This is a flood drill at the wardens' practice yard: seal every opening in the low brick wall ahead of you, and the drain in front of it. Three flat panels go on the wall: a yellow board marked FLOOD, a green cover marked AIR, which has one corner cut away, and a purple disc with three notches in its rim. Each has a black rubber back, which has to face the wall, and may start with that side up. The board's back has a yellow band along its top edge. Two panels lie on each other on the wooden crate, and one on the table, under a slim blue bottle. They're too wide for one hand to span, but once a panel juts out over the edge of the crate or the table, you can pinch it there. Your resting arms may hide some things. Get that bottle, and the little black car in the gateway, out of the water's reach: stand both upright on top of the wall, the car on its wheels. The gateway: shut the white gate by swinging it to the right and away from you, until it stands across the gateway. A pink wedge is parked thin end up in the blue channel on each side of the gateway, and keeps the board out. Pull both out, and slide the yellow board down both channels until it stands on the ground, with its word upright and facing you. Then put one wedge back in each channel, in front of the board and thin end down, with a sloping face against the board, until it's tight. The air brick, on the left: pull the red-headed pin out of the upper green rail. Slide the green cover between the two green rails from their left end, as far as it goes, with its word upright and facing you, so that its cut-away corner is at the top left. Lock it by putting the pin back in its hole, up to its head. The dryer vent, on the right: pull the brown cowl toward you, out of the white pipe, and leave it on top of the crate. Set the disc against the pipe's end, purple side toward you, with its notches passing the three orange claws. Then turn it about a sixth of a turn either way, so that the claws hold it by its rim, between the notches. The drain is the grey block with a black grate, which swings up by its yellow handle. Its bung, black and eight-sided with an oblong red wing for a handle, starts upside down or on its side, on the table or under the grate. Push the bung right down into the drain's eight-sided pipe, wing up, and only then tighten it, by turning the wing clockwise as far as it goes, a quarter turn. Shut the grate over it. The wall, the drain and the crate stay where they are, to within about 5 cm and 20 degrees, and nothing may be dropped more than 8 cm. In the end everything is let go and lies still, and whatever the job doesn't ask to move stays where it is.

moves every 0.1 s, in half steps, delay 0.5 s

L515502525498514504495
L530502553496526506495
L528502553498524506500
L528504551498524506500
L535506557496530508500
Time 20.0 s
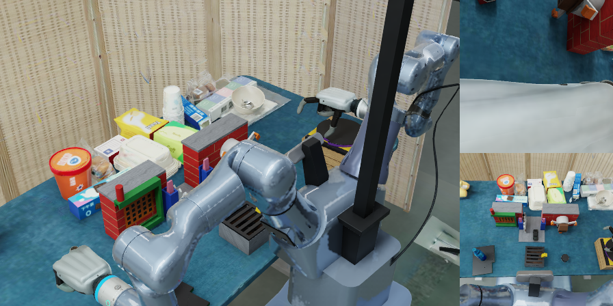C535 R564728610443581487429459557097e634653581 L427730459504584554434461564095e469652401

L530502551496526506500
L528502551496524506493
L533504557496528506493
L530504551496526506500
L530506549496526508500
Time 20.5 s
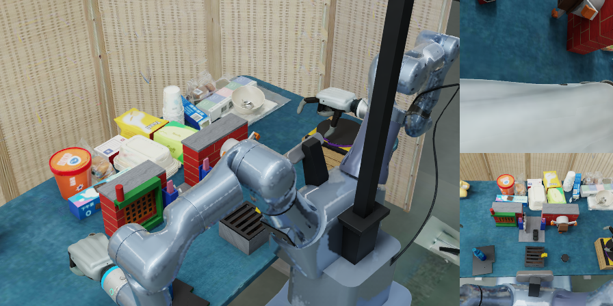C535 R564728610443581487429459557097e634653581 L434731472510586551452460578094e466653405

L535506557494528510500
L530504549496524508500
L534504547496524508492
L538510552493526514492
L534508545494520510500
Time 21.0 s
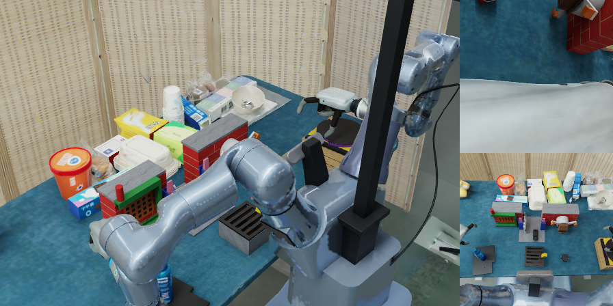C535 R564728610443581487429459557097e634653581 L441732484515588545473460588086e461654410

L534508545494520510500
L538508552493526516495
L536506544497522512495
L534506545495520512494
L538510552493524516500
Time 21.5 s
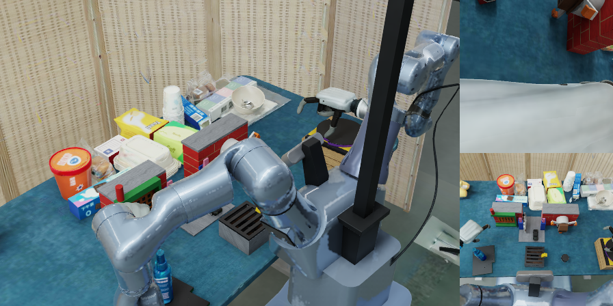C535 R564728610443581487429459557097e634653581 L449733496515591538494463593079e457655416

L532504545495522512500
L534508543495520512500
L538510552493524516500
L536506548495520512500
L532506549495520512492
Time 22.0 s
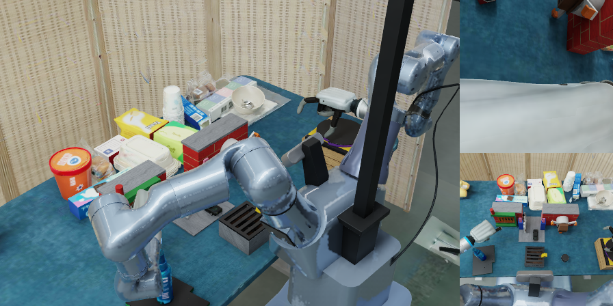C535 R564728610443581487429459557097e634653581 L458736509509595529519470593071e454655424

L538510554493522512492
L541508556493520512500
L541510556491520512496
L539512558491520512500
L538508554493520512500
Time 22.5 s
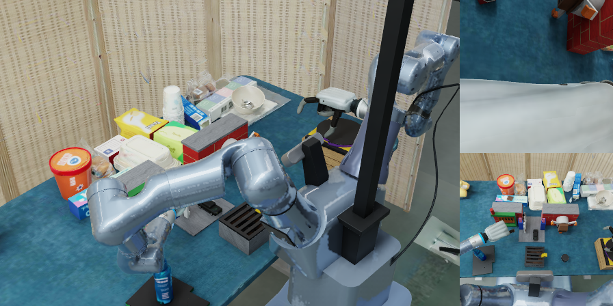C535 R564728610443581487429459557097e634653581 L467738520502597523539478589066e451654435

L524506535496512508500
L517504527496510506500
L517506527494510506500
L519504529496510506500
L515504523496508506500
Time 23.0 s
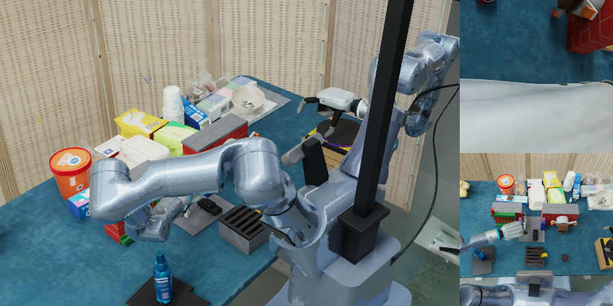C535 R564728610443581487429459557097e634653581 L477740534494599516557490582058e449654447

L513502519498506504500
L509502516498506504500
L509504512498504504500
L509502512498504502500
L511502512498504500500
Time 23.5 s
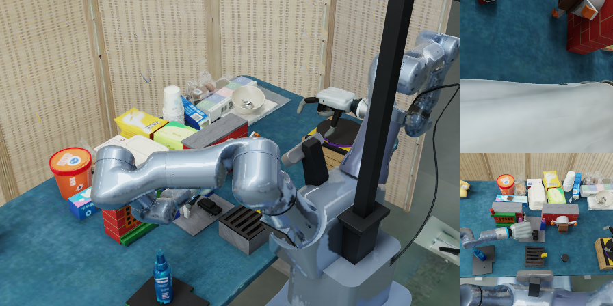C535 R564728610443581487429459557097e634653581 L481742540490599513564496577058e449654455

L507500512498506504500
L506502508
L502500504
hold
hold
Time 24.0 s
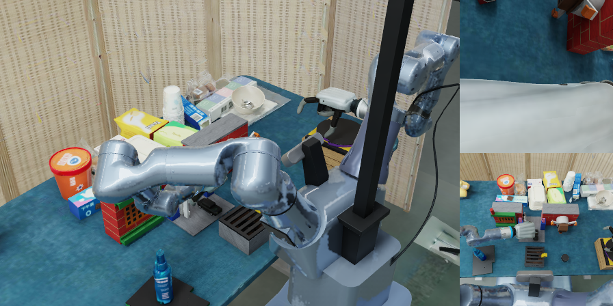C535 R564728610443581487429459557097e634653581 L483742544488599512567499574058e450653459

hold
L507512522
L514524541
L520530545
L518532541
L513534529
L511534518
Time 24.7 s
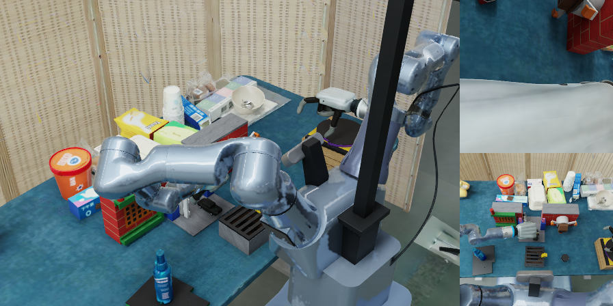C535 R564728610443581487429459557097e634653581 L484743546487598511568501573058e451654462

L508522508
L506520502
L502522502
L502524498
L502514498
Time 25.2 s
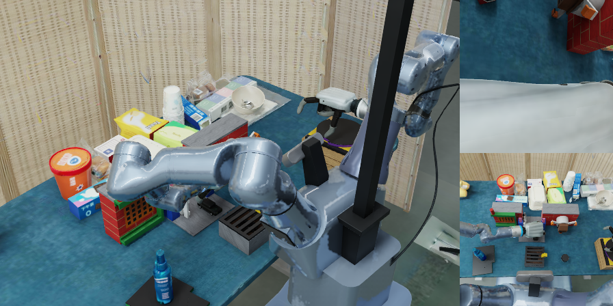C535 R564728610443581487429459557097e634653581 L487752555487599511568501573058e454662469

L500512498
L500512500
L500514498
L502514498
L502516498
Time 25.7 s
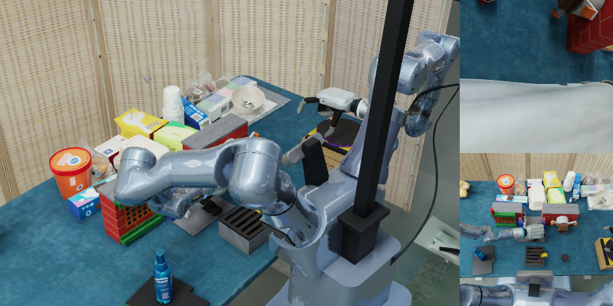C535 R564728610443581487429459557097e634653581 L488757555487598511568501573058e456666471

L502514498
L500508498500500498460
L500502500502500498460
L500500500502500500473
L502500498500500500476
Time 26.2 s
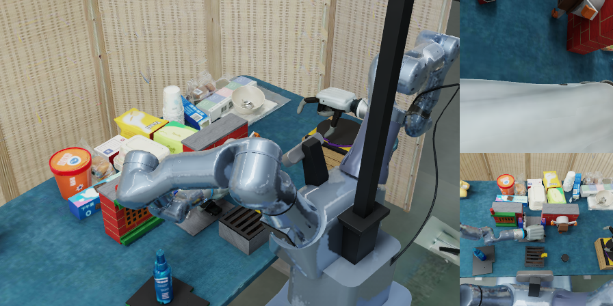C535 R564728610443581487429459557097e634653581 L487759555487598511568501573058e457668472

L500500498500500500476
L498500500500498500476
hold
hold
hold
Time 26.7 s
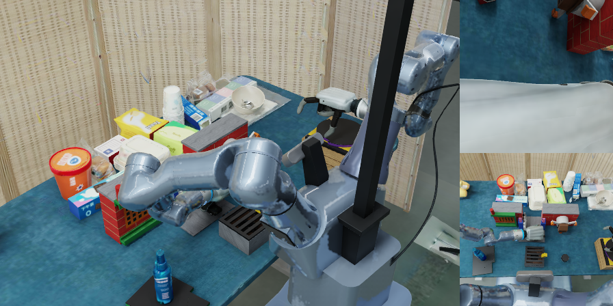C535 R564728610443581487429459557097e634653581 L488761555488599512568500573030e458670472

hold
L498460500502498500490
L498418500502496498490
L490416500506484492490
L486436497508476490490
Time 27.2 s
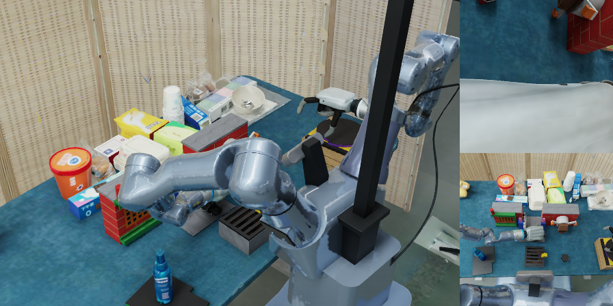C535 R564728610443581487429459557097e634653581 L488761555487599512568500573030e457669471

L490458490507470486490
L488462493511466483490
L492466492513464479490
L492464494513464479490
L488462495511464483490
L482462497509464486490
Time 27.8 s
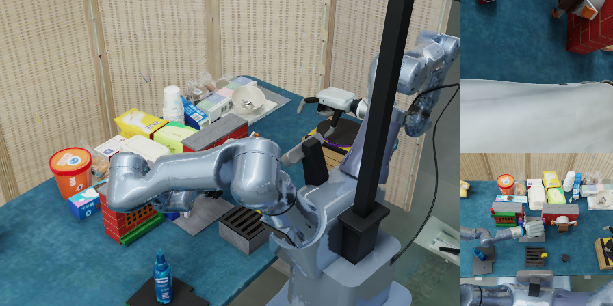C535 R564728610443581487429459557097e634653581 L487743555490598517557492581030e453665462

L472462499502464492490
L462460500494464498490
L456458502490464500490
L452458504488464505490
L452458504488462505490
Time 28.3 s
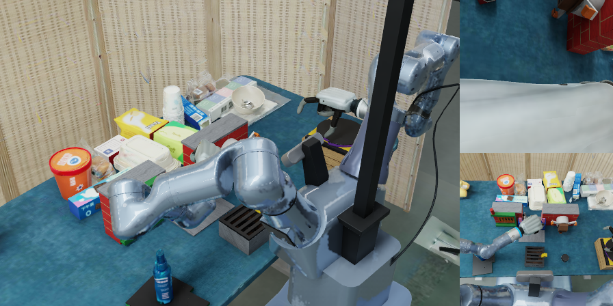C535 R564728610443581487429459557097e634653581 L485733553498597526528476593030e454671456

L454456504488464505490
L454458502488464507490
L454460502488464507490
L456476498490462502490
L456486496492462500490
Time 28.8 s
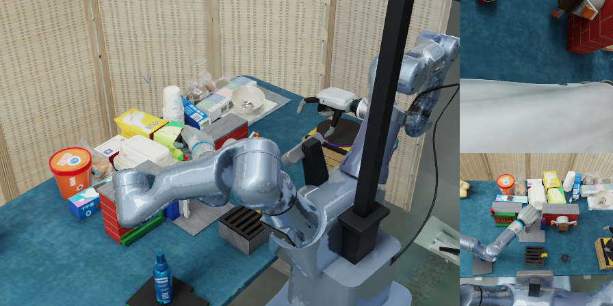C535 R564728610443581487429459557097e634653581 L473722554487598515497485599030e456670465

L458500492494462498490
L458504490496462496490
L457510488496462496490
L458510490496462496490
L464512492498464496490
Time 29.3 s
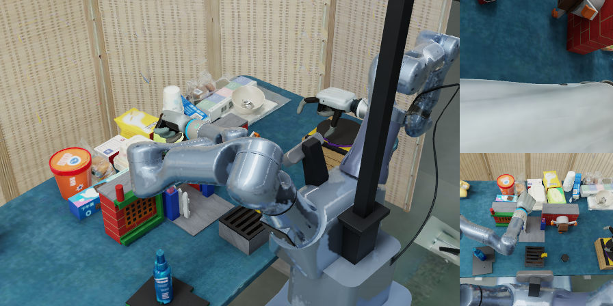C535 R564728610443581487429459557097e634653581 L460715554481598499465494593030e461667480

L470510493498470498490
L482506495498482498490
L490510498500490500490
L490516498500492500490
L492516500500492500490
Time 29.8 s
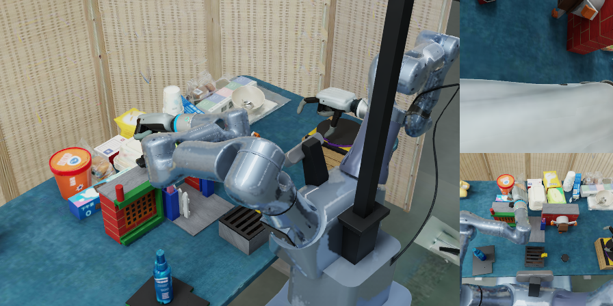C535 R564728610443581487429459557097e634653581 L448717551486599490435498576030e467668487

L496512502
L502510502
L502512502
L498514500
L498514500
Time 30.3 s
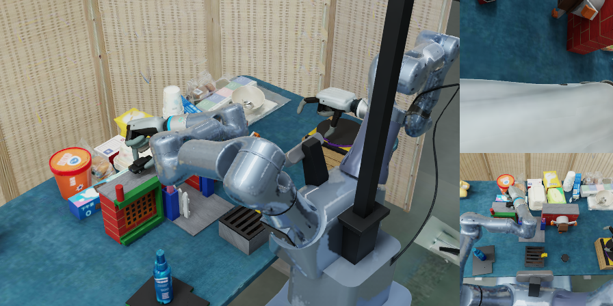C535 R564728610443581487429459557097e634653581 L444721549488599487426500567030e470669490

L498506500
hold
hold
hold
hold
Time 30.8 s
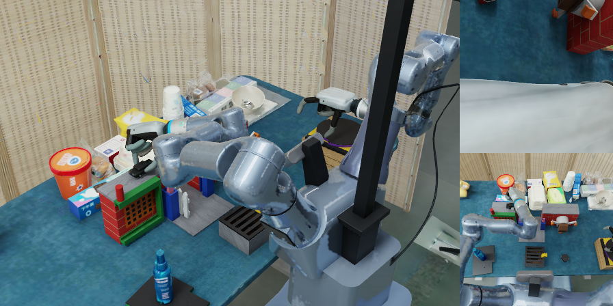C535 R564728610443581487429459557097e634653581 L444724550489599488426500567030e471670491

L498500500500500500521
L500500500500500500521
L500500500500500500516
L500500500500500500505
hold
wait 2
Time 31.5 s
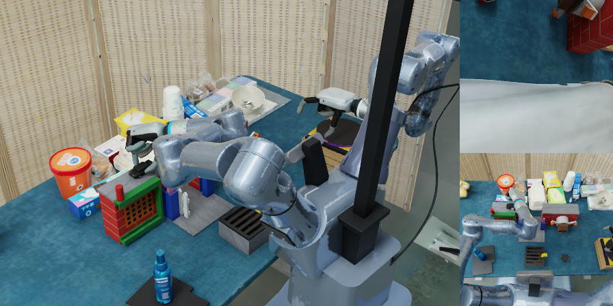C535 R564728610443581487429459557097e634653581 L444724550489599488426500567037e471671490

L498456500
L498410500
L498430502
L502480500
L504502498
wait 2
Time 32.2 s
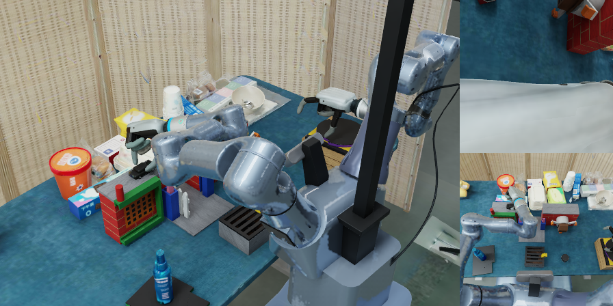C535 R564728610443581487429459557097e634653581 L444715550488599487426500567038e470668491

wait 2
L497488472496506492500
L492476446491510484500
L477468431489508484500
L484482457494504490500
L486482457493504488500
L489476442491510484500
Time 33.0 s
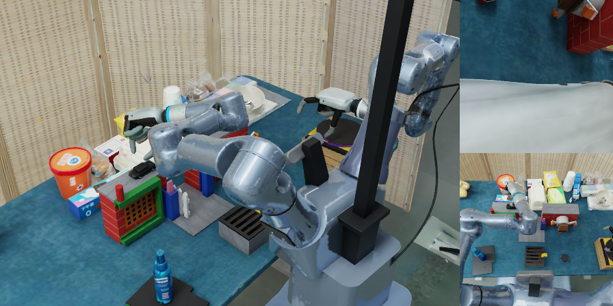C535 R564728610443581487429459557097e634653581 L445712549489599487427501569038e468664490

L483468433491508482500
L490484458493504488500
L492488458497508488500
L495486442497516482500
L487484439497510484500
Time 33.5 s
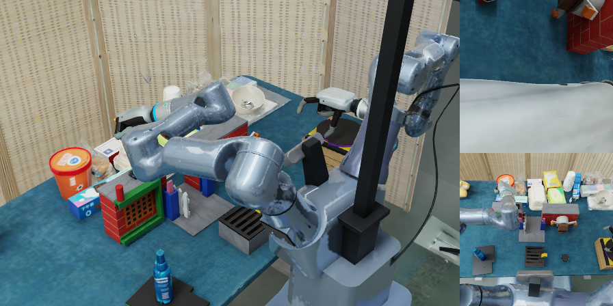C535 R564728610443581487429459557097e634653581 L442705534501598479435517574038e457658477

L495498438503514482500
L501510434507518480500
L498510446505510484500
L502512448509512484500
L505516440511520479500
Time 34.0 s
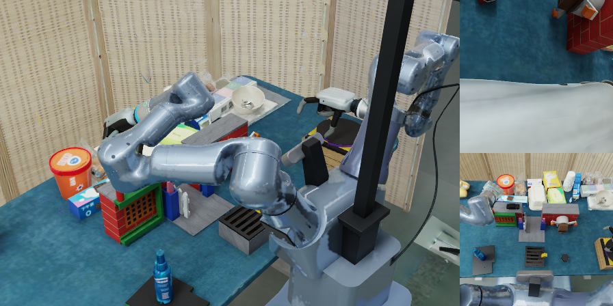C535 R564728610443581487429459557097e634653581 L440701521511596473446529579038e451655457

L502516448507512482500
L506514452511510481500
L507516440513518479500
L506514450509510482500
L520514457513506481500
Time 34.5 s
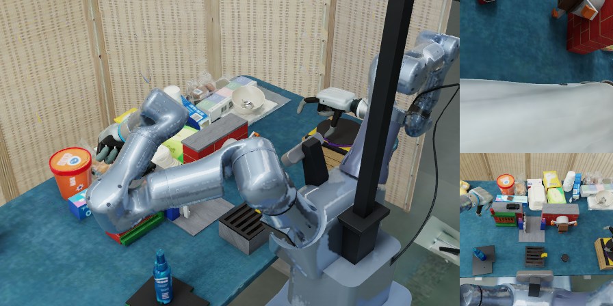C535 R564728610443581487429459557097e634653581 L441704506521594475466531589038e453658431

L530520451519510483500
L528520455515504481500
L534518462517502483500
L546520460519504487500
L550522458519500485500
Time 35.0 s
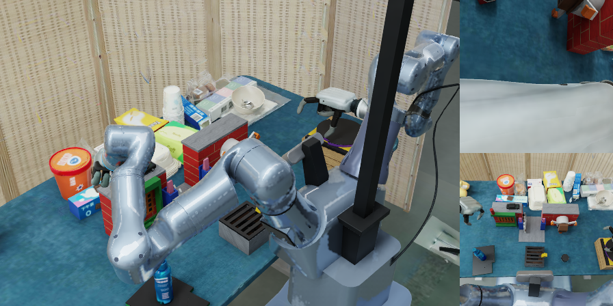C535 R564728610443581487429459557097e634653581 L443707494531593479481528594038e464664410

L533514475514500489500
L525512479512498489500
L525512479510500492500
L527512479510500492500
L521508483508500494500
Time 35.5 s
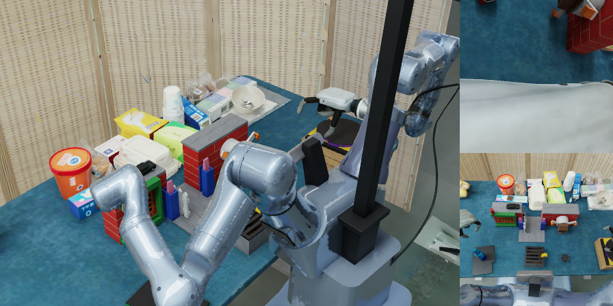C535 R564728610443581487429459557097e634653581 L452712483540591490490515598038e482674399

L515508485506498494500
L511506487506498496500
L512506489
L512504489504500496500
L510504490
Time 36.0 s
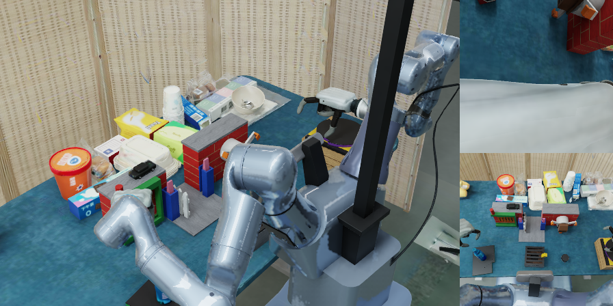C535 R564728610443581487429459557097e634653581 L459715478546589498493506600038e495680396

L510506490504500496500
L508504494
L504502496
hold
hold
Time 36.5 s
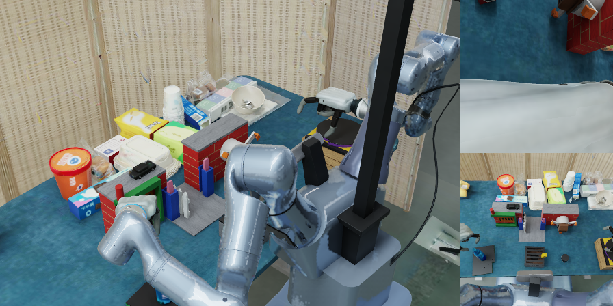C535 R564728610443581487429459557097e634653581 L462716475549587502493502600039e500683396

hold
L498516498
L498530498
L502536500
L502530500
L500524498
L500514498
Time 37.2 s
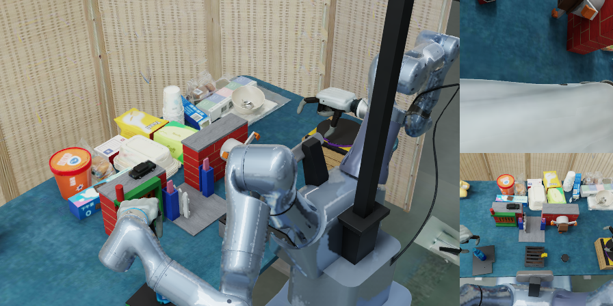C535 R564728610443581487429459557097e634653581 L463718474550587503493500600039e502684397

L502512500
L500514500
L500516498
L500516498
L500514498
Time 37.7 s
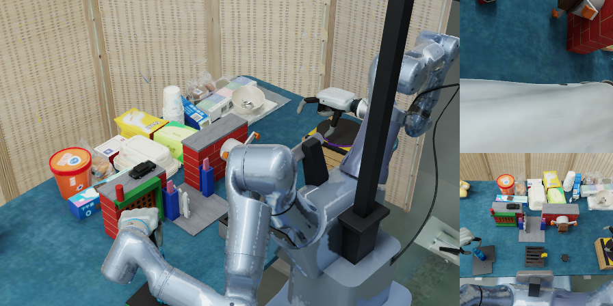C535 R564728610443581487429459557097e634653581 L463724474550587503493500600039e504687399

L500512498
L502506500500500500460
L502504500500500500460
L500502498500500500488
L500502498500500500488
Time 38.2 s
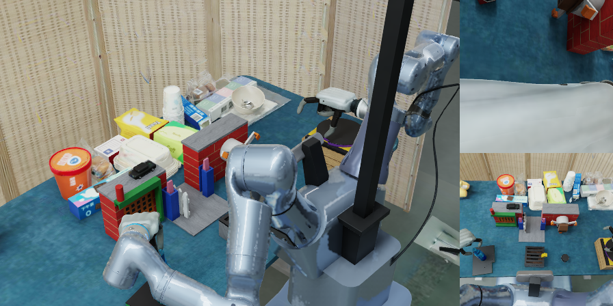C535 R564728610443581487429459557097e634653581 L463727474550587503493500600039e505688400

L500502498500500500488
hold
hold
hold
hold
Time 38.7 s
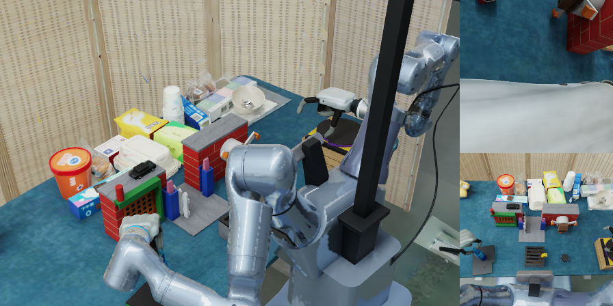C535 R564728610443581487429459557097e634653581 L463728474550587504493500600017e505689400

L489464513498498504490
L477428527496498508490
L452422552499500518490
L441434565499502520490
L445446563499502520490
L452454554499502518490
L456460550499500514490
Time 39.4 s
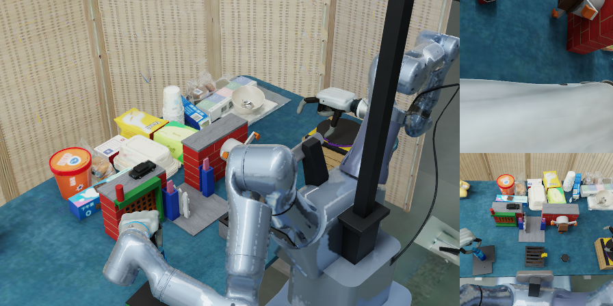C535 R564728610443581487429459557097e634653581 L462721477549587503492501600017e501687400

L470472535498500510490
L462462546500504510490
L449446564500508510490
L439430579504512510490
L441428579506516506490
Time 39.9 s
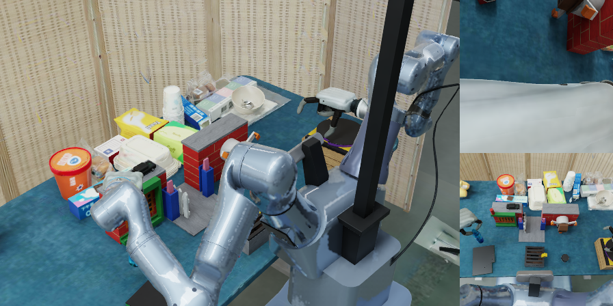C535 R564728610443581487429459557097e634653581 L449709490536593501492502600017e483680403

L450428580506516502490
L456430580504516498490
L471450577504510494490
L487468577501502488490
L495482560499500488490
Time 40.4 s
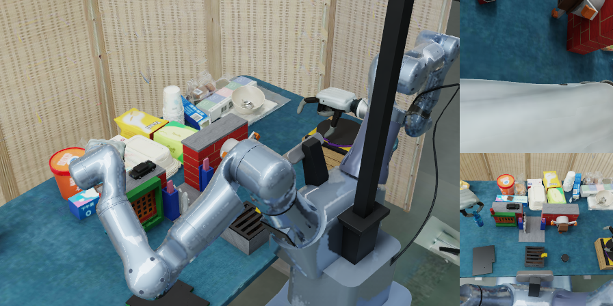C535 R564728610443581487429459557097e634653581 L437698503530595500497501600017e467673412

L499492558499496488490
L505502556499492484490
L506504552501492486490
L504500536502494492490
L503506528502496494490
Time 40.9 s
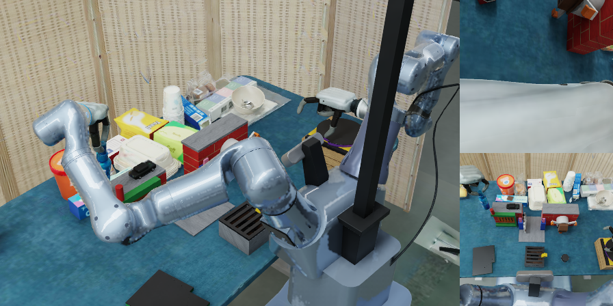C535 R564728610443581487429459557097e634653581 L428686521536593500504499600017e453663431

L503510524502496494490
L503512522500498494490
L501504518500498496490
L503504512
L502508506
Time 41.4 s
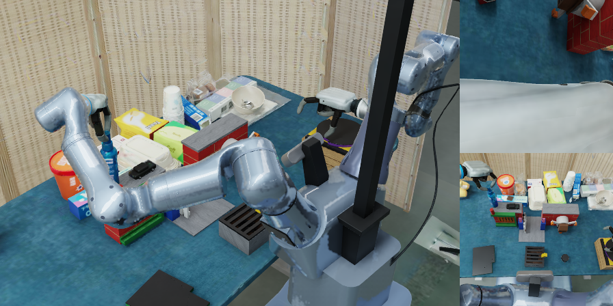C535 R564728610443581487429459557097e634653581 L428688533547588502498499600017e451662440

L500510504
L498510502
L500510504
L500506504
hold
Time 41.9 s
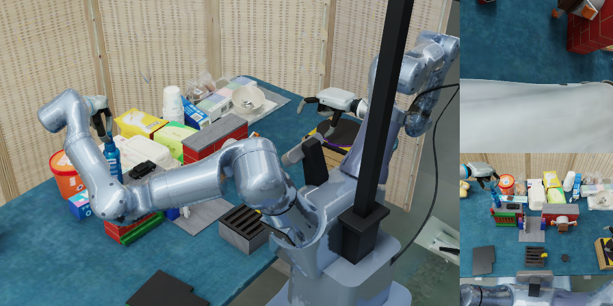C535 R564728610443581487429459557097e634653581 L429691535550587502496500600017e451663442

hold
hold
hold
L500500500500500500528
L500500500500500500528
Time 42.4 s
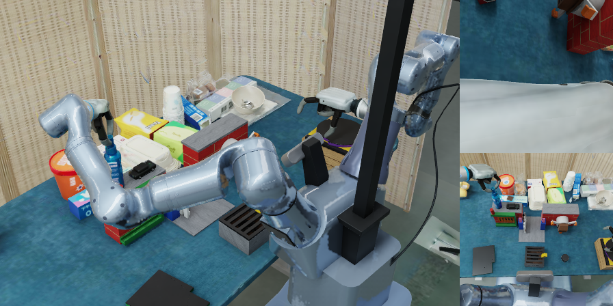C535 R564728610443581487429459557097e634653581 L429693536550587502496500600017e451665442

L500500500500500500518
L500498500500500500506
hold
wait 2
L500454500
L500408500
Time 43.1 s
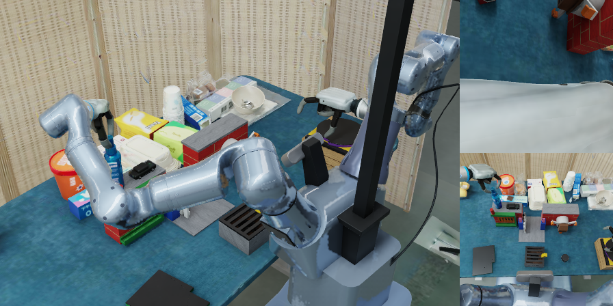C535 R564728610443581487429459557097e634653581 L429693536550587502496500600033e451663443

L500428504
L502478502
L504502498
hold
hold
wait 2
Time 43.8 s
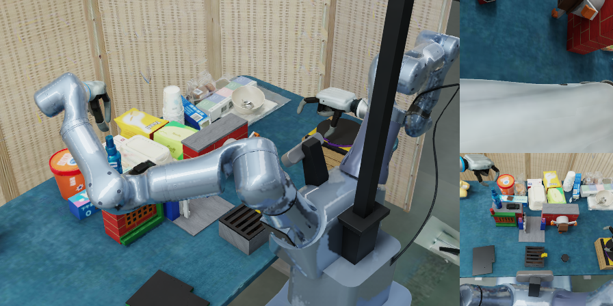C535 R564728610443581487429459557097e634654581 L429682536549587503496499600033e450657444

R485506479508488506492
R472512459517474511492
R466518445517468515493
R464516448517470515500
R459516442517470513495
R459516438515470511500
R474510459506480506500
R474508459502484504494
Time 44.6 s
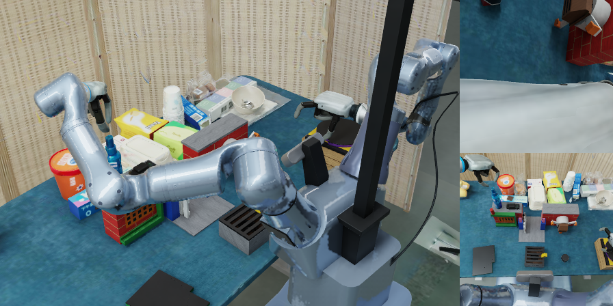C535 R560730604440578485424450542091e633661580 L429682536550587502496500600033e450657444

R468510447502480504494
R463514438502478502500
R465512441502480502495
R465514439500478502495
R463514438498478500500
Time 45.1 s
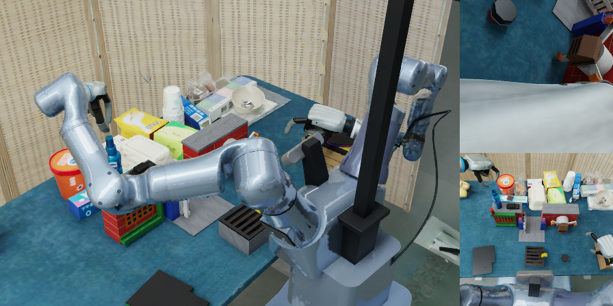C535 R553733593437575480422441522083e628672578 L429682536550587502496500600033e450657444

R476510461500486500500
R476510459498486500500
R470516447496480500500
R465518439494476500500
R465520441492476500493
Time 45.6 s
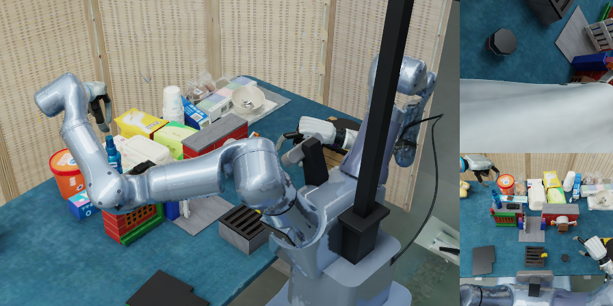C535 R543736577441575469420440505074e622677579 L429682536550587502496500600033e450657444

R463522442490474500493
R466520447490476500500
R466520447490478500500
R463522442490476498500
R466520447492478500500
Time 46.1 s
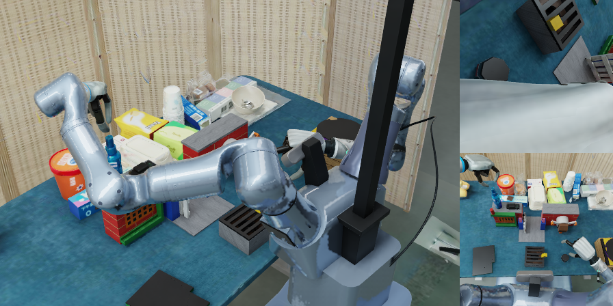C535 R536740564447573456421439494070e615681580 L429682536550587502496500600033e450657444

R470514457494482500500
R474508463494488500500
R479508467496490500500
R481506473496492500500
R489502484
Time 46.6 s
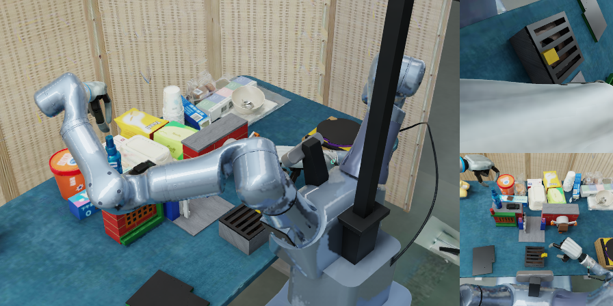C535 R527745551459568439423438484067e604687578 L429682536550587502496500600034e450657444

R492500490
R490500490
R487498487
R487496489
R489496488
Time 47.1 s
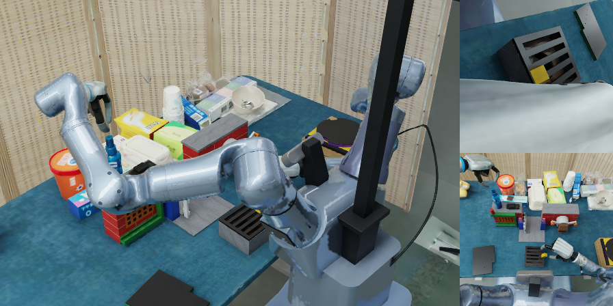C535 R522746544463565434424438481067e598691576 L429682536550587502496500600034e450657444

R490498490
R492498492
R494498496
hold
hold
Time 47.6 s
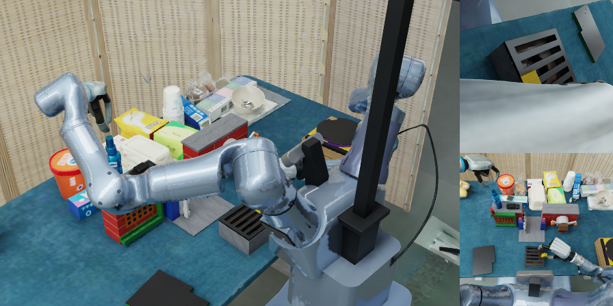C535 R520746541464565433424438480067e597691576 L429682536550587502496500600034e450657444

hold
R498488500
R498474500500498500500
R498464500502498498500
R498462498504498496500
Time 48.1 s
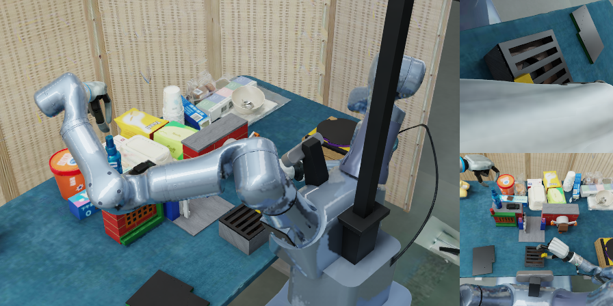C535 R519746540464565434424438480067e597689577 L429682536550587502496500600034e450657444

R494456494504496496500
R490452490504496496500
R485448487504496496500
R481448483504496496500
R477450477504496496500
R475452473504496496500
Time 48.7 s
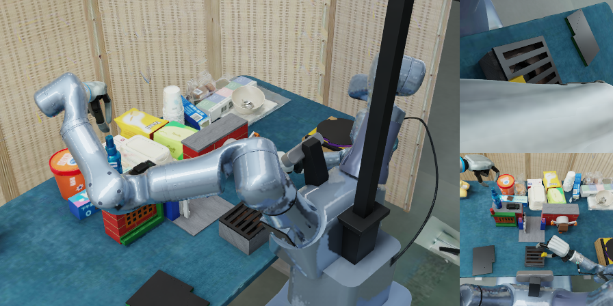C535 R518739539466567434424439478067e597683583 L429682536550587502496500600034e450657444

R471458469504496494500
R468462465504496494500
R466468463504496496500
R464474462504496496500
R462480460504496494500
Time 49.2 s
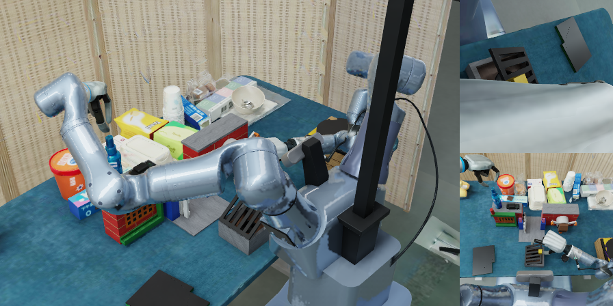C535 R513725534471571436422444473067e594670590 L429682536550587502496500600034e450657444

R462484458506496494500
R462492456504496494500
R460496454502496494500
R460504452504496494500
R462508452504496494500
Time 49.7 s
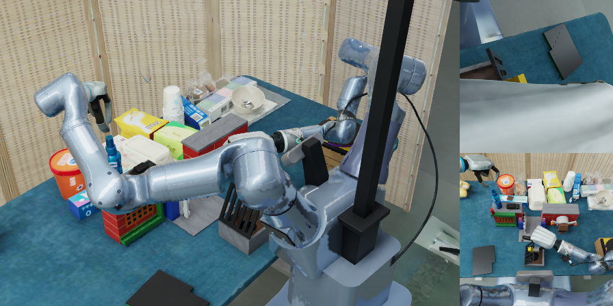C535 R503717525476575438421448468067e588665592 L429682536550587502496500600034e450657444

R464514454504496494500
R464520456504496494500
R466526457502496494500
R468528461502496494500
R473528467504496496500
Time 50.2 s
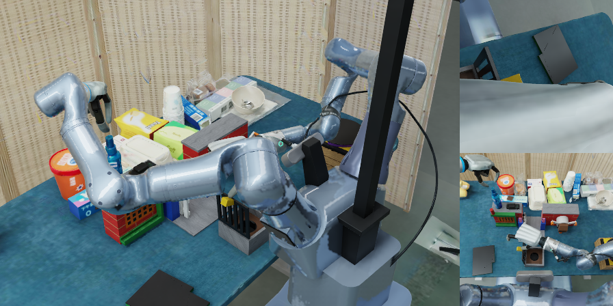C535 R494716515480579441420453464067e578666589 L429682536550587502496500600034e450657444

R477528471504496496500
R479528475
R481528479504498498500
R496498492
R506466504
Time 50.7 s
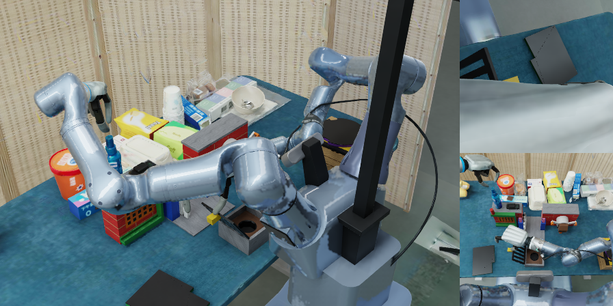C535 R484722504486581444419458460067e567670583 L429682536550587502496500600034e450657444

R504448506
R500448504
R498468500
R498490502
hold
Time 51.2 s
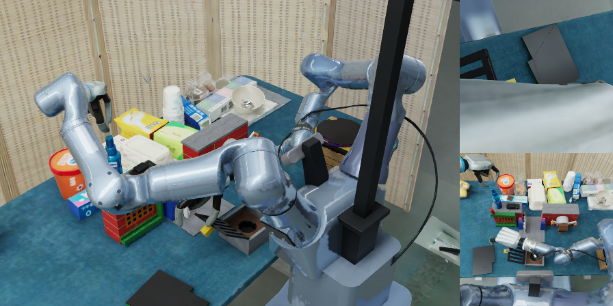C535 R482724501489583445419461457067e562670580 L429682536550587502496500600034e450657444

hold
R519510523498500494500
R538520544498498490500
R545528558500500490500
R528518539502500494500
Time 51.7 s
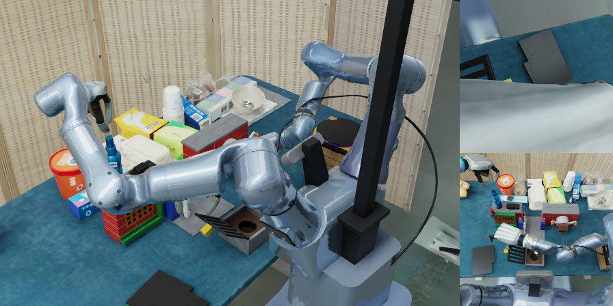C535 R482717501488583445419461457067e563665583 L429682536550587502496500600034e450657444

R530518537502500494500
R540520544498498490500
R547530556499498488500
R526520541504500494500
R528520541502500494495
R538522546498500492495
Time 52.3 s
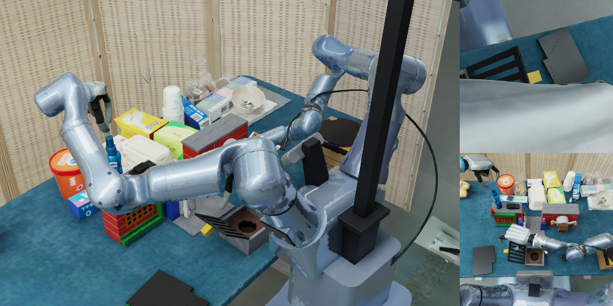C535 R489721510495582443416465458067e571662588 L429682536550587502496500600034e450657444

R545530560504500490500
R528518539502500494500
R528516539502500494500
R538520546500498492500
R545528560502498490500
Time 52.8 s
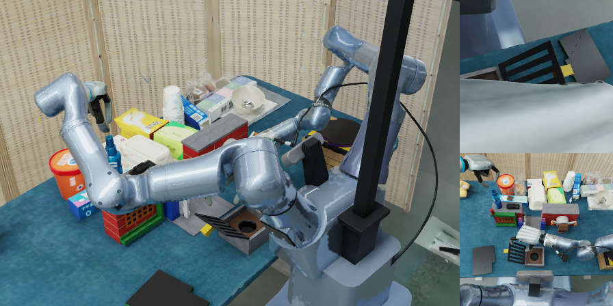C535 R500727522503580441414472458062e579657592 L429682536550587502496500600034e450657444

R528520539
R528518537502500494500
R538520544498500490500
R545528560500500490500
R530518539
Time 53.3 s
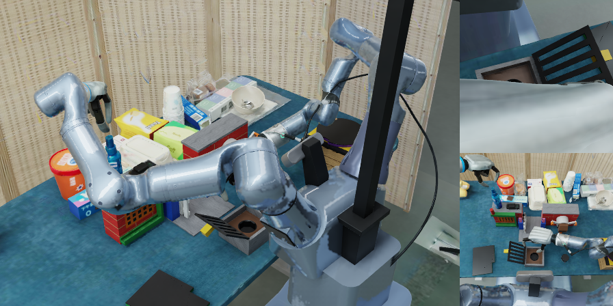C535 R508731531510579440412478457062e582652594 L429682536550587502496500600034e450657444

R530518537502498494500
R538520544498498490500
R545526556500498490500
R530516535
R531518533500498494500
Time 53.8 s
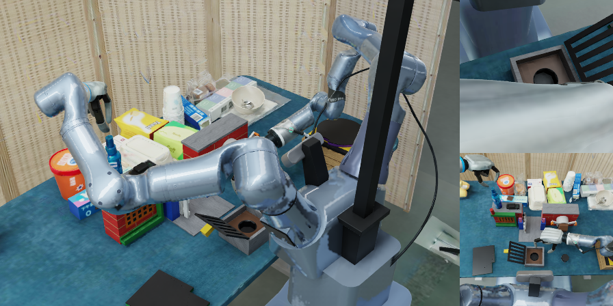C535 R518737543516578439411485457062e584649594 L429682536550587502496500600034e450657444

R540520540498498490500
R544526550500498490500
R529518533500498494500
R525516525500500494500
R525512523498500494500
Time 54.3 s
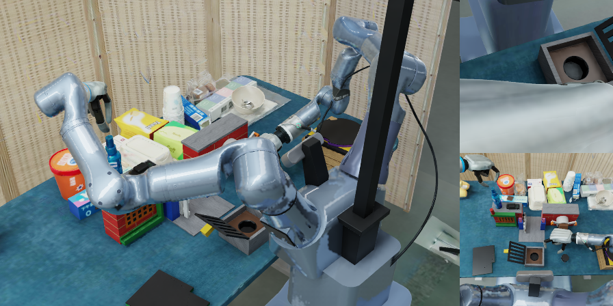C535 R526741552522575438410490457062e585649594 L429682536550587502496500600034e450657444

R525514525
R519512519500498496500
R515510513
R513506511
R512506509500500498500
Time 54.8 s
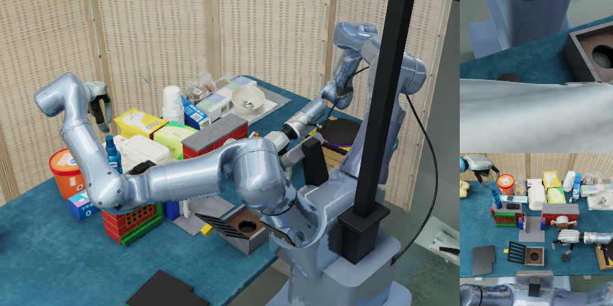C535 R534746562527572437410496456062e585651594 L429682536550587502496500600034e450657444

R510506510498500496500
R510506508
R510506508
R508504506500500498500
R504502502
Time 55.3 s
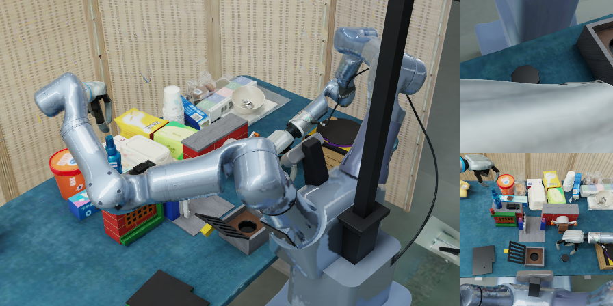C535 R538748567530572437410499456062e586654594 L429682536550587502496500600034e450657444

hold
hold
hold
R506510492
R509520484
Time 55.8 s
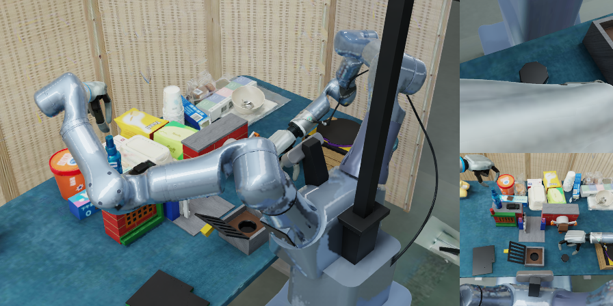C535 R540749568531571436410500456062e586656594 L429682536550587502496500600034e450657444

R511522479
R509518482
R507514486
R504508490
R502508492
R502508492
R504510490
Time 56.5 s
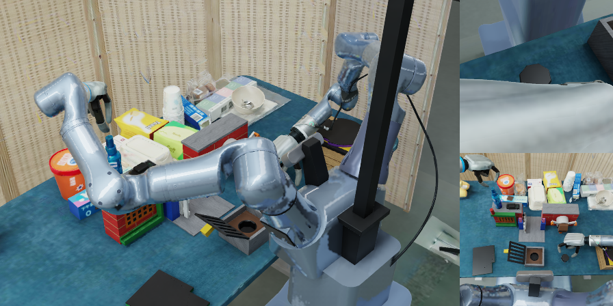C535 R542753565531571437410500455062e587658594 L429682536550587502496500600034e450657444

R504510490
R504510490
R502506494498500500460
R500502496500500500460
R500500498500500500464
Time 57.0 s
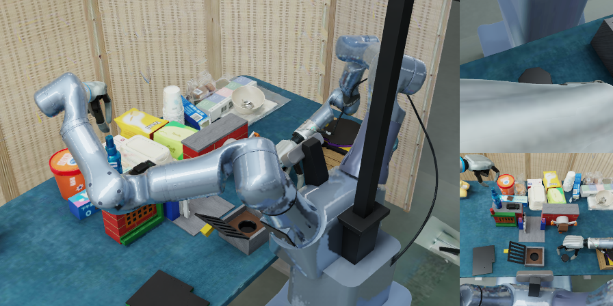C535 R543755563531571437410500455062e588659593 L429682536550587502496500600034e450657444

R500500500500500500464
R500500502500500500464
hold
hold
hold
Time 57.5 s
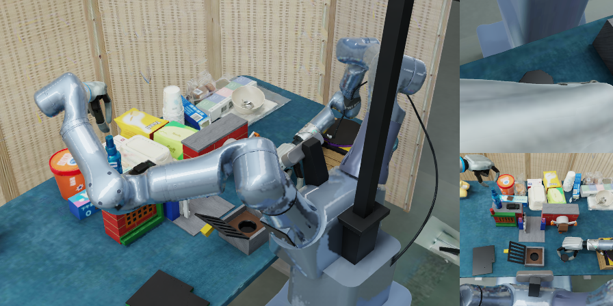C535 R543756562532571436410500456041e588660593 L429682536550587502496500600034e450658444

hold
R498470498 L522500499507506486500
R498442496500500502490 L546498498513512473500
R488432495501500512490 L558498495513514467500
R479436489501502520490 L560494497513514467500
R473440477499502530490 L558496497513514467500
R469442471500500536490 L558498495515514467500
R466444465500500538490 L556500495515512467500
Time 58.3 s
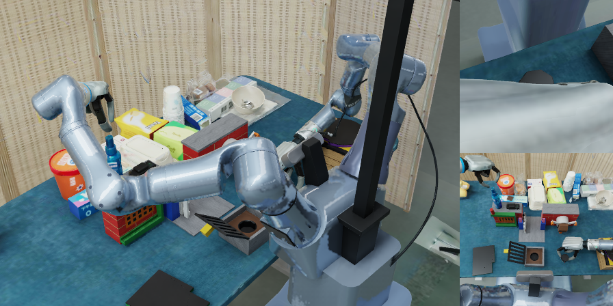C535 R543750561532570436411500455041e589657594 L433681536557582504500495600034e450660444

R464442466500500538490 L556502497512510465500
R466442465498502538490 L554506498510508465500
R466444465498500538490 L554510498510506463500
R466444463498500538490 L552512498510506463500
R464444464498500540490 L552512498510506463500
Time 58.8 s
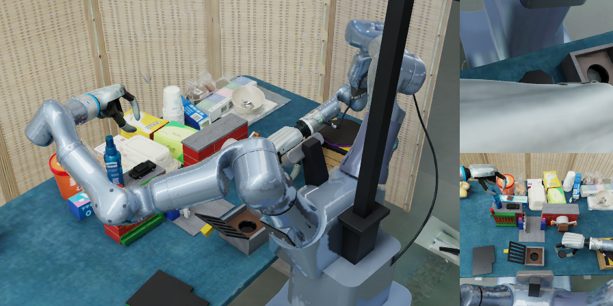C535 R536736555512578438415476454041e594651595 L448680535579561504509482598034e453669445

R466444463498500538490 L552510498510506463496
R466444465500498538490 L554512496510506463500
R466444465500498538490 L558518493512504463500
R466444463500500540490 L560524489512504463500
R469448467498500536490 L561532483511504467500
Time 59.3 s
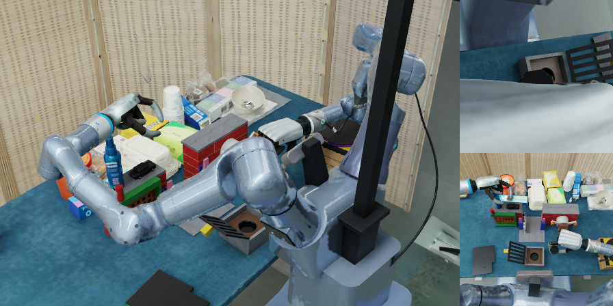C535 R528722547484577439428448453041e598656594 L462682535594533503507470595034e459682446

R471452469497498532490 L561536481511502469500
R479466479499500524490 L545528486509502478500
R481466479499500524490 L543526486509502480500e541526486
R479466479501500524490 L543526484509500480500e539522482
R481468479499498522490 L537528486507500478500
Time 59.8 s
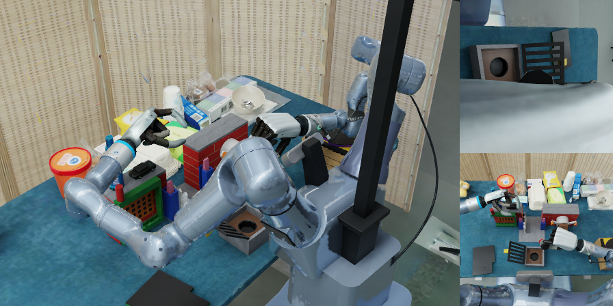C535 R519708538459568439450428452041e597664592 L477688533600502501500459591034e472696446

R485476485499498516490 L526518491505500484500
R487480487501500514490 L516508495504502492500
R487480489501500514490 L504502498e491494484
R489482488501498512490 Le483490479
R490484492501500512490 L496500500
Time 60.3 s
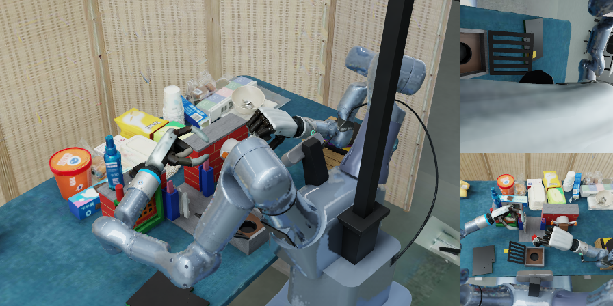C535 R514700533446558439467419452041e594671590 L488695529599483499493453588034e483703443

R492486492500500510490
R494488492498500508490
R494488492498500508490 Le489492484
R492488492500500508490 Le485490481
R494490494500500506490 L496500500
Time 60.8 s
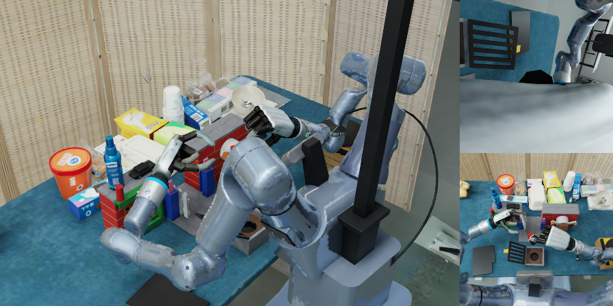C535 R511695531440552439476416451041e591674588 L491696528598480498492452587034e484704441

R498494498
hold
hold
hold
L504500500484502501500
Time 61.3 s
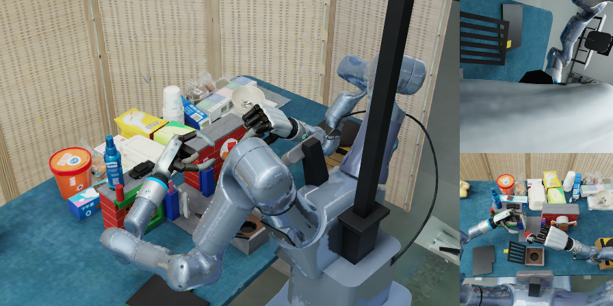C535 R510693529437548439481415451041e589676587 L490696528598480498492452587034e482702439

L508498500470506501500
L508504500464506504500
L508506500464506504500
L508506500464506506500e458458462
L508504500464506506500e453450468
L510502500466506504500
L514502499468506503500
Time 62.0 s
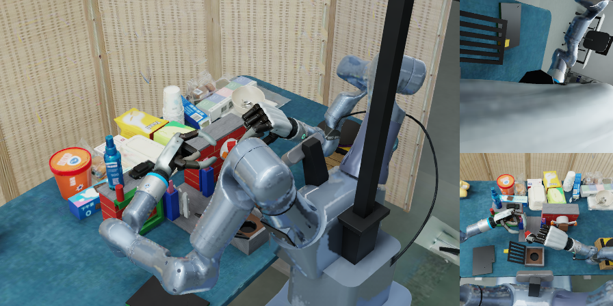C535 R510693529437548439482414451041e589676587 L492695528598479498495464593034e479700435

L520502499476504505500
L522500501484504505500
L516500501492502502500
L514498499
L514498499
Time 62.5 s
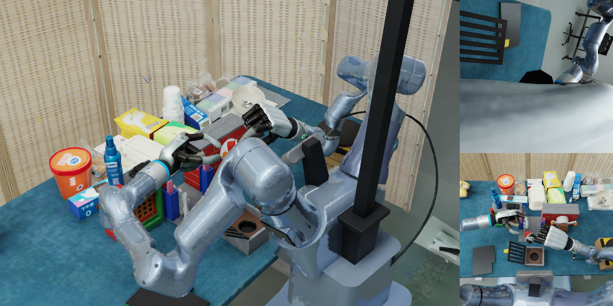C535 R510693529437548439482414451041e589676587 L495695528598479499501499600034e469689427

L514500499
L512500499
L512498499
L512498499
L508500500
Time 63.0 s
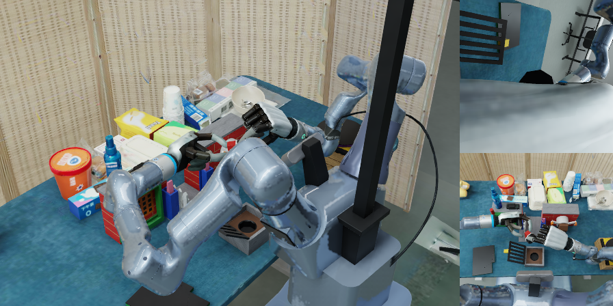C535 R510693529437548439482414451041e589676587 L499695528598481498503506600034e466684425

L504502500498500500468
L500500500498500500468
L500500500500502500486
L500500500500502500486
L502500500500500500486
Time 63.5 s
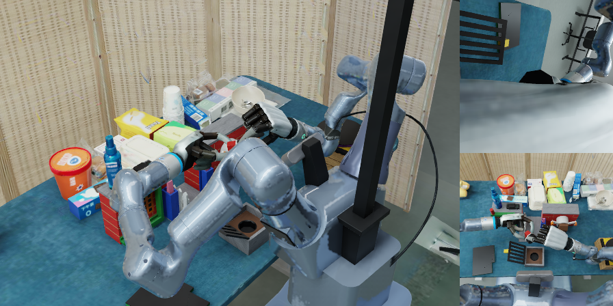C535 R510693529437548439482414451041e589676587 L502694528598481498503506600034e466684425

hold
hold
hold
hold
R500500500500500500522
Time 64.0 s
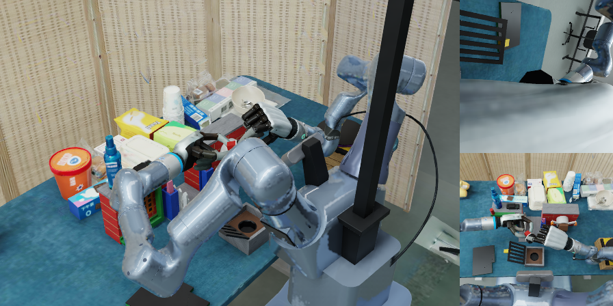C535 R509693529437548439482415451042e589676587 L502694528598481498503506600019e466684425

R500500500500500500522
R500500500500500500518
R498500500500500500506
hold
hold
hold
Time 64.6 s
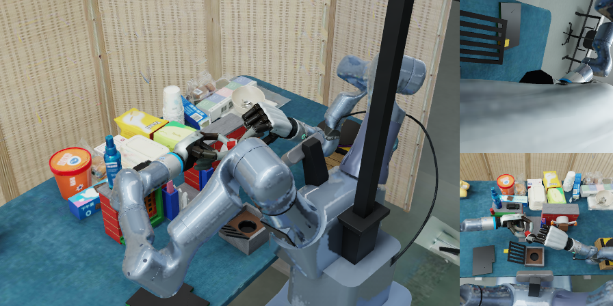C535 R510693529437548439482414451048e589676587 L502695528598481499503506600019e466684425

R515490513
R525482525
R527482529
R515490515
R513492511
R515492513
R515492515
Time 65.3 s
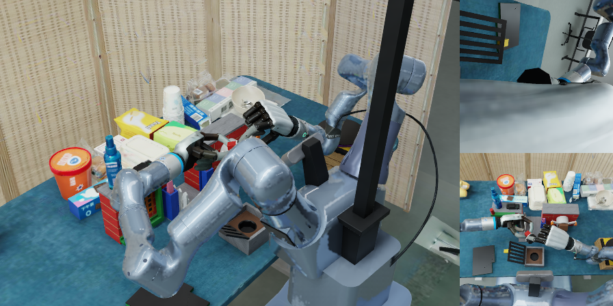C535 R512690531437547439482414452050e590674588 L503695528598481499503506600019e466684425

R513494511
R512494509
R510494510
R510494510
R510494510
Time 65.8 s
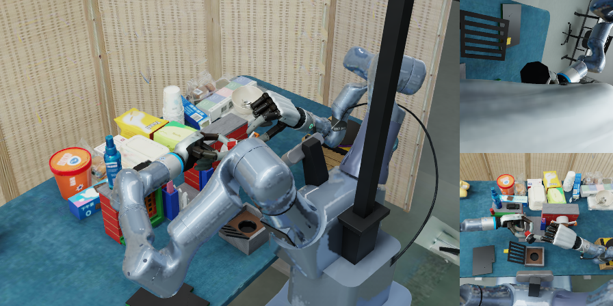C535 R515688535437548439482414452050e593670590 L502694528598481499503506600019e466684425

R508498506
hold
hold
hold
hold
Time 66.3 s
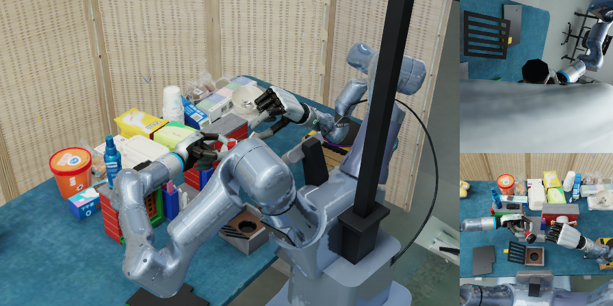C535 R518686537437548439482414452050e595668591 L502694528598481499503506600019e466684425

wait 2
L502514500507506516490
L506530500513510529490
L508536502514512533490
L508536502514512533490
L508536502514512533490
L510536502514512533490
L510536502516512535490
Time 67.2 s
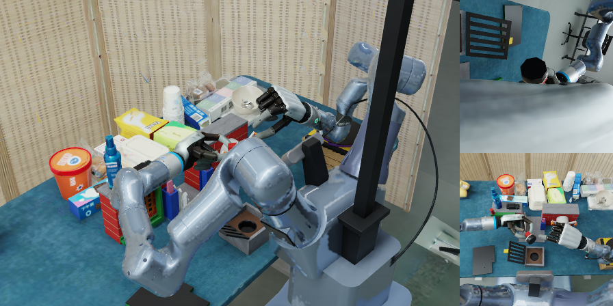C535 R518686537437548439482414452050e596668591 L503697528600492494506501600019e466685426

L508538504516512535490e511518512
L508538504514512533490e511518512
L508536502514512533490
L508536500514512533490
L508538502516512535490
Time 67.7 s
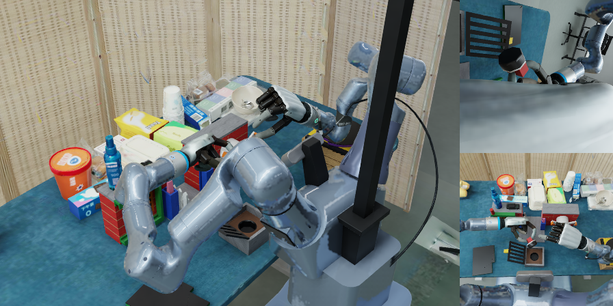C535 R518686537437548439482414452050e596668591 L505705528597521485516493598019e466687428

L506538502516512535490
L506536502514510533490
L506538502514510533490
L506538502516512533490
L506538502516512533490
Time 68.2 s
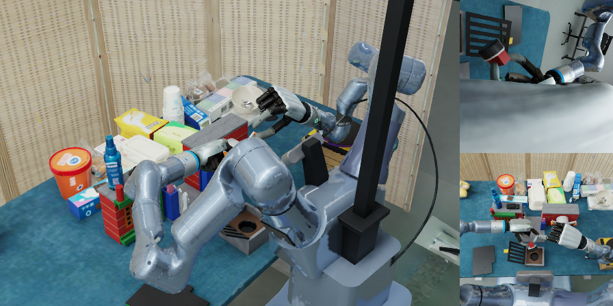C535 R518686537437548439482414452050e596668591 L508716529581555480532486594019e468690430

L506538502514510533490
L506538502514510533490
L506538504516510535490
L508536502516510533490
L506536502516512533490
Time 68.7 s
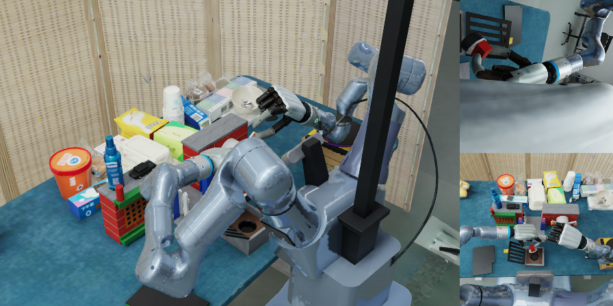C535 R518686537437548439482414452050e596668591 L509725529558579482547486587019e471692430

L504534502513510531490
L506528502511508526490
L504522502509506522490
L500512502505502512490
L500510502504502510490e492492496
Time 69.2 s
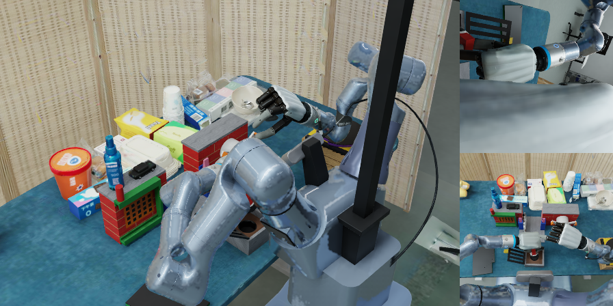C535 R518686537437548439482414452050e596668591 L511734530529595490560491580019e476695428

L500514500507504514490e490490494
L502516498507506514490
L502514500505504514490
L500514500505504514490
L502510500504504510490
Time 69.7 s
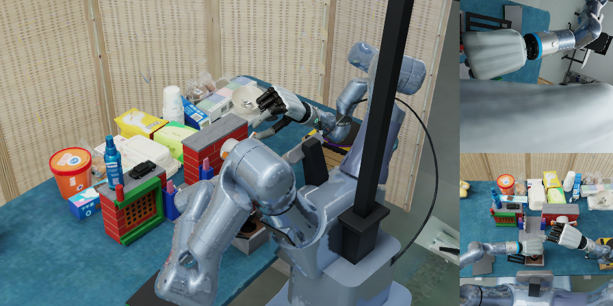C535 R518686537437548439482414452050e596668591 L513739530513599495564495576019e479697426

L500506500
L498504500
hold
Le492494500
Le492494500
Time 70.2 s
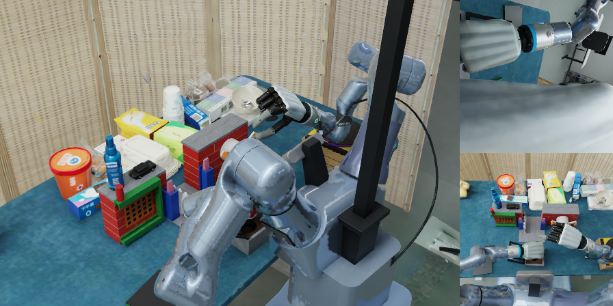C535 R518686537437548439482414452050e596668591 L514742530502600500568499573019e479696425

L496502500
hold
hold
L498506500
L498512500
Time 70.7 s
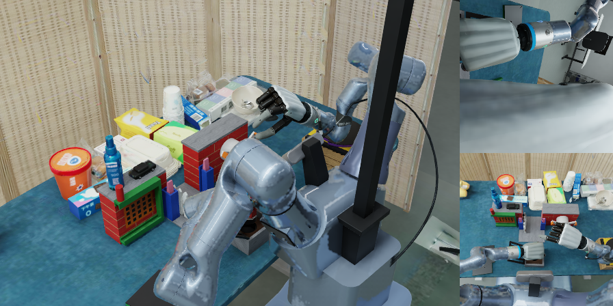C535 R518686537437548439482414452050e596668591 L514742530502600500568499573019e479696425

L502514500
L502512500
L502510500
L502512500e488492503
L502514500e486492505
L498508500
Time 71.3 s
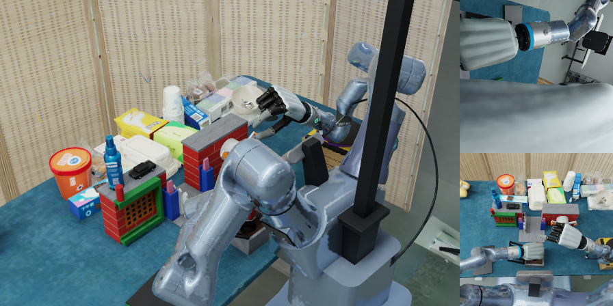C535 R518686537437548439482414452050e596668591 L513744530501600500568499573019e478696425

L500506500
L500510500500502502490
L500510498
L500506498
L500506500
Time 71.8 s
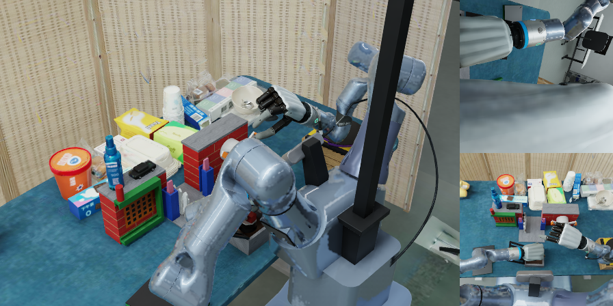C535 R518686537437548439482414452050e596668591 L514747530502600500568499573019e477695426

L500506500
L500506500
L500506500
L500506500
L500506500
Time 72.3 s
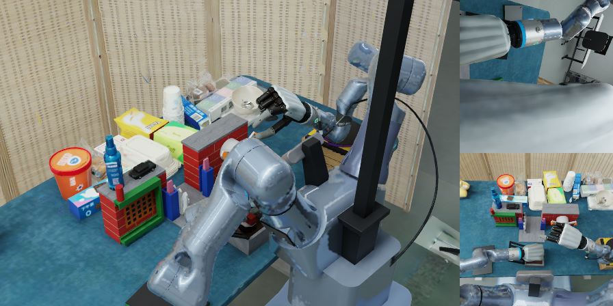C535 R518686537437548439482414452051e596668591 L514749530501600500568499573019e476695426

L500508498
L500510494
L500512494
L500514496e486490505
L500514496e486490507
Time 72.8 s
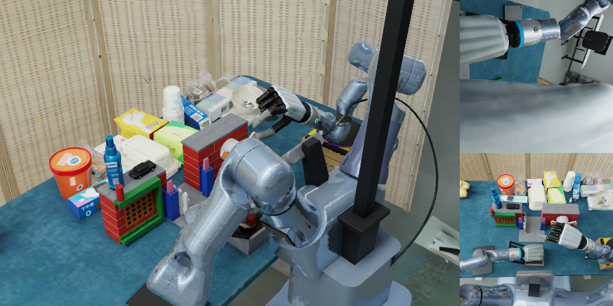C535 R518686537437548439482414452051e596668591 L513750530501600500568499573019e475694426

L500512496
L500512496
L500510496
L500508496
L500510496
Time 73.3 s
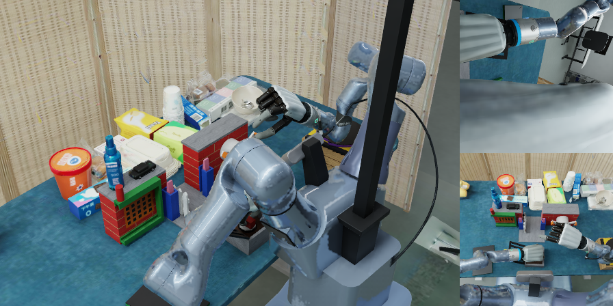C535 R518686537437548439482414452051e596668591 L513752530501600501568499573019e474693427

L500510496
L500510496
L500510494
L500510494
L500510494
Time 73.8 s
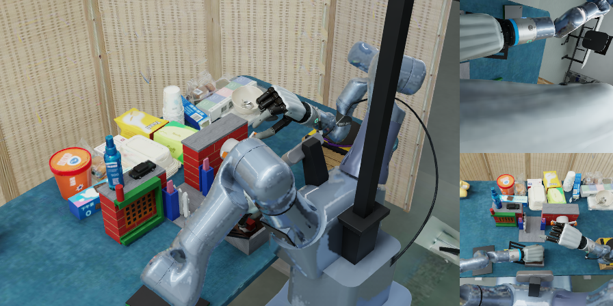C535 R518686537437548439482414452051e596668591 L513753530501600501568499573019e473693427

L500500500500500500490
hold
hold
hold
L500502500500514500490
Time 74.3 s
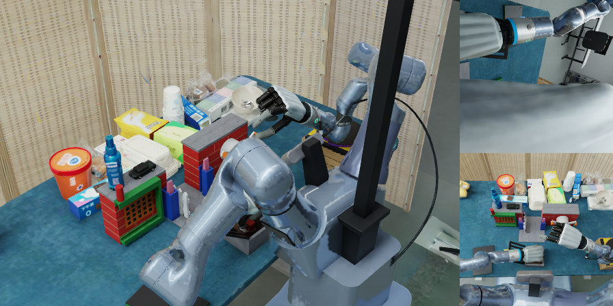C535 R518686537437548439482414452051e596668591 L513754530501600501568498573019e472692428

L500502500500530500490
L500502498496532494490
L500502498498532496490
L500502498498534500490
L500502498498536500490
L500502498498536500490
L502502498498534500490
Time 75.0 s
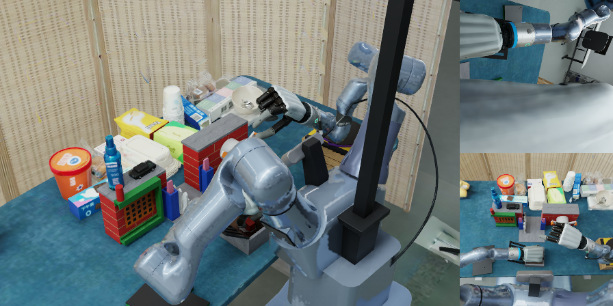C535 R518686537437548439482414452051e596668591 L513754530501600501580498560019e469691432

L502502498500536500490e493496560
L502502498500536500490
L502502498498536500490
L502504498498536500490
L502504498500536502490
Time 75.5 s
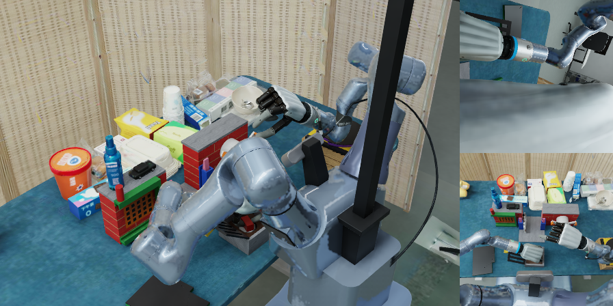C535 R518686537437548439482414452051e596668591 L513754530502600500594498533019e466690445

L502504496500536502490
L500504496498536502490
L500502498498536502490
L502504498498522502490
L502504498498508502490
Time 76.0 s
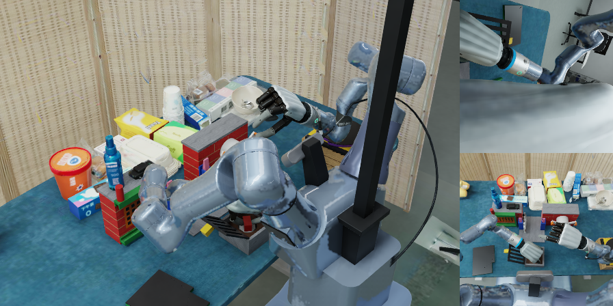C535 R518686537437548439482414452051e596668591 L513754530502600500600498502019e466687463

L500504498
L500504498
L500504498
L498504498
L498504498
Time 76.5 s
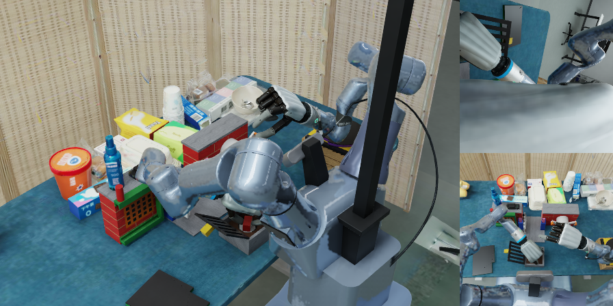C535 R518686537437548439482414452051e596668591 L513754530502600499598498480019e470683480

L498504498
L498504498
L498504498
L498504498
L498504498
L500504498500500500517
L500504498500500500517
L500504498498500502513
L500500500500500500505
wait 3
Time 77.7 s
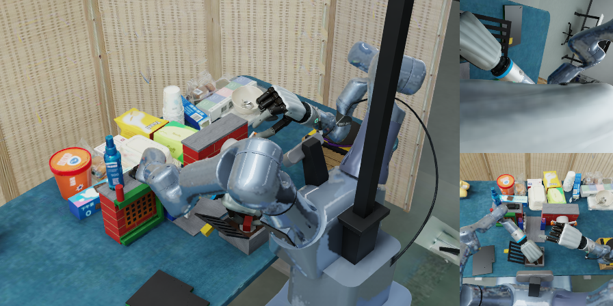C535 R518686537437548439482414452051e596668591 L513754529502600499598498479023e470683480

L502484502
L500472502
L496468504
L496468502
L498480502
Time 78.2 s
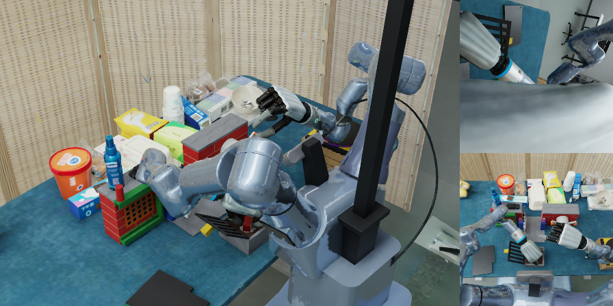C535 R518686537437548439482414452051e596668591 L513755529501600499598499479024e470682480

L496494504
hold
hold
hold
hold
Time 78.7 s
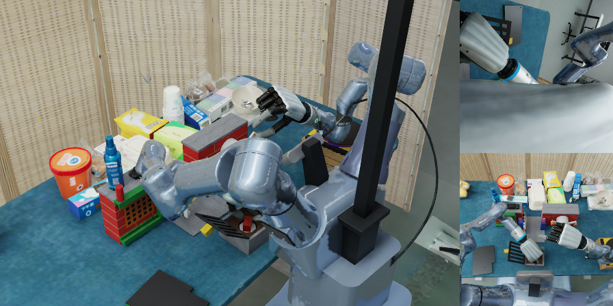C535 R518686537437548439482414452051e596668591 L513748529502600499598498479024e467681477

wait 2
L504494494492486506506
L505488488487472513506
L497490488487466517506
L496492490487464517506
L498490492487466517506
L496490490487466517506
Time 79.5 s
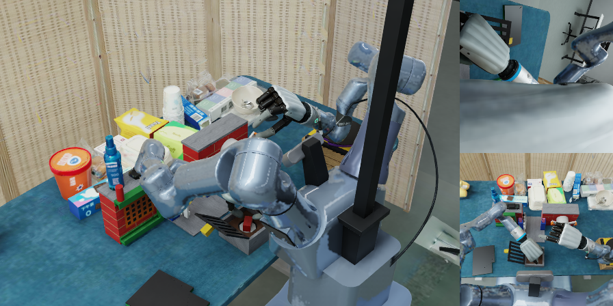C535 R518686537437548439482414452051e596668591 L514747529501600496598499483025e465680474

L496492494489466513506
L494494494490466508505e489488468
L492496498494464504506e492496462
L490496500498462502506
L490498500498460498506
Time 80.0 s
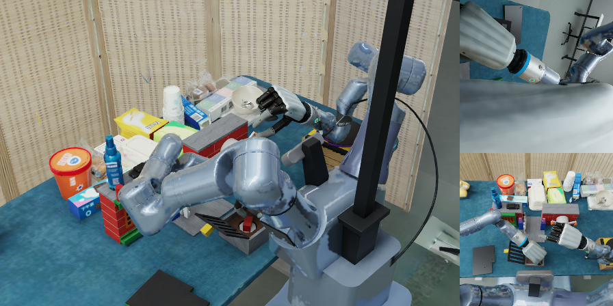C535 R518686537437548439482414452051e596668591 L516743526492598481599510510029e458678461

L492498500498462498505
L490498500496462498506
L490496502498462498505
L490496502500462500506e507514468
L490498502500466502506e520544461
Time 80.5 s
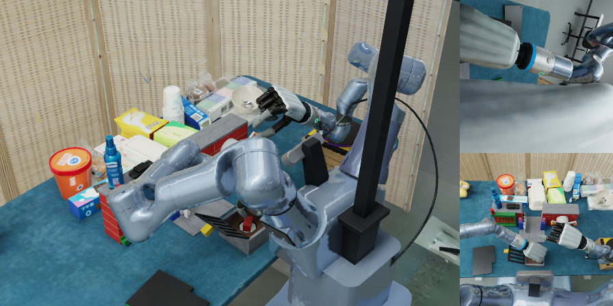C535 R518686537437548439482414452051e596668591 L515741524498595470589515543032e455673452

L488498503500464500506
L490498500498462498505
L492506506500462498507
L492512510504464498507
L495520514510466496507
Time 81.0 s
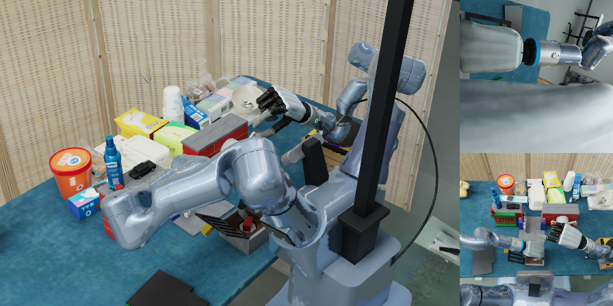C535 R518686537437548439482414452051e596668591 L515740524513594467569515571035e456675444

L499524514512472493506
L503520514510478494505e555534466
L501514512508482496506e539522478
L500512510506486498506
L500510510506488496505
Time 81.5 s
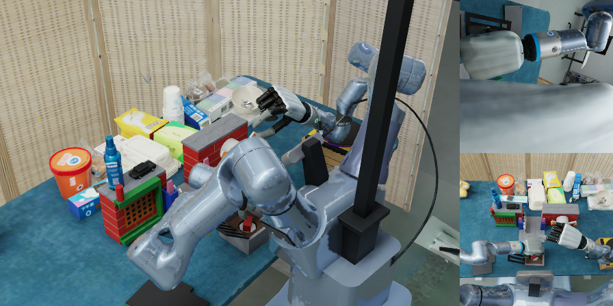C535 R518686537437548439482414452051e596668591 L513741525524593474545513588038e467690436

L502510510506488496500
L500510508506488498500
L500510508506488498500e525508487
L500506506504492498500e508500494
hold
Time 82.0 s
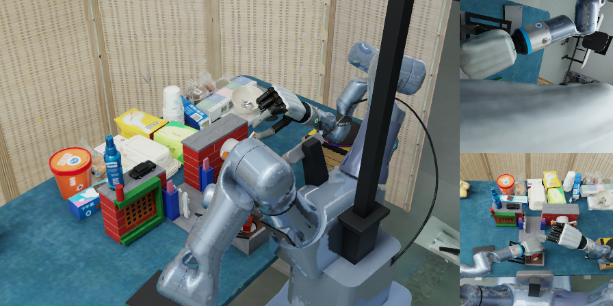C535 R518686537437548439482414452051e596668591 L513746528532594486529505595041e480699428

hold
hold
hold
hold
hold
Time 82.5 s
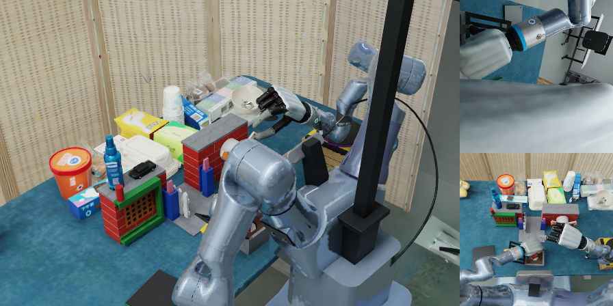C535 R518686537437548439482414452051e596668591 L513748530534594492521500598041e487701425

L500508498
L500516500
L500516500
L500506502
L502506502e488496503
L502510502e488494503
L498514500
L500512500
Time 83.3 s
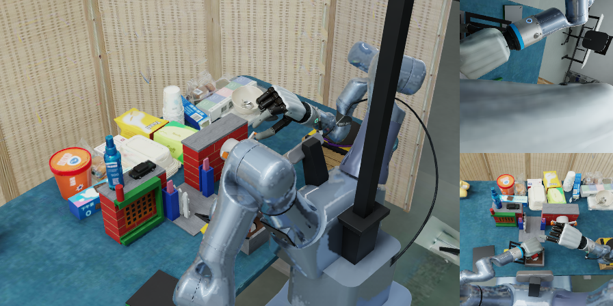C535 R518686537437548439482414452051e596668591 L513750530535593492521501598041e487701425

L500506500
L500500502500500500460
L500498502500500500460
L500500502500500500468
L502498502502500500468
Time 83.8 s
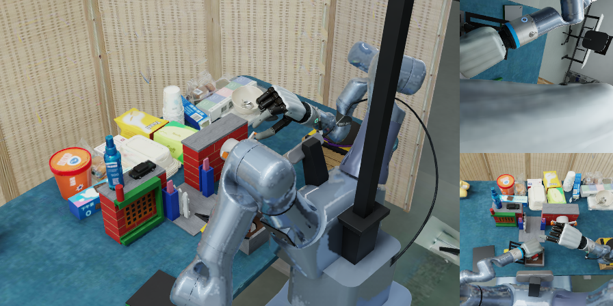C535 R518686537437548439482414452051e596668591 L513753530535593492521500598041e486700425

L502498502502500500468
Le494498502
Le492498504
hold
hold
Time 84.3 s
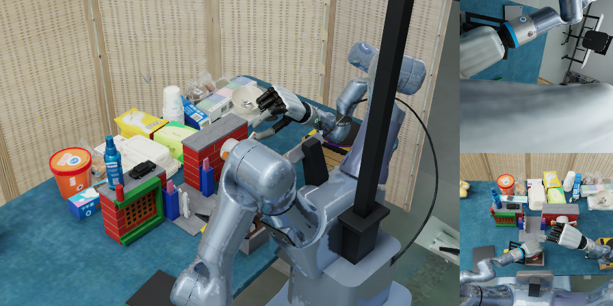C535 R518686537437548439482414452051e596668591 L513753530535593493521500598038e486700425

hold
L500500502500518500490
L500500500500532500490
L500500500500538500490
L500500500500538500490
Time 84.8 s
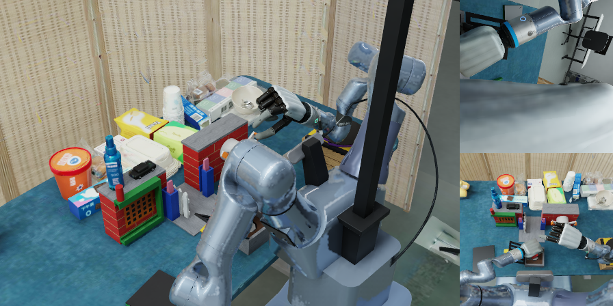C535 R518686537437548439482414452051e596668591 L513753530535593493521500598037e481697427

L500500500498538500490
L500500500498538502490
L500500500500538502490
L500500500500538500490
L500500498500538500490
L502500498500538502490
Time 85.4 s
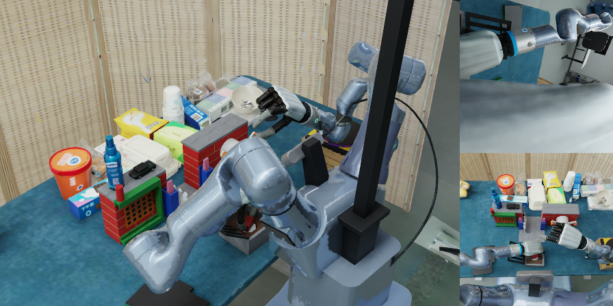C535 R518686537437548439482414452051e596668591 L513753530531593482550500587037e462683439

L502500500500524502490
L502500498500510502490
Le500506494
Le500508492
hold
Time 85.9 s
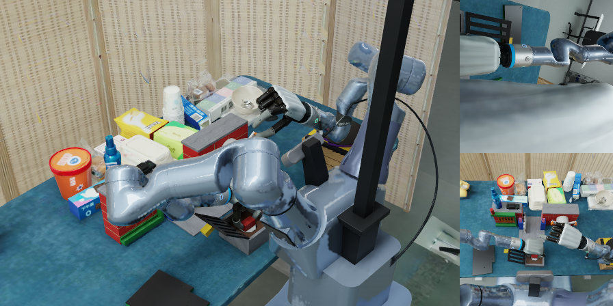C535 R518686537437548439482414452051e596668591 L513753530524593473576500565037e452665459

hold
hold
L502500502500500500514
L502500502500500500514
L502500500500500500510
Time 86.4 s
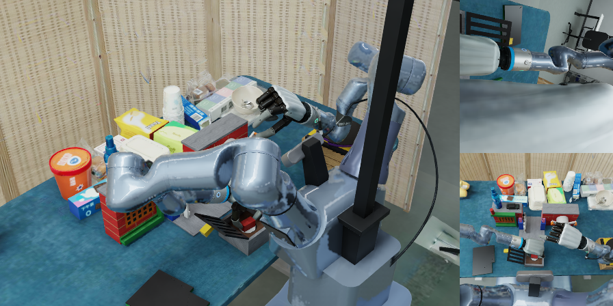C535 R518686537437548439482414452052e596668591 L513753530522593472578500562037e452663463

L502500500500500500505
hold
hold
L500486502
L500474502
L498466502
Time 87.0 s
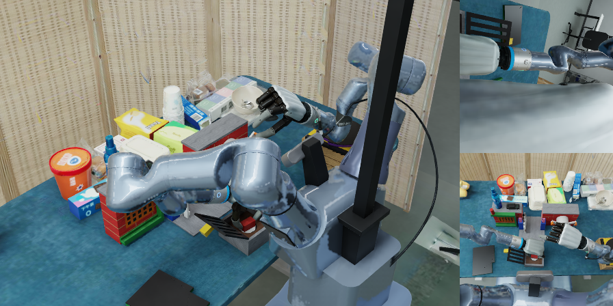C535 R518686537437548439482414452052e596668591 L513753530522593472578501562039e452662463

L498468502
L496482502
L496494502
hold
hold
hold
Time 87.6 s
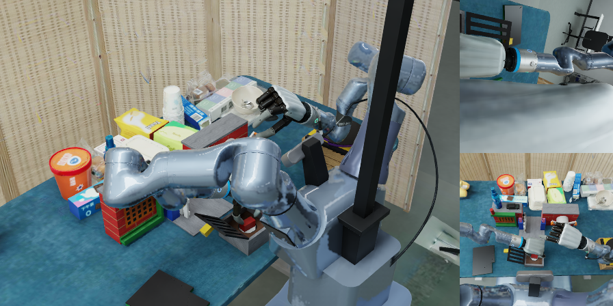C535 R518686537437548439482414452052e596668591 L514748530522593472579500562039e451659463

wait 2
L479478489502512508506
L459456478503526518506
L451444474505532524505
L451444472505534524505
L451446470505534524506
L451446472505534524505
L453444470503532522505
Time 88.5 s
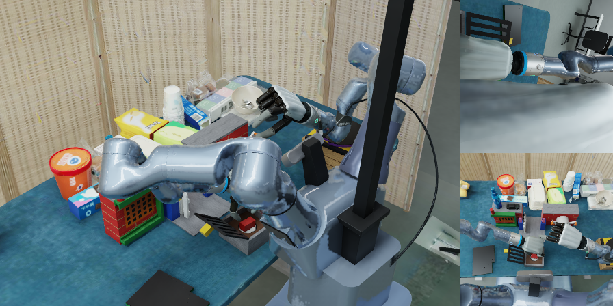C535 R518686537437548439482414452052e596668591 L509743528514595471583505556041e451650463

L453446470503532522505
L455456472507532524506
L459464470509532522505
L465480470513530519505e502478460
L469494469519528519505e496490452
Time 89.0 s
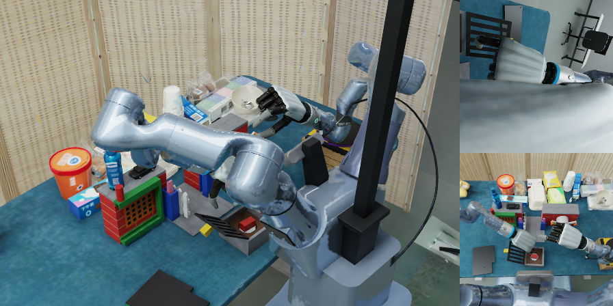C535 R518686537437548439482414452052e596668591 L496728520486596475593522530042e454628464

L471502467521528519506
L469502469519524519505
L471502471521524517505
L469502471521526517505
L469504469519526517506
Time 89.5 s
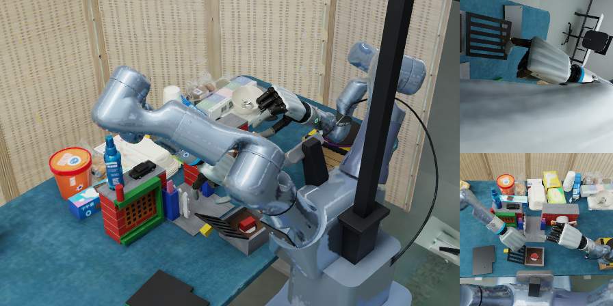C535 R518686537437548439482414452052e596668591 L487721513463593494592538507044e457617457

L471504469519526519505
L473504467521524517505
L471504469521524517505
L469504469519524517506
L471504469519524517505
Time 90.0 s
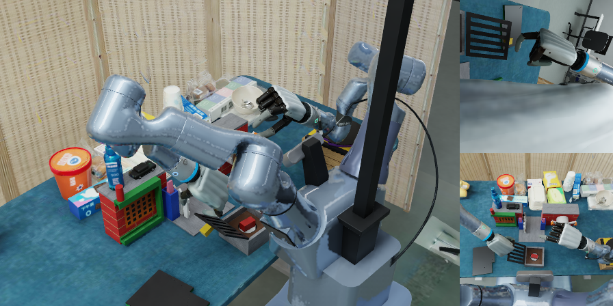C535 R518686537437548439482414452052e596668591 L479721507450584522585552494046e457615446

L477506469521524517506
L481510469521522515505
L491520478525516511506e501540440
L501530486530510507506e497562434
L514540491534508502506
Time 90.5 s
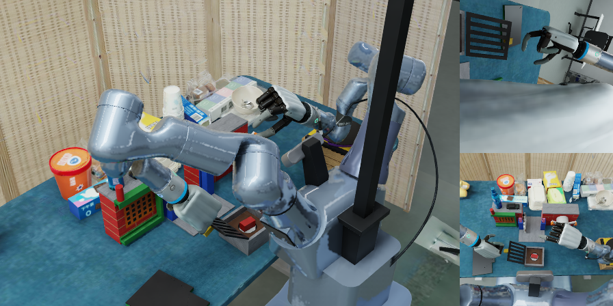C535 R518686537437548439482414452052e596668591 L472721500446569548574566487048e458616435

L518546493534504500505
L524546497536502500506
L524542497534502498506
L516528497522500497505
L518520501516502497505
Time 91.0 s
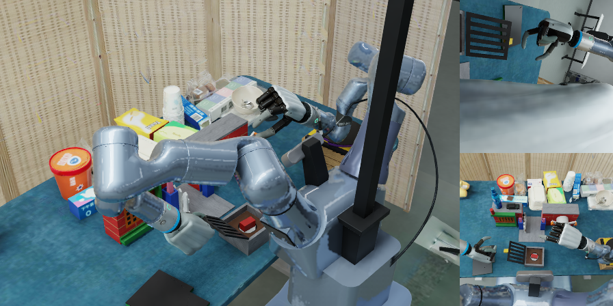C535 R518686537437548439482414452052e596668591 L471727496451545574563578495051e460627420

L520518505518504501505
L520518505518502499505
L512510501510500498500
L510502504
L510498508502502500500
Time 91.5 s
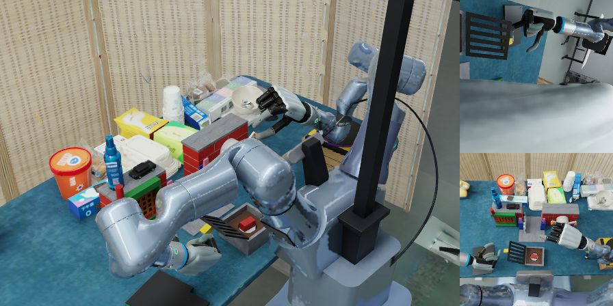C535 R518686537437548439482414452052e596668591 L475735496453524585562577512053e463648408

L512500509
L512502509502502500500
L512500509504502500500e508514496
L512500509e508514496
L508500504
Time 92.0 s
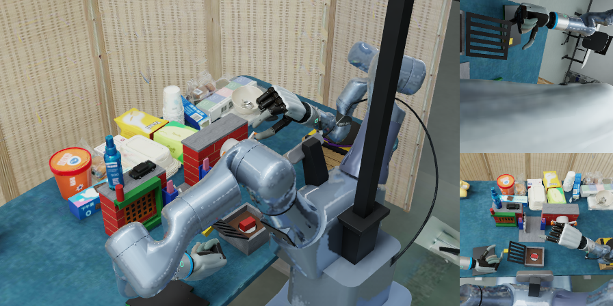C535 R518686537437548439482414452052e596668591 L478737497454517587563576518053e465656406

L504500500
hold
hold
hold
L504488504
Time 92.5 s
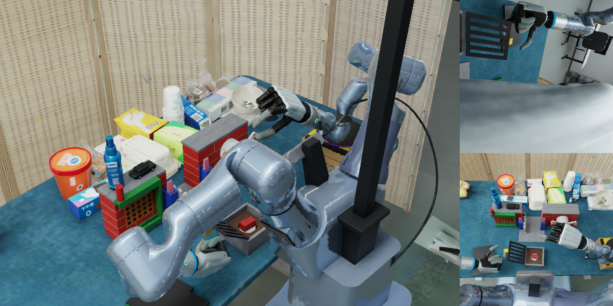C535 R518686537437548439482414452052e596668591 L481737499455516588563575519053e466657405

L508474510498502500500
L509468514492504500500
L509464516490504502500
L513460521488506503500
L517460525486508503500
L521460533486510503500
L526462537486510503500
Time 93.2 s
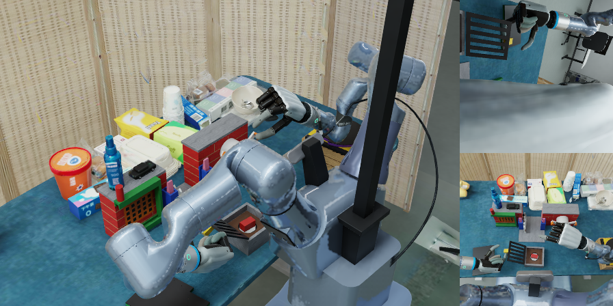C535 R518686537437548439482414452052e596668591 L482733501456519588564575516053e464653407

L530466541486510503500
L532470543484510503500
L536476546484510503500
L538480550486510501500e486468585
L540490550486510501500e490480585
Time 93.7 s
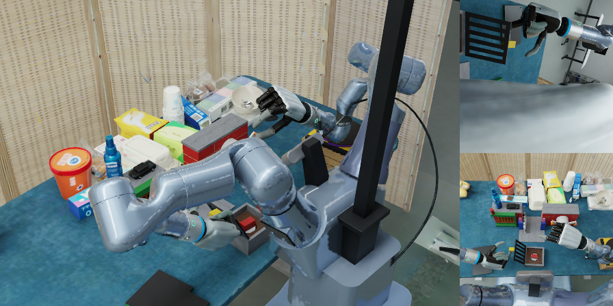C535 R518686537437548439482414452052e596668591 L487724507460529587564577504055e458639417

L542494550486512503500
L542502548486510501500
L542508548486510501500
L542518546484508499500
L542522546484508499500
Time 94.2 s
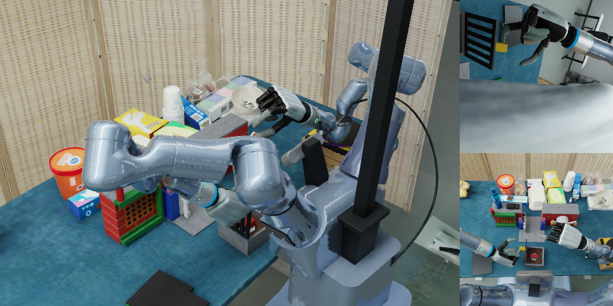C535 R518686537437548439482414452052e596668591 L497719519466544583564576486055e453628440

L540530540484508499500
L536532534486508499500
L523520521490506498500
L519518515492504498500
L519522515490502498500
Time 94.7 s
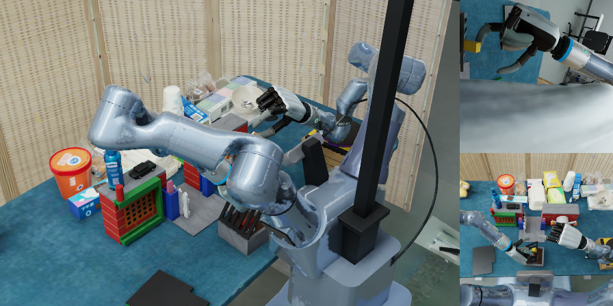C535 R518686537437548439482414452052e596668591 L506722531471556578563572471055e454626462

L517524515490502498500
L514516509494504498500
L510514508494502498500
L510512506
L508512506496502498500
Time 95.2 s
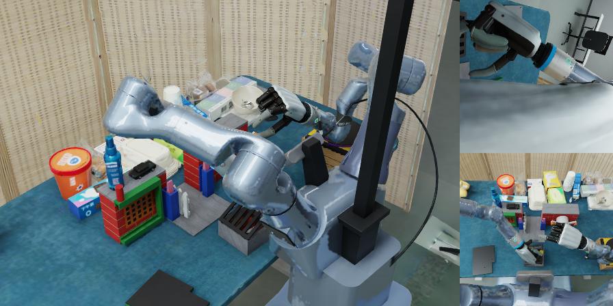C535 R518686537437548439482414452052e596668591 L511729537474564572562569462055e458631476

L508512506
L508510504496502500500
L508510504494502500500
L506508504e502514506
L504504502e498512500
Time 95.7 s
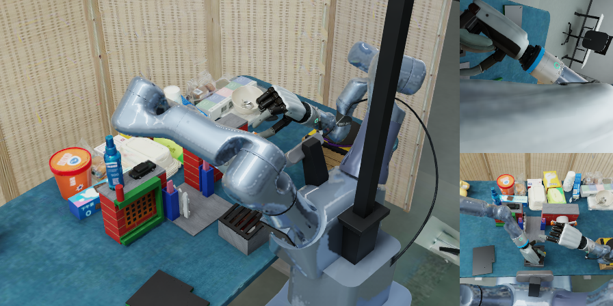C535 R518686537437548439482414452052e596668591 L513733539475568570562566458055e460634482

hold
hold
hold
hold
hold
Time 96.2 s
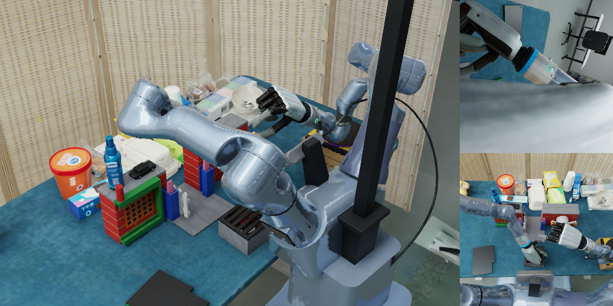C535 R518686537437548439482414452052e596668591 L514735540476569568562565456055e461637485

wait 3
L502502500
L502506500
L500508502
L498508502
L496510502
L496510502498500500500
L496510502
L498510500
L500510498
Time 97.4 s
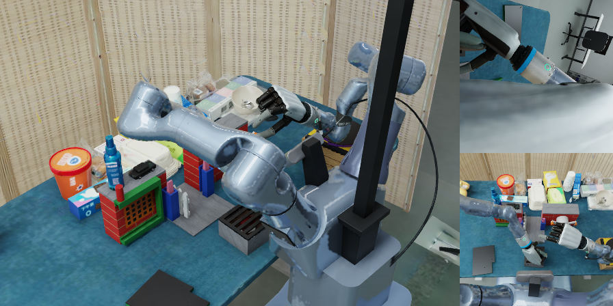C535 R518686537437548439482414452052e596668591 L515736540477570568562564455055e461638485

L500510498
L500500500
hold
hold
hold
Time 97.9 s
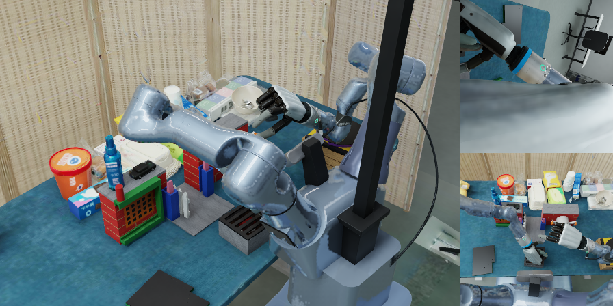C535 R518686537437548439482414452052e596668591 L515738541477570567562564455055e461640486

hold
L496480498
L494458498496500500500
L492448500
L496450500
L498472498
L498490498
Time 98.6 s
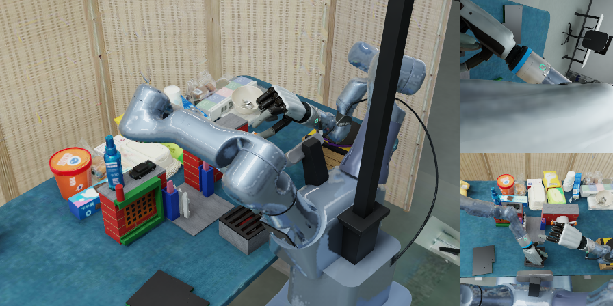C535 R518686537437548439482414452052e596668591 L515737541477570567562564454055e462638486

L498500498
hold
hold
hold
hold
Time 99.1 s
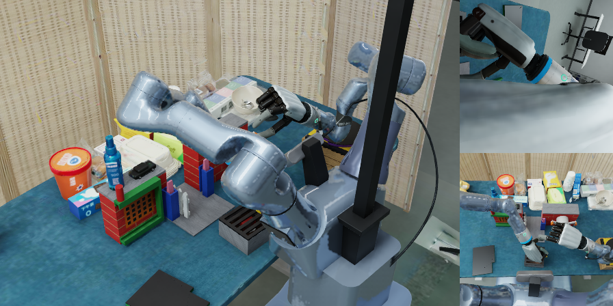C535 R518686537437548439482414452052e596668591 L515728541477571566562563454055e462631483

L477490481496510504500
L456478464492520508500
L444472458493522512500
L467484473496514508500
L465484474494514506500
L452478464492518508500
L444474456493520512500
L465484472494514508500
L465486474494514508500
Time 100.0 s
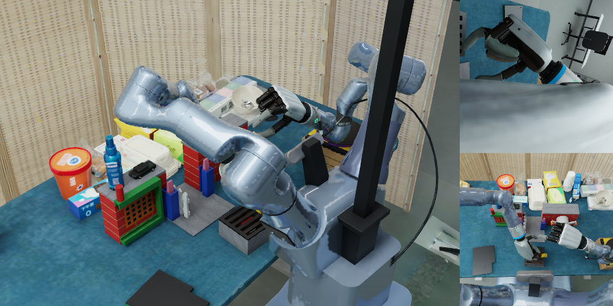C535 R518686537437548439482414452052e596668591 L506723534481573566552564444055e462627481

L454482462490520510500
L448482458491520512500
L450492456487522515505e502498502
L446498450481524517505e505506512
L466500465486516511500
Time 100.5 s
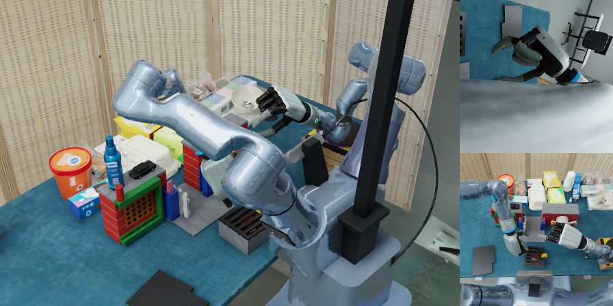C535 R518686537437548439482414452052e596668591 L497718526486576564538564433055e462623479

L466506465484516511500
L456512456479522515500
L468508465485516513500
L471508467485516513505
L458510456481522517505
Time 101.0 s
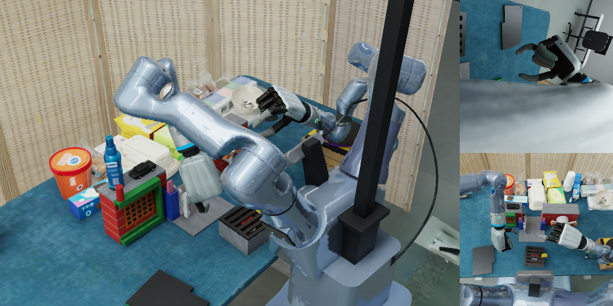C535 R518686537437548439482414452052e596668591 L485716516488581557518558421056e463622481

L469508467486514511500
L469514471487514513505
L456524462481520517505
L469518471487516513500
L471528477491512512505
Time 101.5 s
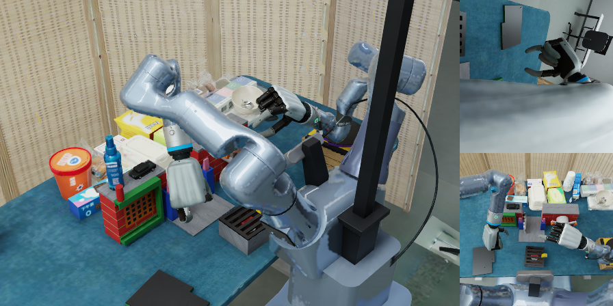C535 R518686537437548439482414452052e596668591 L477718507487587547500548412056e466624485

L463544476489516519505
L463546478489516517500
L465548480489516517500
L461554480489516519500
L463556480491518518500
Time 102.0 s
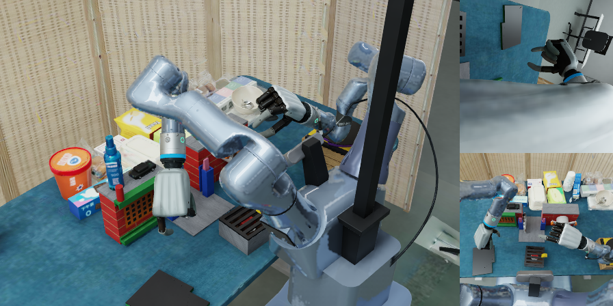C535 R518686537437548439482414452052e596668591 L467723499481591537482534408057e468628490

L461554480491518518505
L461554478489516517505
L465552480491514516500
L479532487494510510500
L484526491494508508500
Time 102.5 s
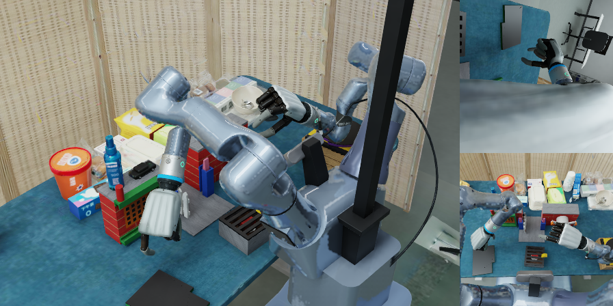C535 R518686537437548439482414452052e596668591 L458736493471590532464520409057e472637496

L477526489494508510500
L481528487496508508500
L484522491496506506500
L488518493496504504500
L492514492496504504500
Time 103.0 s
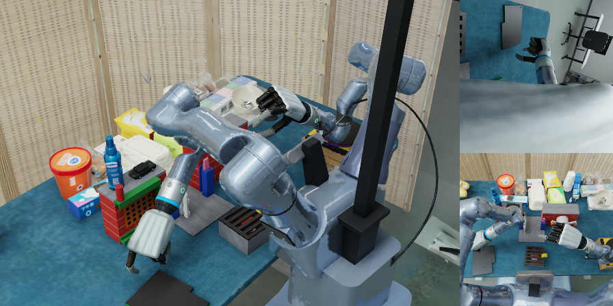C535 R518686537437548439482414452052e596668591 L451746489464589529453509412058e475647500

L492512492
L490512494498504502500
L490512494498504504500
L492512494
L494508496498502502500
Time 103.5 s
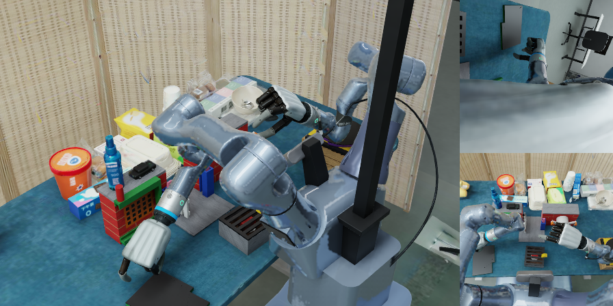C535 R518686537437548439482414452053e596668591 L447752487460587528448503415058e478654501

L496504498
hold
hold
hold
L498514498
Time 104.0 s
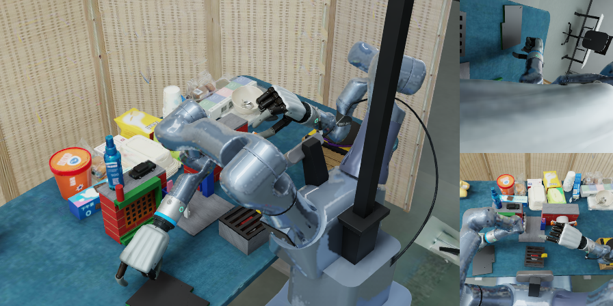C535 R518686537437548439482414452053e596668591 L445754486458586527446500416058e479657501

L498530498
L502538498
L502538498
L516524489
L531510479
L537502476
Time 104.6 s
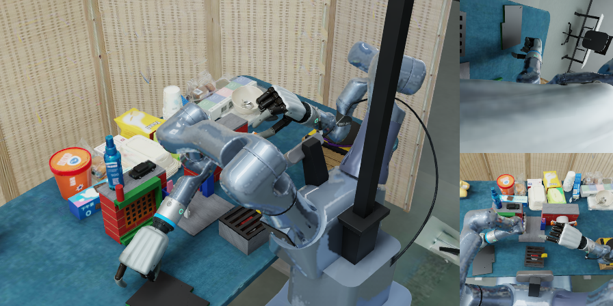C535 R518686537437548439482414452053e596668591 L445757486458586527445499416058e480660501

L537500480
L535500482
L529502487
L524502489
L516502495
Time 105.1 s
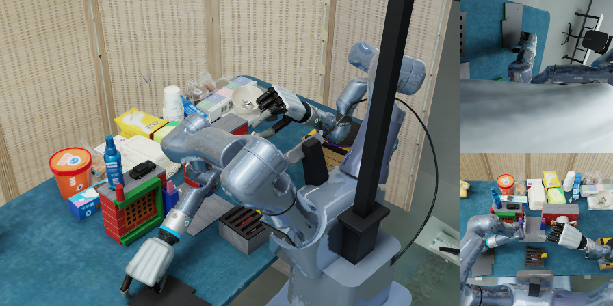C535 R518686537437548439482414452053e596668591 L450762482457586527445499416058e481664501

L514502495
L514502493
L516502493
L514502495
L516502495
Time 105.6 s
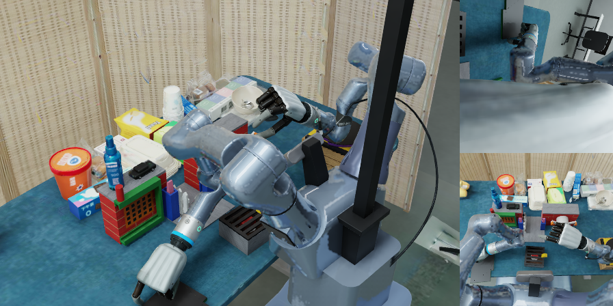C535 R518686537437548439482414452053e596668591 L456762478458587527445499416058e482663502

L516502493
L512502495
L506502500
L504502502
L504502502
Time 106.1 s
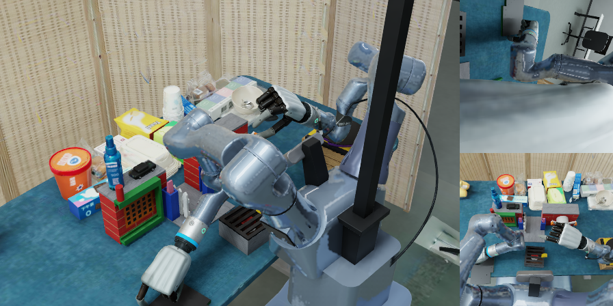C535 R518686537437548439482414452053e596668591 L458761477457586527445499416058e483663502

L504502502
L504502500
L504502500
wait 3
L500480502
L496458502
L494454496506496494500
L497462484509494488500
L503478470513490479500
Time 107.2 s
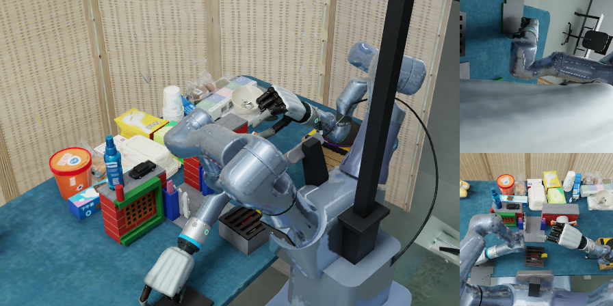C535 R518686537437548439482414452053e596668591 L460762476458587527445499416058e482662502

L506490460517488475500
L506494454519486473496
L506496452519484471500
L504496452519484471500
L504496452519484471500
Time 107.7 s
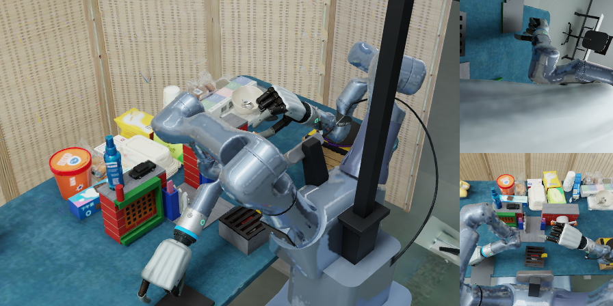C535 R518686537437548439482414452053e596668591 L461753472466589530448509415058e474649497

L512494455521484475500
L518494461525484477500
L531494471529486481496
L537494476529486485500
L543494482531486485500
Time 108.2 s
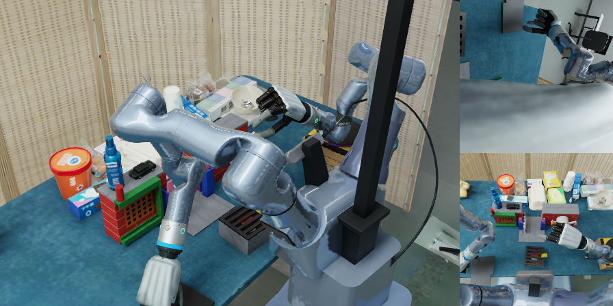C535 R518686537437548439482414452053e596668591 L464752460486590542465535413058e458636478

L541494482531486485500
L543494480531486485500
L543494482531486487500
L547494482531486487495
L547494482531486485495
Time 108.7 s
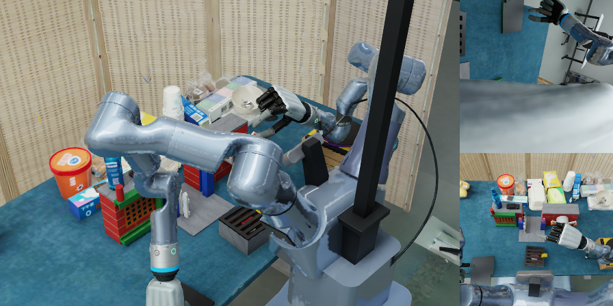C535 R518686537437548439482414452053e596668591 L473750453495578562484561422056e453627453

L547492480531486485500
L541494480531482485500
L543494480531482485500
L541494484531484485500e477564513
L558490491535494482494
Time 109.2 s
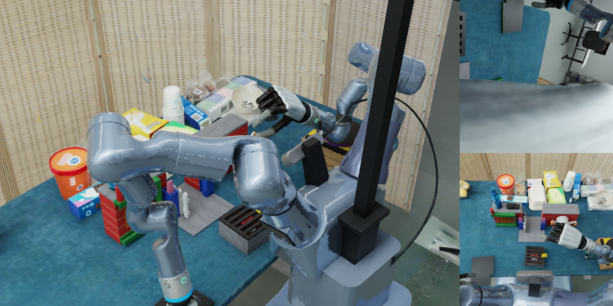C535 R518686537437548439482414452053e596668591 L486749449499557582501582443052e454626434

L549496486531488485494
L534510488528488495494
L518524495526486505500
L496540502521484515500
L486544505513484519500
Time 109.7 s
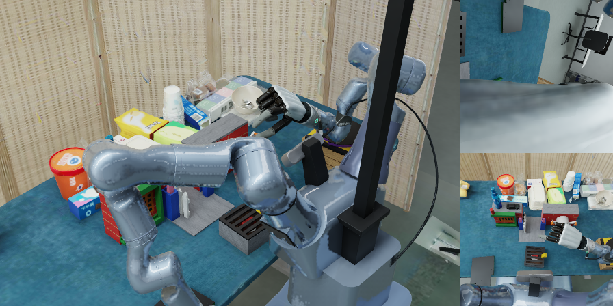C535 R518686537437548439482414452053e596668591 L497747445492532594519593470048e454636428

L484538505509484516500
L492520500504492508500
L494516500504494508495
L490520500504494510495
L492520502504494508500
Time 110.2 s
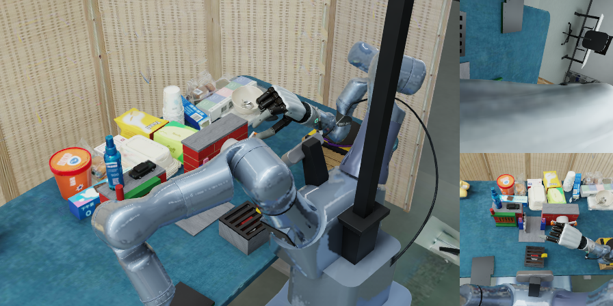C535 R518686537437548439482414452053e596668591 L499754444481511598514599491042e459651413

L492516502504496508500
L494514500504496506500
L496514498502496504500
L496512500502496506500e519510483
L496512500502496506500e519510483
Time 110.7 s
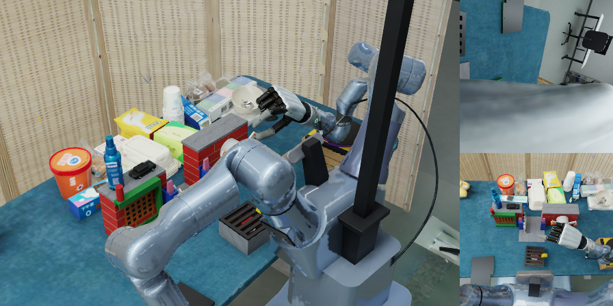C535 R518686537437548439482414452053e596668591 L497760445475505597506600497037e465657407

L500510498
L502506498
L500502498
hold
hold
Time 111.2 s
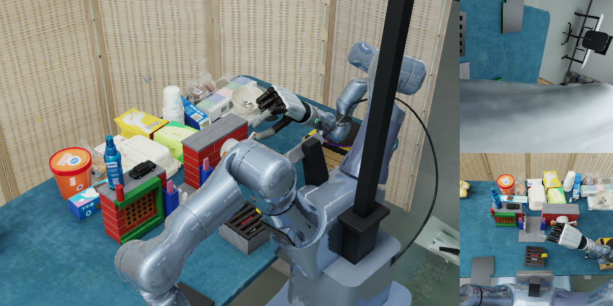C535 R518686537437548439482414452053e596668591 L495763445471501596501600500037e468660404

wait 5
L492500508500506502500
L485500519500510502500
L483500523502512502500
L491500512502506500500
L496500508
L499500512
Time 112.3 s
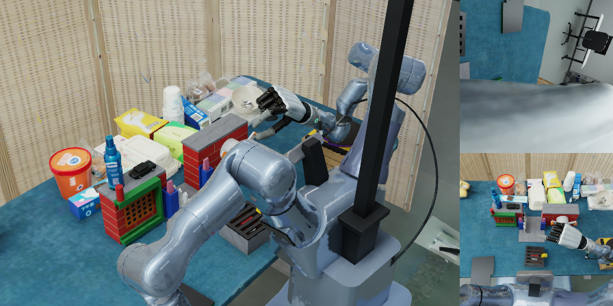C535 R518686537437548439482414452053e596668591 L495764446472501596501600499037e468661404

L497500514
L495500512
L497502512498502500500
L497500514
L496500508
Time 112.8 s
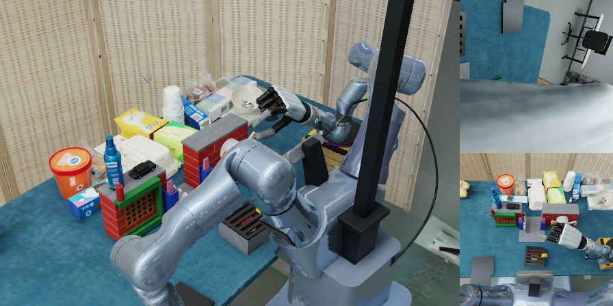C535 R518686537437548439482414452053e596668591 L492764449476500597500600500037e466661407

L498500502500502502467
L498502500500502500467
L498502498500500500495
hold
hold
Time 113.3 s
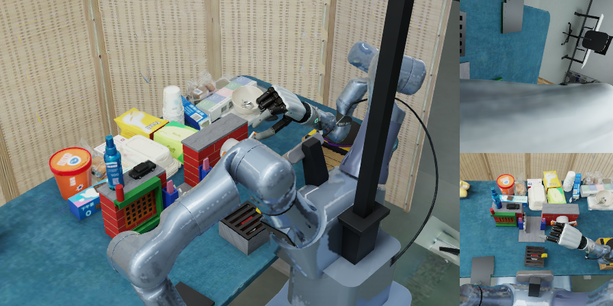C535 R518686537437548439482414452053e596668591 L492764453477500597501600500037e464660408

hold
hold
hold
hold
hold
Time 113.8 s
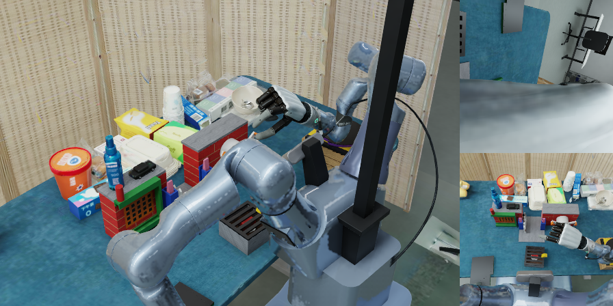C535 R518686537437548439482414452053e596668591 L491764453477500597500600500009e464658408

L500474500
L500450500
L496440498
L498440500
L498464502
L496488502
L498496504
L498496502
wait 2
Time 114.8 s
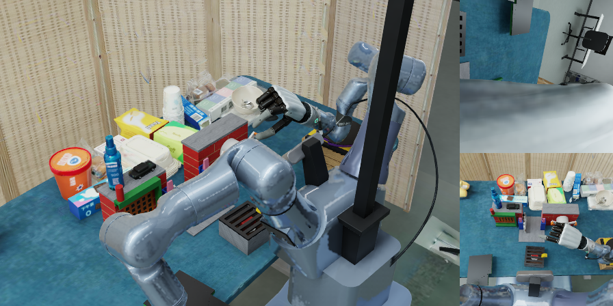C535 R518686537437548439482414452053e596668591 L492752452477501597500600499009e463649408

L498498504
L498498504
hold
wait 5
R485472521491496488493 L507470526508512498496
R470444541481492477493 L514438553516522495496
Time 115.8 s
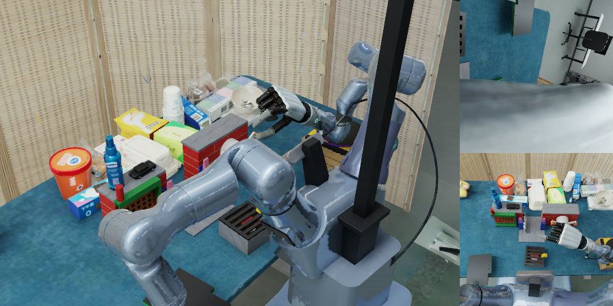C535 R518686537437548439482414452053e595666591 L492751453477500597500600500009e462647409

R464456538485490481492 L513432559516524497496
R467486518491486486495 L512442550514522497496
R468498509491486488500 L510452540512518497496
R468504503492484490494 L512450542512518497496
R468512495492480490494 L512448544512520495496
R468514493492480492500 L512450542512518495496
R474506493490482494500 L512450542512518497496
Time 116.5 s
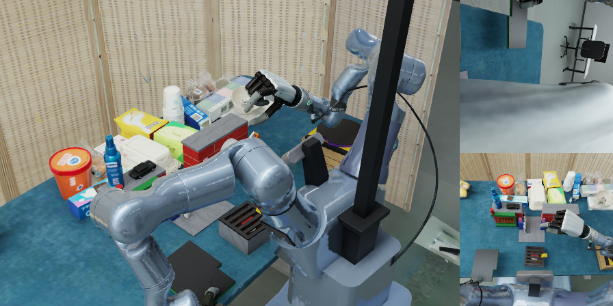C535 R513679543448548429473413460049e592660593 L494740462490492599503600509009e458642414

R480500493486480495500 L514448543512520497496
R482496495488482495500 L512450542512520497496
R488498497494490498500 L512450542512518497496
R496498498 L512446544514520497496
L512448544514518495496
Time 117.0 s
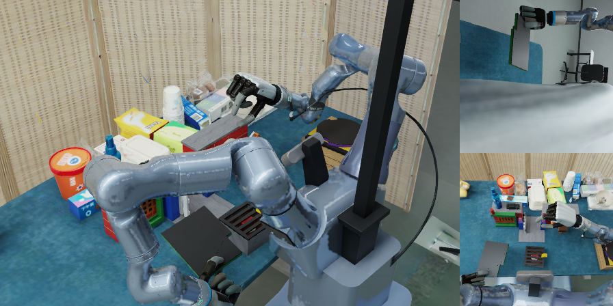C535 R505681543468545417471412463042e581663591 L497727474507481598509598519009e455633425

L514450541512518495496
L514450541512520497496
L514452539512518497496
L509470524508512498496e506484510
L507476518506510500496e506488506
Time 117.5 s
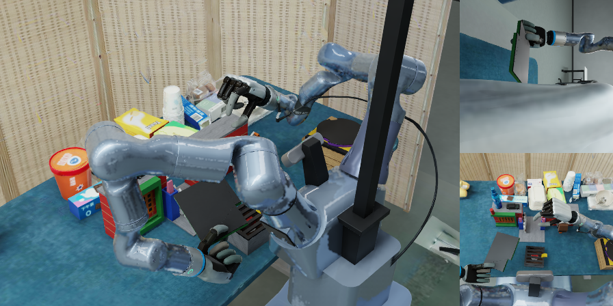C535 R503681542477541412471411466041e575668588 L499715485521471593515595526009e454626434

L505478518506508500496
L505476520506508498496
L505480516504508498496
L505484512504506500496
L502486510504504500496
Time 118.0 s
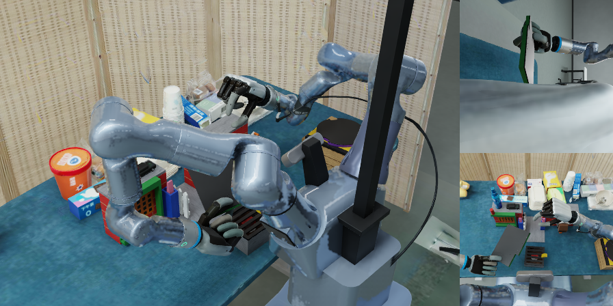C535 R503681542477541412472410466041e575668588 L502704494533462587522592532009e455620442

L502488510502504498496
L502488508502504498496
L504490508504504500496
L502490508504504500496
L500494506
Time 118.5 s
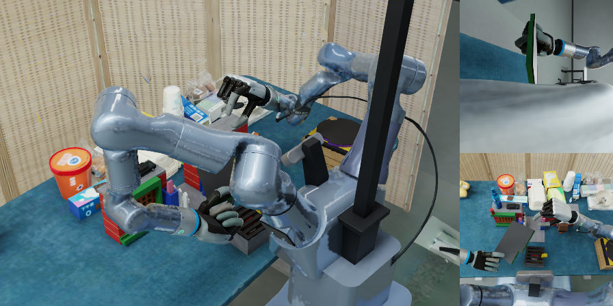C535 R503681542477541412472410466041e575668588 L503699498537459583524591534009e456618445

Re508504502
Re508504502
hold
hold
hold
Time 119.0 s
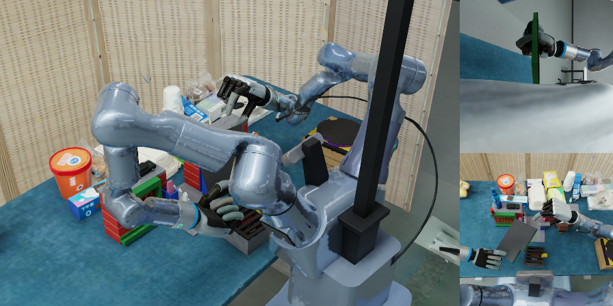C535 R503681542477541412472410466041e575668588 L504697500539457581525590536009e456617446

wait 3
R495508484
R493514470500502502500
R495510476
R497508480
R495510478
R495510476
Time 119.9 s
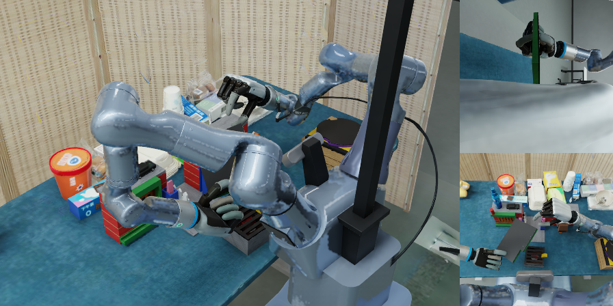C535 R502681541476541412472410466041e575669587 L504697500539457581526590536009e456617446

R497506486
R497504488
R495506486
R497506484
R497506486
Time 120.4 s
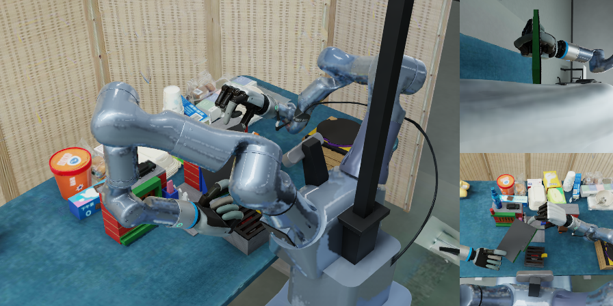C535 R501684536475541412472410466041e574670586 L504697500539457581526590536009e456617446

R497506486
R497506488
R500502492500500500462
R500500496502500502462
R500500500502500500493
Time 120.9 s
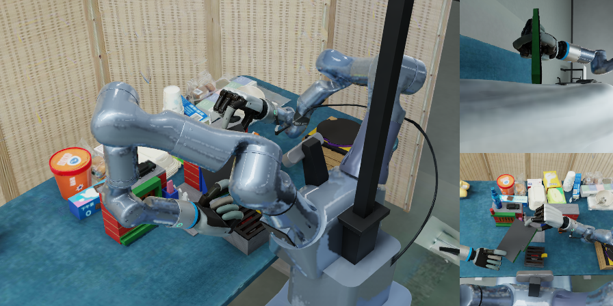C535 R500685533475541412472410466041e574672585 L504697500539457581526590536009e456617446

hold
hold
hold
hold
hold
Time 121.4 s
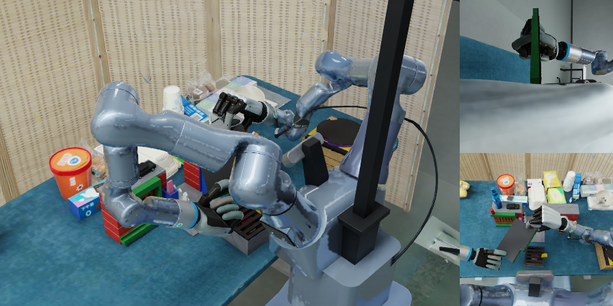C535 R500686531475541412472410466009e573672585 L504697500539456581526590536009e456617446

hold
hold
L500500500500500500530
L500500500500500500530
L500500500500500500518
L500500500500500500506
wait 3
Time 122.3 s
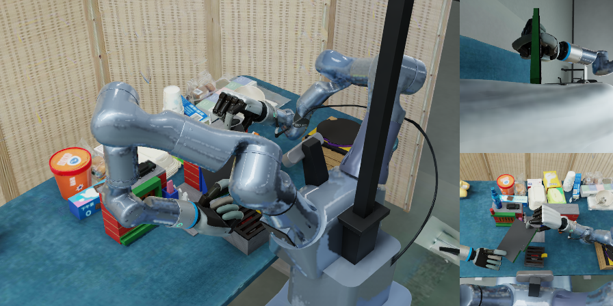C535 R500686531475542413472411465009e573672585 L504697500539456581526590536026e456617446

L491508480
L484516467
L484520465
L493510480
L495508484
L493508482
L493508480
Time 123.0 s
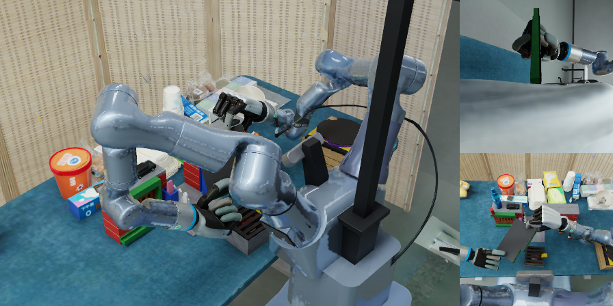C535 R500686531475542413472410465009e573672585 L502699497539457581525590536028e456618445

L495506484
L495506486
L495506488
L497506488
L497506486
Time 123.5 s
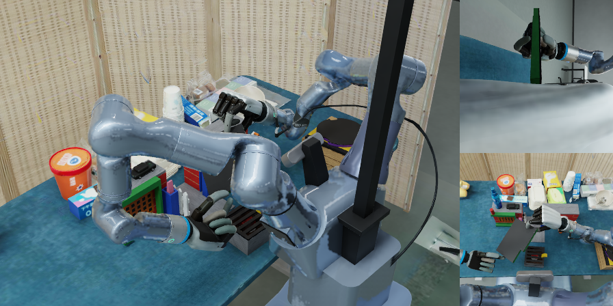C535 R500686531475541413472410466009e573672585 L500701492539457581526590536028e454621443

L498504490
L500500496
hold
hold
hold
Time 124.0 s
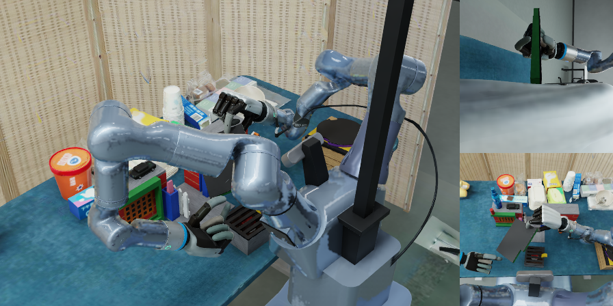C535 R500686531475541413472410466009e573671585 L498703489539457581526590536028e454623442

R490498502502510496496 L476514497496494510500
R480496505504522492496 L448530498495488520500
R482496507506522490496 L444534499495488522500
R482498507505524488496 L444534501497488522500
R478496509505526488496 L440536501497486524500
R482498507503522488496 L444532501495486520500
R482496507504522490496 L444532501495486520500
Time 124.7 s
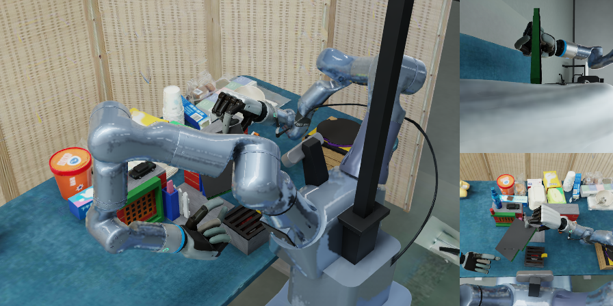C535 R498686532469543415468411467009e576669587 L494705489539460583518592535028e454622441

R480496507505524488496 L438536499495486524500
R482496507503522488496 L442534499495486522500
R486502507501522486496 L444532501495486522500
R484506509501524484496 L440536501495486524500
R488506507499518486496 L446532498495486520500
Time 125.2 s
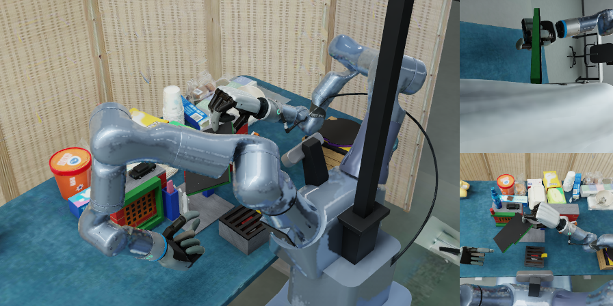C535 R493685533456551426453416471009e583664591 L480714489537470588497594533028e455621437

R488514511495520482496 L452536506493484520500
R487526519495524474496 L455544514489482527500
R489530517491524470496 L467548523485478527500
R491532516491524470496 L479546529483474525500
R491532514489524470496 L487548533481468521500e469526575
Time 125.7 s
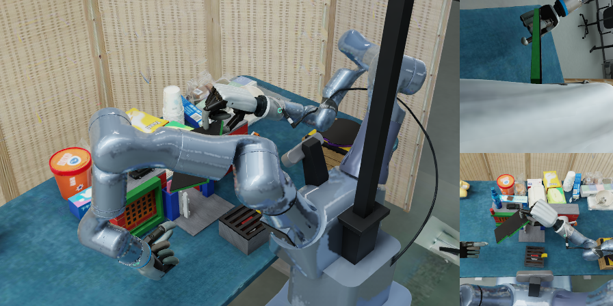C535 R488685535448558437439423479009e588662593 L466722489531481593474592528028e456622433

R489530515489524470496 L486558537477468527500e458542636
R489528513489524470496 L482572535469466533500e460566672
R489528513489524472496 L479584523462466540500e474588689
R490526508491524470496 L485576513466474542500e492600671
R490524504493522468496 L492560508474484541500e508604640
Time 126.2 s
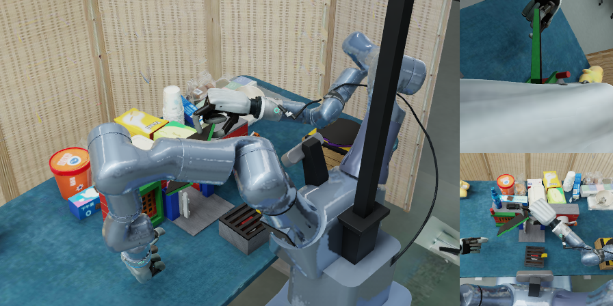C535 R485693541450569447420441499009e588664592 L460730495524493597452586518028e455628433

R494518498495518468496 L505522512495502530500
R496516496497518468496 L509496518509514526500
R496514494496516466496 L511490512515518525500
R494516496496516466496 L515486511517520525500
R494514500499518468496 L517486511517520525500
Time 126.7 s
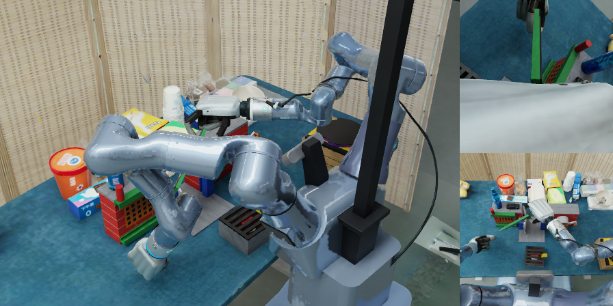C535 R482701545459578453409465522009e575662589 L458744504503513599429570493028e450643459

R494514500498518466496 L515484511519522523500
R494514496498516466496 L516486509519522523500
R494516496498518466496 L517486511517522525500e516546499
R498508496497510480496 L512492507511512514500e510526506
R498500494 L508492506509510512500
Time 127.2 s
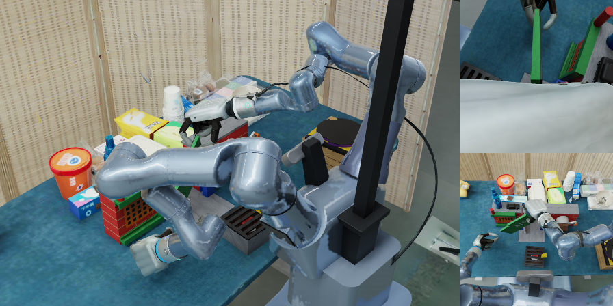C535 R481706546477587456408495538009e558654582 L461741508517503599415551513028e453661464

L508490506511514514500
L510490506511514514500
L506496504506508508500
L506496504506506508500
L506494504509510512500
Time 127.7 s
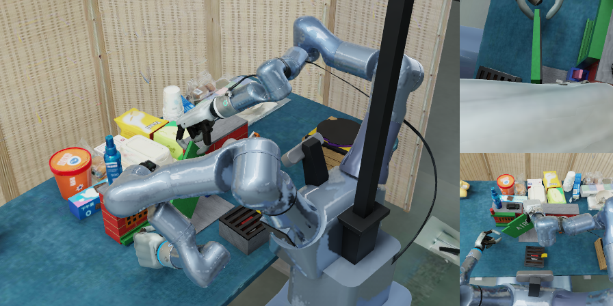C535 R480709545492590456413515547009e548648575 L464738510532495595411533532028e455671463

L510492506509512514500e501514480
L508494504509510512500e499510476
L502496502506504504500
hold
hold
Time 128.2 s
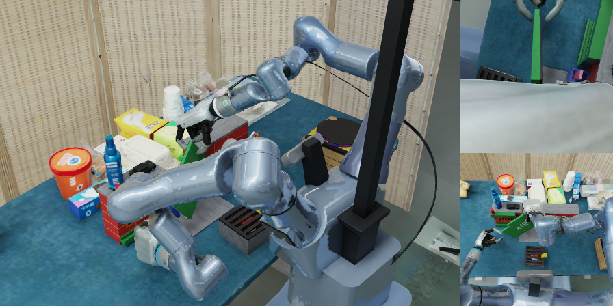C535 R480709545492590456413515547009e548648575 L465736512542491590412521543028e457675462

hold
L509500516
L515496529
L516494533500502500500
L511496528
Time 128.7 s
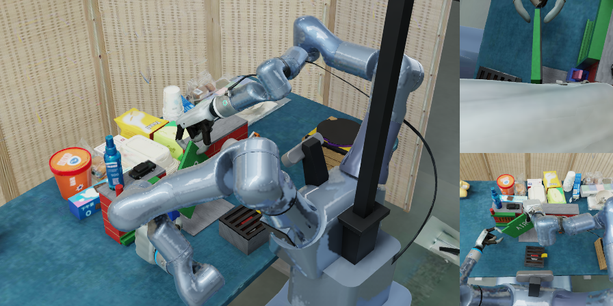C535 R480709545492590456413515547009e548648575 L466735512546490588413515547028e457676460

L511498524
L507500514e498500492
L505500512e495498488
L502498510500500502500
L507498512
L507498514
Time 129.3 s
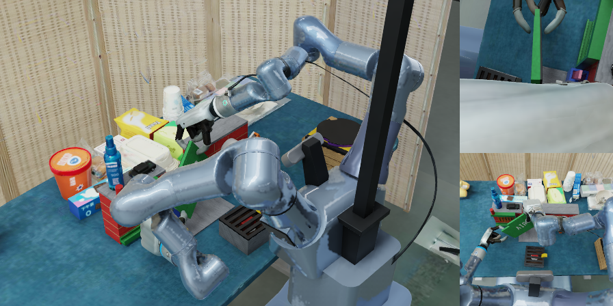C535 R480709545492590456413515547009e548648575 L469734519547490588413515548028e458676463

L505496514
L505496512
L502498506500500500469
L500500502500500500469
L500500502500500500493
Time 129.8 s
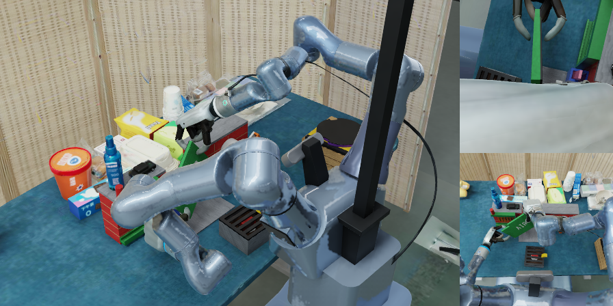C535 R480709545492590456413515547009e548648575 L471734522547491588414514548028e458676463

hold
hold
hold
hold
hold
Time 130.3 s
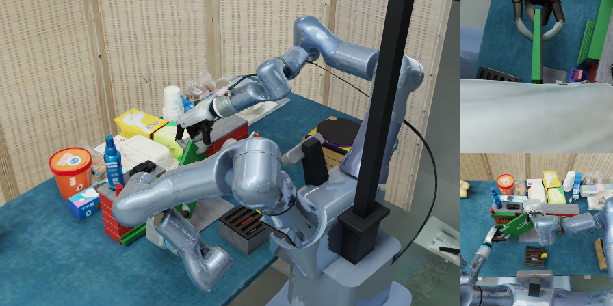C535 R480709545492590456413515547009e548648575 L471733523547491588414514548009e458676464

hold
hold
R502500500500500500530
R502500500500500500530
R500500500500500500516
R500500500500500500505
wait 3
R503476512
R505452524
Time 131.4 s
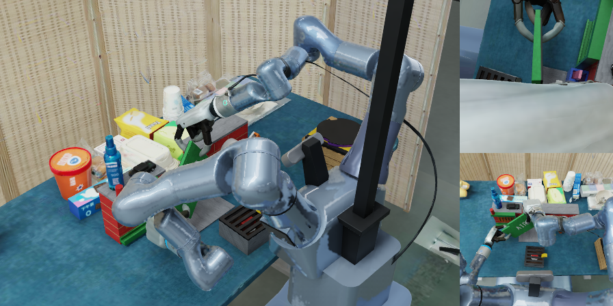C535 R480709545492590456413515547027e549647576 L471733523547491588414514548009e458676464

R503438530
R505438530
R503462518
R500488506
R502502498
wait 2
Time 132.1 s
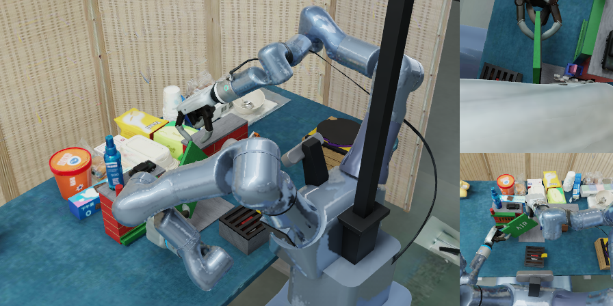C535 R481698550492590457413515547027e551643578 L471733523547491588414514548009e458676464

R490504490506490498500 L485494475492502508496
R479506483510480496500 L470488449485504517496
R473504477508476496500 L461484440485504521496
R473504479508478494500 L461490442485506519496
R473504477508478494500 L459498440483504517496
R473504475508478496500 L459500442485504515496e480462461
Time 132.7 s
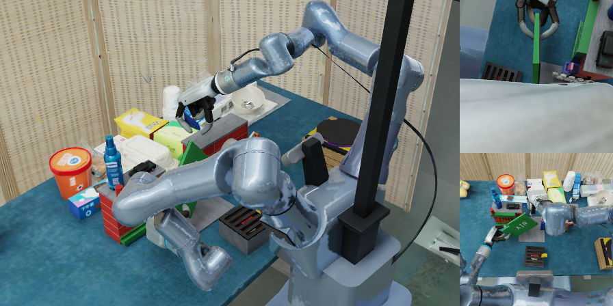C535 R481697551494591458412515545027e552640579 L471733522548494587414514549009e457674464

R473506475508478496500 L459506442484504511496e482464459
R473506475508478498500 L455516442484502507496
R473506473508478500500 L455520444482502507496
R483504483506486500500 L472514463488502505496
R483504479506486500500 L472514463490502502496
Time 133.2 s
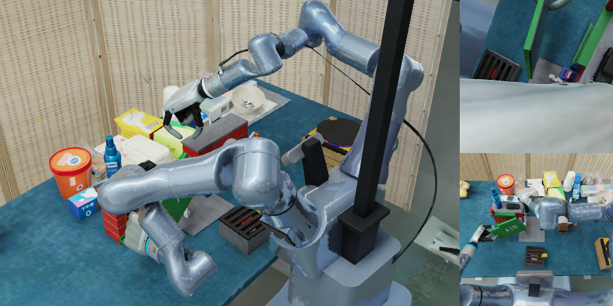C535 R474697546506594466405516527027e550639576 L461731507551514585414506551009e453666459

R477506475508480502500 L464520452486502503496
R473506467508476504500 L453524442482500507496
R483504479506486502500 L470516463488500503496
R481504475506484502500 L465514470488496505496
R475506469508478504500 L450518466484494509496
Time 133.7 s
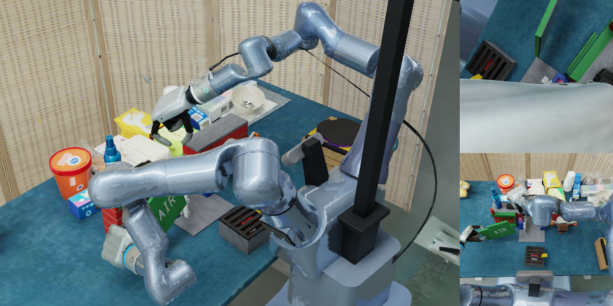C535 R468699541513596475402516512027e547639574 L451734496552526581415507553009e450659453

R472506465508476504500 L444518464484494509496
R473508467510476504500 L441516477486488511496
R470508465510474504500 L433516485485482515496
R475508467508478504500 L440512493487484515496
R472506465506478504505 L440512493487484515496
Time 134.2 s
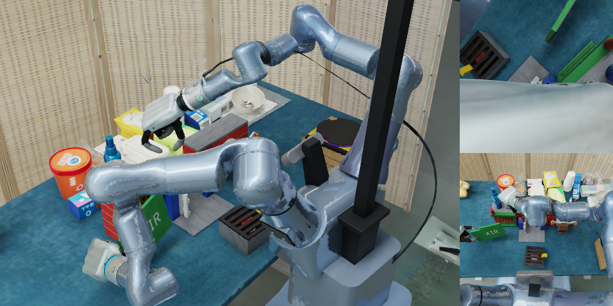C535 R462700535514598484401513495027e545640571 L440739485549539578414509550009e449656452

R470506463510474504505 L434514493487482515496
R474506465508476504500 L440512495489482513496
R468510465508474506500 L470508497494490506496
R460514464512470507500 L492504498
R455524474511470512500
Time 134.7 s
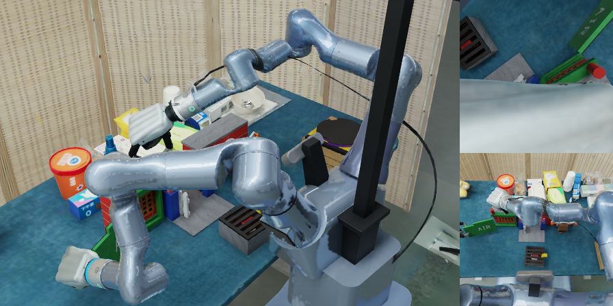C535 R456701528513599495403512477027e542641567 L426742482535553577408504539009e449654454

R455528488507474514500
R466526504504482510500
R474520505502486508500
R478518505500490508500
R482518507500492508500
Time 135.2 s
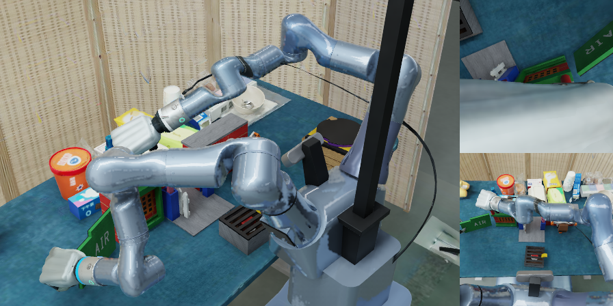C535 R445704519505599509413509452028e539643563 L417743481524559577405499531009e450654457

R486514507500494506500
R488512507500494504500
R490510504502494504500
R490508502502496504500
R490508500500496504500
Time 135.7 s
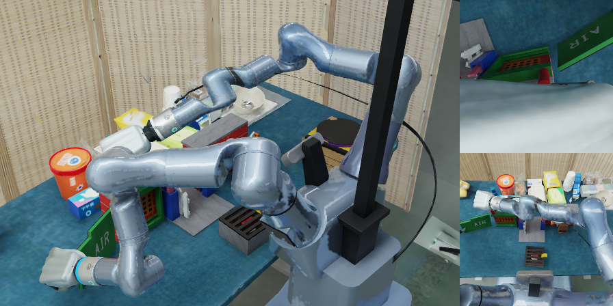C535 R438709521495599512419503442028e539647562 L417744481524559577405499531009e450654457

R490510502500496504500
R494506500
hold
hold
hold
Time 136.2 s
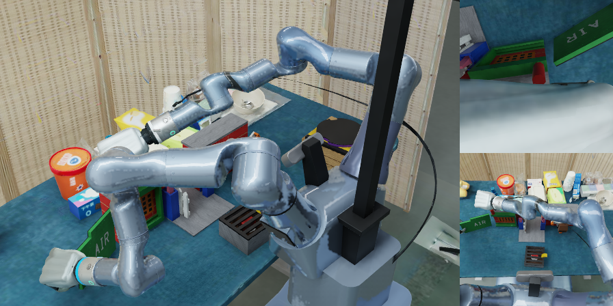C535 R435711522490599513421500438028e539649562 L417744481524559577405499531009e450654457

hold
R500514498
R500528500
R502532500
R502526502
R500520500
R500512502
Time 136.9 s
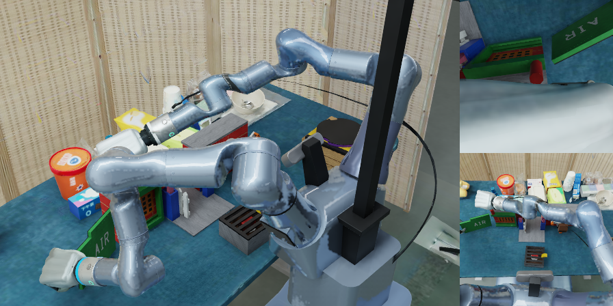C535 R434712522489599513422500438028e539650561 L417744481524559577405499531009e450654457

R500510500
R500512502
R500516502
R500516502
R500512500
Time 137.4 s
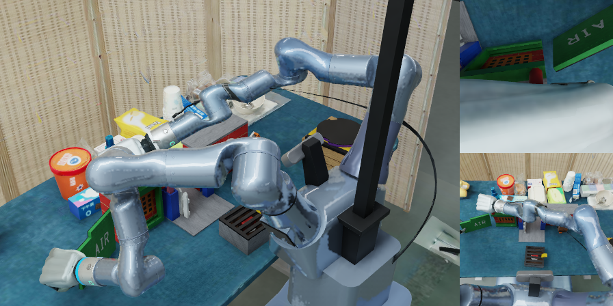C535 R434718522489599513422500438029e539655560 L417744481524559577405499531009e450654457

R500506500500500500468
R500502502500500500468
R500502502500500500487
R500500502500500500487
R500500502500500500487
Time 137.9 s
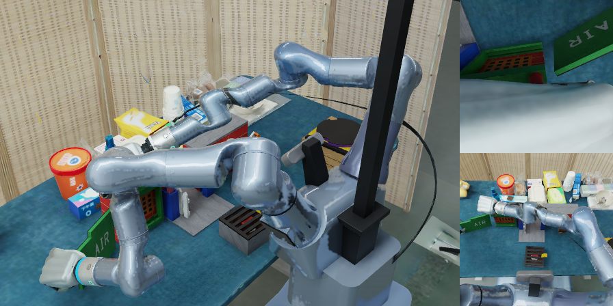C535 R434722522489599513422500438029e539658560 L417744481524559577405499531009e450654457

hold
hold
hold
hold
R500490502
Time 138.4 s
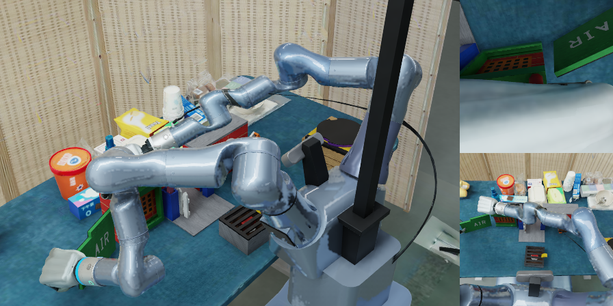C535 R434722522489599513422500437018e539658560 L417744481524559577405499531009e450654457

R500480502
R498468502
R498462502
R498456500
R500452500
R500470500
R498490502
hold
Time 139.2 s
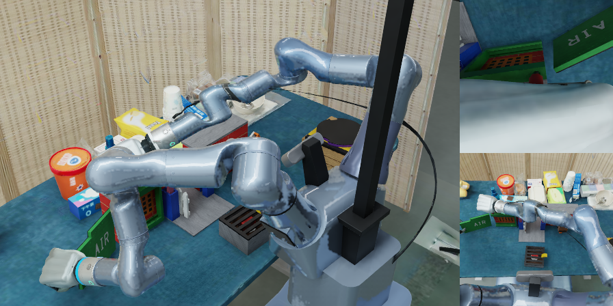C535 R434718522490599512422500437018e539654560 L417744481524559577405499531009e450654457

hold
hold
hold
L502500502500502500496
L504498504502504500496
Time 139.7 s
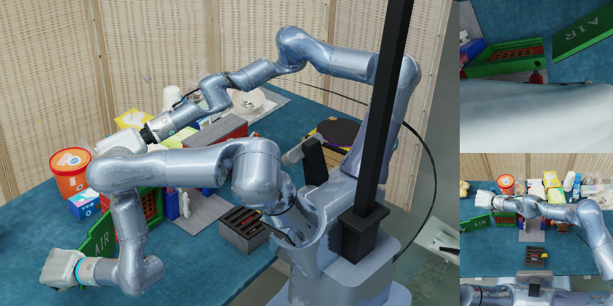C535 R434711523489599513422500438018e538648561 L417744481524559577405499531009e450654457

L504498504
hold
hold
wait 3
L502500502
L504502506
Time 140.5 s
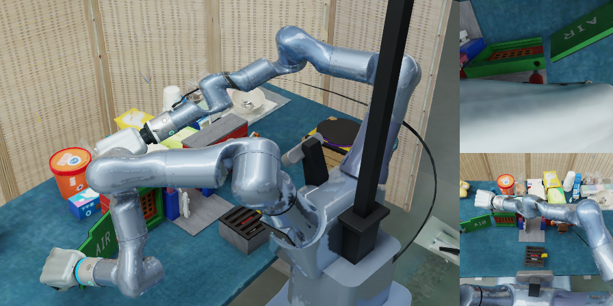C535 R434711522489599513422500437018e538647561 L417743481526559577405499532009e450654456

L506502506
L506500508
L504498510
L504498510
L504500508
L506500508
L506500510
L504498510
L504498508
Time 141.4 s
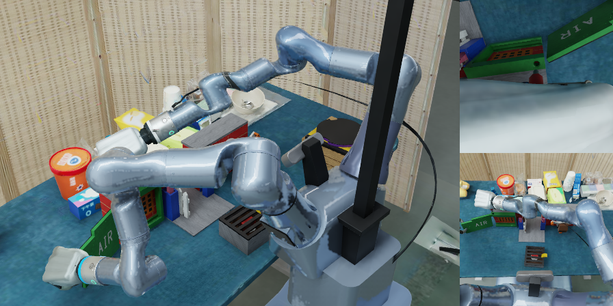C535 R434711522489599513422500437018e538647561 L418744482526559577405499532009e450654457

L506500510
L504500510
L500500500
L500500500500500500496
hold
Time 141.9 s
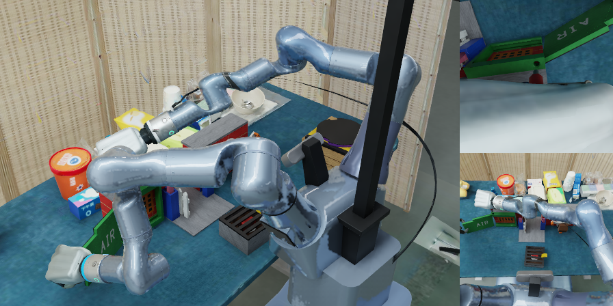C535 R434711522489599513422500437018e538647561 L420744483525559577405499532009e450654458

hold
hold
hold
hold
L502498498
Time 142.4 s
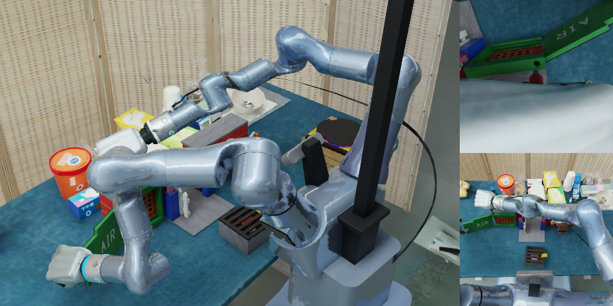C535 R434711522489599513422500437018e538647561 L420744483525559577405499531009e450655458

L506498498500504500496
L504498498502506500496
L500500498502506500496
L496500502500508500496
L494502504500510500496
L494502506500510498496
L494502504498508498496
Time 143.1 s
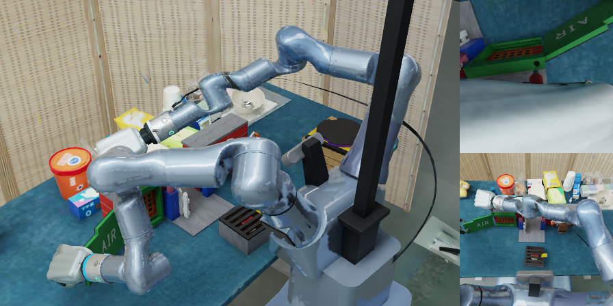C535 R434711522489599513422500437018e538647561 L420743484526559577406499533009e450654458

L492502504498510500496
L492502506500510500496
L494502506500508498496
L494500506500508498496
L492500506500510500496
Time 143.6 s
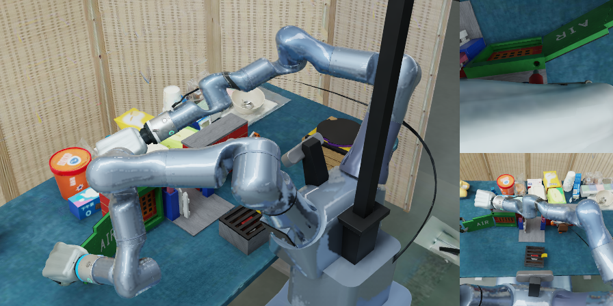C535 R434711522489599513422500437018e538647561 L418743485532559575408499540009e450654457

L492500508500508500496
L494498508500508500496
L494498508502508500496
L494496508504506502496
L496494510504504504496
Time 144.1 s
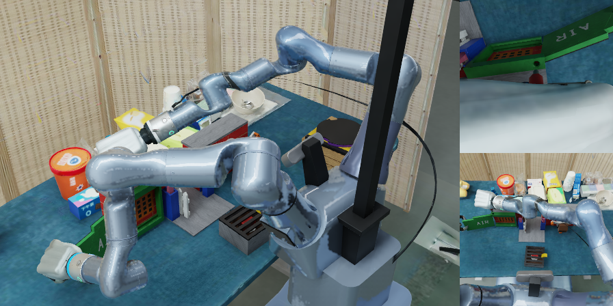C535 R434711522489599513422500437018e538647561 L416743486537559572411499546009e450654457

L498494508
L500494506
L500496504
L500496504
L502496506
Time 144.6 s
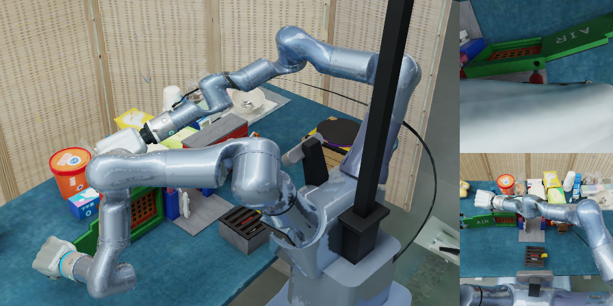C535 R434711522489599513422500437018e538647561 L414743487540559570414497551009e450654456

L502496504
L502496504
L500496506
L500496506
L502496504
L502496504
L502496506
L502496506
L500496504
L500496506
L500496506
L502500506504502498496
L502502508506502498496
L504504508508500496496
L504504508508500496496
L504504508508500498496
L504504508508500498496
L504506508508502496496
L504504508508502496496
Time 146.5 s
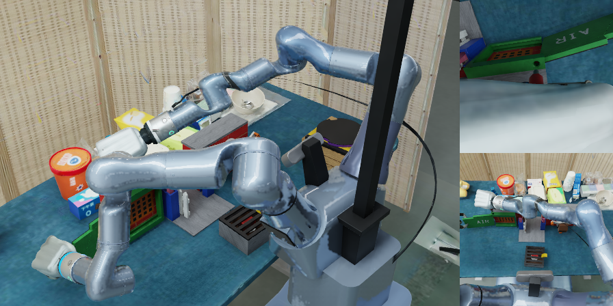C535 R434711522489599513422500437018e538647561 L414743488541557571414497552009e450655456

L500500500500500500496
L500500500500500500496
hold
hold
hold
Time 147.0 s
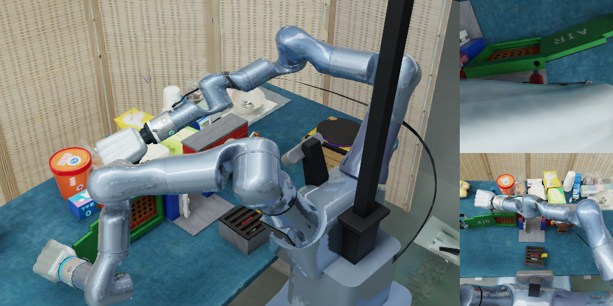C535 R434711522489599513422500437018e538647561 L414745489542552574414496551009e450659454

hold
L502502502502500498496
L504504504504500498496
L504506504506500498496
L504506504506500498496
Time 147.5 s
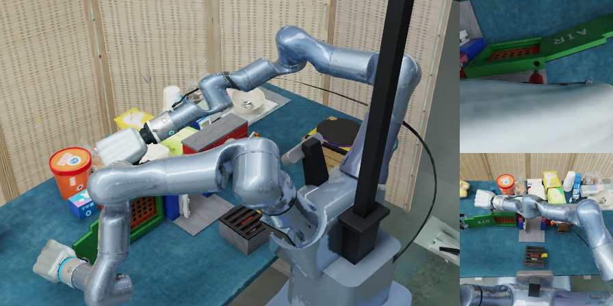C535 R434711522489599513422500437018e538647561 L414745489542553574414496551009e450659453

L504504504506500498496
L504504504506502498496
L504504506506502498496
L506504506506500498496
L504502504
L500500500500500500496
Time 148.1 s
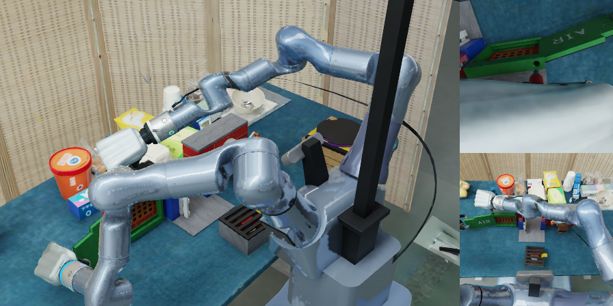C535 R434711522489599513422500437018e538647561 L415747489543549576414496551009e450662452

hold
hold
hold
L502500500500502498496
L502500500498502494496
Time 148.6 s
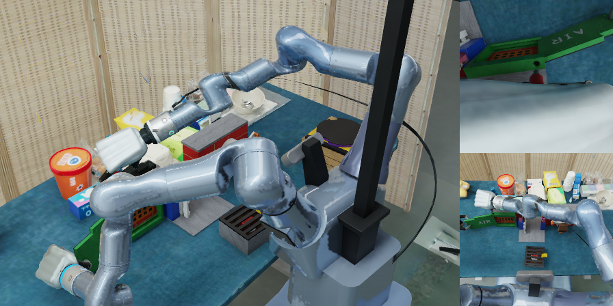C535 R434711522489599513422500437018e538647561 L415748489543546578414496551009e451664451

L504500500496502494496
L504500502496504494496
L504502502498504494496
L506502504498506494496
L504502506498506496496
L502504508500508498496
L500504510502508498496
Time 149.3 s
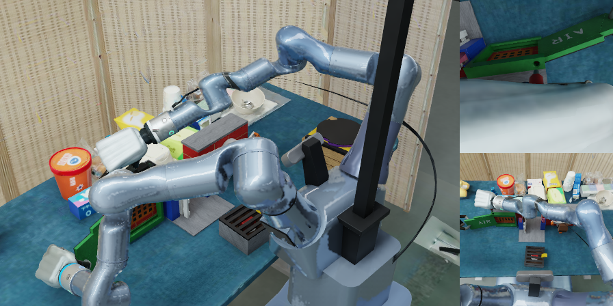C535 R434711522489599513422500437018e538647561 L415748489546546576414500552009e451662452

L502504510502508498496
L502504510502508498496
L501504512502508500496
L501504512502510500496
L503504512502510500496
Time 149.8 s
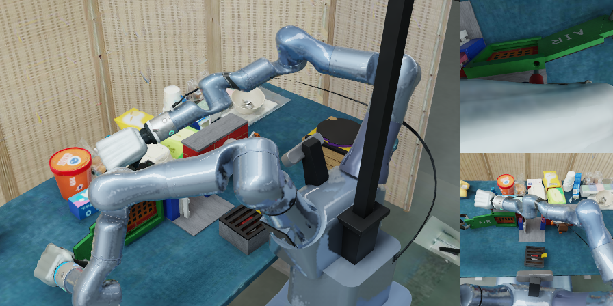C535 R434711522489599513422500437018e538647561 L414748490550545574417502555009e450662452

L503504512500508500496
L501504512500508502496
L501502512500510502496
L498502510500510502496
L498500508498508504495
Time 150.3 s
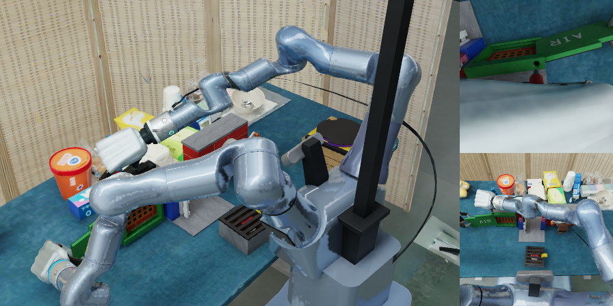C535 R434711522489599513422500437018e538647561 L413748492554544571420501560009e451664451

L500500508496506504496
L500500508496506502496
L500500508
L502500508498504502496
L502500506
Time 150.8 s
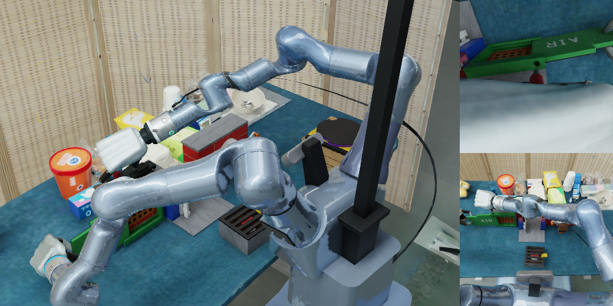C535 R434711522489599513422500437018e538647561 L412748496559545567425499567009e452666451

L504500506
L508500508
L506500510
L506500510
L506500510
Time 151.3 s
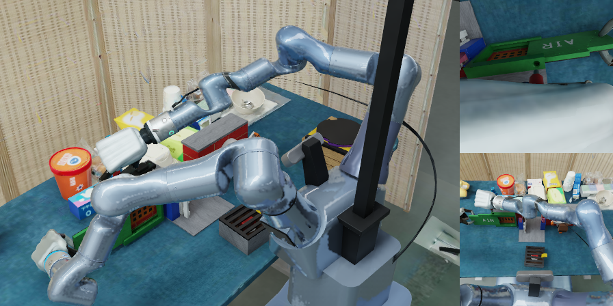C535 R434711522489599513422500437018e538647561 L413747498561547564428499569009e451665453

L506500510
L508500510
L508500510
L506500510
L506500510
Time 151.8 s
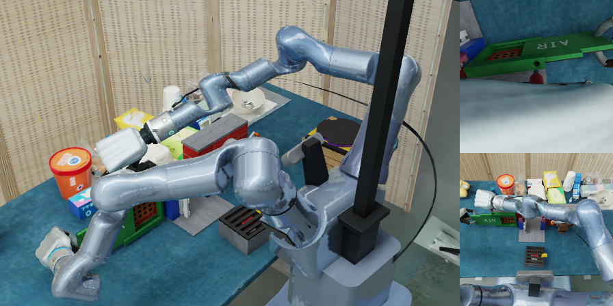C535 R434711522489599513422500437018e538647561 L415747500561547564428499570009e451664455

L506500510
L506500510
L506500510
L508500510
L508500508
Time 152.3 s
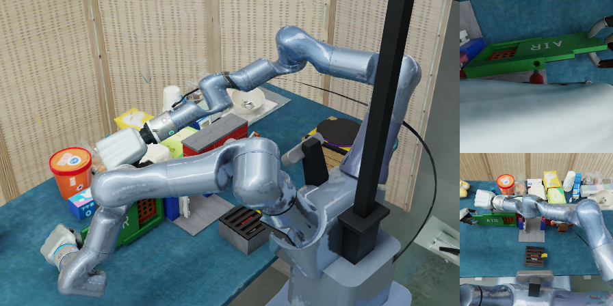C535 R434711522489599513422500437018e538647561 L417747503561548564428499570009e451663457

L506500510
L508500510
L508500510
L508500510
L509500512
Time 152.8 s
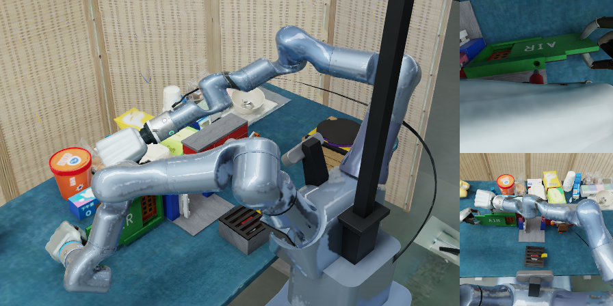C535 R434711522489599513422500437018e538647561 L419747505561548564428499569009e451662459

L509500512
L509500512
L511500512
L511498512
L511498514
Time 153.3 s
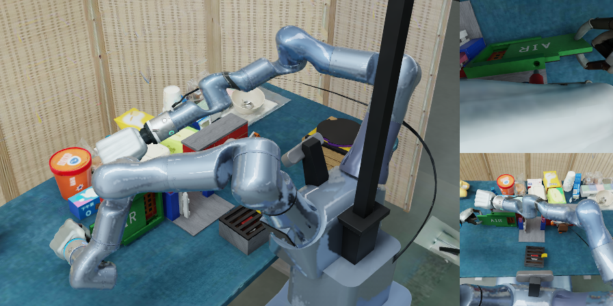C535 R434711522489599513422500437018e538647561 L421747507561548564428499569009e452661461

L513498513
L513498515
L513498515
L515500515
L513498513
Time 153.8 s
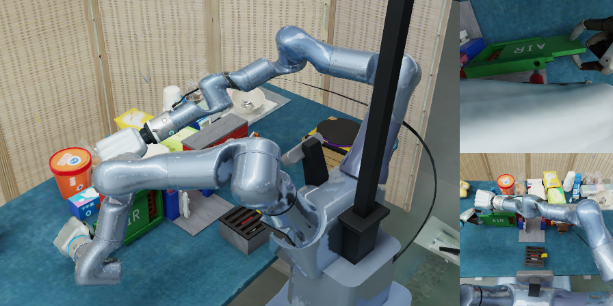C535 R434711522489599513422500437018e538647561 L423747509560548564428499569009e452661463

L513498513
L513498513
L513498513
L515498515
L515498517
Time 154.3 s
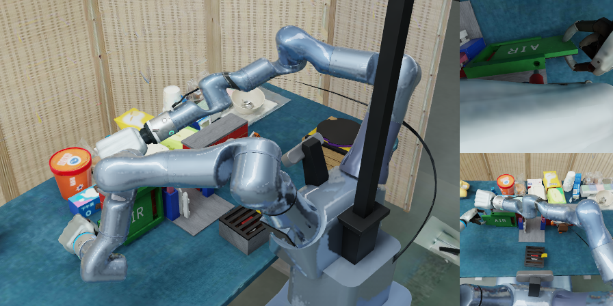C535 R434711522489599513422500437018e538647561 L425747512560548564428499569009e452660464

L513498513
L511498512
L513498511
L513498513
L513498511
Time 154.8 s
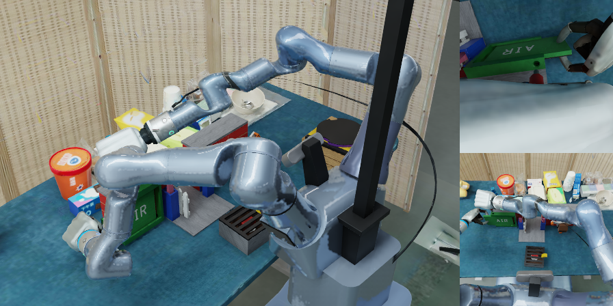C535 R434711522489599513422500437018e538647561 L427747514560548563428499569009e452659466

L515498513
L513498513
L513498513
L500500500500500500495
hold
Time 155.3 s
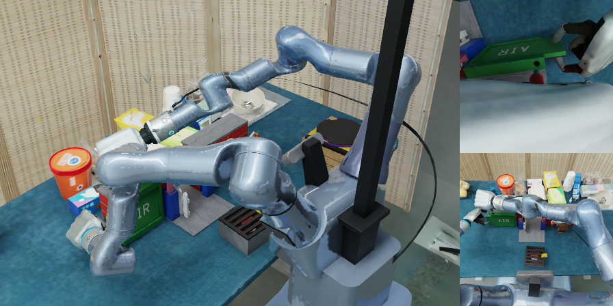C535 R434711522489599513422500437018e538647561 L428747515560549564427499569009e453659467

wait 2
L502500502500500500526
L502500502500500500526
L500500500500500500515
L498502498500500500505
L498502498
hold
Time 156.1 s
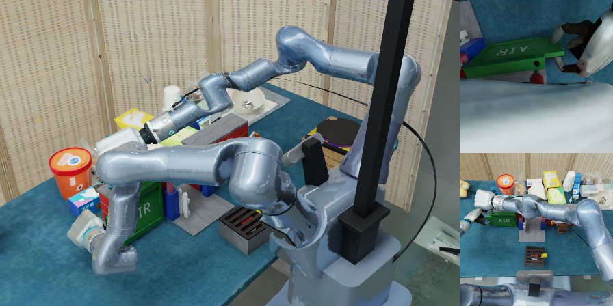C535 R434711522489599513422500437018e538647561 L429748516559549564427499568011e453659468

hold
L487502483
L475502471
L473502467
L485502481
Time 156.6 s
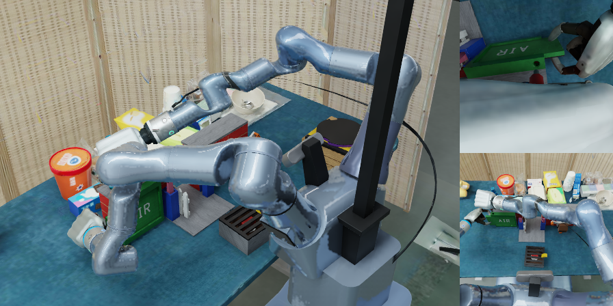C535 R434711522489599513422500437018e538647561 L429747516560548564427499569023e453659467

L487502485
L485502485
L483502481
L487502485
L489502486
L489502486
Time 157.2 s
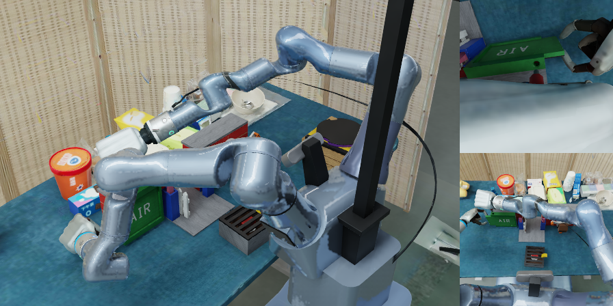C535 R434711522489599513422500437018e538647561 L425747512560548564427499569023e452660464

L487502487
L489502486
L494502490
L498502494
L498500498
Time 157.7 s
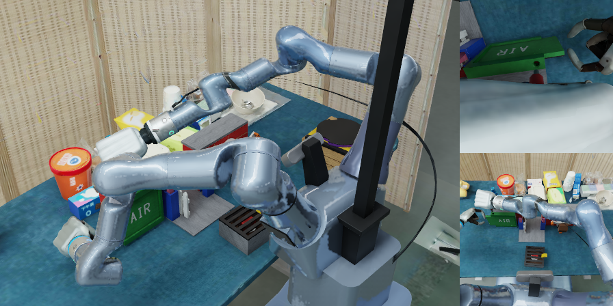C535 R434711522489599513422500437018e538647561 L422747509560548564427499569023e452661462

hold
hold
hold
hold
R500504498
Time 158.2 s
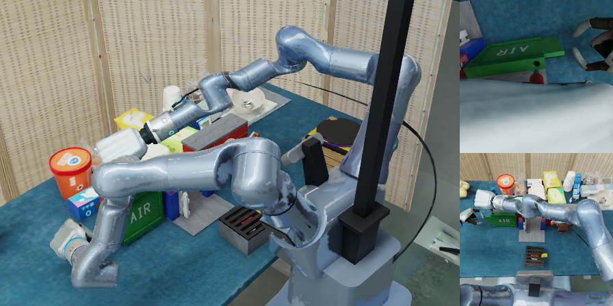C535 R434711522489599513422500437018e538648561 L421747507560548564427499568024e452661461

R500510498
R502514500
R500514502
R500514500
R500512500
R500512500
R500512500
R500510500
R500510500
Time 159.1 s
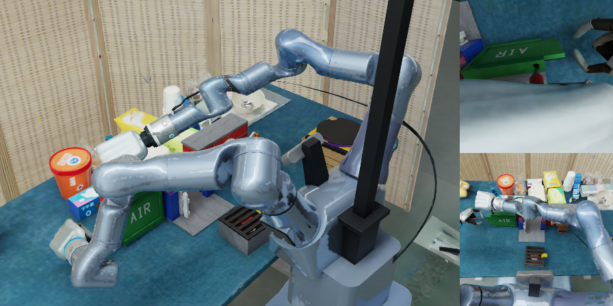C535 R434713522489599513422500437018e538650561 L420747507560549564427499568024e451661461

R500508502
R502508500
R500506502
R500508502
R500510502
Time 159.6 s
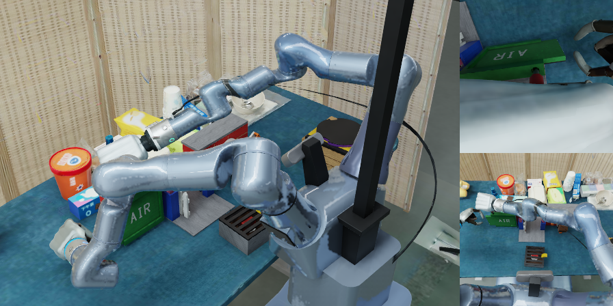C535 R434716522489599513422500437018e538652561 L420747507560549564427499568024e451661461

R500512500
R500512500
R500512500
R500514500
R500514500
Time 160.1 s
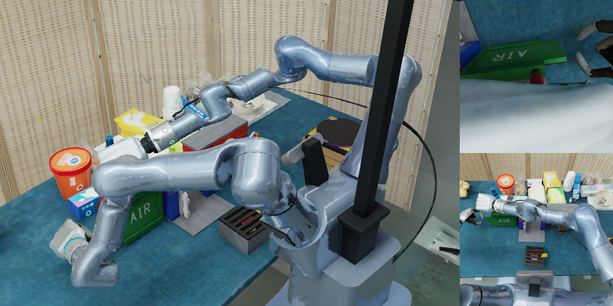C535 R434717522489599513422500437018e538654560 L420747507560549564427499568024e451661461

R504510500
R504508500
R502508500
R502510500
R502510500
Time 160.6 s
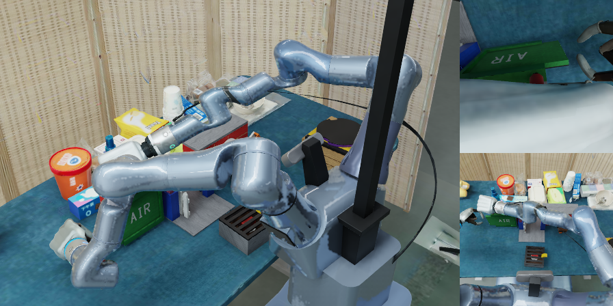C535 R434721522489599513422500437018e539656560 L420747507560549564427499568024e451661461

R502508500
R502510500
R502512500
R500500500
R500500500500500500490
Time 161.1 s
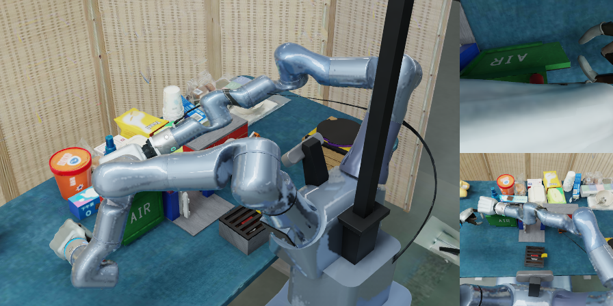C535 R435722522489599513422499437018e539658560 L420747507560549564427499568024e451661461

hold
hold
hold
hold
R500500500500500500521
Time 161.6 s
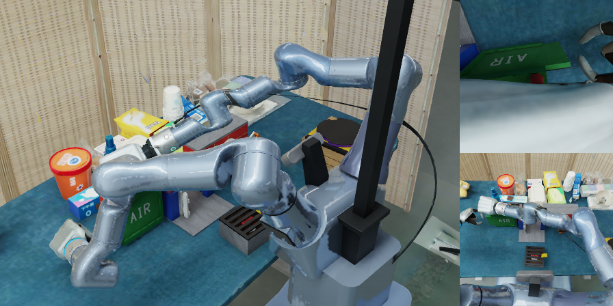C535 R434722522489599513422499437018e539658560 L420747507560549564427499568024e451661461

R500500500500500500521
R500500500500500500516
R500500500500500500505
hold
hold
hold
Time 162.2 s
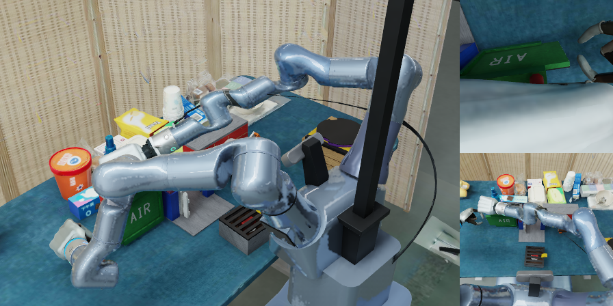C535 R434722522488599513422499437022e539659560 L420747507560549564427499568024e451661461

R500476500
R500450500
R498434502
R498436502
R498462502
R498486502
hold
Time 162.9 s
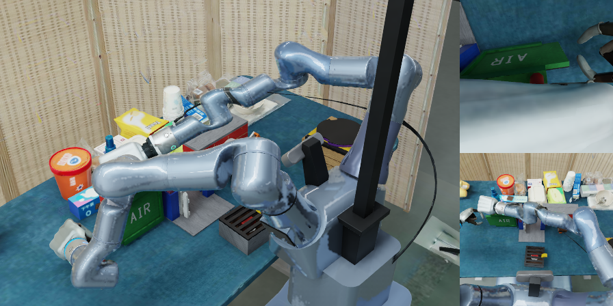C535 R435717522489599512422499437027e539655561 L420747507560549564427499568024e451661461

hold
hold
R527494513498510500505 L511494481502496492500
R553486524498520498505 L522486463505492482500
R562484535496526498505 L526484453505492478500
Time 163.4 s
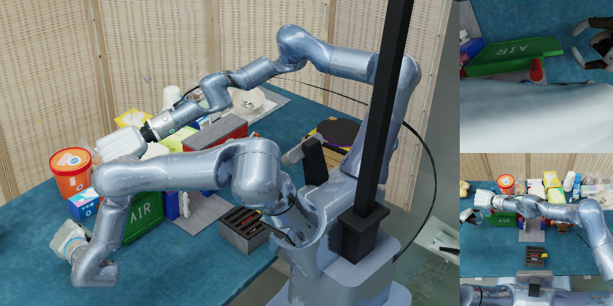C535 R434709522488599513422499437027e540648563 L420747507560549564427499568024e451661460

R541488526498516500500 L519490467503494486500
R541488528498516500505 L519486469503494486500
R555486530498522500505 L522480465505492482500
R562484535498524500500 L524480457505490480500
R539488526500516500500 L517486471505492486500
R539488526500516500505 L517488479505494486500
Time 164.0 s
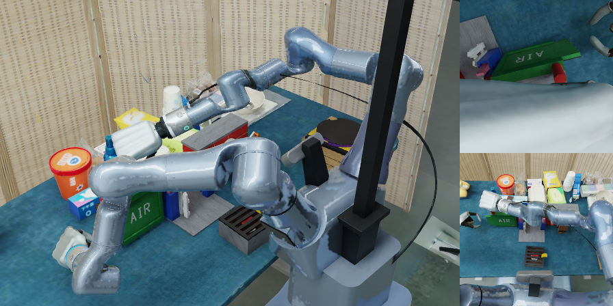C535 R445707526491599512415499448029e545653571 L425745499561540568424507564024e450658457

R555486530496522498505 L521482483507494480500
R564484535498524498500 L523482479507492478500
R541488526500516500500 L515486485503496488500
R541488524498516500505 L516490497505498486500
R555486530498522498505 L520486507509498480500
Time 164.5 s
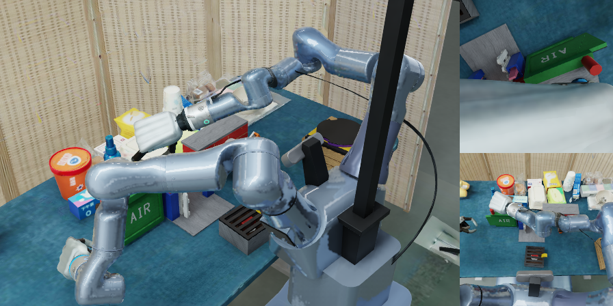C535 R458704532493599511407498463031e550656576 L430741492561526575421516559024e449656452

R562484535498526498500 L524488509509498478500
R541488522500516500500 L516492505505498486500
R539490526500518500505 L518492507505498484500
R550490536500526498505 L525486515509498476500
R548490538502524496500 L525488515509500476500
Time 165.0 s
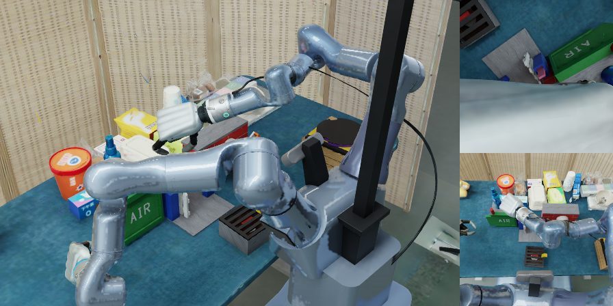C535 R472701539497600509402499481033e553655578 L434737490561511578422527557024e449655450

R542494540502526496500 L525488515509500474500
R544498550502532496500 L529486517509498468500
R532500537502522496500 L523492511505500478500
R530500535504524496505 L523490511505502478500
R538500546504532496505 L527486513507500470500
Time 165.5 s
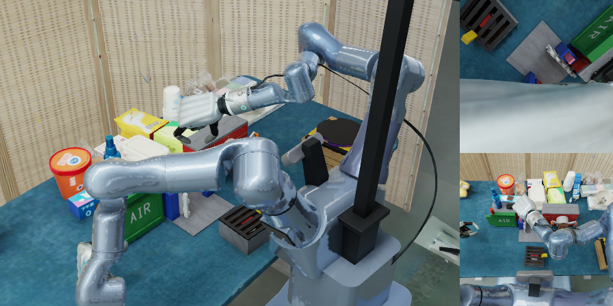C535 R483699546500600508400500498034e552654578 L439735492560497580426536557024e449654450

R530500535502522496505 L522492509503500478500
R530500535502522496505 L520490509503500478500
R538500548502532496500 L525486511505500468500
R530502539504524496500 L520490507503502478500
R530502535504524496505e496474498 L520492505501500478500
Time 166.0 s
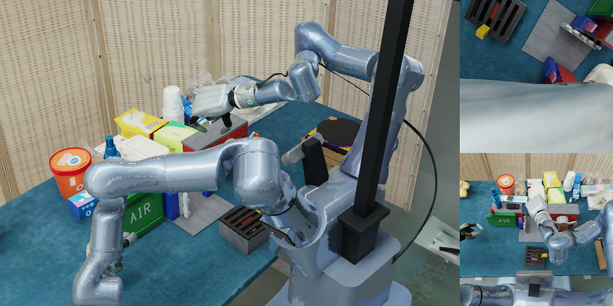C535 R492698557505599509403503523035e550652576 L444731495555477580436550558024e449655451

R538502546502532494505e496468500 L520488507503498468500
R530496543506522494500 L518490507501500478500
R530498539504524496500 L518492505499502478500
R538500548502532496500 L520490505499500468500
R532500537502524496500e502466504 L518494503499500478500
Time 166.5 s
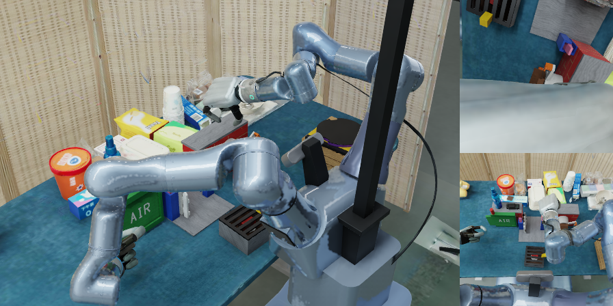C535 R501699567511599508412506546036e548651575 L449728497546462580449563559024e449655453

R532498541504524496505e504464504 L518496503497500478500
R538500550504530494505 L518494503495500468500
R530498539504522496505 L516496501497502476500
R530500539504524496505e506474504 L516498501495500478500
R540500550504532494505e508470506 L518498499493498470500
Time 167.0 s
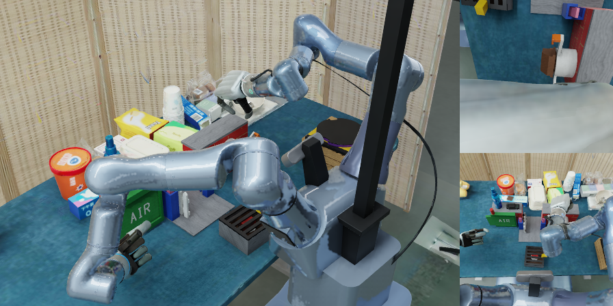C535 R510698578517598508426508566037e548646575 L453726499535453581464573558024e449655454

R530498539504524496500 L516500499495500478500
R530500537502524496505 L514502497493502478500
R540502550502532494500e512478507 L514504497487500471500
R532500541502524496500e508470504 L514504497491500480500
R530504537504524498500 L512506495489500480500
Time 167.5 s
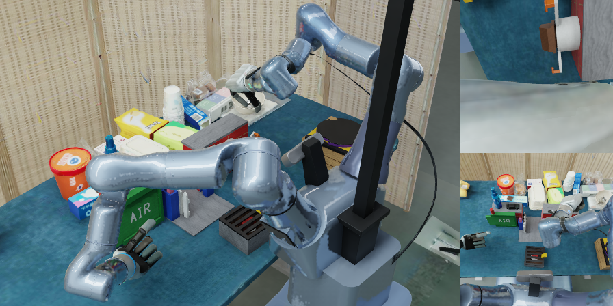C535 R519699589523597506444508583039e550640577 L457726499521451584483583553024e450655456

R538510546504532500500 L512510493485496471500
R531510533502524500500e506486502 L512506497491500480500
R531520529502524504505e504486500 L514498507495498480500
R536528538504530506505 L519494515495494470500
R529522531502522502505 L516496509497496480500
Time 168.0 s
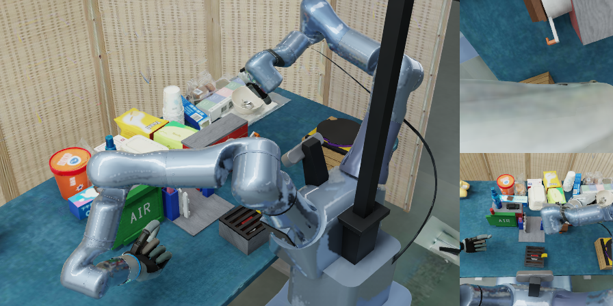C535 R526699599526596502463508593041e552636578 L459727498510456589499590545024e450656458

R529526527502522504505 L521490519503494480500
R536534536504530508505e504504504 L525482533507488470500
R531528527502524504500e500494498 L521484527507492478500e500506498
R529524527502522504505 L517484525507492478500e500504498
R534532537504530508500 L521482531507488470500
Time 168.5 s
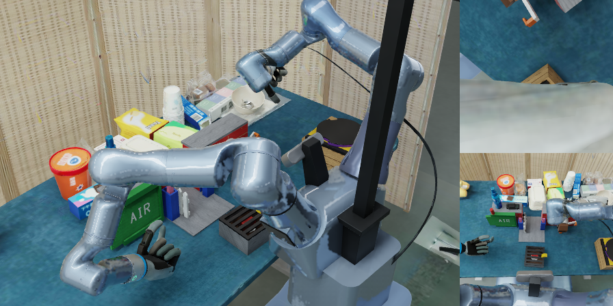C535 R535704608524597499486505599042e554636579 L462727499498461592516591539024e451657460

R531526529502524504500 L521486525505494478500
R529528527502522506500 L517486523505494478500
R538536536504530510500e504516506 L519480529505490470500
R531528527504524504500e500508500 L517484523505492478500
R529526527502522504505 L515484521505492478500
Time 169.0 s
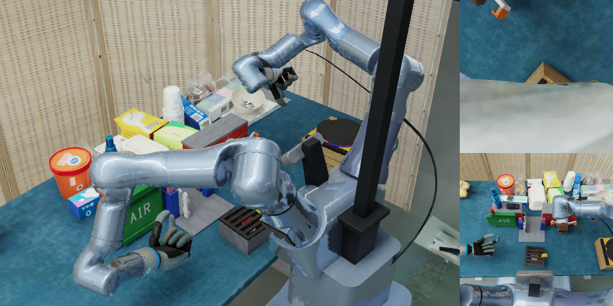C535 R543711616517599497511501599044e555638581 L467723506479459589533583546024e451658461

R534536535502530508505 L517480527505490468500
R531528527502524506500 L515484521505494478500
R527526521502520506505 L513486517505494480500
R529528527504524506505 L513486519505494476500
R531528527502524506500 L515484519505494476500
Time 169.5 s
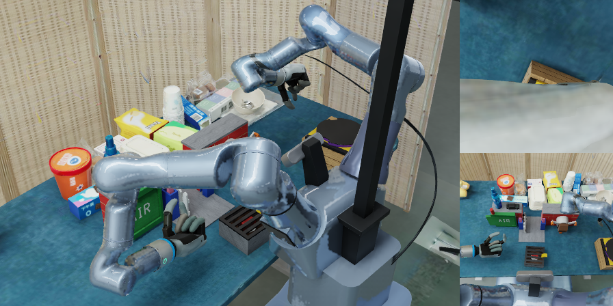C535 R550718623510599497531499595045e556643582 L471720512465462586545573551024e452661463

R517518513500512504500 L509490512501496486500
R515514511502510502500 L506492510502498490500
R515516513502512502500 L504492510501496488500
R517516513500512502500 L506492510503496486500
R512514509500510504500 L504492508504498490500
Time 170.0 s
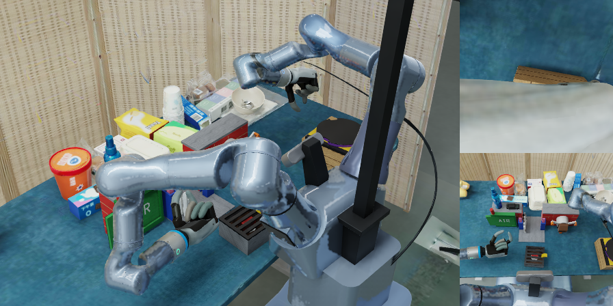C535 R557724630505600499550499587046e557648583 L474717517454468582556562556024e453663464

R510512508502508504500 L502494504502498492500
R508510508500508502500 L502494504502498492500
R508510508500508502500 L504494506502498492500
R508510506502506502500 L504496506502498492500
R508510504500506502500 L504496504502498492500
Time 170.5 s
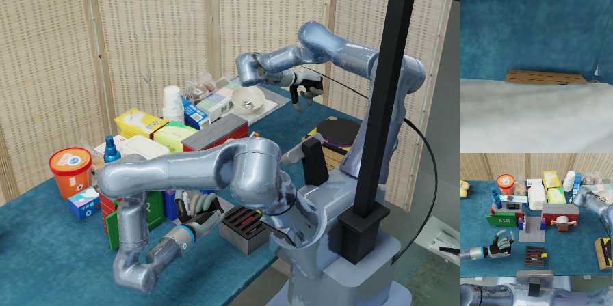C535 R561727634502600500559499581047e557653583 L476715519448472581561554558024e453664465

R506506504 L502496502
hold
hold
hold
R516508493 L507490512501496482500
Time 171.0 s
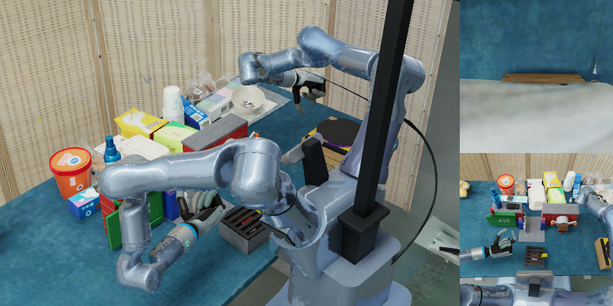C535 R563729635500600500564500577047e557655582 L476714520445475580563550559025e454665466

R534514488 L515484521502494466500
R538514488 L517480523504492462500
R532516491 L517480521504492464500
R518522495 L515482521504494464500
R512526499 L515482521504494462500
R504530500 L515482519504494462500
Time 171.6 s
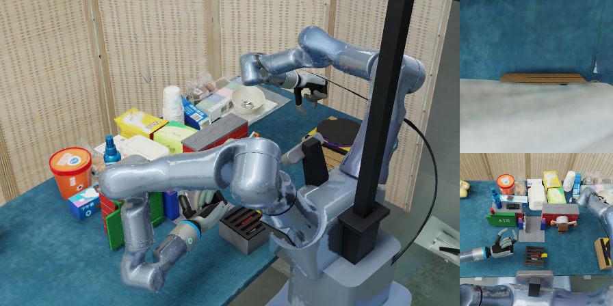C535 R566731634499600501564500577047e559656583 L478713522440482578567541561025e454666466

R502530500 L515484517504496462500
R514518491 L515484517502496462500
R525506481 L515484517502496462500
R533498479 L513486515504496462500
R531498479 L513486513504496462500e502512490
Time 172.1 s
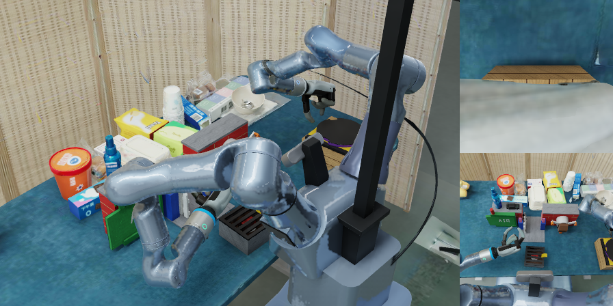C535 R570737633499600500564500577047e564657586 L481708527432502574573515567025e456669468

R519498487 L508492508501498478500e497506484
R518498489 L508494506501500482500
R517498487 L508494508501498476500
R521498485 L508492508503498476500
R512498491 L504496504501498488500
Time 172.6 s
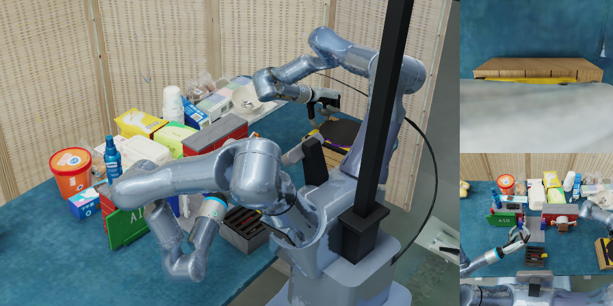C535 R575740629499600501564500577047e567657587 L485705532435525572571486569025e458672469

R510498494 L502496502500498490500
R510498494 L504496504499500486500e497504488
R514498491 L504496504501500486500e497506486
R514498491 L504498502501500488500
R512498491 L506498504501500486500
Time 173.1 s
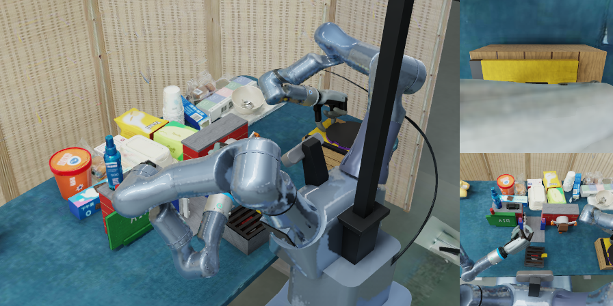C535 R579740626500600500564500577047e570656589 L487703533439534571567475570025e458674468

R510500494 L506496504501498488500
R506500498
hold
hold
hold
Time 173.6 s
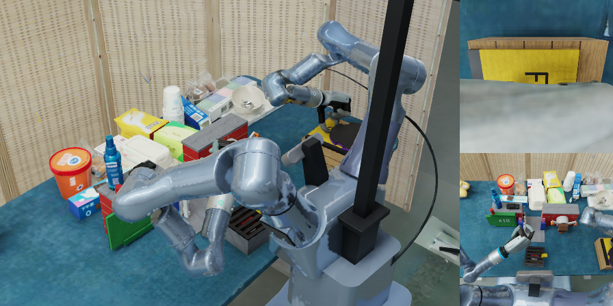C535 R581740624499600500564500577047e572655590 L488702534444541572563466570025e458675466

R500476502 L504496504501500484500
R498454504 L510492508503500468500
R502450502500504506500 L512492509502502462500
R508458496499508514500 L510496510502504462500
R524470489497516522500 L507500512502506464500e497504486
R533478486497520528500 L505504512500510464500e493500482
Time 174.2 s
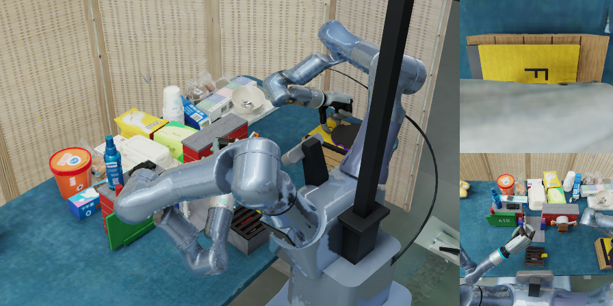C535 R582738623500600500564500577047e574653591 L489702535446545571560461570025e459676466

R537482484497522530500 L502506510500514466500
R535482482497522532500 L502506510503514468500
R535482482497520532500 L500504510503514468500
R537482482495520532500 L500504510501514468500
R537482484495522532496 L498502508501514468500
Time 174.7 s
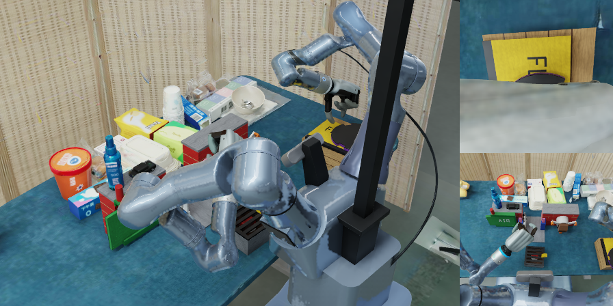C535 R585729621485599499571511570047e585642594 L492701537469560574546441566025e459677466

R535482484497522532500 L498500508501516468500e491492484
R535484482497522532500 L498498506501516468500e491492480
R537486480497522532500 L498502502499514468500
R541496474495522532500 L498500502499516468500
R543506468495520532500 L492500500499514468500
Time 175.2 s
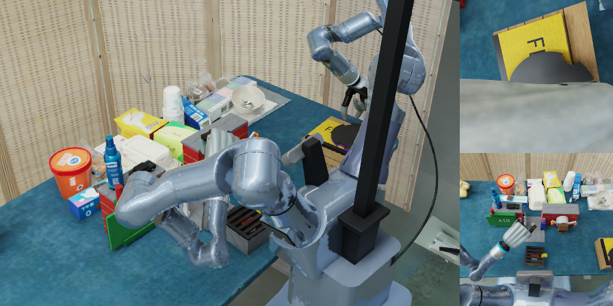C535 R595725616457590501576535555047e608628591 L493703540501564577533427561025e458675464

R542518458493520532500 L490496500499514468500
R544526452491520532500 L492496498499514468500
R529518471495514520500 L492496498499508484500
R529518473495514518493 L492496498499508482506
R530524463493514526493 L492494496499512472506e493492482
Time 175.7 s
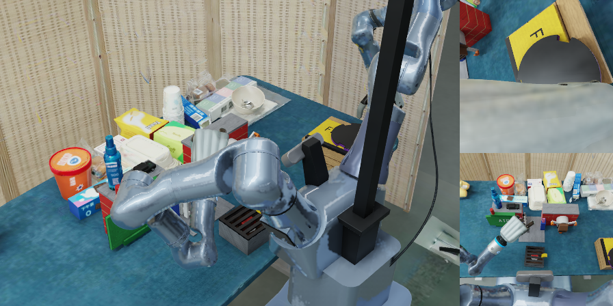C535 R604724610434574508570559539047e627616578 L493703540533559574516420557025e456673462

R529520471495514518500 L490496498499508484505e493494482
R521520479495514522500 L490496496497510482505
R519522477493514528500 L492492496497514472505
R521518483495518520500 L488496499497506482505
R506514496495514522500 L494500500
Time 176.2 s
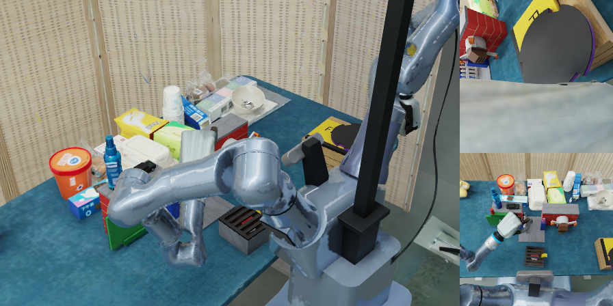C535 R613730599419558511559576527044e637613567 L491701540555548568501418557026e455671461

R500516504493512532500
R498520504488516537495
R492522506488518537495
R490512506493512522500
R490510504493508520500
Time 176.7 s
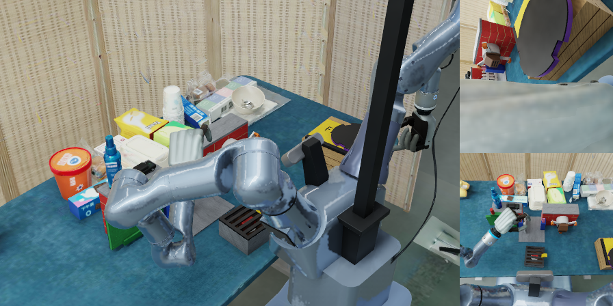C535 R617734594411543516545587518044e647621559 L489700539566540564493419559027e454670459

R492510508495506524500
R492514506493510524500
R492512504493508522500
R490512506493508522500
R490512506491508524500
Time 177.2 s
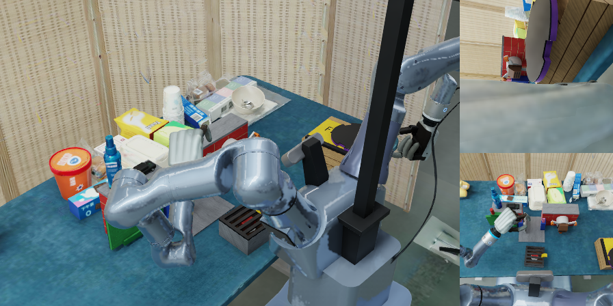C535 R617738595405521521523597508038e654638555 L489700539566541564493419559027e454670458

R492508504495506516500
R492504502498504506500
hold
hold
hold
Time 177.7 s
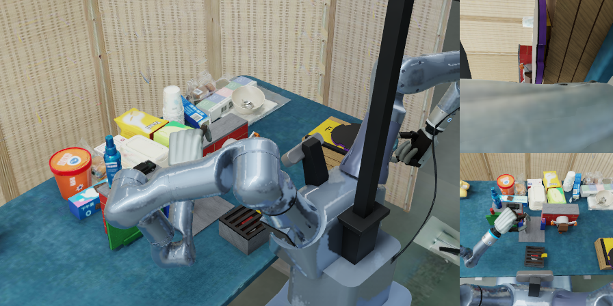C535 R616741596404505527505600502038e654650555 L489700539566541564493419559027e454670458

hold
R488500507500498500500
R479500513
R482500511
R484500507
R484500507
R482500507
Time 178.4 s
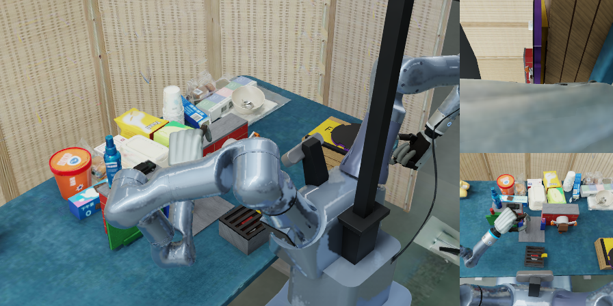C535 R615742597404500529501600500038e653655557 L489700539566541564493419559028e454670458

R492500502
R492500502
R490500502
R486500503
R488500505
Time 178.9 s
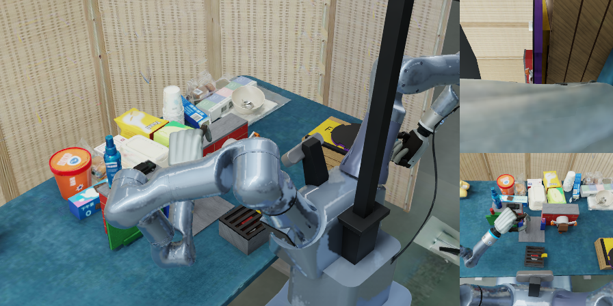C535 R610741600404500528500600500038e652655558 L489700539566541564493419559028e454670458

R490502504
R496502502500496500465
R500500498500496500465
R500500498498500500495
hold
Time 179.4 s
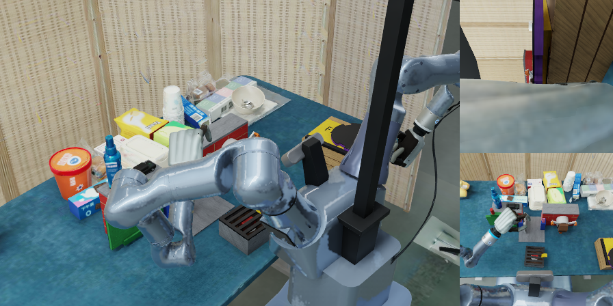C535 R607741600404500528500600500038e652654559 L489700539566541564493419559028e454670458

hold
hold
hold
hold
hold
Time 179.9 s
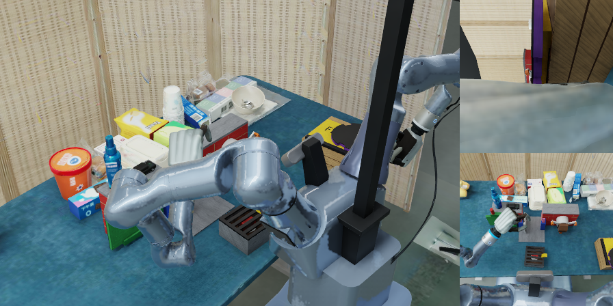C535 R606741601404500527500600500009e652653559 L489700539566541564493419559028e454670458

R500476500
R500452500
R502436502
R502436502
R502462502
R500486502
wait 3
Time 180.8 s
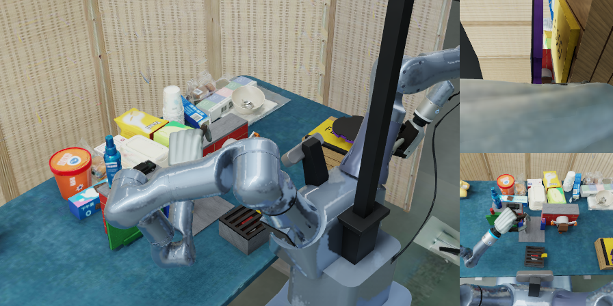C535 R606731600404500527500600499009e653648558 L489700539566541564493419559028e454670458

hold
R475492485496492502496
R451486470490484502496
R440484465488480505496
R442484465490480504496
R440484463488480505496
R442484465488480505496
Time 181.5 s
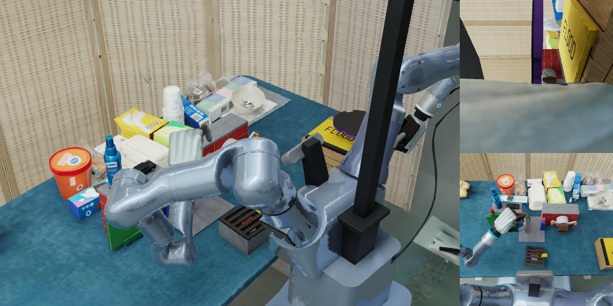C535 R605729599403500526500600498010e653645559 L489700539566541564493419559028e454670458

R442484465488480505496
R440484463488480505496
R442484465490480504496
R442486465490480504496
R440484463488480505496e475522531
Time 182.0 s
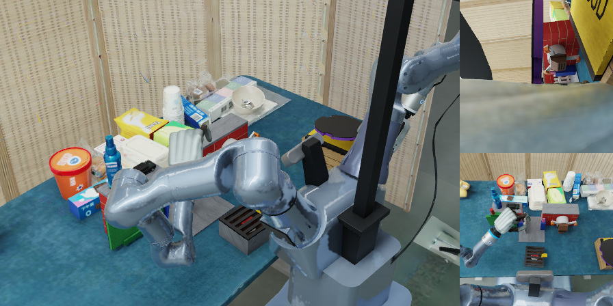C535 R590724591400498509497599487010e649644564 L489700539566541564493419559028e454670458

R440484463488480505496
R440484463488478505496
R438484463488478505496
R440484463488480507496
R442484463488482507496
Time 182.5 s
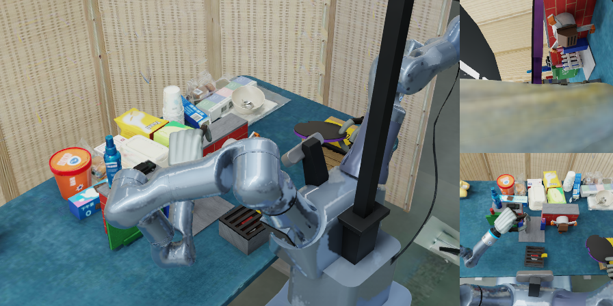C535 R575720582400495494496597476010e644645572 L489700539566541564493419559028e454670458

R440484463488480505496
R440484465488480505496
R440484465488480505496
R440484461486480505496
R440484463486482507496e441538523
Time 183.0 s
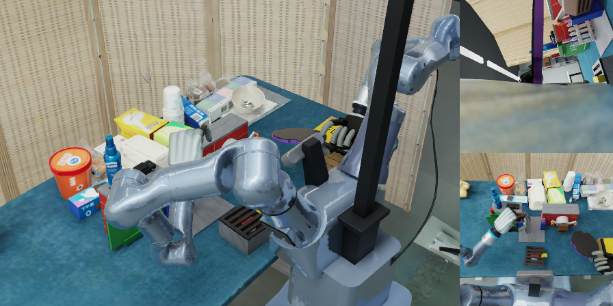C535 R560716572403489477497594466010e635650581 L489700539566541564493419559028e454670458

R440484463488482505496e437538519
R440484463488480505496
R444484464488482507496
R465490478492488504496
R473492481494490502496
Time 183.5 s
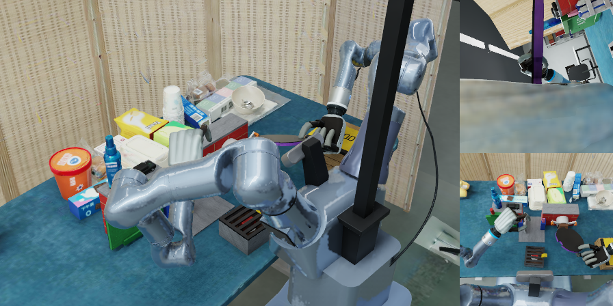C535 R545712564409482463501589455010e621656588 L489700539566541564493419559028e454670458

R471494481494490500496
R471492481494490502496
R477494485496492502496
R483496487496494502496
R485496489
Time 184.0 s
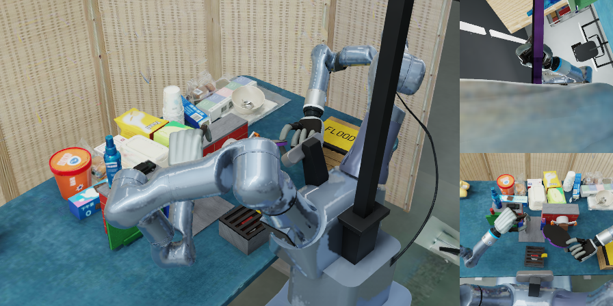C535 R534709557415476454504586449010e607663592 L489700539566541564493419559028e454670458

R488496491496496500496
R488496491
R488498491498496500496
R488498491498496502496
R492498494
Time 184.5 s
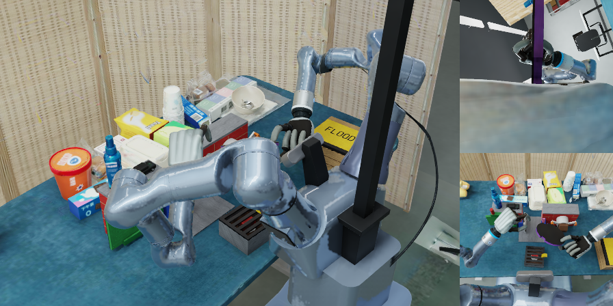C535 R528708554418473450506584446010e599664592 L489700539566541564493419559028e454670458

R498500496
R500500498
hold
L511508512
L523514521
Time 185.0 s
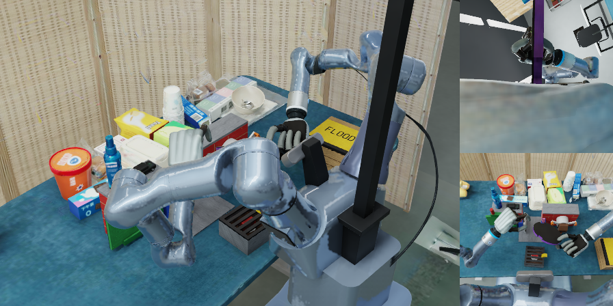C535 R526707552419472448507583445010e595665592 L489700539566541564493419559028e454670459

L529516525
L523512521
L517510517
L511506512
L508506510
L508506510
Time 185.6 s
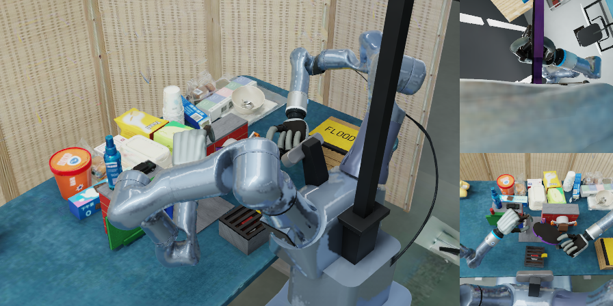C535 R526707552419472448507583445010e595665592 L492702542566541564493419559028e455672460

L510506510
L510504510
L510504510
L510506510
L506504508500500502469
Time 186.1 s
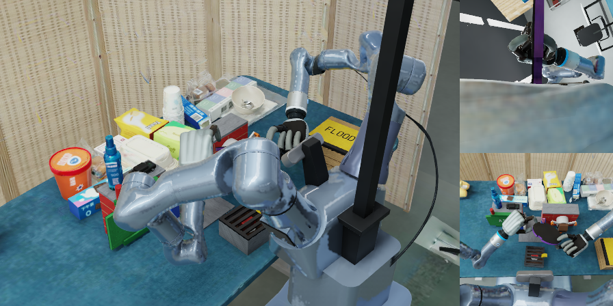C535 R526707552419472448507583445010e595665592 L495704545566541564493420559028e457675463

L502502504500500502469
L500500502500500500492
hold
hold
hold
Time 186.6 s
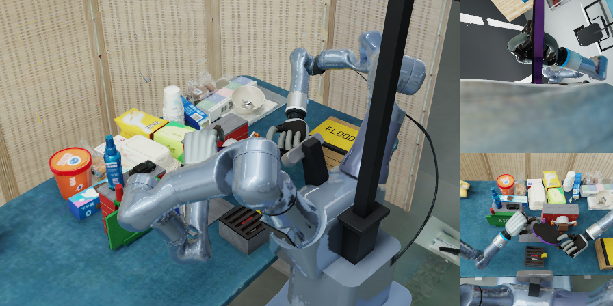C535 R526707552420472448506583445010e595665592 L497705547566541563493420559011e458677464

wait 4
R500500500500498500529
R500500500500498500529
R500500500500500500516
R500500502500502500505
hold
hold
hold
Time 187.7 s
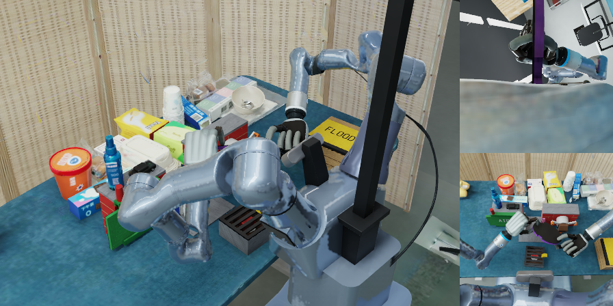C535 R526707552420472447507583445025e594665592 L497705547565541564493420559009e458677464

R517506515
R531512523
R533514525
R519508513
R515506511
R519506513
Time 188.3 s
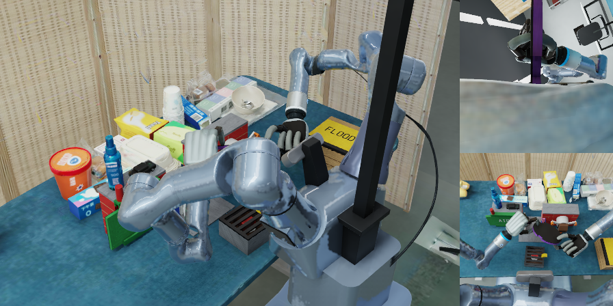C535 R527707552420471447506583445026e595665592 L497705547565541564493420559009e458677464

R519508513
R514508509
R512506509
R512506509
R512506507
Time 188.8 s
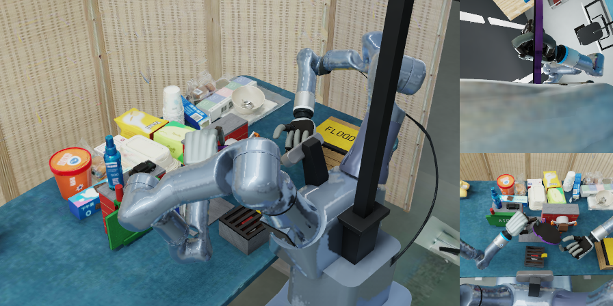C535 R532709556420471448506583445026e597666592 L497705547565541564493420559009e458677464

R512506507
R508504504
hold
hold
hold
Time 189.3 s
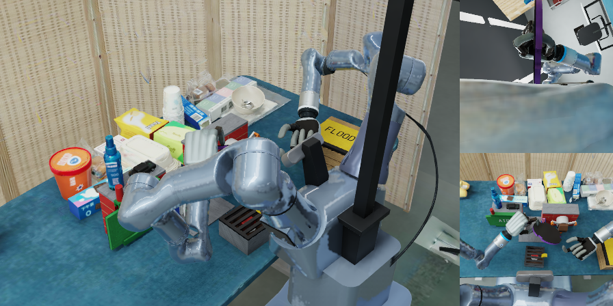C535 R536710558420471448506583445026e598666592 L497705547565541564493420559009e458677464

hold
R507506522512494489507
R512512542525490483507
R512512552533488480507
R514514551533488479506
R514512551531490481507
R514512551531490481506
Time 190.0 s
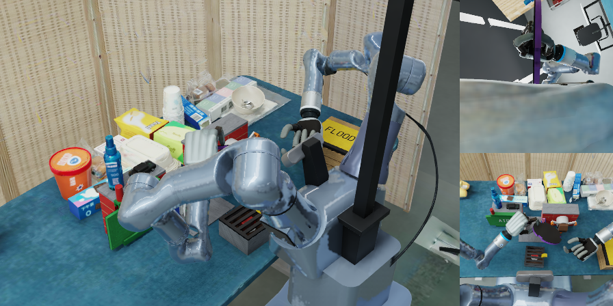C535 R537712560420475446510584447028e597664592 L497705547565541564493420559009e458677464

R514512553533488479507
R512512552533488480506
R512512552531488481507
R514514551531488481506
R512512550531488481507
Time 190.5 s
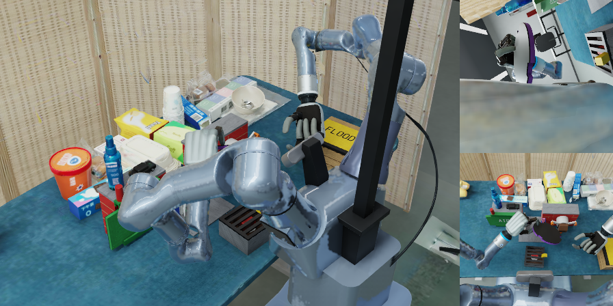C535 R541715572423503436528592471033e589654594 L497705547565541564493420559009e458677464

R512512552533488480507
R512512552533488480508
R514512551531488481506
R512512550531488481507
R512514550531488479506
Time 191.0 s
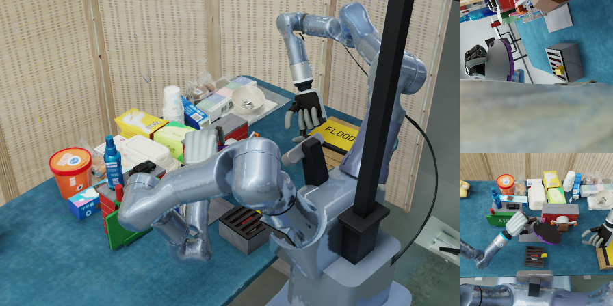C535 R545719586435538434548588504039e579646593 L497705547565541564493420559009e458677464

R512514548531488479507
R512514548531488481506
R512514548531486481507
R512514548531486481506
R512514548531486481507
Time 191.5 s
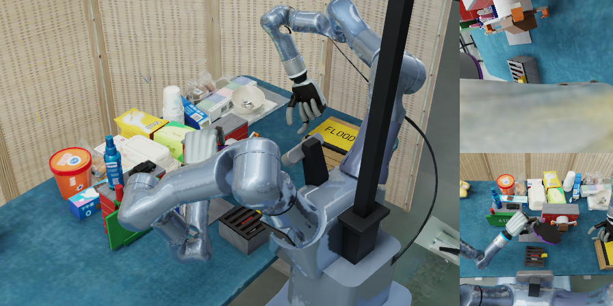C535 R549723599451567444561572533045e572642591 L497705547565541564493420559009e458677464

R512514548531488479506
R512516548529488479507
R512516548529488481506
R512514544529488481507
R510512536523490483506
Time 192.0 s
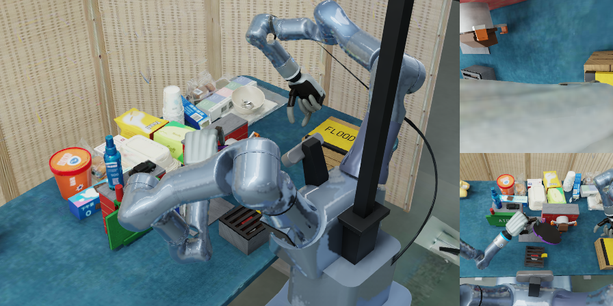C535 R553727612470588463568547557050e564643587 L497705547565541564493420559009e458677464

R505510528517492487505
R503504518510496494500
R501504514510496496505
R503504516512496493505
R501504512508494494500
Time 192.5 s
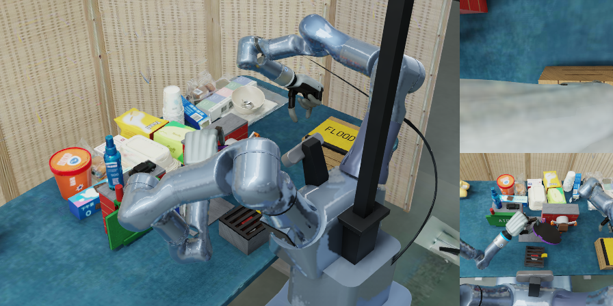C535 R556730623488598483568521570055e557649583 L497705547565541564493420559009e458677464

R501504512508496496500
R501502514508498496500
R503504512508496494500
R501504514510496496500
R500502508506498498500
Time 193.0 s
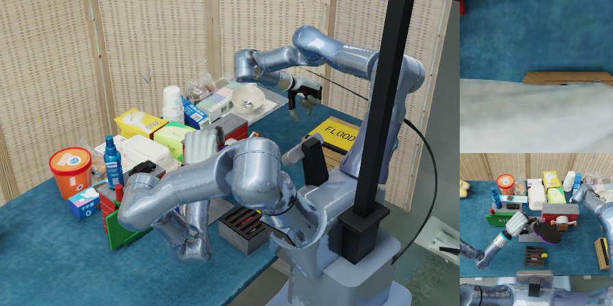C535 R558731627495600493566508575057e554654580 L497705547565541564493420559009e458677464

hold
hold
hold
hold
hold
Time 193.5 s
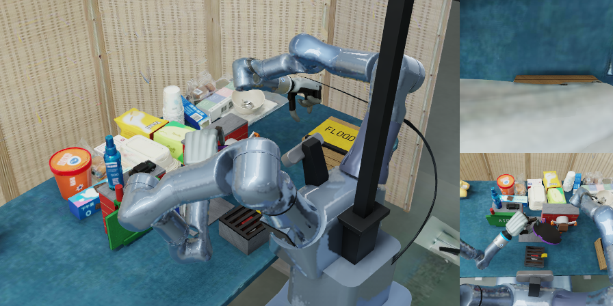C535 R559733631500600500564500577057e553657578 L497705547565541564493420559009e458677464

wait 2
R516506501
R534512502
R540516502
R532518503
R518524501
R512528501
R506532500
R504532500
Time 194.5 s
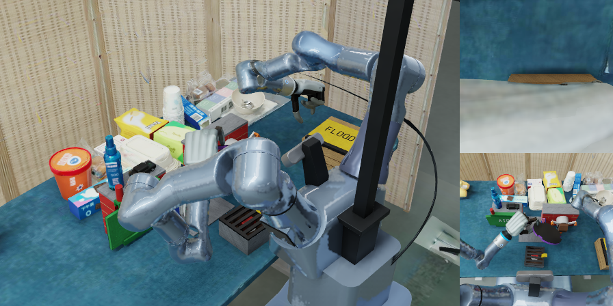C535 R563734631500600501564499577057e555657580 L497705547565541564493420559009e458677464

R515520487
R529508477
R539498472
R537498472
R523500483
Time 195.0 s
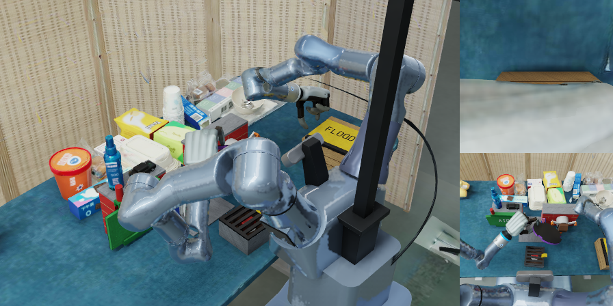C535 R566741631500600501564499577057e558659582 L497705547565541564493420559009e458677464

R521500485
R521500483
R525500481
R516500489
R512500491
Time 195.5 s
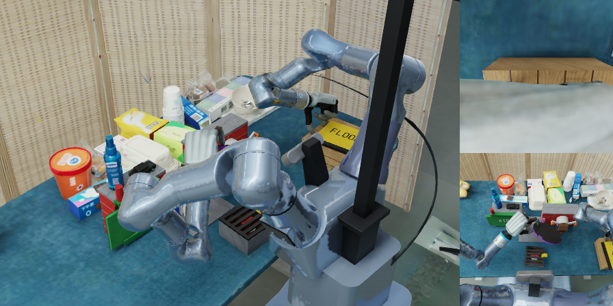C535 R572742626500600501564499577057e562657585 L497705547565541564493420559009e458677464

R512500491
R514500489
R514500489
R514500489
R514500489e516504507
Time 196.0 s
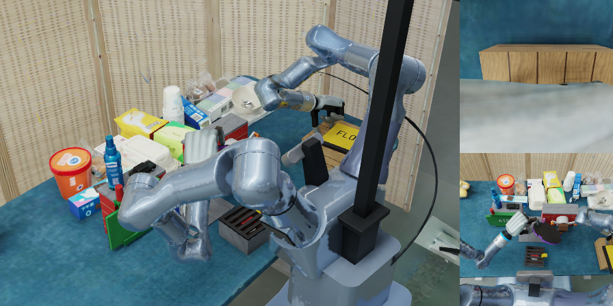C535 R576742623500600501564499577057e565655587 L497705547565541564493420559009e458677464

R510500494e514504505
R506500498
hold
hold
hold
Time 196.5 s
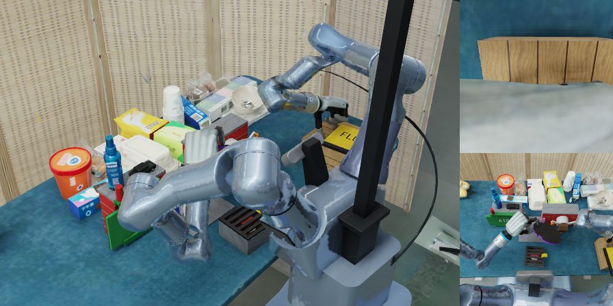C535 R579742620500600501564499577057e567655588 L497705547565541564493420559009e458677464

R498476500
R496454502498498500500
R486450509500490498500
R480458509500484496500
R472468507500472496505
R466474510500464496505
R464478510498462494500 L494494502499506486496
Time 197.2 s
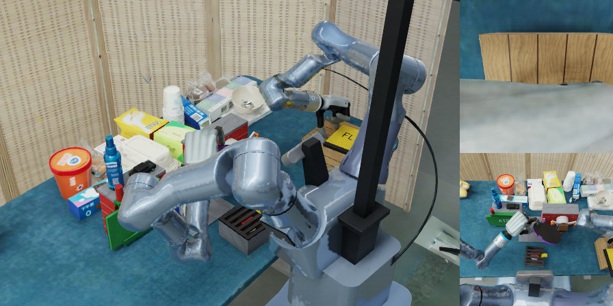C535 R579739620500600500564500577057e568653589 L497705547565541564493420559009e458677464

R462480512498462494500 L488488507499510470496
R462480512498460494500 L480486511497510468496
R464480510500460494500 L482486511497510468496
R464480510500460494505 L483486513497508468496
R464482510498460492505 L485488515496506466496
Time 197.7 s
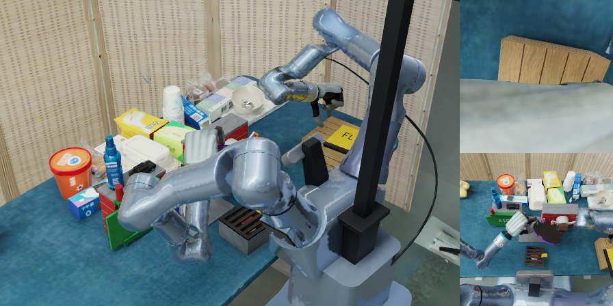C535 R572730622504600500542499591058e568645589 L498705547569537562490420559009e458677464

R462480512498460494500 L487486517496500466496
R462480510500462494500 L489486517496496466496
R464480510500462494500 L491484516494496464496
R464482510498460494500 L489486519492494464496
R466480508500460494505 L487484521494492464496
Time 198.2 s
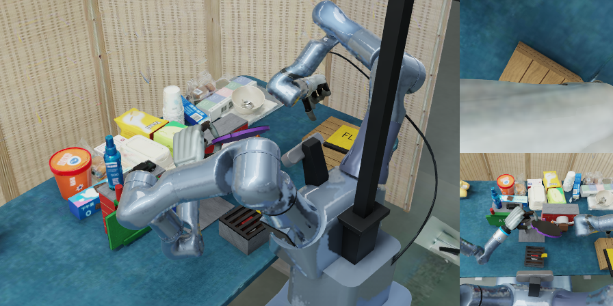C535 R563725625511599500508499600059e567639589 L494701550583514554471428563009e458676465

R466482506500462496505 L487484521494492464496
R468488495502462498505 L491486518494492464496
R471492487504462500500 L491486518494492462496
R477500477508462502500 L489486519492494462496
R479500473510462506500 L489488519492494464496
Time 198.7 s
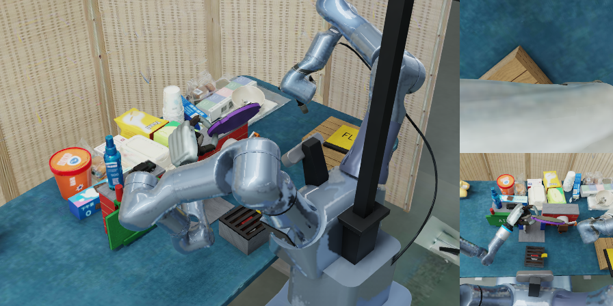C535 R554720627515599504472500596060e569633589 L491696554581490558447444564009e458676465

R481506469508462504500e511534512 L489490519494492464496
R481504469508462504500 L491492520494494462496
R481504469508462504505 L491494520494494462496
R481506469508462504505 L491492520494494464496
R479506467508462506505 L493492520494496462496
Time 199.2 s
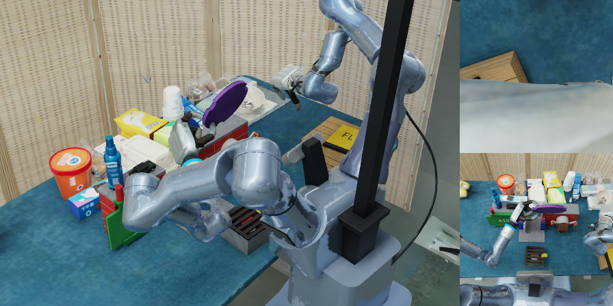C535 R546719623510598514441494581061e572632590 L488693559570468564429468562009e459677465

R480506467510462506500 L493492520494496462496
R479504469510462504500 L497496512495498478496
R479504471510462504500 L500498504498500494496
R479504471510462506500e526520509 Le502506494
R481506469508462506500e532518509 Le502506494
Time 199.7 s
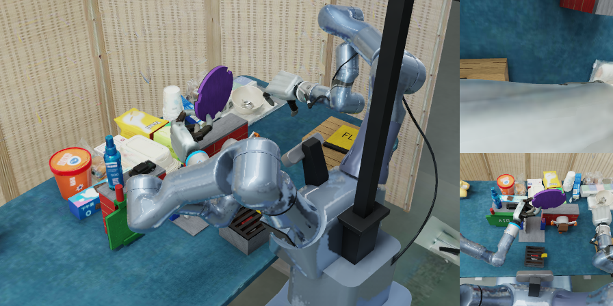C535 R540719615499597524418486555063e574640592 L485690564552451570419497559009e459678466

R479506469508464506505
R479504473510464504505
R479504469508462504505e518506503
R479504469510460504500e522504505
R479506473512462503500
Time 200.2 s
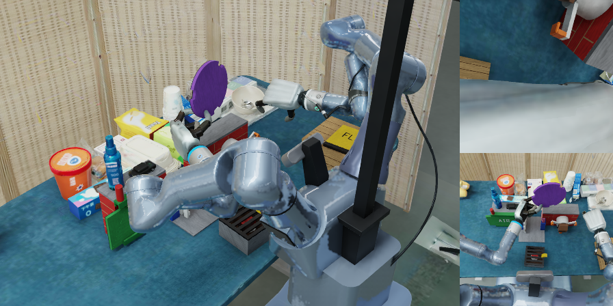C535 R534719608486595529406478526063e577646593 L485690565547448571418506558009e460678466

R479508473512464503500
R481514469518466501505
R483518469522468499505
R482522467524470499505e498522496
R482524467526470499500e498520496
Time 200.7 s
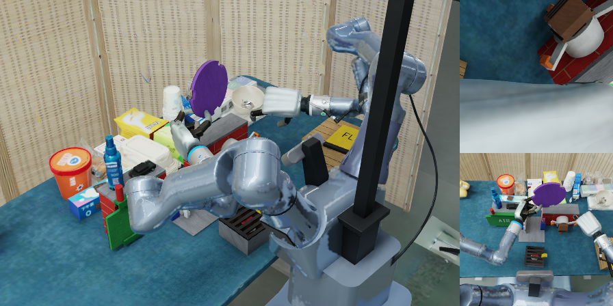C535 R528720600470590530405473487065e580649593 L485690565547448571419506558009e460678465

R485524469524474497500
R487520475520478497500
R489516478516482499500
R493510486510490500500
R495508488506492498505
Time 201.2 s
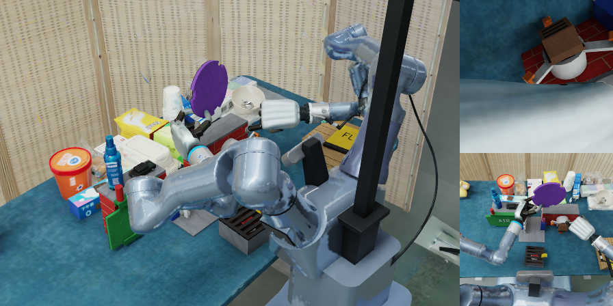C535 R523724592460584538413479456066e579653593 L485690565547448571419506558009e460678465

R493508488508490500505
R493510488510490500500
R493510488510490500500
R493508488508490498500
R493508488508490498500
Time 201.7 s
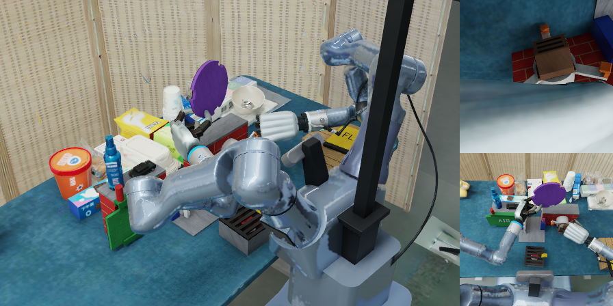C535 R521727588456579543419486443067e576656591 L485690565547448571419506558009e460678465

R496506492506494500500
R500504496
hold
hold
hold
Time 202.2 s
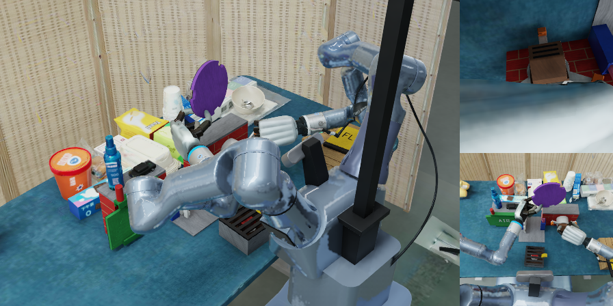C535 R519729585453576545424491436068e575657591 L485690565547448571419506558009e460678465

R498504496506494500500
R496508490508490500500
R493508488508490500500
R493508488510490500500
R493508488510490498500
R493508488508490498500
R494504492504494500500
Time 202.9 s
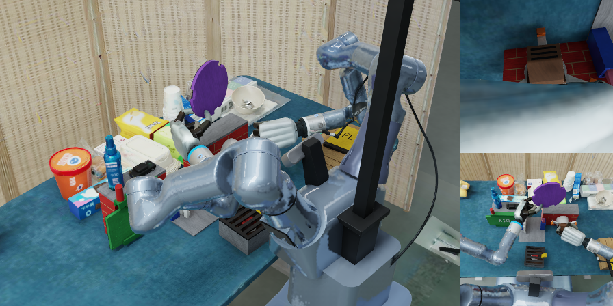C535 R519730584451574546427494432068e574658590 L485690565547448571419506558009e460678465

R498502496
hold
hold
hold
R490512508
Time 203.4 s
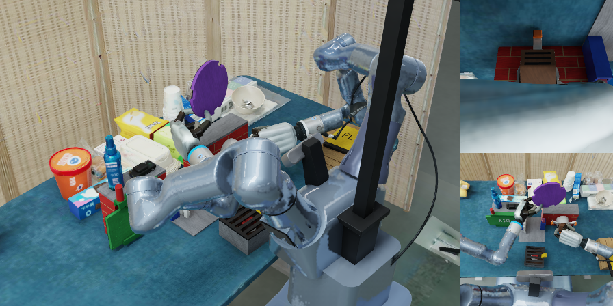C535 R518732582448571547432499427068e572659590 L485690565547448571419506558009e460678465

R481524517
R487518513
R490516508
R488518511
R487518513
R492510508
R494508506
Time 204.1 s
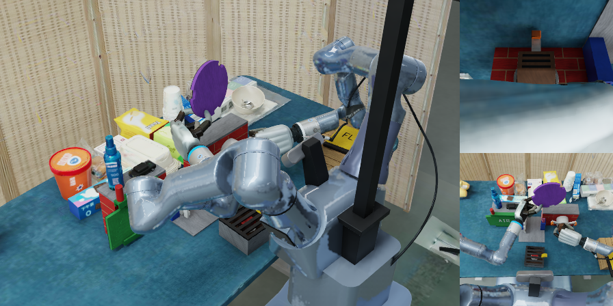C535 R515735583448571547433500426068e572661589 L485690565547448571419506558009e460678465

R494510508
R492510508
R494510508
R492510506
R494510506
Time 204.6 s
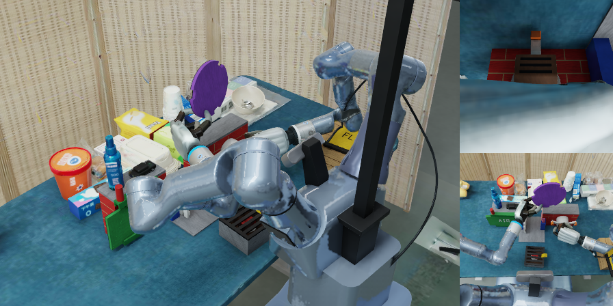C535 R513738585448571547433500426068e572664588 L485690565547448571419506558009e460678465

R496506504500502500460
R500502502500502500460
R500500500500500500460
R500500500500500500460
R500500500500500500460
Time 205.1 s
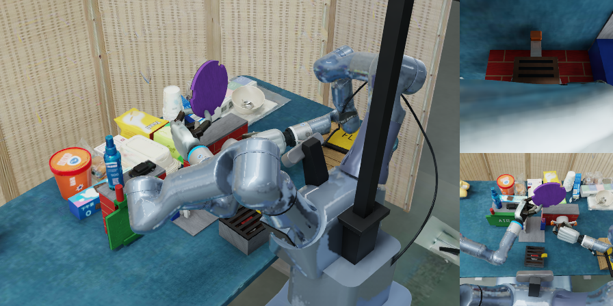C535 R511741587448571547433500426068e572666587 L485690565547448571419506558009e460678465

hold
hold
hold
hold
R508500492
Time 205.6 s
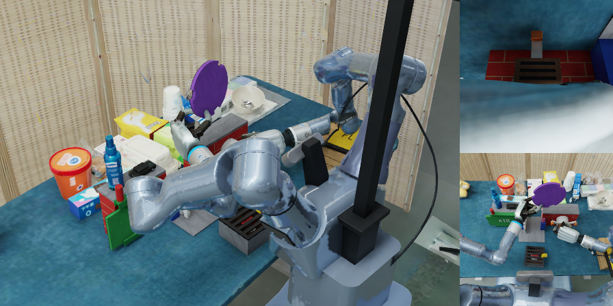C535 R511741588448571548432500426057e573667587 L485690565547448571419506558009e460678465

R515500485
R519500481
R521500481
R519500481
R517500483
R513500487
R512500489
R512498491
R512500491
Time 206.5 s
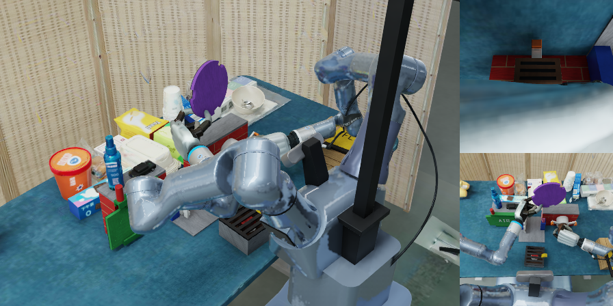C535 R515741584448571548432500426057e573667587 L485690565547448571419506558009e460678465

R512500491
R510500492
R506500496
hold
hold
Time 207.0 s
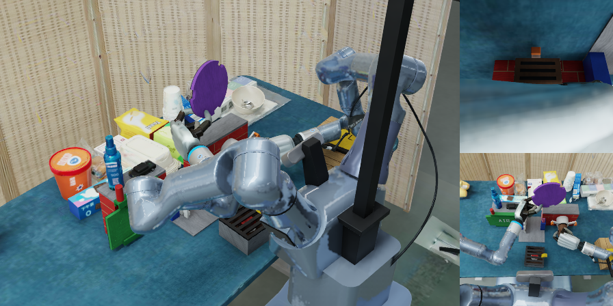C535 R518741581448571548433500426057e574667588 L485690565547448571419506558009e460678465

hold
R520488501500506498490
R536474502502512498490
R553478516502522496490
R563490525502528492490
R547498522502520494490
R545498524502522494490
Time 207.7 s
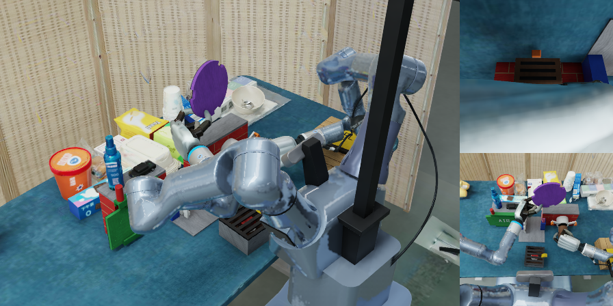C535 R521740579449571549431501427057e575667588 L485690565547448571419506558009e460678465

R557498529504528494490
R551500526502524494490
R549496530498524496490
R554490540498530496490
R541494532498524496490
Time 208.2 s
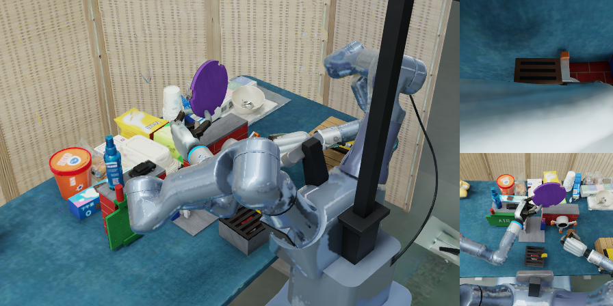C535 R532737583461571558420505440057e580664591 L485690565547448571419506558009e460678465

R536488536492522500490e538480508
R542482548488526503490e545470512
R536484542492522500490
R532484541490522500490
R538480548486526503490
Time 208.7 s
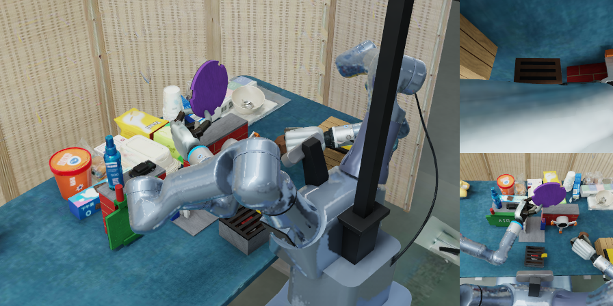C535 R546736591480573565408509461057e589663592 L485690565547448571419506558009e460678465

R532482545492520502490
R532484543494524502490
R538484546490532502490e530468503
R536486546494536502490e530476501
R530492539498538500490
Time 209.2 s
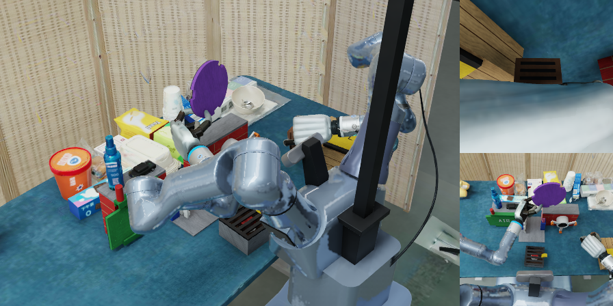C535 R555732602492581558402504481057e596658594 L485690565547448571419506558009e460678465

R523496529500538500490
R521498527502538500490
R519500525502540502490
R519500525502540502490
R519500523502538502490e514520495
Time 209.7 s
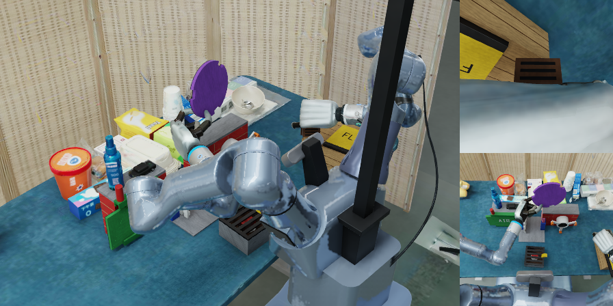C535 R564729612506584554400502508057e601653594 L485690565547448571419506558009e460678465

R519500523502538502490e516520493
R519506521500534502490
R515510517500528502490
R508518510500518500490
R502520504500508500490
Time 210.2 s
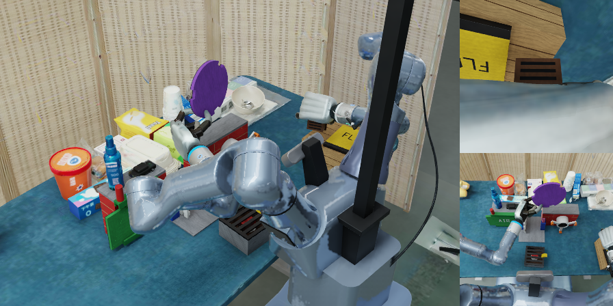C535 R569729619524582552409501541057e602657594 L485690565547448571419506558009e460678465

R500518502e516518493
R502516502e520514493
R502516500
R500514500
R498514500
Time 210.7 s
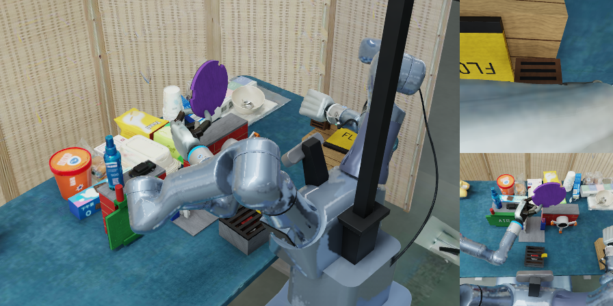C535 R572732623534582546419500559057e603663592 L485690565547448571419506558009e460678465

R498514500
R498508498
hold
hold
hold
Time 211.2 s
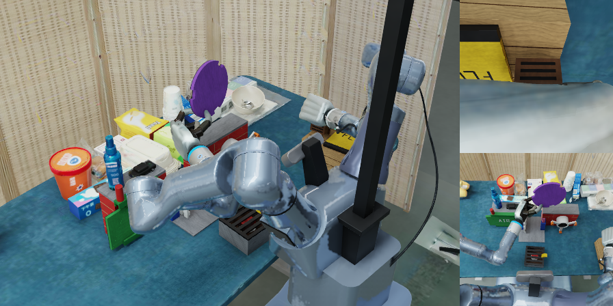C535 R572735623534582546419500559057e605665591 L485690565547448571419506558009e460678465

R500500500500502500521
R500500500500502500521
R500500500500500500516
R500500500500500500505
hold
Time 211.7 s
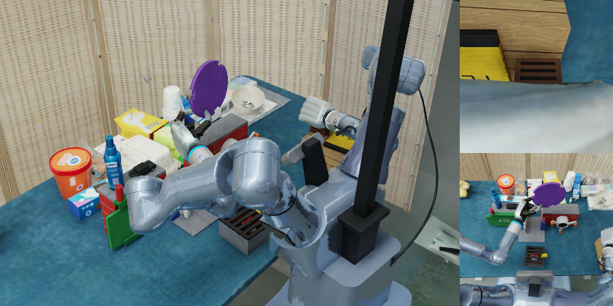C535 R572736623534582546419500559057e605667591 L485690565547448571419506558009e460678465

hold
hold
R500474500
R500446500
R498430504
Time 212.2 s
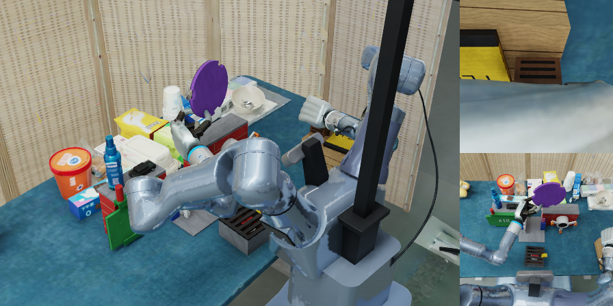C535 R572736623534582546420500560064e605666591 L485690565547448571419506558009e460678465

R498430504
R498458504e514466505
R500484504e514488499
hold
hold
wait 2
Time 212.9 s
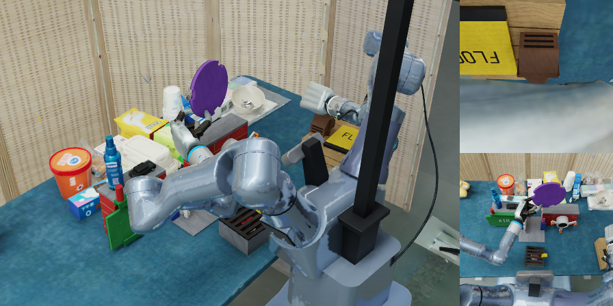C535 R572724623534582546420500560064e606657593 L485690565547448571419506558009e460678465

R471472519493496514496
R444444541485494527500
R432422555489492531500
R434426555489492529500
R436428551487494529500
R436426549487494529500
R435428527483496525493
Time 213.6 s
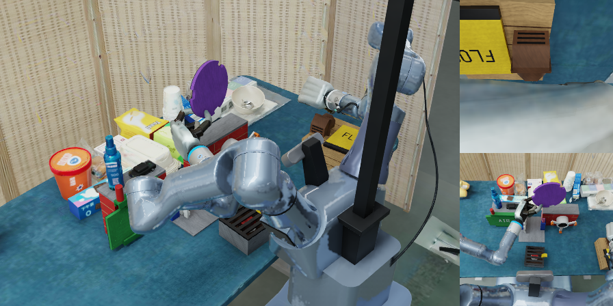C535 R567718627524588541419495559064e608647593 L485690565547448571419506558009e460678465

R434430507479500521493
R431434477475502517494
R432438457471504515500
R430438447469504515500
R430436447469506513500
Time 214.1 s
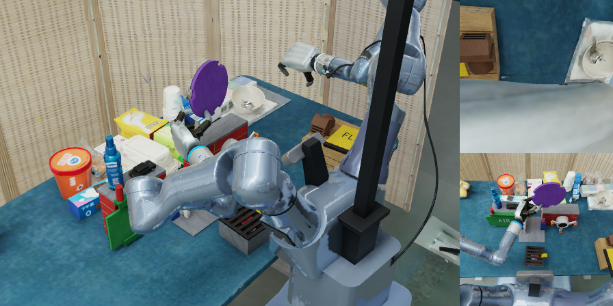C535 R550701637497596527420481557064e609620588 L485690565547448571419506558009e460678465

R429436445469506513494
R427434445469506515494
R429436443467504518495
R429438441467504518500
R439448445471500515500
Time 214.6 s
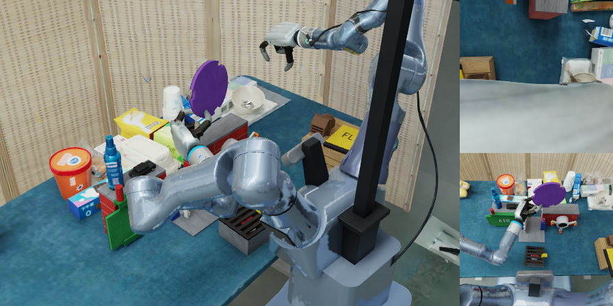C535 R535687629485599504425486564057e607603578 L485690565547448571419506558009e460678465

R447458444475498517500
R460468452479498513500
R460468450481494513494
R458466446479492515494
R460468446481492513500
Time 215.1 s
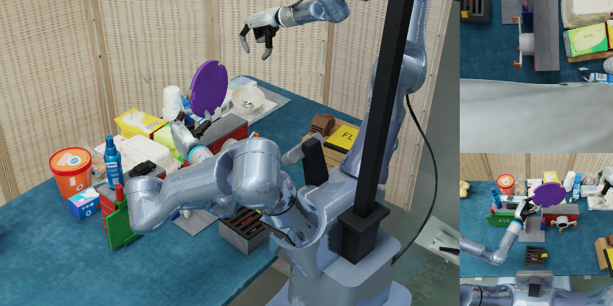C535 R517671613472593475428497570048e605594568 L485690565547448571419506558009e460678465

R460468446479492513500
R462470446479492513500
R464470450481494513500
R477480469488496509500
R479484475490496508495
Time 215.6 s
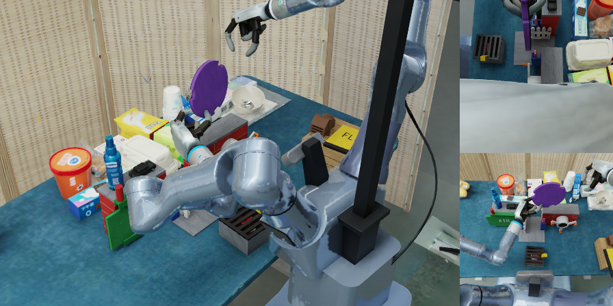C535 R507664600464583457425502566042e606592565 L485690565547448571419506558009e460678465

R481486475490496506495
R481488475490496506500
R485488479492498504500
R487490483494498502500
R487492487494498504500
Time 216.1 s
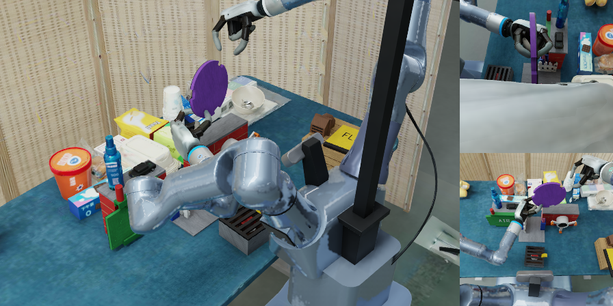C535 R500658590460573444421504561039e606592565 L485690565547448571419506558009e460678465

R489494488494498504500
R493496488
R491494488496498502500
R491494488496498502500
R494496492
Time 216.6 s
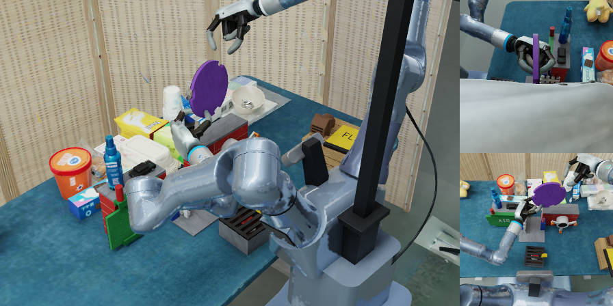C535 R496656585459568439420505559037e605592565 L485690565547448571419506558009e460678465

hold
hold
hold
hold
hold
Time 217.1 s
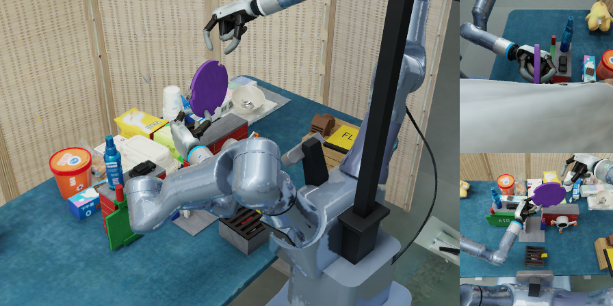C535 R495655582458565436419505558037e604592566 L485690565547448571419506558009e460678465

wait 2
R494510490
R485522481
R487528475
R489524478
R491518482
R496510490
R496508492
R494508492
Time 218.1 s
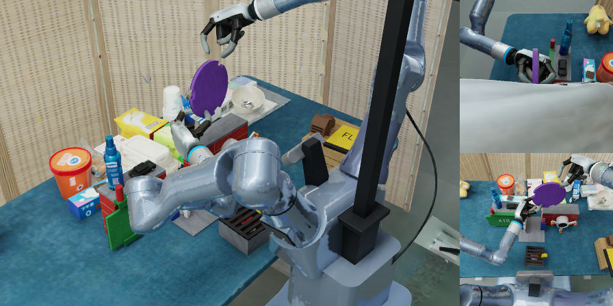C535 R493657579457563435419506559037e603592567 L485690565547448571419506558009e460678465

R495510488
R495510488
R493510488
R496508490
R498504494502498500466
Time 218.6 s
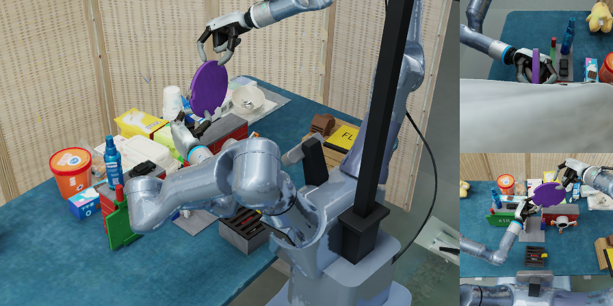C535 R490661576458564436419505558037e599593569 L485690565547448571419506558009e460678465

R500502498500498500466
hold
hold
hold
hold
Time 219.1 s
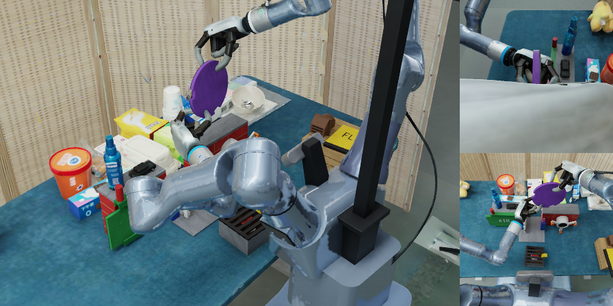C535 R489663574458565436419505558023e598594570 L485690565547448571419506558009e460678465

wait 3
L500500500500500500529
L500500500500500500529
L500500500500500500519
L500500500500500500506
hold
hold
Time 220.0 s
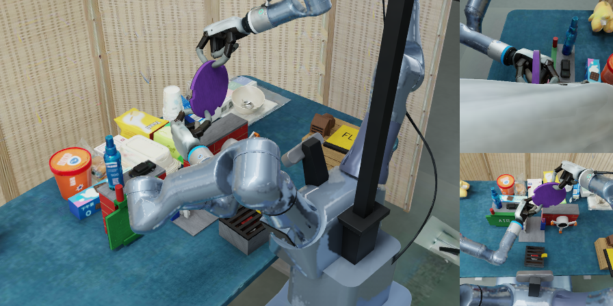C535 R489663574459565436418505557009e598594570 L485690565547448571419506558011e460678465

hold
L489512484
L481522471
L479526471
L491514484
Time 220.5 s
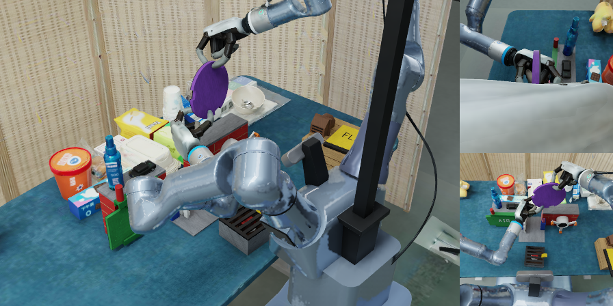C535 R489663574459564435418505557010e598594570 L485690565547448571419506558027e459679464

L493510486
L491512484
L489514484
L493510488
L494508490
L494510490
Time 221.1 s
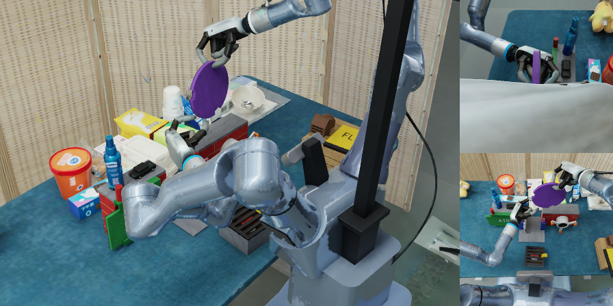C535 R489663574459564435418505557010e598594570 L482693560547447571419506558027e458679460

L493510488
L493510488
L496506494
L500504498
hold
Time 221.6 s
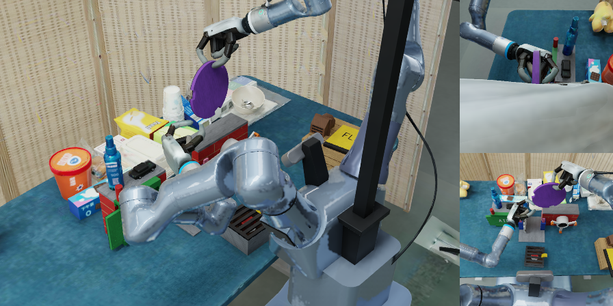C535 R489663574459564435418505557010e598594570 L479696557547447571419506558027e458678457

hold
hold
L498508498497504514500
L494512496493508530500
L492512496492510536500
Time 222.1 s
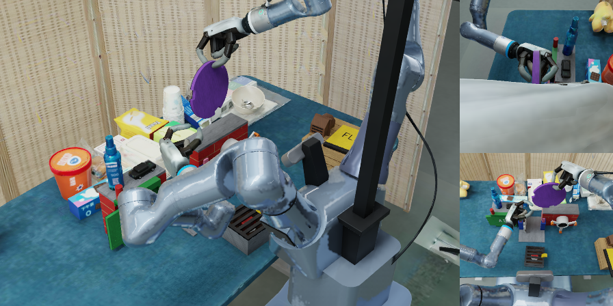C535 R489663574459564435418505557010e598594570 L479697556547447571419506558027e457677456

L494510498492512536500
L494512498492512536500
L494512498492512534500
R512526503490500498496 L496510498493510530500
R524554509480500497496 L496508498495508528500
R533570511476500493496 L498508498495508524500
R532570509476500493496 L498508498493508522500
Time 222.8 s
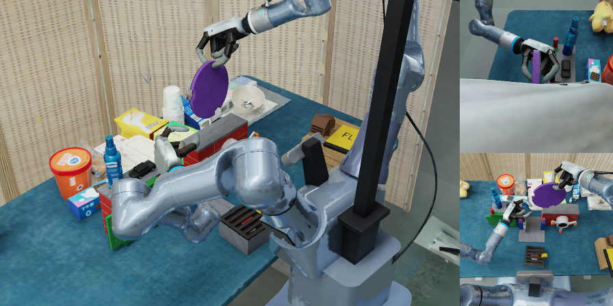C535 R489663574459564435418505557010e598595571 L477700555565469569425486564027e454671455

R530568509474500495496 L496508500493508524500
R530566509476500495496 L496506500495508524500
R530564507480500497496 L496506498495508524500
R530566507484500499496 L498508498495508524500
R532568507486500499496 L496508498495508524500
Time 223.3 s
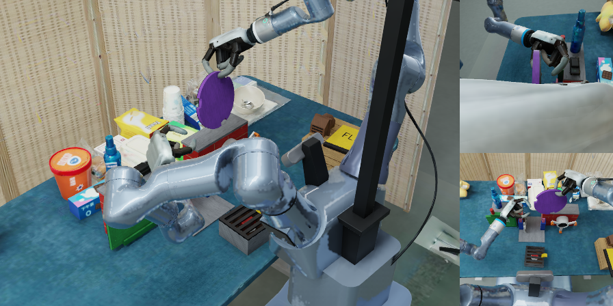C535 R494672576460556427419515556010e599598574 L475703554574488566434474570027e452666456

R532566507494502500496 L498508498495508524500
R532566505502502504496 L496508498495508524500
R532566503 L496508500493508522500
R520542501 L498504500495506514500
R518542503504502504496 L498504500497506514500
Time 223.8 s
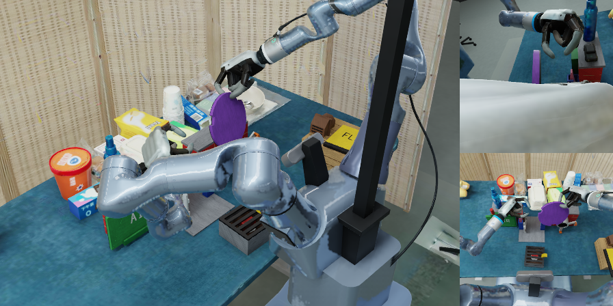C535 R502691578461543418419527553010e604611584 L474705553579510560447464576027e451660457

R524554505508502508496 L498508498495506520500
R532566507504506508496 L496508498495508524500
R531564511505508512496 L496506498495508524500
R529562515507510516496 L496508498493508526500
R525554517505512516496 L498506500495508522500
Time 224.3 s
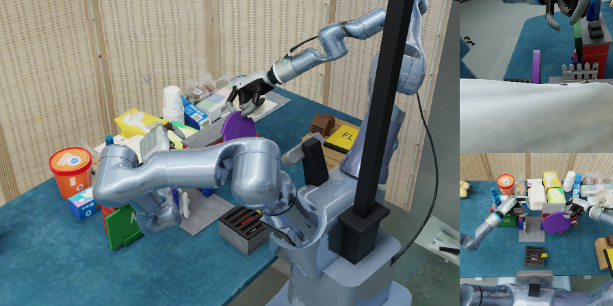C535 R508704580459545420419523554010e615632589 L473707553579526555458459581027e450655458

R523550521503514518496 L498508498495508524500
R523554527505516524496e551626396 L494510498493508528500
R519546521503514520496 L496506498495508522500
R508524506500506510496 L498508498493510524500
L494512498491510532500
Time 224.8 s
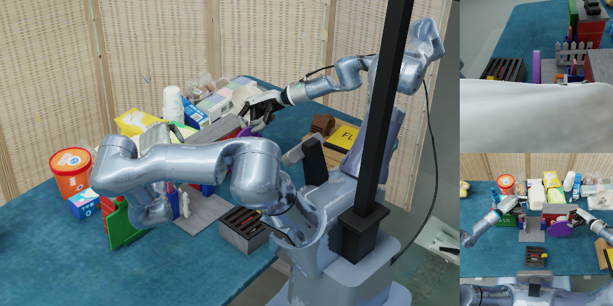C535 R516721585449545427422511561010e629659582 L472709552575545548472455585027e450650459

L494510498494510534500
L496510498492512534500
L496512496492512534500
L496510498492512534500e504476504
L496512496492512534500
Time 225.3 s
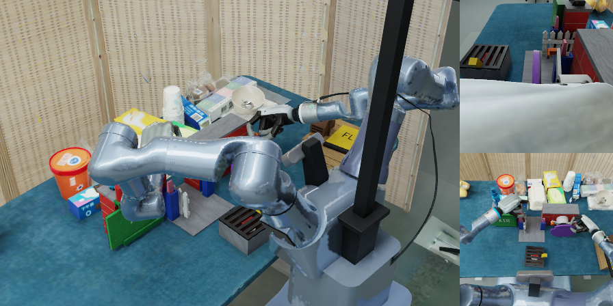C535 R520729589438540433427500568010e637678567 L470712552564566540490456589027e450644461

L494510498492512534500
L496512498492510534500
L496512498492510534500
L496510498491510532500
L494510496492510534500
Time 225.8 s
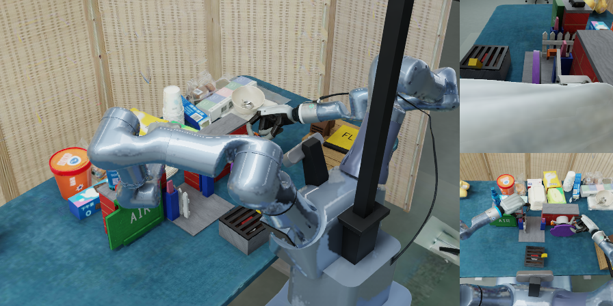C535 R520729589438540433426500568010e637678566 L469715551545584530511462592027e451638463

L494512496492510534500
L494512498491510532500
L494512498491510532500
L494512496491510532500
L494512496491510532496
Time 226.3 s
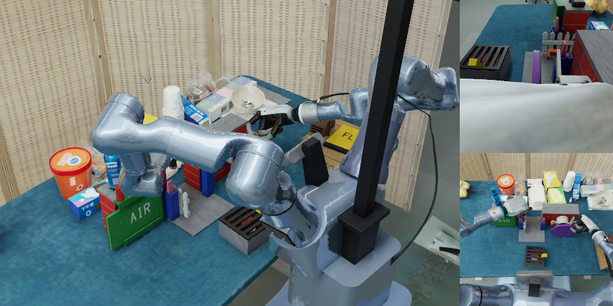C535 R520729589438540433426500568010e637678566 L467719550514597519532477592027e453632467

L494512498492510534500
L496514498491510532500
L498516496489510533500
L498514496491510530500
L498512496491508528500
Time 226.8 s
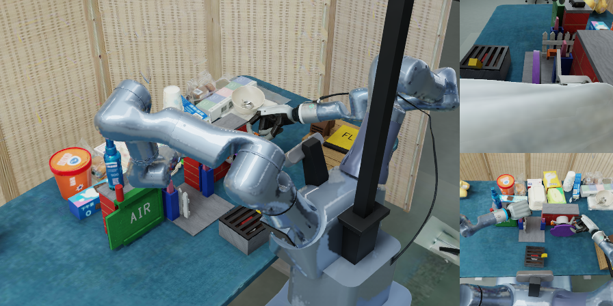C535 R520729589438540433426500568010e637678566 L465722549487598512544494590028e456629471

L498508498495506520500
L500508500495506520500
L496510498493508526500
L500508498495506518500
L500502500498502506500
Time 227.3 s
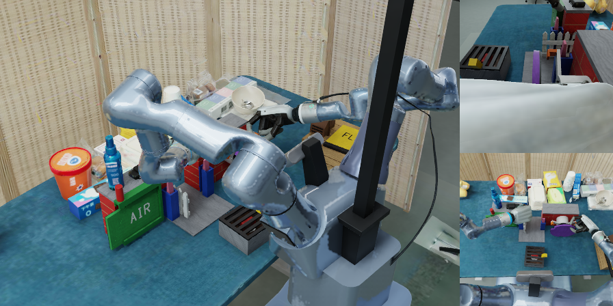C535 R520729589438540433426500568010e637678566 L462725548456589507551518584028e460627478

hold
hold
hold
R496500502
R492500506
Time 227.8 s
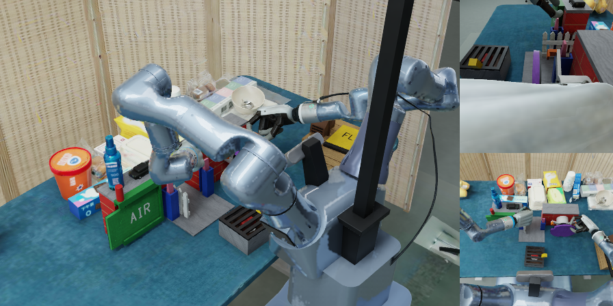C535 R520729589438540433426500568010e636678566 L462727548443582507551530581027e463627483

R492500508
R492500510
R490500510
R492500508
R494500508
R494500508
R494500508
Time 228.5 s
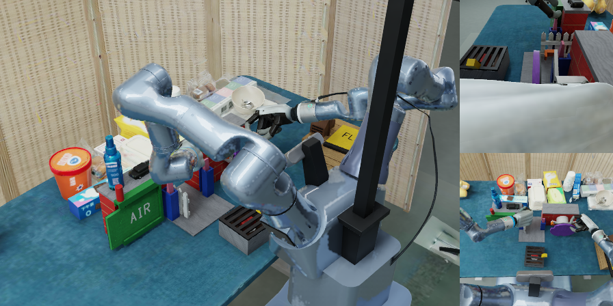C535 R518729590438539432426500568010e635678568 L462727548443582507551530580027e463627483

R494500508
R494500508
R492500508
R492500510
R494500510
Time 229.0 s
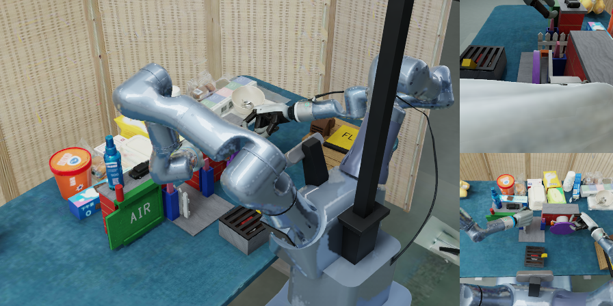C535 R517729591438539432426500568010e634679569 L462727548443582507551530581027e463627483

R494500508
R494500506
R494500506
R494500508
R492500508
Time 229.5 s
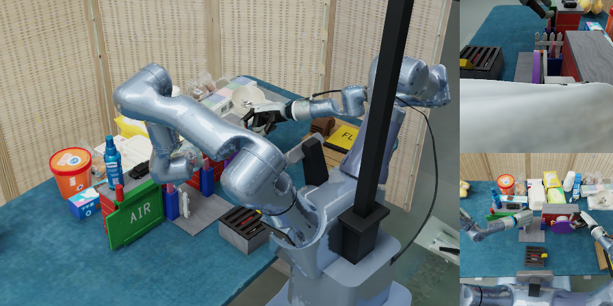C535 R515729593438539432426500568010e632678571 L462727548443582507551530581027e463627483

R500500500
R500500500
hold
hold
hold
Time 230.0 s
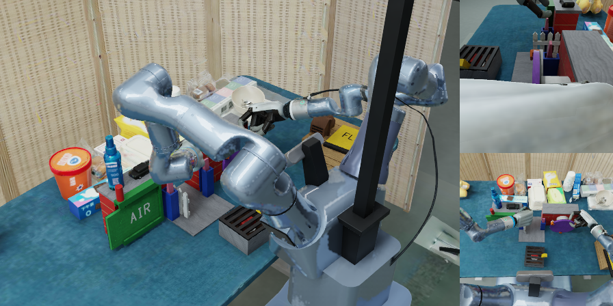C535 R514729594438539432426500567010e631678572 L462727548443582507551530581027e463627483

hold
R502498506
R504494508502502502496
R504492510504502502496
R502494510506504504496
R502496508506504502496
R502496510504502498496
R502500508
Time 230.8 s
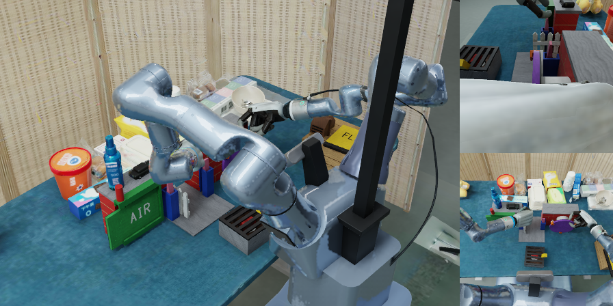C535 R514729594438540433426499568010e631679572 L462727548443582507551530581027e463627483

R500502508
R500504506504502498495
R500506506
R498504504504502496495
R496504500506502496495
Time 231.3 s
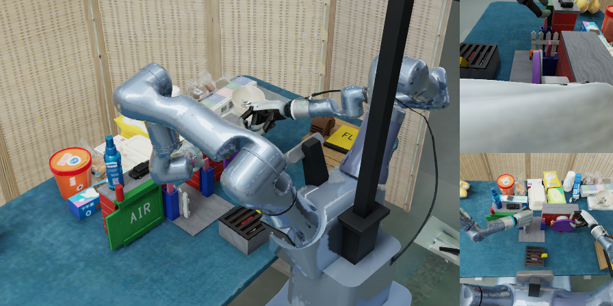C535 R514728594437542434427497568010e632680570 L462727548443582507551530581027e463627483

R494500500506500496495
R494500500506500494495
R494496498508500494495
R494494500510502494495
R496494500508502494495
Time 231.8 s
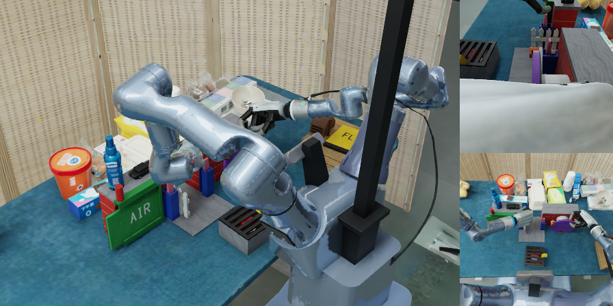C535 R514729594438545436427496568010e631679571 L462727548443582507551530581027e463627483

R496496502508500494495
R498494502510498492495
R496492500510498490495
R496492500508500490495
R496490498508498492495
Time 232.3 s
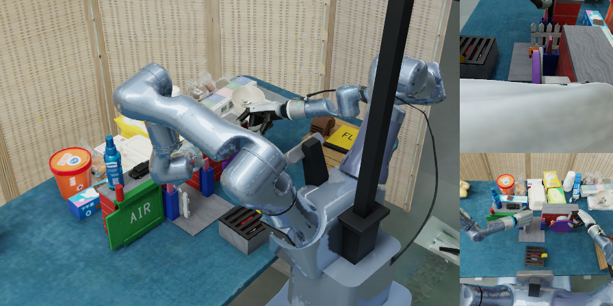C535 R513729592440551438427497569010e629677575 L462727548443582507551530581027e463627483

R496490498506498496495
R494490498
R494490500
R494490500
R494490498
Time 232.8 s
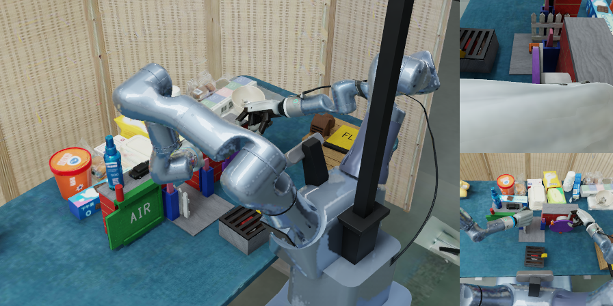C535 R513729592445559441427499568010e626673579 L462727548443582507551530581027e463627483

R494490498
R494490498
R494490498
R498492502498498504495
R500496506494498506495
R504498506492498508495
R506502508490498508495
R508504510490500506495
R508506510490502506495
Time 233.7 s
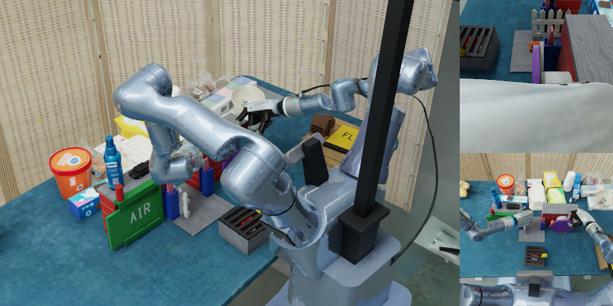C535 R513728592446561442427500568010e625672581 L462727548443582507551530581027e463627483

R508508510494502504495
R506510508
R506508506
R506506506
R504506506
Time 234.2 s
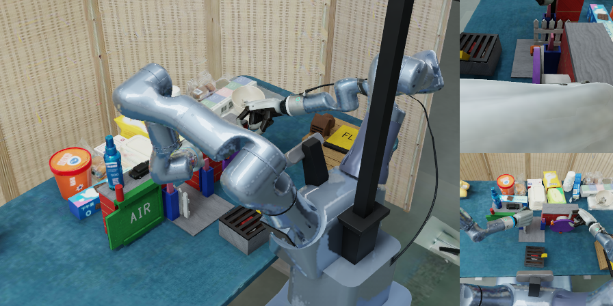C535 R513728593443551436425499567010e629673578 L462727548443582507551530581027e463627483

R504506506
R504506506
R504506506
R504506506
R504506506
R504506506
R504506504
R502504504
R502504504
R504502506502504500495
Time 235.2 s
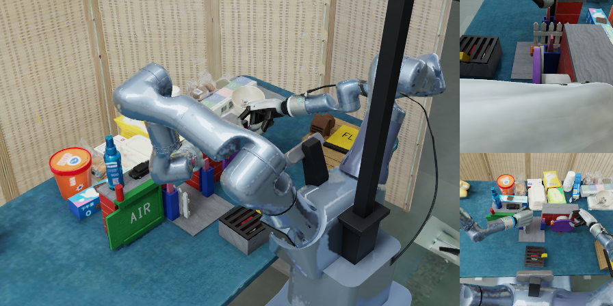C535 R514728594442550436426499567010e630674577 L462727548443582507551530581027e463627483

R506500506504506500495
R504498508504506502495
R502498510504504502495
R504498510504502500495
R504498510504502498495
R504500508506502498495
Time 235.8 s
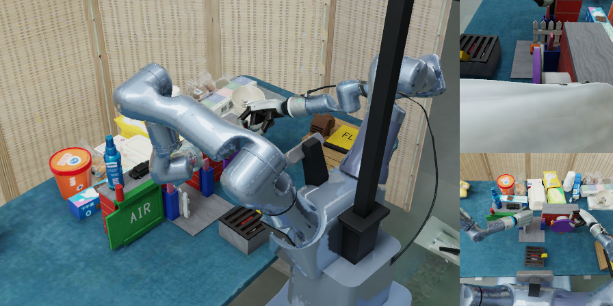C535 R514728594441551437427499568010e630674576 L462727548443582507551530581027e463627483

R502504506
R500506504
R500508504502502498495
R498506502504502496495
R496506500506502494495
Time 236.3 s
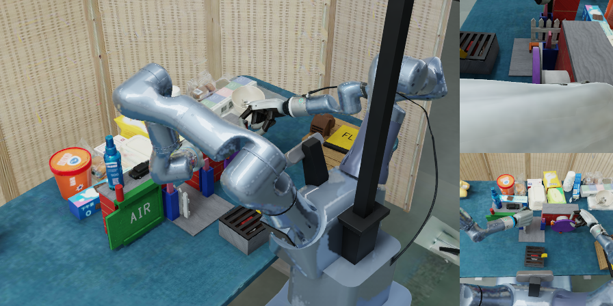C535 R515728594441553439427497568010e630675575 L462727548443582507551530581027e463627483

R496504498506502494495
R494504494506500494495
R500500500500500500495
R500500500500500500495
R498504498
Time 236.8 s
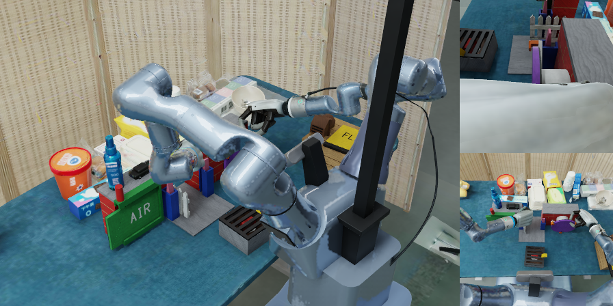C535 R514728594441555441428496569010e630676575 L462727548443582507551530581027e463627483

hold
hold
hold
R500500496496498500495
R500500492490496500495
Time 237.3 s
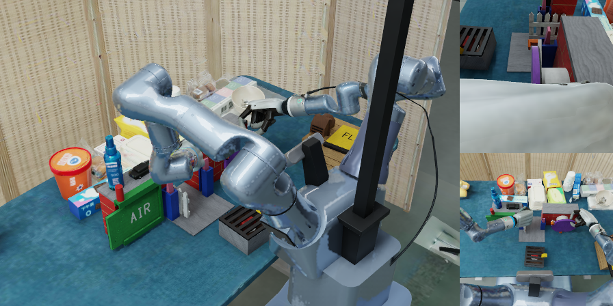C535 R514728595441557442428496569010e629675576 L462727548443582507551530581027e463627483

R500502492488494503495
R500502490488496505495
R500502490492498504495
R500502492
R500502492
R500502492
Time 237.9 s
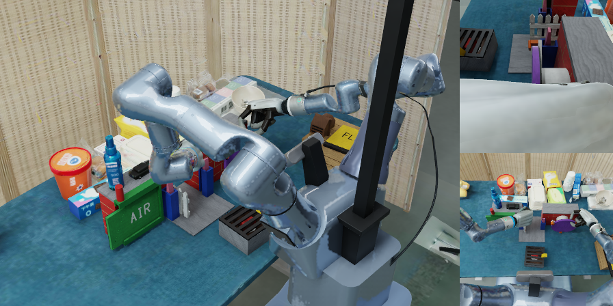C535 R515728595442555440427498569010e629674577 L462727548443582507551530581027e463627483

R500502494
R500502494
R500502494
R500502494
R500502496
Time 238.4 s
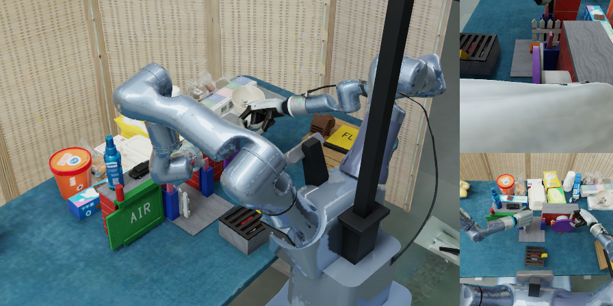C535 R514728594441551437427499568010e630674576 L462727548443582507551530581027e463627483

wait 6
R500498500502502500495
R498494500504506502495
R498492500504504502495
R500492504504502502495
R502496506506502500495
R502498504
R500500504504500498495
R500502504
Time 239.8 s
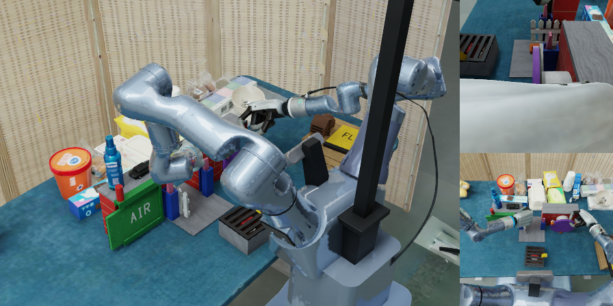C535 R514728594440551439428498569010e630675575 L462727548443582507551530581027e463627483

R498502502
R498504500504500498495
R496504498506502496495
R494500496506500496495
R494500494506500496495
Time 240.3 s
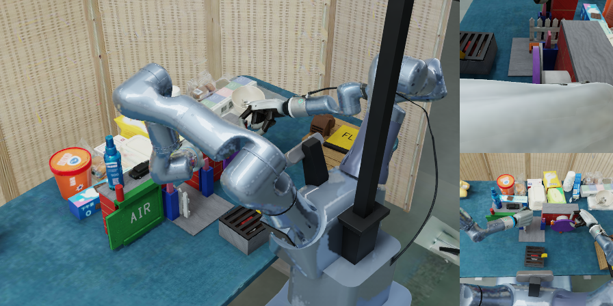C535 R515728594440554441428497570010e630676575 L462727548443582507551530581027e463627483

R494500494506500496495
R494500494506500494495
R494500494506500494495
R496498496506500494495
R498498496508500494495
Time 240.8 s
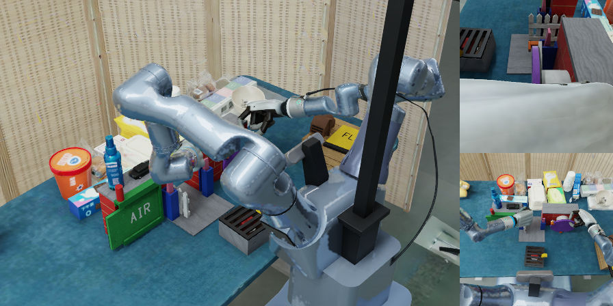C535 R514728593441557443428496570010e628676576 L462727548443582507551530581027e463627483

R498496496508500492495
R498496496508500490495
R498496496507498488495
R498496496506498490495
R500496496504498494495
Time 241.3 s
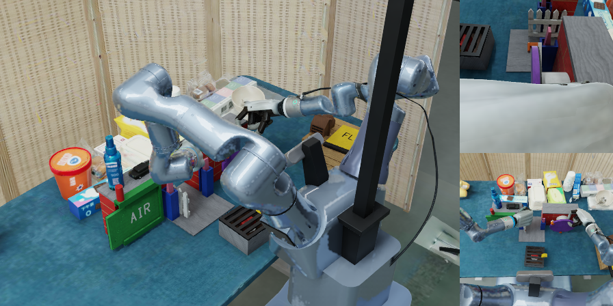C535 R512728592444563446428496570010e625675579 L462727548443582507551530581027e463627483

hold
hold
hold
hold
R496500494508500492495
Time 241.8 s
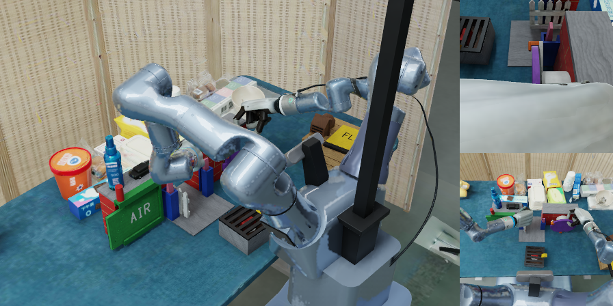C535 R512727592450570449428498569010e620672583 L462727548443582507551530581027e463627483

R492500490515500481495
R489496488519500479495
R489496488519500481495
R492498492512500489495
R492498492512500489495
R492498490515500485495
R492498490512500489495
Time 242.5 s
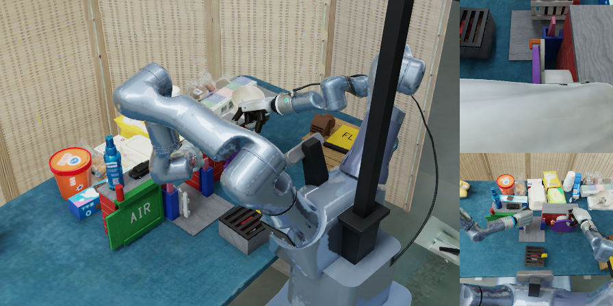C535 R511727590459580457427499568010e612671587 L462727548443582507551530581027e463627483

R490498490512500489495
R490500490517500485495
R490500490514500489495
R492500490512500489495
R492502490515500487495
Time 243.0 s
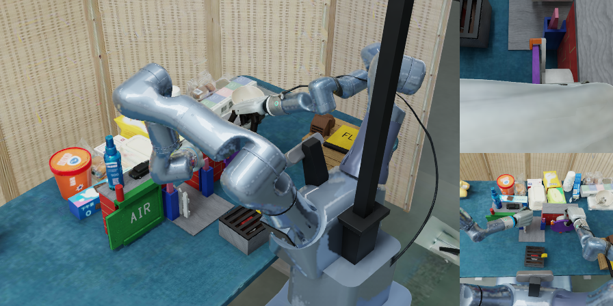C535 R510727588468588466427500568010e598672589 L462727548443582507551530581027e463627483

R490502490512500489495
R490502490514500489495
R490502490515502485495
R490500490512500489495
R494500494
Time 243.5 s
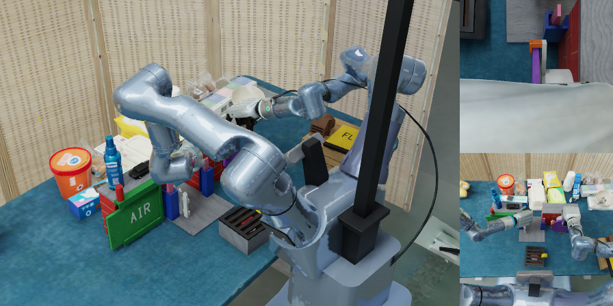C535 R508727586479595478427499568010e585674587 L462727548443582507551530581027e463627483

hold
hold
hold
R494502496508500496495
R492502492514500489495
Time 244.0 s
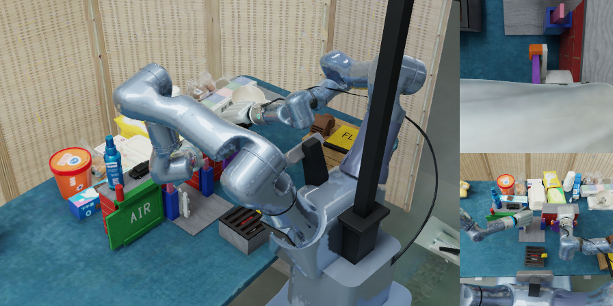C535 R506727585489599489427500568010e572675583 L462727548443582507551530581027e463627483

R492502490515500485495
R492504490515500485495
R494504494510500494495
R498500496
hold
hold
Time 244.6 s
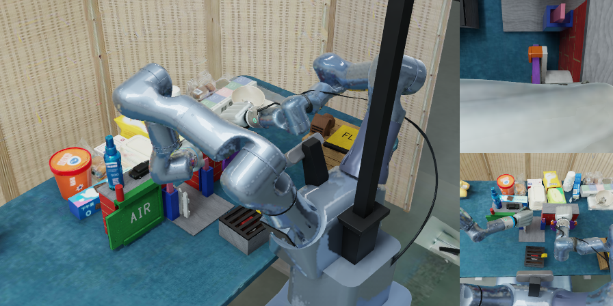C535 R505728584496600497427499568010e567675580 L462727548443582507551530581027e463627483

hold
R498498500500500500517
R498500500500500500517
R498500500500500500510
hold
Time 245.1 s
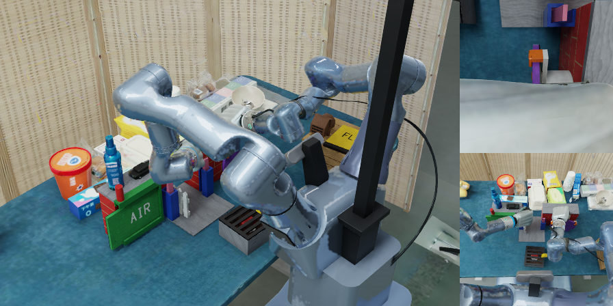C535 R505729583499600501427499568010e563676577 L462727548443582507551530581027e463627483

hold
hold
hold
R502480502
R504462506
R505450512
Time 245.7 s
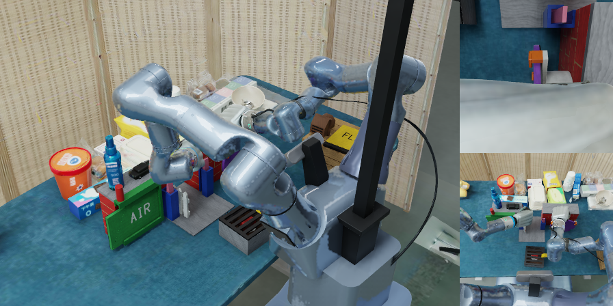C535 R504728583499600501427499568015e563675578 L462727548443582507551530581027e463627483

R507450516
R509448520
R513448523
R509468516
R504490508
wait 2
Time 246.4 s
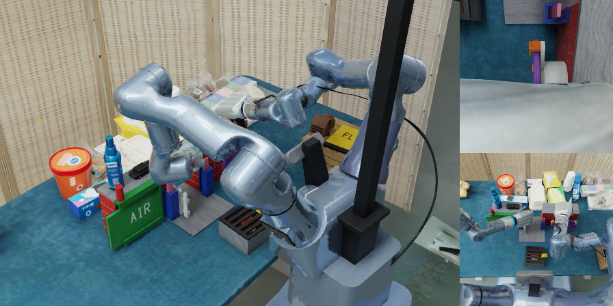C535 R506717585500600501426499568015e563671580 L462727548443582507551530581027e463627483

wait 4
L500512500
L500524500
L500520498
L500516498
L498516500
L500520498500498500500
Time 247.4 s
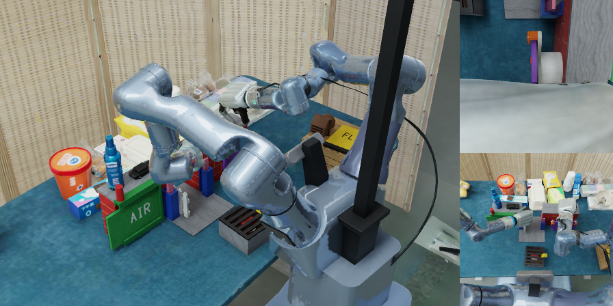C535 R507713587499600501427499568015e564668583 L462727548442582507551530581027e463628484

L500510500
L500510500
L498510502
L500514500
L500514500
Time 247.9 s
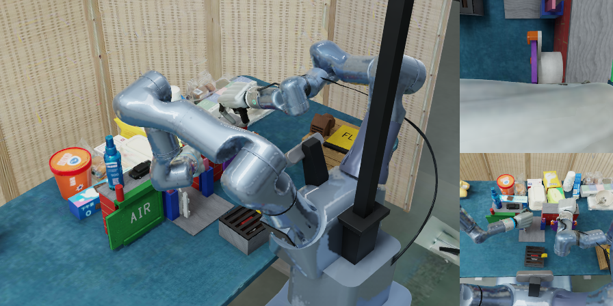C535 R507713587499600501427499568015e564668583 L462732548442581507551530581027e463632485

L500510498
L500504498500500500474
L498502500500500500474
L498502500500500500488
L500502498500500500488
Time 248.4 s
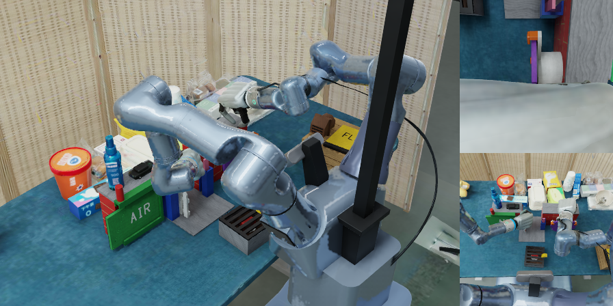C535 R507713587499600501427499568015e564668583 L462735548443582506551530581027e462635486

L500502498500500500488
hold
hold
hold
hold
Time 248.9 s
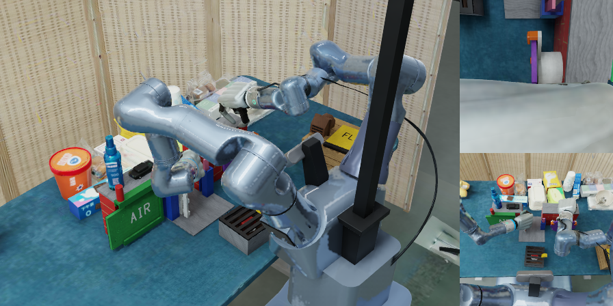C535 R507713587499600501427499568015e565667583 L462735548443582506551529581017e462635486

R506500510506486496500 L500478498
R513502517514472493500 L500456498
R515502521516468493505 L496436502
R515502521516470491505 L496428502
R509500516510480494500 L496446502
R509502514510480494500 L500446504
R511502516512472493500 L504436502500498498490
R511502516510478496500 L500444506
R513500517512476493500 L513456511508494494490
R513502517516470491500 L527456513511488487490
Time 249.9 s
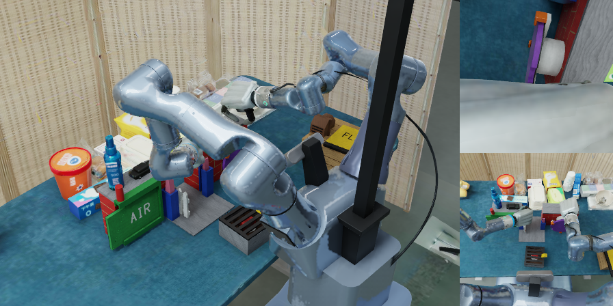C535 R510714592504599513413498549017e576662590 L462722548443582507551529581017e464622482

R517502523518466491505 L537458524519482483490
R517502523516466491505 L541468528523478479490
R519502523516466489505 L547480528521478477490
R519504525518466489500 L545478528521478477490
R519504525518466489500 L545478528523478477490
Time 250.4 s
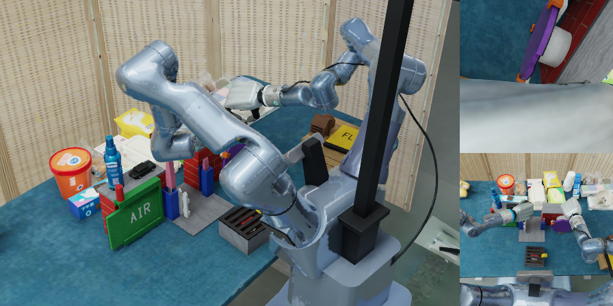C535 R513714595505597525404499527017e589653594 L464710549447584506548524585017e468614479

R519504525518466489500e550454488 L543478528523478477490
R519504525520466489505 L538484534519478475490
R519504527520464489505 L532486539515478475490
R519504525518466489500 L520490547513478473490
R521504529522466489500 L514494555511478469490e507516514
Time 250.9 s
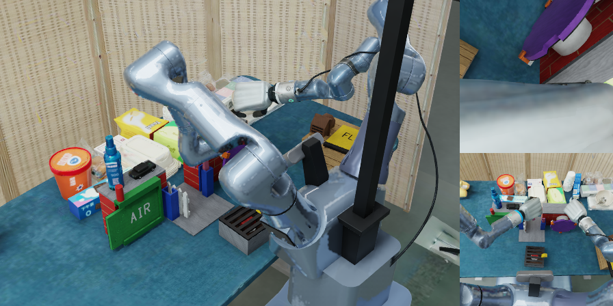C535 R516714600503592538400504499019e605642594 L474704555460591514533501594017e470617485

R513502517514480493500 L511496558507478470490
R507502514510492496500 L512500555507478470490
L512500555507480470490
L514500555507480470490
L513498557509478470490
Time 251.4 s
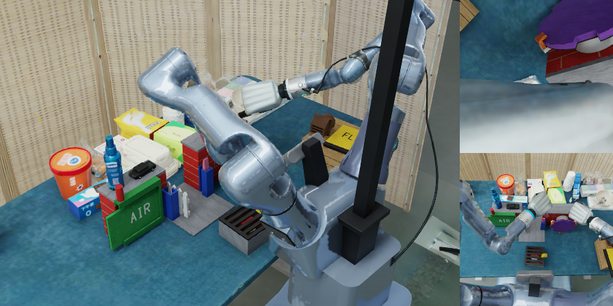C535 R520715605496587550406513470021e618636590 L481700565478595521511481597017e474625494

L517500557509478470490
L514500555507480470490
L516500555507480468490
L514502553507480468490
L516504551507482468490
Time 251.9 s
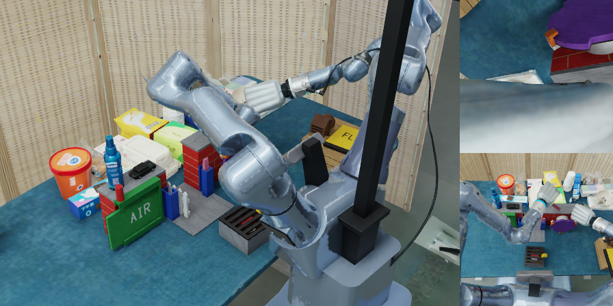C535 R521715607495584554408517465021e621637589 L483699582501596527482474595017e477629498

L516512539504488466490
L515520527502492464490
L509528516500496462490
L507530512500500460490
L502532510500500460490
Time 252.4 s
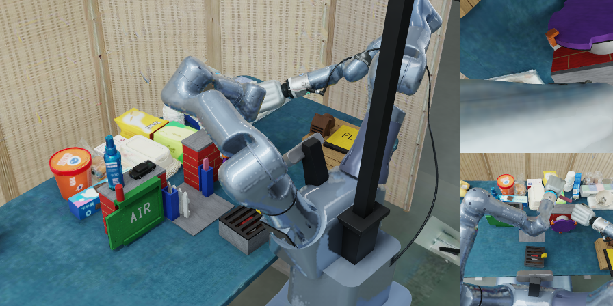C535 R521715607495584554408517465021e621637589 L484699596521591535457476587017e481634502

L500528508500498462490
L504530508500500460490
L508532510500500460490
L506532508500500460490
L508532508500500460490
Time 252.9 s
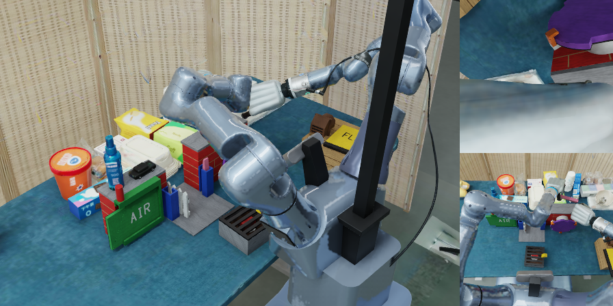C535 R521715607495584554408517465021e621637589 L486706601549579537448491585017e477640501

L506530508500500466490
L508530508501500470490
L508528504501500482490
L506524502502500492490
L506518502500502496490
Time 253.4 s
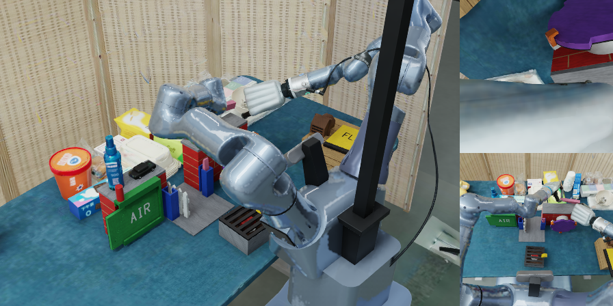C535 R521715607495584554408517465021e621637589 L486714603572558538448510585017e472647497

L502508502
L502506502
L506508502
L506512502
L502512502
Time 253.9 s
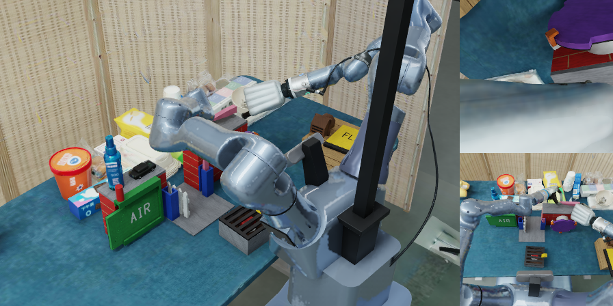C535 R521715607495584554408517465021e621637589 L487721604579548538450517585017e471653496

L502510502
L504506500
L504502500
hold
hold
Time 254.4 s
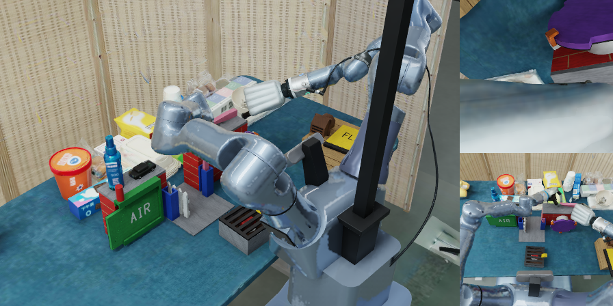C535 R521715607495584554408517465021e621637589 L487724604579548538450517585017e472655497

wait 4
L500500500500500500516
L500500500500500500516
L500500500500500500512
L500500500500500500505
hold
hold
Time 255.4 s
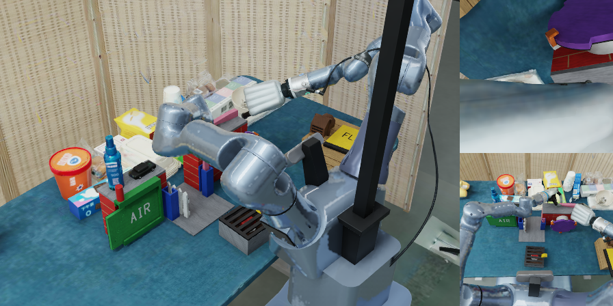C535 R521715607495584554408517465021e621637589 L487725604580547537450517585017e472656497

hold
L500460500
L500420500
L496436504
L496480502
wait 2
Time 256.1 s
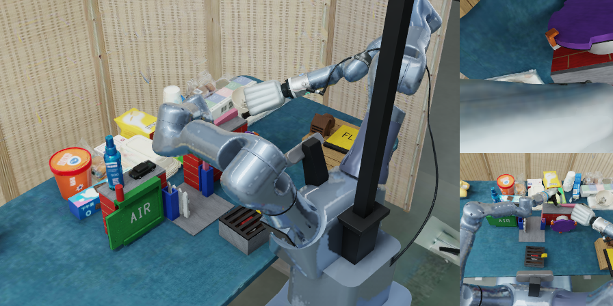C535 R521715607495584554408517465021e621637589 L488723603580547537450518585021e472654497

hold
L487480481503496516496
L474460461505492530500
L469466477507494524500
L465470476507494524500
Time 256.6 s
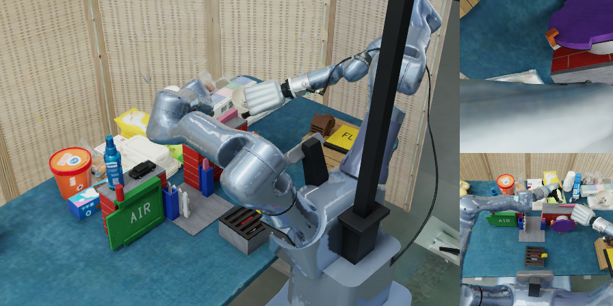C535 R521715607495584554408517465021e621637589 L487715604580547538450517585021e470648496

L470464459505494532500
L460460450512494538500
L454466446516494535500
L468484465509496522500
R479496479502492500500 L471488471509498518494
R460494458504486500500 L474492457513502519494
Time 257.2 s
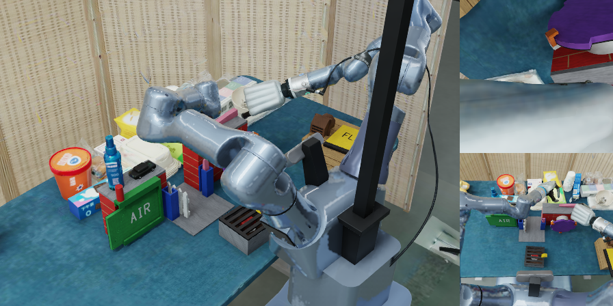C535 R521715607495584554408517465021e621637589 L483707595566562543444501583021e465644491

R454494446502484500500 L468494453513502521500
R456502446500484498500 L466490455515500521500
R452506448504482498500 L468490453517502523500
R454508450506484498500 L470494453515502521500
R454514452506484496500 L474496453513502519495
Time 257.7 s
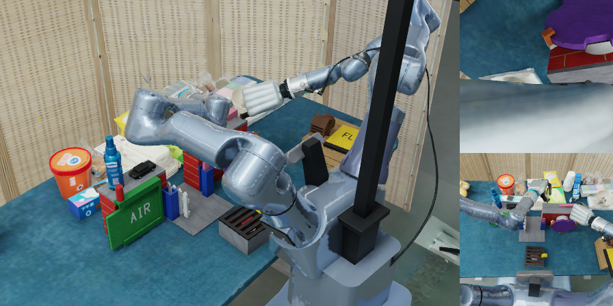C535 R518714605493583556409518462021e619637590 L477702585552569550445482582018e461642486

R452520448506484494500 L476496453513502521495
R454520452508486496500 L476500455513502521500
R454522454506488496500 L486510457511506520500
R452526456506488494500 L490520456511508522500
R454524458506490496500 L494522458509510520500
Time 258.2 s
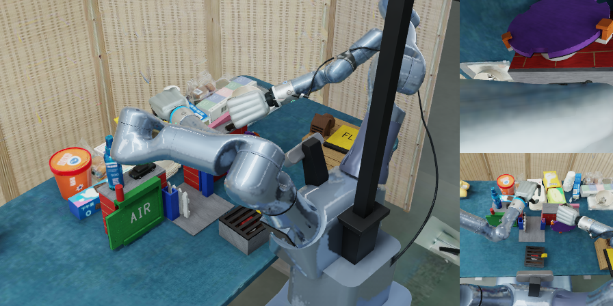C535 R505716591485580558418523448021e605638594 L469701572538572559453460579013e455649476

R454526458506492496500 L498530458507510520500
R450530458506492496500 L500536460507512522500
R452530458506492496500 L504540462507512520500
R475518475502496498500 L504542458507514524500
R494506492 L506546452507516526500
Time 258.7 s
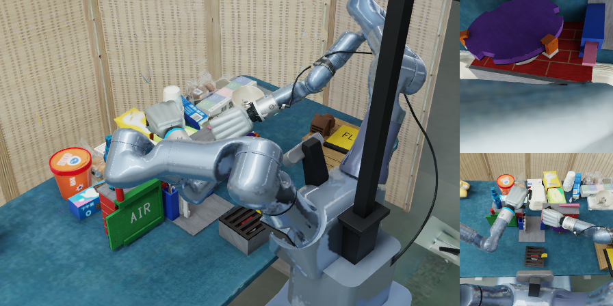C535 R494721581482577562425530441021e588638594 L465704562528572563465446577010e453655470

Re494492496 L504536462505510518500
Re494492496 L506534464505510516500
R498496504 L504536462507512520500
R498498504 L506536462505512518500
L505518478504508510500
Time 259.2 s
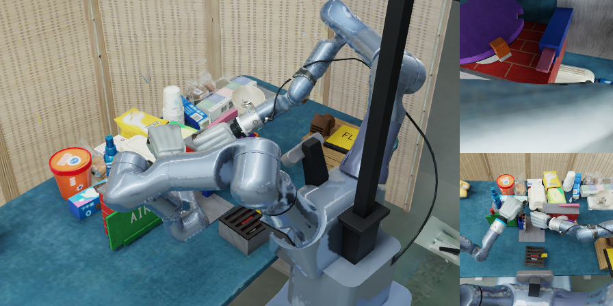C535 R484726572481575564429534438021e573640591 L465715550519574565489436576010e454666463

L503514484504506508493
L503516482504506510493
L505518480502506508500
L503514484502504506500
L501512488502504506500
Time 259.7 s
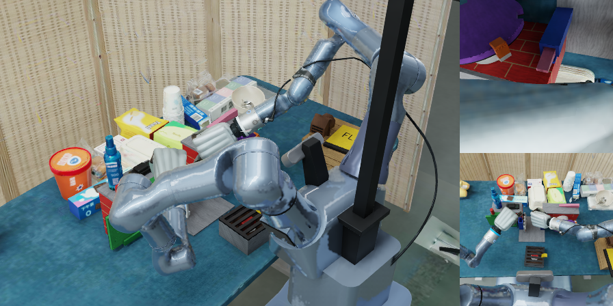C535 R484726573481575563429534438021e572640591 L466723542514574566506433574010e456674459

L504510490
L504508490502502504500
L501508488502504504500
L501508488500504504500e503510484
L502506492
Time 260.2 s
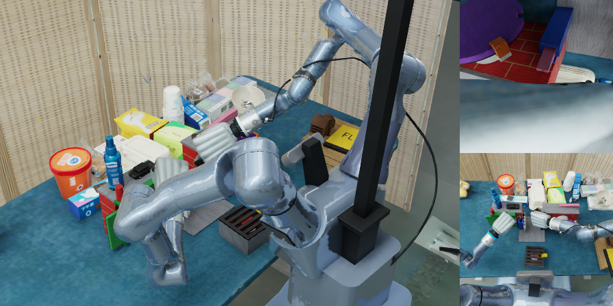C535 R484726573481575564429534439021e572640591 L466727538511573567514432572000e458679457

L500502498
hold
hold
hold
R500512500
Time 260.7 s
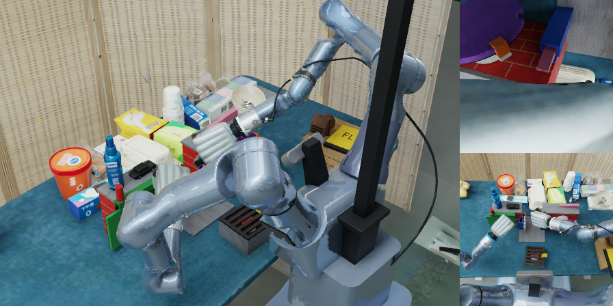C535 R484726573481575564429534439021e572640591 L466729536510573568518432571000e459681455

R500522500
R504520498
R504518498
R502518498
R502520498
R502512498
R502512500
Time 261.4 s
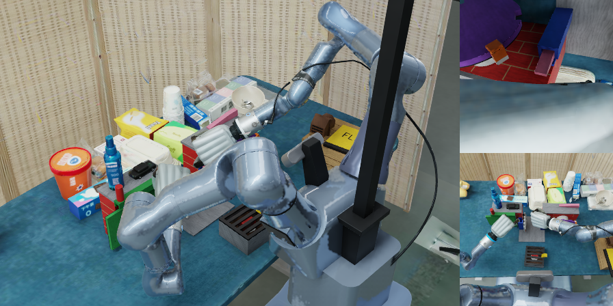C535 R484729573481575564429534439021e572642591 L466729536510573568518432571000e459681455

R502514500
R502516498
R502516496
R502512498
R502506498500500498475
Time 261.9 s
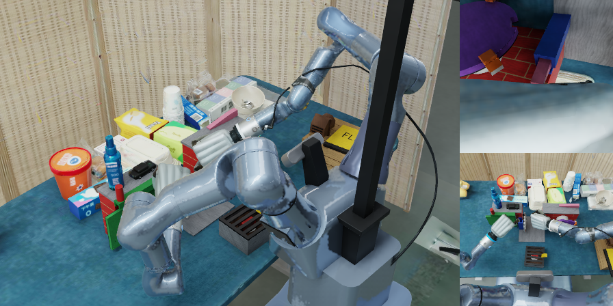C535 R484732573480574564429534439021e571645591 L466729536510573568518432571000e459681455

R502504498500500498475
R502502498500498500488
R502502498500498500488
R502502498498500500488
hold
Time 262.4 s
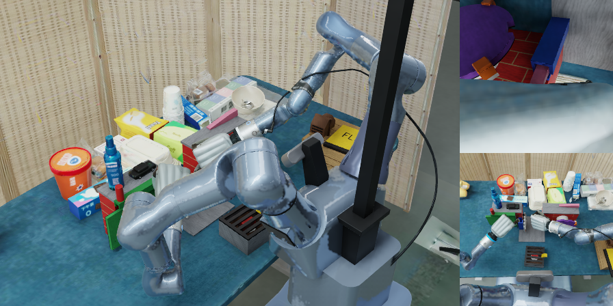C535 R484735573481574564429534439019e571648591 L466729536510573568518432571000e459681455

hold
hold
hold
hold
hold
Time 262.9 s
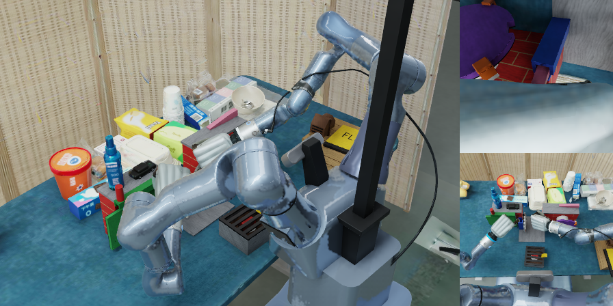C535 R484735573480574564429534438017e572647591 L466729536510573568518432571000e459681455

R500478498
R500456498
R498430498
R498418500
R498412504
R498412504500502500490
R498432508492508502490
R500452510486514503490
R507478512478520503490e516484501
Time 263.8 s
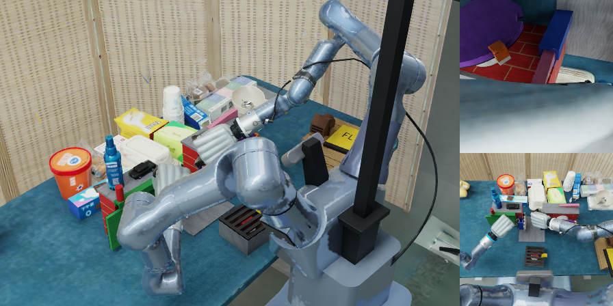C535 R485723572481575563429534438017e573637591 L466729536510573568518432571000e459681455

R505488512474524505490
R505494514474524505490
R507496514472524503490
R507498514472524503490
R507498514472524503490
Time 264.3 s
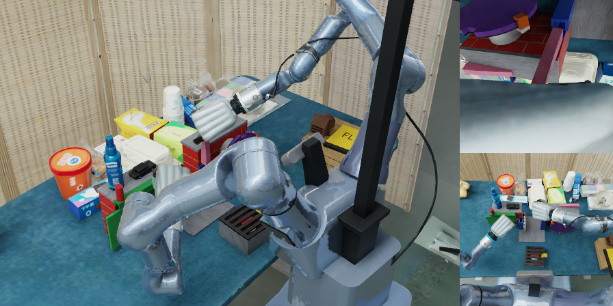C535 R485710573485581557424528441017e577625589 L466729536510573568518432571000e459681455

R505498514472524503490
R505498512472526503490
R505500514472526505490
R507500514472524505490
R507504514472524503490
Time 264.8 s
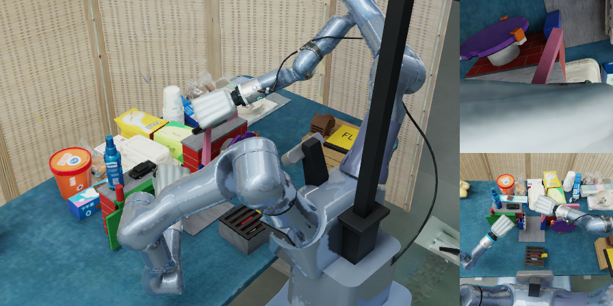C535 R487709576494594535411511455017e581627591 L466729536510573568518432571000e459681455

R505502516472524503490
R505502518472524503490
R505504518472524503490
R505504516472524503490
R505504516472524503490
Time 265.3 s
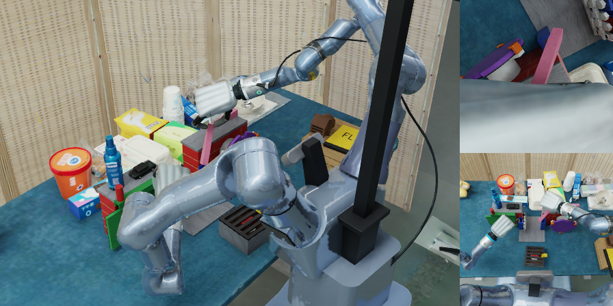C535 R489710579496599510403499475017e586630593 L466729536510573568518432571000e459681455

R505504518472526503490
R505504518472526503490
R505502516472524503490
R507504516472524503490
R507504516470524503490
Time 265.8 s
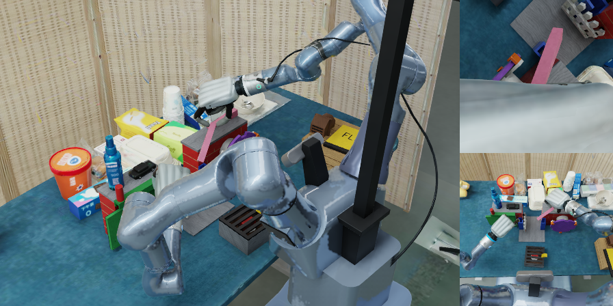C535 R490711582494599487400493495017e590634594 L466729536510573568518432571000e459681455

R507506518472524503490
R507506518472526505490
R509508516472526505490
R509508518474526503490e508508500
R507508520474526503490e506504500
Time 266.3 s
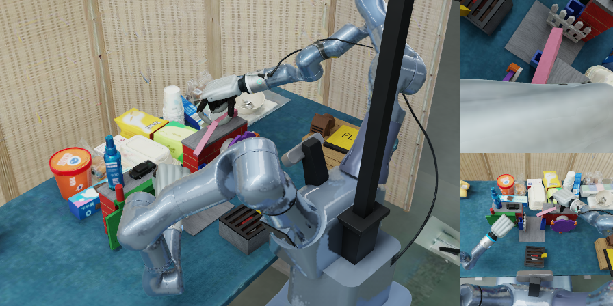C535 R492713586484591461403493522017e594637595 L466729536510573568518432571000e459681455

R509508520474526503490
R509508520474526503490
R509508518474526503490
R509508518472526503490
R509512516476522503490
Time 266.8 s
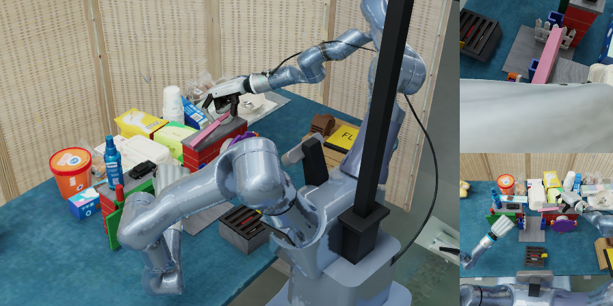C535 R493714589472579445410497543017e597640595 L466729536510573568518432571000e459681455

R507514514482518503490
R504520508490512500490
R502522506496506500490
R500520502
R500516502
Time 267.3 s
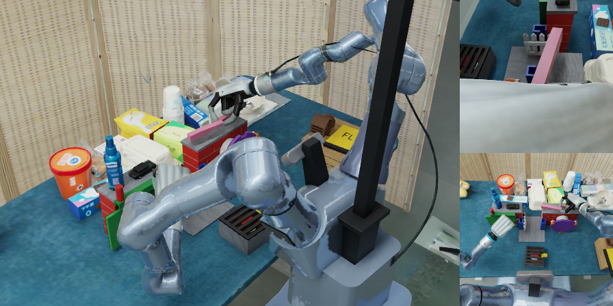C535 R496717593454561435423508563017e599644595 L466729536510573568518432571000e459681455

R500514502
R502514502
R502514502
R500514502
R500508502
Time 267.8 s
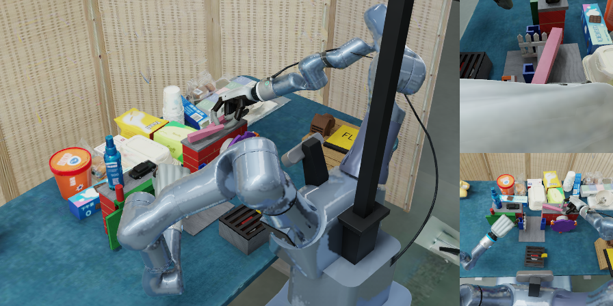C535 R496722594450558435426511566017e600648595 L466729536510573568518432571000e459681455

hold
hold
hold
hold
hold
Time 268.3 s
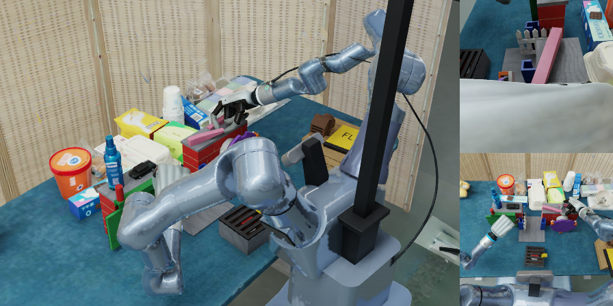C535 R496724594450558435426511566017e600651595 L466729536510573568518432571000e459681455

R502502500500500500516
R502502500500500500516
R502502500498502500512
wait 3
R498456500
R498416500
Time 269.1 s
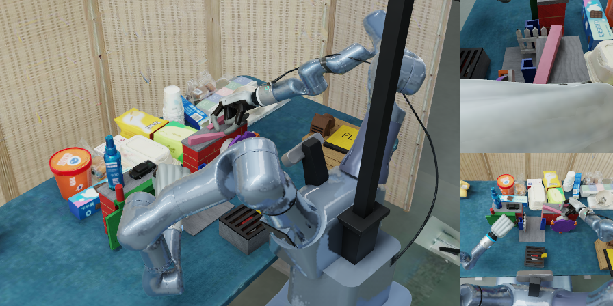C535 R496725594450558435426511567020e600650595 L466729536510573568518432571000e459681455

R494434504
R498478504
hold
hold
hold
R530496495492498500500 L503508512
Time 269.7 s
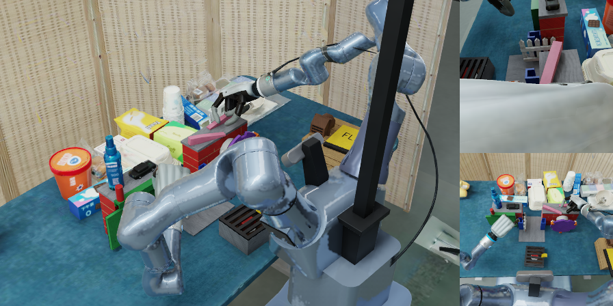C535 R496715594450557435427511567021e601643595 L466729536510573568518432571000e459681455

R558494491484498501500 L503516524
R572494495480500501500 L507518532
R544494496488500503500 L505510520
R546494496488500503500 L505512516
R560490489482500503500 L503518520
R574494493480502501500 L505522524
R544496496488500501500 L503514514
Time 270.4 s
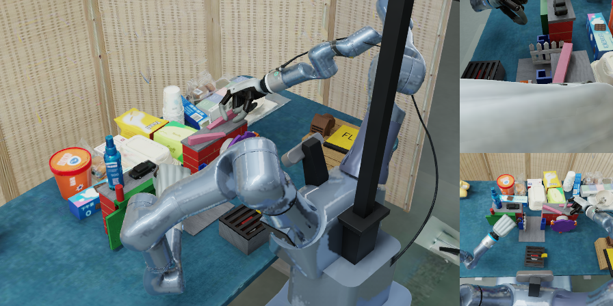C535 R506714593450550429426518565021e609639593 L467731540510573568518432571000e460683456

R544496496488500503500 L502516508
R558490493482500503500 L502522506
R574494495480500501500 L502528506
R546496498488500501500 L502518504
R546496498486500503505 L502518502
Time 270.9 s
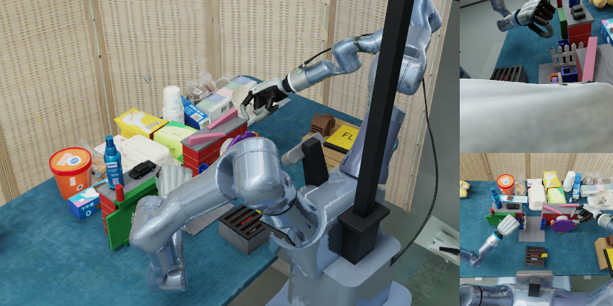C535 R519713591449539423426525562021e624636587 L467735544510573568518432571000e464687459

R558492493482500503505 L500524500
R574494495480502501500 L502530500
R544494496488500503500 L504520500
R544494496488502503500 L510508508
R558492491482500503500 L515502515500498498500
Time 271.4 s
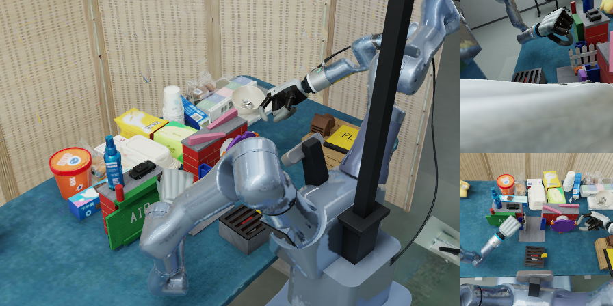C535 R531711588449528419425532558021e632634582 L467740545510573568519432571000e468691459

R574496493478500501500 L519500521
R546496496486500501500 L513500513
R546498494488504499500e519502479 L511500516498496498500
R560498491486508499500e525500471 L515500519496494496500
R574506493486508497500 L517500523496496494500
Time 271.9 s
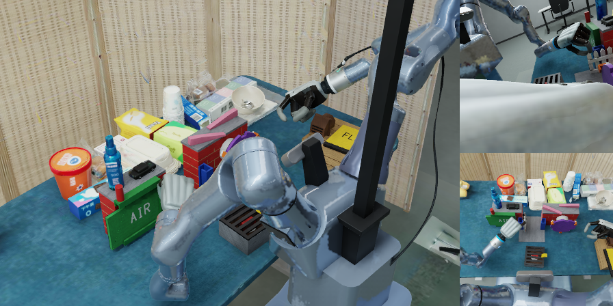C535 R547709586448512415424539552022e639632575 L468744546510573568518432571000e472695460

R544502496490506498500 L509502514
R544504496492510496500 L509502516496498498500e498498498
R560506493492514492500 L511502522496494496500e498498500
R574512493489518488500 L513500523496494494500
R544508496494512492500 L509500514
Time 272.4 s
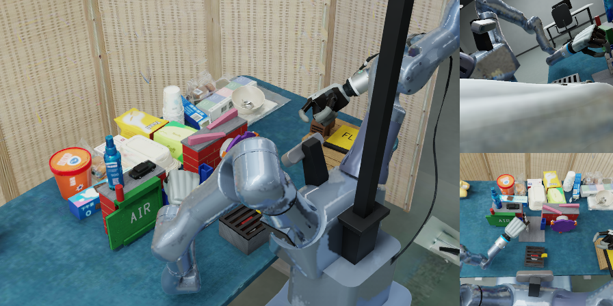C535 R562709584445501416427547549022e644631569 L472744551509574567513433573000e472695462

R544508496494512492500 L507502516498498496500
R560510493492516490500 L507502522496496496500
R576514491491520488500 L507502526494494496500
R546508496496514492500 L503502516
R544508496494514492505 L501502516498496496500
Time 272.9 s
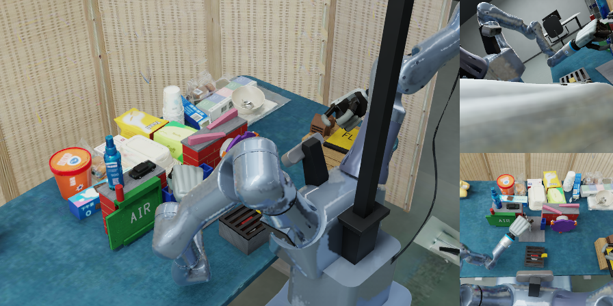C535 R575711582436498423435555553022e647627563 L473744555509576565508435575000e472694463

R558510493492518490505 L499502522496494496500
R576514491489520488500 L499502526496494494500
R546506496494512494500 L499502516496496496500
R544508496494512492500 L495502516496494496500
R558510491492518490500 L493502522496494496500
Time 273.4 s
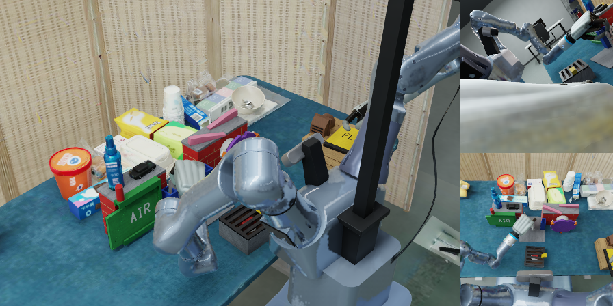C535 R587713580427498432446562557023e649624557 L475744559509577563504436577000e472693466

R576514491491520486500 L491502526496494494500
R544508494496512492500 L493502516496496498500
R542512500492516492500 L489504519496494496500
R558518501484524491500 L485504529494490494500
R546516500488516493500 L487504521496492496500
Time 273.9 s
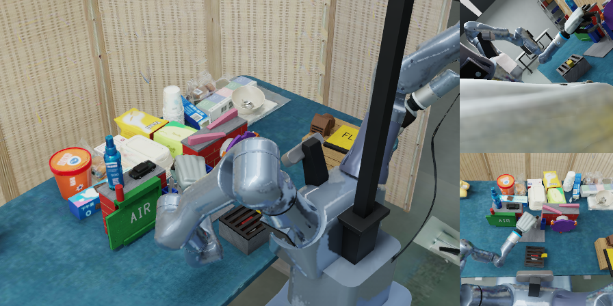C535 R602716578417500444460571559024e650622553 L475744565509579561498439579000e473692469

R520520507486514497500 L494504506
R509526518480522499500 L496504500
R509536522476524497500 L496504500
R503538524476524497500 L496504500
R501538526476522497500 L496504500
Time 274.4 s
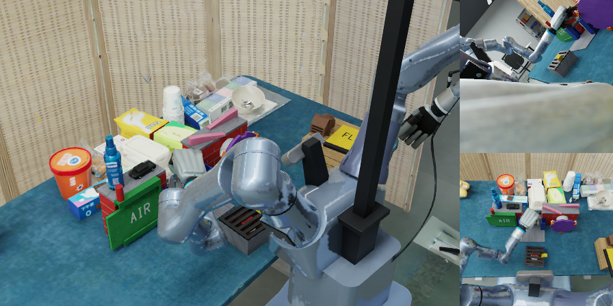C535 R615719578410502457475578557024e651622552 L473744570509580559492441580000e473692472

R503538524474524499500 L496504500
R501536524474524499505 L496504500
R499536522474522499505 L498504498
R499536524476522499500 L498504498
R499536524474524499500 L498504498
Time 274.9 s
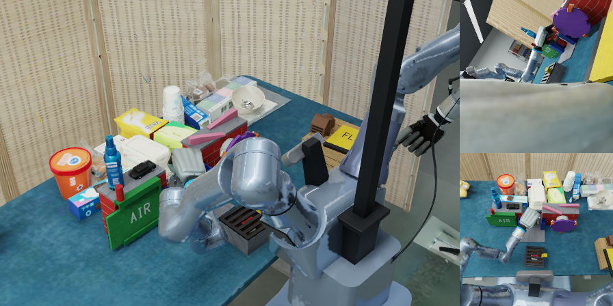C535 R617726583403497478487589544024e650628557 L473744570509580559492441580000e474692472

R499534522476522499500 L498504498
R499528516482516499500 L498504498
R499522512484512499500 L498504498
R498512508490506500500 L498504498
R498510506494504500500 L498504498
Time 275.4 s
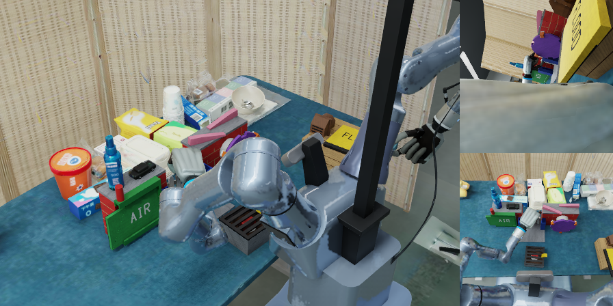C535 R618736591400496506497598520025e648638565 L473744571509580559491441580000e474692472

R500512508492508500500 L498504498e498494508
R498512508492508500500 L498504498e498494510
R498512506492506500500 L498504498
R498512508492506500500 L498504498
R498512508492508500500 L498504498
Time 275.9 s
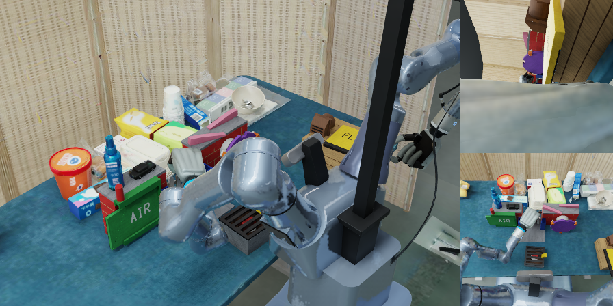C535 R618740594401498517500600508025e646645570 L473744571509580559491441580000e474691473

R498508504494504500500 L498504498
L498504498
L498504498
L498504498
L498504498
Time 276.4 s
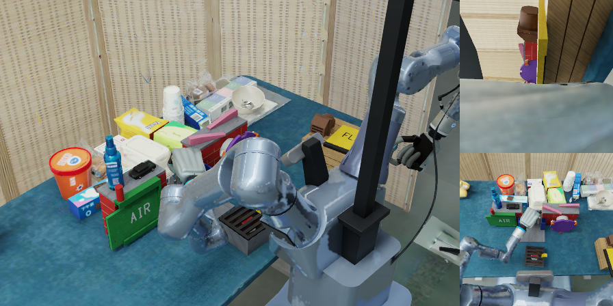C535 R618743596403500525500600500026e645649571 L473744571509580560491441580000e474691474

L498504498
L498504498
L498504498
L498504498
L496504500
L494504502
L494504502498498498500
L494504502
L494504502
L492504502496498500500
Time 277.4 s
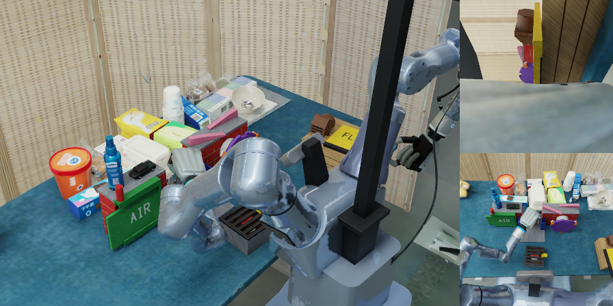C535 R618744596403500525500600499026e644650571 L472744571509580560491441580000e474691474

L492504502
L492504502
L492504502498498498500
L490504504
L490504502
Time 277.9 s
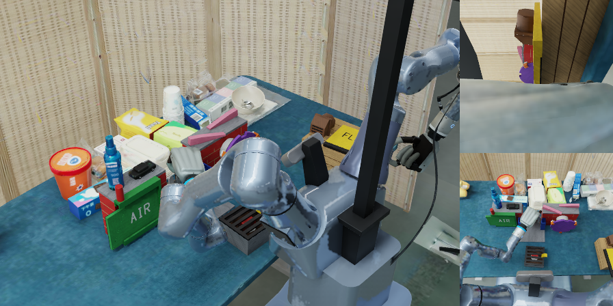C535 R618744596403500525500600499026e644650571 L472744572509580559490442581000e474691474

L492504502498496500500
L490504502
L490504502
L490504502498498498500
L492504502
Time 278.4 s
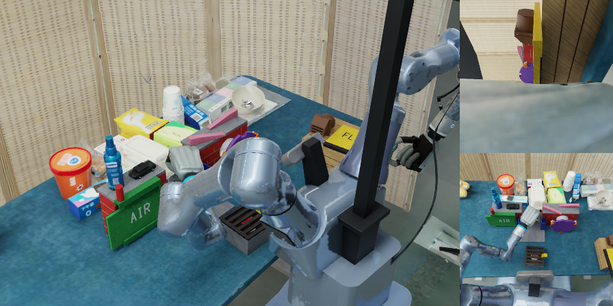C535 R618744596403500525500600499026e644650571 L471744573510580559489442581000e474690475

L492504502
L490504502498498498500
L490504502e498492510
L492504502496496500500e499492512
L494504500
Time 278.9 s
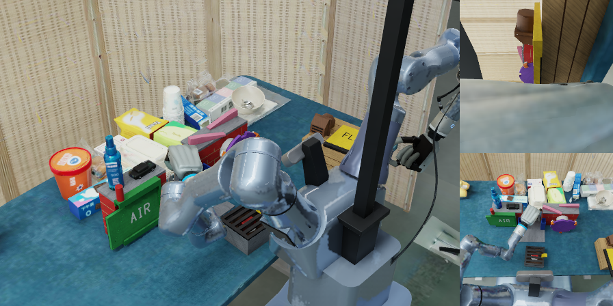C535 R618744596403500525500600499026e644650571 L470744574510581559488443581000e474690475

L500500500500500500500
hold
L500500498
L500498496
hold
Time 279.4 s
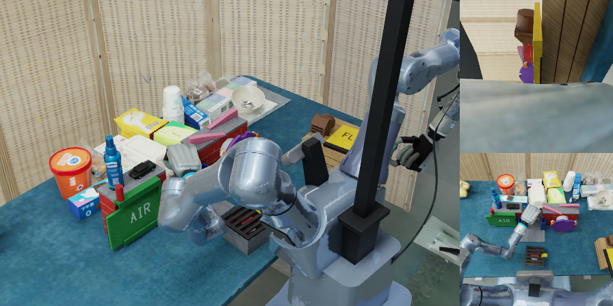C535 R618744596403500525500600499026e644650571 L470744575509581558486444581000e474689477

hold
hold
hold
R488500503 L513484483
R474500507 L529470469
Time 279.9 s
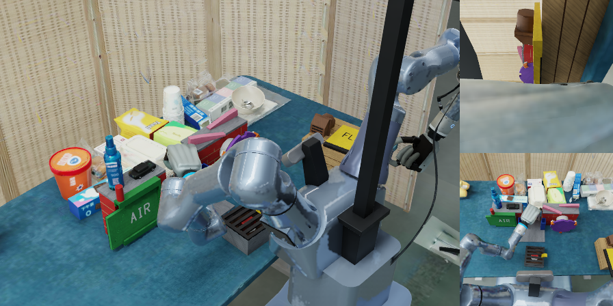C535 R618744596403500525500600499026e644650572 L470744574510581558486444581000e473689477

R470498509 L525448473
R474498509 L513440483
R482498507 L502448494
R486498507 L504458500
R488498507 L504460502
R488498507 L502462504
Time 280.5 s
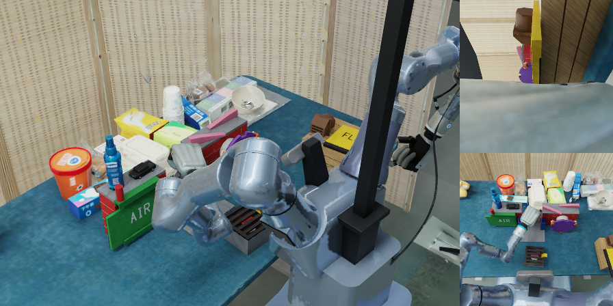C535 R614744597403500525500600499026e644649572 L474738570510582557487444582000e470686475

R492498504 L502470504
R494500504 L504476504
R494500504 L502478504
R494498504 L502480504
R494498502 L504482504
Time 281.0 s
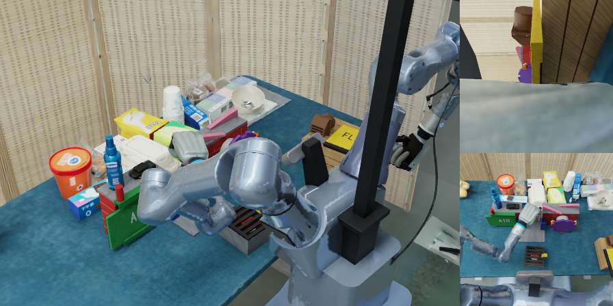C535 R610744598403500525500600499026e643647574 L474728568509581557486444582000e464680474

R496498504 L504484504
R496498504 L504482504
R496498502 L504486502
R498498502502500500470 L504492502
R498498502502500500470 L504496502
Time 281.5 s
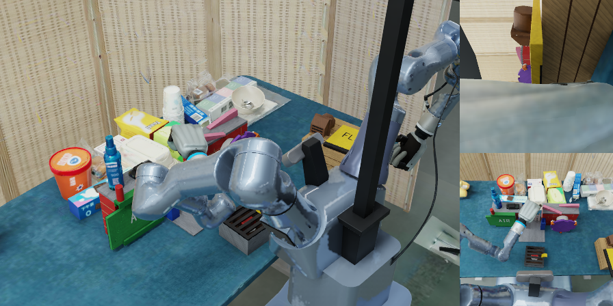C535 R609744598403500525500600499026e642646574 L474723568509581557486444582000e462677474

R500498504500500500492 L504496504
L504496504
L504496504
L504496502
L504496502
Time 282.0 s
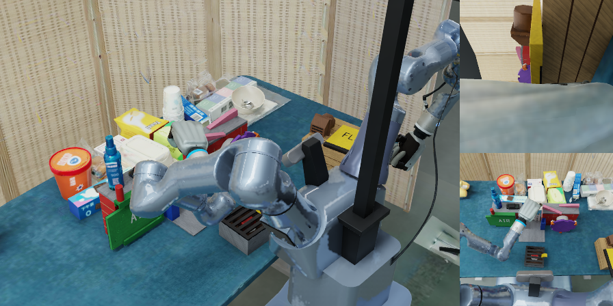C535 R608744599403500525500600499010e642646574 L474722568509581558486444582000e462676474

L504498502
L504498502
L504498502
L504498502
L504498502
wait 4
R506472496 L482460507486494495514
R512444491 L464422512470490491508
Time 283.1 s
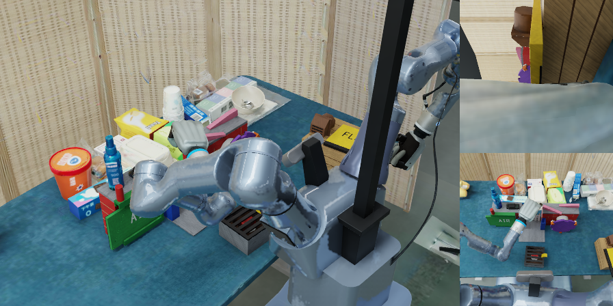C535 R608744599403500525500600499010e642645574 L475721569510581558486444581000e461674474

R501434488504498502496 L454402512467488489507
R485436485508494506496 L456410504467488485507
R465446482512490509496 L461426486475490483511
R453458482515488511496 L463440472481490485510
R451466482513488511496 L467460467483490487506
R451470482513488511496 L468460463487488485510
R447470480515486511496 L470464453489488482510
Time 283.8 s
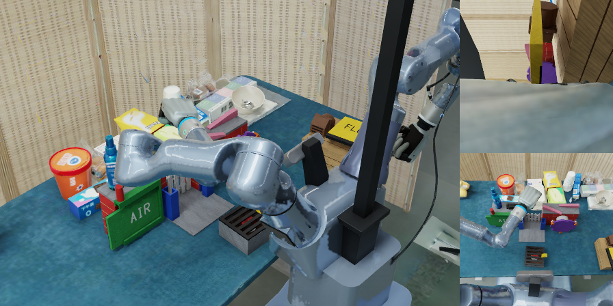C535 R608734596403498523498600501010e643637573 L468706570511590542477462589005e456655475

R443468481515486513496 L464462450489488484507
R443468481515486513496 L472472453487486485507
R441468479515486513496 L482478461485486485507
R441468481515486513496 L491480468485488485505
R441472481515486511496 L499484476485486485507
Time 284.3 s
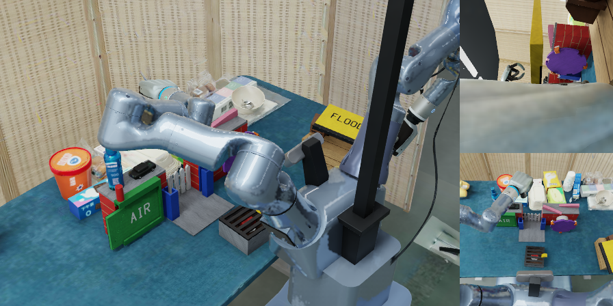C535 R594723590402485508486598513010e643628569 L458691562522593529463480591017e455629466

R439472481516486509496 L507492482483484487507
R443474483516486509496 L511498483483486487506
R441482485518486507496 L509498482481484487507
R435488485520484503496 L511498481479482487507
R441488487518486501496 L513498485483486487505
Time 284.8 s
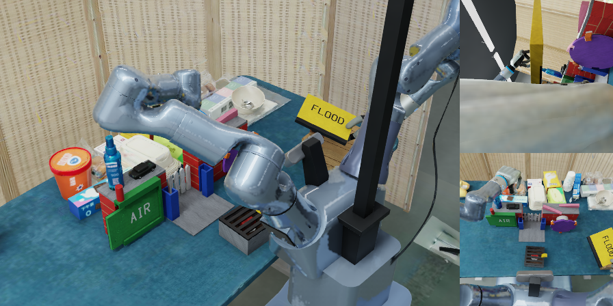C535 R579715584404473491471593522010e644625568 L452685552530593520450497586021e459615459

R440492491520486501496 L515502485483486487506
R433496489524486499496 L513500483479484487506
R439496489522486499496 L513500485483486489505
R441496489520486497496 L510502492492492492500
R436498491524486497496 L504504496
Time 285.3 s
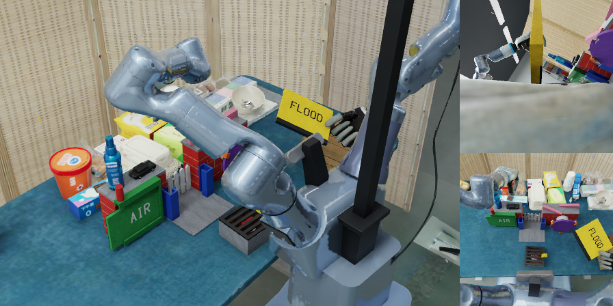C535 R563711580408471473463587532010e642624569 L455684548538592510440517578026e464609464

R441496489522486499496
R441496489522486499496
R433496487524484499496
R439496487520486499496
R441498487522486499496
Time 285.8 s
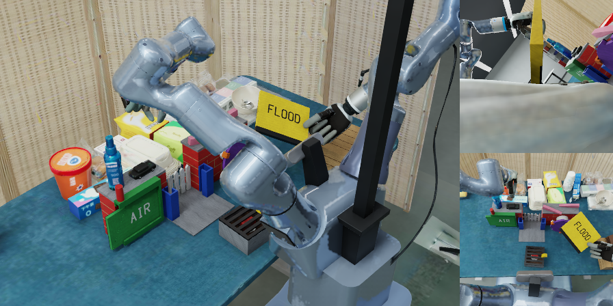C535 R549710578411478459460581543009e639624572 L457684546544590504435529570027e466609469

R435498487524484497496
R441496487520486499496
R441496487522488499496
R435498483524486497496
R439496481520486497496e421490528
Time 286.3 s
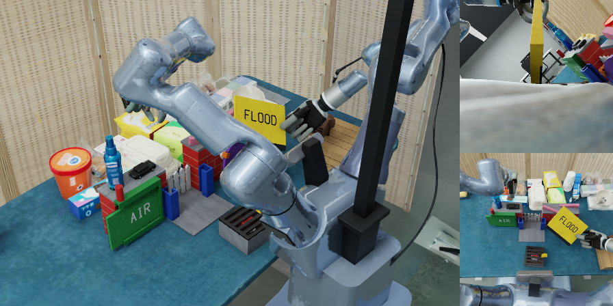C535 R532710575418490444454571554009e629626581 L457684546544590504435529570028e466609469

R441496479520488497496
R437496475524486497496
R439494471522488499496
R439496473522490497496
R437496471524488497496e400490494
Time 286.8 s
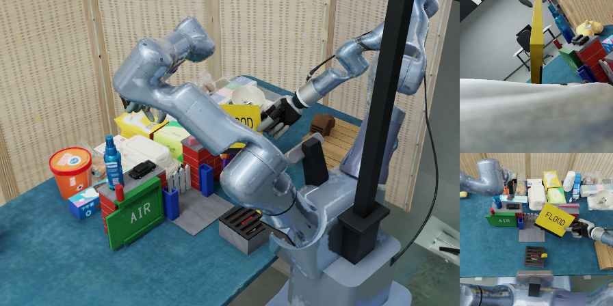C535 R516709571425503434449561561009e613626589 L457684546544590504435529570028e466609469

R437494469524488497496
R439496471524490497496
R437494471522490497496
R441494473520490497496
R463496482512494499496
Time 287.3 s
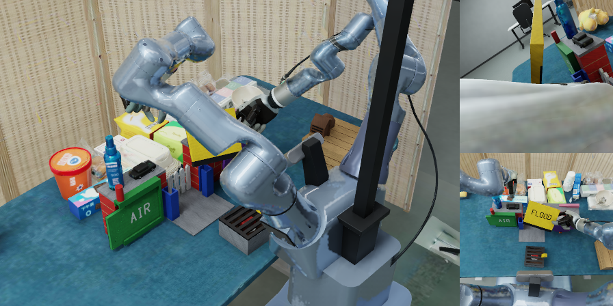C535 R500708565433520428443549566009e591625591 L457684546544590504435530570028e466609469

R471498485510496500496
R469500489512496497496
R469496487512494497496
R478498491510496500496
R482500493506498500496
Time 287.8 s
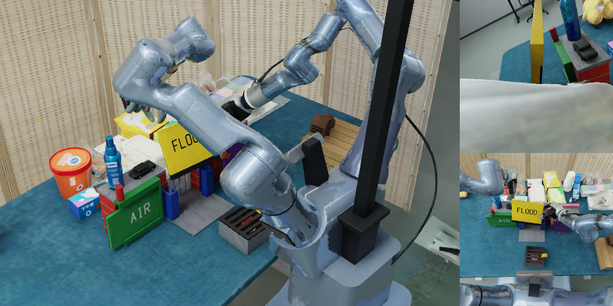C535 R487707559439533428439539569009e572623587 L457684546544590504435530570028e466609469

R484500493506498500496
R486498495
R488500495504498500496
R488500497506498498496
R488498497
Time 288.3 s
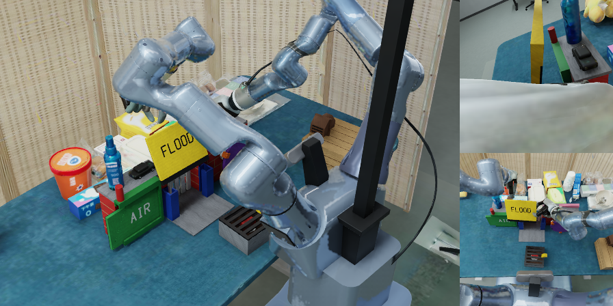C535 R480706555443541429436533570009e563622582 L457684546544590504435530570028e466609469

R492498498
hold
hold
hold
hold
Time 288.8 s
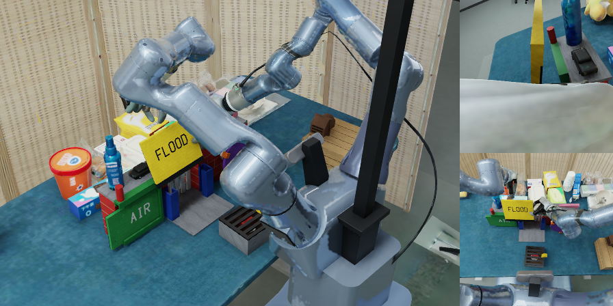C535 R476706554444544429435531570009e560622580 L457684546544590504435530570028e466609469

L504514498
L510526498
L506520500
L506516502500502498500
L506518502
L508520500
L502510500
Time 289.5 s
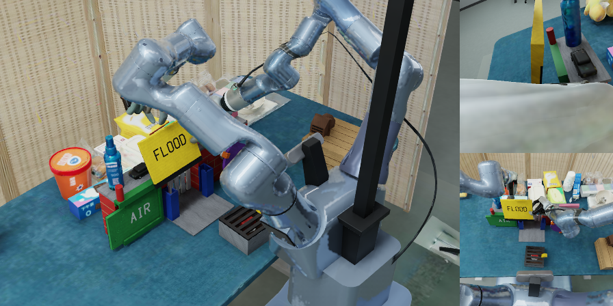C535 R476706554444544430436531570009e559622579 L458687545544590503435530570028e465609469

L502508500
L502510502
L504514502500500498500
L504512502
L504512500
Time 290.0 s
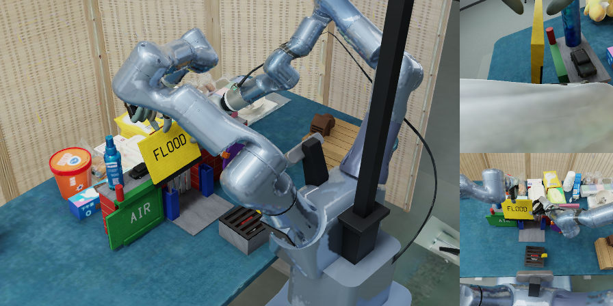C535 R476706554444544430436531570009e559622579 L460691545545589502436531570028e465611470

L502508500
L500504502500500500470
L500500502500500500470
L500498502500500500491
L500498502500500500495
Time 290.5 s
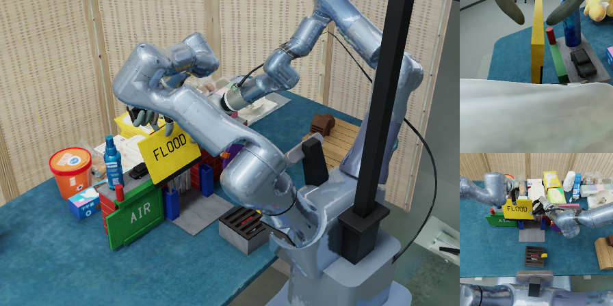C535 R476706554444544430436531570009e559622579 L461694545546589502436531570028e464612471

L500498502500500500495
L500498502500500500495
hold
hold
hold
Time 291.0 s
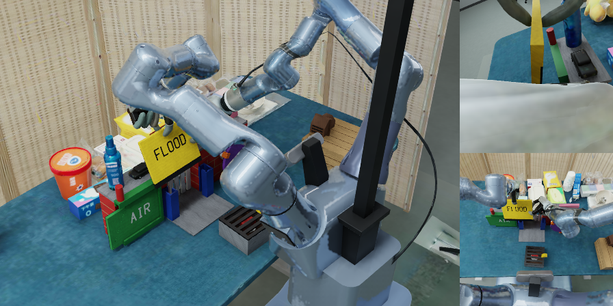C535 R476706554444544429435531570010e559622579 L461695545546589502436532570010e464612472

hold
R500500500502500500530
R500500500502500500530
R502500500500500500516
R500500496498498500505
R500500496
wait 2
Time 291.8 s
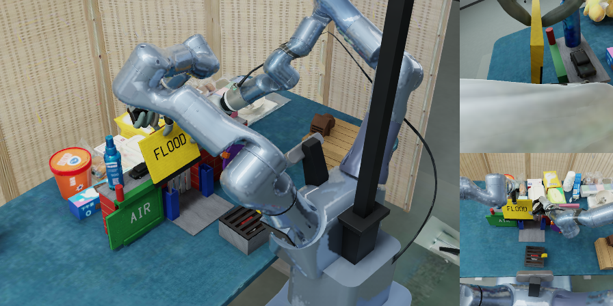C535 R476706555444545430436530571025e559622579 L461695545546589502436532570010e464612472

R511488514
R521480527
R521480529
R513488513
R510490510
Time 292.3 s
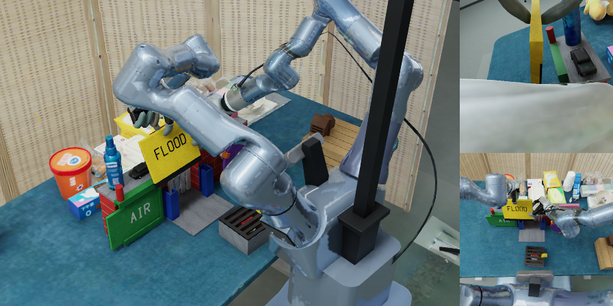C535 R476706554445544430436531570027e560621580 L461695545546589502436532570010e464612472

R512490509
R511488514
R510492510
R508492508
R508494506
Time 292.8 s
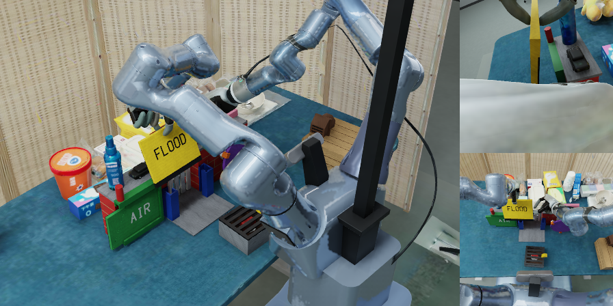C535 R480703559445544430435530570027e566618582 L461695545546589502436532570010e464612472

R508494508
R508494508
R504494504
hold
R502500496
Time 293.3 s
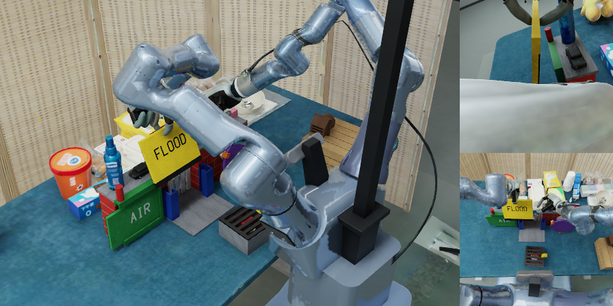C535 R483701563444544430436530570027e570616583 L461695545546589502436532570010e464612472

R502500496
hold
hold
hold
hold
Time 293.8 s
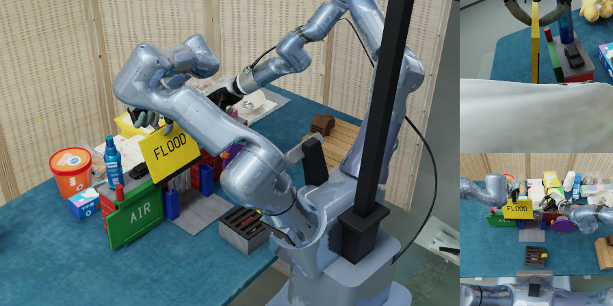C535 R484700564445544430435530570027e572616584 L461695545546589502436532570010e464612472

hold
R517508521510506510500 L510498504512498505495
R534514545521512517500 L520496505525496511495
R534518541519508511500 L516496501519500511495
R532516541517506513500 L517510515516498509495
R534518551521508517500 L525528529522492507495
R532522545517508511500 L527530523514496507495
R520520545511500512500 L507540524514498509495
R517520557511496514500 L495554532520494507495
R519524565511496512500 L495562528516496507495
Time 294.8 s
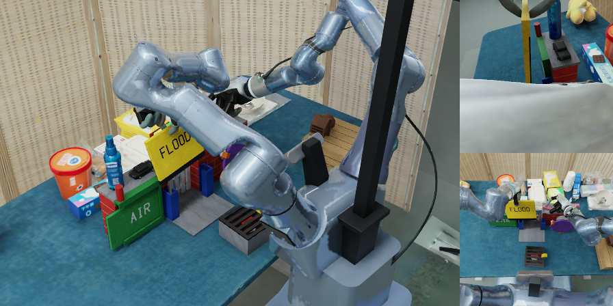C535 R489702571436546438437516576027e574622587 L464694547541590516432518571010e465612472

R515524561504490510500 L497534514508498506495
R511524566500486508500 L500512502
R513524575502486506500
R510516550504490502500
R514518547498488500500
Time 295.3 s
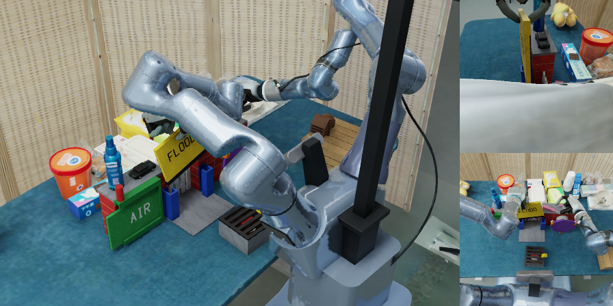C535 R495706585429544445438498578027e581634593 L467704555535587535427502568010e466622483

R514516555490482504500
R523522573494484500500
R518520545498488498500
R514518535500488498500
R511514532494488500500
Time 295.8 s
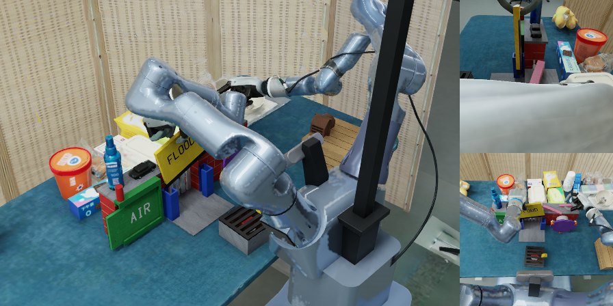C535 R496710599433536435429494571027e595638595 L467707556533587537427499568010e466626486

R514516533498490498500
R509514524500490498500
R505508518500490500500
R505508514500492500500
R502508510500494500500
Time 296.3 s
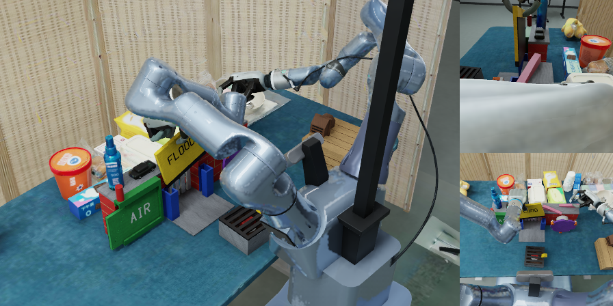C535 R501713613439529426423498563027e600642595 L467707556533587537427499568010e466626487

R502506508500494500500
R502504508498494500500
R502504508
R500506506500496500500
R498504502
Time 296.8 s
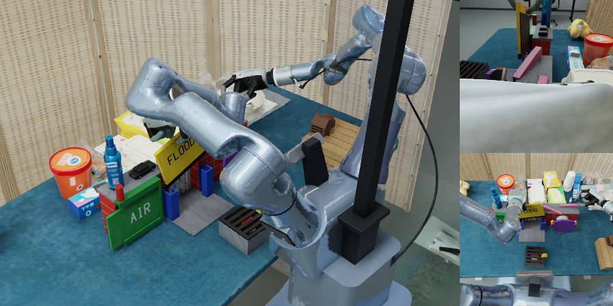C535 R503715619443527422419500559027e596646595 L467707556533587537427499568010e466626487

R498502498
R498500496
hold
hold
hold
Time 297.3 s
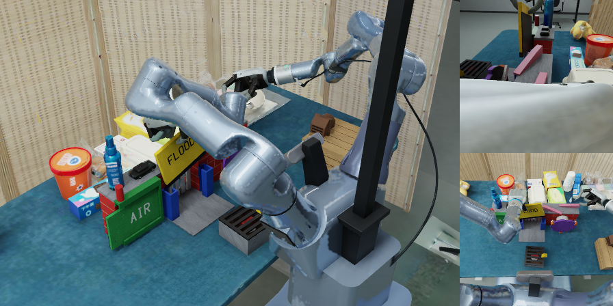C535 R504715621445526420418500557027e593648595 L467707556533587537427499568010e466627487

hold
L500502500
L500506500
L500508500
L498508500
L498506500
L498506500
L500506502
L498508502
L498508500
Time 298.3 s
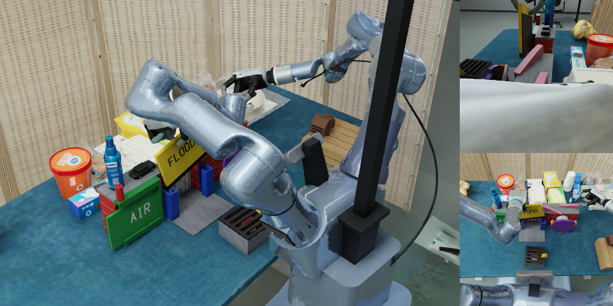C535 R503715621446526420417500556027e593648595 L467708556533587537427499568010e466628487

L498506500500502498495
L500500500500500500495
L500500500
hold
hold
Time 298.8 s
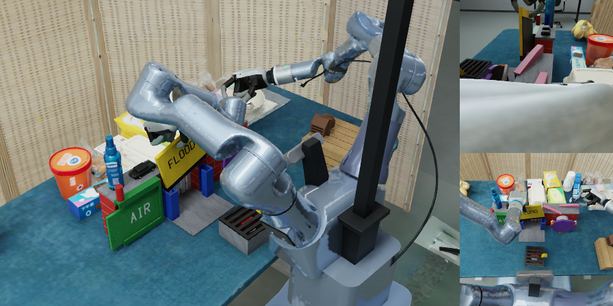C535 R503715621446526420417500556027e593648595 L467710556533587537427499568010e466629488

hold
L500498502500502498495
L500498504
L496498504
L496498504
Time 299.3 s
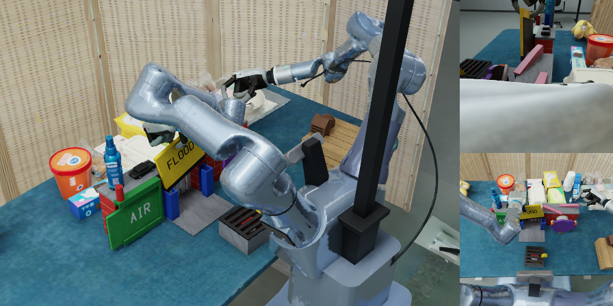C535 R503715621446526420417500556027e593648595 L467710556533587537427499568010e465629487

L494498504
L494498504
L498500504500502502495
L504502504498502504495
L506504502498500506495
L506504502498500506495
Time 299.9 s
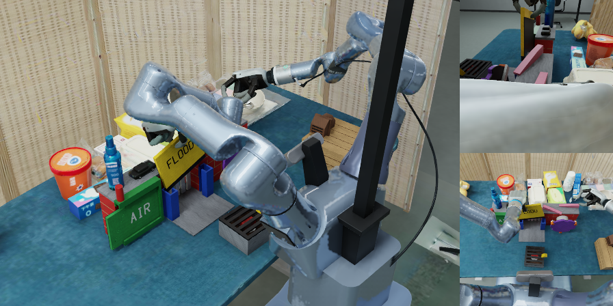C535 R503715621446526420417500556027e593648595 L466710557534586537427500569010e465629487

L506504502496500506495
L508504504496500508495
L510504504496498510495
L510506504496498510495
L510504504496498510495
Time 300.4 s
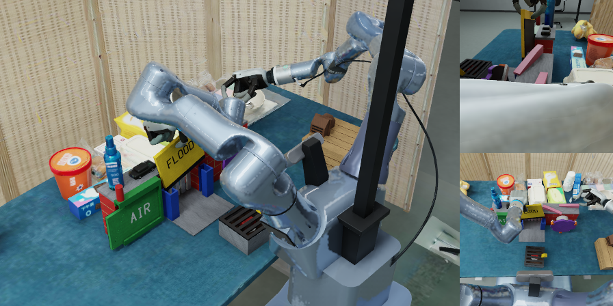C535 R503715621446526420417500556028e593648595 L467711557532588536428498569010e467630489

L510506504494498510495
L512506503494500510495
L512506503496500510495
L504504504496494508495
L498502506496488504495
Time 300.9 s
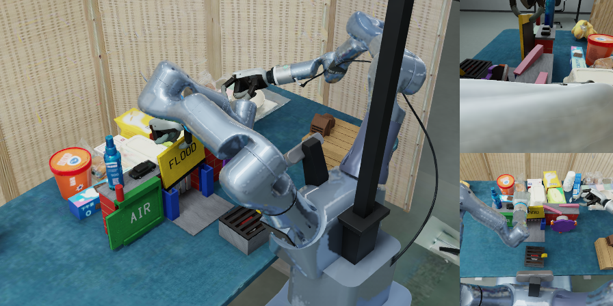C535 R503715621446526420417500556028e593648595 L469712558524591533427495568010e472632495

L500500502498498502495
L504498496500508502495
L504500494500512500495
L504502494500512500495
L500502498500502500495
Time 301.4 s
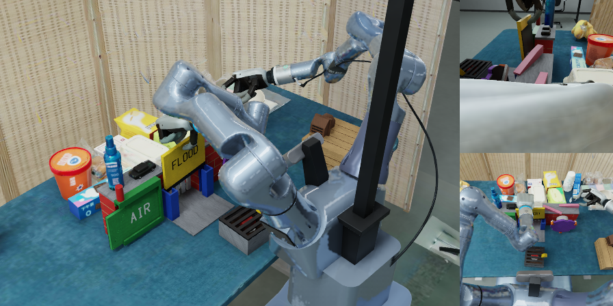C535 R503715621446526420417500556028e593648595 L471714559516594530425492565010e477634500

L496502502500492500495
L496502504498488500495
L496500504498488500495
L500500500500498500495
L504500494500508500495
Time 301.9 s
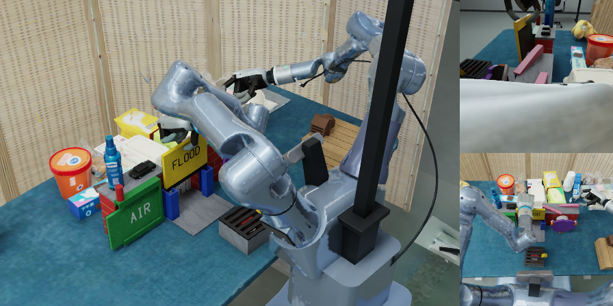C535 R503715621446526420417500556028e593648595 L471714559518594529429491570010e477634500

L502500494500512500495
L504502494500512500495
L500502498500500500495
L496502502498490500495
L496504504498488500495
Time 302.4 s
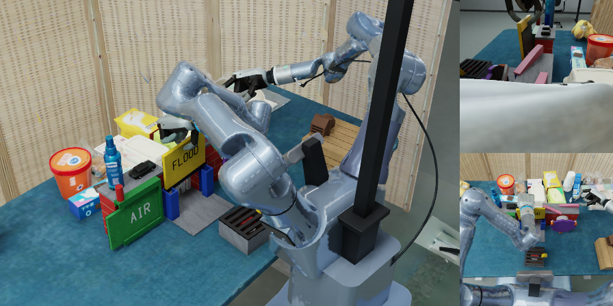C535 R503715621446526420417500556028e593648595 L471714559516594530427491567010e478635501

L496502504498488500495
L500502500498498502495
L506502496500508500495
L506502492500512500495
L506502492500512500495
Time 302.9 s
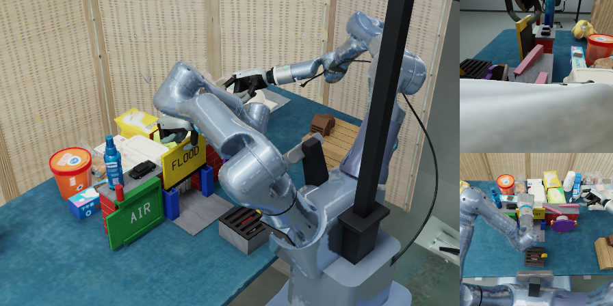C535 R503715621446526420417500556028e593648595 L471714559516594530427492567010e478635500

L502502498498502500495
L498504504498492500495
L496502504498488500495
L496500504500488500495
L498500502500498500495
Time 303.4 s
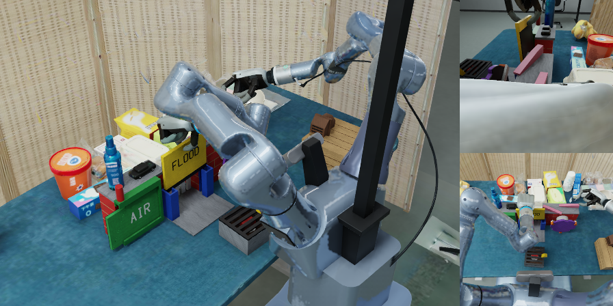C535 R503715621446526420417500556028e593648595 L471714558516594529429491570010e478635500

L502500498500508500495
L504500494500512500495
L506502494500512500495
L502502498500502500495
L498502504500492500495
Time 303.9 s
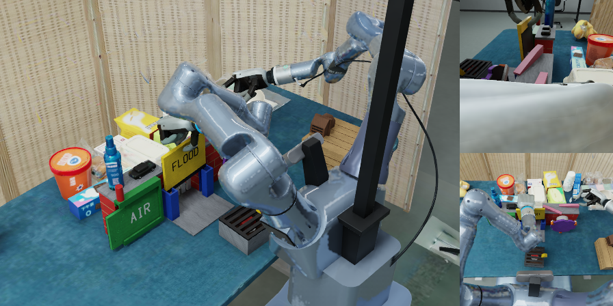C535 R503715621446526420417500556028e593648595 L471715559515595529425492566010e479636501

L496502506498488500495
L494500506498488500495
L498498500500498500495
L504498496500508502495
L504500494500512500495
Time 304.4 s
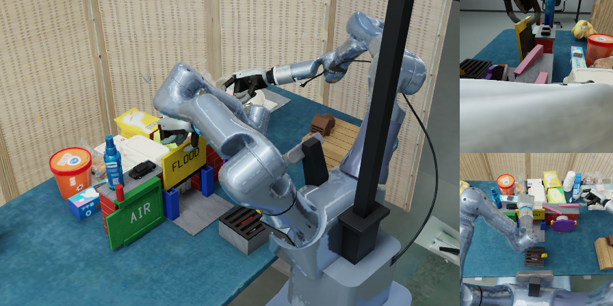C535 R503715621446526420417500556028e593648595 L471715559516595528427492568010e478636500

L506502492500512500495
L502504498500502500495
L498504504498492500495
L498502502498494500495
hold
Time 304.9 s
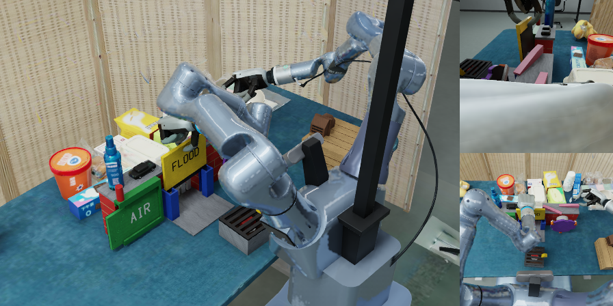C535 R503715621446526420417500556028e593648595 L471715559515595528428491569010e479636501

hold
hold
L498500502498500498495
L498502506
L498504506496500496495
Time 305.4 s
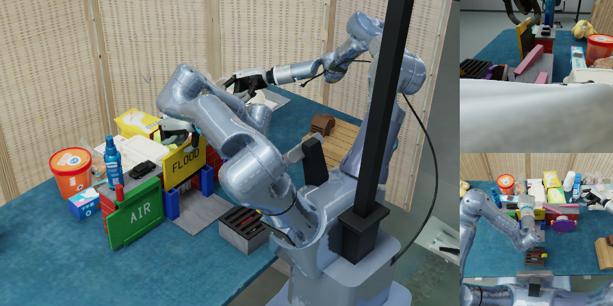C535 R503715621446526420417500556028e593648595 L471716559515595527427492568010e479636501

L498506506494500496495
L498506508494500496495
L500508508494500496495
L502508506496500498495
L502508506496502498495
L504510508494502500495
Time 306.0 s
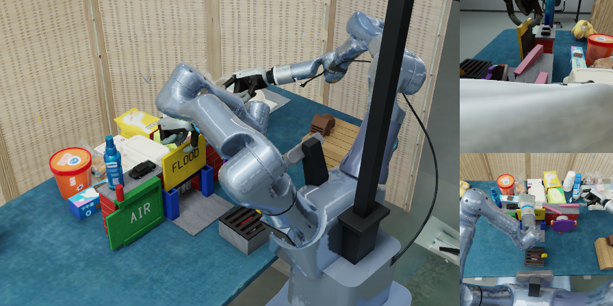C535 R503715621446526420417500556028e593648595 L471717560516596524427495569010e478636501

L504510508
L504508506
L502504504
L504502502
hold
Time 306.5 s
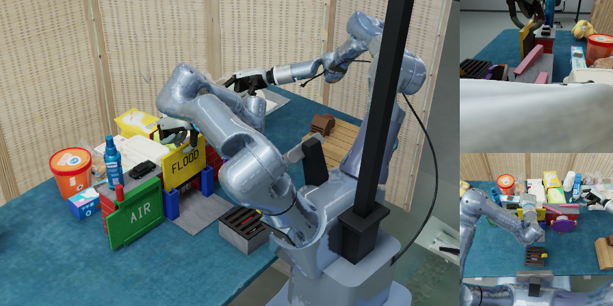C535 R503715621446526420417500556028e593648595 L470718561517597519427499569010e479636501

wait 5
L502504502
L502510502
L502512502
L500514502
L500514502
L500514502
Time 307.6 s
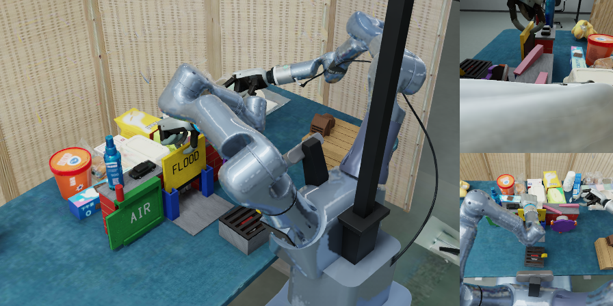C535 R503715621446526420417500556028e593648595 L471720562517597518428500569010e479637502

L500514500
L500514500
L500514500
L500514502
L500514502
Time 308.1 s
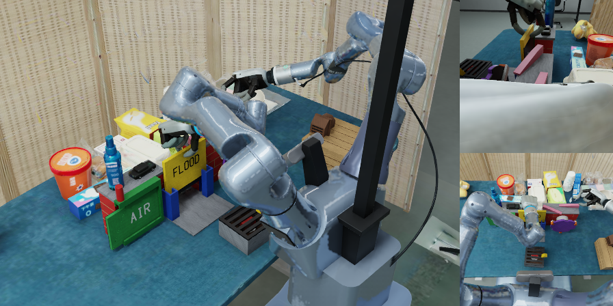C535 R503715621446526420417500556028e593648595 L471723562517597518428499569010e480640502

L500514500
L500514500
L500516500
L500514500
L500514500
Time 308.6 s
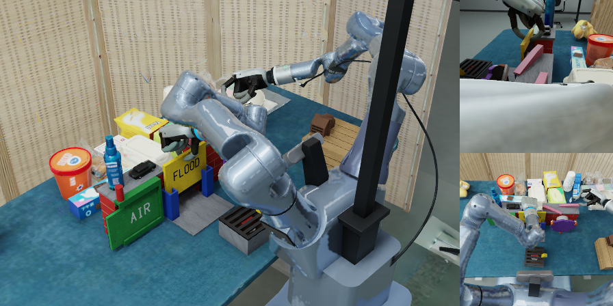C535 R503715621446526420417500556028e593648595 L471725562517597518428499569010e480642503

L498514502
L500514502
L500514500
L500516500
L500514500
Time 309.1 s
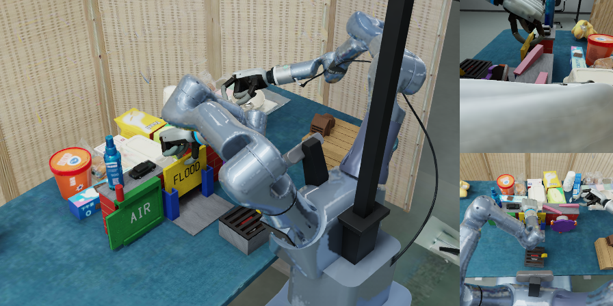C535 R503715621446526420417500556028e593648595 L471729562517597519428500569010e481644503

L500514500
L500514500
L500512500
L500510500
L500508500
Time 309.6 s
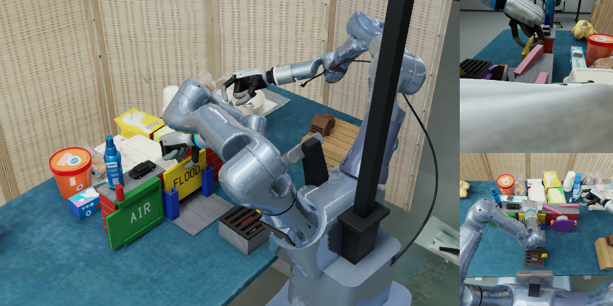C535 R503715621446526420417500556028e593648595 L471732562517597519428500569010e481647504

L500508500500500498495
L500510500
L500510500
L500510502
L500510502
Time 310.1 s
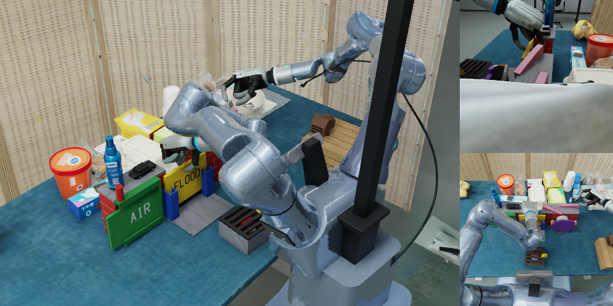C535 R503715621446526420417500556028e593648595 L471734562517597519428500569010e482649504

L500510500500500496495
L500500500500500500495
hold
hold
hold
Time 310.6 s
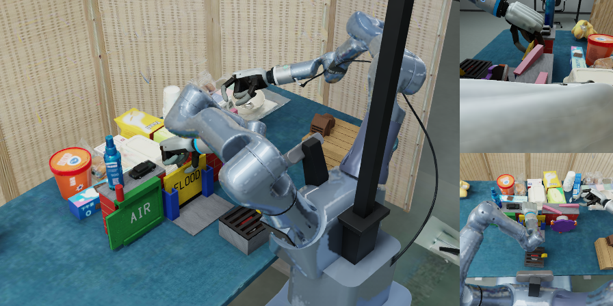C535 R503715621446526420417500556028e593648595 L471736562517597519428499569010e482650504

hold
L500502500500500500521
L500502500500500500521
L500500500500500500512
L496498500500500500505
L496498498
L496498498
L494500498
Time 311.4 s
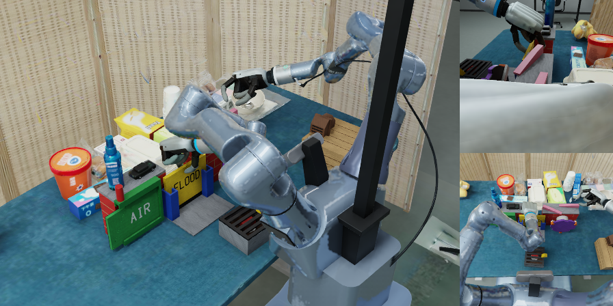C535 R503715621446526420417500556028e593648595 L471736562517597519428499569018e482650504

L494474500
L494448500
L495432516498504502506
L497432526496508500506
L502438546496516498506
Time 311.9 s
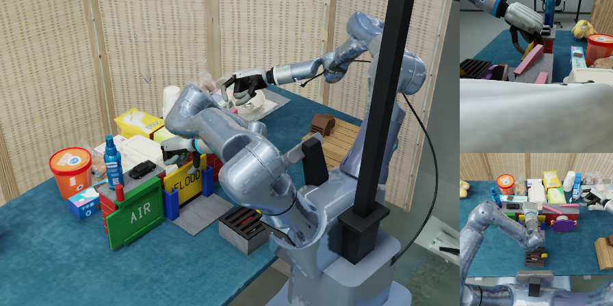C535 R503715621446526420417500556028e593648595 L471736563518597519428500570019e481648504

L501446556494520496505
L502464554498520496507
L502480542500518496506
L501490530500516496505
L495490522500510498500
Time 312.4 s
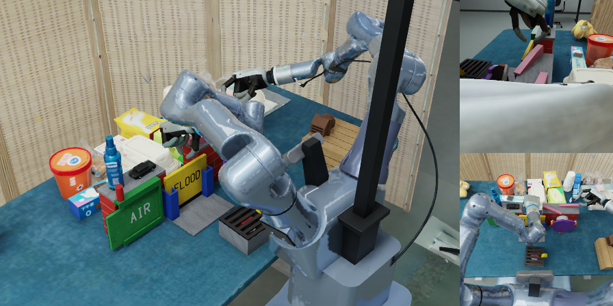C535 R503715621446526420417500556028e593648595 L471722568518597514434502575021e479640502

L499494516502508500505
L505498514504508500505
L503500512504506500505
L500502510504506502500
L502504508504506502500
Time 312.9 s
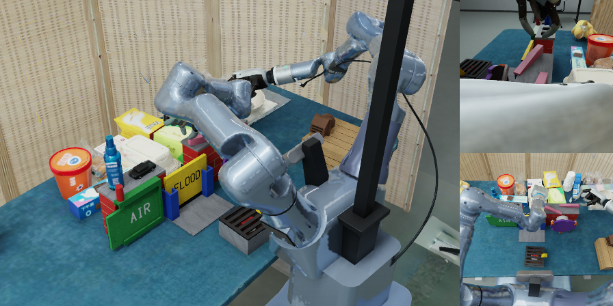C535 R503715621446526420417500556028e593648595 L472716578523597509446505584024e477635500

L502502508502506502500
L500502504502504502500
hold
L496502498
L494502498
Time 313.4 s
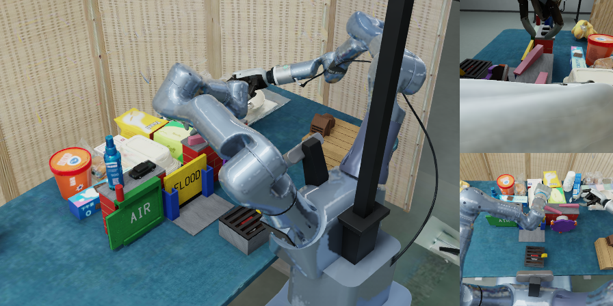C535 R503715621446526420417500556028e593648595 L474716582523596512452501588025e477636500

L494500498
L494500496
L494500498
L492500498
L492500498
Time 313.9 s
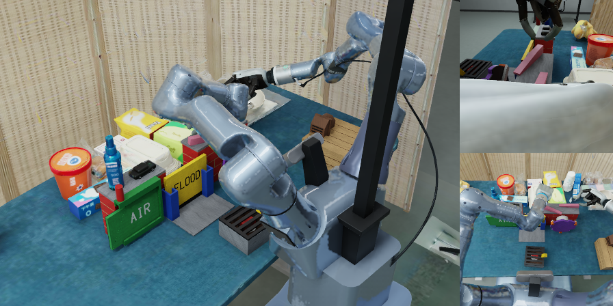C535 R503715621446526420417500556028e593648595 L475716583523596512454500589026e476637500

L494500498
L494500496
L494500496
L494500498
L492498498
L492500498
L494500498
L494500498
L494500498
L494500498
L494500496
L494500496
L496500498
L496498500
L496500498
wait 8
R500512500 L500510500
R500524500 L500522500
R502520500 L502520500
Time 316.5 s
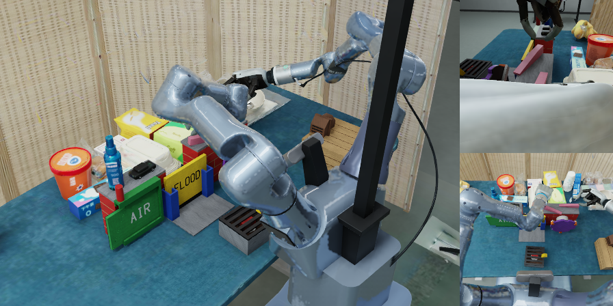C535 R503715621446526420417500556029e593649595 L475716582523597512454500589026e476637500

R502518500 L502516500
R500516500 L502518502
R502520498 L502520500
R502512500 L502512500
R502512502 L502510500
R502512502 L502514500
R502516500 L502516500
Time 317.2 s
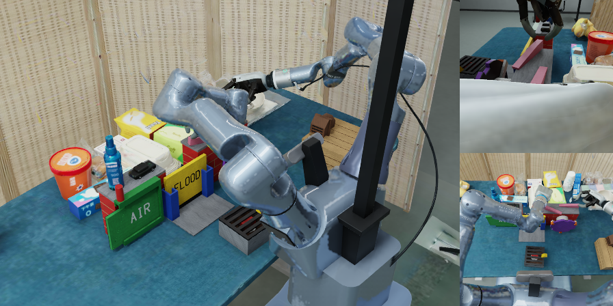C535 R503719621446526420417500556029e592652595 L474720583523597513454499589026e476639500

R502516500 L504516502
R502512500 L504512502
R502506500500500500468 L504506500498502498472
R500502500500500500468 L502502500500502498472
R502500500500500500490 L500500500500500500490
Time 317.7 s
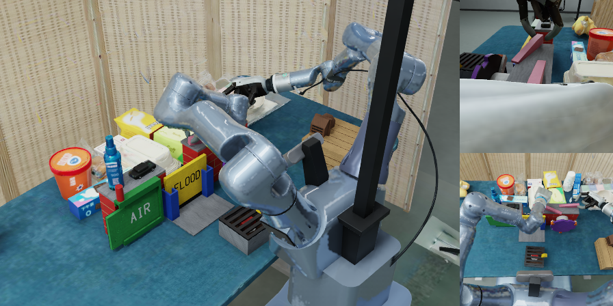C535 R503723621446526420417500556029e591656594 L474723582523597512453500589026e477642501

R502500500500500500490 L502500500500500500490
R502500500500500500490 L502500502500500500490
hold
hold
hold
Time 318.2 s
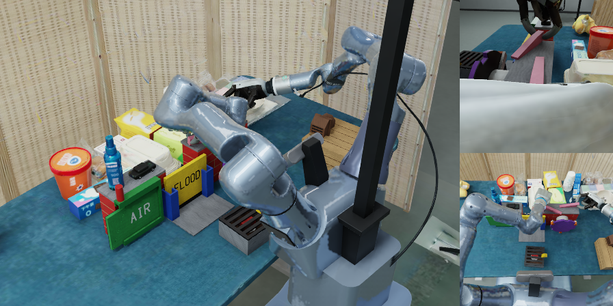C535 R503724621446526420417500556015e591657594 L475725582523596512454500589015e476642500

hold
L498472500500502502490
L494444498500504504490
L472432501506508510490
L458438496511512516490
L466466496507508512490
L460470496507510514490
L450466492509516520490
L446466494511512520490
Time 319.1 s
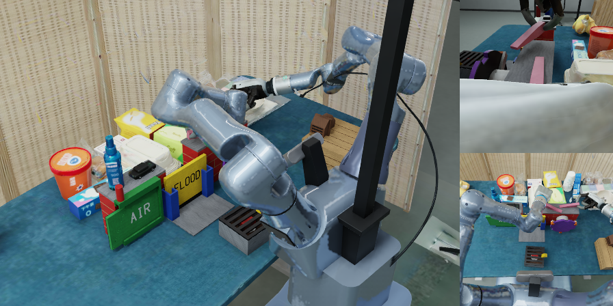C535 R503724621446526420417500556015e591657594 L474718582521597512456498590015e475639499

R498474496502498500490 L446466492511514522490
R498448494502498502490 L438458491513520525490
R491446486508494508490 L425452489513520527490
R491462474515490511490 L434458491511518526490
R493476474508490510490 L456472492509514518490
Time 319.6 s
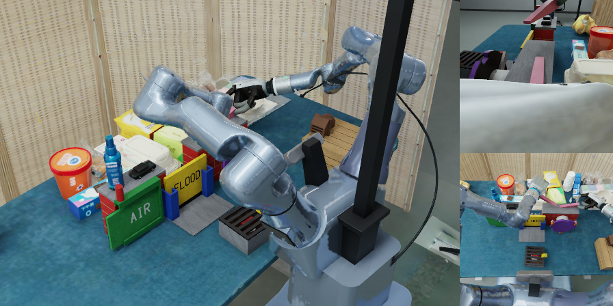C535 R503724621446526420417500556015e591656594 L463707581509598518467486593015e468633491

R492482466513488513490 L464478492511510522490
R490488452523482519490 L462478490517510527490
R485488441521478521490 L473488489521506529490
R485488443523478519490 L485498489523502531490
R488490450527480517490 L498504490525500529490
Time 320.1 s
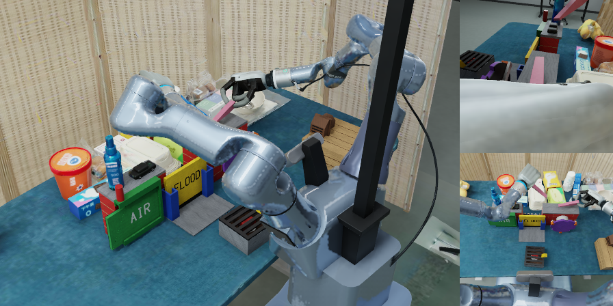C535 R502715616449529419414492551015e593651595 L447696580492595530489470595015e459634479

R490492456527480515490 L495502488527500529490
R490496462529480513490 L499504488527500529490
R489498468531480513490 L502504490525500529490
R487498469531480511490 L502504490525500527490
R489498468533480511490 L500504490527500529490
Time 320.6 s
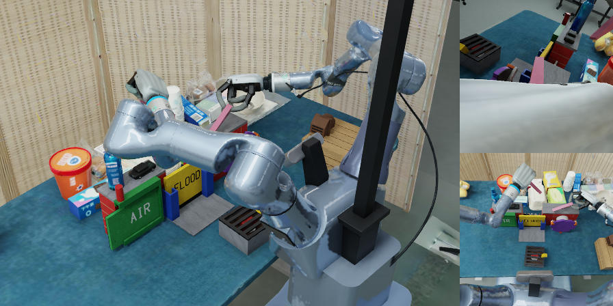C535 R500713604459542419410468529015e593655594 L442693578470583547503451587015e456646476

R489498468531480511490 L503506488525500529490
R491500468530480509490 L507508488523500527490
R491500470533482511490 L513516471517504527490
R491498472533482511490 L522526455507506530490
R491498476526486509490 L526532445497506524490
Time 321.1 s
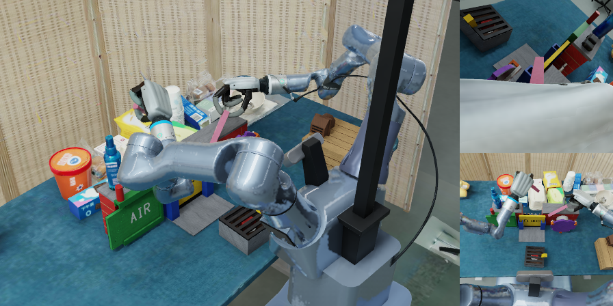C535 R498712596467561427411455502015e590657594 L440693575450558564518434573015e460666478

R493498480524488507490 L527532441493508520490
R493498484522490507490 L525532439491508520490
R496496490512494505490 L512518461495504512490
R495498488512494503490 L514518463494504510490
R493498486518492505490 L522526447491506516490
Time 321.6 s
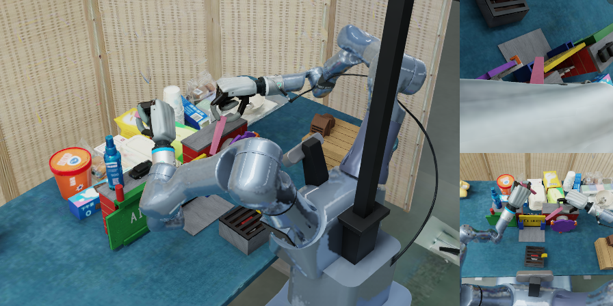C535 R496713590471576442416451477015e588657594 L443697569441537571536433565015e467681477

R493498484520490507490 L527534439489508519490
R496498490514494505490 L514520459495504512490
R495498488512494505490 L514518463494504510490
R495498488514494505490 L518520457493504514490
R495498488512494503490 L518522457493504512490
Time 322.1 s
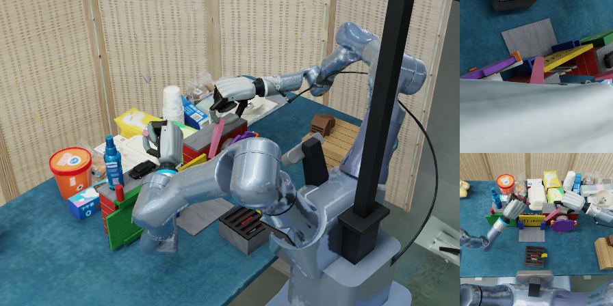C535 R495713586471584455421452461015e586655594 L450705555439533572550445567015e464682470

R496496492510494504490 L510520465492504508490e493504468
R496498494510496504490 L509518472494504506490e493504468
R496498494508496502490 L509514480496502506490
R495498488514494503490 L507512488
R493498484522490507490e504494502 L506510494
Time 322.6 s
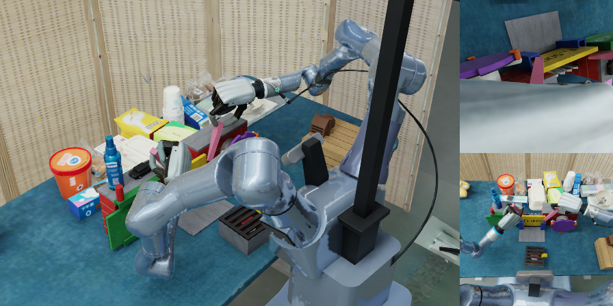C535 R494713584469588465426455451015e586653594 L455710544438530573559456568015e462683465

R495500482520490507490 L506508494
R493498488520492507490 L506508496
R495500488520492505490 L504508496
R493498486520492507490 L504508496
R495498488514494505490 L506508496
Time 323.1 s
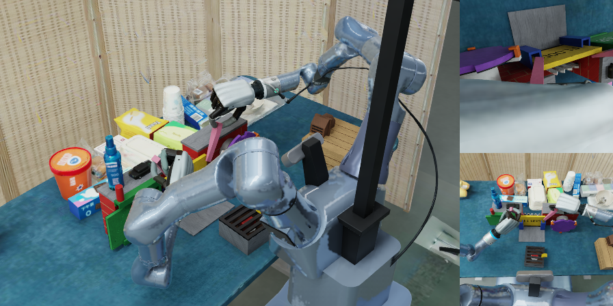C535 R493713582468591475430459441015e585651594 L456711541438528573561459568016e462683461

R496498494 L506508496e497500486
R496498500 L506508496e497500486
R498498500 L506508496
L504508496
L504508496
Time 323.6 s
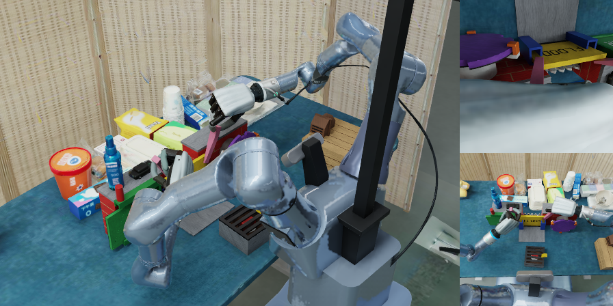C535 R492713579464592489437466430016e586650594 L456711541438528573561459568016e461683460

L506508496
L506508496
L506508496
L506508496
L504504500
L504498502
L504494504
L504490504
L506486504
L506482502
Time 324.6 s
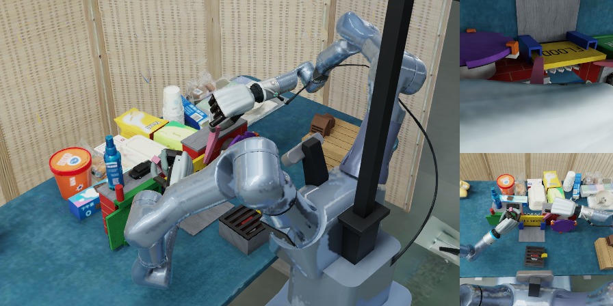C535 R492713579463592489437467430015e586650594 L455711540438529573561459568016e461683459

L506476502
L504472500
L502466498
L500462496506500502490
L500458494508500502490
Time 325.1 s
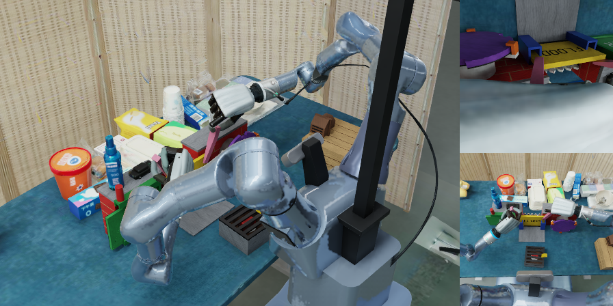C535 R492713579463592489437467430016e586650594 L456711542438531572561461569016e459680460

L498460494508500502490
L500488500
L500494500
Le498500490
Le498500490
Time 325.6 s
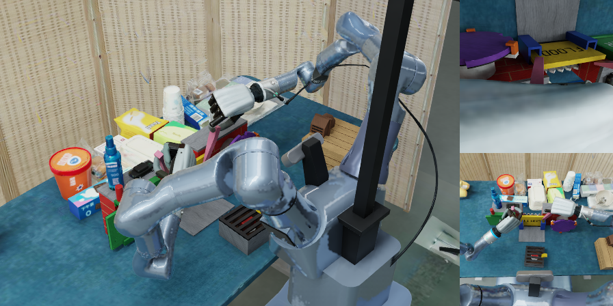C535 R492713579463592489437467430016e586650594 L457707542438531572561461569016e457677460

hold
hold
hold
hold
hold
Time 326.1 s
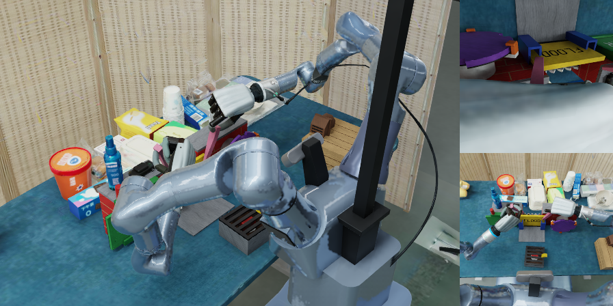C535 R492713579463592489437467430016e586650594 L457703542438529573562460568016e456674460

L500496498488506493490
L500494496477510485490
L496496496479510489490
L498506496482508491490
L498520496488504495490
L496528498494502498490
L498538500
L498534500
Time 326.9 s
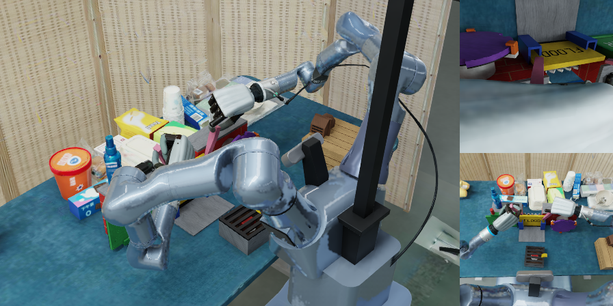C535 R492713579463592489437467430016e586650594 L457703541445542572562463569016e453668458

L500524500
L498518500
L498518500
L500516500
L500510500
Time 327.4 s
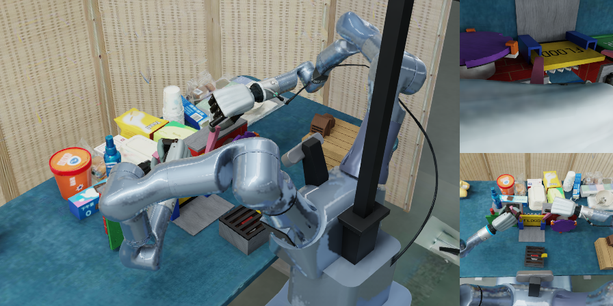C535 R492713579463592489437467430016e586650594 L456709540448548571563466570015e452666458

L498510500
L498512500
L500514500
L500510500
L500504500
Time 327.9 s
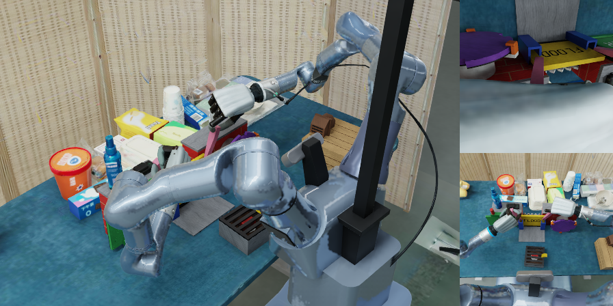C535 R492713579463592489437467430016e586650594 L456713540448548571563466570015e454671458

hold
hold
hold
L500504498
L500506498
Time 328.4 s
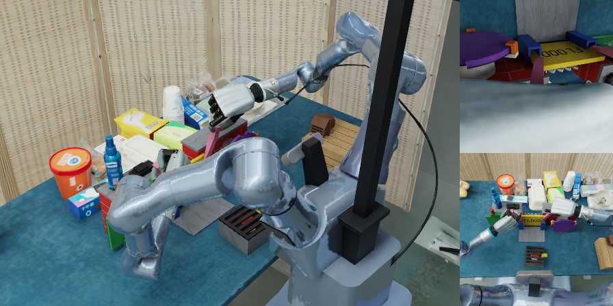C535 R492713579463592489437467430016e586650594 L456716541448548570563466570015e455673458

L500506500
L500506500
L500508500
L500508500
L500500500
L500500500
hold
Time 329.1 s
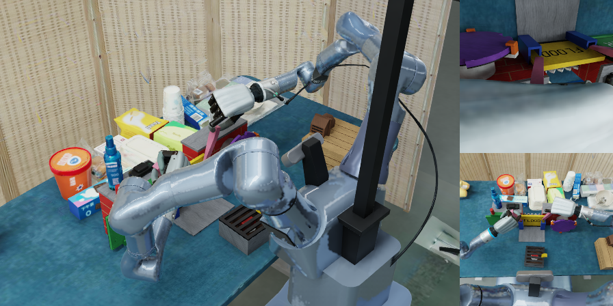C535 R492713579463592489437467430016e586650594 L456717541448548571563466570015e456674458

hold
hold
L498500500
L496500498
L494498494
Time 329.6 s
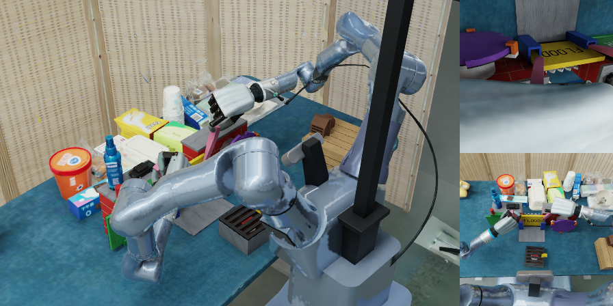C535 R492713579463592489437467430016e586650594 L456718540448548571563465570015e456675458

L492498492500500502490
L494500498496500506490
L498500504490498510490
L500502508488498511490
L502502510488500511490
L504502510488500511490
L504502508488500511490
L504502508488500511490
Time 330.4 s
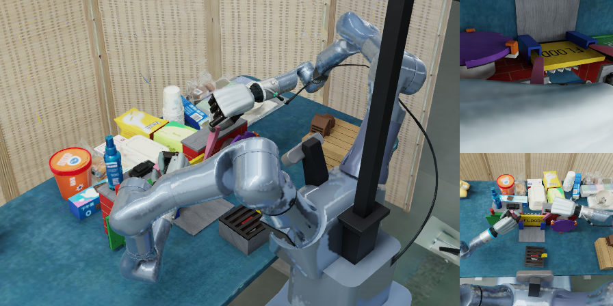C535 R492713579463592489437467430016e586650594 L456717540448548570564468570015e455674458

L506502510488498509490
L506504510488498509490
L506504510488500511490
L506502510488500511490
L506502510488500509490
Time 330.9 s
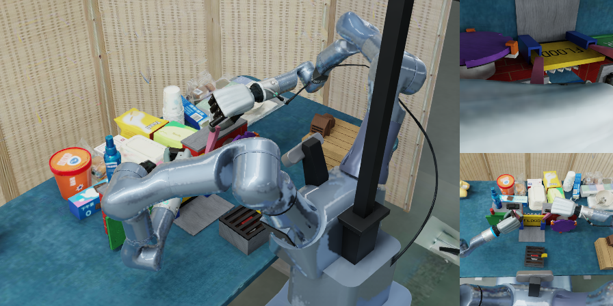C535 R492713579463592489437467430016e586650594 L458717543443549566567481572015e453666461

L502500506494500504490
hold
hold
hold
L502504502496500506490
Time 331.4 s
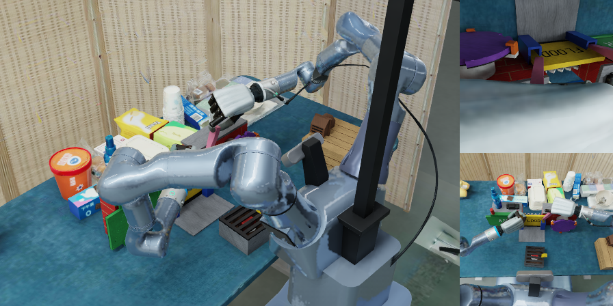C535 R492713579463592489437467430016e586650594 L460717545438551560567494574015e452660464

L506508504494500510490
L504508502496500506490
L504508502496500504490
L506512502496500508490
L504510502496500506490
L504512500
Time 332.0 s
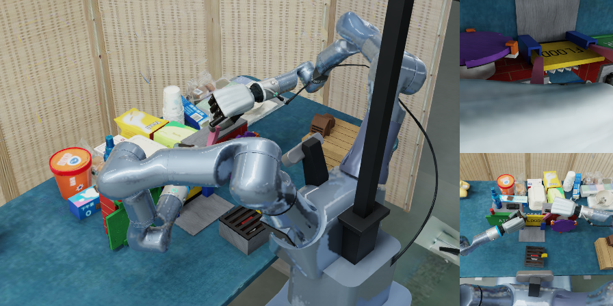C535 R492713579463592489437467430016e586650594 L461718546436549559567498574015e452659465

L504512500498500504490
L504512500
L502514500500500502490
L500514498502500504490
L502514498
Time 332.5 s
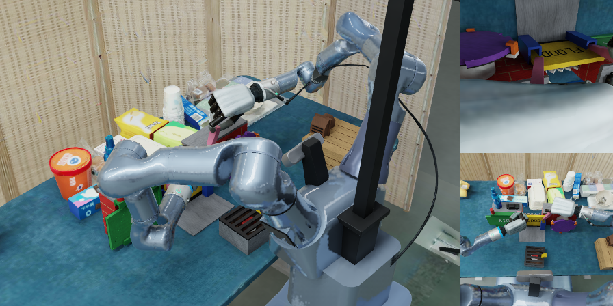C535 R492713579463592489437467430016e586650594 L462719547434548558567502574015e452659466

L502514498502500502490
L502514498
L502514498502500502490
L500512498
L500514498
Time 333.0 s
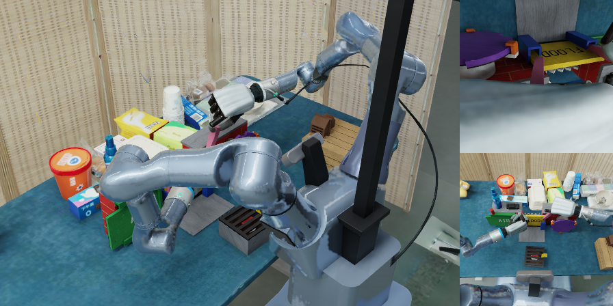C535 R492713579463592489437467430016e586650594 L463722547433545559567504574015e453662466

L500514498502500500490
L500514498
L500514500
L500512500
L500512500
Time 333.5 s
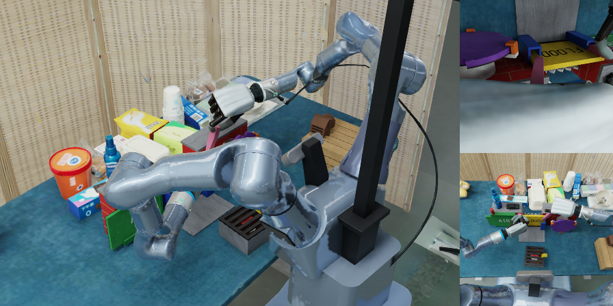C535 R492713579463592489437467430016e586650594 L463726547432543559567504574015e454667466

L498512500498498500490
L498508500496498498490
L500508500
L498508500
L498510500
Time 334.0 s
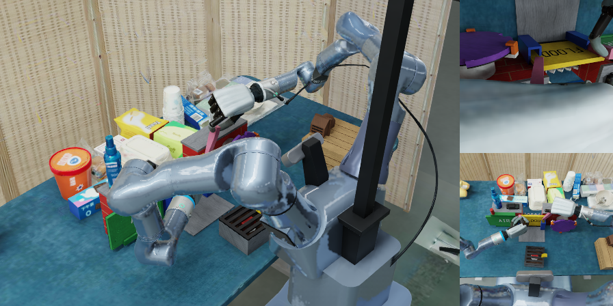C535 R492713579463592489437467430016e586650594 L463729547432542560567504574015e456670466

L500510498
L500510498
L498510498
L500512498
L500514494
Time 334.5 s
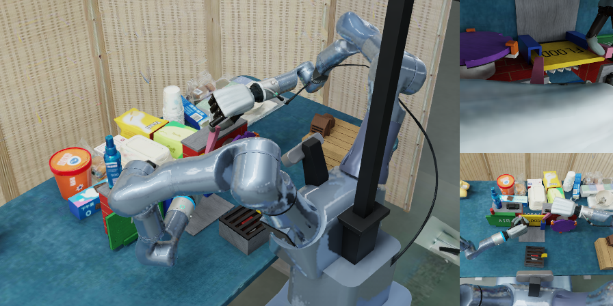C535 R492713579463592489437467430016e586650594 L463731547432544559567505574015e456671466

L500500500500500500490
hold
hold
hold
hold
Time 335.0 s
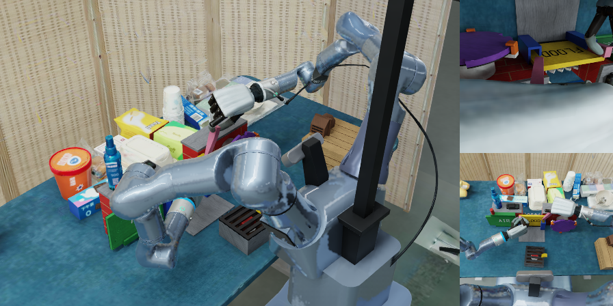C535 R492713579463592489437467430016e586650594 L463731547432543559567504574015e456672466

L500502500500500500514
L500502500500500500512
L500502500500500500508
hold
hold
hold
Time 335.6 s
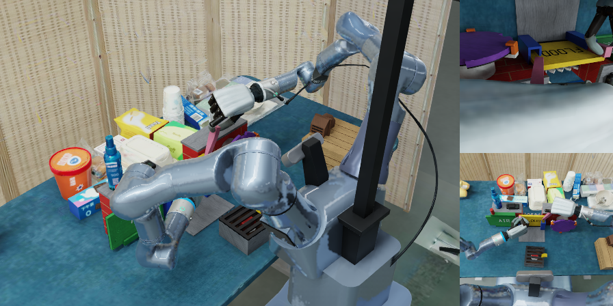C535 R492713579463592489437467430016e586650594 L463731547432543559567504574015e456672466

L506476492500500500505
L511452485498500498505
L505438484492500498509
L499438482484500499509
L493440478476500497511
L489438476472500497509
L485438477470500497511
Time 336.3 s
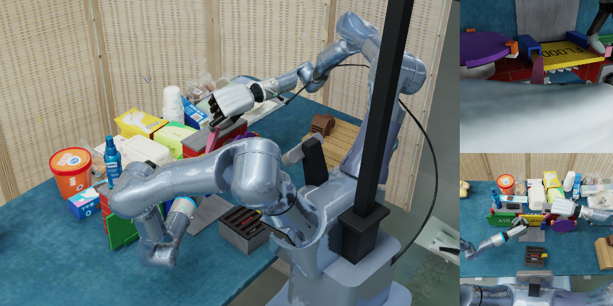C535 R492713579463592489437467430016e586650594 L464727545432544559567504574017e455665466

L487438477470502497509
L487436475470502497508
L489434474470502497506
L493458488484502503505
L496482500496502506505
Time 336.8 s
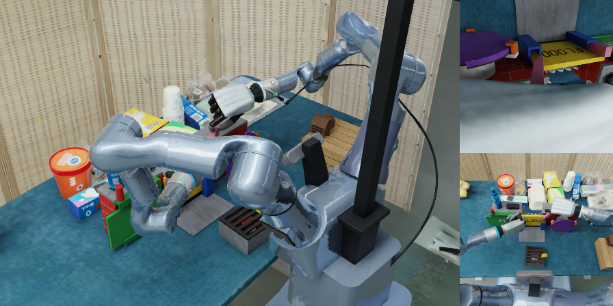C535 R492713579463592489437467430016e586650594 L464712539435560547567516572029e453637464

L502502498498500500505
hold
hold
hold
R498506498498498498490
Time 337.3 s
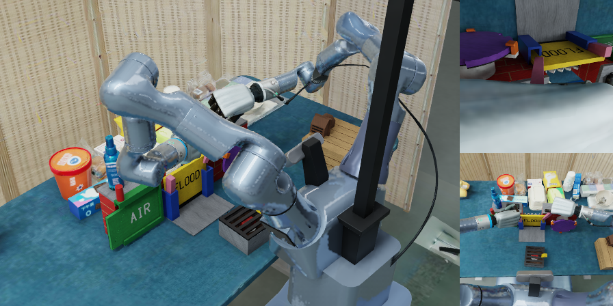C535 R492713579463592489437467430016e585650594 L461702534437570535568528568033e461611461

R498510498496498494490
R498510498
R498510498
R500514498498498498490
R500512498
R498506500
hold
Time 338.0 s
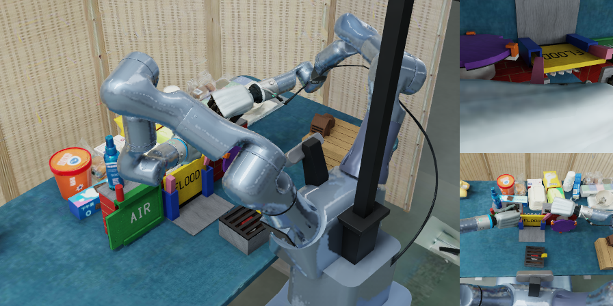C535 R492714579466593487436467430016e584651594 L461702534437569535568528568033e461611461

hold
hold
hold
R500502498
R500504498
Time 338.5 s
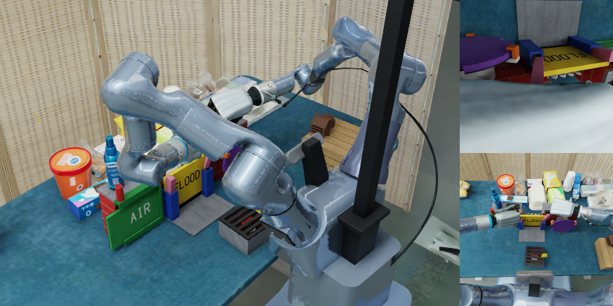C535 R492717579467593486437467430016e583653594 L461701534437569535568528568033e461611461

R500506500
R500508502
R502508500
R502508500
R502508502
R502510502
R500500500
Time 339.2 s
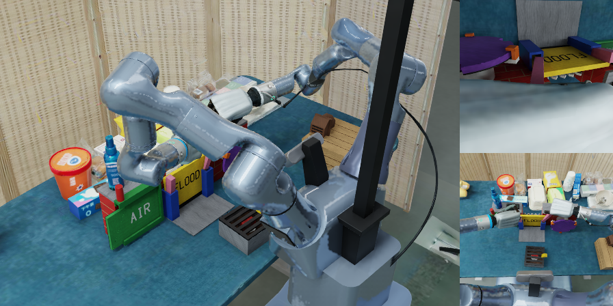C535 R491718579466593486437467430016e583653594 L461701534437569535568528568033e461611461

hold
hold
hold
hold
R502500504
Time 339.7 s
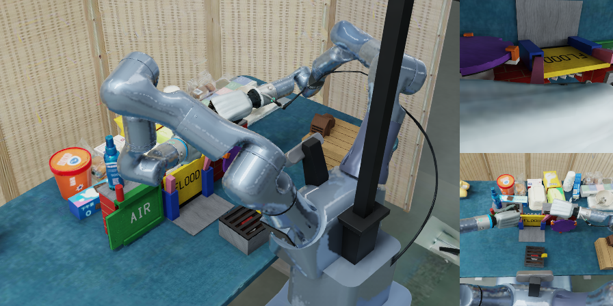C535 R491718578466593486437466430016e583654593 L461701534437569535568528568033e461611461

R506500506
R506500510
R507500512
R502500504504502498490
R498502496510502492490
R494500496512500489490
R492500496512500489490
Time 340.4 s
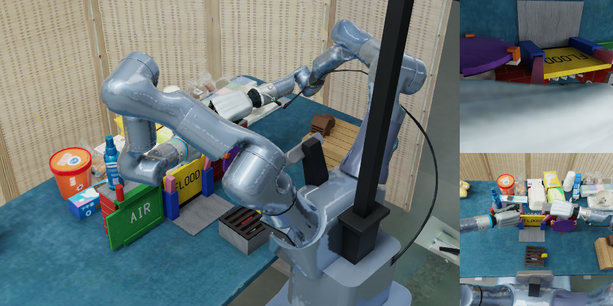C535 R492718579467593486437467430016e583653594 L461701534437569535568528568034e461611461

R492502496512502491490
R492500496512502491490
R492500496512502489490
R492500496512500489490
R492500496510500492490
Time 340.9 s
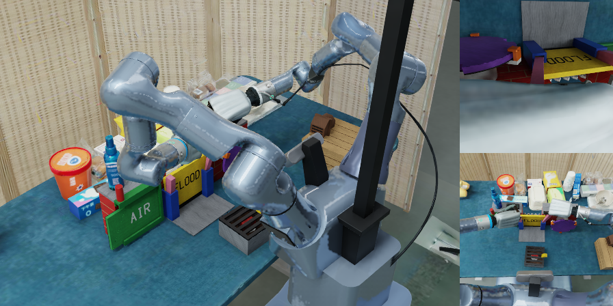C535 R491718577472596492436475428016e582648594 L461701534437569535568528568034e461611461

R492500496510502492490
R492500494512502489490
R492500494512500489490
R496500498506500496490
hold
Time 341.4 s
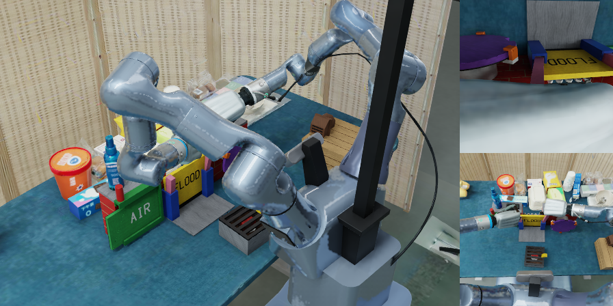C535 R489718575480598501434487426016e580640593 L461701534437569535568528568034e461611461

hold
hold
R498504498504502498490
R498508494508502496490
R498506496506500498490
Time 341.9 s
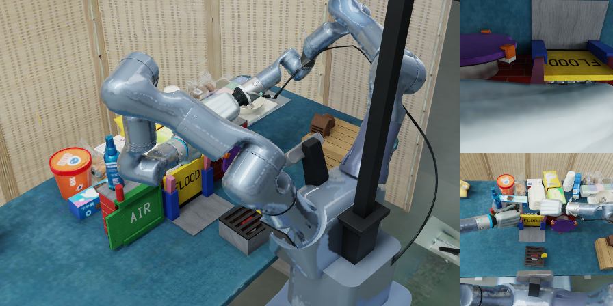C535 R487718574485599507433496425016e578635592 L461701534437569535568528568034e461611461

R498506498508500498490
R496510496510500498490
R498506498506500498490
R498508498504502500490
R500512498506502500490
R502512498
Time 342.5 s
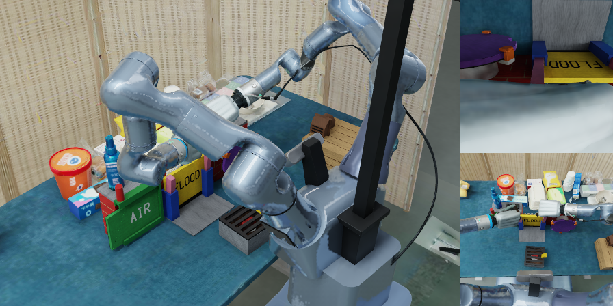C535 R487719573487598512433500426016e577634592 L461701534437569535568528568034e461611461

R502512498502500500490
R500514500
R502514500502500502490
R500514500
R502516500500502502490
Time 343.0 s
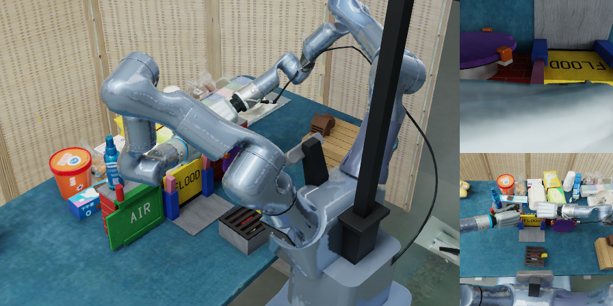C535 R487721572488598517433504426016e577635592 L461701534437569535568528568034e461611461

R500514500
R500512500500502502490
R498514502
R500514502
R498512502
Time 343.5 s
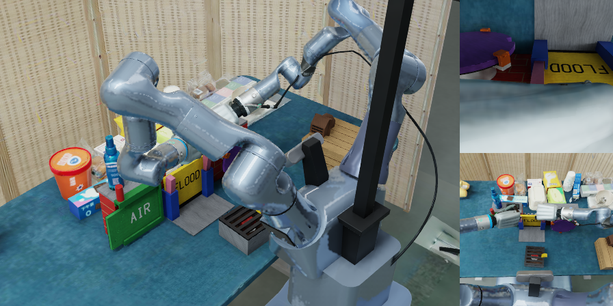C535 R487725572485597519433505426016e578638593 L461701534437569535568528568034e461611461

R500514500502500502490
R500514500
R500514500
R498514502
R500510500
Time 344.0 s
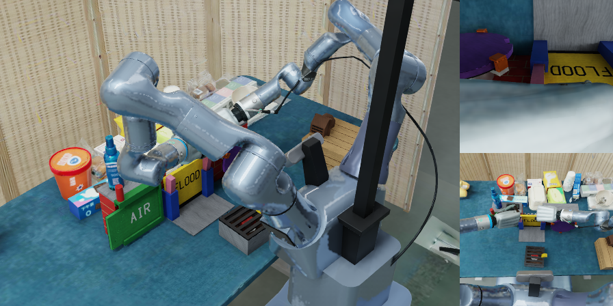C535 R487728572485597520432504426016e578641593 L461701534437569535568528568034e461611461

R500508500
R500508500
R500508500
R500508500
R500508500
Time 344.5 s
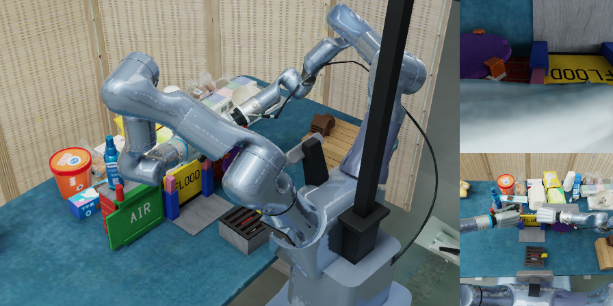C535 R486731572484597521432504426016e578644593 L461701534437569535568528568034e461611461

R500510500500498496490
R502512502498498492490
R500500500500500500490
R500500500500500500490
hold
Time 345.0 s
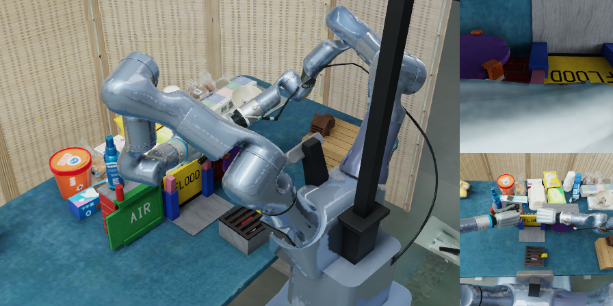C535 R486732572484597520432504426016e578645593 L461701534437569535568528568034e461611461

hold
hold
hold
R500502500500500500514
R500502500500500500514
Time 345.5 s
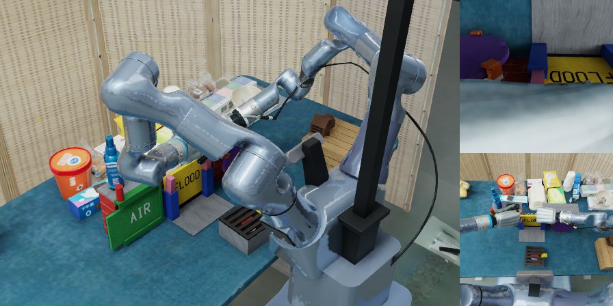C535 R486732572485597519433504426016e577645593 L461701534437569535568528568034e461611461

R500500500500500500510
hold
hold
hold
R504476498
R510454494
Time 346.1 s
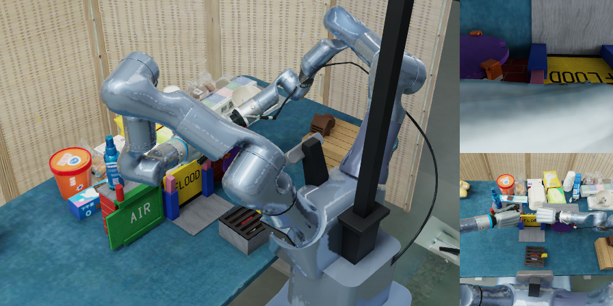C535 R486732572485597519433504426017e576644593 L461701534437569535568528568034e461611461

R519442487500500500510
R531444481500500500510
R545452476500500502513
R549462476500502502510
R543472478498502500506
R524484489
R518486493500502500506
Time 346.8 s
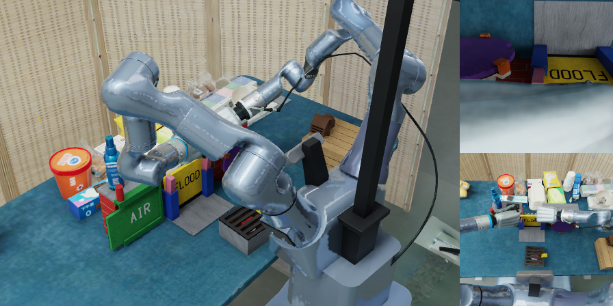C535 R490723569486597519434505425023e581637593 L461701534437569535568528568034e461611461

R522484489500502500506
R521484487498500500505
R518488491
R514490493
R512490493
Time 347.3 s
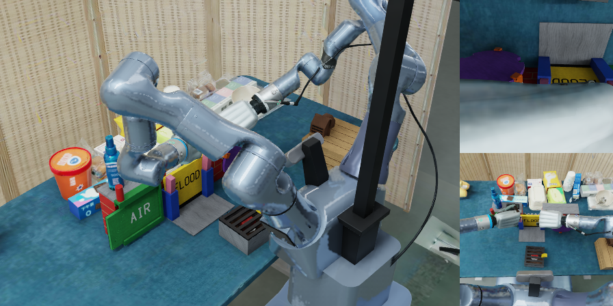C535 R499717564485597519433504426030e590631594 L461701534437569535568528568034e461611461

R510490494
R510492494
R510492494
R508494496
R504494498
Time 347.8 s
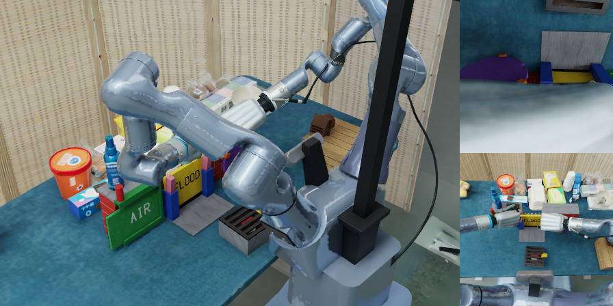C535 R504714562486597519433504426032e595628593 L461701534437569535568528568034e461611461

hold
hold
hold
hold
hold
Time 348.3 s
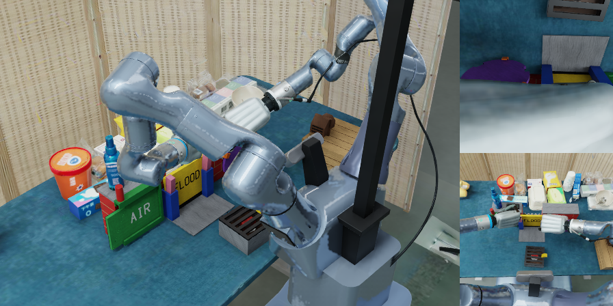C535 R506713561486597519433504426032e597627593 L461701534437569535568528568034e461611461

hold
hold
hold
hold
hold
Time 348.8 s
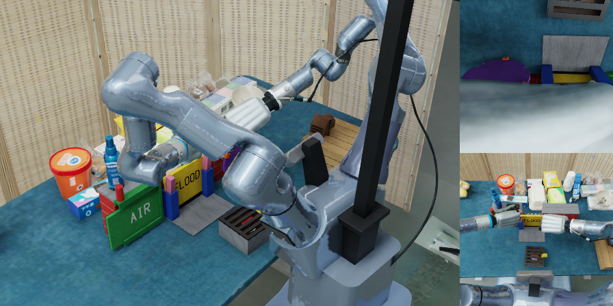C535 R506712560485597519433504426032e597627593 L461701534437569535568528568034e461611461

hold
hold
hold
hold
hold
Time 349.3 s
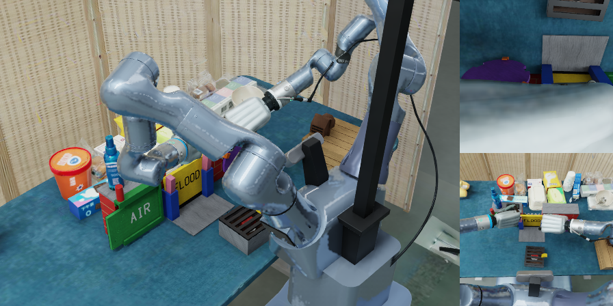C535 R506712560485597518433504426032e597627593 L461701534437569535568528568034e461611461

hold
hold
hold
hold
hold
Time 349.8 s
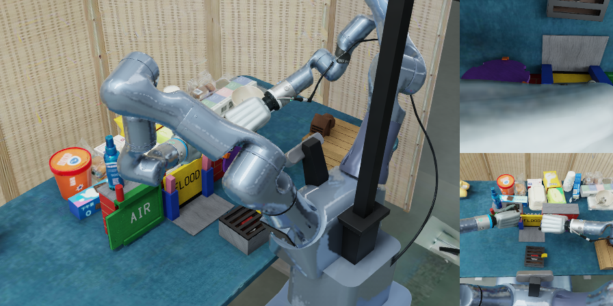C535 R506712560485597518433504426032e597627593 L461701534437569535568528568034e461611461

done
